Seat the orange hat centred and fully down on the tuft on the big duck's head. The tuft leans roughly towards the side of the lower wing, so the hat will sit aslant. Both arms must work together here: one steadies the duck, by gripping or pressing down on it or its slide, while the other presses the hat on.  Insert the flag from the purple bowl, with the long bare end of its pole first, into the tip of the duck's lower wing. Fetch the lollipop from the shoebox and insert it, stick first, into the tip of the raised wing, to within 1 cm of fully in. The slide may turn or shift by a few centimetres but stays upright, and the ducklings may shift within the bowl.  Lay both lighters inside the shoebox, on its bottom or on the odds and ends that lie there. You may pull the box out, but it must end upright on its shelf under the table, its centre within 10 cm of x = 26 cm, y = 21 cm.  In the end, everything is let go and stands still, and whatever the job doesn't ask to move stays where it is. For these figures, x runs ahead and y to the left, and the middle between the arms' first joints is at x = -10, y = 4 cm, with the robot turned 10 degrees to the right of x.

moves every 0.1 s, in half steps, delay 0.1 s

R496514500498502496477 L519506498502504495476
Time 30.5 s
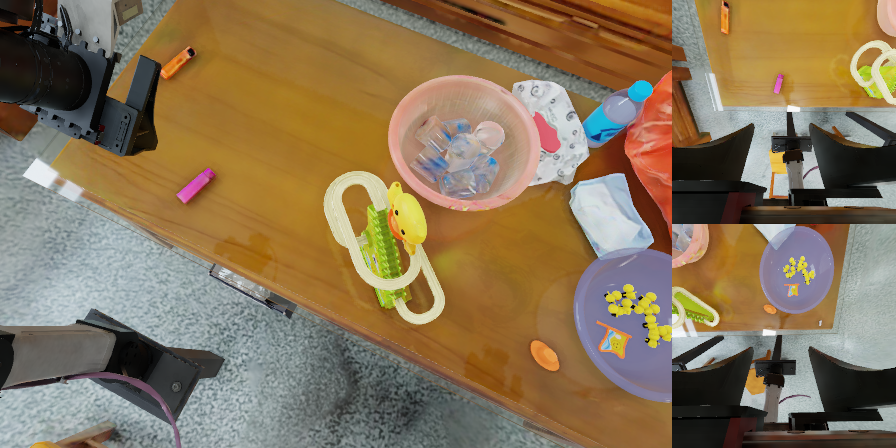C572 R596614242521588543589502454087 L439613322521588543590500456087

R490528502499504494477 L538512497502510488477
R478556505501508487474 L574520494503518477471
R467572504504514479487 L604520488505526467484
R454600500512520473493 L637526480506536458491
R452620499521526467500 L657532476503542451500
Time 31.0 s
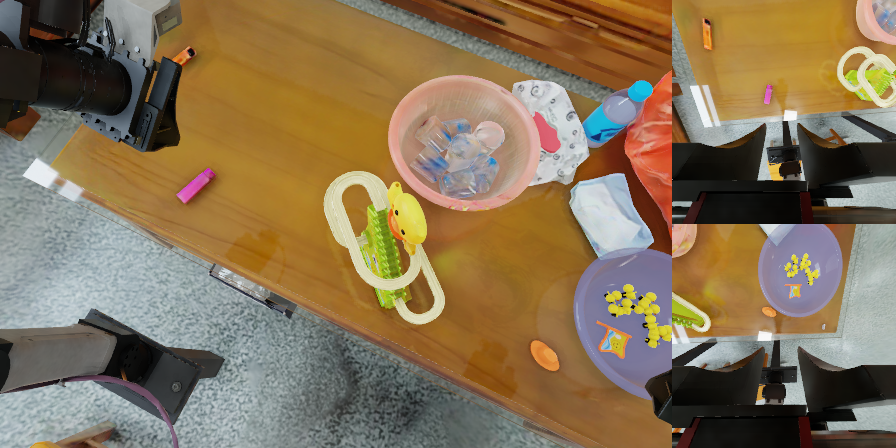C572 R591630246529585544588494454052 L454620325536583543583492445048

R452632495530530469500 L671544472497546449500
R456634493537534471500 L672554469491546449500
R464628492547536478500 L667552463490546452500
R466624491549536483500 L662552463489546455500
R492608497537530490500 L641552463488542462500
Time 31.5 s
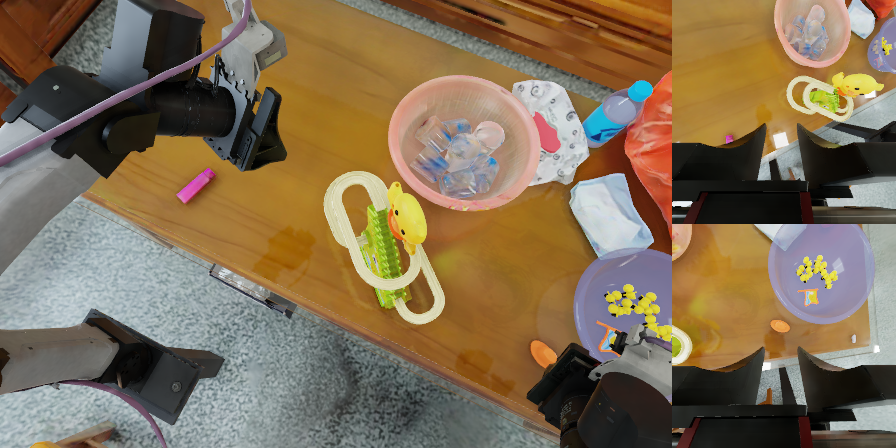C572 R579659248547565560583492444052 L486630324569565532560474425048

R514594507523524497500 L621546463488538466500
R527568512510516498500 L580544468488528477500
R525556513502510499500 L546544471489520485500
R522528506500506500500 L521528478492512492500
R513510501 L513512484494508496500
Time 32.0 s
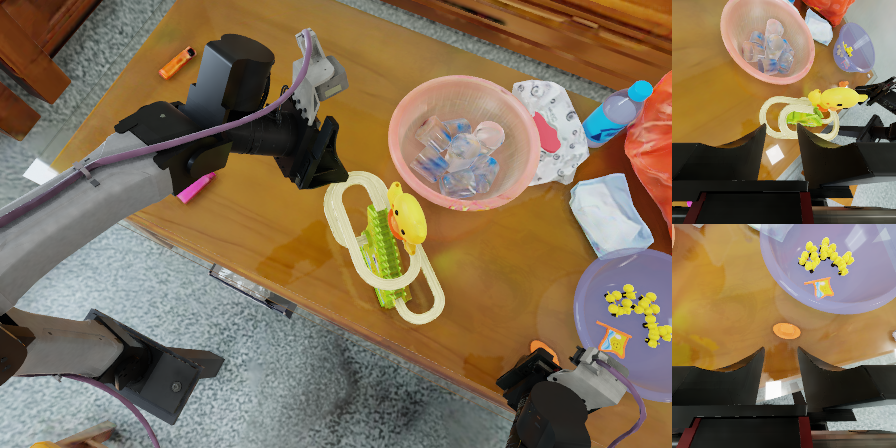C572 R581677251555556562576497435052 L505641321584553516540462417048

R506492504504502498500 L509492490500506496500
R504486509506502499500 L507480497504504494500
R504486509506502499500 L506482498504504494500
R504486509506502499500 L505482496504504494500
R504486509 L505482496502504495500
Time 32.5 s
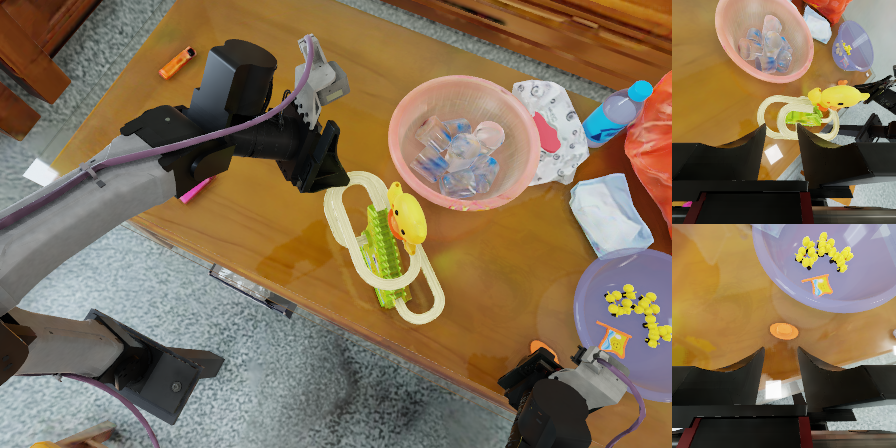C572 R581678251555556562576497435052 L505641320584552516539462416048

R504486509 L505484496502504495500
R503486507 L505484496502504495500
R502488506 L505484496502504495500
R502488506 L505484496502504495500
R502488506 L504484494502504495500
R502488506 L503484497503504497500
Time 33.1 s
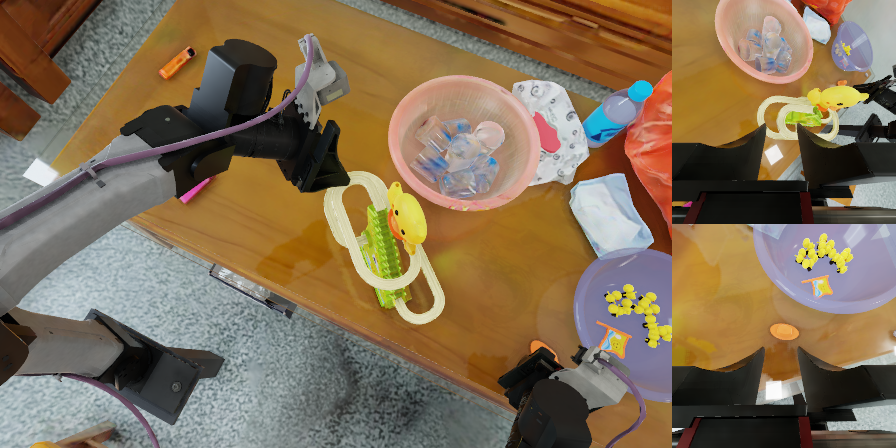C572 R581677251555556562576498435052 L505641320584552515539462416048

R502488506 L503486497
R502488506 L501486497
R502488506 L501486497
R502490506 L501486497
R502492506 L501486497
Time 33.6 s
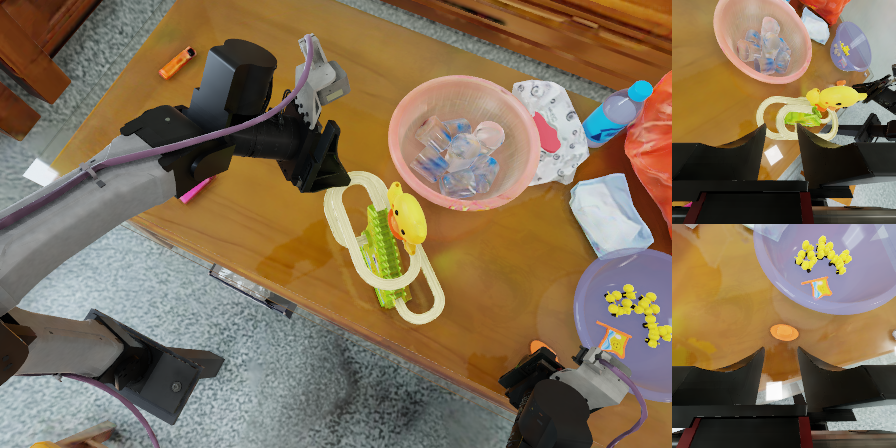C572 R581676251556555563576498435052 L505641320584551515538461416048

R502496504 L501486497
L502486499
L502486499
L502488499
L502488499
L502488499
L502488499
L502488499
R517516508 L517520499502500499500
R531530517497502499500 L533554496499500503500
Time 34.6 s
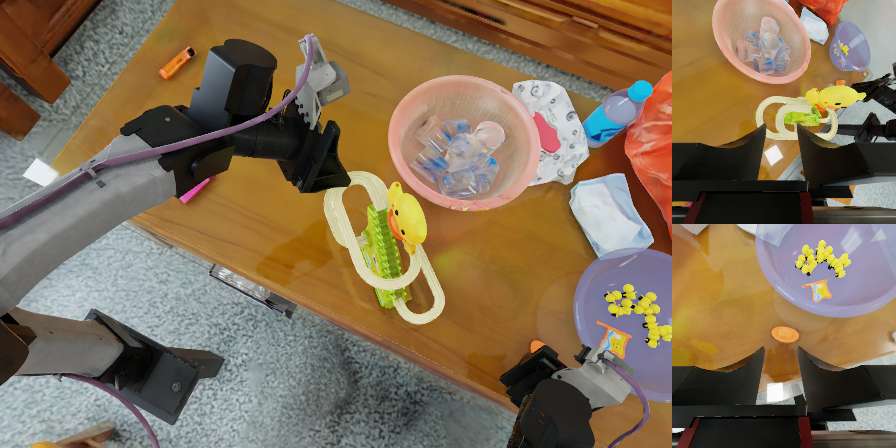C572 R583675253557552564575500433052 L506640320585550515537462415048

R529544516492498501500 L532576497495498504500
R516546513487494501500 L517606499488494512500
R510532518492492501500 L500596504486492513500
R510524522494490501500 L495568504488492512500
R505516515496490500500 L495534504494494507500
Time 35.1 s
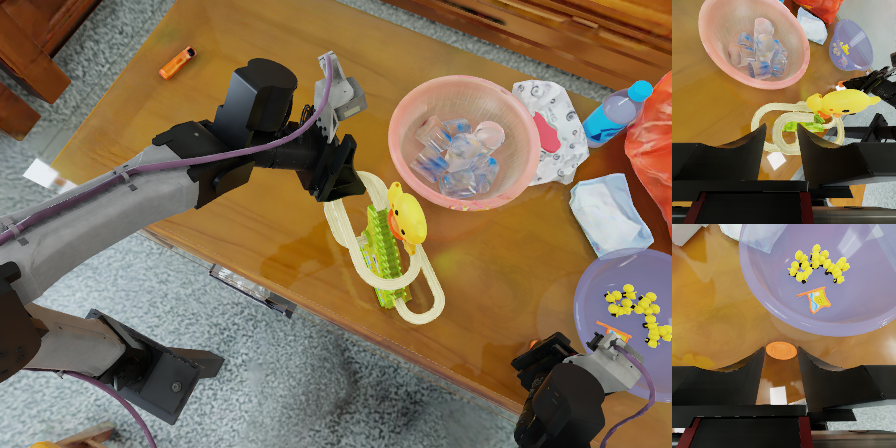C572 R589680258559552562572500431052 L511647319586549513535463414048

R496514506494490501500 L496516506497494503500
R490514498494492501500 L498516505497496503500
R491516493494494501500 L498516505497496503500
R491516493494494501500 L496516506497494503500
R490516491494494501500 L498516505497496503500
R490516491492494501500 L498518505497496503500
R490516491492494501500 L496516506497494503500
R491516493494494501500 L496516506497494503500
R491516493494494501500 L498516505497496503500
R490516491494494501500 L498516505497496503500
R490516491494494501500 L496516506497494503500
R490516491494494501500 L498516505497494503500
R490516491494494501500 L496518506497496503500
R490516491494494501500 L496516506497496503500
R492516491494494501500 L498516505497494503500
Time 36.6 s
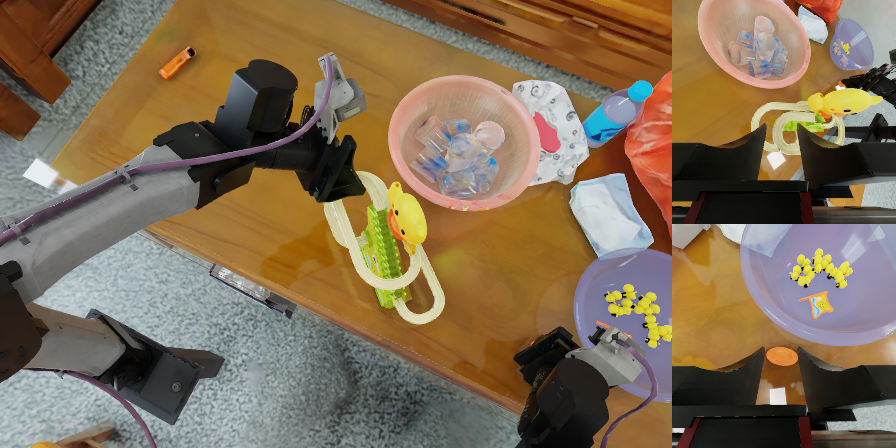C572 R590680259558552562573500432052 L511647319586549514535463414048

R492516491494496502500 L498516505497496503500
R492514492494496502500 L496516506497494503500
R495512493 L498516505497496503500
R495512493 L498516505497496503500
R495512493 L498516505497496503500
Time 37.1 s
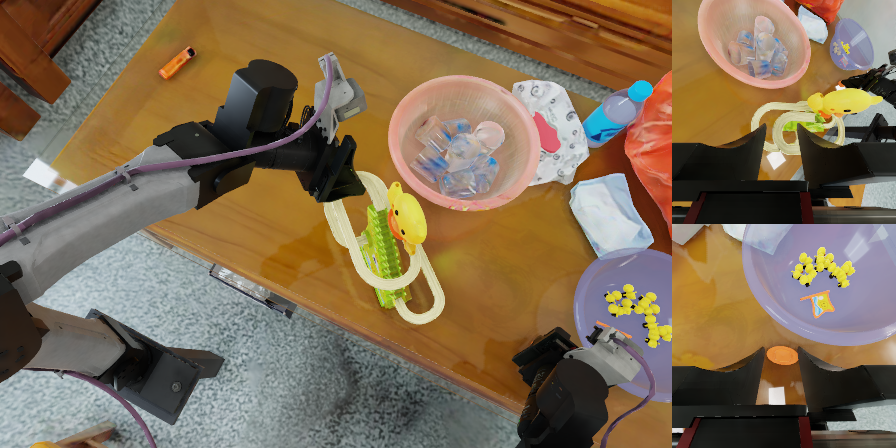C572 R589681259557553563574500433052 L511647319586549514535463414048

R495512493 L496516506497494503500
R495512493 L498516505497496503500
R497512493 L498516505497496503500
R495512493 L498516505497496503500
R495512493 L498516505497496503500
R497512493 L498516505497496503500
R497512493 L498516505497496503500
R495512493 L497516503
R493518488494500502500 L497522503494496502500
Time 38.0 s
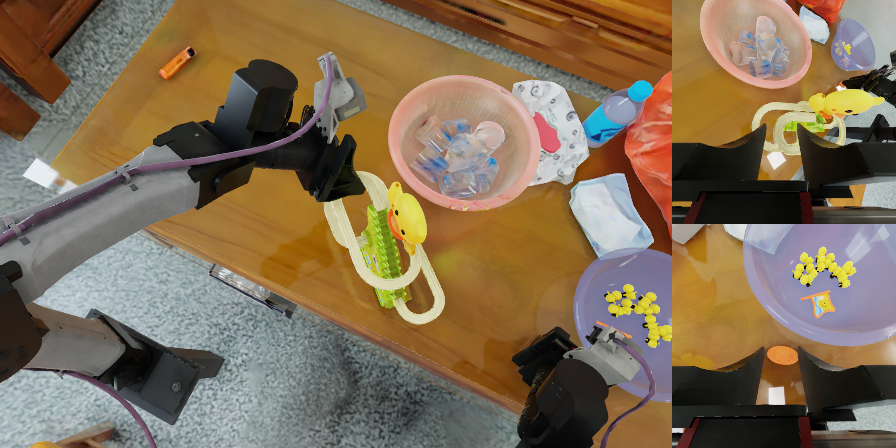C572 R589681259557553563574500433052 L511647320586549515536463414048

R493522483492500501500 L498526505493494503500
R493522483492500501500 L497528503493496505500
R495520485492500501500 L496528502493496505500
R498512490494500502500 L497518499497500503500
R500506496498500501500 L496508495
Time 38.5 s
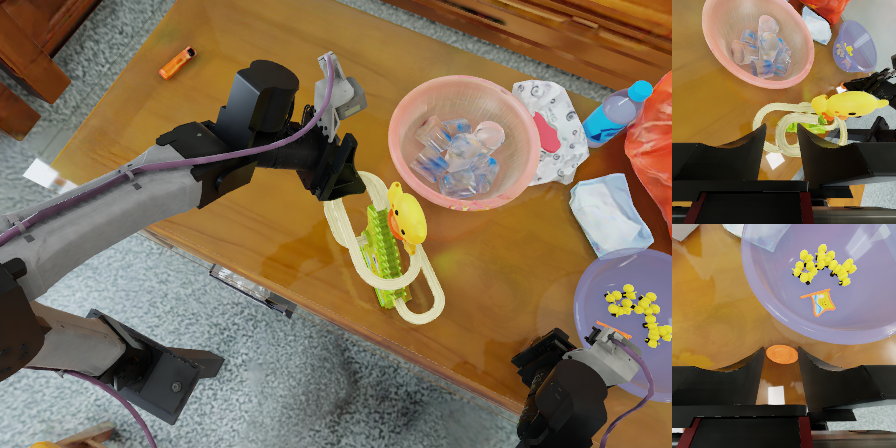C572 R589682258557553563574499433052 L511648320586549515537462415048

R498506496498500501460 L497508497498502501466
R497506497498500501460 L497508497498502501466
R498506496498500501465 L497508497498502501481
R498506496498500501475 L497510497499500503493
R498506496498500501475 L497510497499500503495
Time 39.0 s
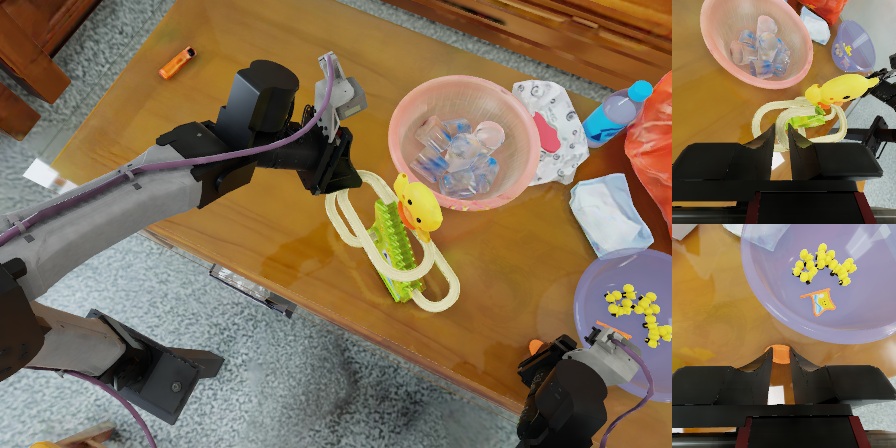C572 R589682258557553562574499433025 L511647320586549515536462415019

R498506496498500501475 L497510497499500503495
R498506496 L496510500499500503495
R497506497 L496510500499500503505
R497506497 L496510500
R498506496 L496510500
R498506496 L496510500
R498506496 L497510497
R498506496 L497510497
R498506496 L497510497
R498506496 L497510497
R498506496 L497510497
R498506496 L497510497
R497506497 L497510497
R498506496 L497510497
R498506496 L497510499
R488464488500500500490 L501502502
R476420480502502499490 L507494506501500502500
R469366483509504500490 L507494506
R474322505523506499490 L506494508
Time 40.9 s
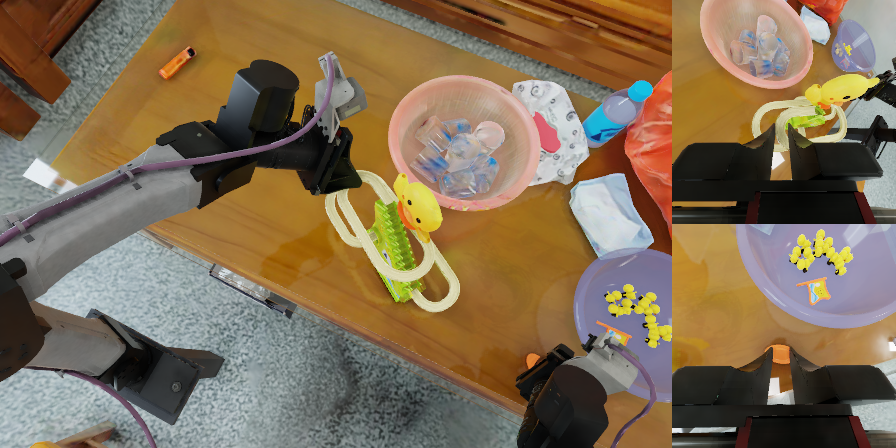C572 R586678252555559559575495434025 L511647320586549514536462415019

R452320530535518505490 L502496506
R428344540538530512490 L501500502
R408368549542540521490
R407376551547552528490
R406374556558554529490
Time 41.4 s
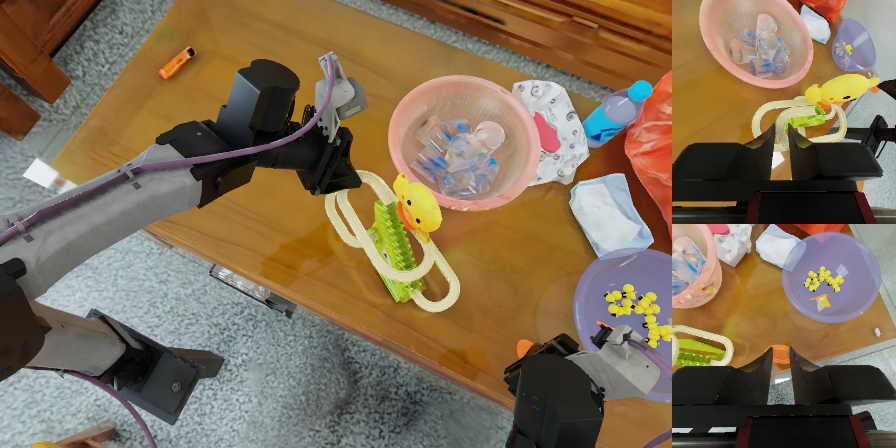C572 R567648258556556561570507429025 L511648320586550514536462415019

R404368561569554529490
R402366562579548527490
R401366563585542526490
R406376565582536523490
R411384567579532521490
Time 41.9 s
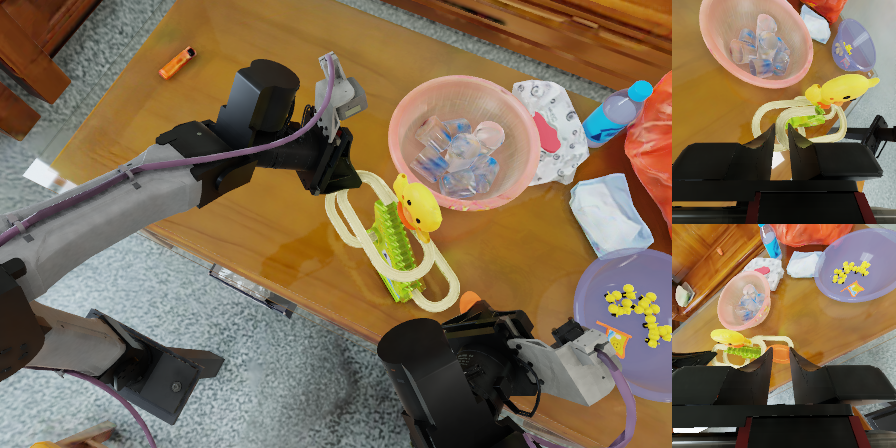C572 R543626270561542567552543426025 L511648320586550514536462415019

R438420579560526513490
R461454587543520510490
R482480575523512503490
R489496561511506500490
R504494535505506496490
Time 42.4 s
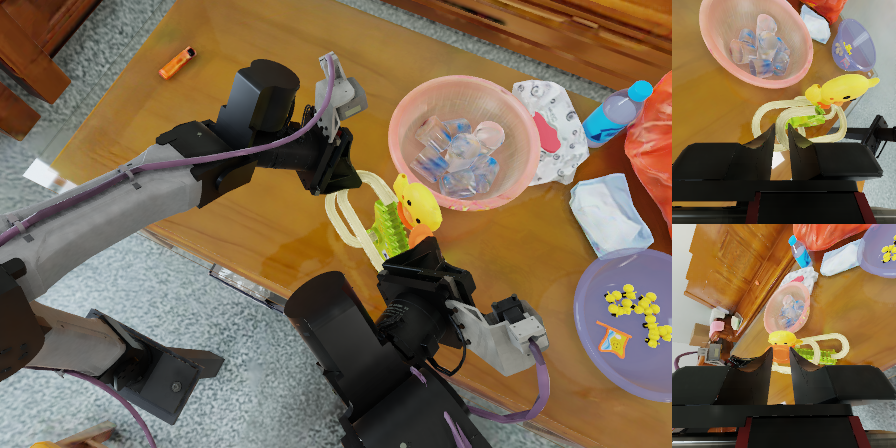C572 R530620287564529571541566437025 L511647320586550514536462415019

R509490516500504496490
R509488500500504496490
R510488493500504496490
R510492493500504496490
R510488498503504497490
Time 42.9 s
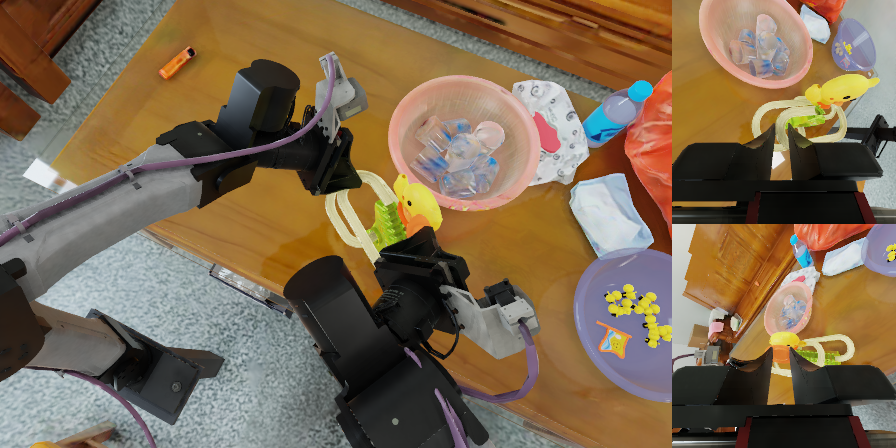C572 R531621288564530570542564435025 L511647320586550514536462415019

R510488498504504498490
R510488498504504498490
R508488499504504498490
R510488498504504498490
R508488499504504498490
R508488499504504498490
R510488498504504498490
R508488499504504498490
R508488499504504498490
R508488499504504498490
R508488499504504498490
R510488498504504498490
R508488499504504498490
R508488499
R508488499
R506488499
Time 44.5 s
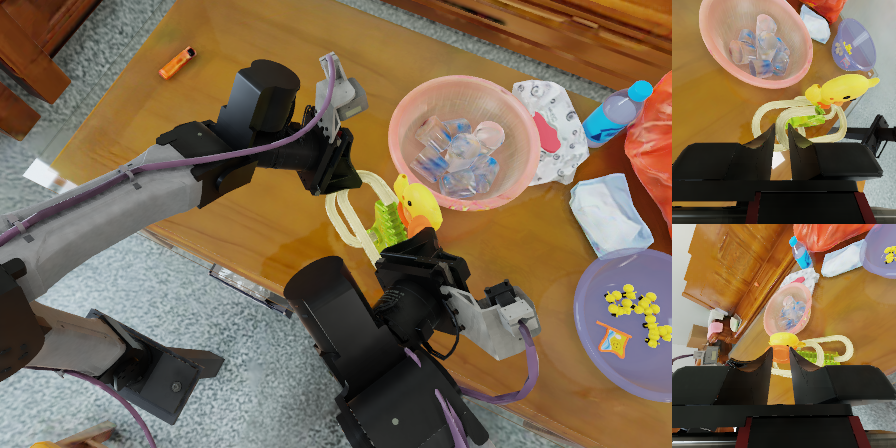C572 R531621287565529570542564435025 L511647320586550514536462415019

R506490499
R506490499
R506490499
R506490499
R506490499
R506490499
R506490499
R504490498
R502492499
R503492501
R503494501
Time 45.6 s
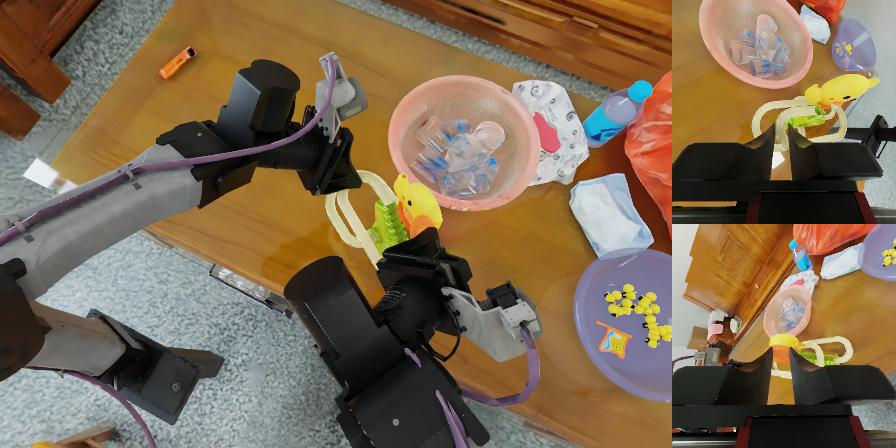C572 R531620287566528570541564435025 L511647320586550514536462415019

R503494501
R509498507501496502490
R519502514500492504490
R525512513494486502490
R524522511487482499490
R518526512483478496490
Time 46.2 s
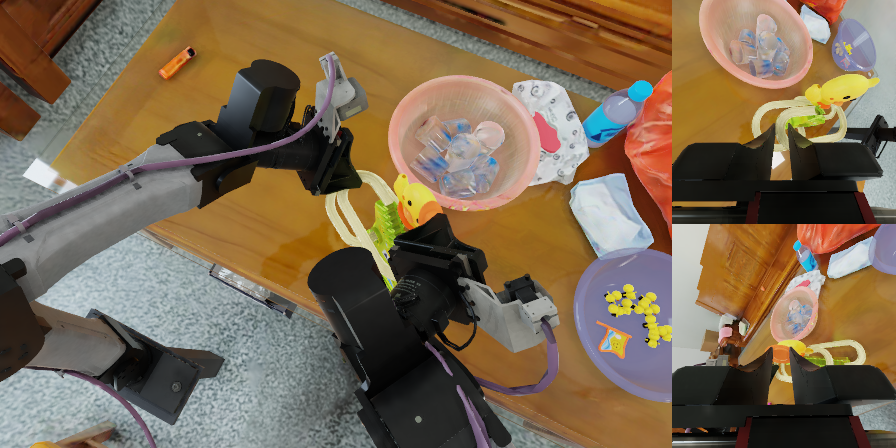C572 R535618291564527572538570440025 L511647320586550514536462415019

R515530515483476496490
R513532514484476498490
R511530515484474498490
R506532513487476499490
R502534510489478500490
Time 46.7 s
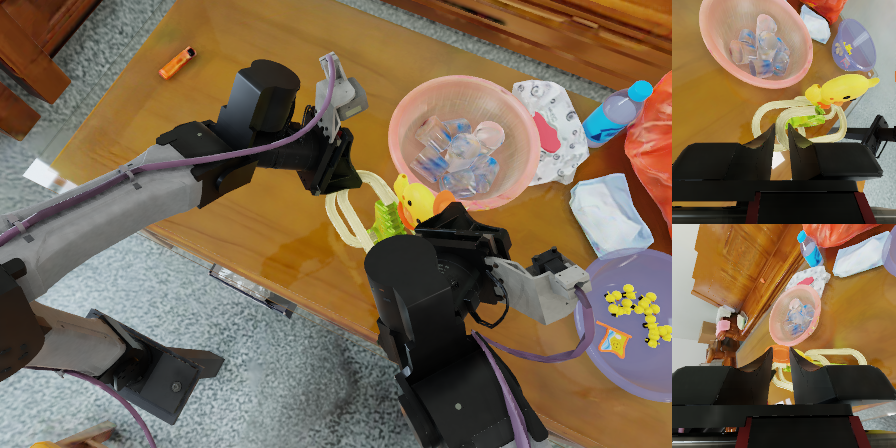C572 R540621296558530576542568440025 L511647320586550514536462415019

R496528502491482500490
R494520496491486500490
R490512498495488498490
R491508500497492499490
R492508497497492499490
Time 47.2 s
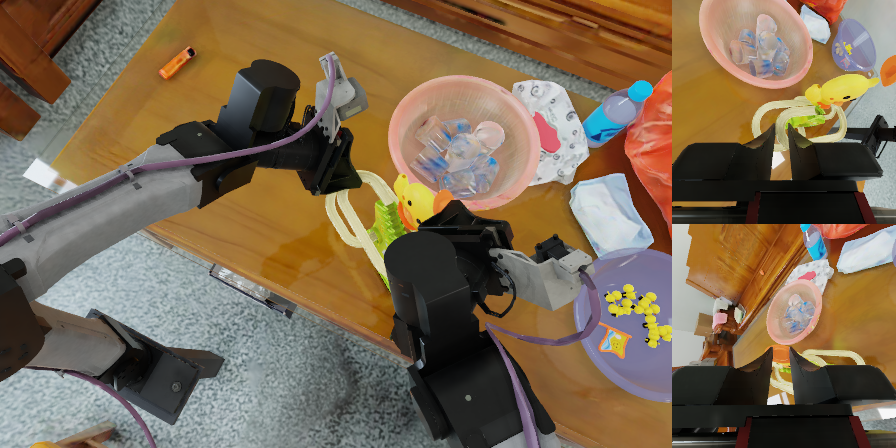C572 R540623297554532578546567441025 L511647320586550514536462415019

R494510496496494500490
R494510496496494500490
R494510496496494500490
R494508496496494500490
R494508496496494500490
R494508496497494499490
R492508497498494501490
R494508496497494499490
R494508496497494499490
R494508496497494499490
R492508497498494501490
R494508496498494501490
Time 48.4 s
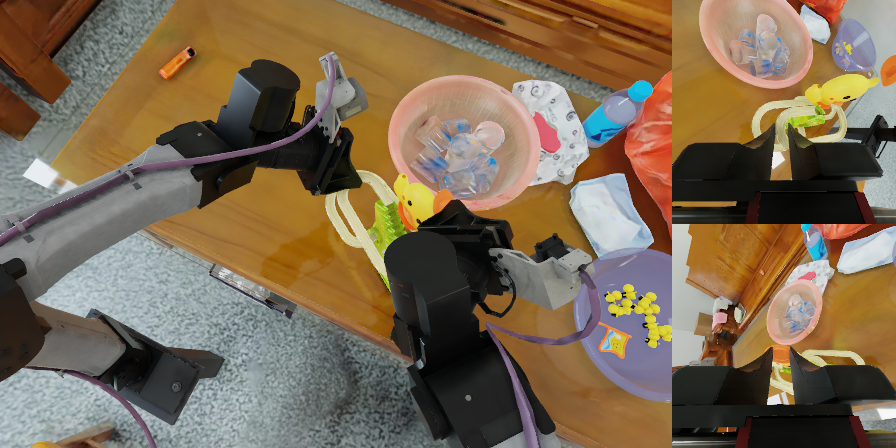C572 R540623297554532578546566441025 L511647320586550514536462415019

R494508496496494500490
R494508496496494500490
R494506496497494499490
R494506496498494501490
R496508495497494499490
R496508495
R496506495
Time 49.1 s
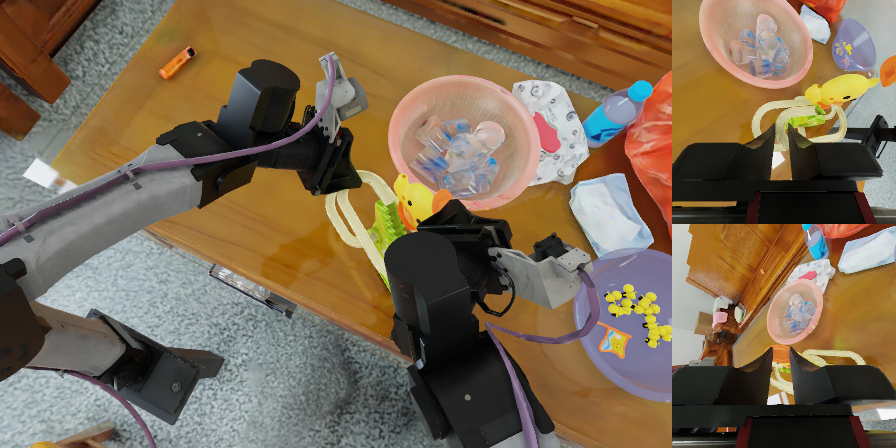C572 R540624297553532578547566441025 L511647320586550514536462415019

R496506495
R496506495
R496504495
R496504495
R496506495
R496504495
R496506495
R496504495
R496506495
R496504495
R496506495
R496506495
R496506495
R496504495
R496504495
R497504497
R497504497
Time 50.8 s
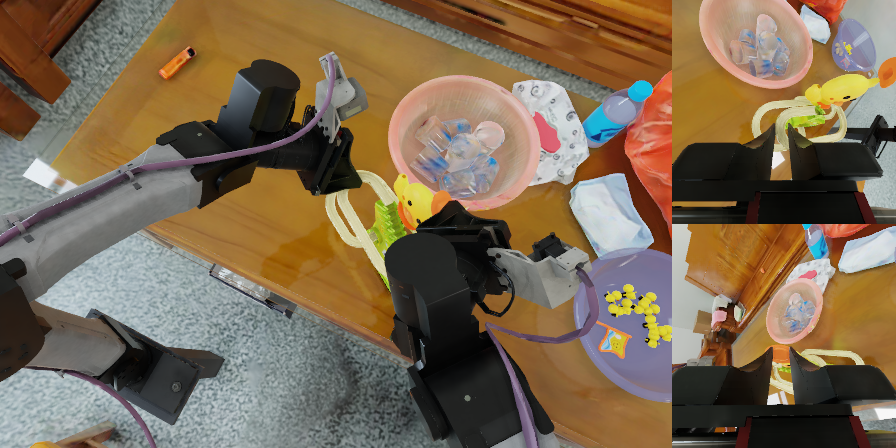C572 R540624297553533578547566441025 L511647320586550514536462415019

R497504497
R497502497
R497502497
R497502497
R496502495
R495502493
R495502493
R495502493
R496502495
R496504495
R494504496
R494504496
R494502496
R496502495
R496502495
R496502495
R494502496
R495504498
R497502497
R497504497
R497504497
R497502497
R497502497
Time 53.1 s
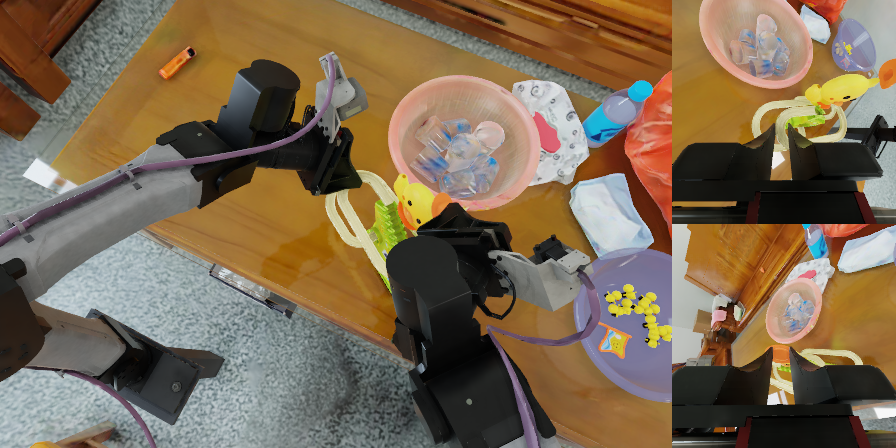C572 R540624297552533579547565441025 L511647320586550514536462415019

R497500497
R497502497
R497502499
R497502499
R495502498
R495502498
R496502500
hold
hold
R497502499
R497502497
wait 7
R498508501
R496514502
R496516502
R496514502
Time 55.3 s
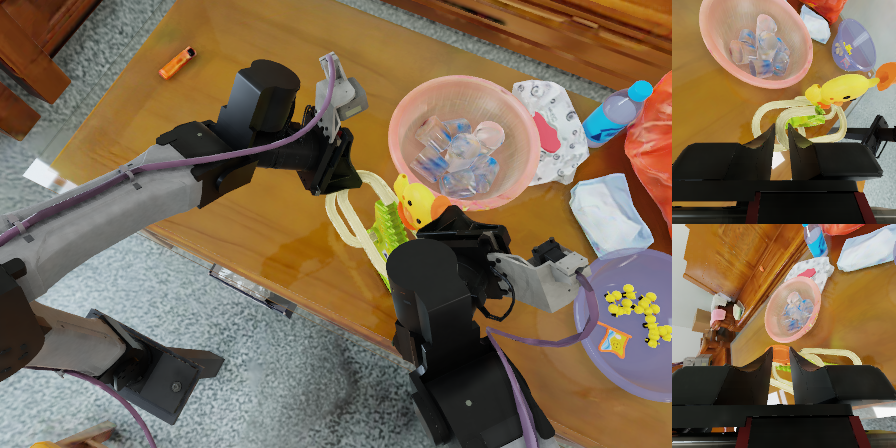C572 R540626296552533579548565441025 L511647320586550514536462415019

R496512502
R496510502
R496506502
R496504502
R496502502
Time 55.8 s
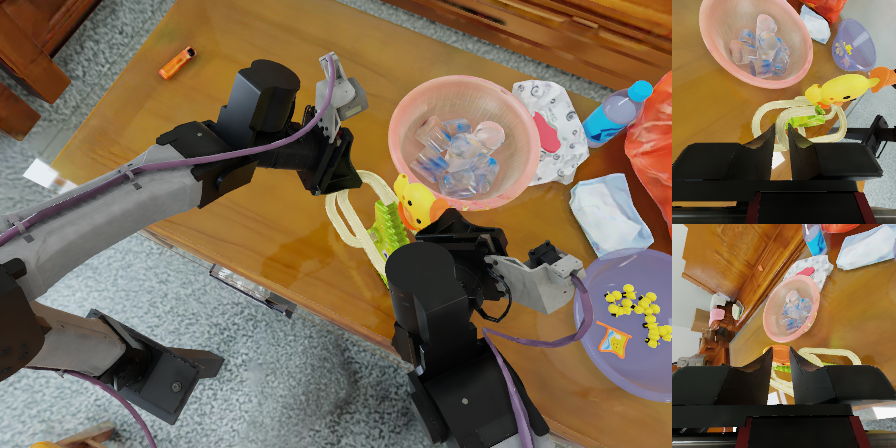C572 R540628296552533579548565441025 L511647320586550514536462415019

R496502502
R496502502
R496502502
R496502502
hold
hold
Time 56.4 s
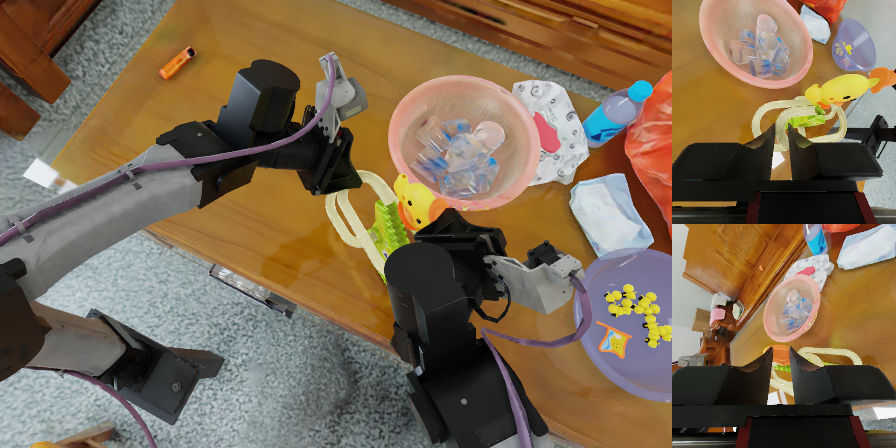C572 R540628296552533579548565441025 L511647320586550514536462415019

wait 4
R498506505502498499490
R496510511503494497490
R495520509501490493490
R491522510500486491490
R494518507497488493490
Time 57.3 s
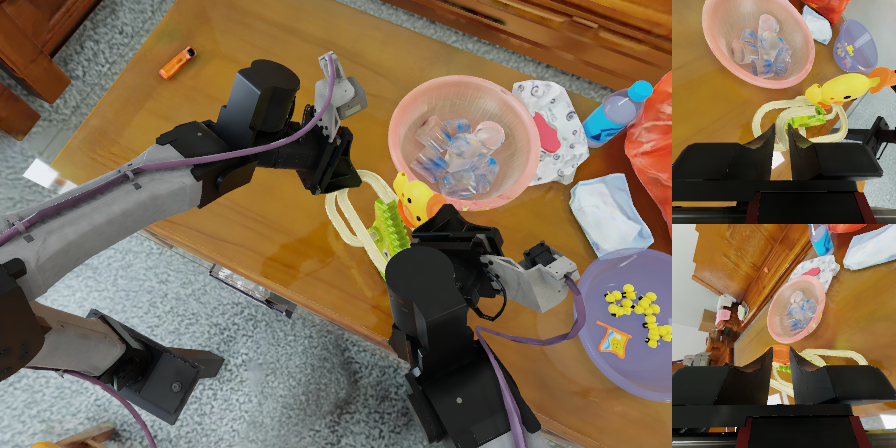C572 R539628298550528582550568446025 L511648320585550515537462415019

R496514502495492493490
R498512501494494496490
R498512501494494496490
R498512501494494496490
R498512501494494496490
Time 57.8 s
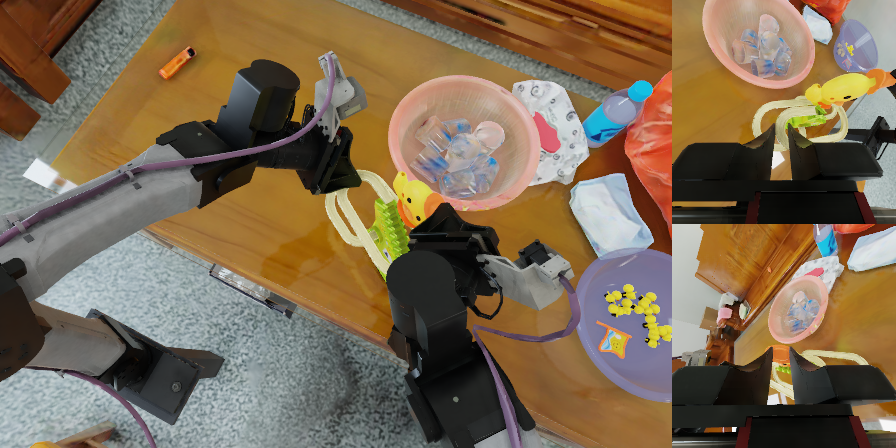C572 R538628298550527582552567447025 L511648320585550516538463415019

R497512499495494498490
R498512501495494498490
R498512501495494498490
R497512499495494498490
R497512499495494498490
R498512501495494498490
R498512501495494498490
R497512503493498503490
R497514508492502506490
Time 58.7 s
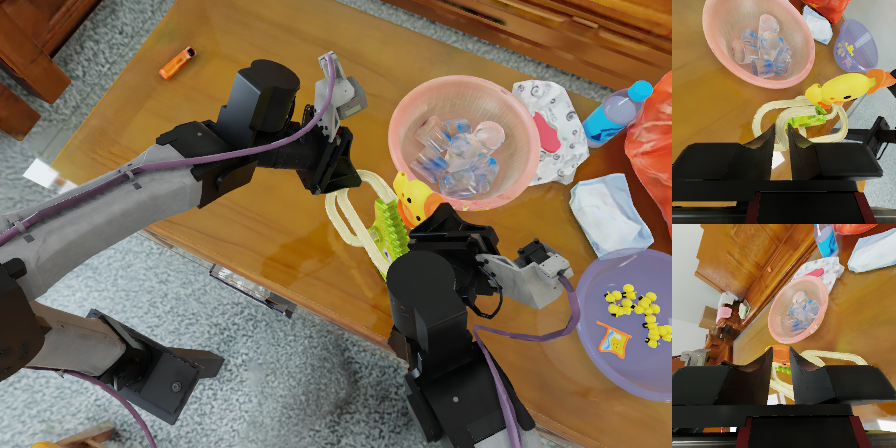C572 R538628298550527582552567447025 L511648320585550516537463415019

R497512508493502505490
R496510511
R498508510
R498506510
R498508510
R498506510
R498508510
R498508510
R498506510
R498506510
R498506510
R498508510
R498506510
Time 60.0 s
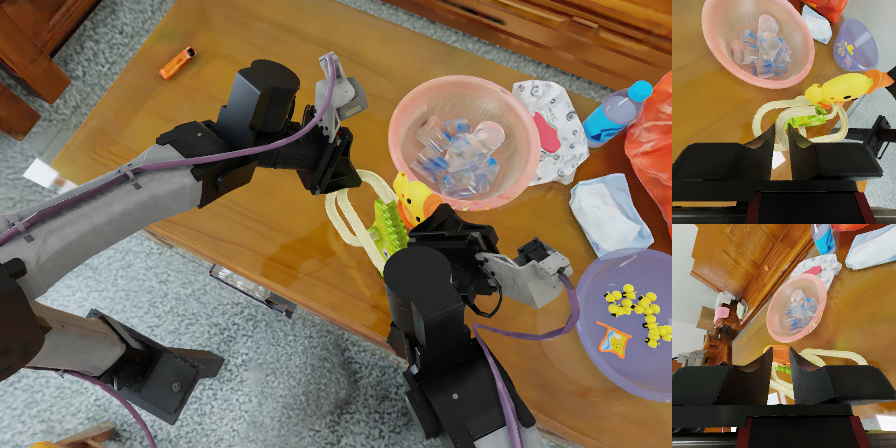C572 R538629298550529581551566445025 L511648320585550515537463415019

R497508508
R496508506
R496508506
R496496506501500502507 L499498498498500501500
R496482506503502503500
R497480503505500502514
R497476503506500504500
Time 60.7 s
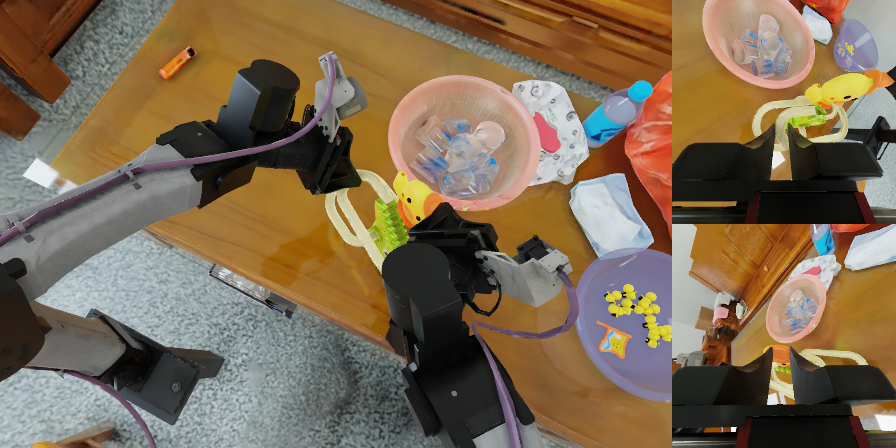C572 R538629299551530581551566444029 L511648320585550515537463415019

R499470498508500503509 L500498500497500499514
R502460495509500505500
R503458492508500503514 L501494506500498500505
R505454491508500503514 L499490507
R502438480512502503508 L500486511504498498506
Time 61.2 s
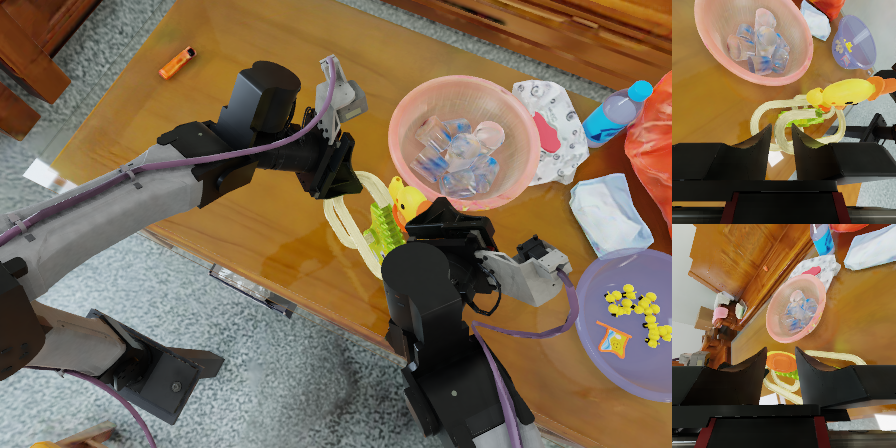C572 R538629298551530581551565444052 L511649319585552513536461416028

R499422468514504503500 L504480514506498498508
R501398452514504503500 L503476516507498497517
R509382444515506504500 L503472518509498496512
R539398439503500497500 L500444526510498493507
R565426439489496490500 L496416532512498493500
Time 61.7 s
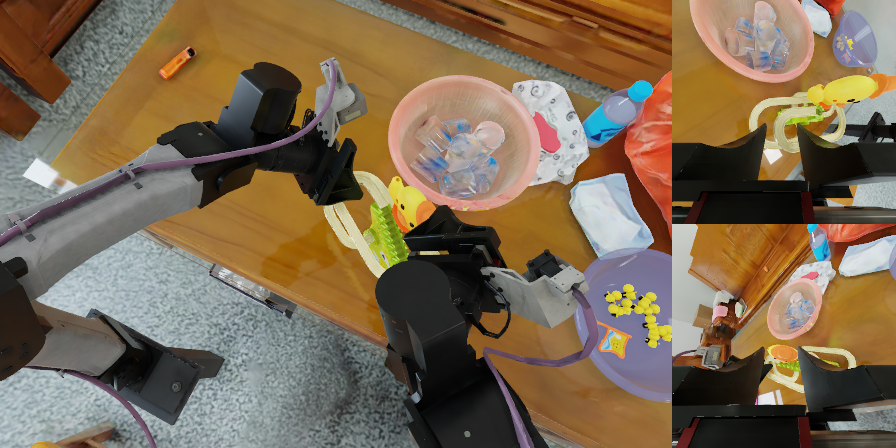C572 R538618290551530581552564443052 L510650318584554511537459416048

R598490440463488479500 L491372534518500490500
R620538446444484472500 L484340538523498488500
R629562446435478471500 L490370513544506492484
R628574443429470472500 L499404487563514495484
R630578442426466480500 L504434468575520502485
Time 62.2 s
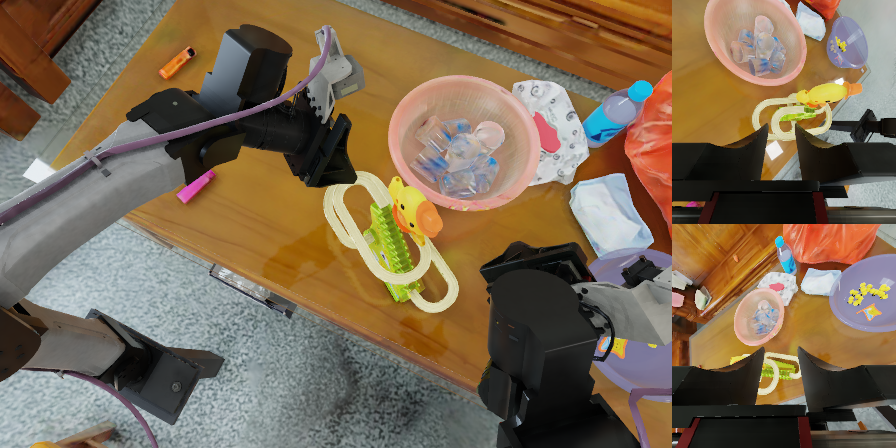C572 R564625279555549568561532427052 L508635318584553512533467412032

R629574444427464488500 L505458461579522507493
R623574447434460498500 L503472466582520508500
R618574451440456506500 L499474472582520508500
R616570450450452515500 L499470472584518507500
R614566451459448520500 L499466472586518507500
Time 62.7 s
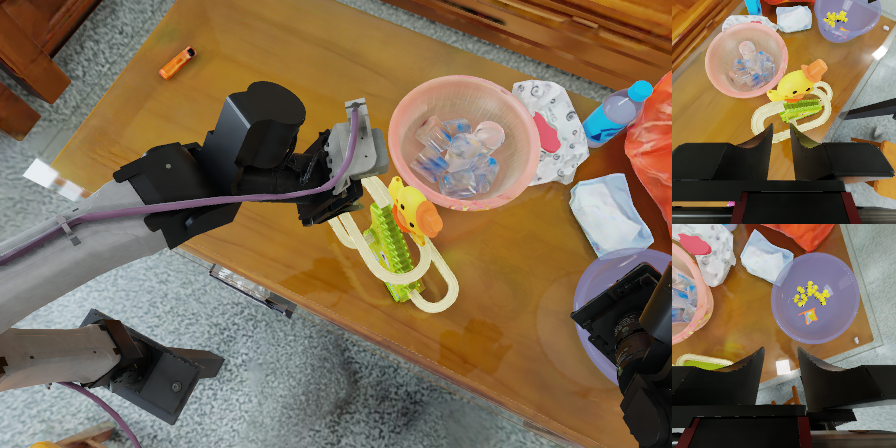C572 R592642266549574546569499428052 L512634304584552515514505401026

R604572453469446524500 L499466472583518506500
R596576454477442527500 L500468476583518506500
R566584476486450523500 L502468480583516506500
R543590499495458518500 L504468479581516506500
R518574521502470510500 L501466487571512504500
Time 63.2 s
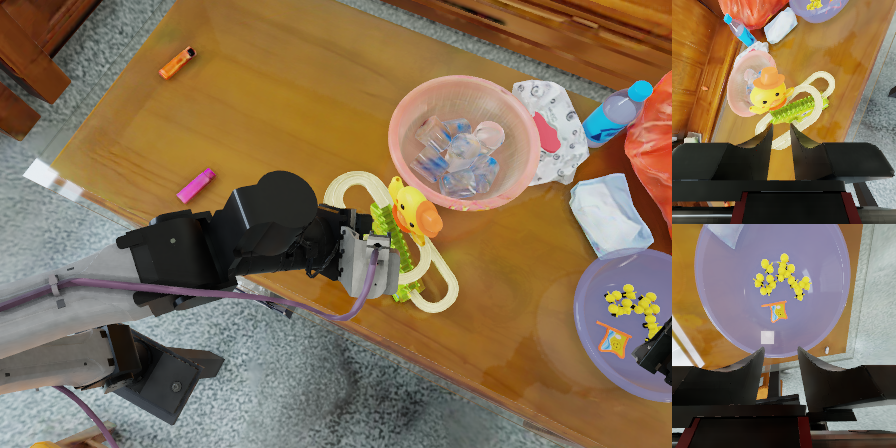C572 R616662255525591534584498446052 L515635289586548518489552415026

R498566520501480508500 L500464496564508501500
R495542509501490508500 L495462509545500498500
R494522502501494506500 L490462517531494495500
R494512501500492504500 L491462525517490493500
R494512502497488503500 L496462526509490490500
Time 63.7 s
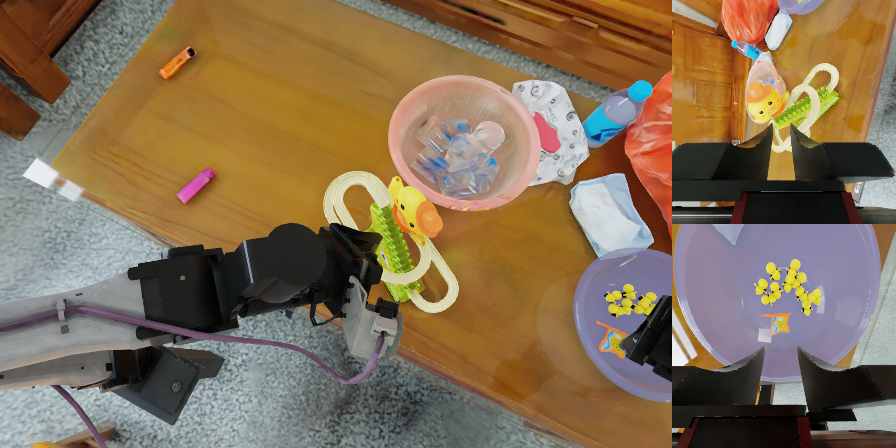C572 R616670257520591536588499452052 L516635287585547523480570431026

R494510502497488503500 L498462520506492489500
R498506501497492503500 L499462518506492489500
R499498503501494502500 L499464518506492489500
R501496506 L497462519506492489500
R501494506 L499464518507492491500
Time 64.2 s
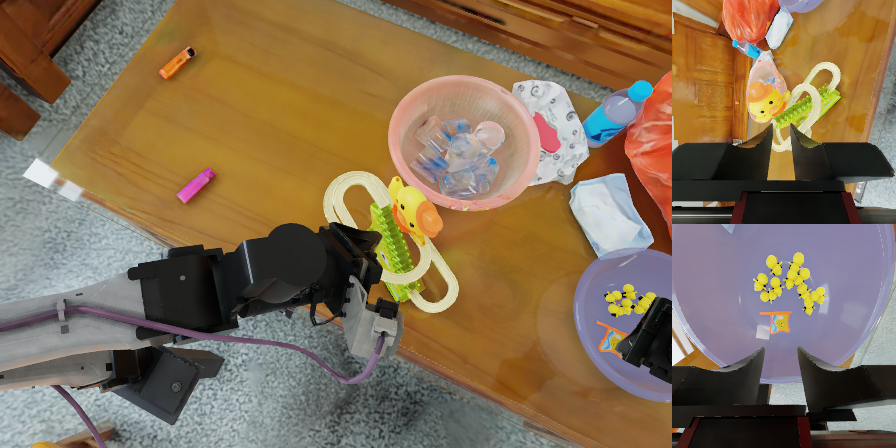C572 R616672256518593533589499455052 L516635287585547523480570431026

R501494506 L497464519507492491500
R501494506 L497464519507492491500
R501494506 L497464519507492491500
R501494506 L497464519507492491500
R501494506 L497464519507492491500
R501494506 L497464519507492491500
R502494504 L497464519507492491500
R501496502 L498464516506492489500
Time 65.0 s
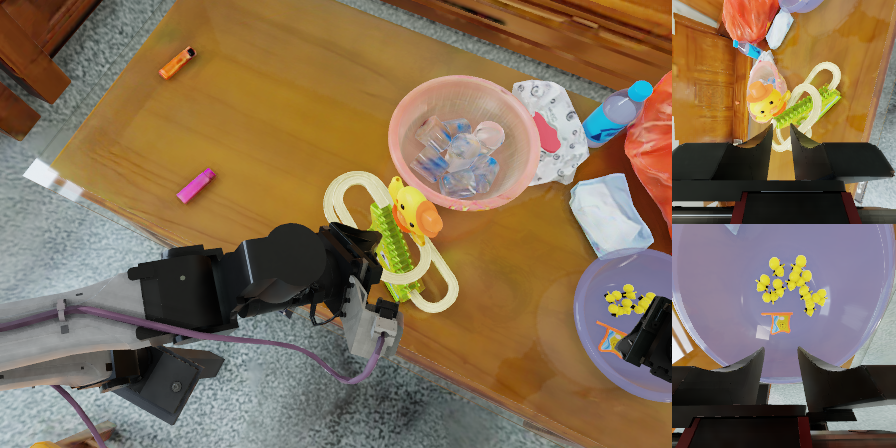C572 R616671257517592535590500456052 L516635287585547524480570432026

L497466514504494489500
L498472510503496492500
L499478507502496495500
L501480506502496495500
L500480504502498495500
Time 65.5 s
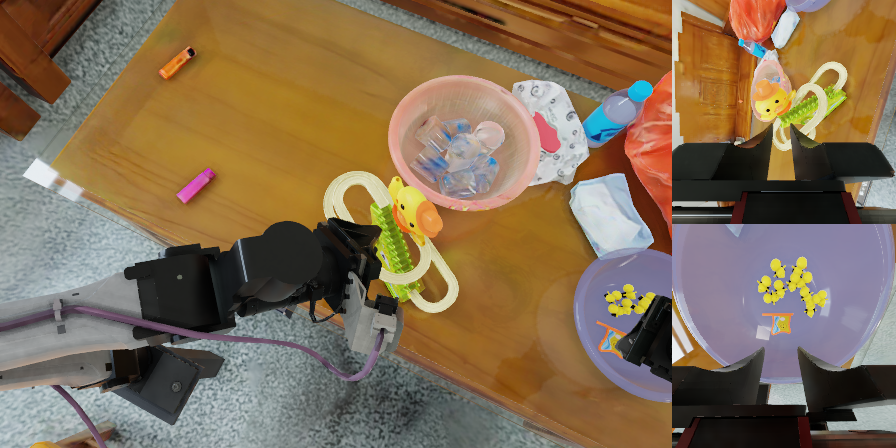C572 R616671257517592535590500457052 L516633288586545526483572432026

L500480504
L502480504
L502480504
L502480504
L502480504
L502480504
L502480504
L501480502
L501482502
L501488502
L501494502
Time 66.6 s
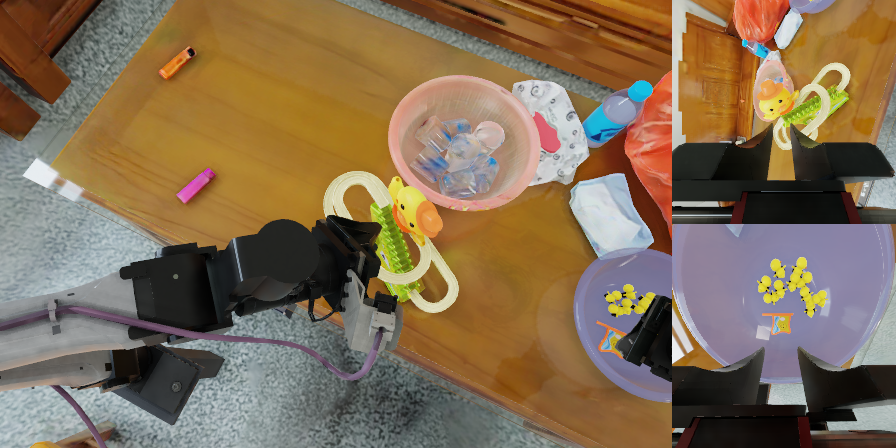C572 R616671257517592535590500457052 L516632289586543527485572433026

L501494502
L503494501
L502494499
L502496499
L502496499
L502496499
hold
L502496499
hold
L502496499
R503530512498500501500 L512508482520508507500
R504560524497500503500 L520520465543516514500
R504576524 L530530454559522520500
R495582513492500506500 L530552454565520531500
R492568506493500505500 L536568463568516536500
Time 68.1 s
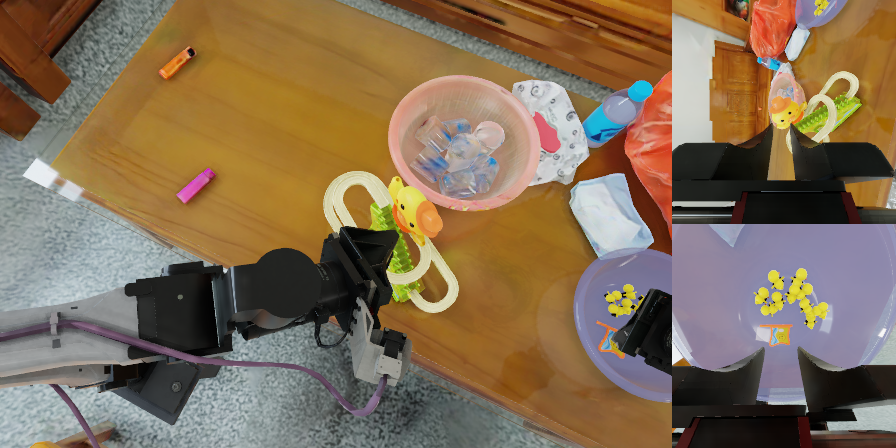C572 R618677261517592536590500457052 L521626283590535527482585450026

R491564500493502505500 L542566467570514537500
R488554492492502506500 L546564471572510536500
R484544487492502506500 L552560473575508537500
R487526490493500503500 L556560478575504537500
R493514494496500502500 L559554481576502535500
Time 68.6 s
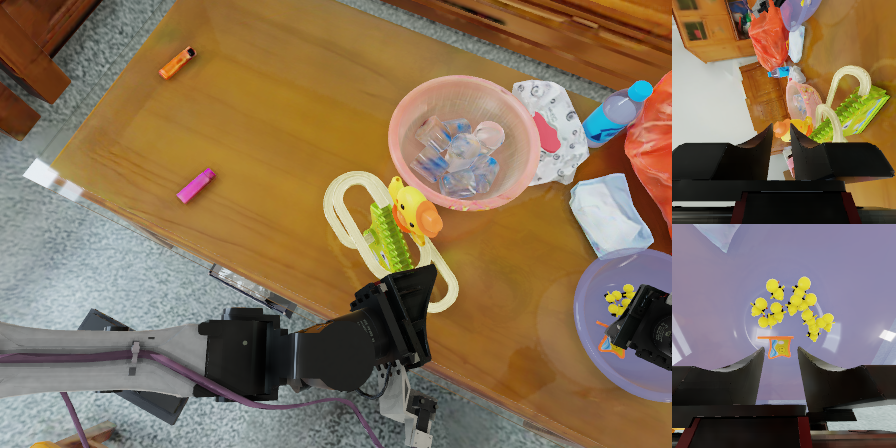C572 R619682263518591536590500457052 L534634274587535535463593497026

R493514494 L552542484567500530500
R491514495 L543540488558498529500
R493514494 L524530494540496522500
R493514494 L510522498523498514500
R493514494 L502518499511498510500
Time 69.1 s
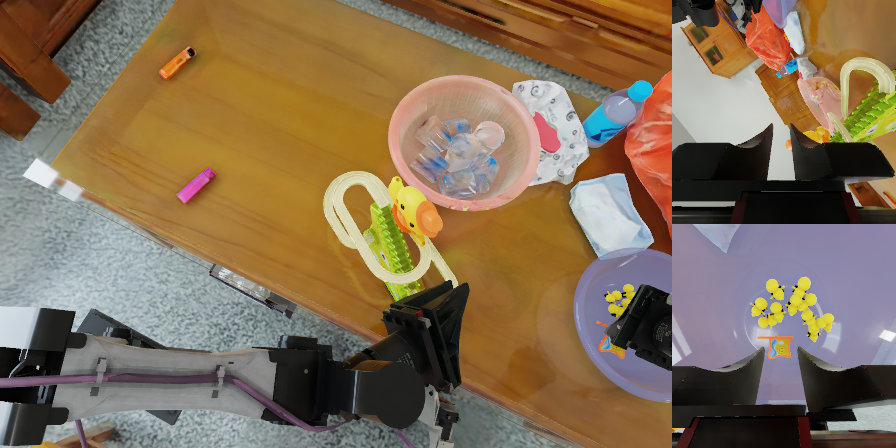C572 R619682263518591536590500457052 L541638273583532546453585526026

R491514495 L499520498503498507500
R493514494 L500522496501498508500
R493514494 L500526496501500508500
R493514494 L500524496501500506500
R493514494 L502526495501500506500
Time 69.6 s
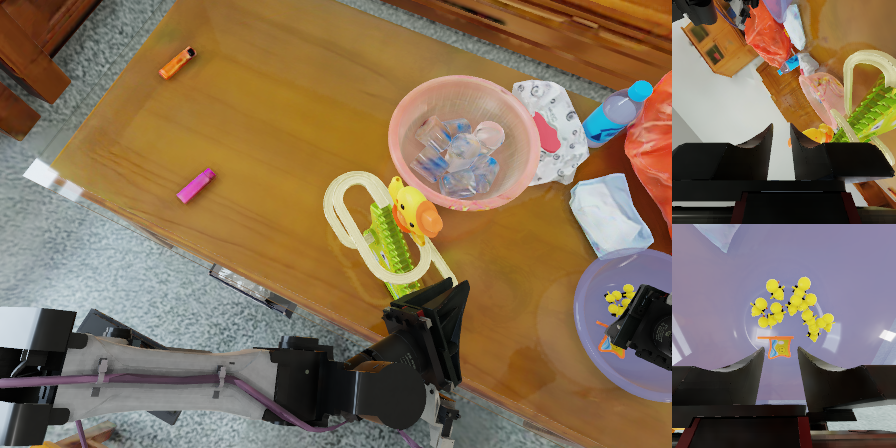C572 R619682263517592536590500457052 L541638273583532547453584527026

R493514494 L500526496501500506500
R493514494 L500526496501500506500
R493514494 L500526496501500506500
R494512496 L500526496501500506500
R497508497 L500526496501500506500
R499506498 L500526496501500506500
R499504498 L500524496501500506500
R499504498 L500518496
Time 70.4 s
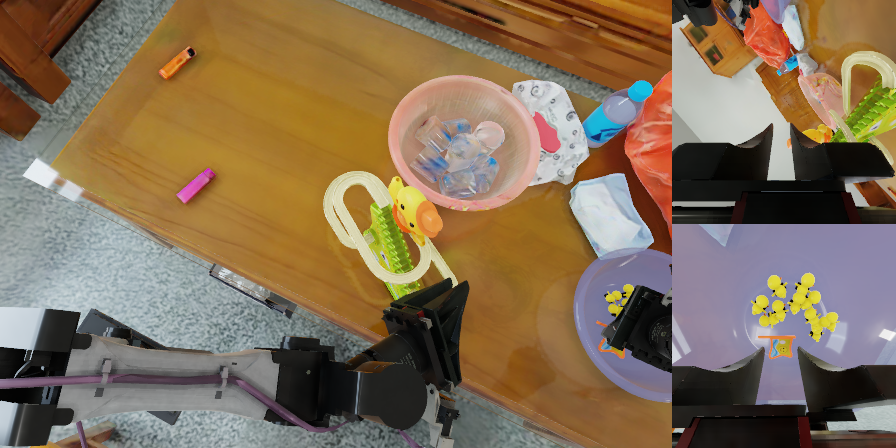C572 R618683263517592535590500457052 L542639273582533547452583527026

R499504498 L498512496
L499508498
L499508498
L497508499
L499508498
L499508498
L499508498
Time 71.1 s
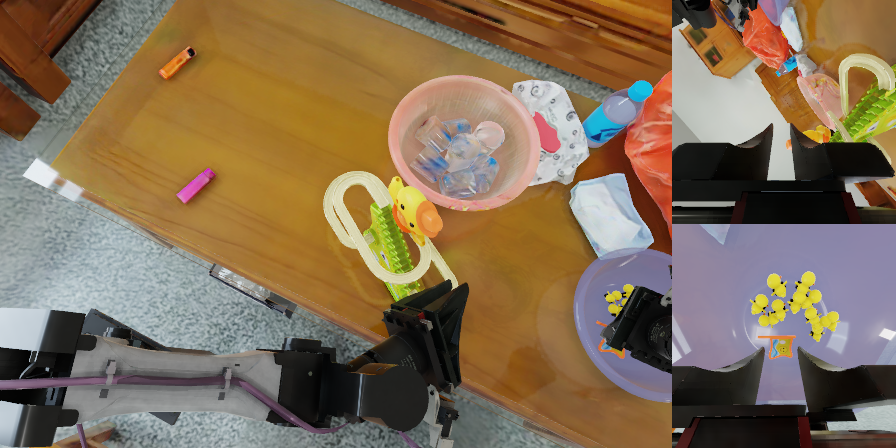C572 R618683262517592535590500457052 L542640273582533547451583527026

L499508498
L499508498
L499508498
L497506499
L497506499
L497506499
L498506501
L498506501
L498506501
L498504501
L498504501
L498504501
L498504501
R498514496 L498506501
R496528495 L498504501
R494540492 L498504501
R495544493 L498504501
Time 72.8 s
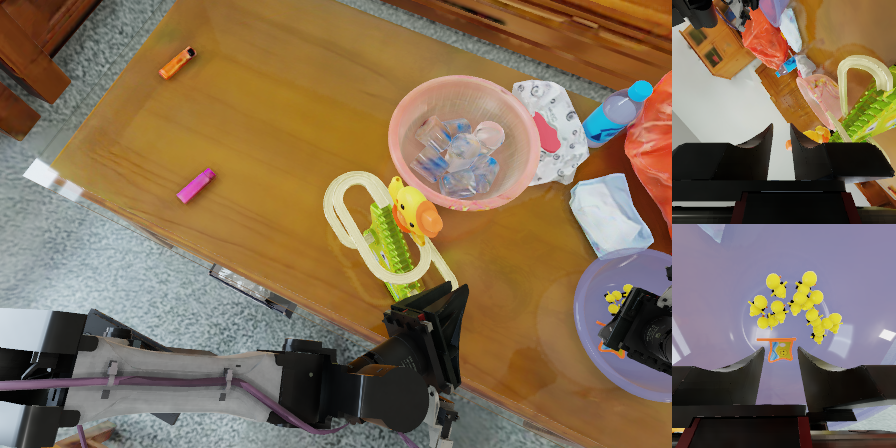C572 R619685263518591537590499457052 L542640273582533547451583527026

R491542489495500504500 L498504501
R487540480492500506500 L498504501
R483526477488500507500 L498504501
R483512477488498507500
R485512476488498507460
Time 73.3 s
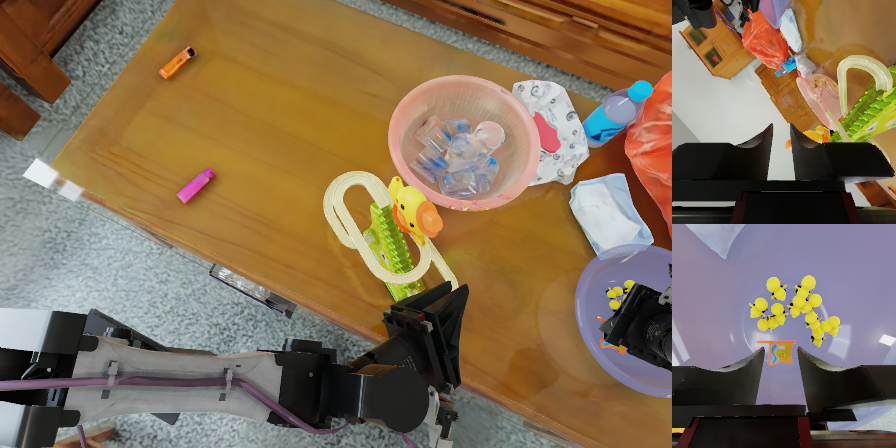C572 R619685265520589540590499457052 L542640273582533547451583527026

R487510480490500507460
R491510484493500505464
R492510486493498505467
R492510486493498505467
R491510484493498505467
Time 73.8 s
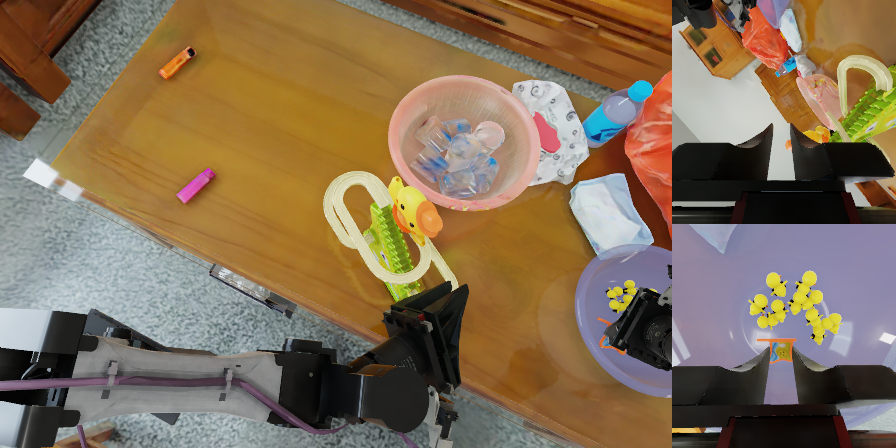C572 R619685264519590539590500457034 L541640273582533547451583527026

R492510486493500503490
R491510484493500503490
R491512484493500505490
R489512485492498506490
R488512483492498506490
R491510484493498505490
R492510486493498505490
R492510486493498505490
R492510486493500503490
R494510485493500503490
R491510484493500505490
R491512484493498505490
R491512484493498505490
R497460493498500501490
R503408503503500497490
R498354516512510497490
R501304539526520491490
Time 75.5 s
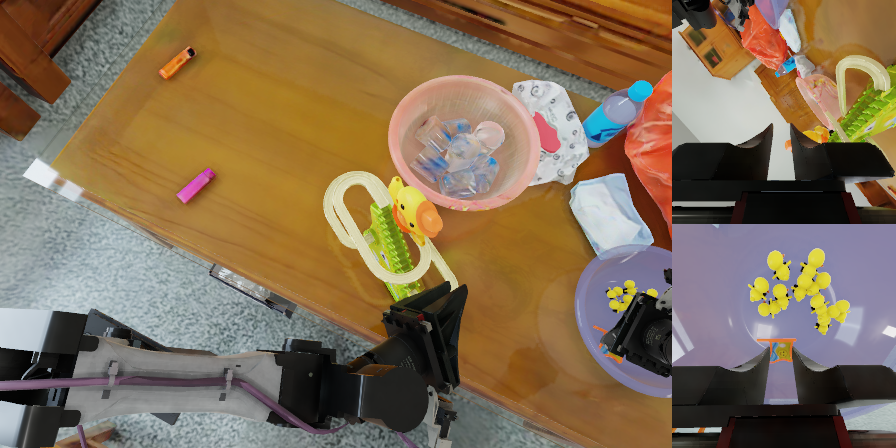C572 R616682260514594532590502456034 L541641273582534547450583527026

R475290554541542495490
R448306557547558504490
R405346552543568523490
R378374551538572538490
R358402550529572546490
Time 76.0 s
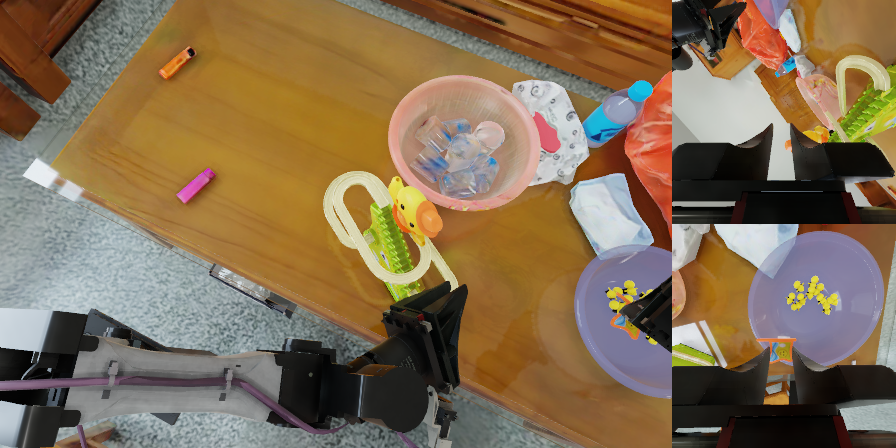C572 R602652271519588544573518433034 L541641273582534547450583527026

R349416550522570551490
R347438549512568554490
R347456549506564554490
R367460545504558549490
R385466541500554541490
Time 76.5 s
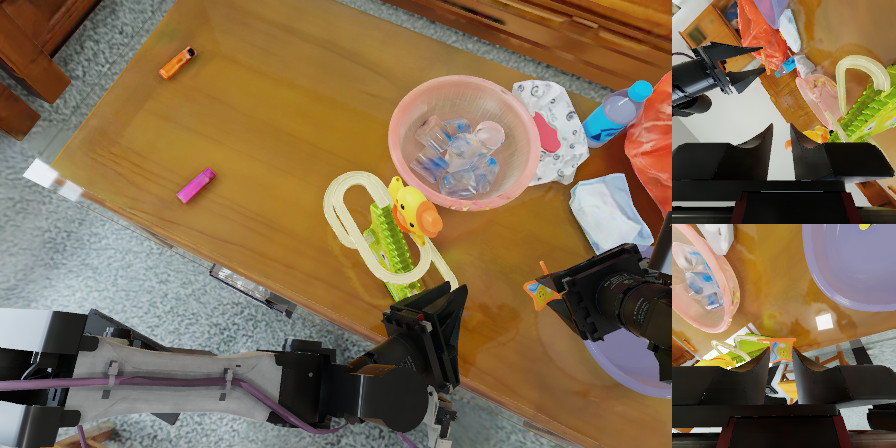C572 R569646279505592539537535414034 L541641273582534547450583527026

R412470534501544532490
R430470530502536525490
R463470520503524516490
R485472515504516509490
R493480499501508508490
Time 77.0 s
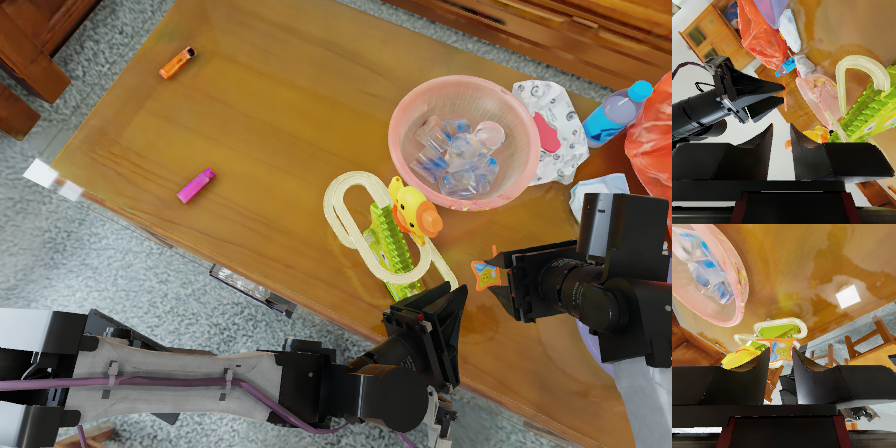C572 R556645283499593536514536408034 L541641273582534547450583527026

R490488482497502508490
R491486484499500507490
R493486490
R497486493
R497486493
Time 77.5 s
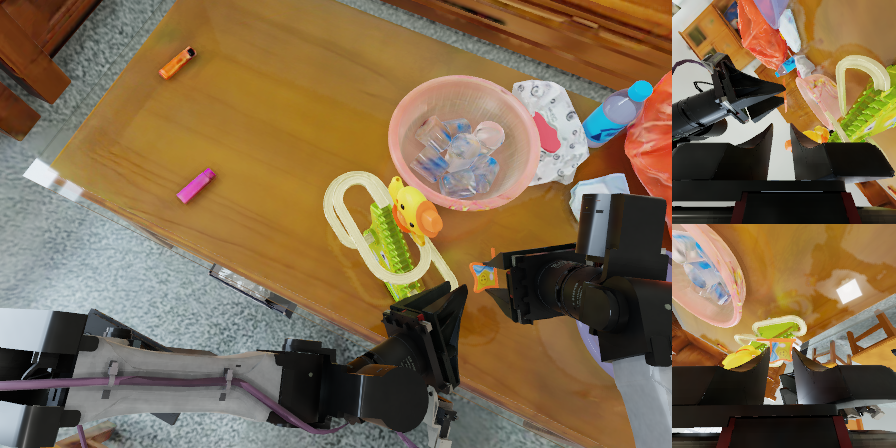C572 R556645282498594534512534407034 L541641273582534547450583527026

R499486492
R499486492
R499486492
R499486492
R499486492
R499486492
R499486494
R500488496
R501490497
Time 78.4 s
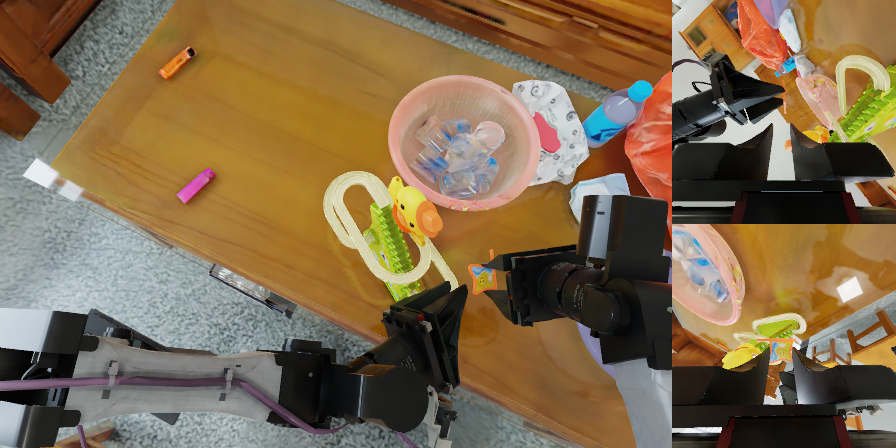C572 R555645281497594534512534407034 L541641273582534547450583527026

R501494497
R502496499
R500496500
R500496500
R502496499
R502496499
R502496499
R502496499
R502496499
R500496500
R500496500 L524506509498502501500
R500496500 L548514521497504499500
R502496499 L560516524
R502496499 L564500527498504494500
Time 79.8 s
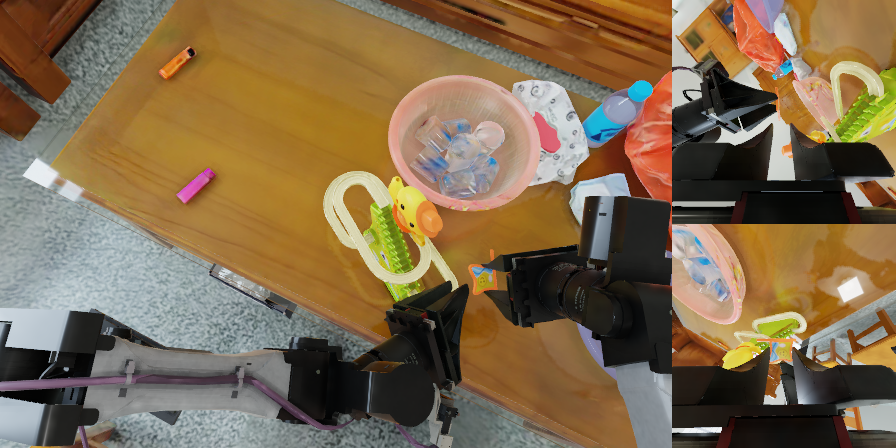C572 R555644281496594534512535407034 L545647275580537547447581526026

R500496500 L560482522500504491500
R496496500 L560478522500504489500
R487494499 L547478519500504491500
R475492498501492508490 L535476515500504491500
R466492497500490511490 L521476513501504493500
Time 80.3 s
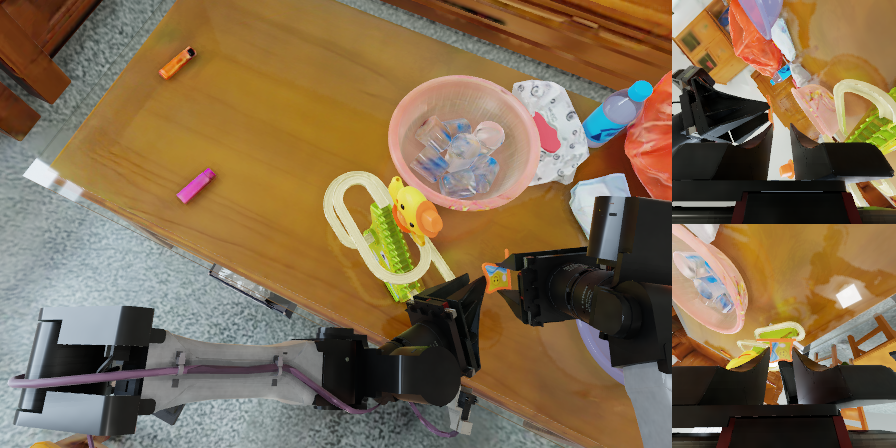C572 R560645281504594534509534406034 L550649277581537546448581525026

R466492497501490513490 L512476512502502495500
R464492498501490513490 L510478513502502495500
R464492498501490513490 L512478512502502495500
R464492498501490513490 L512476512502502495500
R464492498501490513490 L512476512502502495500
R464492498501490513490 L512478512502502495500
R467492499501490513490 L512478512502502495500
R467492499503490512490 L512478512502502495500
R468490501503490512490 L512476512502502495500
R468492501503490512490 L512478512502502495500
R468492501503490512490 L512478512502502495500
R467492499501490513490 L512478512502502495500
R469492498501490513490 L512478512502502495500
R468490501503490512490 L512478512502502495500
R468490501503490512490 L512476512502502495500
R468492501503490512490 L512478512502502495500
R468490501503490512490 L512478512502502495500
R468492501503490512490 L512476512502502495500
R468492501503490512490 L512478512502502495500
R467492499501490513490 L512478512502502495500
R469492498501490513490 L512478512502502495500
R468490501503490512490 L512478512502502495500
R468490501503490512490 L512478512502502495500
R468490501503490512490 L512478512502502495500
R468490501503490512490 L512478512502502495500
R468490501503490512490 L512478512502502495500
R468490501503490512490 L512478512502502495500
R468492501503490512490 L512476512502502495500
R468492501503490512490 L512478512502502495500
R468492501503490512490 L512478512502502495500
R467492499501490513490 L512478512502502495500
R467492499501490513490 L512478512502502495500
R468490501503490512490 L512478512502502495500
R468490501503490512490 L512478512502502495500
R468490501503490512490 L512478512502502495500
R468490501503490512490 L512478512502502495500
R468490501503490512490 L512478512502502495500
R468490501503490512490 L512478512502502495500
R468490501503490512490 L512478512502502495500
R468490501503490512490 L512478512502502495500
R468490501503490512490 L512478512502502495500
R468490501503490512490 L498460505505504491500
R468492501503490512490 L487442499505504487500
R468492501503490512490 L468444487505504487500
R476492500501492508490 L457446477502502488500
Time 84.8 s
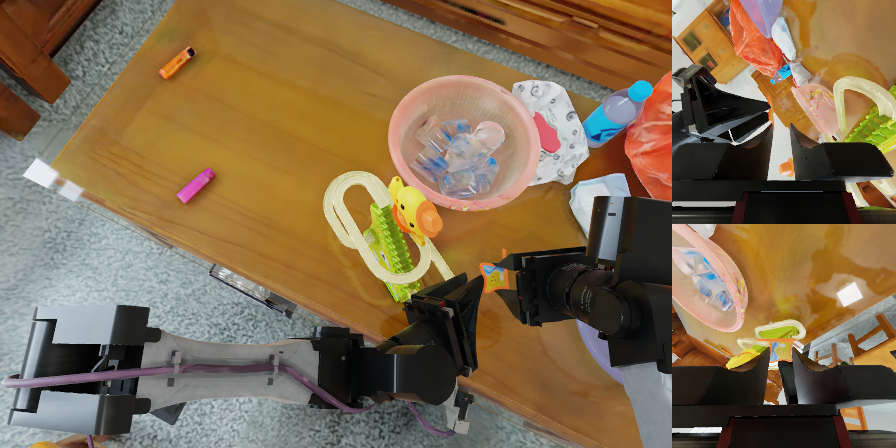C572 R557644282499594535510535407034 L548647277581536546449582526026

R491494500 L466436482502502490500
R505496502 L479426487502502488500
R527498508504506489490 L487434499502500488500
R536500508503508486490 L492448501502500490500
R541502509502510484490 L488480497501498497500
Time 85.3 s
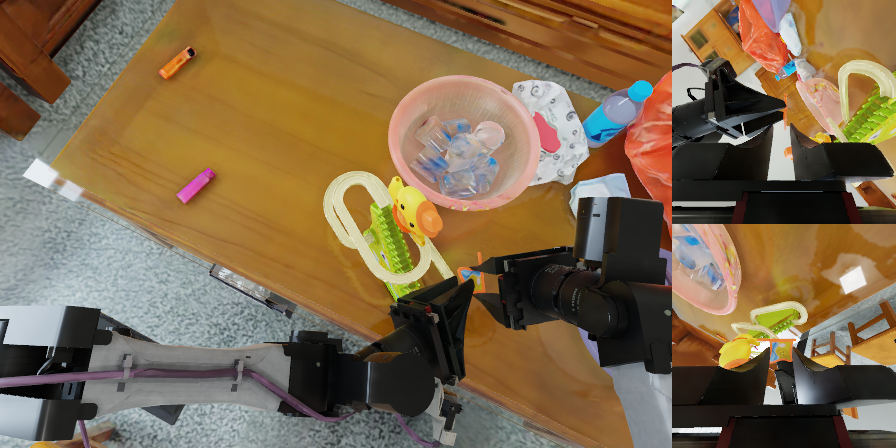C572 R550643280489594533512535407034 L544641274583534544451583527026

R541502509502510484490 L483502490502498504500
R543502508503510481490 L483498490
R543502508503510481490 L487488495
R543504508501510482490 L491476500499498494500
R543504508501510482490 L494474501501498493500
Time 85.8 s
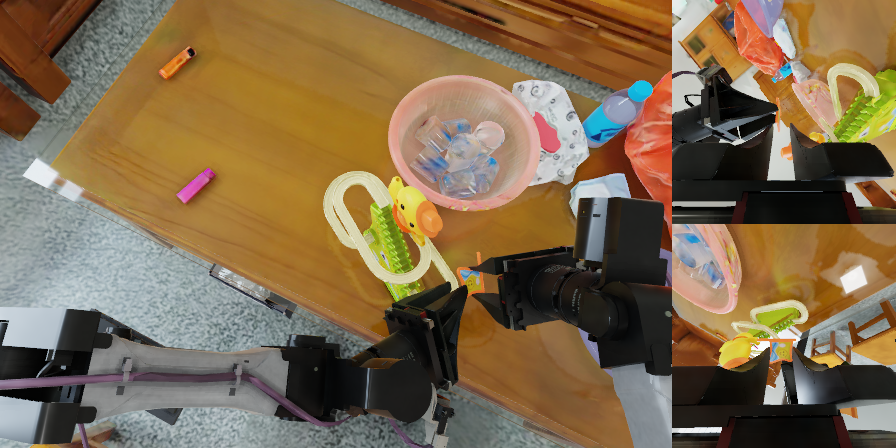C572 R550643280488593534513535407034 L542645273581537544448581527026

R543504510501510482490 L494474501501498493500
R543504510501510482490 L494472501501498493500
R543504510501510482490 L494472502501498493500
R543504510501510482490 L494470502501498493500
R543504510503510481490 L496470500501498493500
R541504509502510484490 L494470501501498493500
R536502508503508486490 L494470502501498493500
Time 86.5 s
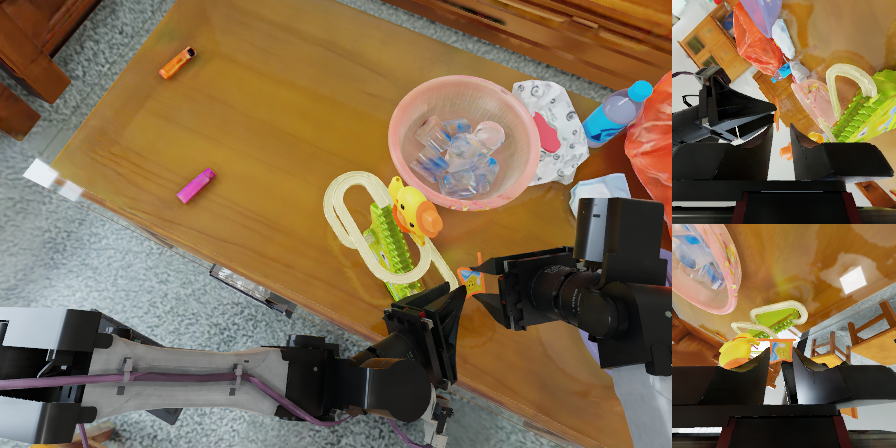C572 R551643280489594533513535407034 L542645273581538544448581527026

R534502509503508486490 L496470500501498493500
R532502508503508486490 L496470500501498493500
R532502508503506486490 L496470502501498493500
R532502508503506486490 L496470502501498493500
R532502508503508486490 L496470500501498493500
R532502508503508486490 L496470500501498493500
R532502508503508486490 L496470500501498493500
R532502508503508488490 L496470500501498493500
R532502508503508488490 L496470500501498493500
R527502506502506488490 L496472500501498493500
R526502504500506489490 L498476501
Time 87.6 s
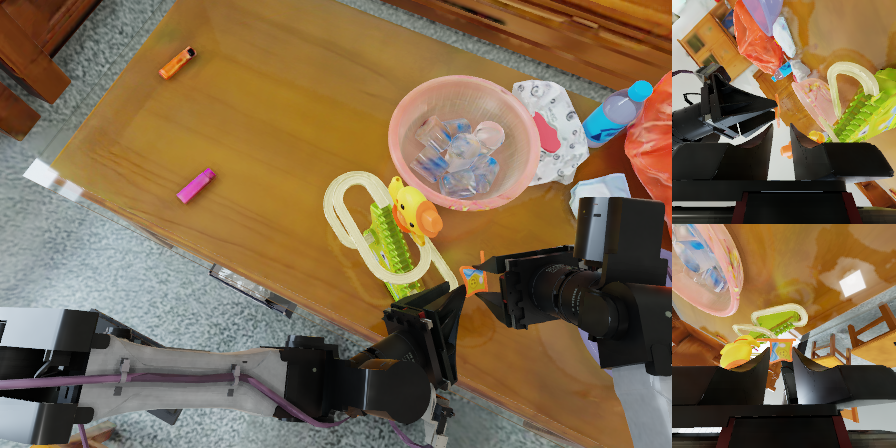C572 R551643280491594534513535407034 L542644273581537545448581527026

R526502504500506491490 L499486503
R524502505500506491490 L500492500
R524502505500506491490 L500492500
R524502505500506491490 L500492500
R524502505500506491490 L502492499
R524502505500506491490 L502492499
R521500504501504493490 L502494499
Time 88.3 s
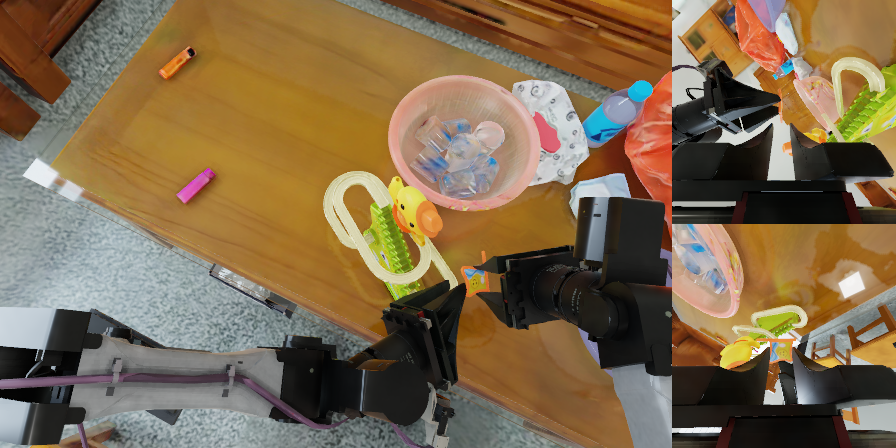C572 R552644280493594534513535407034 L542643273582536546449582527026

R517500504502504495490 L502494499
R511498504 L502494499
R505498502 L502494499
R503498503 L502494499
R503498503 L502494499
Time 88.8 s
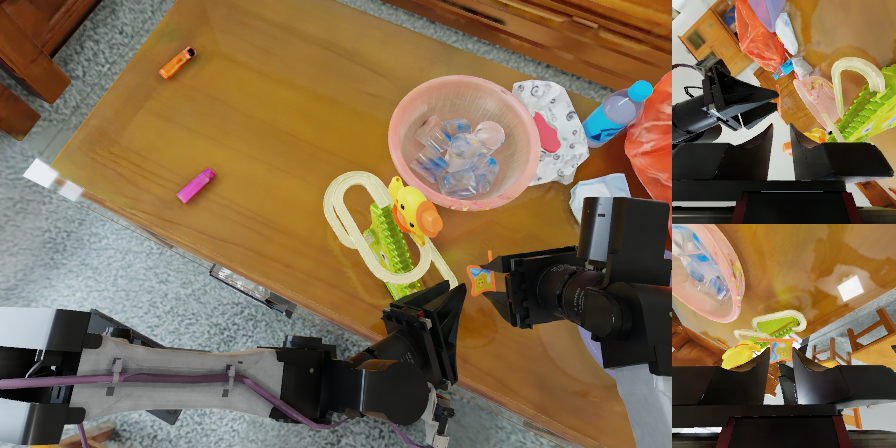C572 R554644281496594534512535407034 L542642273582536546449582527026

R503498503 L502494499
R503498503 L500494500
R503498503 L501494502
L500496500
L500496500
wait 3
L517508504492504497500
L535520506486508493500
L544524507487508495500
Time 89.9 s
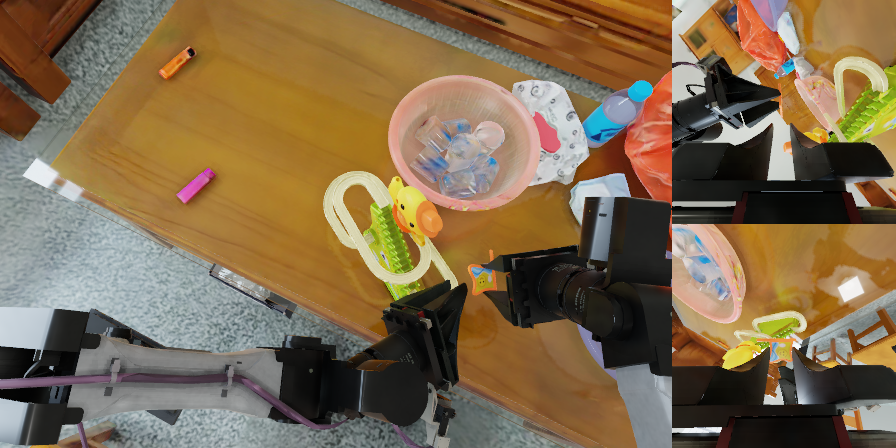C572 R554644281496594535512535407034 L542641273583533545452584526026

L548536510489506500500
L550542509493504503500
L550536509494504502500
L538526508
L527520508
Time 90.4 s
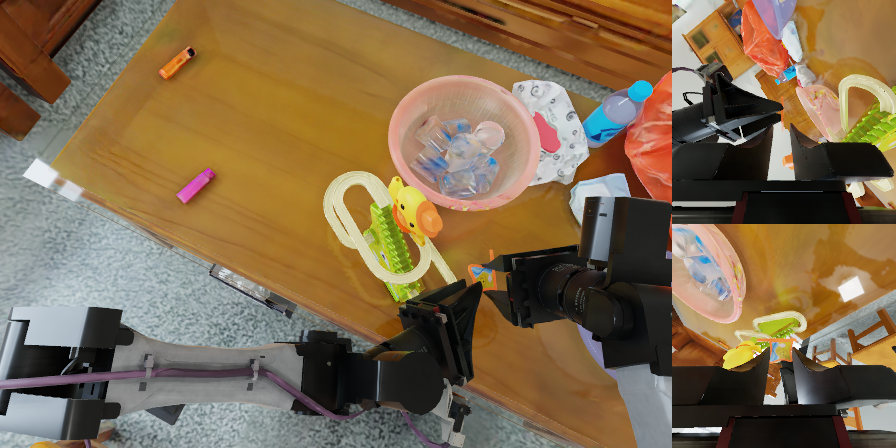C572 R554644281496594535512535407034 L548644274584534542453585525026

L518512505
L513506505
L513506505
L513506505
L513506505
L513506505
L513506505
L511508506
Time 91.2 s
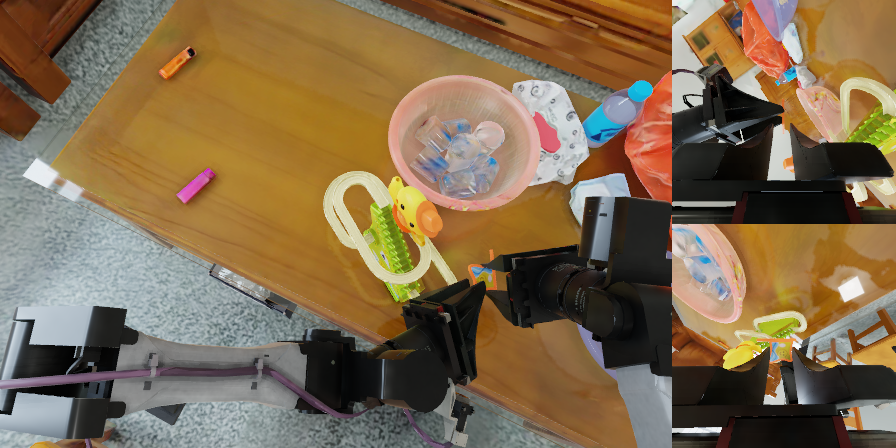C572 R554644281496594535512535407034 L549643274585534541454585524026

L509514505
L505518502
L504518500
L504516500
L504516500
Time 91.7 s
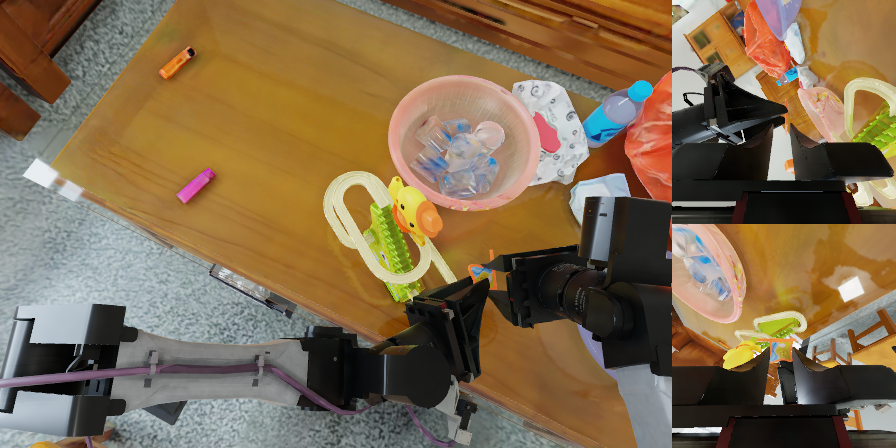C572 R554644281496594535512535407034 L550643275585534541454586524026

L504516500
L504516500
L513526505502498504500
L521532508
L517528508
L509518505
R493500499 L502502499
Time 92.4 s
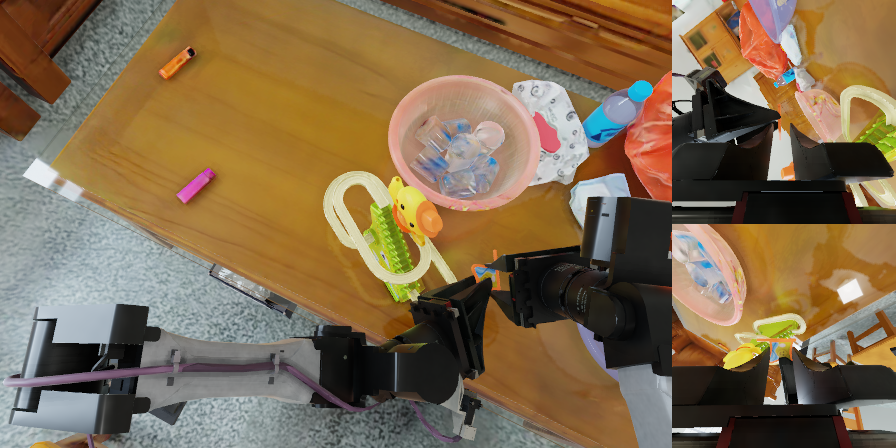C572 R556644281498594535512535407034 L552647276584535542453585523026

R491500500 L498492496
R493500499 L498492496
R493500499 L498490496
R493500499 L498490496
R493500499 L498490496
R491500500 L498492496
R493500499 L498492496
R493500499 L498490496
R493500499 L498492496
R493500499 L498492496
R493500499 L498492496
R495500498 L498492496
R496500500 L498492496
R496500500 L498492496
R495500498 L499492498
R497500499 L499492498
L500492500
R495500498 L500492500
R497500499 L500492500
R500500500 L501494497
L501494497501502497474
L502494499501502497474
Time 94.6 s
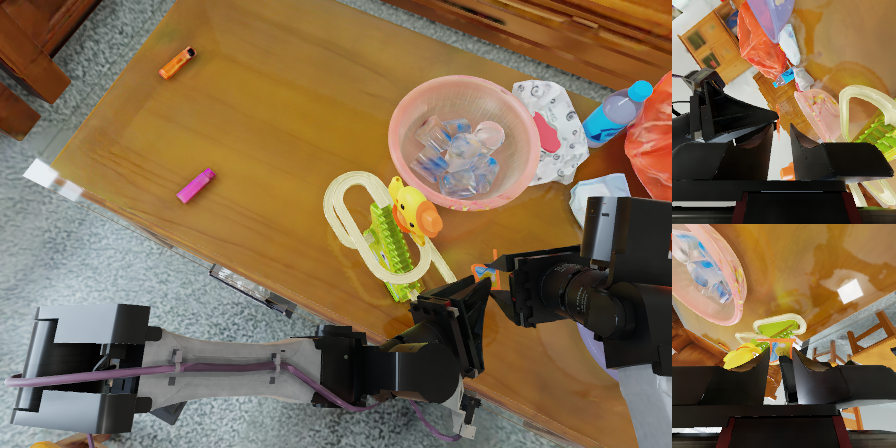C572 R555644281498594535512535407034 L552647276583536542452585523018

L500496500499502498490
L499502498
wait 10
R515508504498504496490
R529516507498510494490
R529516507498510494525
R525514507498508494525
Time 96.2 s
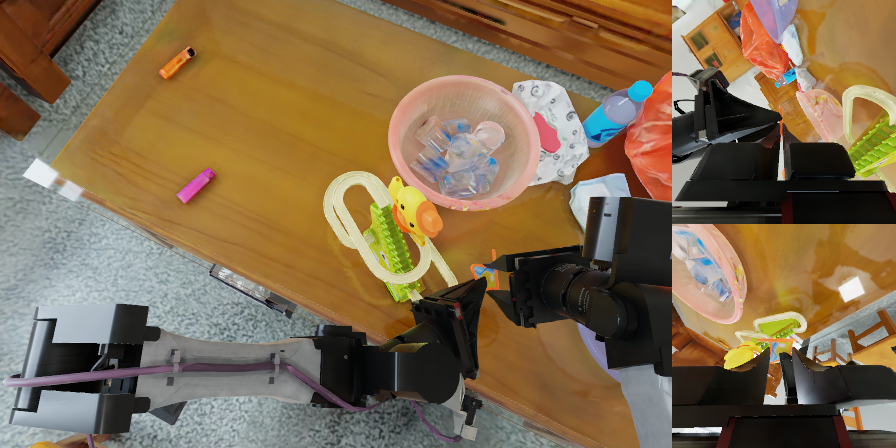C572 R555643281496593535511535407035 L552646275584535541453585524002

R525516507498508494521 L496502502
R516516502496506495500 L495500504
R514516503496506495500 L493500505
R513518501496506495500 L494500507504496500499
R513518501496506495500 L494500507504496500499
R518476486498506494500 L494500507505496502499
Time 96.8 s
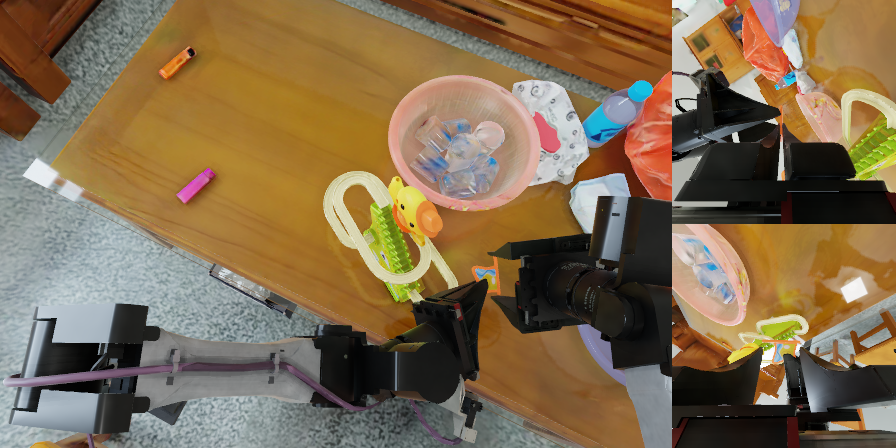C572 R557643282497593537510537408058 L552646275585535539454586523002

R521436467500506496500 L494500507505496502499
R525434478517486488500 L494500507505496502499
R527448493534464483500 L494500507505496502499
R522476499541444478500 L492486497486490488499
R513508494535432474500 L487470486469482474499
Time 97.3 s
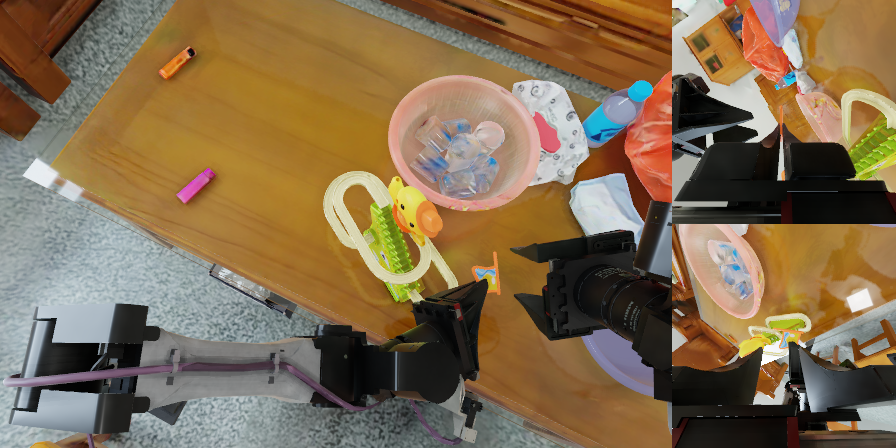C572 R562630281498585552522551417058 L552646275585535539455586521002

R504524494530428469500 L477468482453476468499
R500526496531426467500 L469474483446472465499
R498522494535428465500 L461478495443468464499
R496520495537432464500 L455486502441466464499
R494520496537434464500 L451492508442464466499
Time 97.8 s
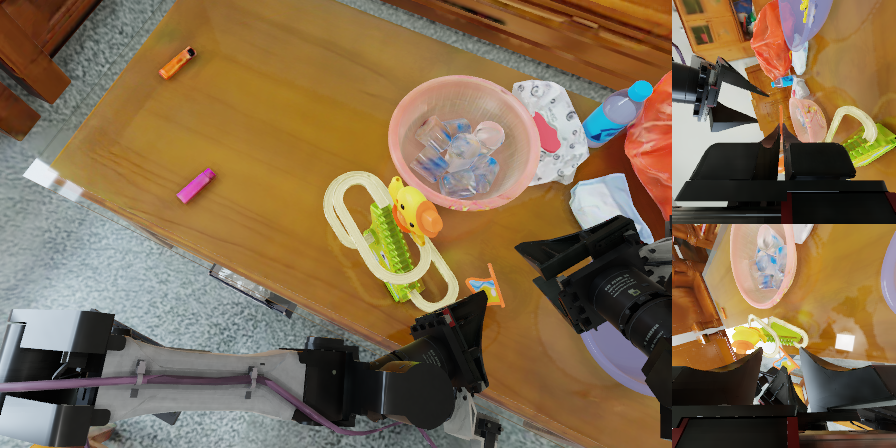C572 R563631284488568572563561452058 L549639269588529538475596486002

R492522497536436463500 L450494511442464466499
R493524499536438463500 L449494518441462464499
R490524498538440462500 L448492525443460464499
R491522500542442460500 L448494536445458463499
R490520502543444459500 L447494543445456463499
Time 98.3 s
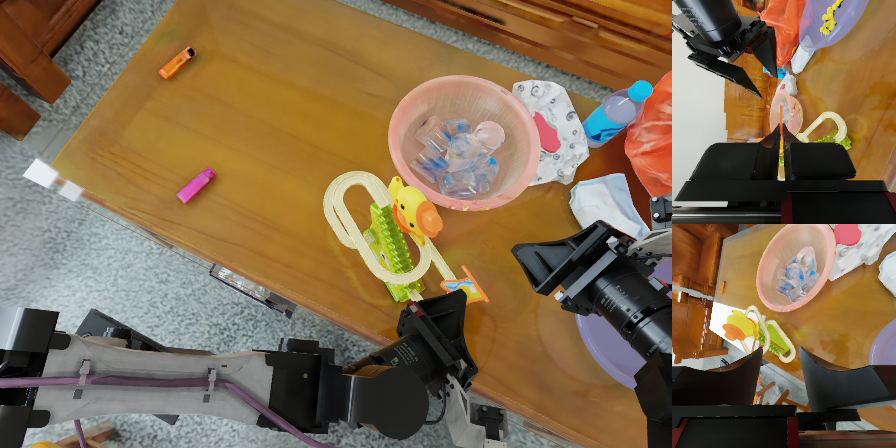C572 R564632286473549583587550498058 L541634270587523543503585448002

R492520506545446457500 L448502555451458467499
R492524508545448457500 L450506570458458468499
R494526507546450454500 L460516574474468481499
R494530507544452455500 L473524568487478490499
R494532507545456452500 L484522548495486498499
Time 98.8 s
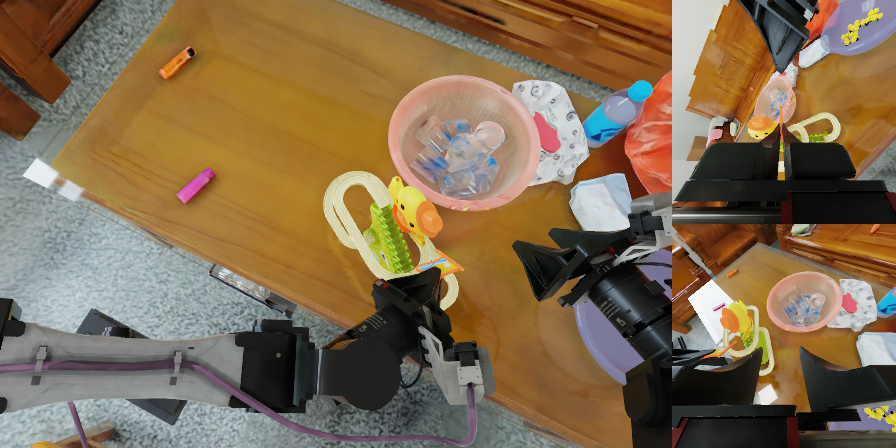C572 R565630290458527587591513540058 L535632280582520554529567431002

R495534509545458452500 L490518528498492501499
R493540505545462452500 L495508513
R494542502546464450500 L496504511
R491544500546466450500 L497502512503494501499
R491542500548470449500 L495502513503494501499
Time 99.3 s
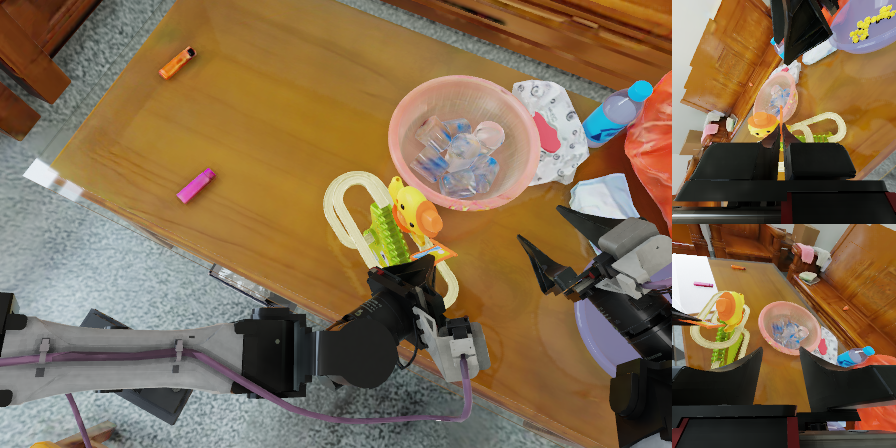C572 R565629294444510583575463555058 L534633282581521554530565430002

R488540498548472449500 L495502513503494501499
R488540497548476449500 L495502513505494502499
R485546500549478448500 L495502513505494502499
R481554502548480449500 L495502513505494502499
R477562501546482450500 L495502513505494502499
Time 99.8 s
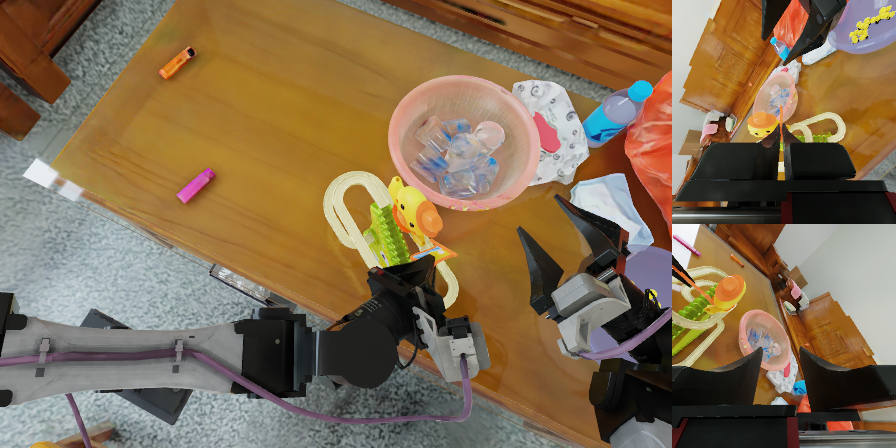C572 R564629296433499574544418538058 L534633282581521554530564430002

R470562502548484451500 L495502513505494502499
R467562499547486453500 L495502513503496503499
R460568498543488458500 L496504511503496503499
R461566495532490464500 L495504509
R465560495525492472500 L496506506
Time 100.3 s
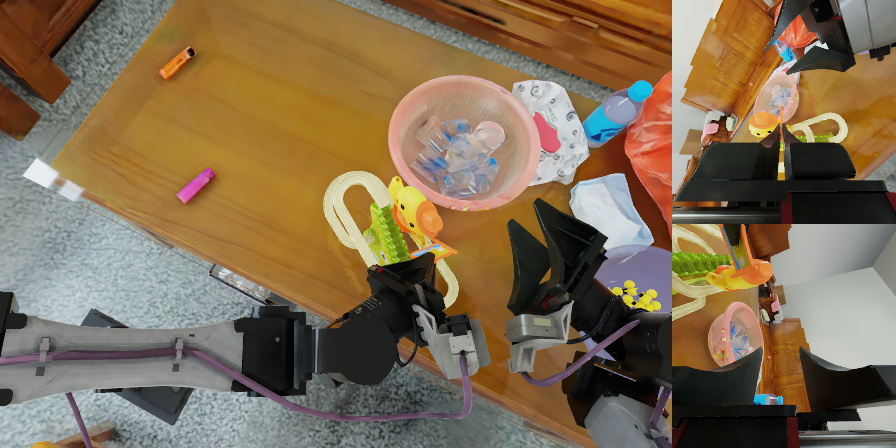C572 R561634297426495568511401506058 L534633283581520555531565430002

R476548495514496483500 L496506506
R483542496503498492500 L496504506
R476552495490496502500 L496506506
R465562495482492508500 L496506506
R468560496481494511500 L496506506
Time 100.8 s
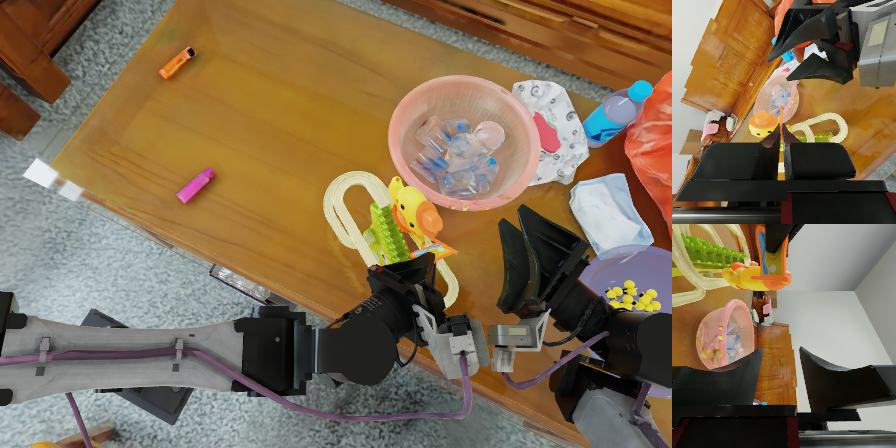C572 R558636297424496565502400496058 L534633283581520555531565430002

R479552496482496510500 L496506506
R488542497484498509500 L496506506
R489542496484500509500 L497506503
R489542496483500507500 L497506503
R489542496483500507500 L497506503
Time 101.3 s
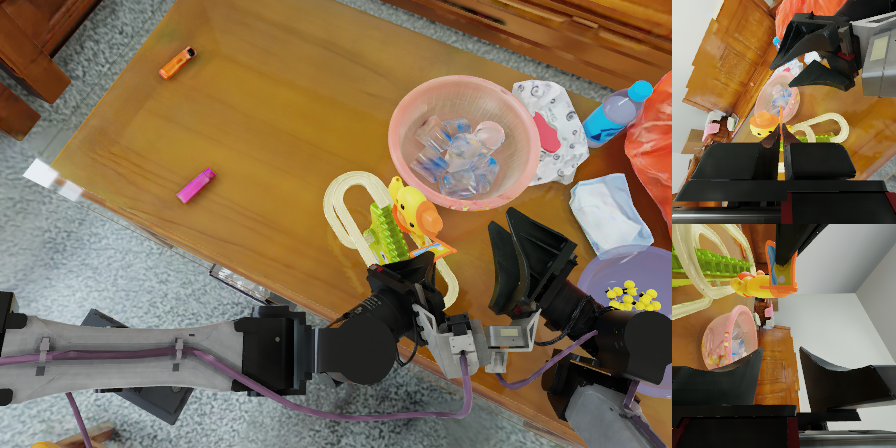C572 R556638297423496564503400497058 L534633283581520555531565431002

R489540496483500507500 L499506503
R489538496485500506500 L498506501
R489536496485500506500 L498506501
R489536496487500506500 L498506501
R489534496487500506500 L498506501
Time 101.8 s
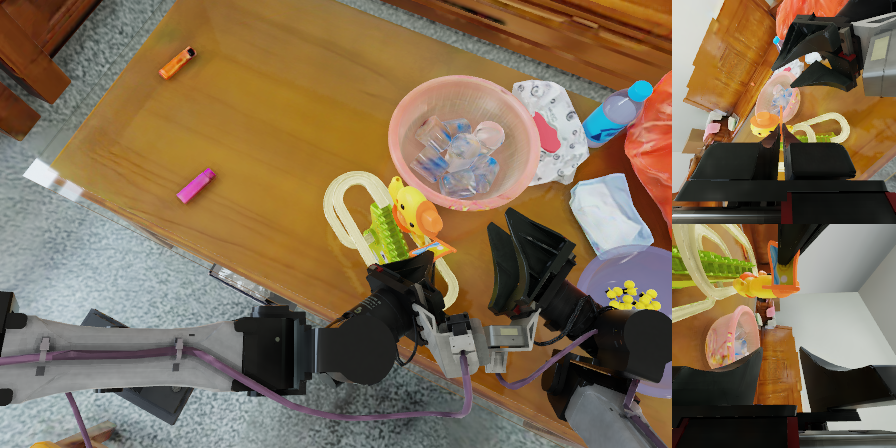C572 R556639297423496564504400499058 L534633283581520556531565431002

R489534496487500506500 L498506501
R489534496487500506500 L498506501
R489534496487500506500 L500506500
R489534496489500505500 L500504500
R490528498492500506500
R495520498493500505500
R498518501493500503500
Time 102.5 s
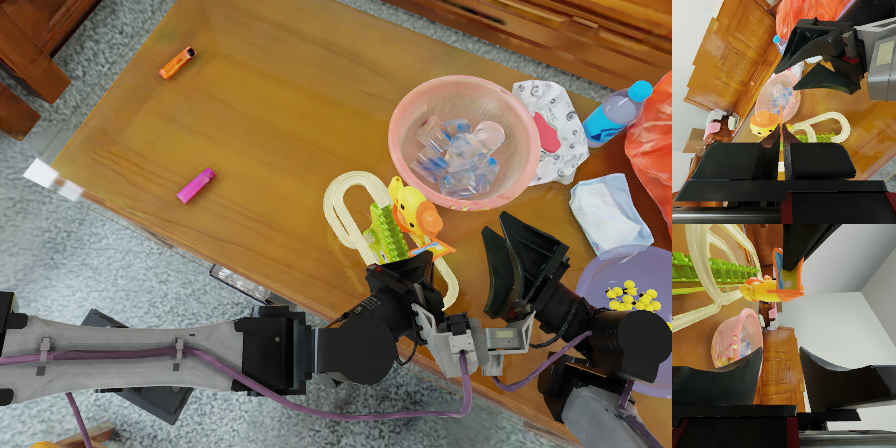C572 R555641296423497563505400500058 L534633283580520556531566431002

R498518501491500504500
R498516501493500503500
R498512501
R498512501
R498510501
R498510501
R498510501
R498510501
R498510501
R498510501
R498510501
R498510501
R500508500
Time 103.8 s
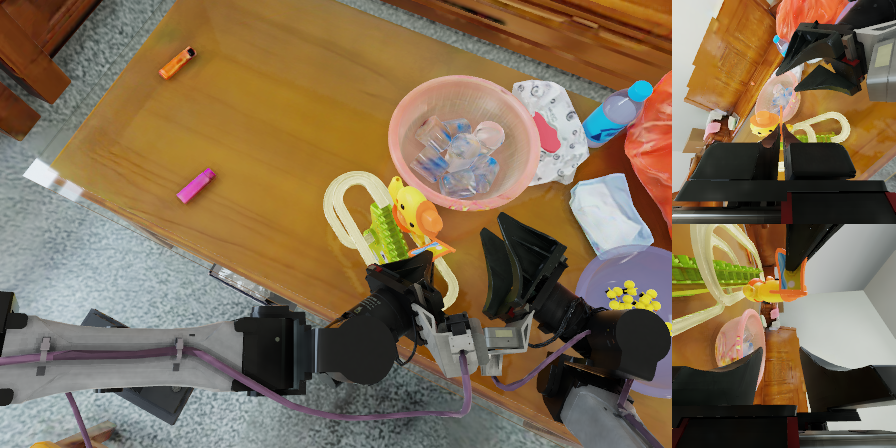C572 R555642296422498563505400503058 L534633283580520556531566431002

R500506500
hold
hold
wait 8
L497508499
L494512496
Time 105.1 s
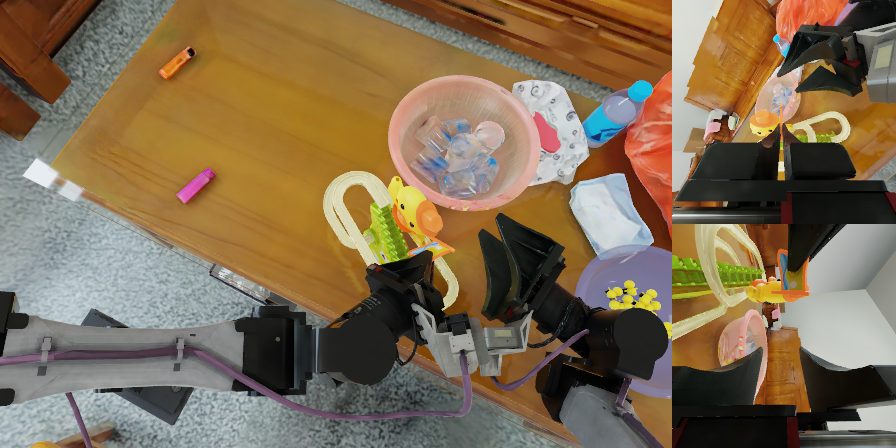C572 R555643296422498563506400504058 L534633283580520556531566431002

L494516496
L498510494
L499506494
L499508494
L501510493
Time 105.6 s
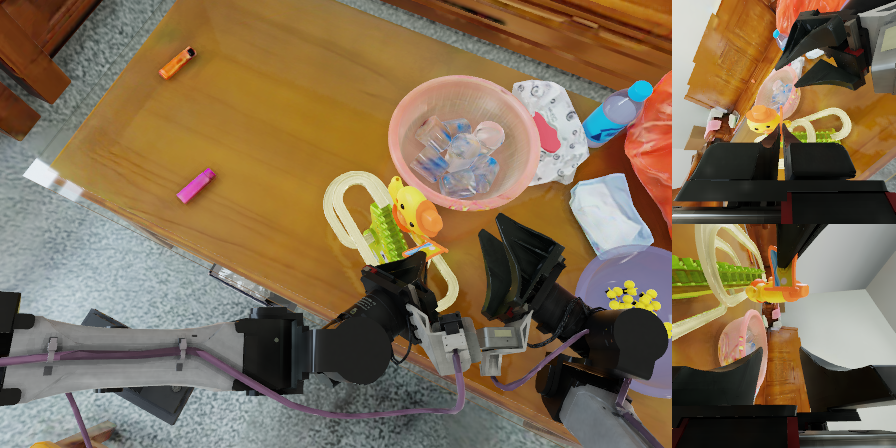C572 R555643296422498563506400504058 L532636284579521557532566432002

L503510492
L503506492
L503504492
L506496493
L508492492
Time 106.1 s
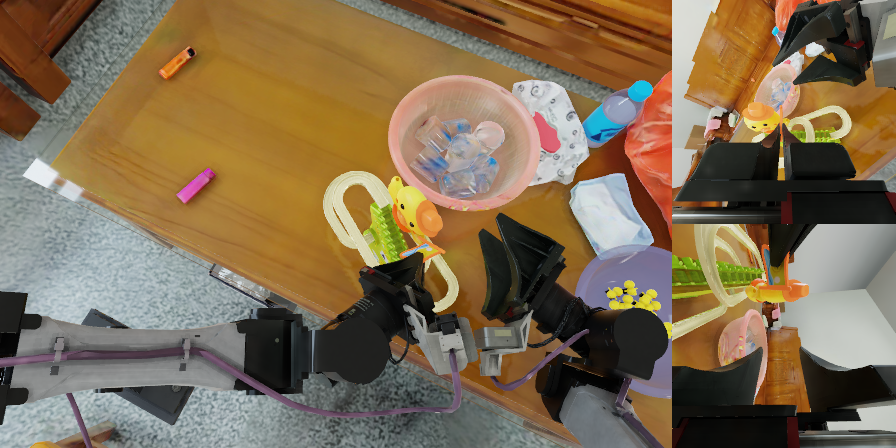C572 R555643296423498563506400504058 L532638284579521557532566432002

L508492492
L508492492
L508492492
L508492492
L508492494
L508492494
L508492494
L507490495
L507490495
L507490495
L507490495
L507490495
L507490497
L506490498
L506490498
L506490498
L506490498
L506490498
L504490498
L504492498
L502496499
L502496499
L502496499
L503496501
L503496501
L502496499
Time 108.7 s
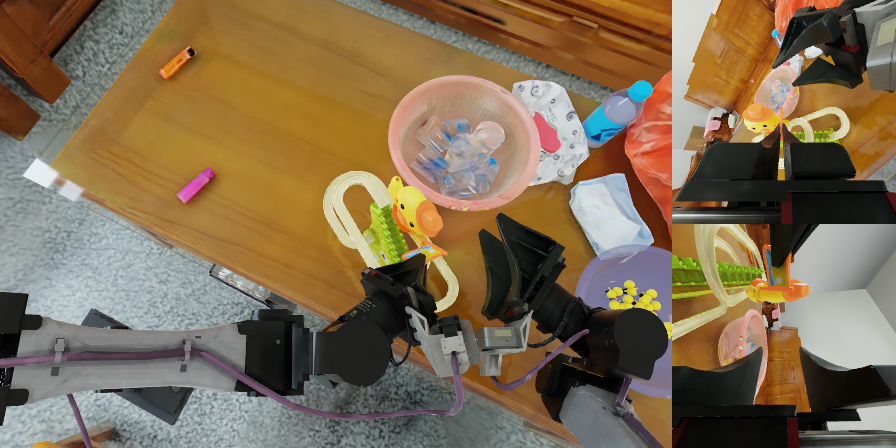C572 R555643296423498563506400504058 L533637283580520557532566432002

hold
hold
L501500497
L504500494
L503500497
L502500499
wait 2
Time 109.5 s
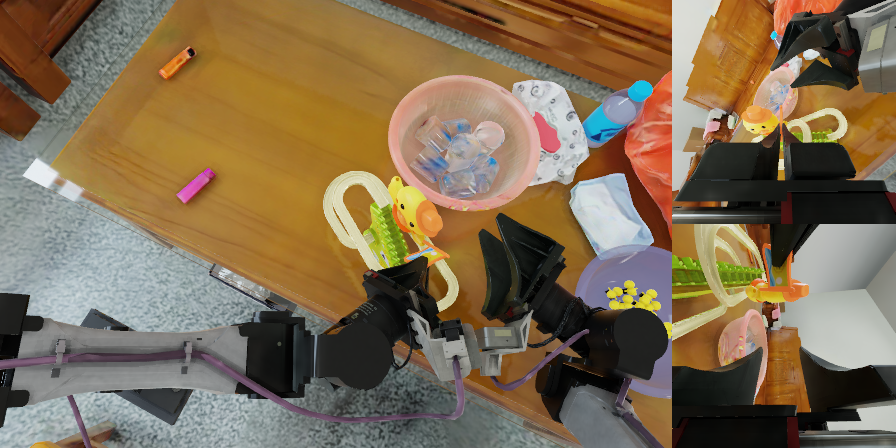C572 R555643296423498563506400504058 L533637282580520556531566432002

L501506502
L501514502
L500516500
L498514501
L496518500
L496520500
L494522501
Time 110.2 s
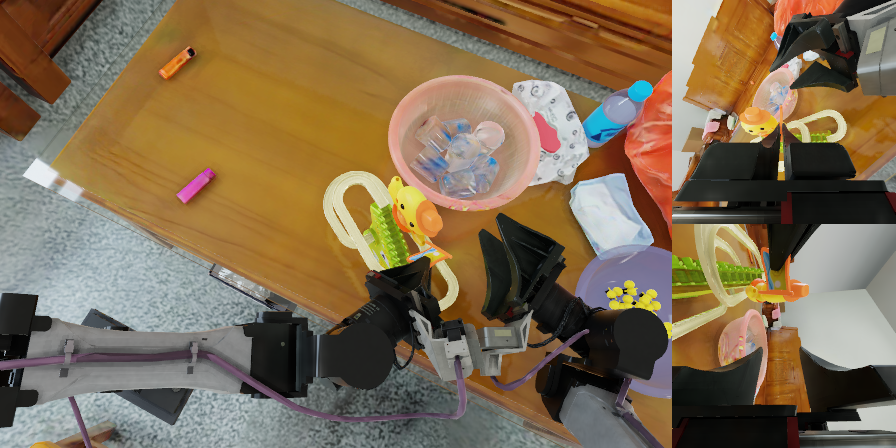C572 R555643296423498563506400504058 L534638282580519556532566432002

L492522501
L492520501
L491520500
L492520501
L492520501
L491520500
L491520500
L492520501
L492520501
L491520500
L492520501
L491520500
L492516501
L492512501
L492510501
L492506501
L492502501
L494496501
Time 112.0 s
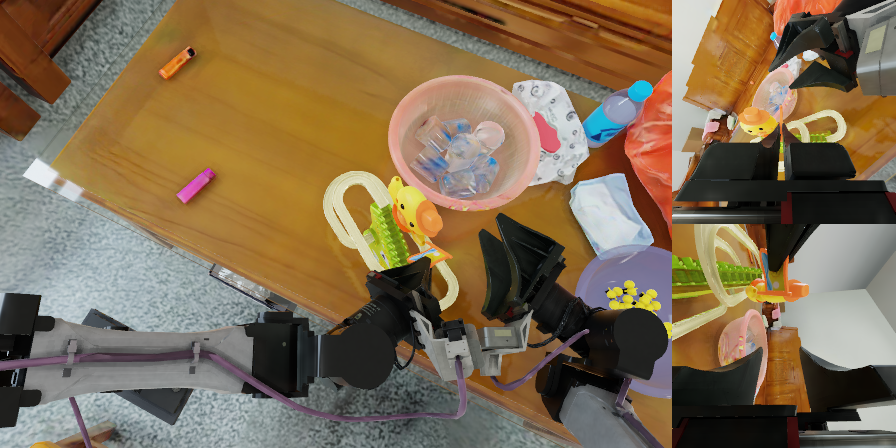C572 R555643296423498563506400504058 L534639282580520556531566432002

L494494502
L496490502
L496490502
L496490502
L496490502
L496490502
L496490502
L496490502
L496490502
L496490502
L496490502
L496490502
L496490502
L496492502
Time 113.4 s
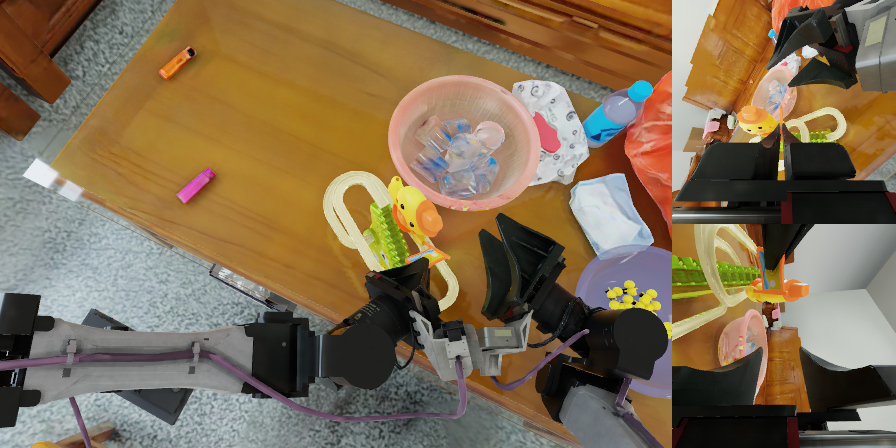C572 R555643296423498563506400504058 L534639282580521556531566432002

L498494501
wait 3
L500504500
L500506500
L500510500
L500514500
L500516500
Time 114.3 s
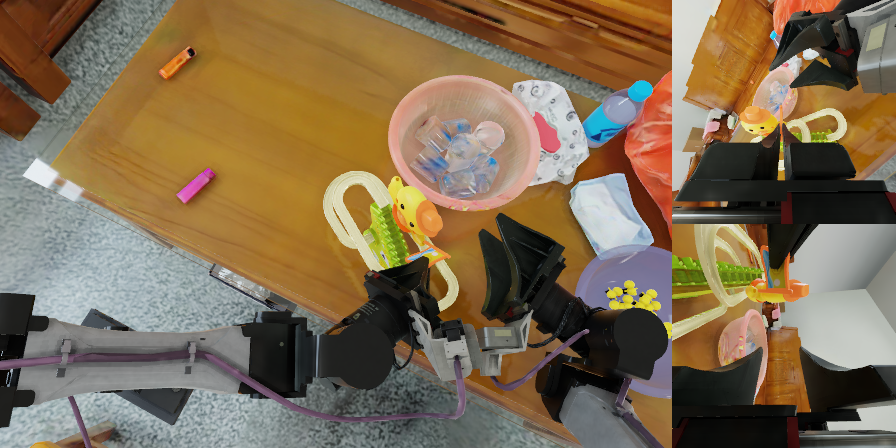C572 R555643296423498563506400504058 L534638282580520556532566432002

L498520501
L498522501
L498524501
L498526501
L498526501
L497526499
L497526499
L497526499
L496526502
L496526502
L498528501
L497526499
L497528499
L496526502
L496524502
L496522502
L496522500
L496522500
L496522500
L496522500
L496522502
L496522502
L496522500
L496522500
L496522500
L496522502
L496522500
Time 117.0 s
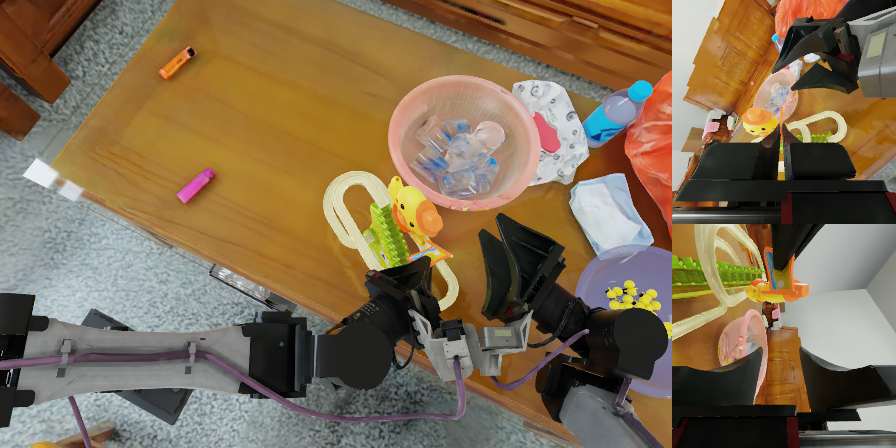C572 R555643296423498563506400504058 L534637282580519556533565432002

L498518501
L498516501
L498516501
L498516501
L498516501
L498516501
L498516501
L498514501
L500512500
L500508500
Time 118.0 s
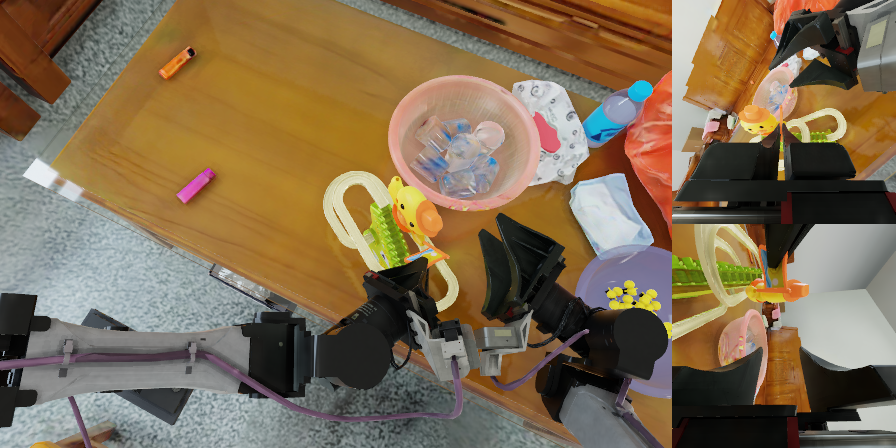C572 R555643296423498563506400504058 L533638282580520556532566432002

L500508500
L500508500
L500508500
L502506499
L502506499
L503506501
L503506501
L502506499
L502506499
L503506501
L502506499
L502506499
L503506501
L503506501
L502506499
L503506501
L503506501
L502506499
L503506501
L503506501
L502506499
L503506501
L503506501
L502506499
L502506499
L503506501
L503506501
L502506499
L503506501
L503506501
L503506501
L502506499
L502506499
L503506501
L502506499
L502506499
L502506499
L502506499
L502506499
L502506499
L502504499
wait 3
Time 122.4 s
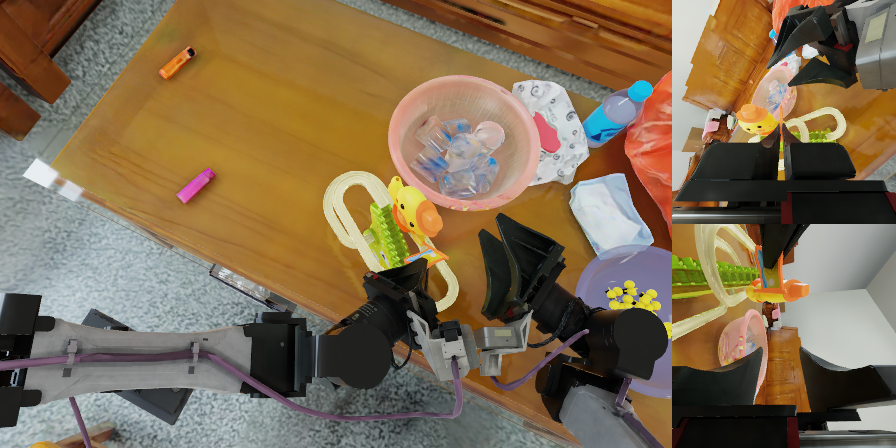C572 R555643296423498563506400504058 L533639282580520556531566432002

L499502503
L498504505
L497508508
L494512511
L496510511
L497508508
L499504507
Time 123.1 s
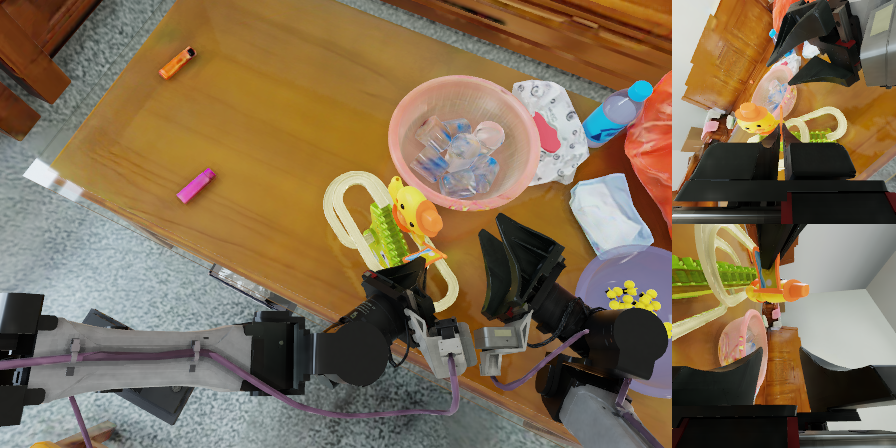C572 R555643296423498563506400504058 L533640283580520556532566432002

L498502505
L498504505
L498502505
L498502505
L498504505
L498502505
L498504505
L498504505
L498504505
L498502505
L497508508
L495512509
L495512509
L496508506
L498506505
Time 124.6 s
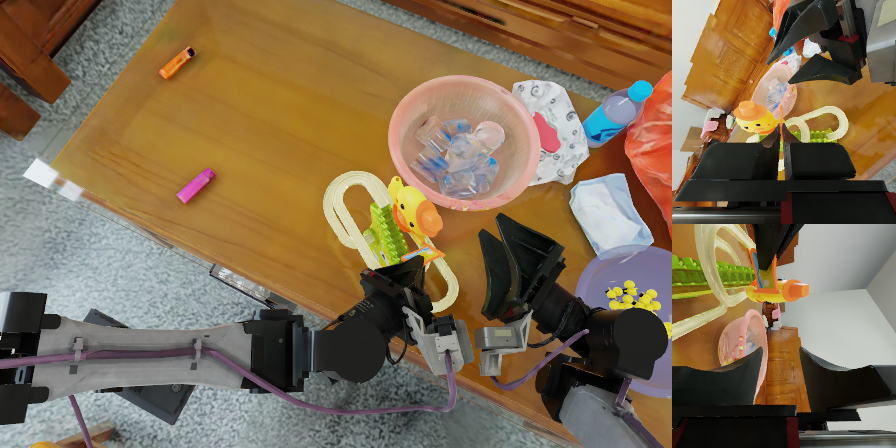C572 R555643296423498563506400504058 L533641284580520556532565432002

L498506505
L498506505
L498506505
L498506505
L497506503
L497506503
L497506503
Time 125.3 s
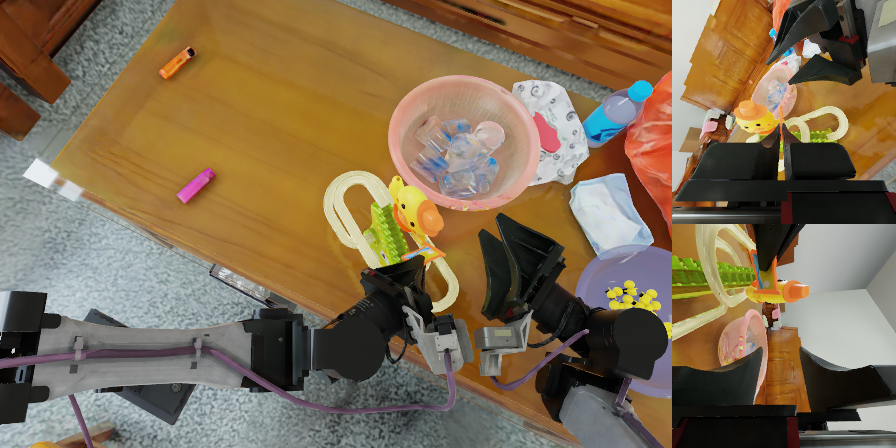C572 R555643296423498563506400504058 L533641284581520556532565431002

L497506503
L497506503
L497504503
L502494499
L508482494502498499499
L508482494502498499522
L508482494502498499522
L508480494503498497515
L508468494501498493500
L508466494501498493500
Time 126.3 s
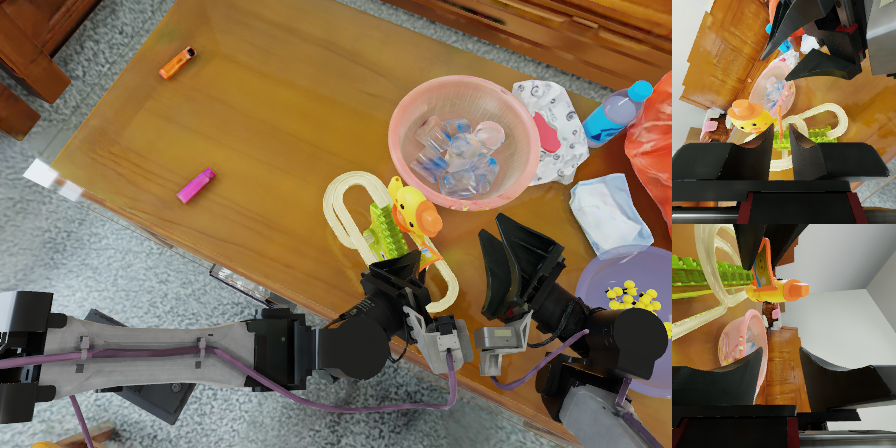C572 R555643296423498563506400504058 L533643284580522556530566431023

L508466494501500493500
L493454483500500491500
L478444470500500489500
L454424459499500487500
L433406451499500483500
R491506469481510512495 L412412488490498482525
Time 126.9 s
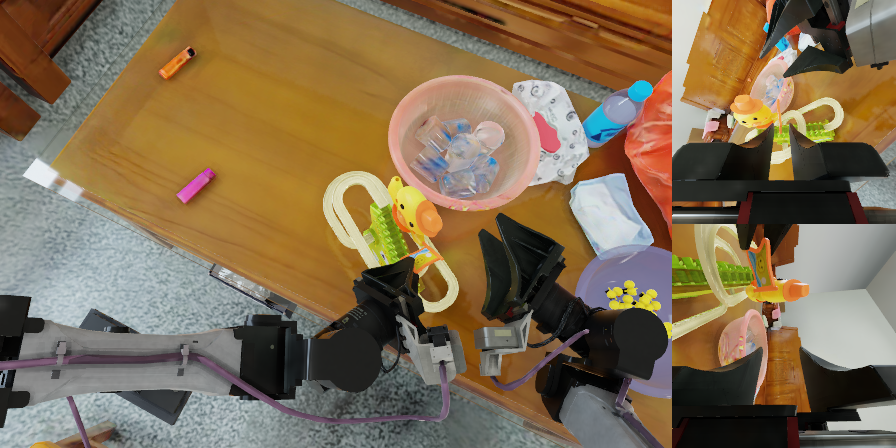C572 R555643296423498563506400504058 L529641280580523555527567431023

R483514440462518523495 L399430528483498486525
R469520413450524530494 L383448568474492485517
R466514410450528530500 L380454585467492484500
R453534402444528531500 L380446586464488478500
R444550396440526532500 L387436581464486472500
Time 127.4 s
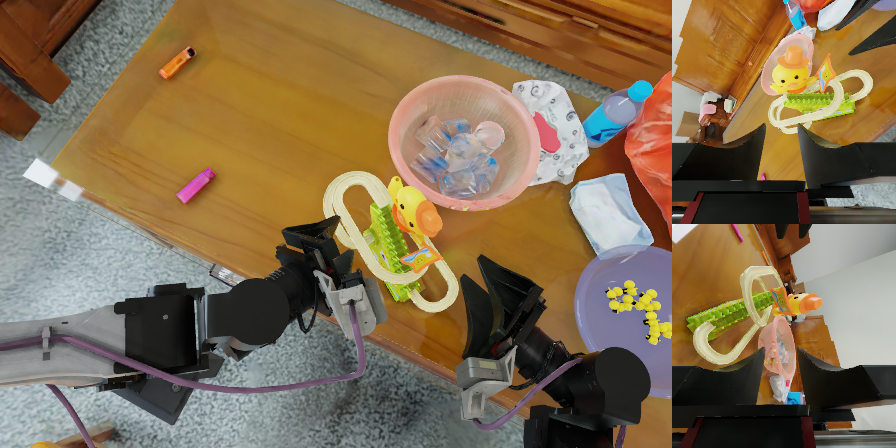C572 R546652277430511570525411539050 L500632296573531561537557426050

R432558399443520529500 L387438577465482469500
R424566404443514529500 L389440576464478468500
R415574415439508526500 L391434575465474465500
R409578421434504524500 L393428575466472462500
R408578438432504519500 L392426573470470461500
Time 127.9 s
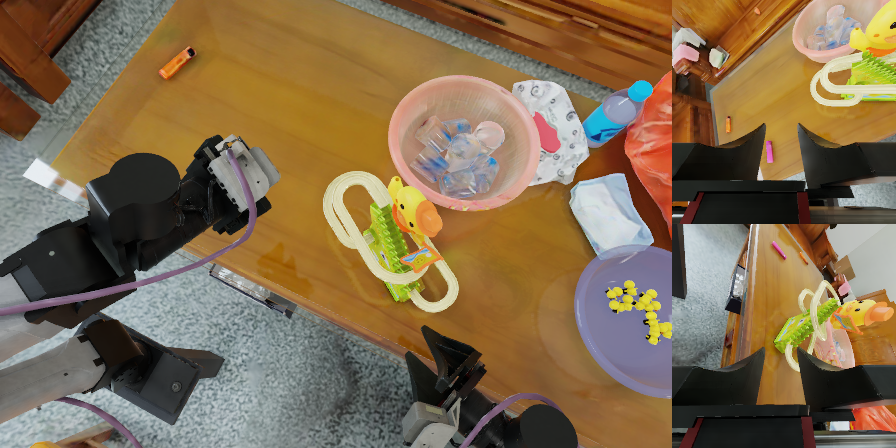C572 R525666254427529562536440571050 L469632318557544570563531429050

R406582449429506513500 L396426571471470458500
R412600453424512500500 L411434562474474461500
R417606460424516489500 L425440554479480461500
R424608476432524479500 L450442541488488466500
R431616486438530472500 L464440533494492472500
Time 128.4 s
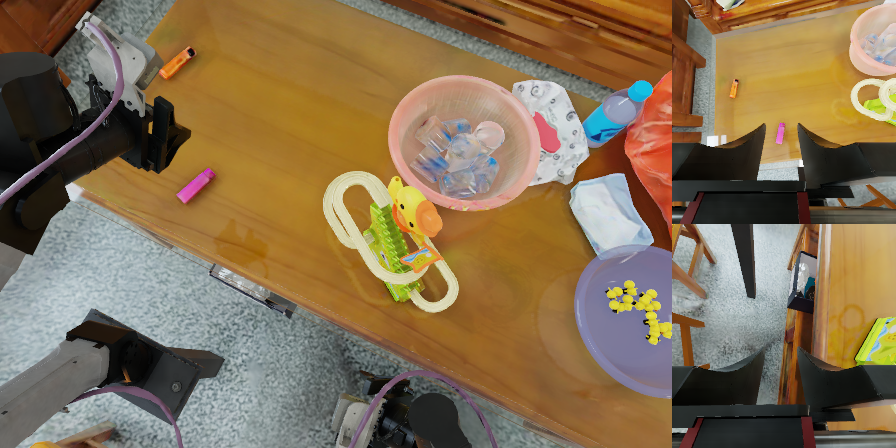C572 R506690239429561536532483593050 L444628335544550574585502448050

R433608522472530471500 L491444515502500480500
R431592556504528474500 L506446504507504486500
R433558592542516482500 L510464502509506496500
R440536609564508486500 L503480507510504502500
R451526613573500484500 L501480508511502504500
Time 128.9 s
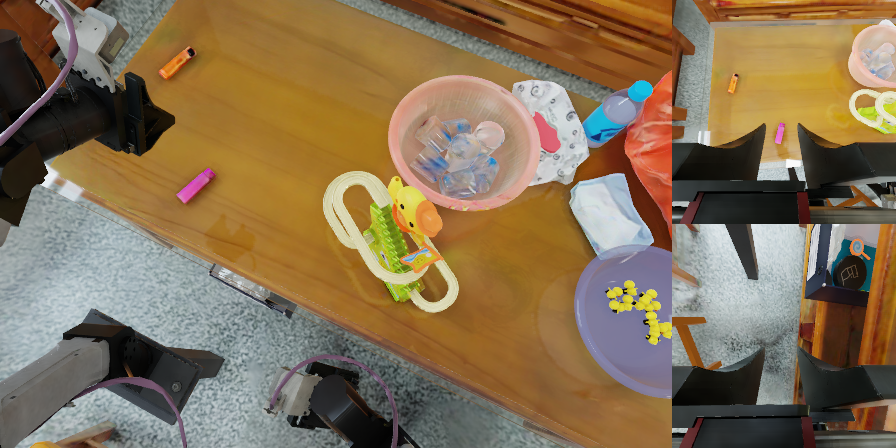C572 R490709247442569543538476589050 L441628337546551573586494449050

R455530609576496478500 L501478506511502504500
R460526604560498478500 L501478502510502502500
R463518601546500480500 L501478502510502502500
R463502586529498487500 L501478502508502503500
R460494569517496495500 L501480502508502503500
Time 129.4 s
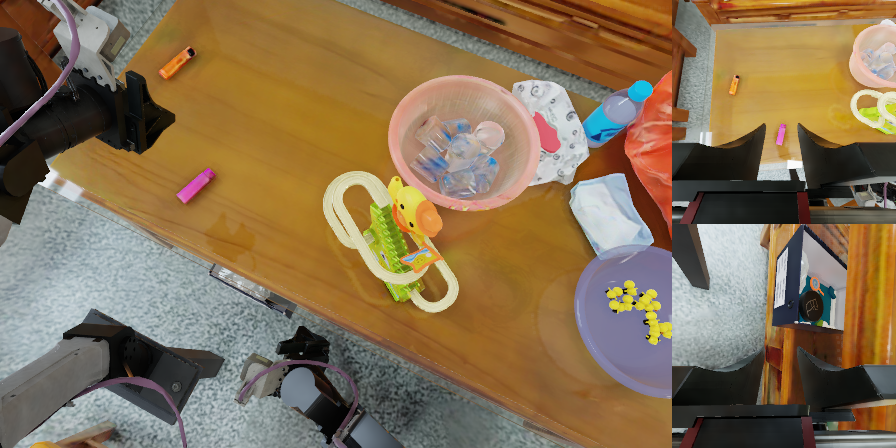C572 R480717265446555563531443576050 L441627338546550573586496449050

R474494542509498496500 L501480502508502503500
R489498524 L500478500507502501500
R498502516501502502500 L500478500507502501500
R498506516498504505500 L502478499507502501500
R496504515 L504478500507502501500
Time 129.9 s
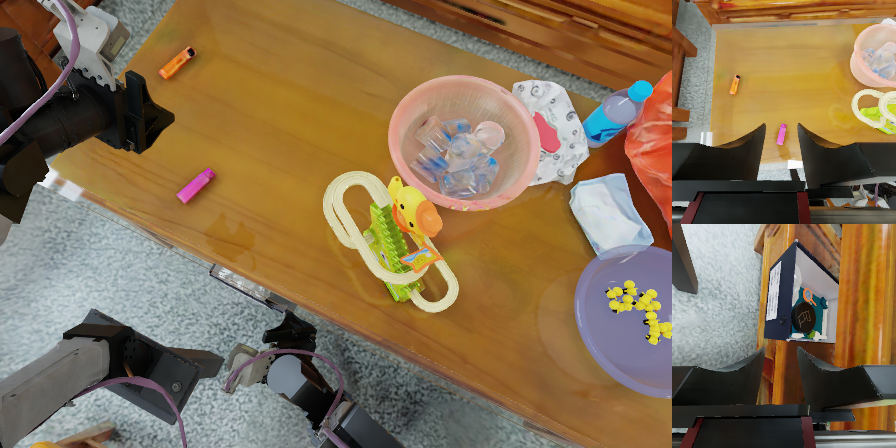C572 R476717269446555564528441575050 L441628338546550573586496449050

R498502516 L504478500507502501500
R498498516 L504478498507502501500
R498498516 L504478498509502500500
R498498516 L504478498509502500500
R500498515 L504478498507502501500
R500498515 L504478498507502501500
R500498515 L504478498507502501500
R500498515 L504478498507502501500
R500498515 L504478498507502501500
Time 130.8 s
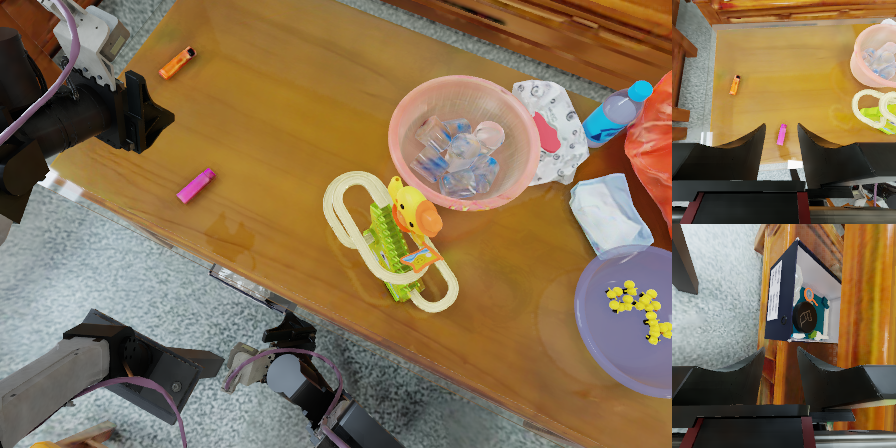C572 R476718269446555564529441575050 L441628338546550573586496449050

R501498513 L504478498507502501500
R500498509 L504478498507502501500
R497498503 L504478498507502501500
R497498503 L502478499507502501500
L500478500507500501500
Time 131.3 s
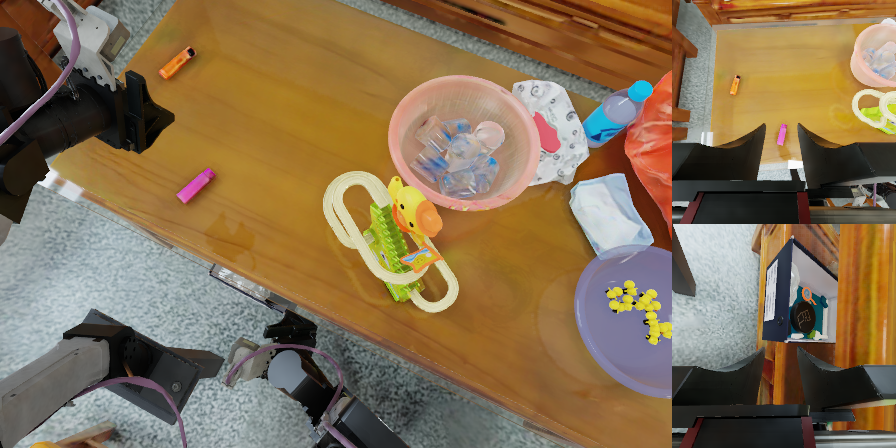C572 R476718270446554565531442575050 L441628338546550573586496449050

L500480500507500501500
R483502512495500509500 L500480500506500499500
R469504520491502519500 L500480500506500499500
R460506524486502528500 L500480500506500499500
R457510521482504529500 L502480499506500499500
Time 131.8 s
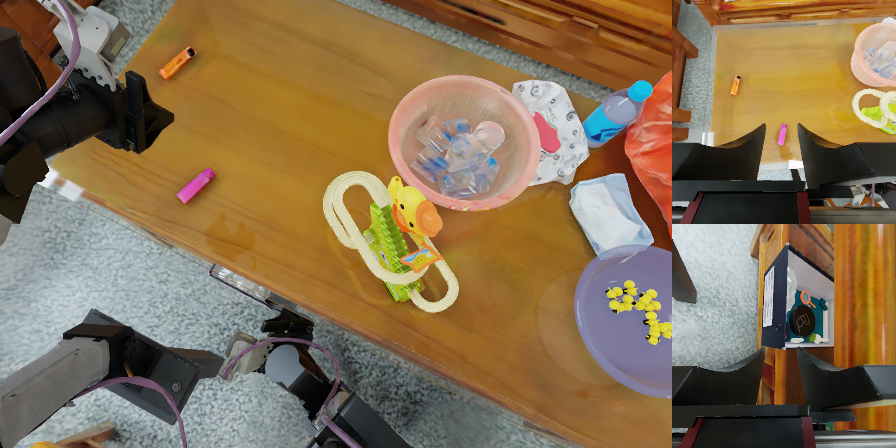C572 R473718274444552564537446576050 L441627338546550573586497448050

R455516517480504524500 L502480499506500499500
R453518518478506520500 L500482500
R465522515483506501500 L501484502
R473524514487506484500 L501486502
R478520514490506476500 L501486502
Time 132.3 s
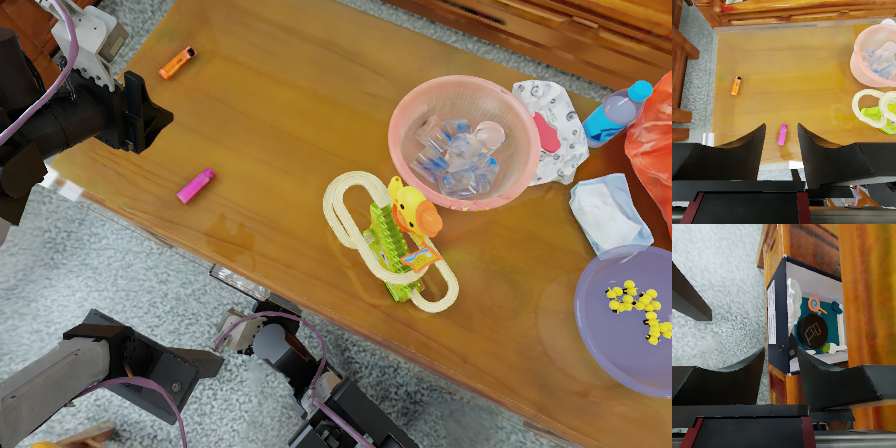C572 R466723278444558560543458580050 L441627338546549574586497448050

R479514518495508474500 L501486502
R473514518497508473500 L501486502
R469518518500506474500 L501486502
R461516526507504482500 L501486502
R456516530512502486500 L501488502
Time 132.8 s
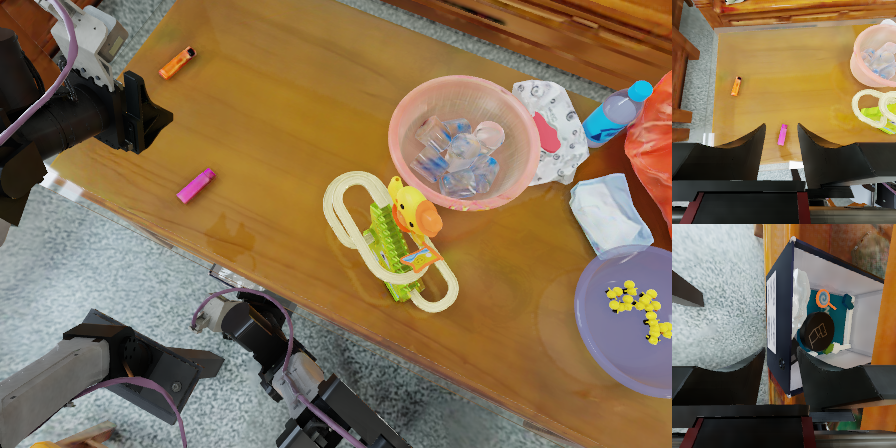C572 R462727283458570559540456581050 L441626338546549574586497448050

R467512519510500489479 L501490502
R477508508509498492479 L501494502
R478484499503496501478 L501496502
R473464494495496509489 L501496502
R471466482486494513490
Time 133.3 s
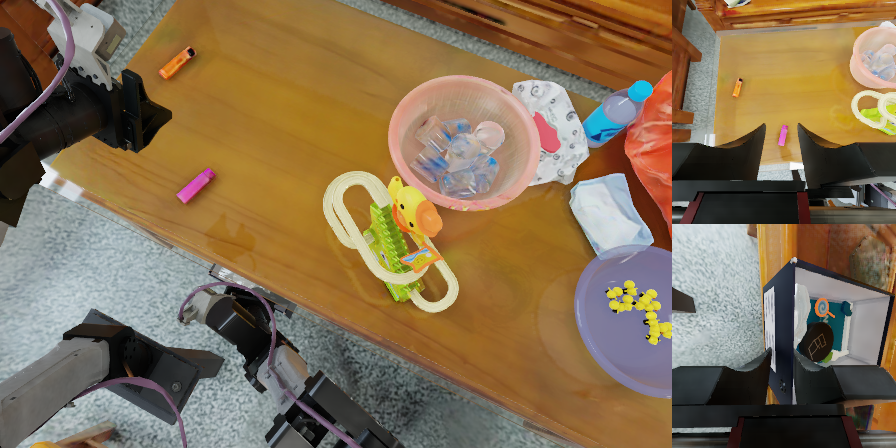C572 R458730285460570559541455580025 L441625338546548575586498448050

R469464474480492515494
R462460466476490519495
R456458463473488523500
R449460457472486525500
R444460452468486527500
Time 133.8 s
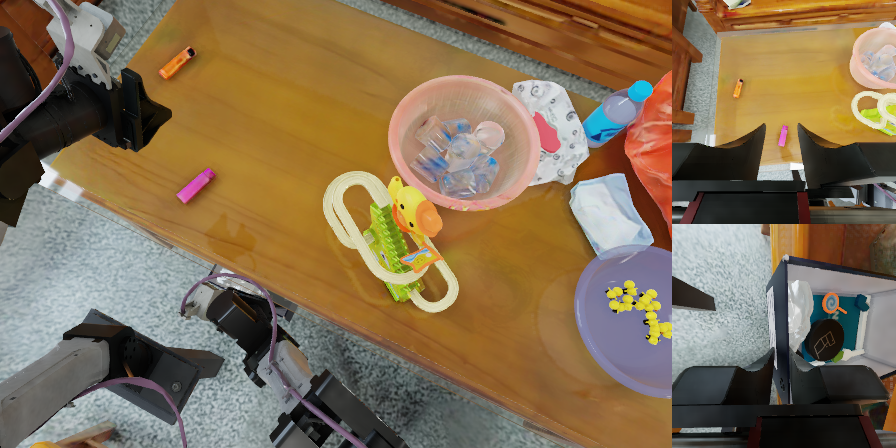C572 R457729282457575550543469585019 L441625338546548575586498448050

R444462446466484528500
R442462442465484530500
R449466448468486527490
R456470454469486524490
R461468465478488520494
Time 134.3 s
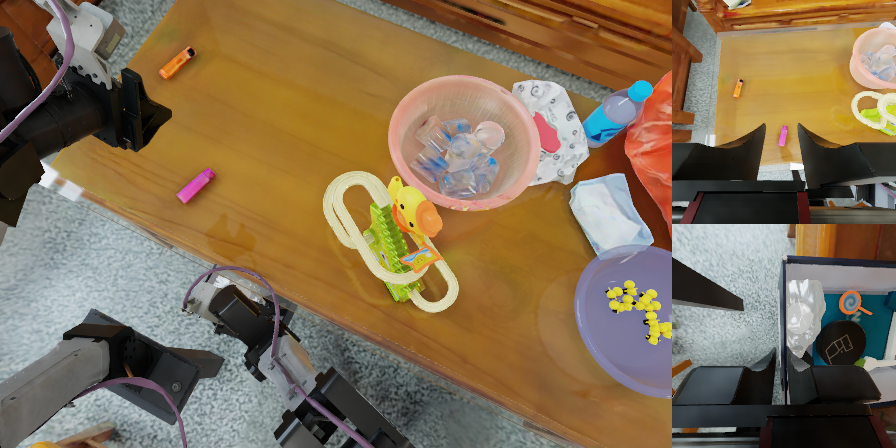C572 R454730275448579533543491590009 L441625338546548575586498448050

R463466475487488516500
R473480477491490510500
R480496474490490507500
R480496474492492506491
R481494476492492506491
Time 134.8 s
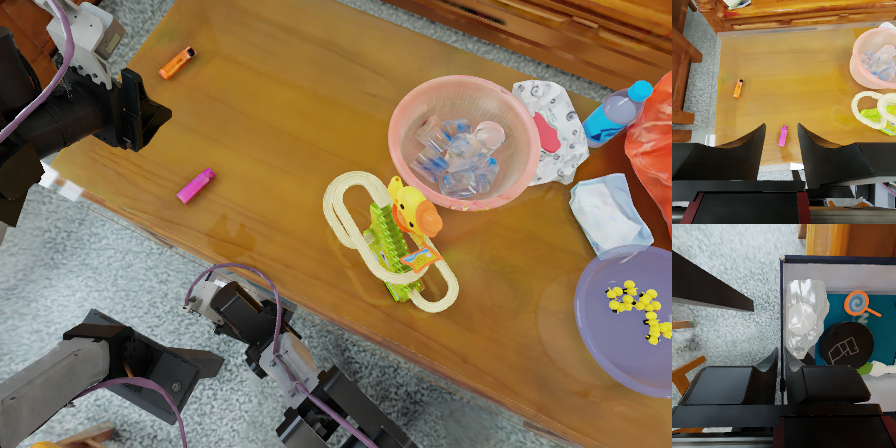C572 R453729274445579529543497590004 L441625338546548575586498448050

R481494476493492505500
R482494479495492504500
R482494479497492503500
R483494481497492503496
R483496481497492503496
R483494481497492503496
R482494479497492503496
R483494481497492503496
R483494481497492503496
R483496481497492503496
R483494481497492503496
R483496481497492503496
R483494481497492503496
R483494481497492503496
R483494481497492503496
R483494481497492503496
R483496481497492503496 L492554491479506516500
R483494481497492503496 L483608481457514532500
R484496483497492503496 L476642475445522543500
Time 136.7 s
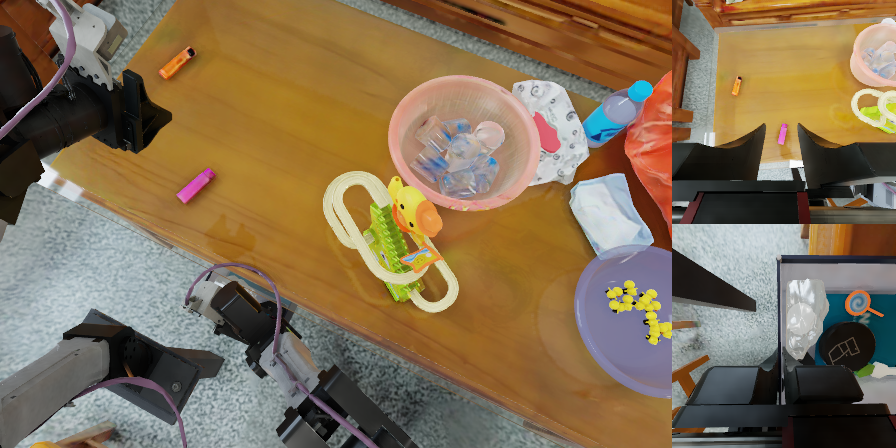C572 R453729273445579528543498590004 L441631336545558568585496447050

R483496481497492503496 L472644475447528549500
R484494483497492503496 L470622476454534546500
R484496483497492503496 L469610479457538541500
R484496483497492503496 L476610484471530528500
R484494483497492503496 L483616486484522518500
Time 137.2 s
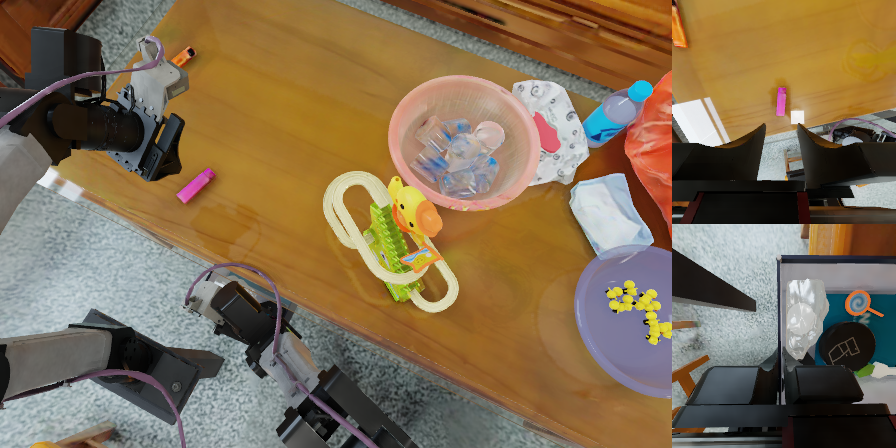C572 R453729273445579528543498590004 L436658332535588533576495435050

R484496483497492503496 L489602481491514510500
R484494483497492503496 L492598466485508506500
R486496482497492503496 L495570469486506504500
R484494483497492503496 L495548469488504503500
R484496483497492503496 L497520477494504502500
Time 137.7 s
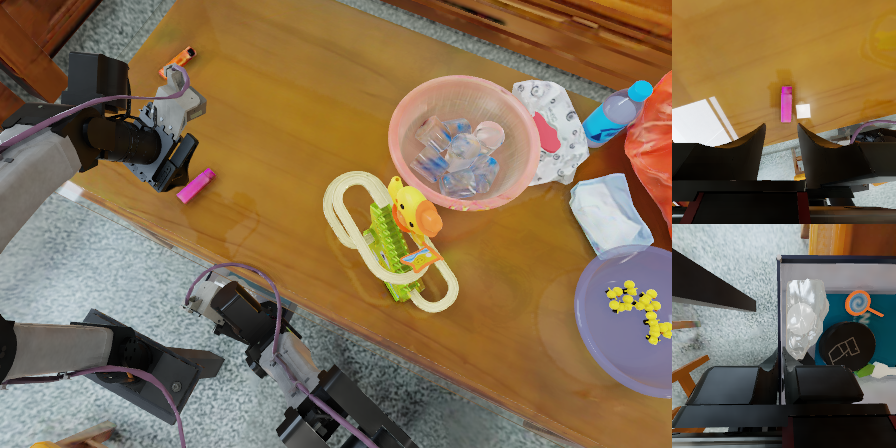C572 R453729273445579528543498590004 L436669333533588533573498432050

R484496483497492503496 L498502481499502503500
R484496483497492503496 L498502481
R484496483497492503496 L498502481
R484494483497492503496 L497506482
R486494482497492503496 L498508481
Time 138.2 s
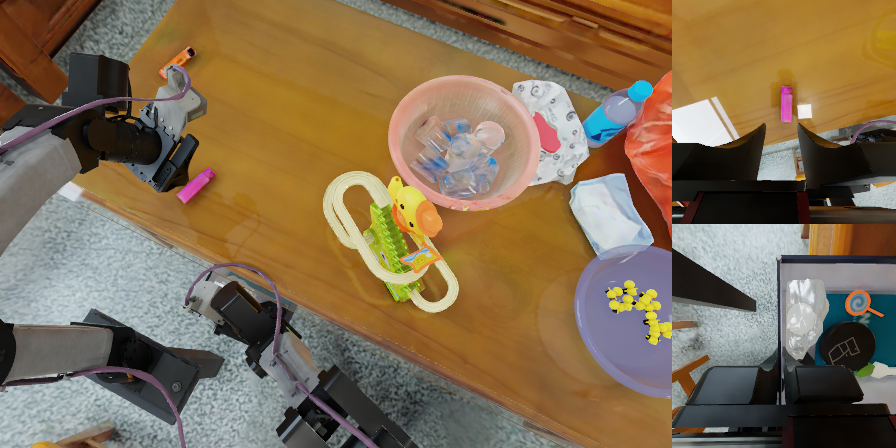C572 R453729273445579528543498590004 L436668333532588534573500432050

R487494484497492503496 L498510481
R487496484497492503496 L498510481
R487496484497494503496 L498512481
R487496484497494503496 L497512482
R487496484497494503496 L497510482
R487496484497494503496 L498510481
R487496484497494503496 L498512481
R487496484497494503496 L497512482
R487496484497494503496 L498510481
R487496486497494503496 L498512481
R487496486499494503496 L498512481
R491496489 L498510481
R494496492 L498512481
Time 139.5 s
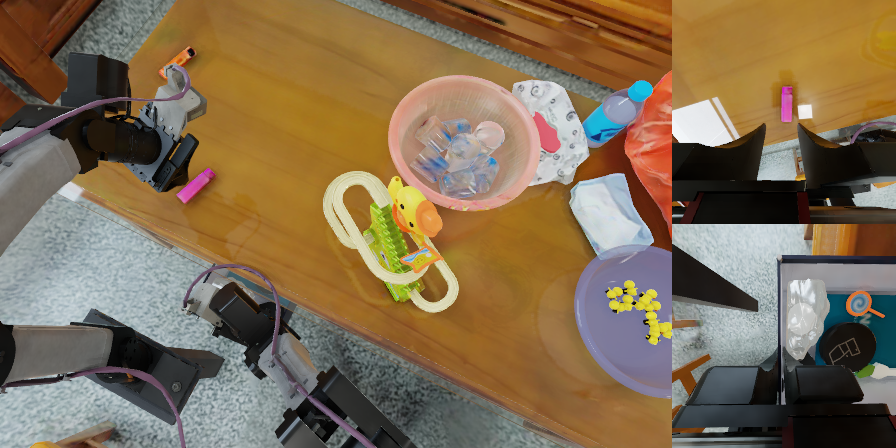C572 R452729272444578526541499591004 L436668333532588535573500432050

R495496493 L497512482
R498498494 L498512481
R498496494 L498512481
R498496494 L497510482
R498498494 L497512482
R498496494 L498512481
R498498496 L497512482
R498498494 L497512482
R498496494 L498512481
R498496494 L498510481
R498498496 L497512482
R498498496 L506548478491502500500
R498496496 L516586476487502499500
R498498494 L516598476485502500500
R498498496 L509598476482498503500
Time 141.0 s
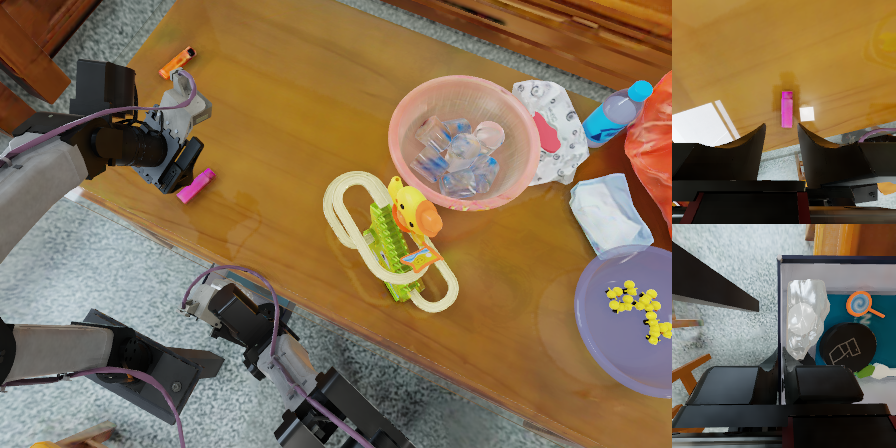C572 R452729272443578526541499591004 L438674333534587535572501430050

R498496496 L505580481484498503500
R497496497 L504568483486498504500
R498498496 L501554478487498501500
R498498496 L498542475487498501500
R498498494 L497522482491498500500
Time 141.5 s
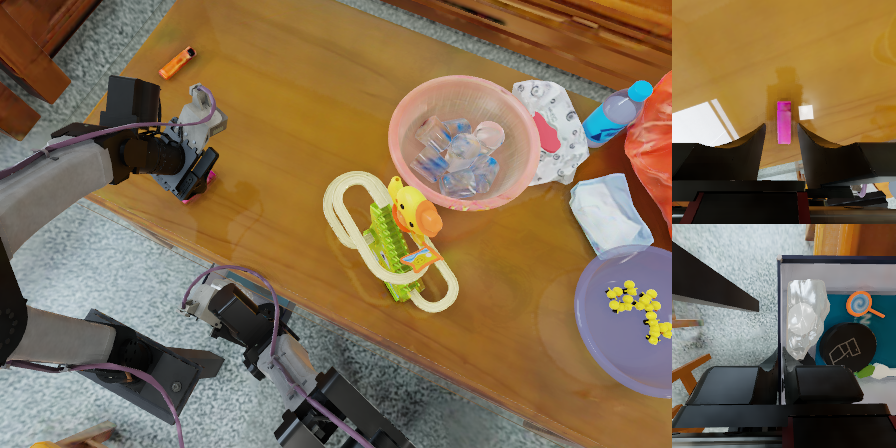C572 R452729272443578526541499591004 L439682334533588534572500431050

R498496496 L499508494496500500500
R498496496 L499508494
R497496497 L499508494
R498498496 L499510492
R498496496 L499508494
R497496497 L499508494
R498498496 L499508494
R498498496 L499508494
R498498496 L499508494
R498498496 L499508494
R497496497 L499508494
R498496496 L499506494
R498496496 L500504496
R498498496 L501504497
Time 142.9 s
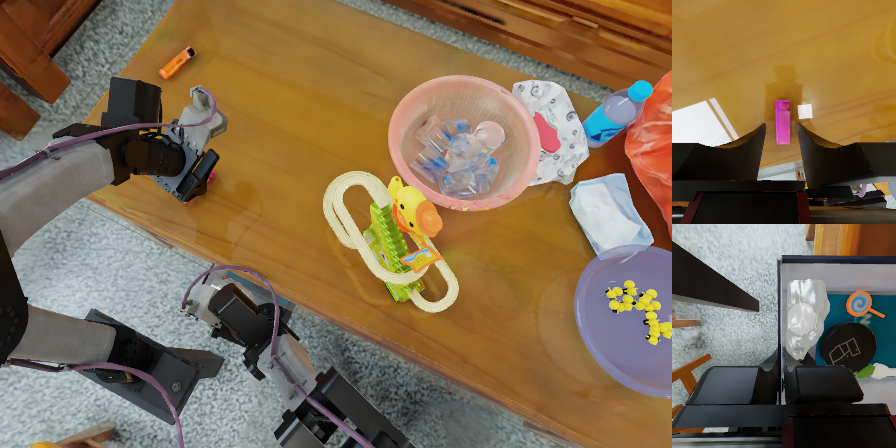C572 R452729272443578526541499591004 L439683334532589532572499431050

R498498496 L501504497
R498498496 L501504497
R498498496
R498498496
R498498496
R498498496 L498512494
R498498496 L497522493
R498498496 L499534492
R498498496 L498544486
L500534485
L497526484
L496514480492500501500
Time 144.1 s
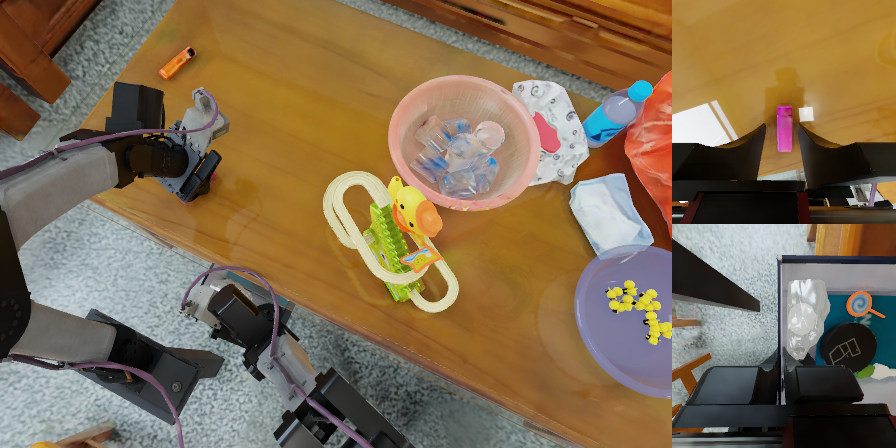C572 R451729271443578526540499592004 L440685335533588535572500431050

L495502478492500501500
L496502480494500501460
L497502484496500502460
L494502492499500503467
L494502492499500503480
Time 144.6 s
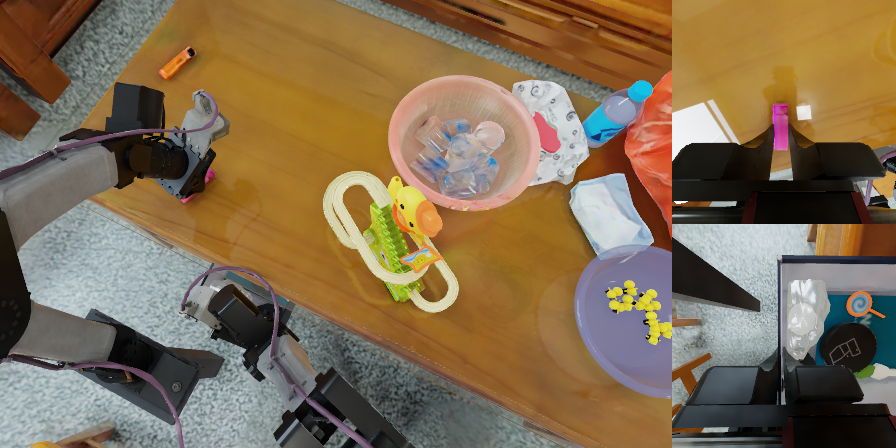C572 R451729271443578525540499592004 L440685334534588533572498431021

L494502492499500503480
L494502492499500503480
L494502492
L494502492
L494502492
L494502492
L495502493
L495502493
L496502495
L496500495
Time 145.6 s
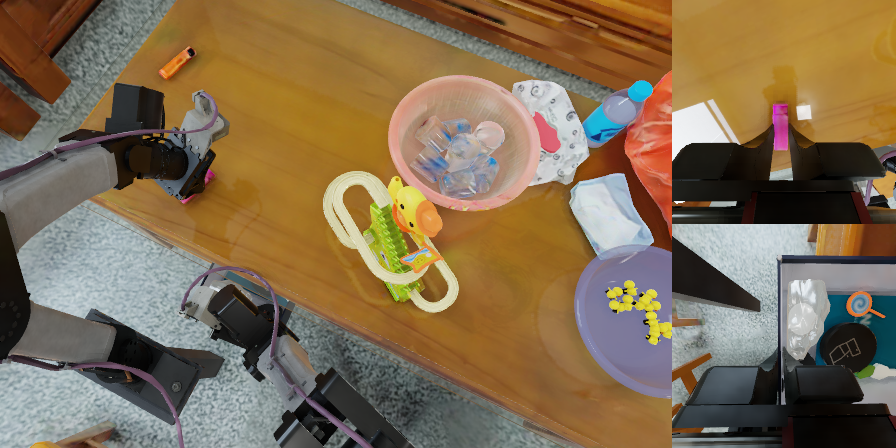C572 R451729271443578525540500592004 L440685333534588533572498431021

L496502495
L497500497
L497500497
L497500497
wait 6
R518460512513494499496 L497462497
R534420522524488500496 L493424494
R563402525535486500496 L496384515507500497490
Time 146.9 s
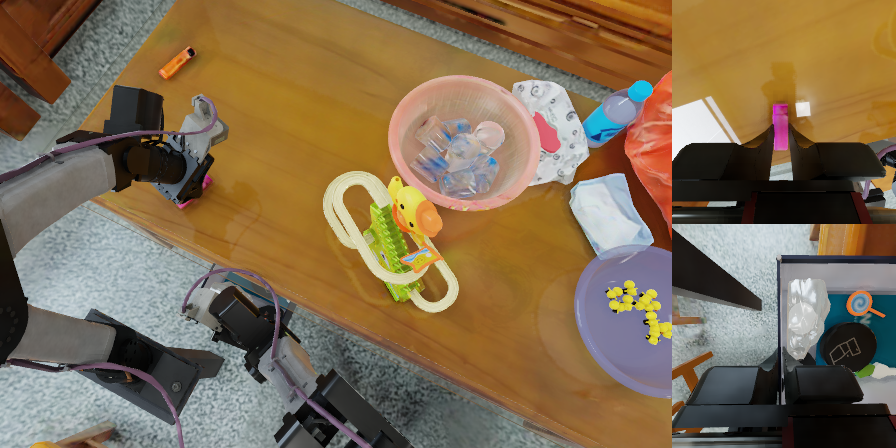C572 R454728267443579522537501593004 L438684326531592524572494431021

R580388544545486504496 L501352552523500492490
R596404541547486504496 L502338569531500487490
R610420542545488502496 L503338568530502483490
R577438506541498500496 L505338567528504479490
R533450466539502499496 L510336568530508478490
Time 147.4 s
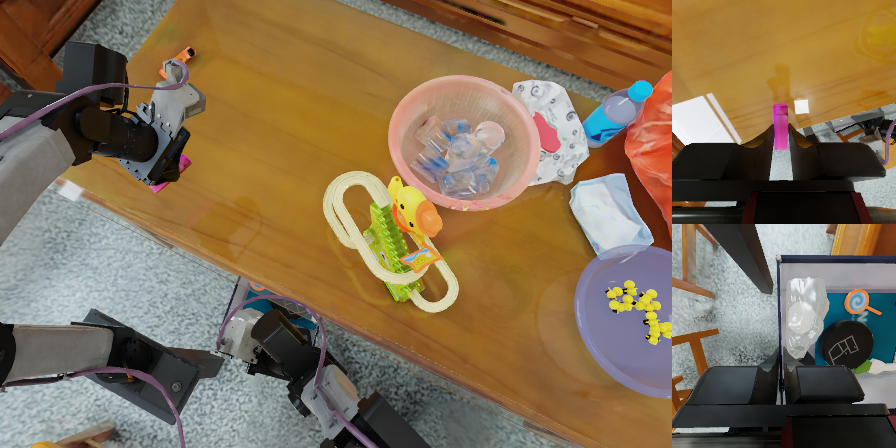C572 R473721254438577518528501596004 L436658332533589531573496431021

R491456434537508499496 L511340565529508477490
R463456414533510501496 L513348560527508477490
R456456414532516504496 L513374555524508479490
R462458427532526504496 L512398549518508481490
R469460439534534503496 L511436536513508484490
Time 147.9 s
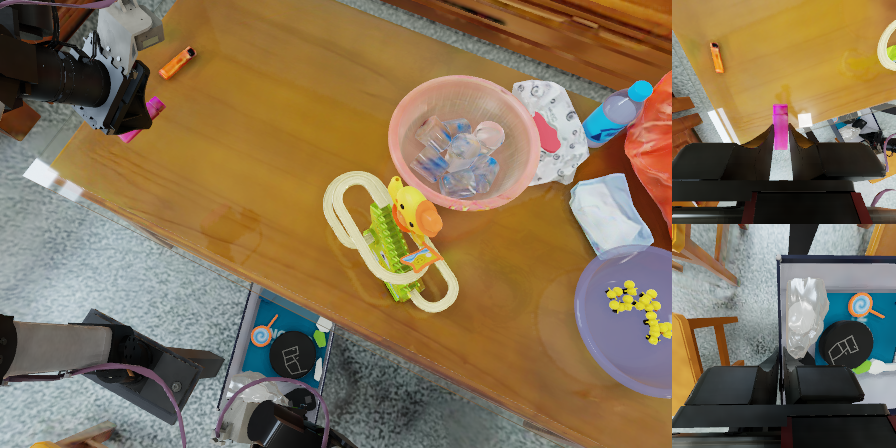C572 R470721219438578513521501598004 L435632339541581541571499430021

R468462442534538503496 L513460529510506487490
R464460442535540506496 L512476523507504491490
R459456439537540510496 L512478523507504491490
R459418461538540512496 L511478521508504492490
R455380487537540515496 L511478521508504492490
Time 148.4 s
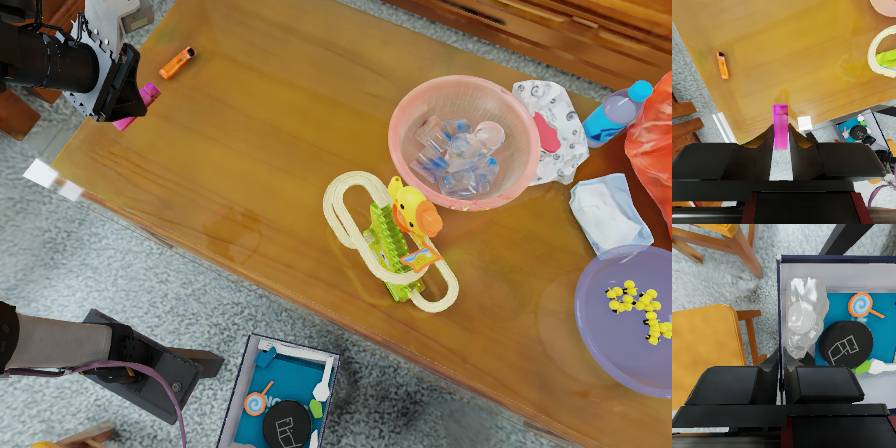C572 R470722187446583515524499597004 L435630340544580541570498429021

R442326536539536525496 L510478522508504492490
R425288569540532533496 L510478522508502492490
R428274581540526533496 L511478521508502492490
R442278582541522528496 L511478521508502492490
R451286578539518525496 L510478522508502492490
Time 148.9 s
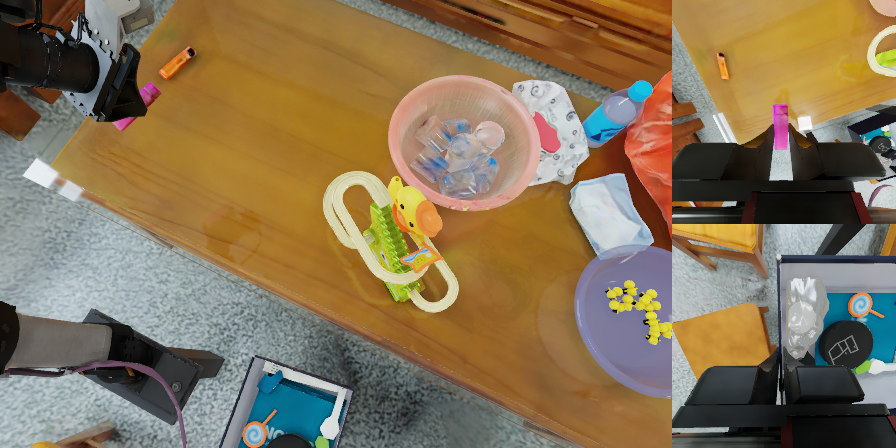C572 R468692182446582521533498594004 L435630340544580541570498429021

R458288575538518523496 L510478522508502492490
R459290596536512524496 L511478521508502492490
R459292618536506524496 L511478521508502492490
R461332663538490523496 L511478521508502492490
R469374701541476519496 L510478522508502492490
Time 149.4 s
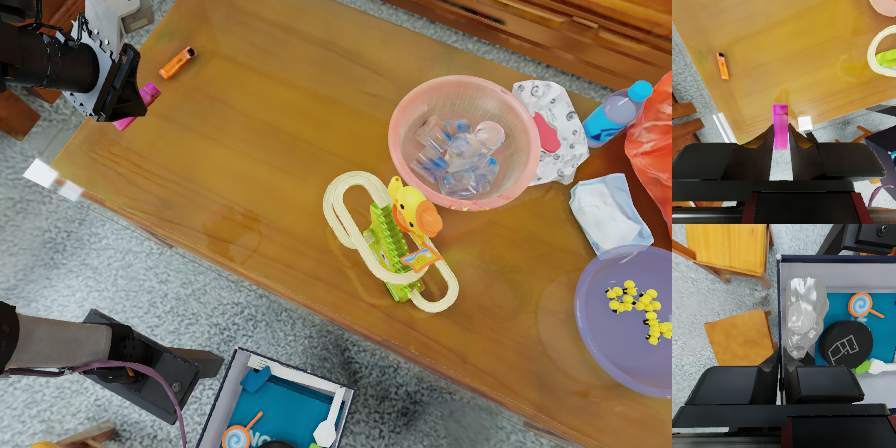C572 R466663188443580520533501594004 L435630340544580541570498429021

R481414719543464514496 L510478522508502492490
R484428716545454509496 L510482518506502493490
R479426708544446511496 L507484517504502494490
R471428704544440511496 L507486517504502494490
R472436704544446511496 L506486515504502494490
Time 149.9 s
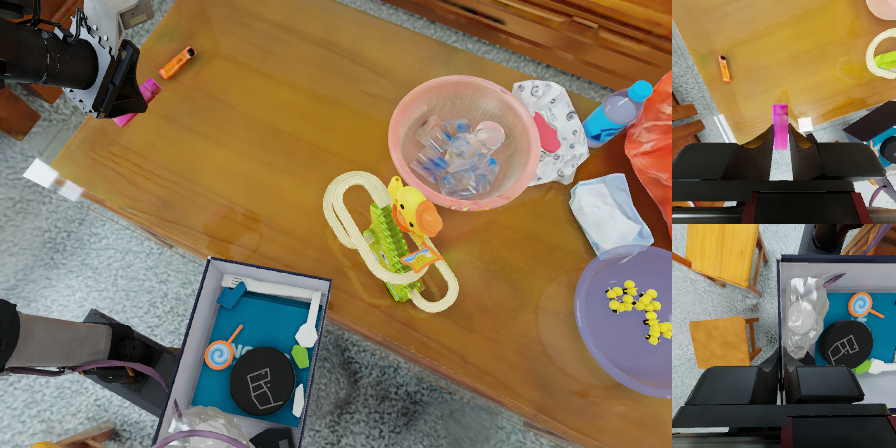C572 R467658222437577507514502599004 L435629341545579542570499428021

R472440704544454511496 L506486513504502494490
R467438706544470511496 L506486513504502494490
R465434711547486512496 L506486513504502494490
R466432715547496512496 L506488513505502496490
R474432716543504510496 L506488513505500496490
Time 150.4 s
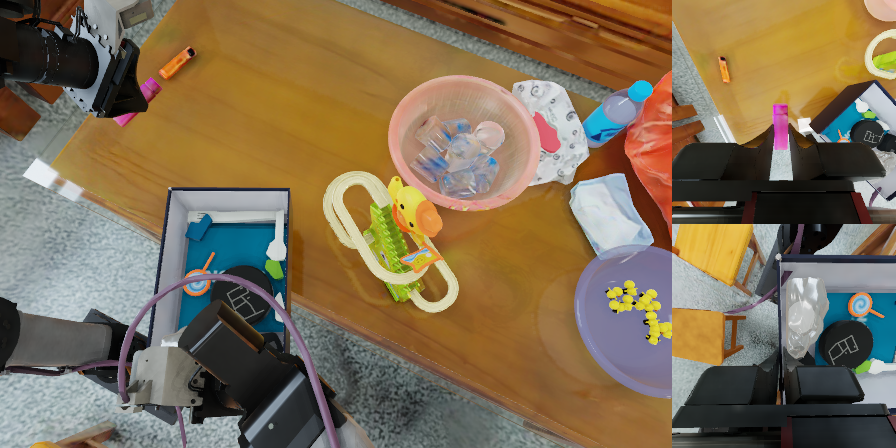C572 R463656251435576500501501600004 L436629341545579542570498428021

R483462693540506507496 L506488513505500496490
R490490668538504508496 L506488513505500496490
R502538617524502500496 L506488513505500496490
R506572585513502499496 L506488513505500496490
R512586562505502496496 L506488513505500496490
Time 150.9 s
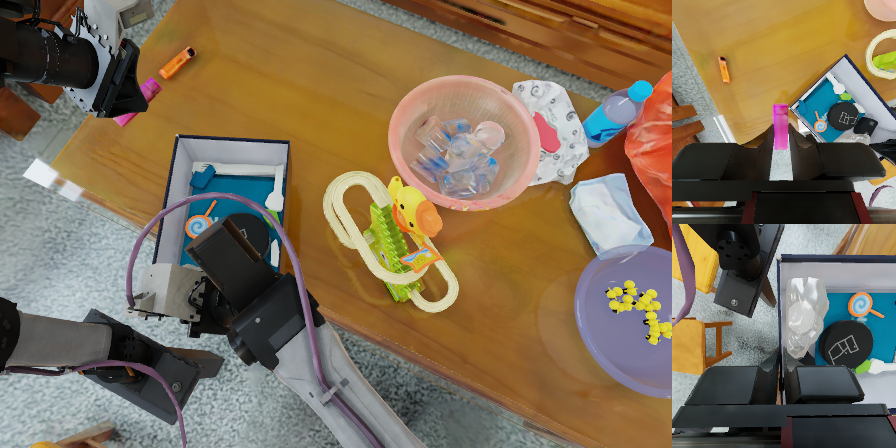C572 R460663269435576502505502600004 L436628341545579542570498428021

R517594549501504493496 L504490509
R521562550507504495496 L502494506
R526546545506506493496 L502498504
R529540542504506494524
R527538543504506494524
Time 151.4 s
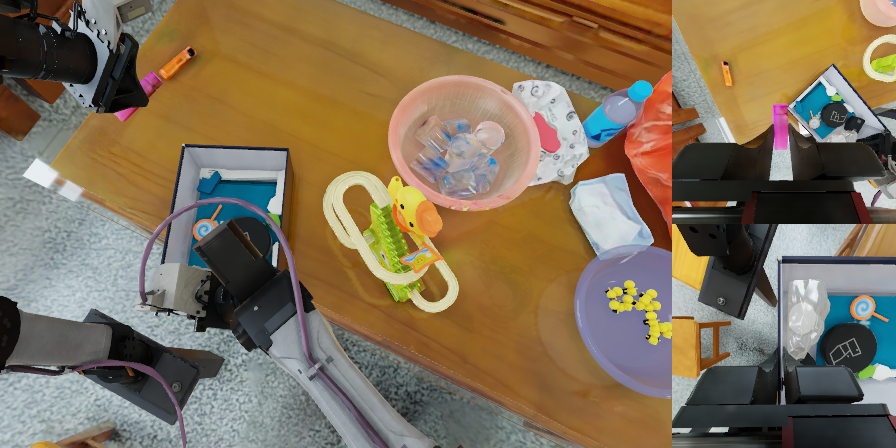C572 R458672270435576500503503600009 L436627342546577543569499428021

R527538543504508494518
R529540542505508491500
R531540541504508489500
R531542541504508489500
R531542541504508489500
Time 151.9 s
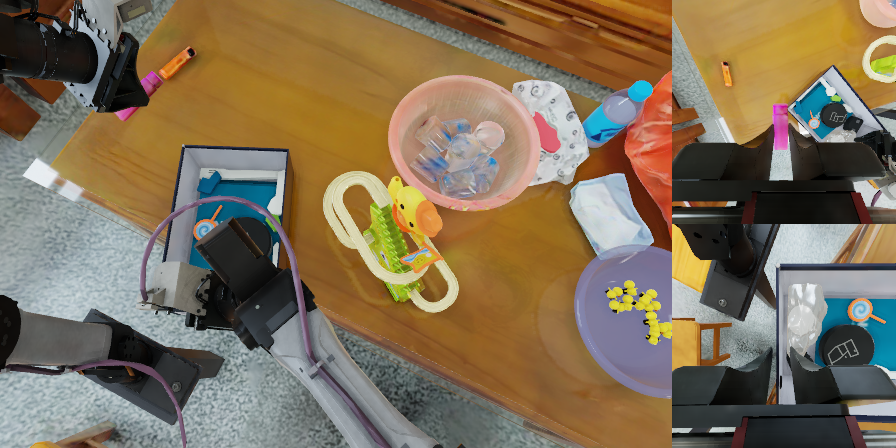C572 R458672271433575499503503600027 L436627343547577543569498428021

R531542541504508489500
R531542541504508489500
R531542541504508489500
R531542541504508489500
R527536536504506489500
R518522527506504493500
R509508520508502494500
R508504518509502496500
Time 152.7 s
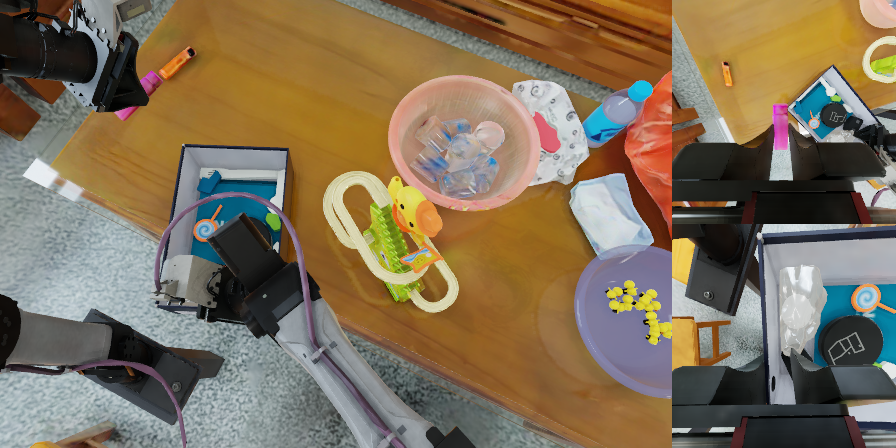C572 R461676273436577500506505600027 L436627343547577543569498428021

R508504518509502496500
R508504518509502496500
R508504518507502497500
R508504518507502497500
R508504518507502495500
R508504518507502495500
R508504518507502497500
R508504518507502497500
R508504518507502497500
R508508503506504493508
R508510488503504492508
R513480490504504494511
R522448495505502496507
R534406498505500496500
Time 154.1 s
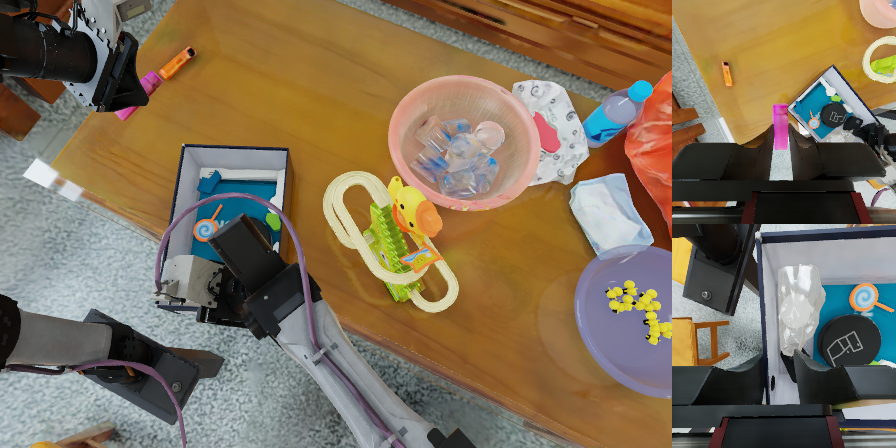C572 R462676272437578500507506600041 L436627343547577543569498428021

R536366502509500500500
R545334520510512509500
R559318525510522513500
R585342520497542512500 L529532461492524508490
R601374511483560512500 L558564423486546517490
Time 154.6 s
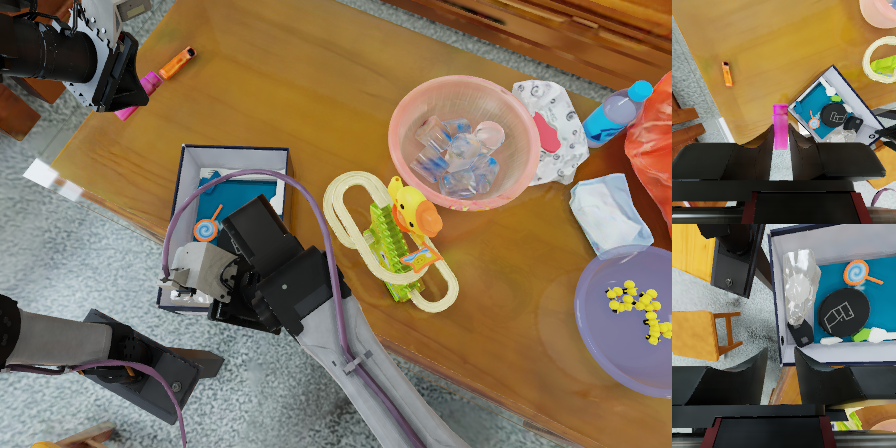C572 R475657272440580500517512598041 L436627343547577543569499428021

R610392503473572514500 L580584393482566523490
R615404494467578514500 L581582380486574523490
R613408488466580517500 L569566387496576521490
R611406489467580519500 L561560389498576520490
R608408488470580522500 L556560397501574517490
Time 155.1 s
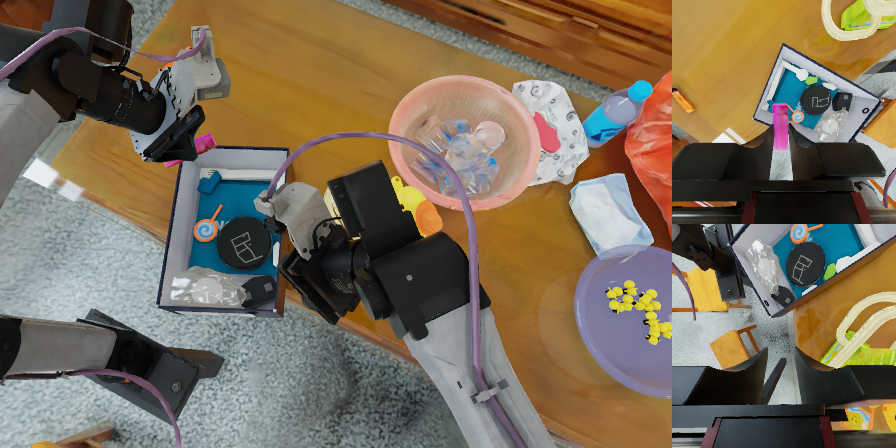C572 R499640275440578516560531573041 L455642323550586511530495405021

R607412491473582523500 L552562408503570516490
R605418492474582524500 L532572434503550512490
R602424493473582527500 L517582460503530507490
R600428500475580528500 L501580471499514507490
R598430505479580531500 L495574474497508508490
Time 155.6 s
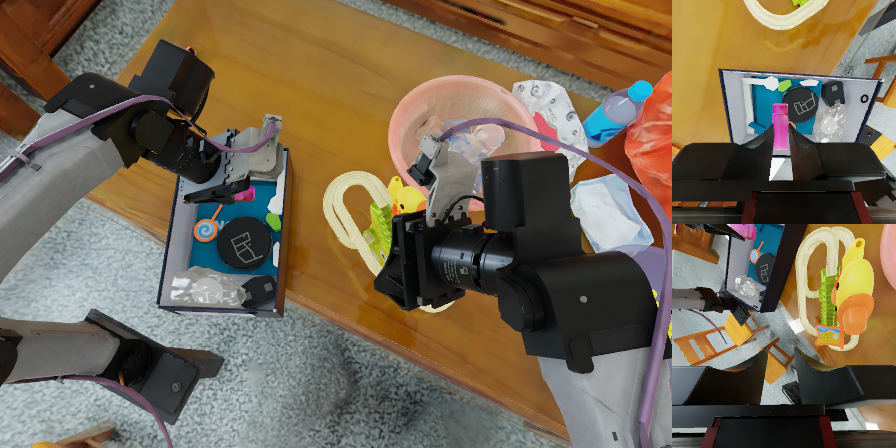C572 R520628277444575534582548530041 L464655313548588498502496400021

R596448526479580531500 L493550475497506508490
R594460542479578533500 L490534476495506509490
R586482557479574531500 L490510478501504506490
R578498569476568530500 L492496482503506503490
R560518568476554526500 L492496482503506503490
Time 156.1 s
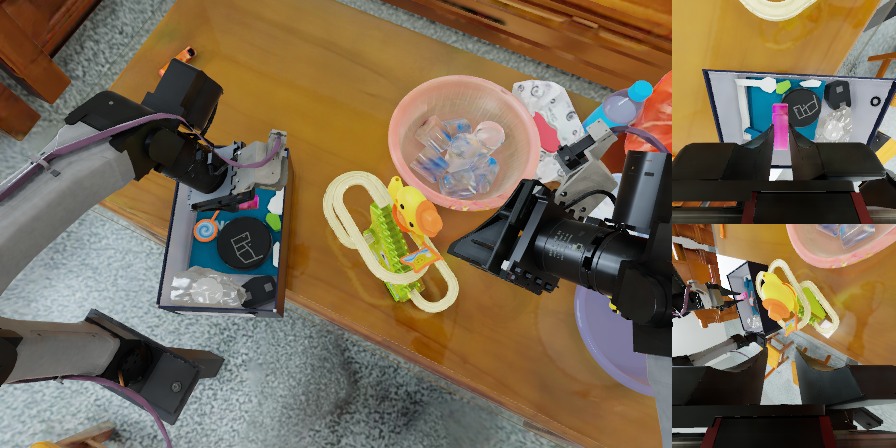C572 R542624287454573551572564474041 L465660313548588497501496400021

R547526563480544519500 L492496482503504503490
R526508541490528511500 L492498482503504503490
R512490523500516504500 L492500482502504504490
R500470509506506504500 L492500482502504504490
R493460499507500506500 L492502482502504504490
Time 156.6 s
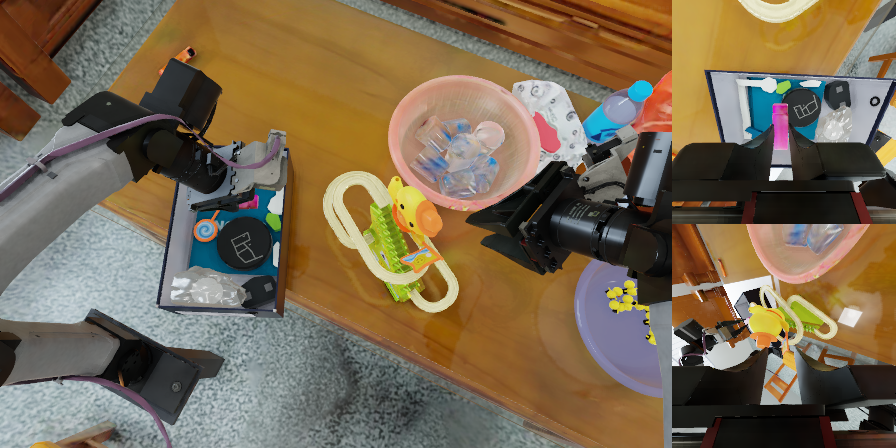C572 R547630294456575550560566454041 L465659313548588498501497400021

R492462497506498504500 L492502482502504504490
R495466498506498504500 L492502482502504504490
R498474501507500501500 L492502482502504504490
R501478502 L492502482502504504490
R501480502 L493504483500504504490
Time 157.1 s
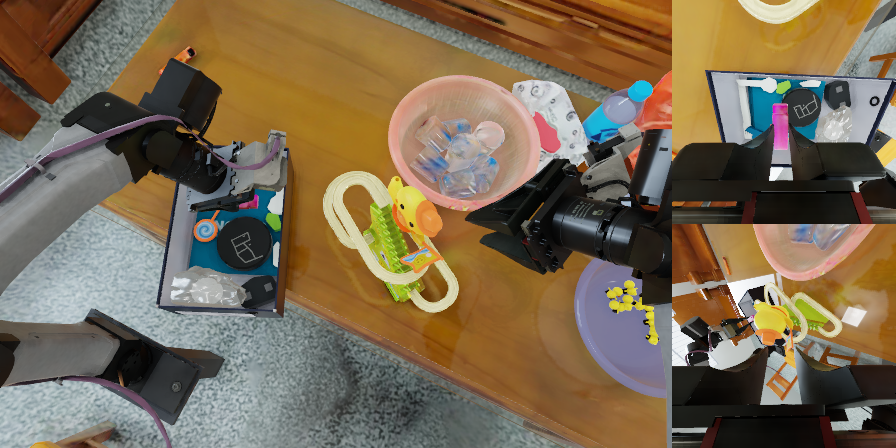C572 R546628294454573550558567455041 L465659312548588499500498400021

R501480502 L493506488
R501480502 L494506492
R501480502 L495506493
R501480502 L495506493
R501480502 L495506493
R503482501 L497506493
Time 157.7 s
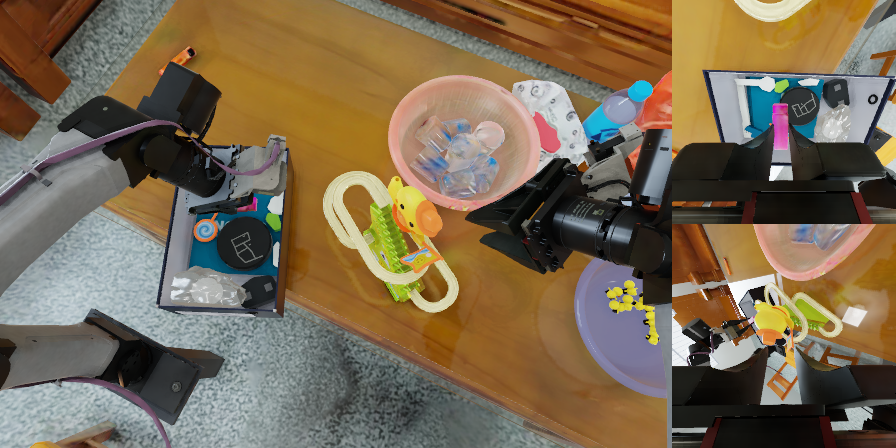C572 R546627294454573551558568455041 L464659311547588499500499400021

R502486499 L497506493
R502488499 L497506493
R502490499 L495506493
R502490499 L495506493
R502488499 L495506493
R502490499 L498504494
R502490499 L498504494
R501490497 L498504494
R501490497 L496504495
R501490497 L496504495
R502490499 L498502496
R501490497 L498502496
R501490497 L498502496
R499490498 L497502497
R499490498 L497502497
R499490498 L498502496
R501490497
R501490497
R501490497
R499490498
R499490498 L504530489
R501490497 L512560482499500503490
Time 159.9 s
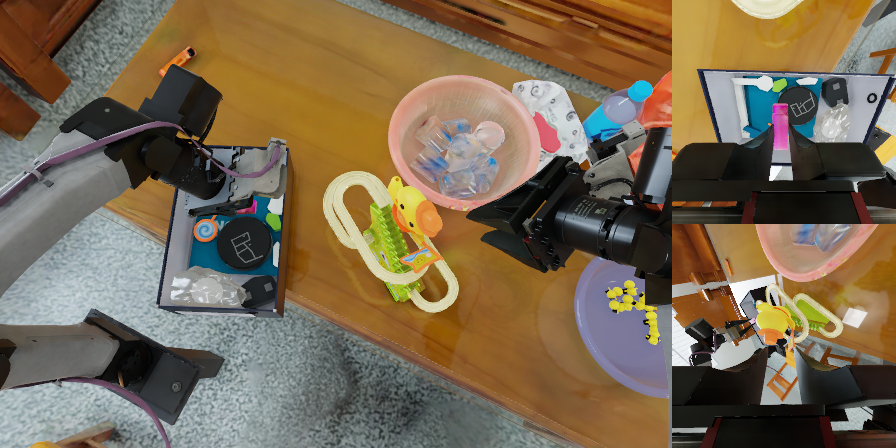C572 R547626294454573551558568455041 L464660310547588498498498400021

R501490497 L517576479
R501490497 L515576480495496504490
R499490498 L509560490495494504490
R499490498 L502550495494494502490
R499490498 L500534500494494502490
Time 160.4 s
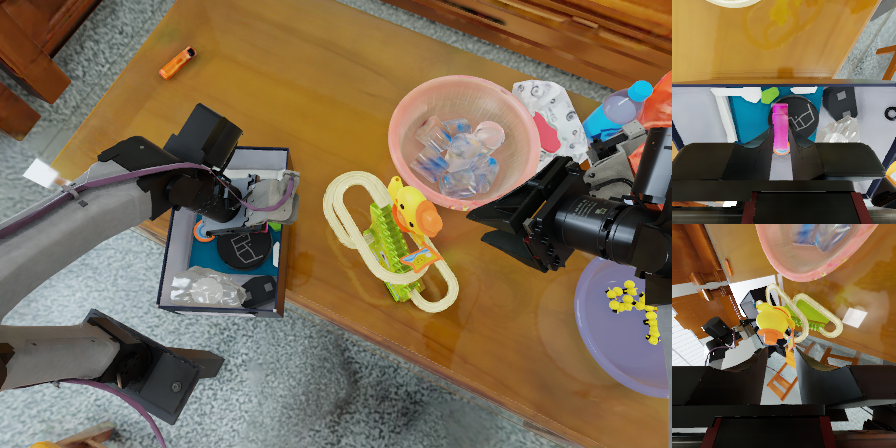C572 R547626294454573551558568455041 L467673307546589498496500400021

R499490498 L498524501494494502490
R499490498 L502510506
R499492498 L503502507497496499490
R500494500 L503502507497496499514
L503502507497496499510
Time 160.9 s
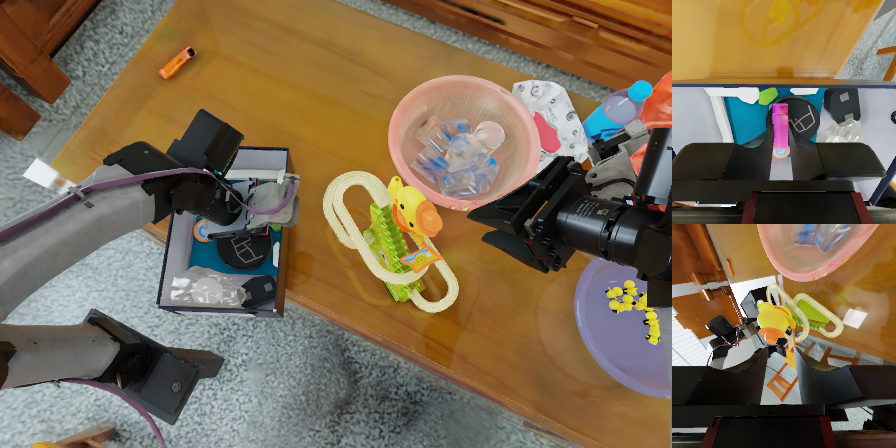C572 R547625294454572552558568456041 L467674306546589498497499400021

L505502507497496499508
L505502507
L503502507
L503502507
L503502507
L505502507
L505502507
L505502507
L503502507
L503502507
L505502507
L505502507
L505502507
L505502507
L505502507
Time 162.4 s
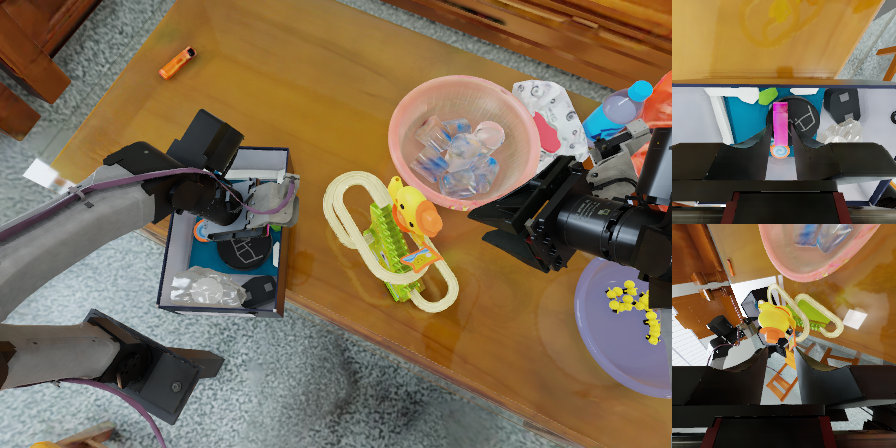C572 R547625294454572552558568456041 L467674306546589498497499400031

L505500507
L505498507
L506494508
L506494508
L506494508
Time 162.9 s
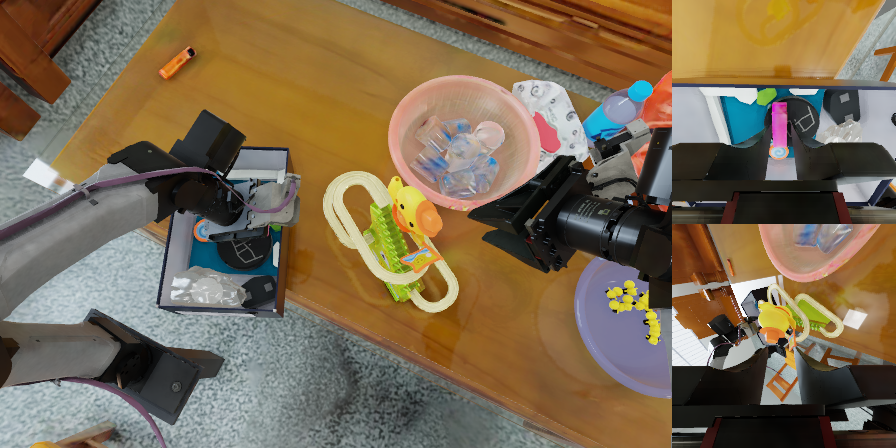C572 R547625294454572552558568456041 L467675306545589497498497400030

L501460513506500499500
L497426519509500500500
L470432522508498518511
L442454523510498533511
L420474522511498545514
L410482524511498550508
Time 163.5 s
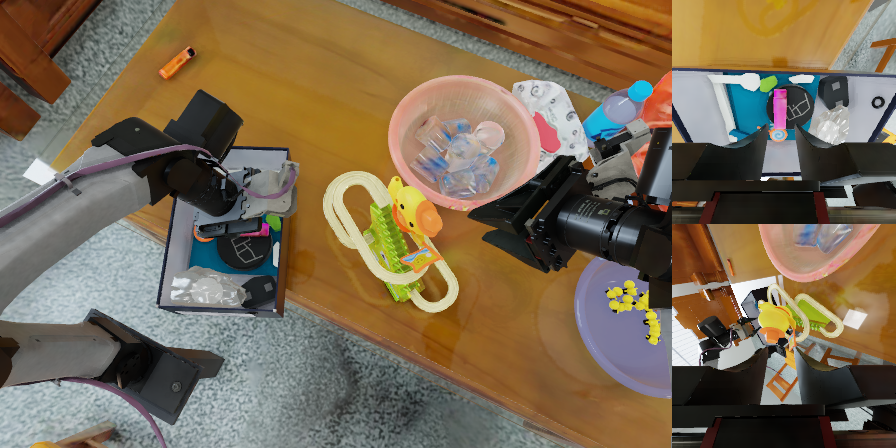C572 R547625294454572552558568456041 L461666306533594495501495400044

L416484528510500548510
L422486527511500545506
L447490523511502530500
L467492519510502518500
L481496511507502510500
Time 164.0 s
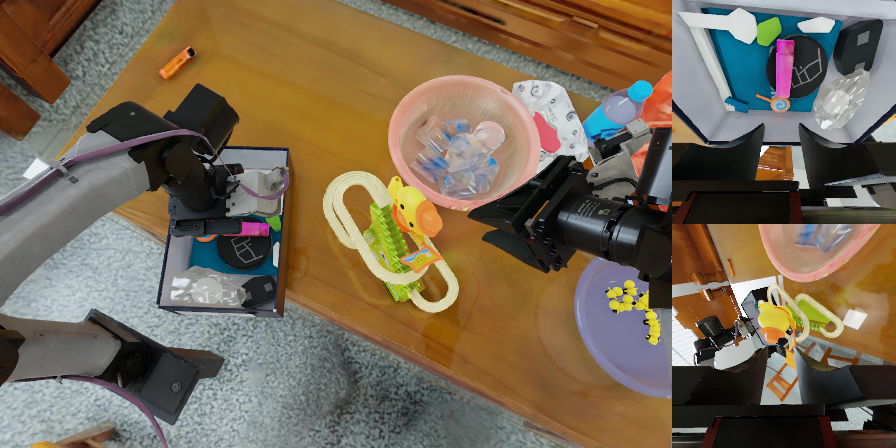C572 R547625294454572552558568456041 L450665308511599498503498400054

L488498503502504506500
L490498502
L492498501
L492498501
L492498501
L492498501
L492498501
L492498501
L494498501
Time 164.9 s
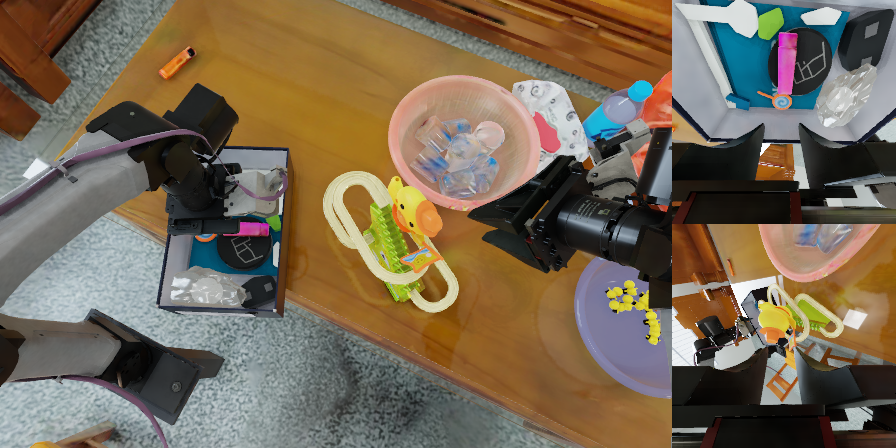C572 R547625294454572552558568456041 L449665308509600498502498400054

L494498502
hold
hold
hold
hold
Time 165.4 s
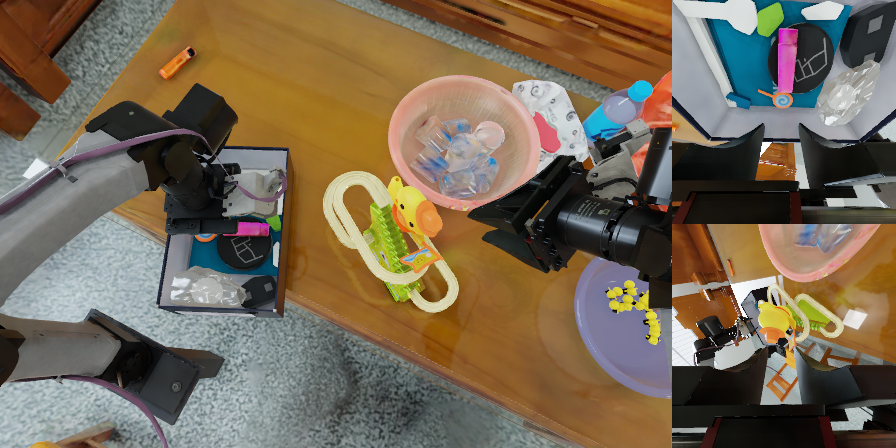C572 R547625294454572552558568456041 L448665309508600499501498400054

L493530499502494504500
L487562499501492506500
L485576491497492508500
L486574482492492508500
L491562484494494507500
L495556485495496504500
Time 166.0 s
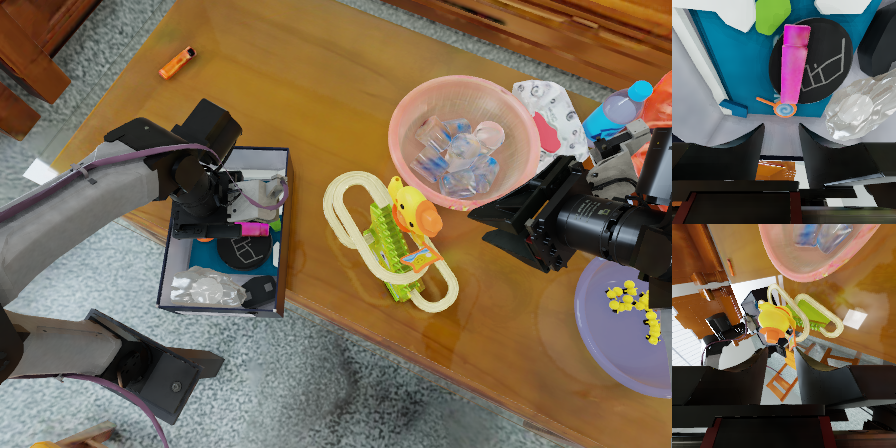C572 R547625294454572552558568456041 L447675310507600501503500400054

L495542485495496504500
L495528483494496502500
L498516486
L502510488497500499500
L502510488
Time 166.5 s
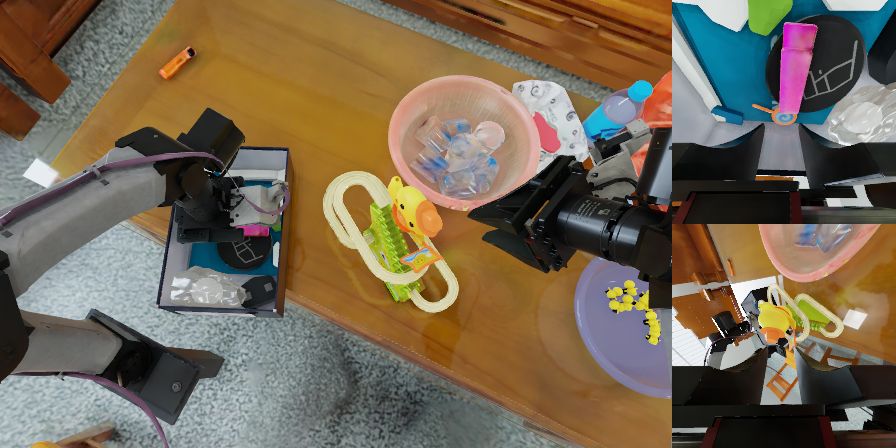C572 R547625294454572552558568456041 L447678309506600500504500400054

L502510488
L502510488
L502510488
L502510488
L502508490
L503506492
L502502495
L503502497
L503502497
L503502497
L503502497
L503502497
L503502497
L503500497
L503500497
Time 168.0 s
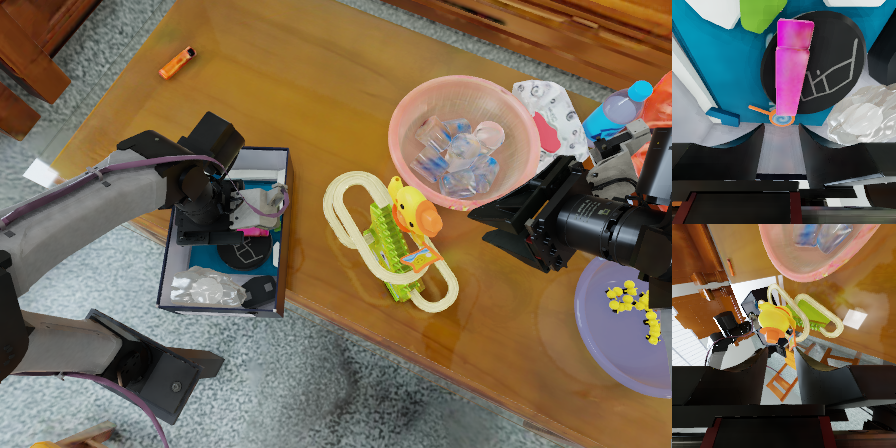C572 R547625294454572552558568456041 L447680308506600499504499400054

hold
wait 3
L504508500
L509516500
L506526498
L502534495
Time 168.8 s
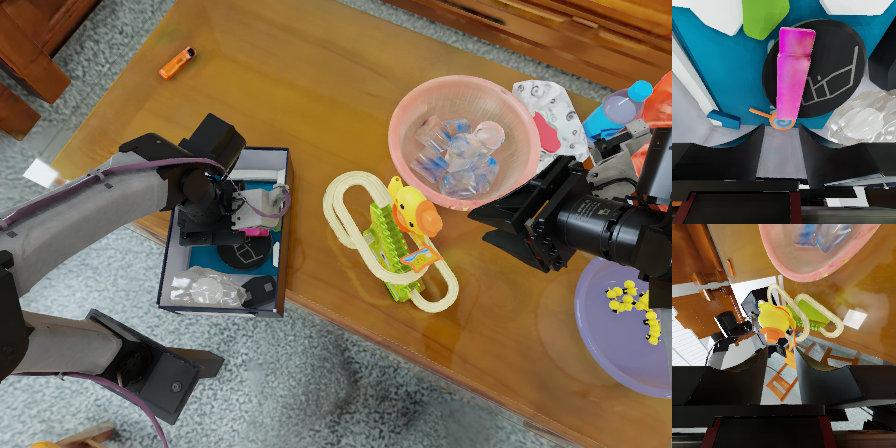C572 R547625294454572552558568456041 L448681309507600501504501400054

L497528493494498502500
L497518493493500505500
L497508493493500505500
L497502493493500503500
L498502494494500502460
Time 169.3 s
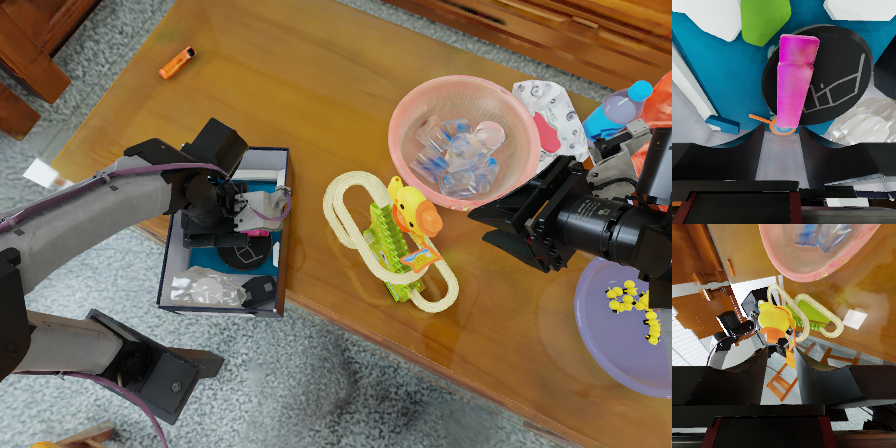C572 R547625294454572552558569456041 L448683309508600502504501400054

L498502496494500502460
L499502498497500503462
L497502499497500503461
L497502499497500503461
hold
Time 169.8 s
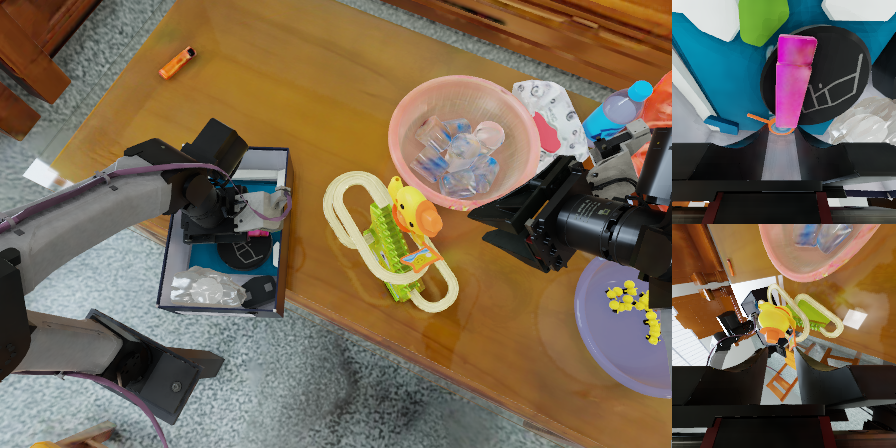C572 R547625294454572552558569456041 L448683309508600501504501400040

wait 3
L497464503501500502490
L498426505504500498490
L504386520511500495490
L511358530518500490490
L515336529520496485490
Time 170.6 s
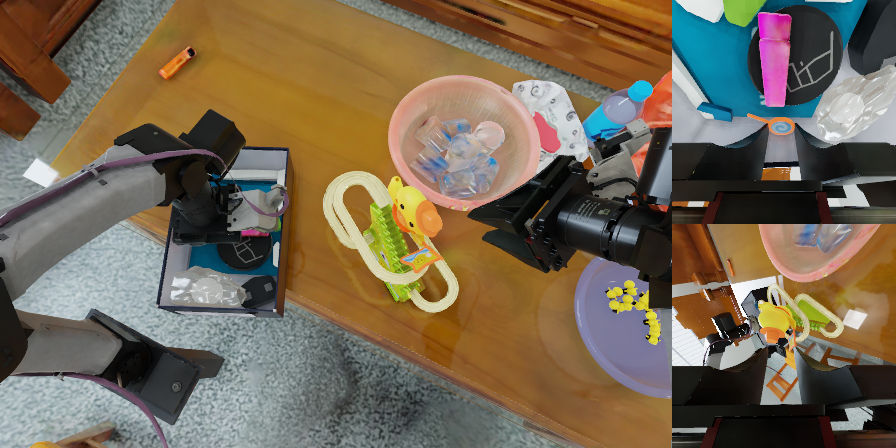C572 R547625294454572552558569456041 L446670306504600494504494400040

L515326524519492483490
L538358527521472467490
L560394528525454452490
L569430514513442444490
L576444504506436439490
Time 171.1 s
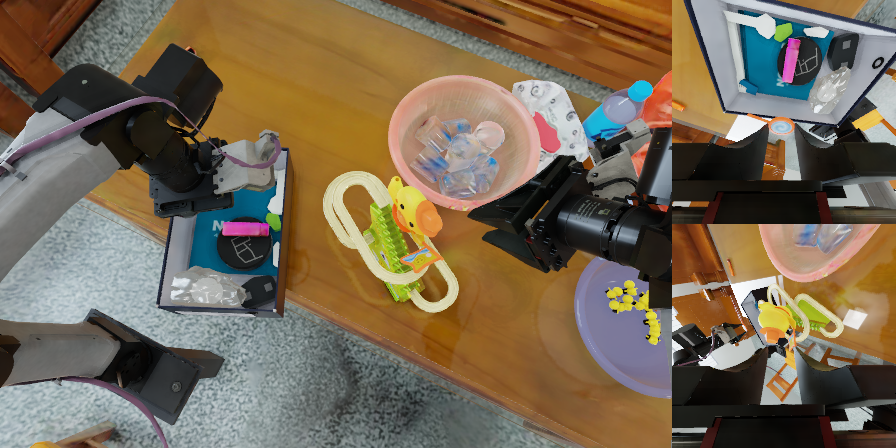C572 R547625294454572552558569456041 L453647309520598505520501402040

L581444502498434435490
L584440498490434432490
L585442494480436433490
L584444492471440432490
L584448488460444432490
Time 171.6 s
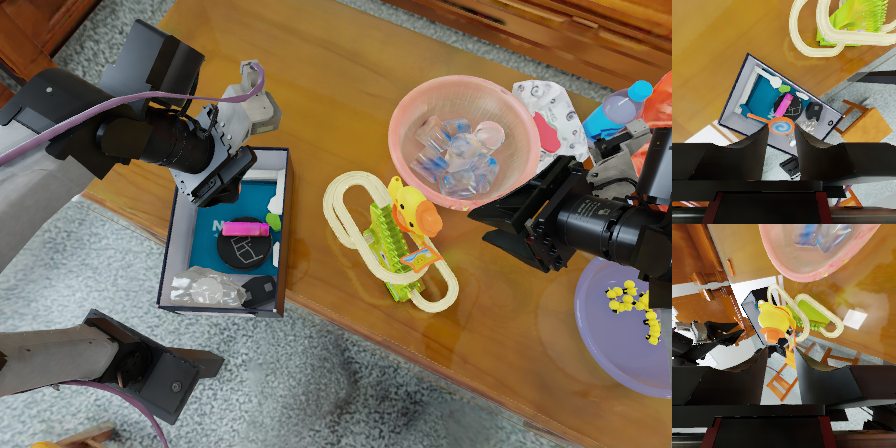C572 R547625294454572552558569456041 L470638313552583518554484417040

L586450487452450434490
L589446483444456435490
L591444483438462437490
L591448483431470441490
L591454483423478444490
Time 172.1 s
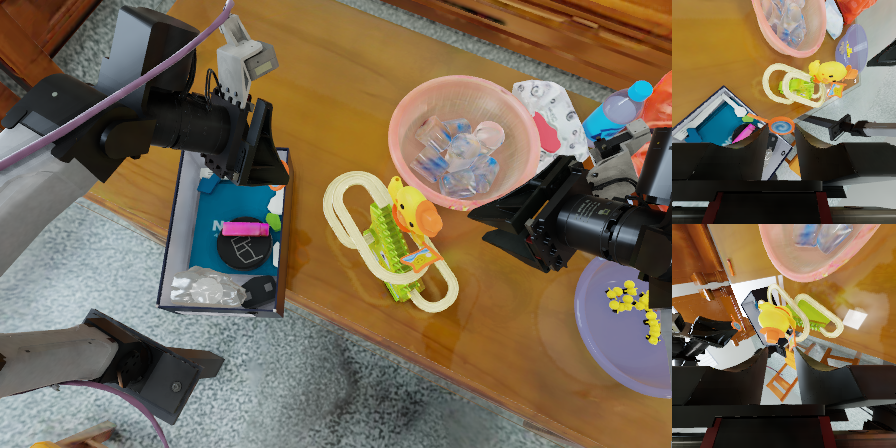C572 R547625294454572552558569456041 L487628316578560517558440444040

L591450483419486448490
L593444477415494450490
L592440476413504455490
L589438475410512458490
L592440476410522467490
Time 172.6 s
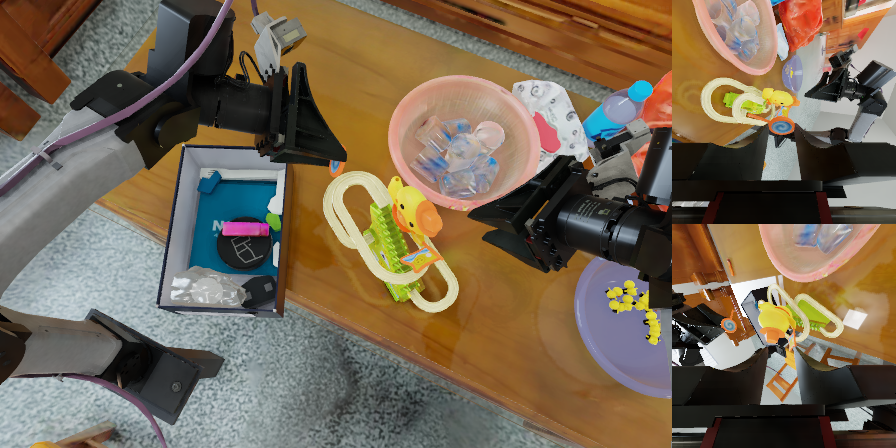C572 R547625294454572552558569456041 L507622317594535498534408484040

L592432476412528473490
L585438474423534479490
L573446473432536484490
L542480477449526492490
L519508483462518499490
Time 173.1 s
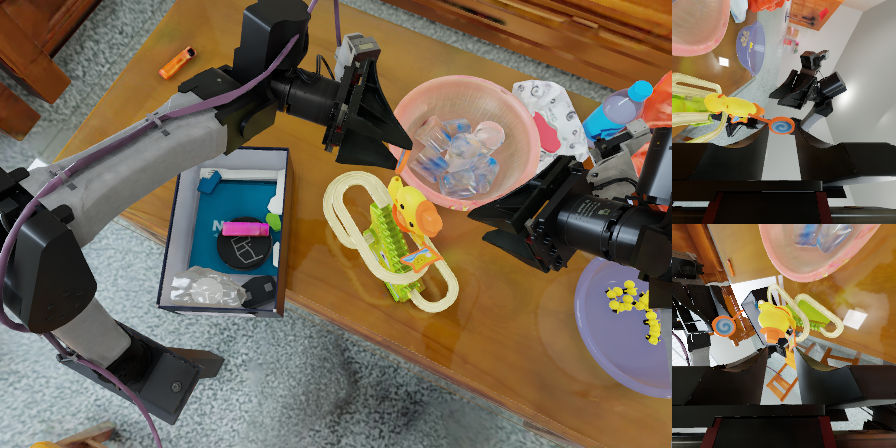C572 R547625294454572552558569456041 L525618314594514470521405522040

L502508488478510501490
L497508493487506501490
L495502493494504501490
L495496493497502499490
L496496495
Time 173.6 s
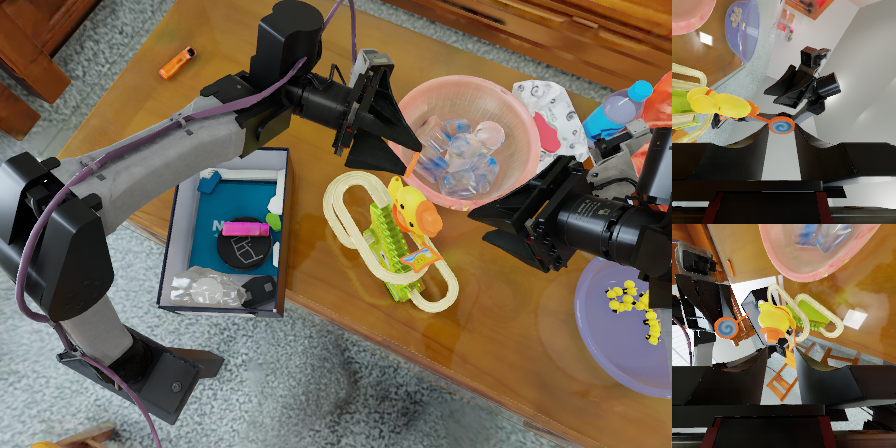C572 R547625294454572552558569456041 L526619314593511466523408531040

L496498495
L496498495
L496498495
L496498495
L496498495
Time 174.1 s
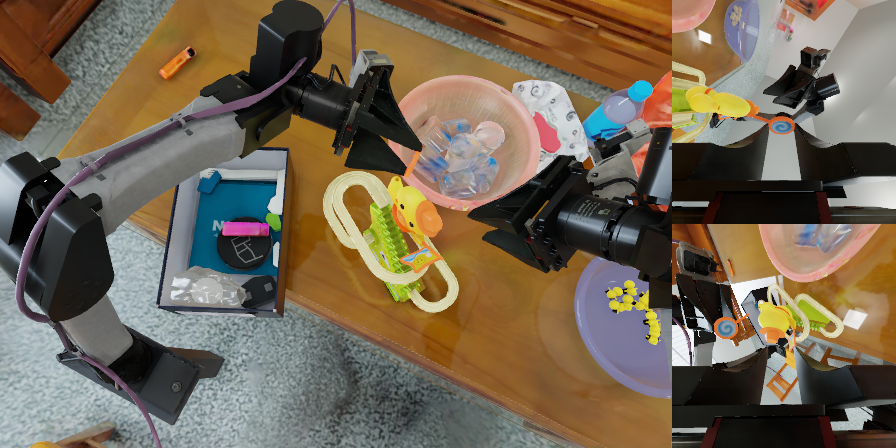C572 R547625294454572552558569456041 L526618314593511466523408531040

L496498495
L496496495
L497496497
L497494497
L497494499
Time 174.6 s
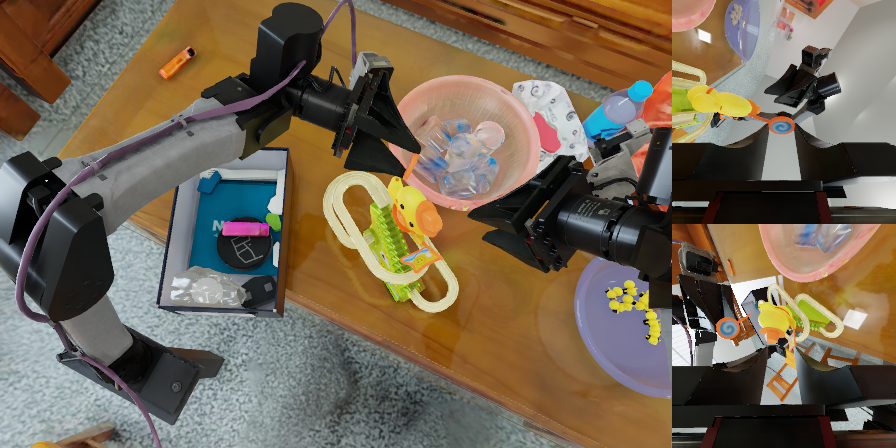C572 R547625294454572552558569456041 L526619313593511465523408531040

L497492499
L497492499
L496500502
L497508503500500500490
L496514506
L495520509
L496524511
L497530512498500501490
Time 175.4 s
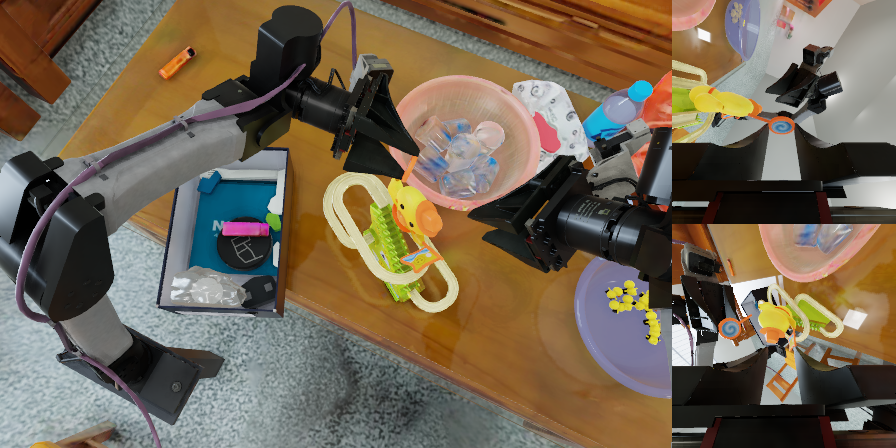C572 R547625294454572552558569456041 L525620313593511464523408531040

L497534514
L496536517
L496528515
L496520515
L497514512
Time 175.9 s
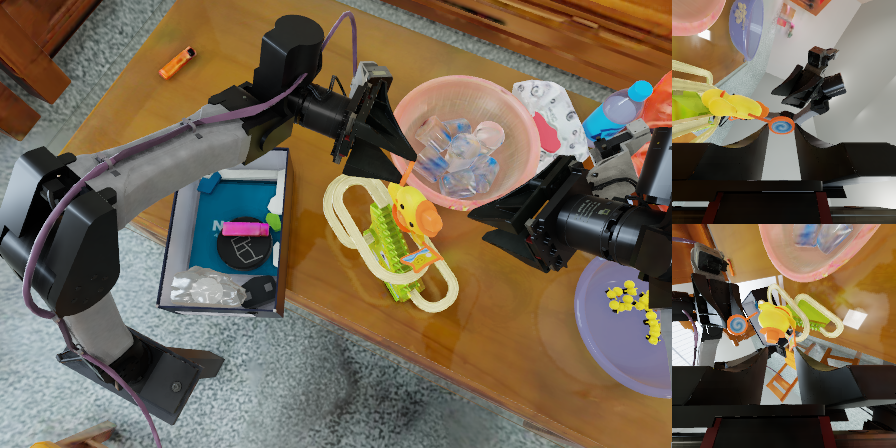C572 R547625294454572552558569456041 L525624313592510463523408532040

L497512512
L497512512
L497512512
L497512512
L498512512
L499508507
L499504503
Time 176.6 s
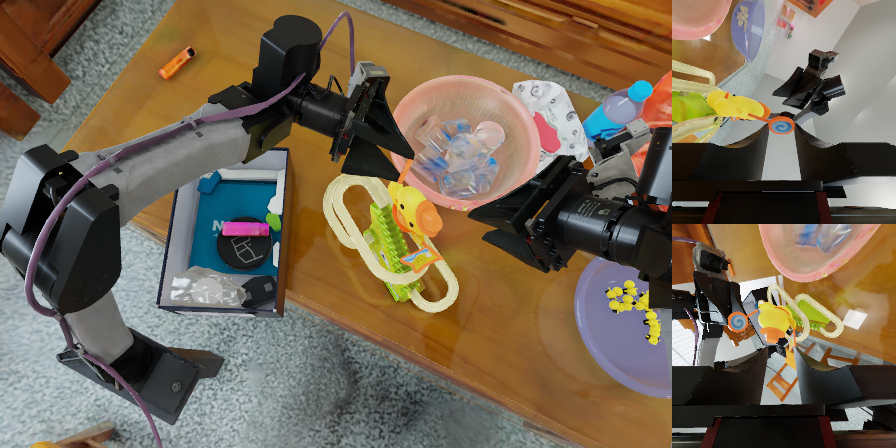C572 R547625294454572552558569456041 L525625314593511464523408533040

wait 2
L498502505
L496506506
L498504505
L500504504
hold
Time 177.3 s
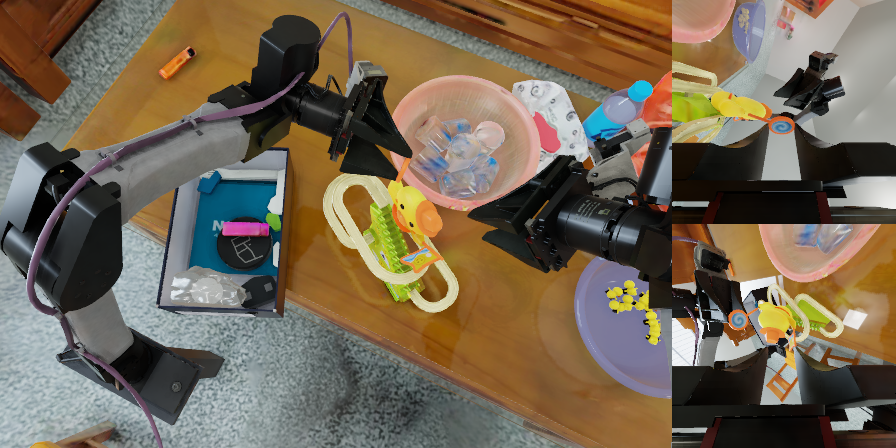C572 R547625294454572552558569456041 L525626315593511464523408532040

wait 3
L501502502
L501504502
L501506502
L501508502
L501510502
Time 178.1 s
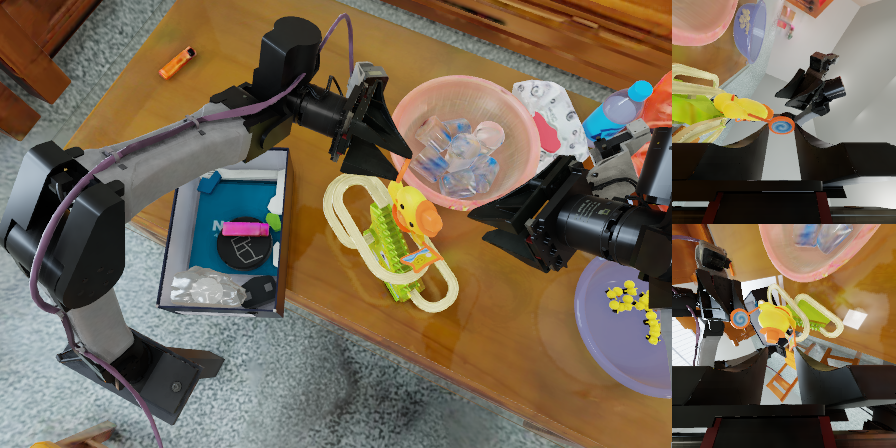C572 R547625294454572552558569456041 L525627315593511464523408532040

L500512500
L500512500
L501510502
L501506502
L500504500
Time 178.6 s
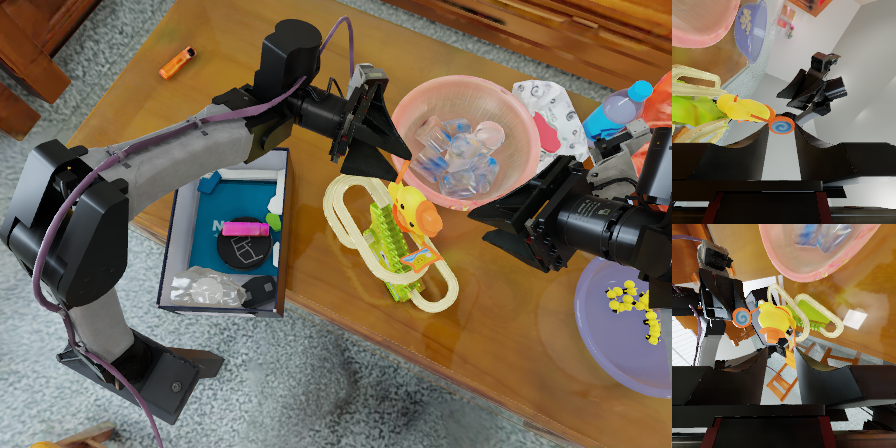C572 R547625294454572552558569456041 L525628315593511464523408532040

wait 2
L501510502
L499516503
L501514502
L501510502
L501504502
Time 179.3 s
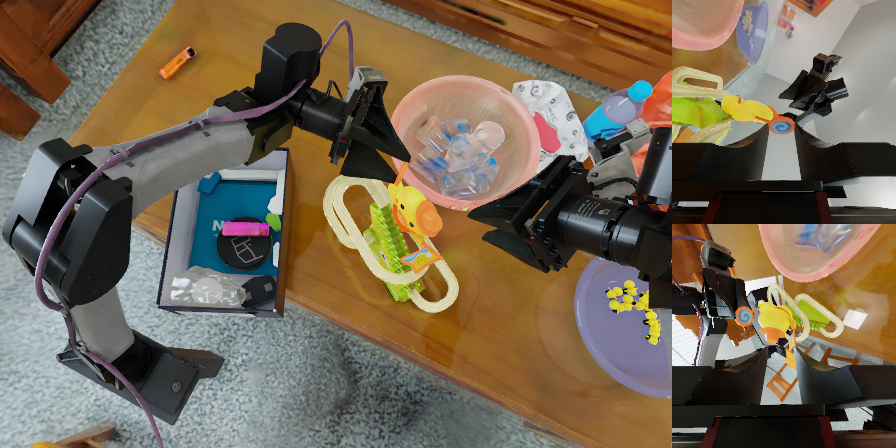C572 R547625294454572552558569456041 L525630316593511464523408532040

hold
hold
R490496461509492490500 L501496502501498502490
R477494423517484479500 L501488502503496501490
R465494393526474469505 L501488502503496501517
R454484389536468463505 L501488502503496501517
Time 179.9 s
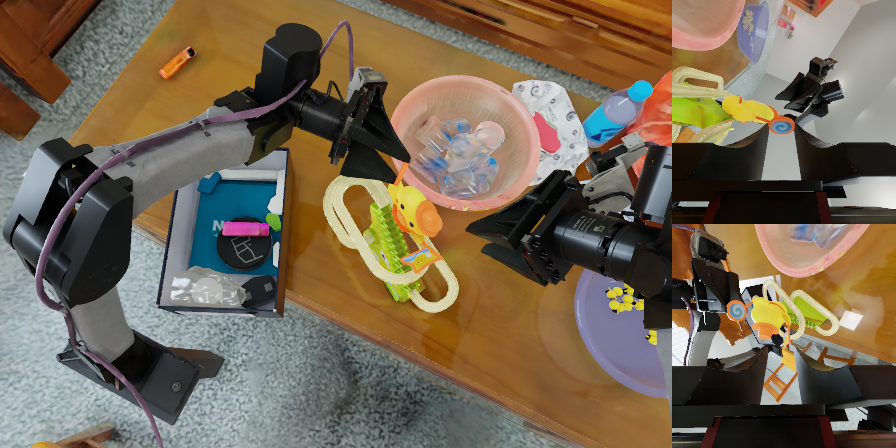C572 R545627286456572554564567462043 L525630316593511464523408532040

R446496399535462461500 L483472505504498498515
R446520406530462459500 L466452508508500494500
R451536417526462460500 L439432520511500491500
R452542420526462460500 L420410526517502488500
R454538424529462461500 L401418549536488489494
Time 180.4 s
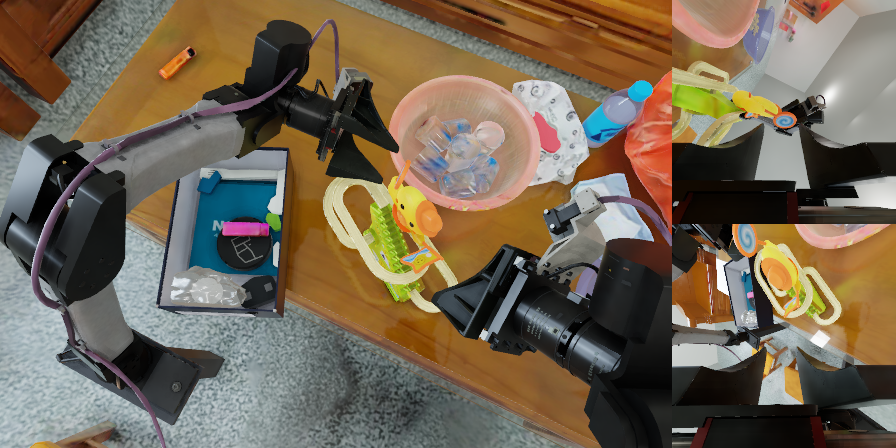C572 R534627269457569559582557494045 L519632319593513465527412539055

R456538423532460462500 L392434573558476488494
R459538424533460466500 L385462591574466494495
R460538428532460469500 L385486602581462502500
R460538428533460470500 L387512607584464514500
R461540430534460472500 L389526611583466525500
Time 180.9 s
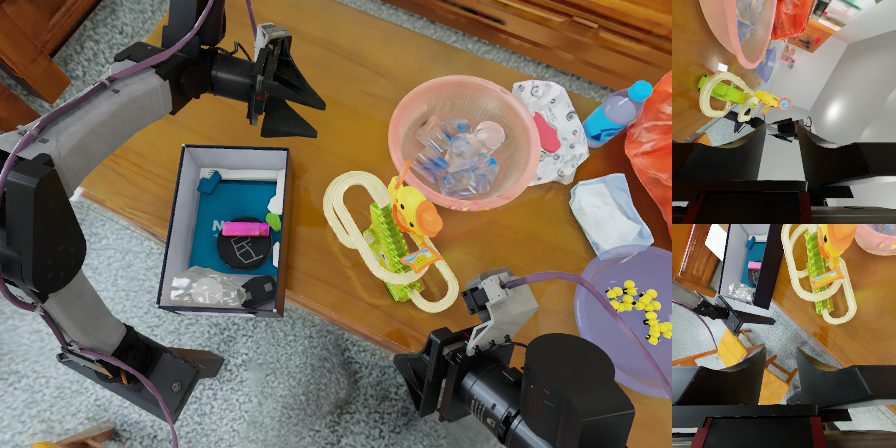C572 R521633252451562561587536533045 L491632339597523492524406523049

R464540431535460474500 L385526613586472533500
R465540434536460478500 L382526616587478539500
R466540436535460480500 L379532618583486547500
R465540434535460480500 L377542619579490553500
R471538443530466485500 L373548616577496558500
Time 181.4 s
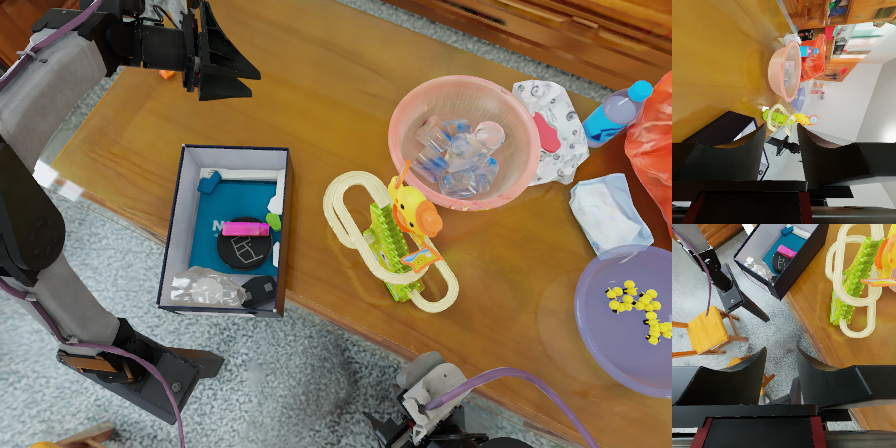C572 R512639238439552559575515565045 L466640360588542522545412488049

R478534453527472486500 L370546613575500563500
R492528475517484488500 L367542612571508568500
R502522488509494492500 L366540613568512571500
R507506495508500492500 L365540611565518574500
R508492492507500495500 L363540607561520576500
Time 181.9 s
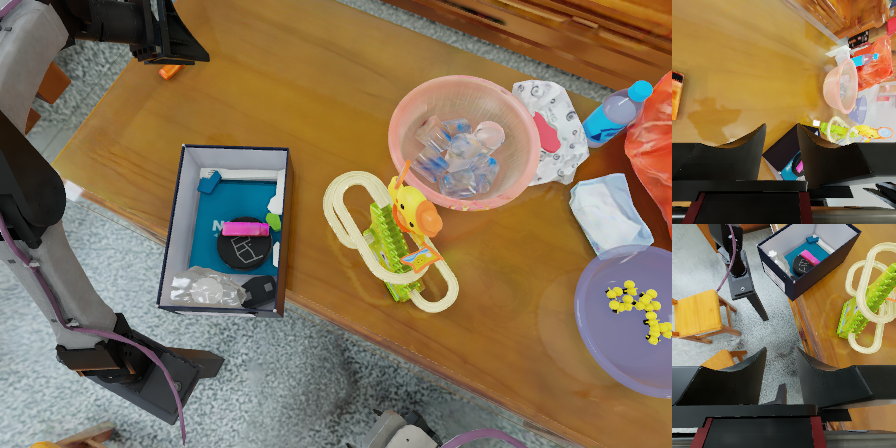C572 R509642232433548557566504575045 L441650380569560540572445458049

R506492493507500495500 L368538603555524577500
R505492496 L370536598550526576500
R501490497 L402558571538522562500
R504490498 L429580544526516545500
R503490497 L463578520515510529500
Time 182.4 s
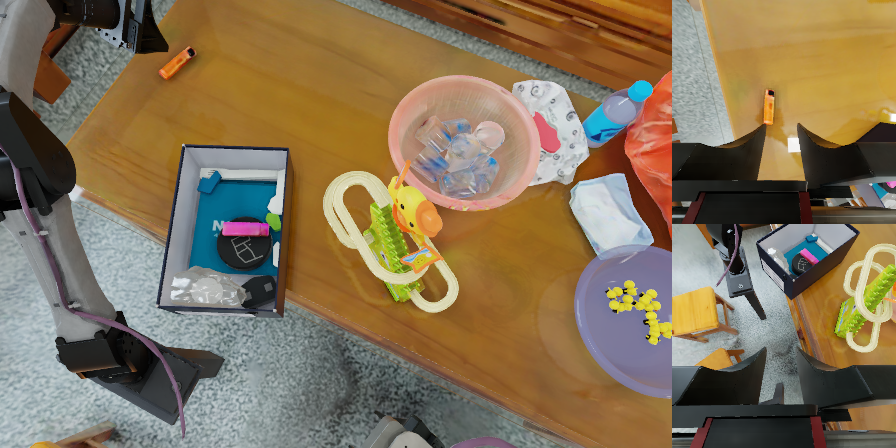C572 R509642232434549557566501575045 L420662397549570552578492438049

R501490497 L482578499500506515500
R501490497 L491548495497502508500
R501490497 L494524496
R501490497 L496504502
R501490497 L500498504502500504500
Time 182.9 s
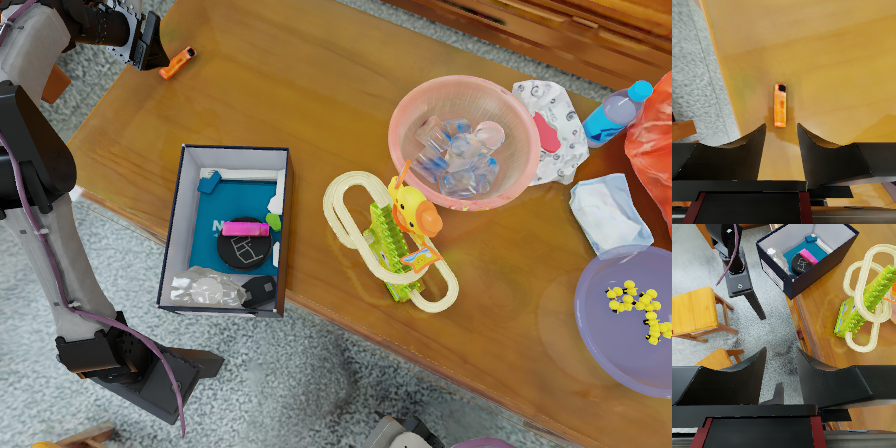C572 R509642232434549557566501575045 L418672396547572551576496436049

R501492497 L498496505
R502494499 L498496505
R502496499 L500496504
L500496504
L500496504
L500496504
L500496504
L500496504
L500496504
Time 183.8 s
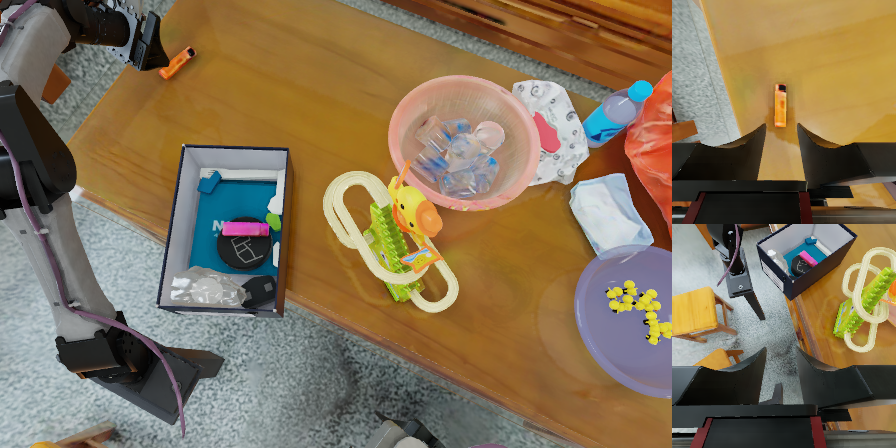C572 R509641232434548558566500575045 L418672396547572551576496435049

L500496504
L502496504
L502496506
L502496506
L511512521503502503500
L520530535506504504500
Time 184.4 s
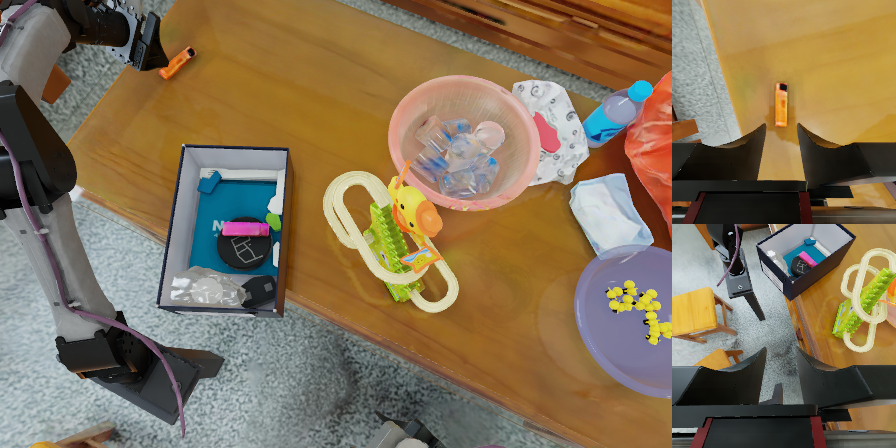C572 R510641232434548558566500575045 L418673397546573551577497436049

L521536539505502502500
L527534532
L528518529
L524506531
L517494525
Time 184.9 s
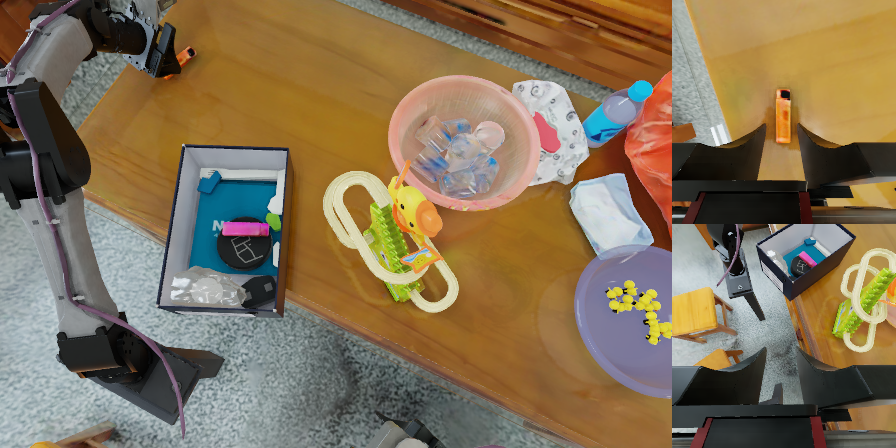C572 R510641232434548558566500575045 L421683401546573550575498434049

L512488519
L509488511502498499500
L506488508
L508488508
L507490506
L507490506
L507490506
L507490506
L507490506
L507490506
L507490506
L507490506
L507490506
L507490506
L507490506
L507490506
L512500508
L517508510
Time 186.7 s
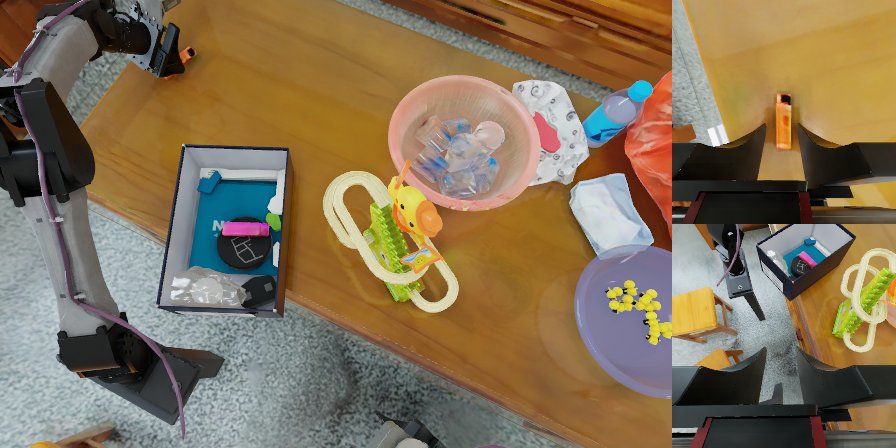C572 R510641232434548558566500575045 L421684402546573551576498435049

L518516507
L513526501
L507524497
L504522494495500498500
L503512492493500499500
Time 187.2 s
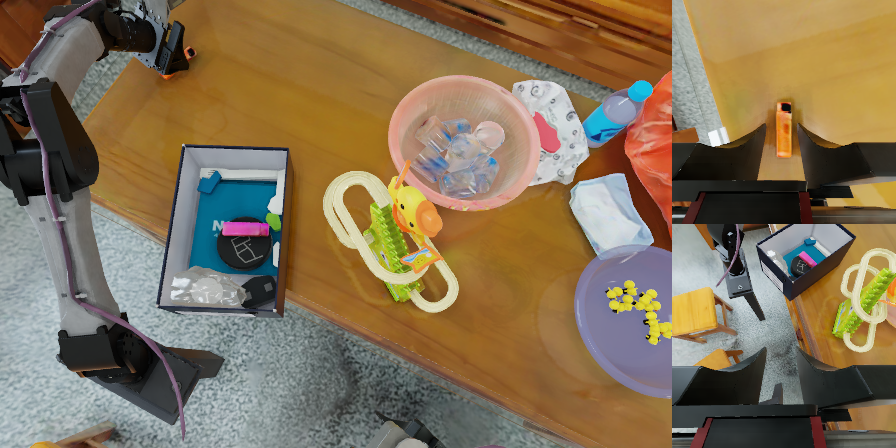C572 R510641232434548558566500575045 L423684404546572553576500435049

L503504492493500499500
L504502494495500498460
L503502497497500499460
L502502499497500499470
L502502499497500499480
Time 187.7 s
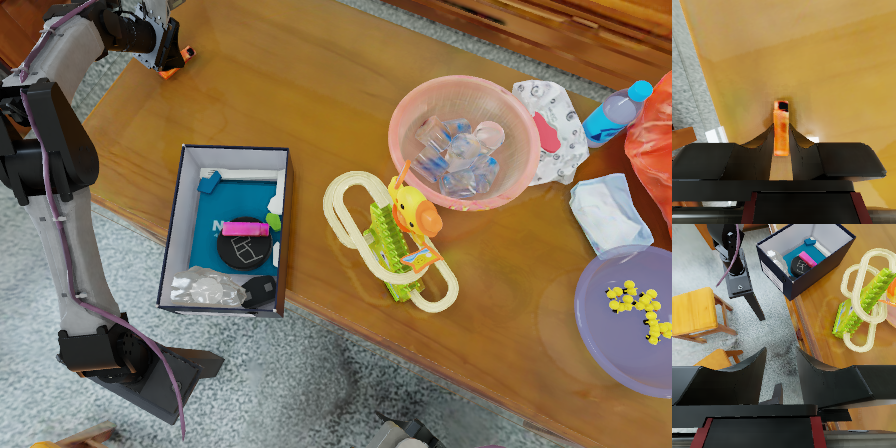C572 R510641232434548558566500575045 L423685403546572551576498435021

L502502499497500499480
L502502499497500499480
hold
hold
hold
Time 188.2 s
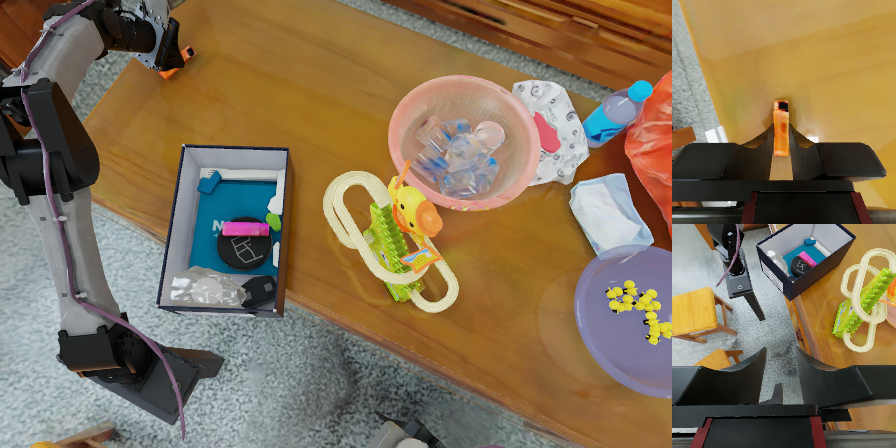C572 R510641232434548558566500575045 L423685403546573551576498435021

hold
hold
hold
hold
hold
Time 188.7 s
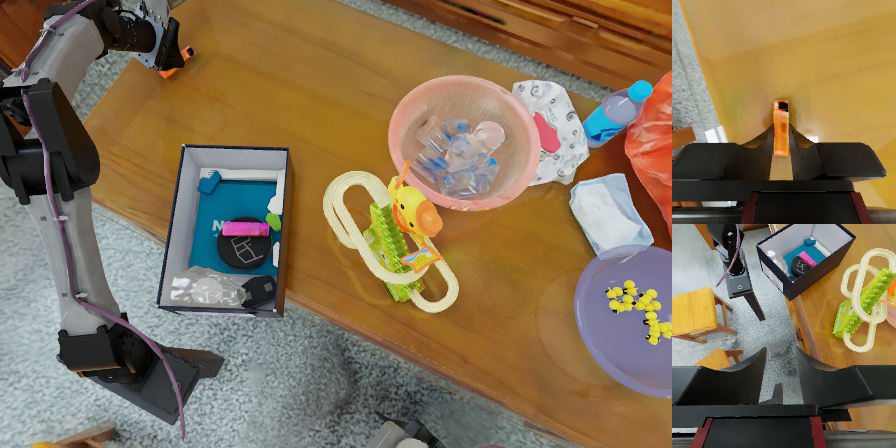C572 R510641232434548558566500575045 L423685404546573551576498435021

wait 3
L494430496504500500490
L486360493511500500490
L495334467509504500490
L510318448511508500490
L528316414513516501490
L546324391516522502490
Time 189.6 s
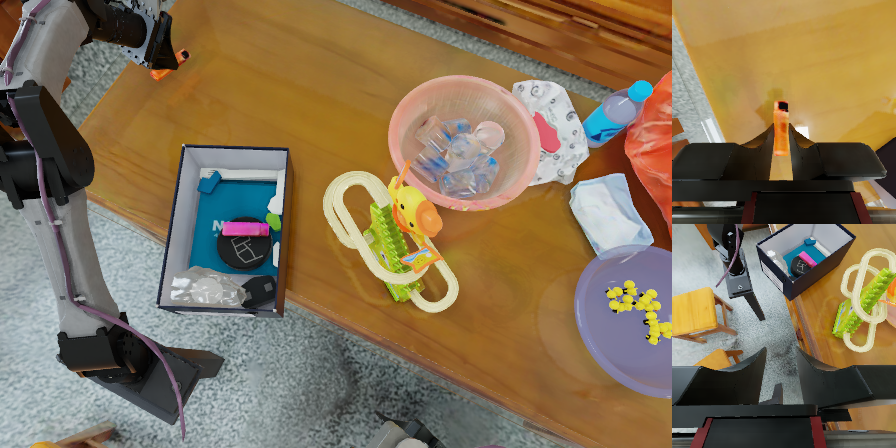C572 R510641232434548558566500575045 L425669393547577542575490434021

L561352363514526503490
L572376354514530503490
L572398345512534502490
L567408343513534501490
L564422340518536501490
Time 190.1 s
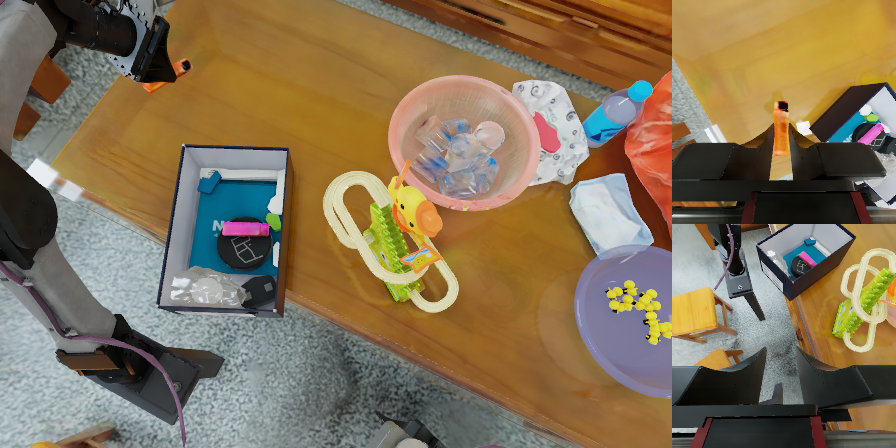C572 R510641232434548558566500575045 L438648363553577534563491423021

L564434335520538500490
L563456329517540499490
L563474327516542497490
L560498326514546496490
L558514327511550495490
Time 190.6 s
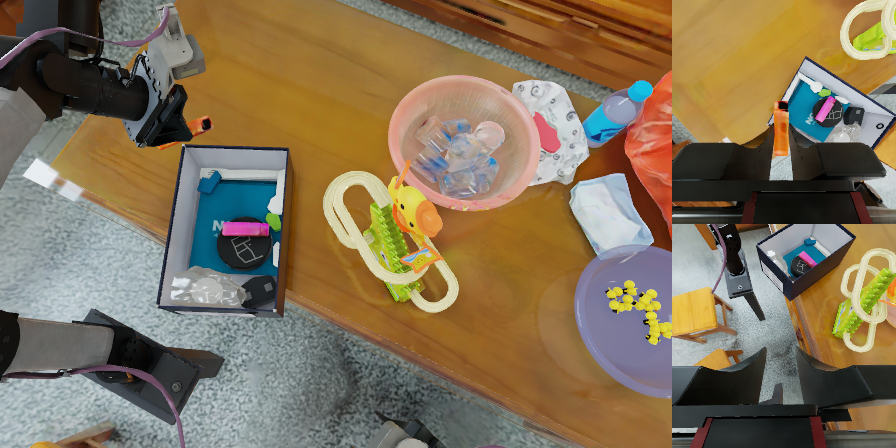C572 R510641232434548558566500575045 L451641329561576525541497409021

L554526333508552494490
L552534338506554493490
L546548374505544491490
L540560406505534491490
L528566453506518493490
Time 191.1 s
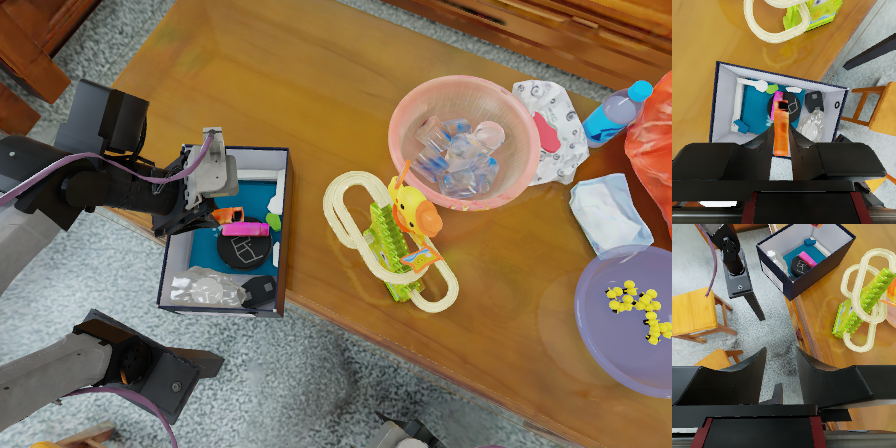C572 R510641232434548558566500575045 L462650301567574505511497401021

L516566476504508498490
L505542487
L499522487
L497516488502500499490
L497520488501502497490
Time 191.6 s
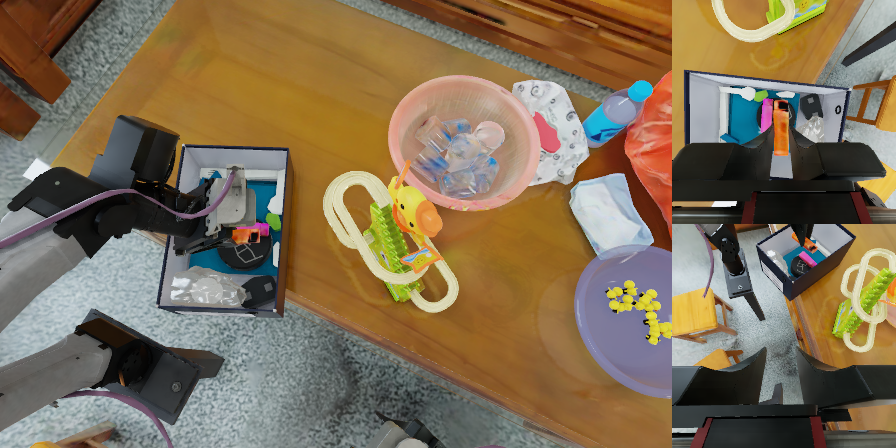C572 R510641232434548558566500575045 L465658298568573503507497400021

L497518488
L498512490
L499508492
L499508492
L499508492
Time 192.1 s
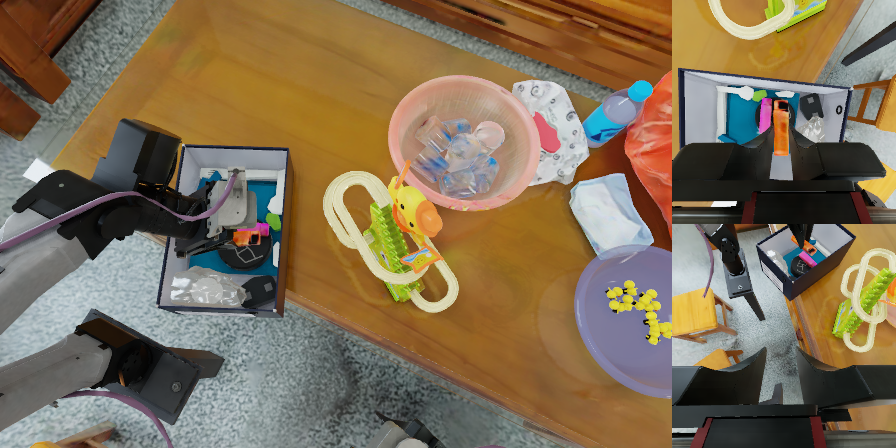C572 R510641232434548558566500575045 L465659298568573502507497400021

L499504492
L499500494
L499500494
L499500494
L499500494
L499500494
L500496496
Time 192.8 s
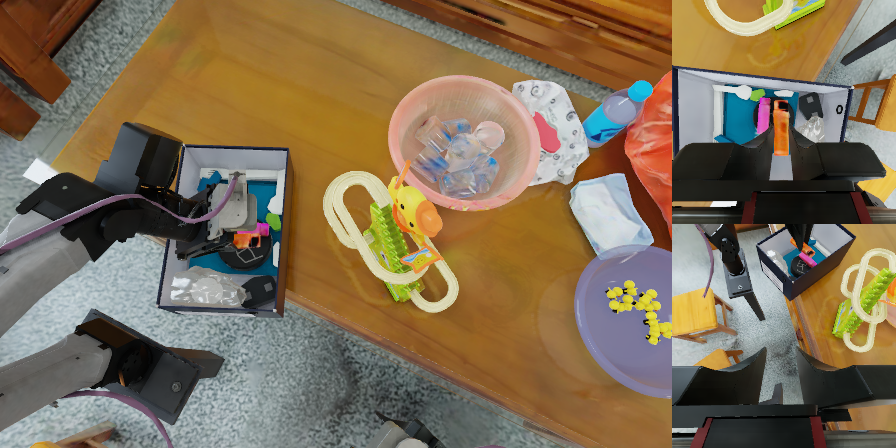C572 R510641232434548558566500575045 L464661297568573501507496400021

L500494500
hold
hold
hold
L503526501504500500490
L506554504
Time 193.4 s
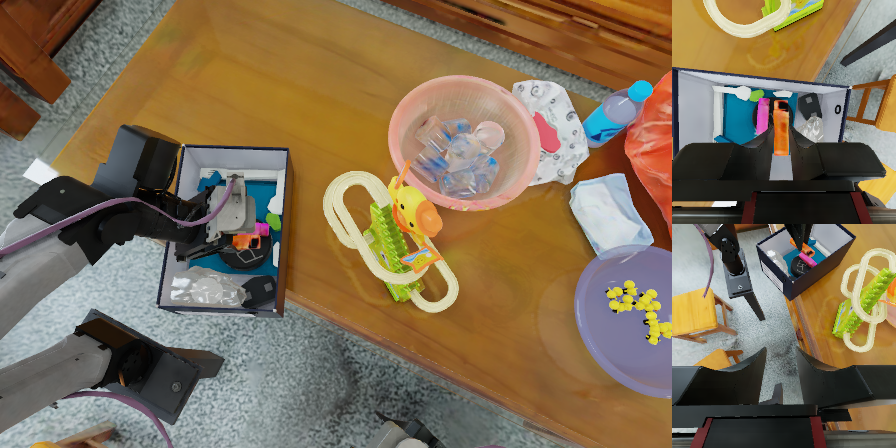C572 R510641232434548558566500575045 L465661298569572503506499400021

L503570497
L501572493494496507490
L499562492492496508490
L495552493492494508490
L492532497494494507490
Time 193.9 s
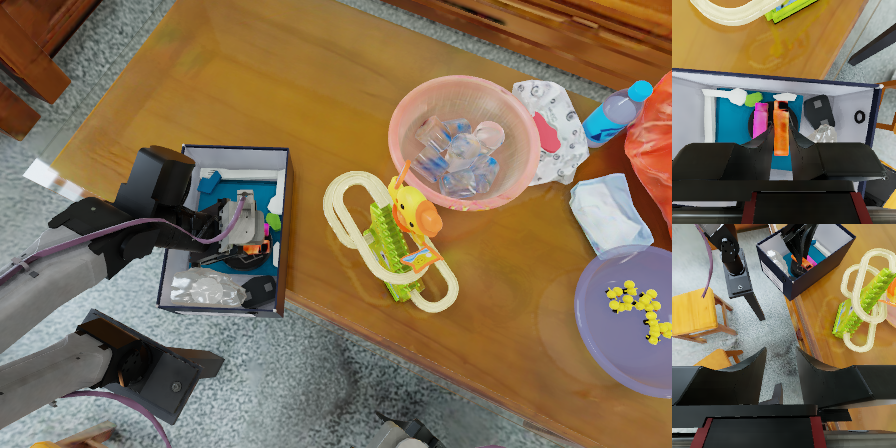C572 R510641232434548558566500575045 L467672297570571504505501400021

L492520497494496507490
L496512500495498504490
L499510498495498504490
L499508498495498504514
L497508499495498504510
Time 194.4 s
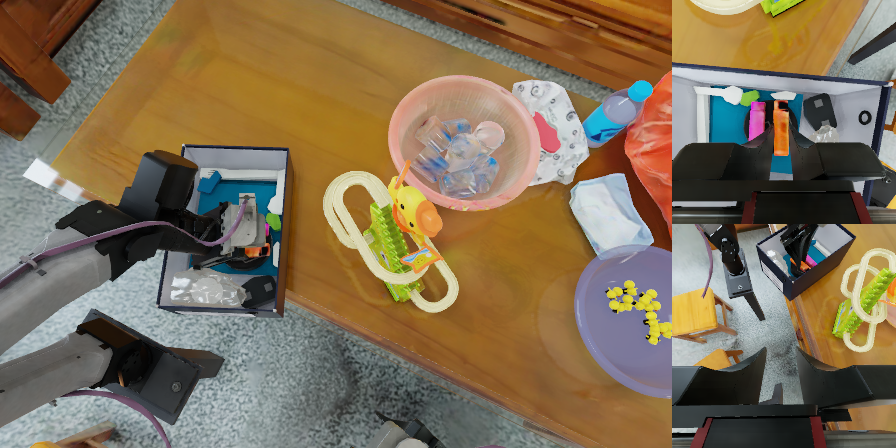C572 R510641232434548558566500575045 L466674297570571503505500400021

L497508499495498504508
L497508499
L498506501
L498506501
L498506501
L498506501
L498506501
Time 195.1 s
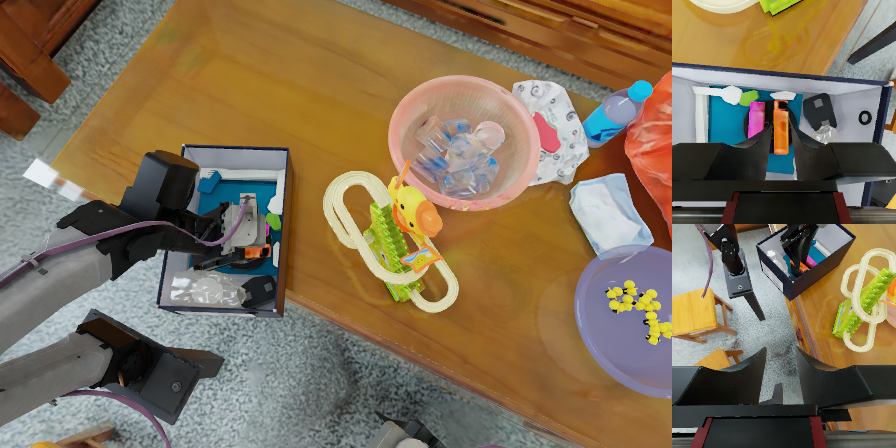C572 R510641232434548558566500575045 L466674297570572503505499400031

hold
hold
hold
hold
hold
hold
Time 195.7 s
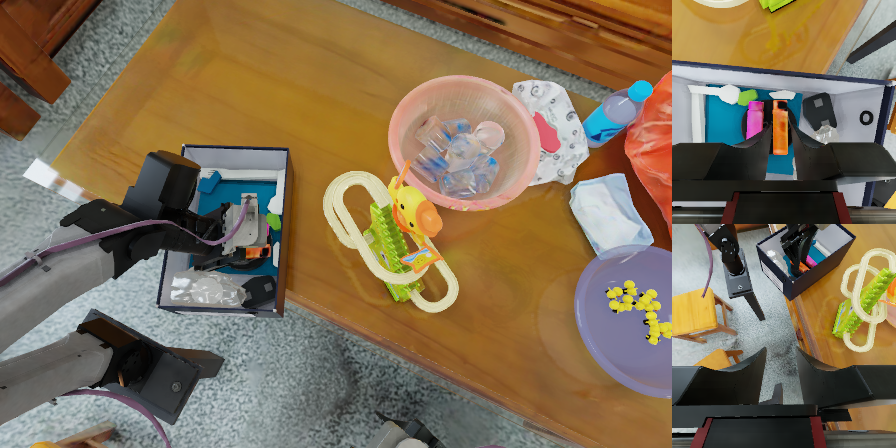C572 R510641232434548558566500575045 L466675297569572502505498400031

hold
hold
L496448506504498498500
L492400512506498498500
L493360525514498492504
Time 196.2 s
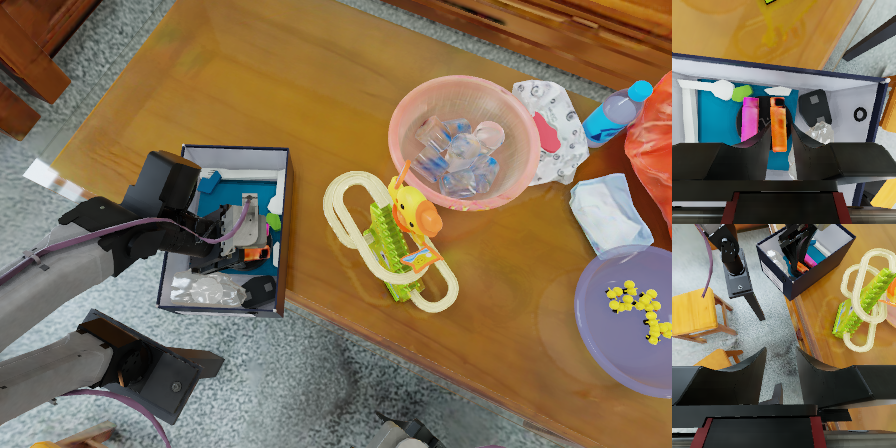C572 R510641232434548558566500575045 L464671294566575498506492401031

L492346532519498489500
R463510531490484482500 L487382530516494491526
R429518563483466466500 L487414532517490493523
R398530592483452455500 L488444533515486494535
R392542597486442458500 L488458533515482494523
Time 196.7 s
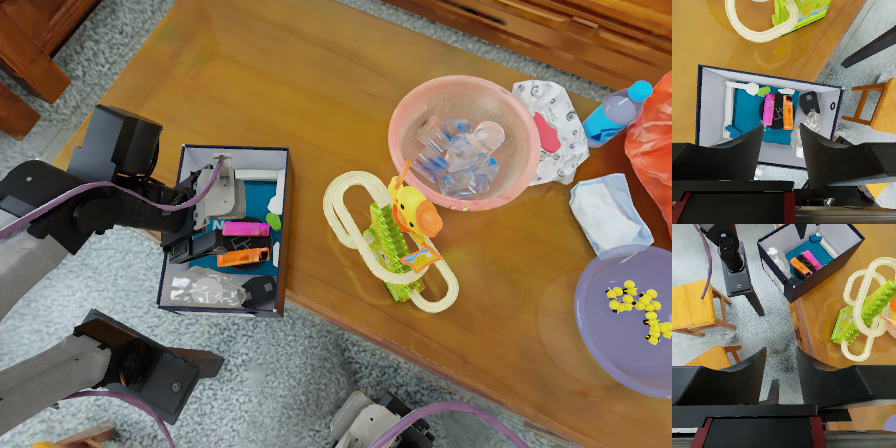C572 R501643241438563546558498582045 L462650299568573507512498401066

R390532598494438470500 L474450557516464491520
R385520597498436481500 L464438579521448489508
R388528590499438487500 L451424598521432484505
R393538579497440493500 L444418603520424481500
R404546561495448498500 L438418608516420476500
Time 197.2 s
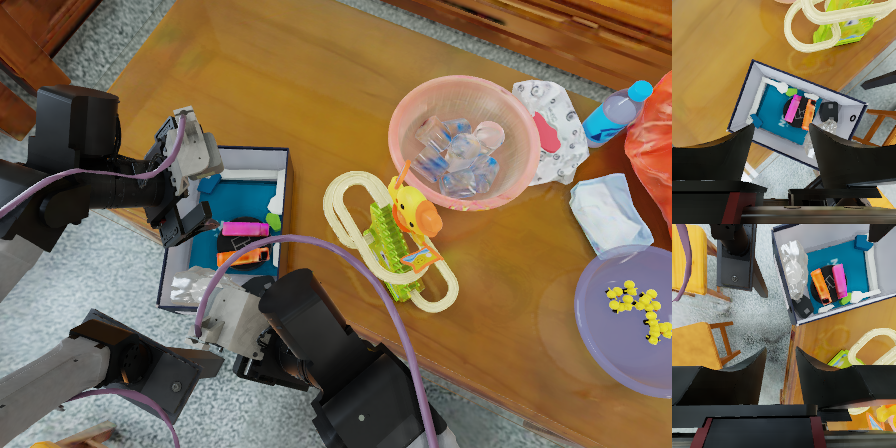C572 R481649260440577521528496596045 L457642312566567532538507408086

R413548546492454501500 L435422607512420473500
R433544527491462504500 L435426598510426472500
R443538518492468506500 L439430592507432471500
R464526502493478505500 L447444575506444473500
R477518497493486505500 L455452563506454478500
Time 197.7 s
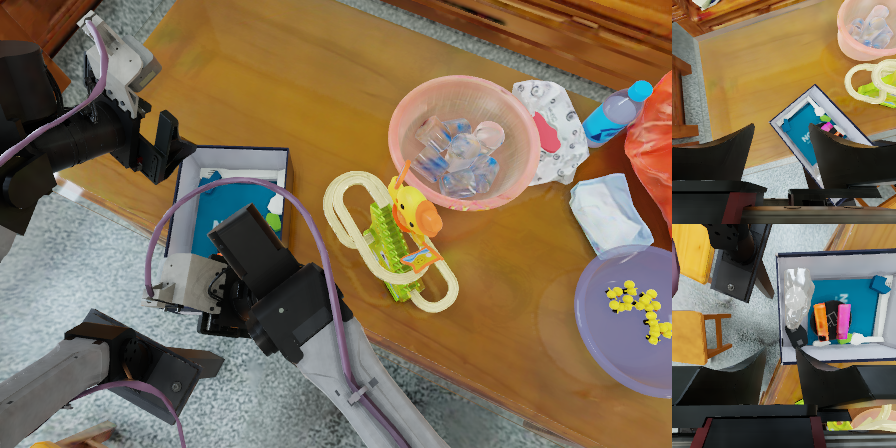C572 R468658271438579503505500600045 L445628334551551569579503439086

R491504493495492504500 L468466538504470485500
R494496496497496503500 L479474522505482491500
R496502495 L487486506503492497500
R496504495 L493492499504498498500
R496506495 L493490499
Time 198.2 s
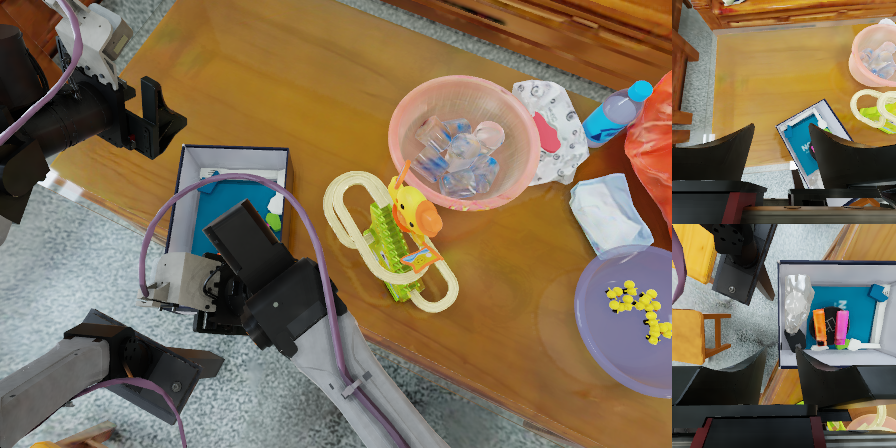C572 R467657271438578502504500600045 L442626338547549573585498447086

R496506495 L493492499
R496506495 L493490499
R496506495 L493492499
R496506495 L493490499
R498506494 L493490499
R496506495 L493490499
R496506495 L493492499
R496506495 L493490499
R496508495 L495492498
R496508495 L495492498
R496508495 L495492498
R496508495 L495492498
R498508496 L495492498
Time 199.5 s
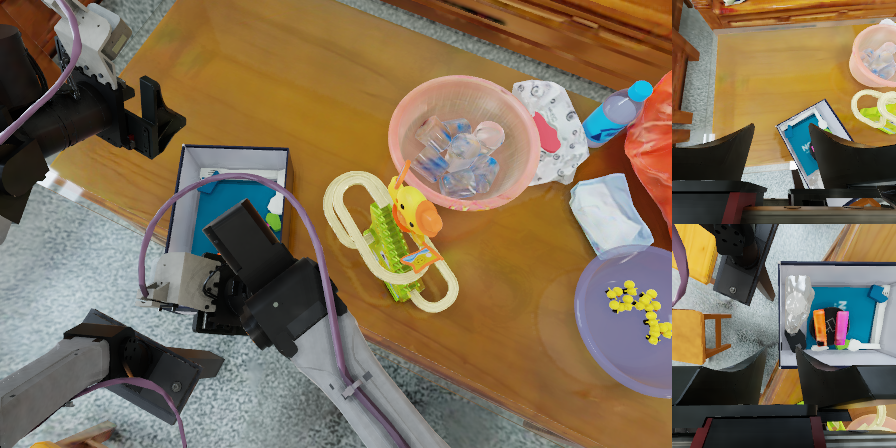C572 R467656271437578502503500600045 L442626338547549574585498448086

R499508498 L497492497
R499508498 L497494499
R500508500 L499498498
R500510500
R500508500
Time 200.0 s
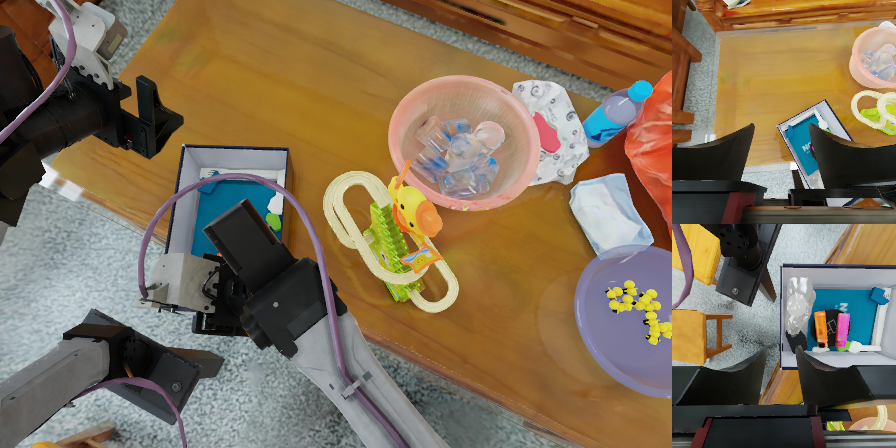C572 R467656270437577501502501600045 L441625338546548575585498448086

R500508500
R500508500
R502508499
R500508500
R500508500 L500504500
R500506500 L500506500
R502506499 L500504500
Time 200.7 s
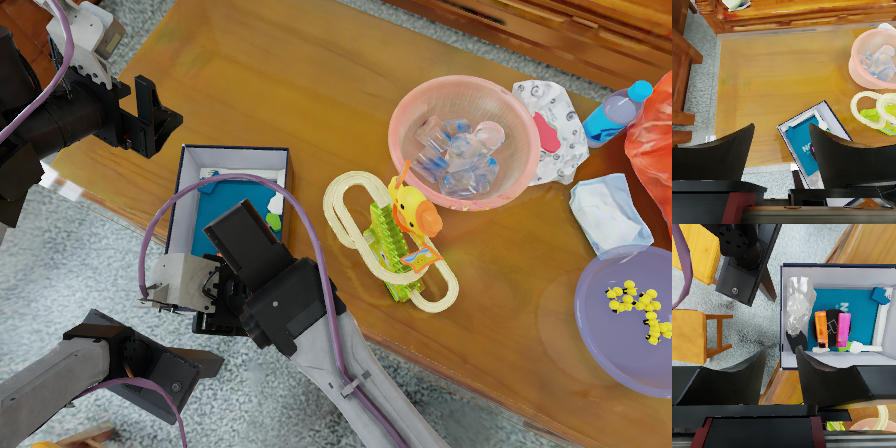C572 R467657270437578501502501600045 L442624338547547575585499448086

R502504499 L500504500
R502504499 L500504500
R472518501500502500492 L500504500
R444530500500502500492 L500504500
R439556496497502497488 L500504500
R454576489492504492493 L500504500
R483580496495508493492 L500504500
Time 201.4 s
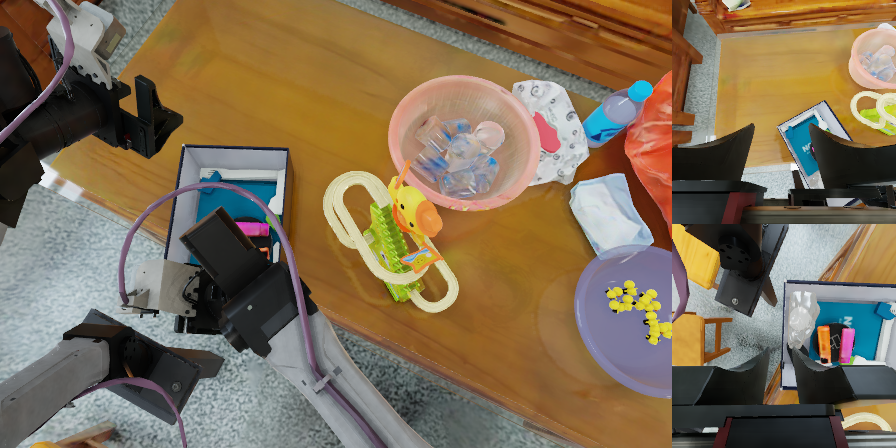C572 R457663269436577498499502600031 L442624338547547575585498448086

R501580502498510494495
R514580496494508492494
R517578493494508492500
R514558496495506493500
R517542493494506492500
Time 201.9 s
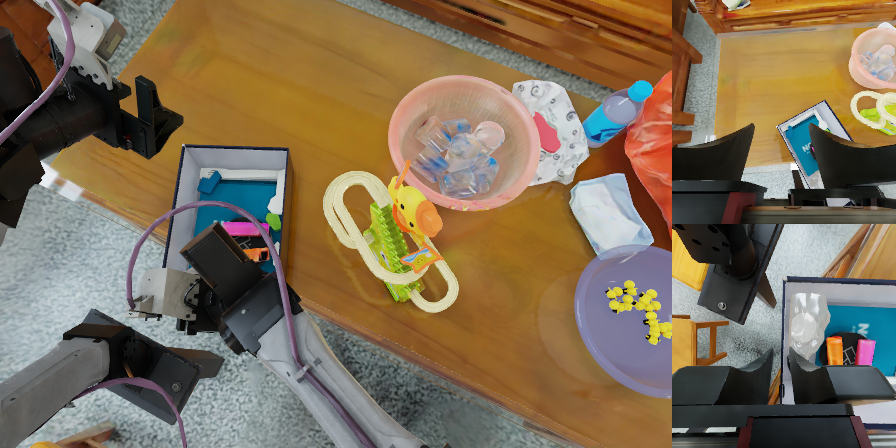C572 R456674270436577500501501600024 L442625338547547575585498448086

R514516498498506494500
R512500503500506496500
R512500503500506496475
R512500503501506497475
R512500503501506497490
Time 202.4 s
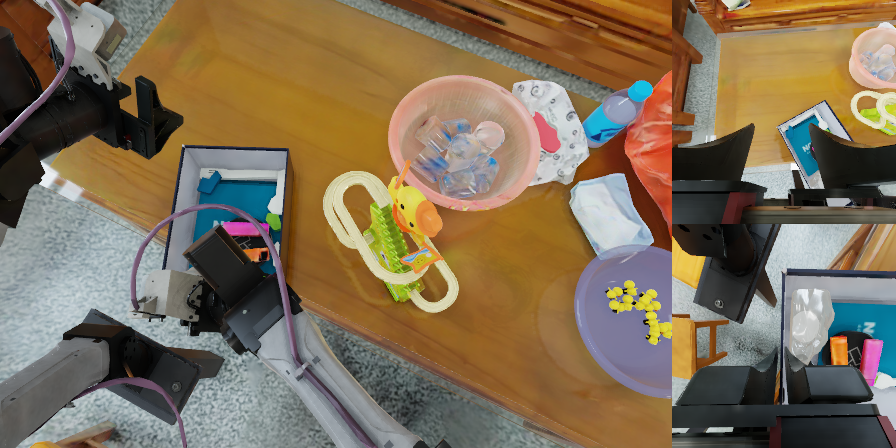C572 R456675270436577500501501600007 L442625338547547575585499448086

R511500500
R511500500
R511500500
R511500500
R511500500
R511500500
R510500498
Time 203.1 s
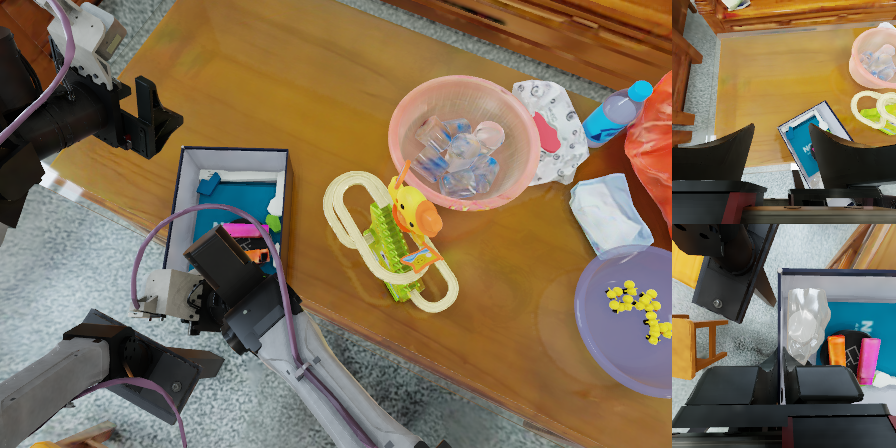C572 R456675270436577501502501600004 L442625338547547575585499448086

R508500499
R507500497
R506498498
R507500497
R506500499
R508500499
R506500498
R506500498
R506500498
R508500499
R501446506509500500496
R494394516519498505496
R493342509533496510496
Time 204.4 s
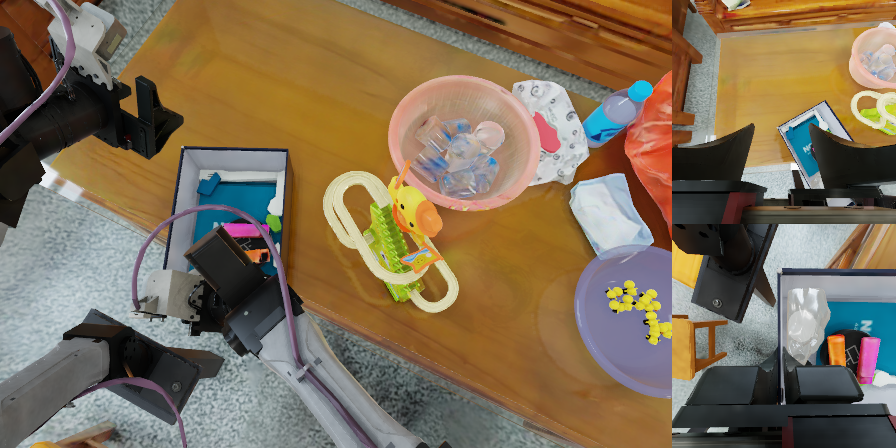C572 R458674269439579500502501600004 L442625338547548575585499448086

R489300500543494519496
R498316460544490522496
R504340424542484526496
R516374395538482523496
R521408382529484518496
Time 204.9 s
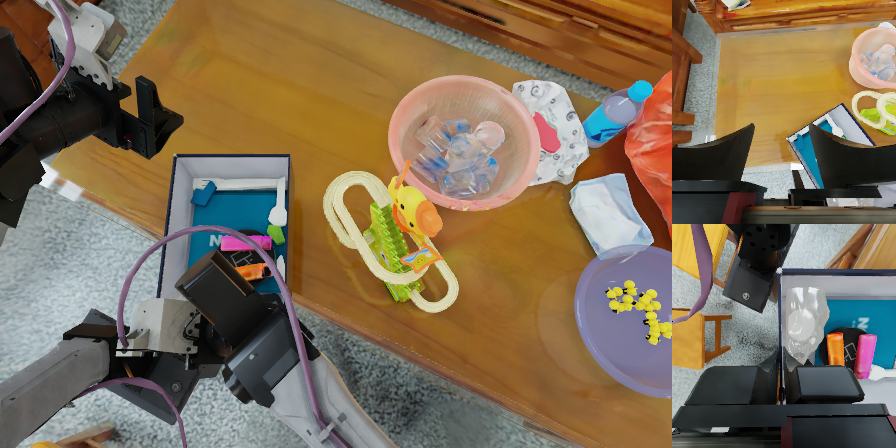C572 R462660255437577502498495600004 L442625338547548575585499448086

R515430383525498513496
R505436385523512514496
R493432392524530516496
R485428395523542518496
R483428401522550516496
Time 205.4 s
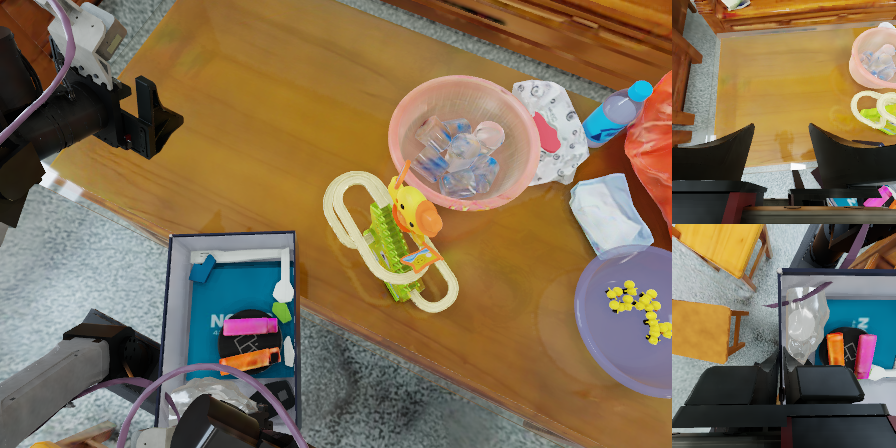C572 R465661221437578504500495600004 L442625338547548575585499448086

R486436406520556515496
R488446412520562515496
R490452415521564517496
R488488442523560518496
R488524468523554518496
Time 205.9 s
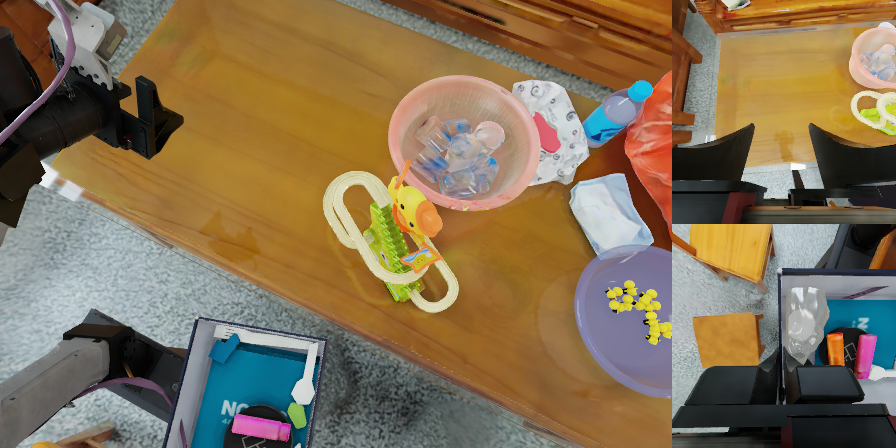C572 R464662190441579518522494597004 L442625338547548575585499448086

R489564509524542516496
R490596537525532509496
R494614546525522502496
R497618543526514500496
R494614537526510500496
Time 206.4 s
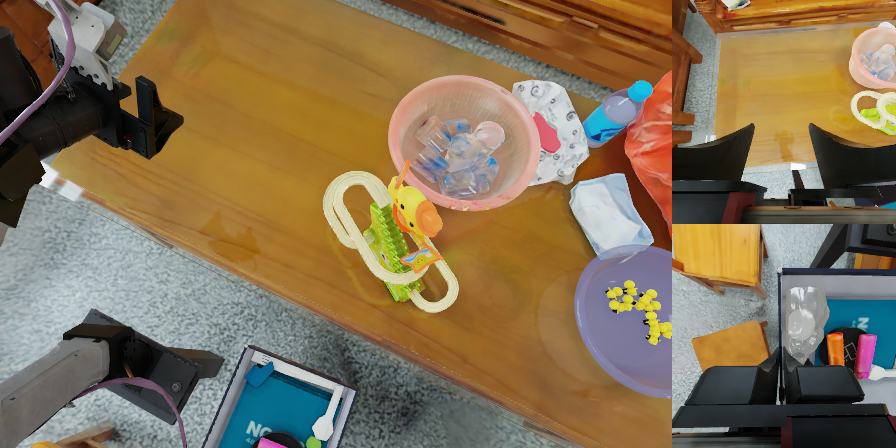C572 R463687187441576527538496592004 L442625338547548575585499448086

R494614537526506500496
R497614543525506498496
R498616546527504497496
R508584588526502495496
R513550627526498495496
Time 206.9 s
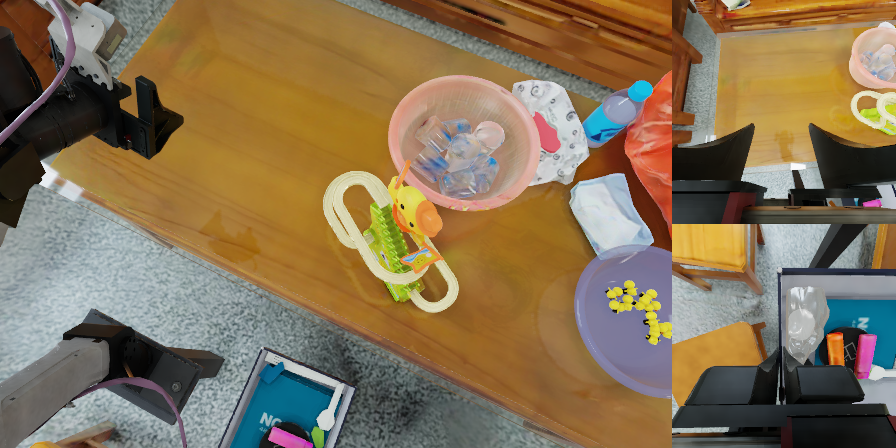C572 R463715187440576527538497592004 L442625338547548575585499448086

R517508665529496496496
R513490677532490497496
R511482667531482495496
R510482659528476494496
R507480658527474497496
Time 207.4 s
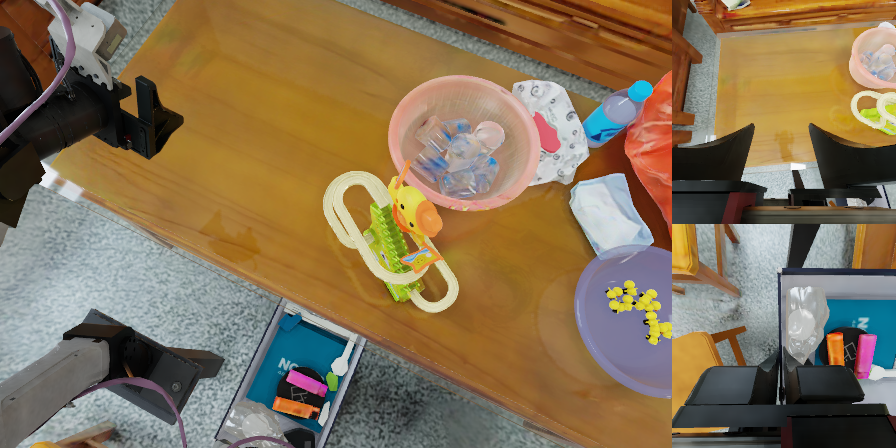C572 R470718217442576529540495591004 L442625338547548575585499448086

R498476662526474500496
R487468667527472501496
R482462671529472503496
R479458674531470506496
R484456679533470505496
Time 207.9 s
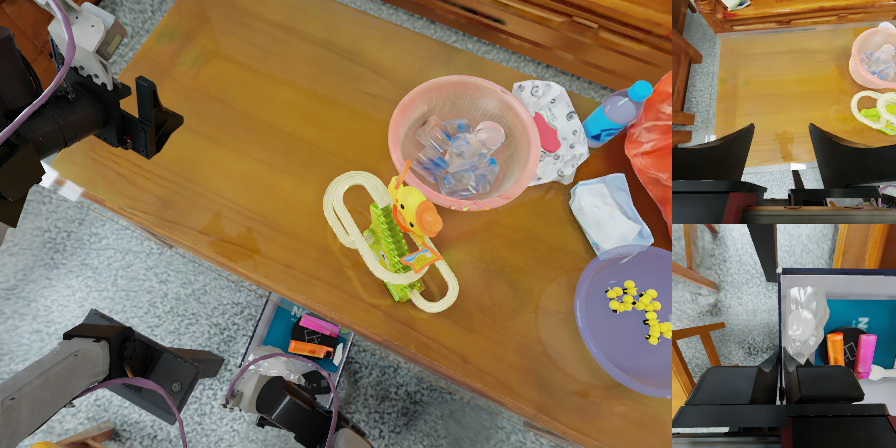C572 R476719243442578524534496594004 L442625338547548575585499448086

R455454668531472506496
R426450656534472507496
R402476616524476509496
R396498582513478510496
R421530545499484507496
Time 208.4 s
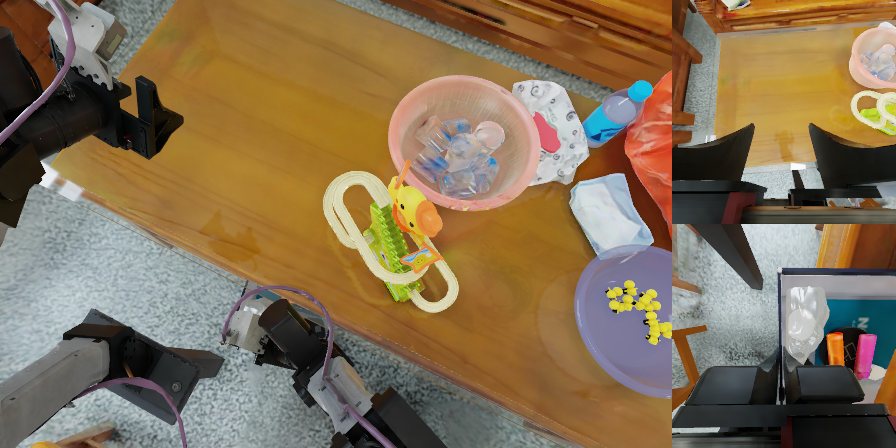C572 R469721264440578518526497597004 L442625338547548575585499448086

R446554517490490502496
R461530517497492503496
R465498526505496507496
R472486521505498507514
R474488520505496507514
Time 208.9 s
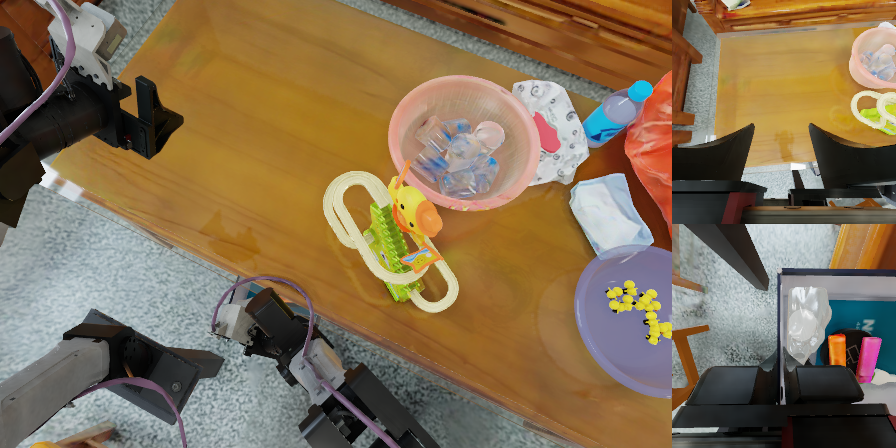C572 R466729263441580512523502597005 L442625338547548575585499448086

R474488520503498507511
R480494513502498506500
R484496509
R484498509
R484498509
R484498509
R484498509
R484498509
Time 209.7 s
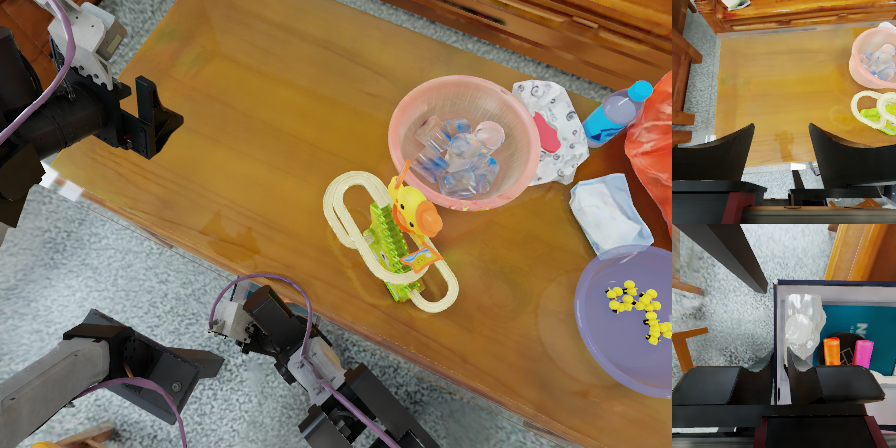C572 R465728265440579513523501597017 L442625338547548575585499448086

R487500506
R492504501
R498506501
R498506501
R498506501
R498506501
R498506501
R498506501
R500506500
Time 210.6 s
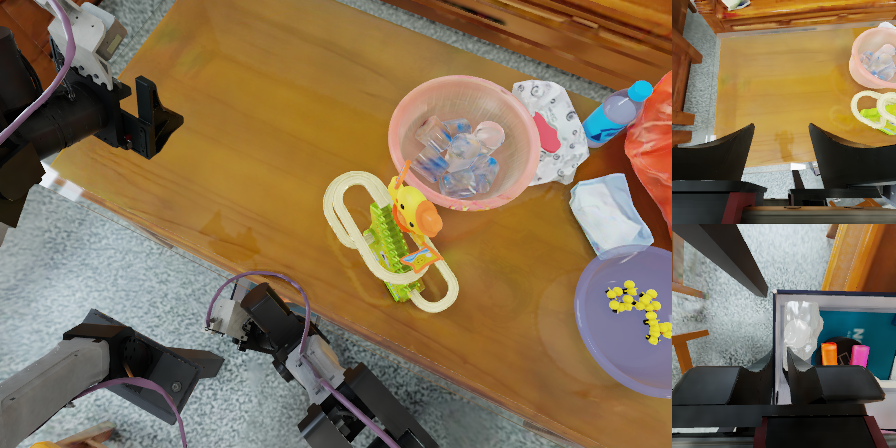C572 R463727266439578513522501598017 L442625338547548575585499448086

hold
hold
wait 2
R511484515515498500500
R522466530529498501500
R527476532535498496508
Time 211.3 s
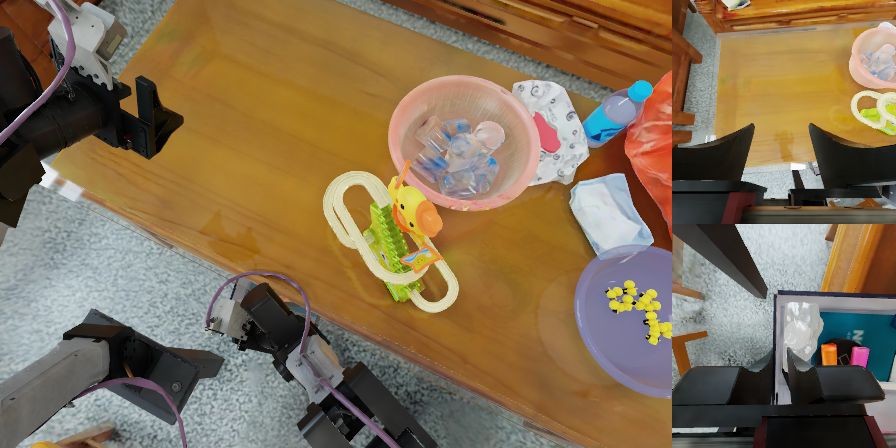C572 R462728267436576515521498598017 L442625338546548575585499448086

R528484529536498489508
R526490535538500486509
R532500539540504483500
R534500544542506482507
R538502547541506480505
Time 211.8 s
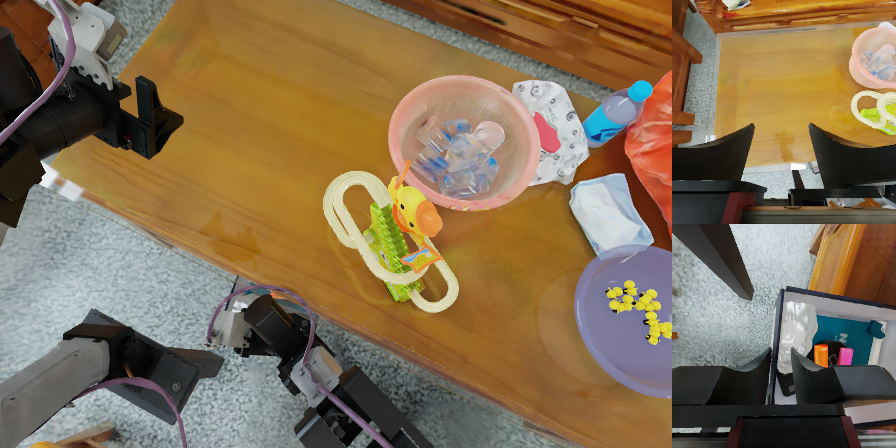C572 R463728270437573526517480596030 L442625338546548575585499448086

R541508545541508480507
R544514542541508478505
R547518538538508477507
R550520535537508475505
R553522536537510475507
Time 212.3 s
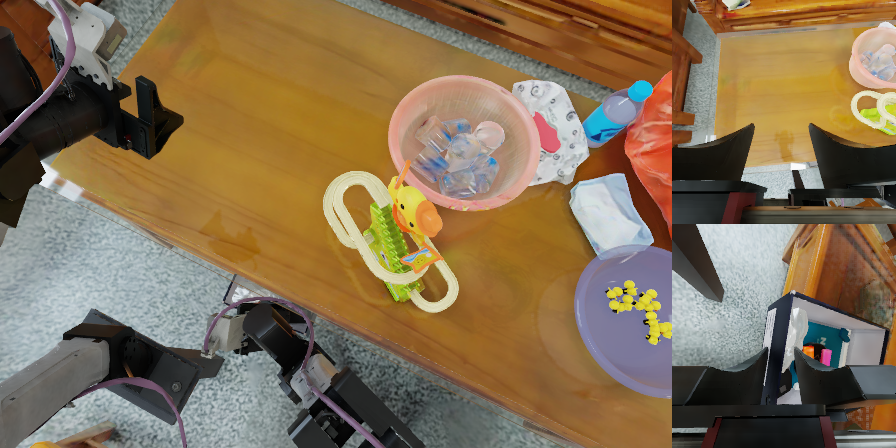C572 R462727278438564546517454587043 L442625338546548575585499448086

R555522537537510475500
R553522527525510476500
R552522515515510478500
R541494504510512487500
R533472496509512492500
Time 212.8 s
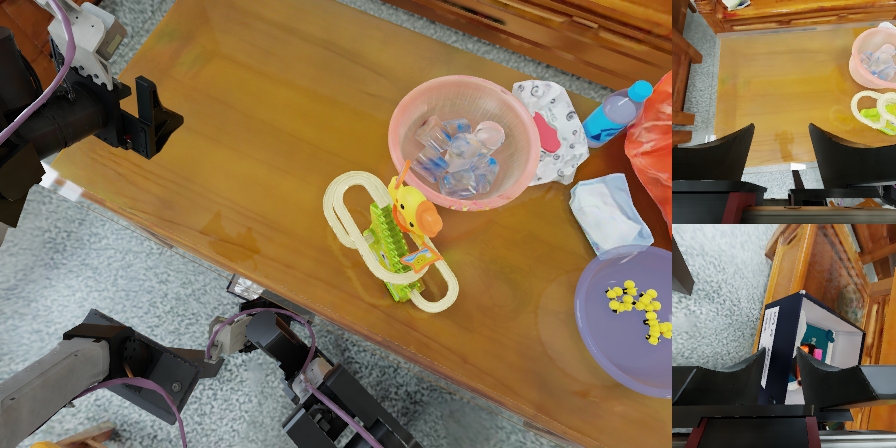C572 R464728282441559555515441579048 L442625338546548575585499448086

R532474497508512492500
R522468506507510497500
R512476503506506498500
R518496497502506495500
R516494497502506495500
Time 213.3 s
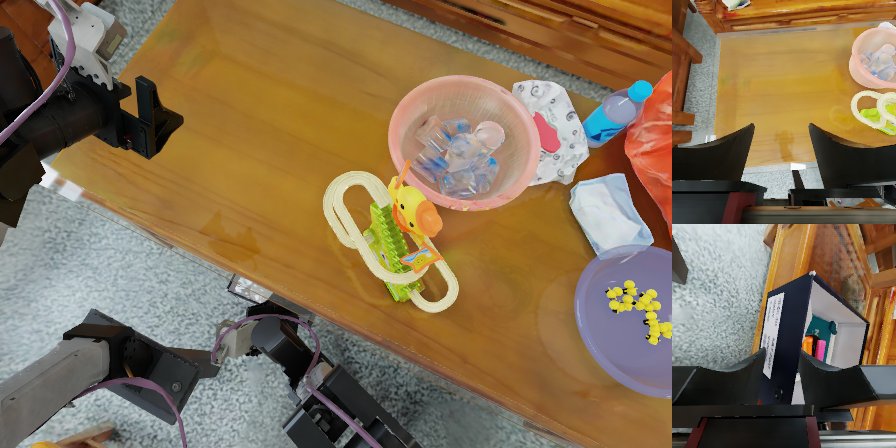C572 R468730280445562557514440579048 L442625338546548575585499448086

R516494497500506496500
R516494497500506496500
R516492497500506496500
R516492497500506496500
R516492497500506496500
R516492497500504496500
R516492497500504496500
R511490500
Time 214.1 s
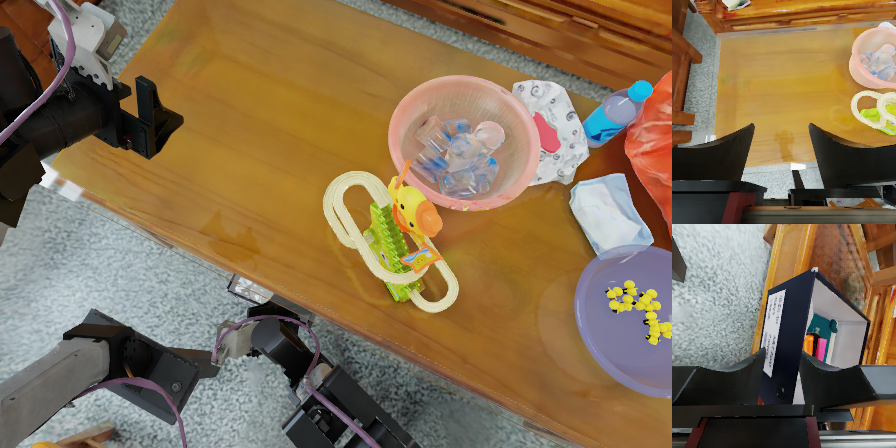C572 R469731280447562557514440579048 L442625338546548575585499448086

R509488500
R509488500
R509488500
R509488500
R509488500
R509488500
R502486506
R499486507
R494484507
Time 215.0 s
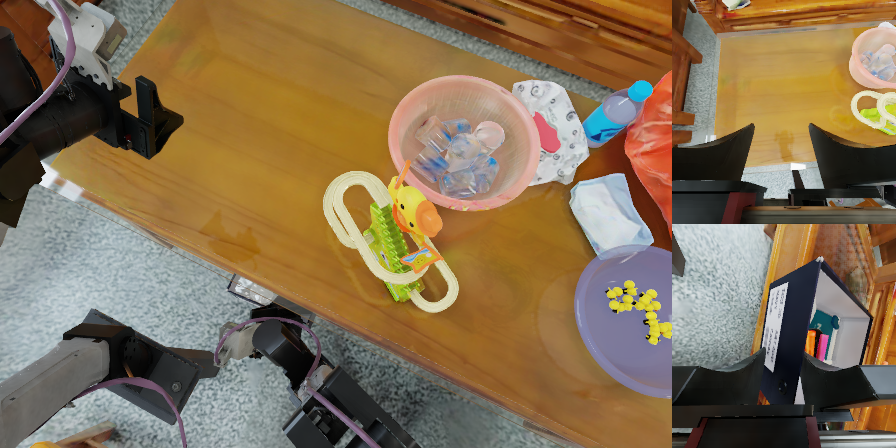C572 R471732279449564557514440579048 L442625338546548575585499448086

R494484507
R502450495505500507500
R510414483508502508500
R521392463508500509500
R522384449508500509500
R535402424490502513507
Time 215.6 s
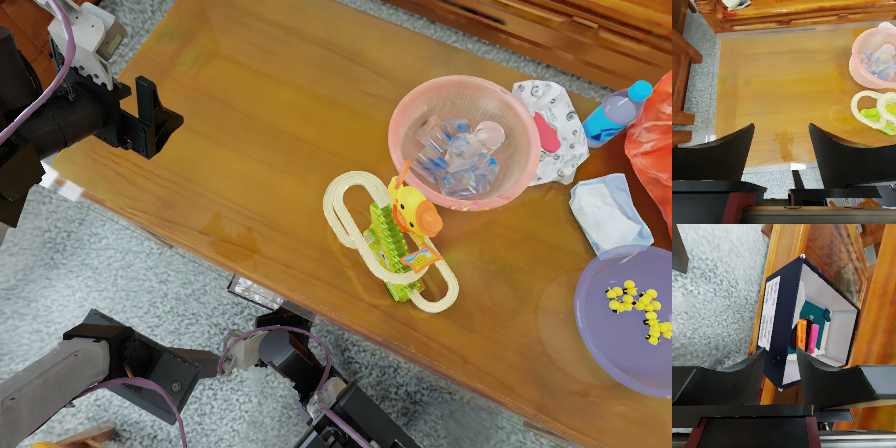C572 R476721274449563559515439578048 L442625338546548575585499448086

R543420407473506514507
R552428408454518524517
R551430411443526534513
R542442406433528537520
R543450407428530540513
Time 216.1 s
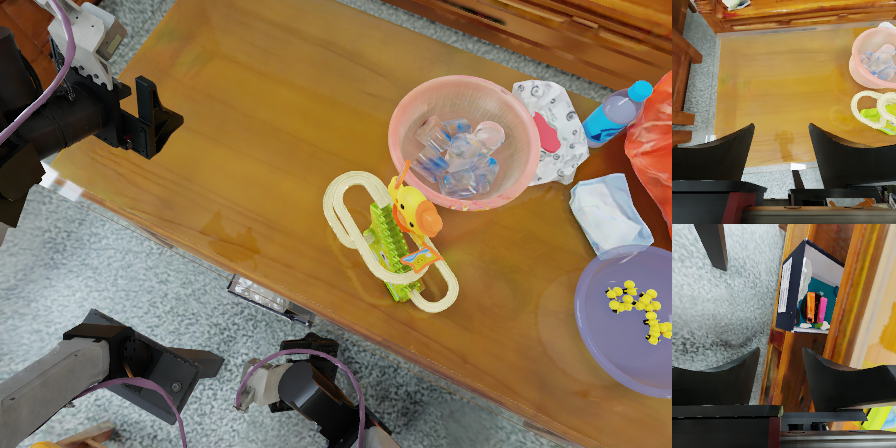C572 R491704252451575545527464589072 L442625338546548575585499448086

R530458417436526539514
R518462427443522535507
R503476451463512525505
R493488473477506518500
R489502485488502512500
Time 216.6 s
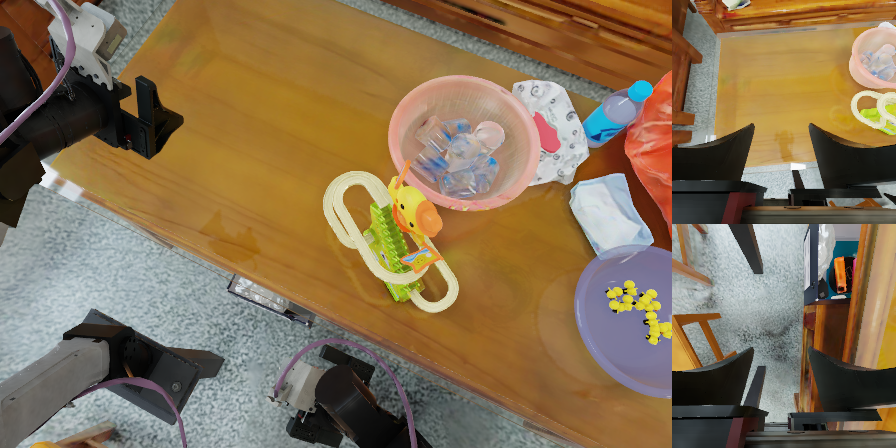C572 R496697240445578530543496590086 L442625338546548575585499448086

R495512489492502506500
R497510493493500503500
R496508495494500502500
R496508495
R496508495494500502500
R496508495
R496508495
R496508495
R496508495
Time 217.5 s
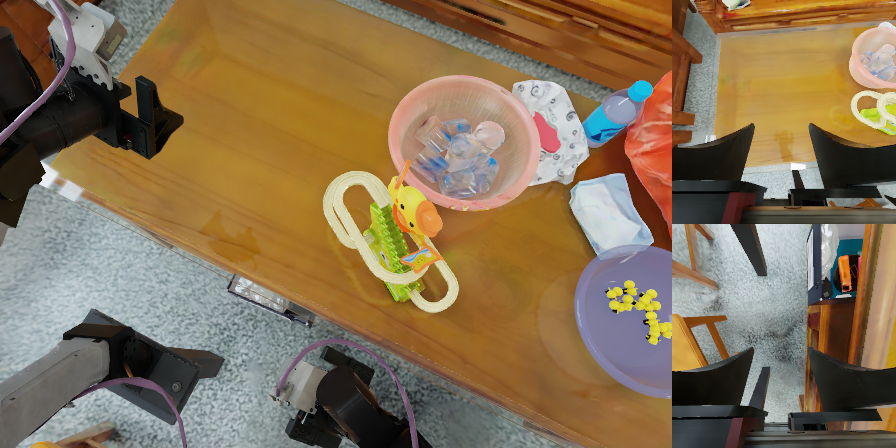C572 R496697240444578529545498590086 L442625338546548575585499448086

R496508495
R497506497
R497504497
hold
hold
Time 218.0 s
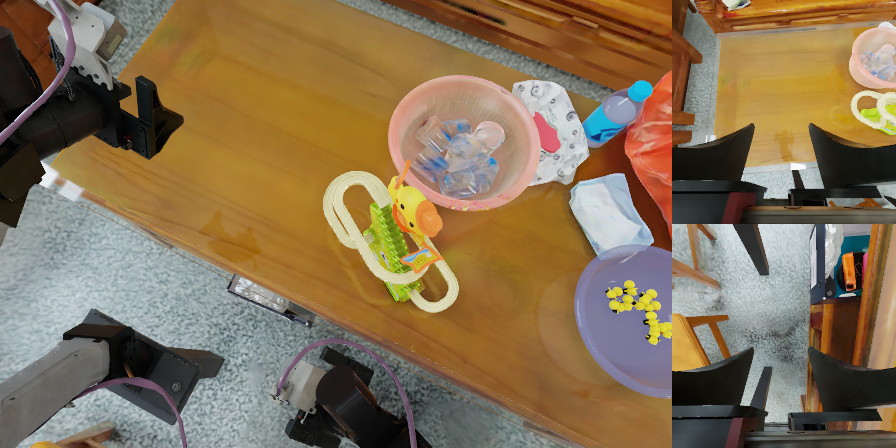C572 R496698239444578528544500590086 L442625338546548575585499448086

hold
hold
hold
hold
hold
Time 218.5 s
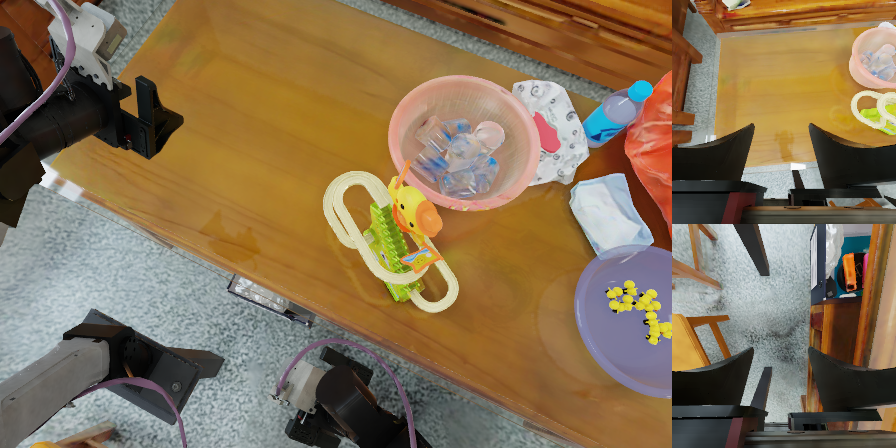C572 R496699239444578528544500590086 L442625338546548575585499448086

hold
hold
hold
hold
hold
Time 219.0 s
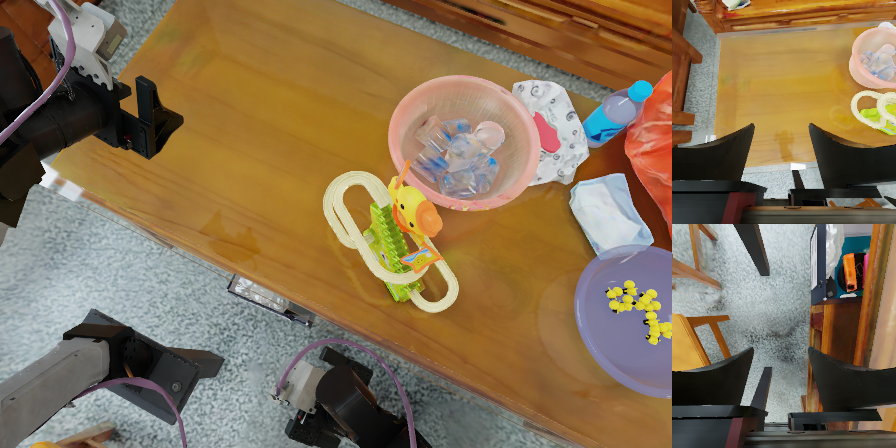C572 R496699239444578528544500590086 L442625338546548575585499448086

hold
hold
hold
hold
hold
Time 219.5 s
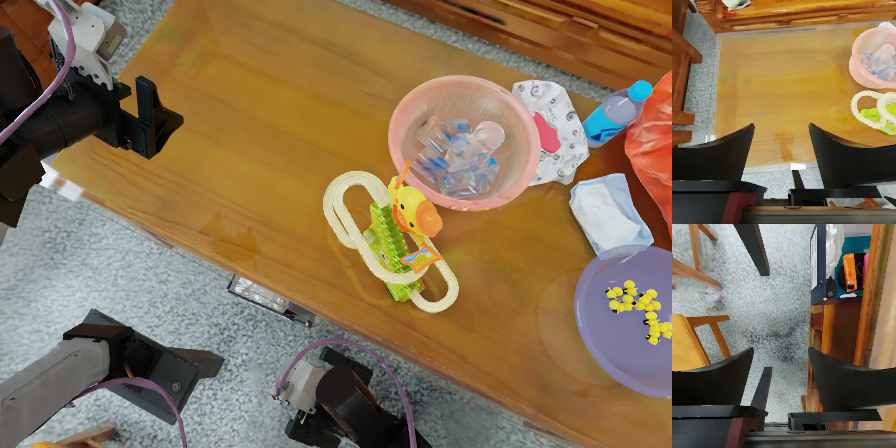C572 R496699239444578528544500590086 L442625338546548575585499448086

done
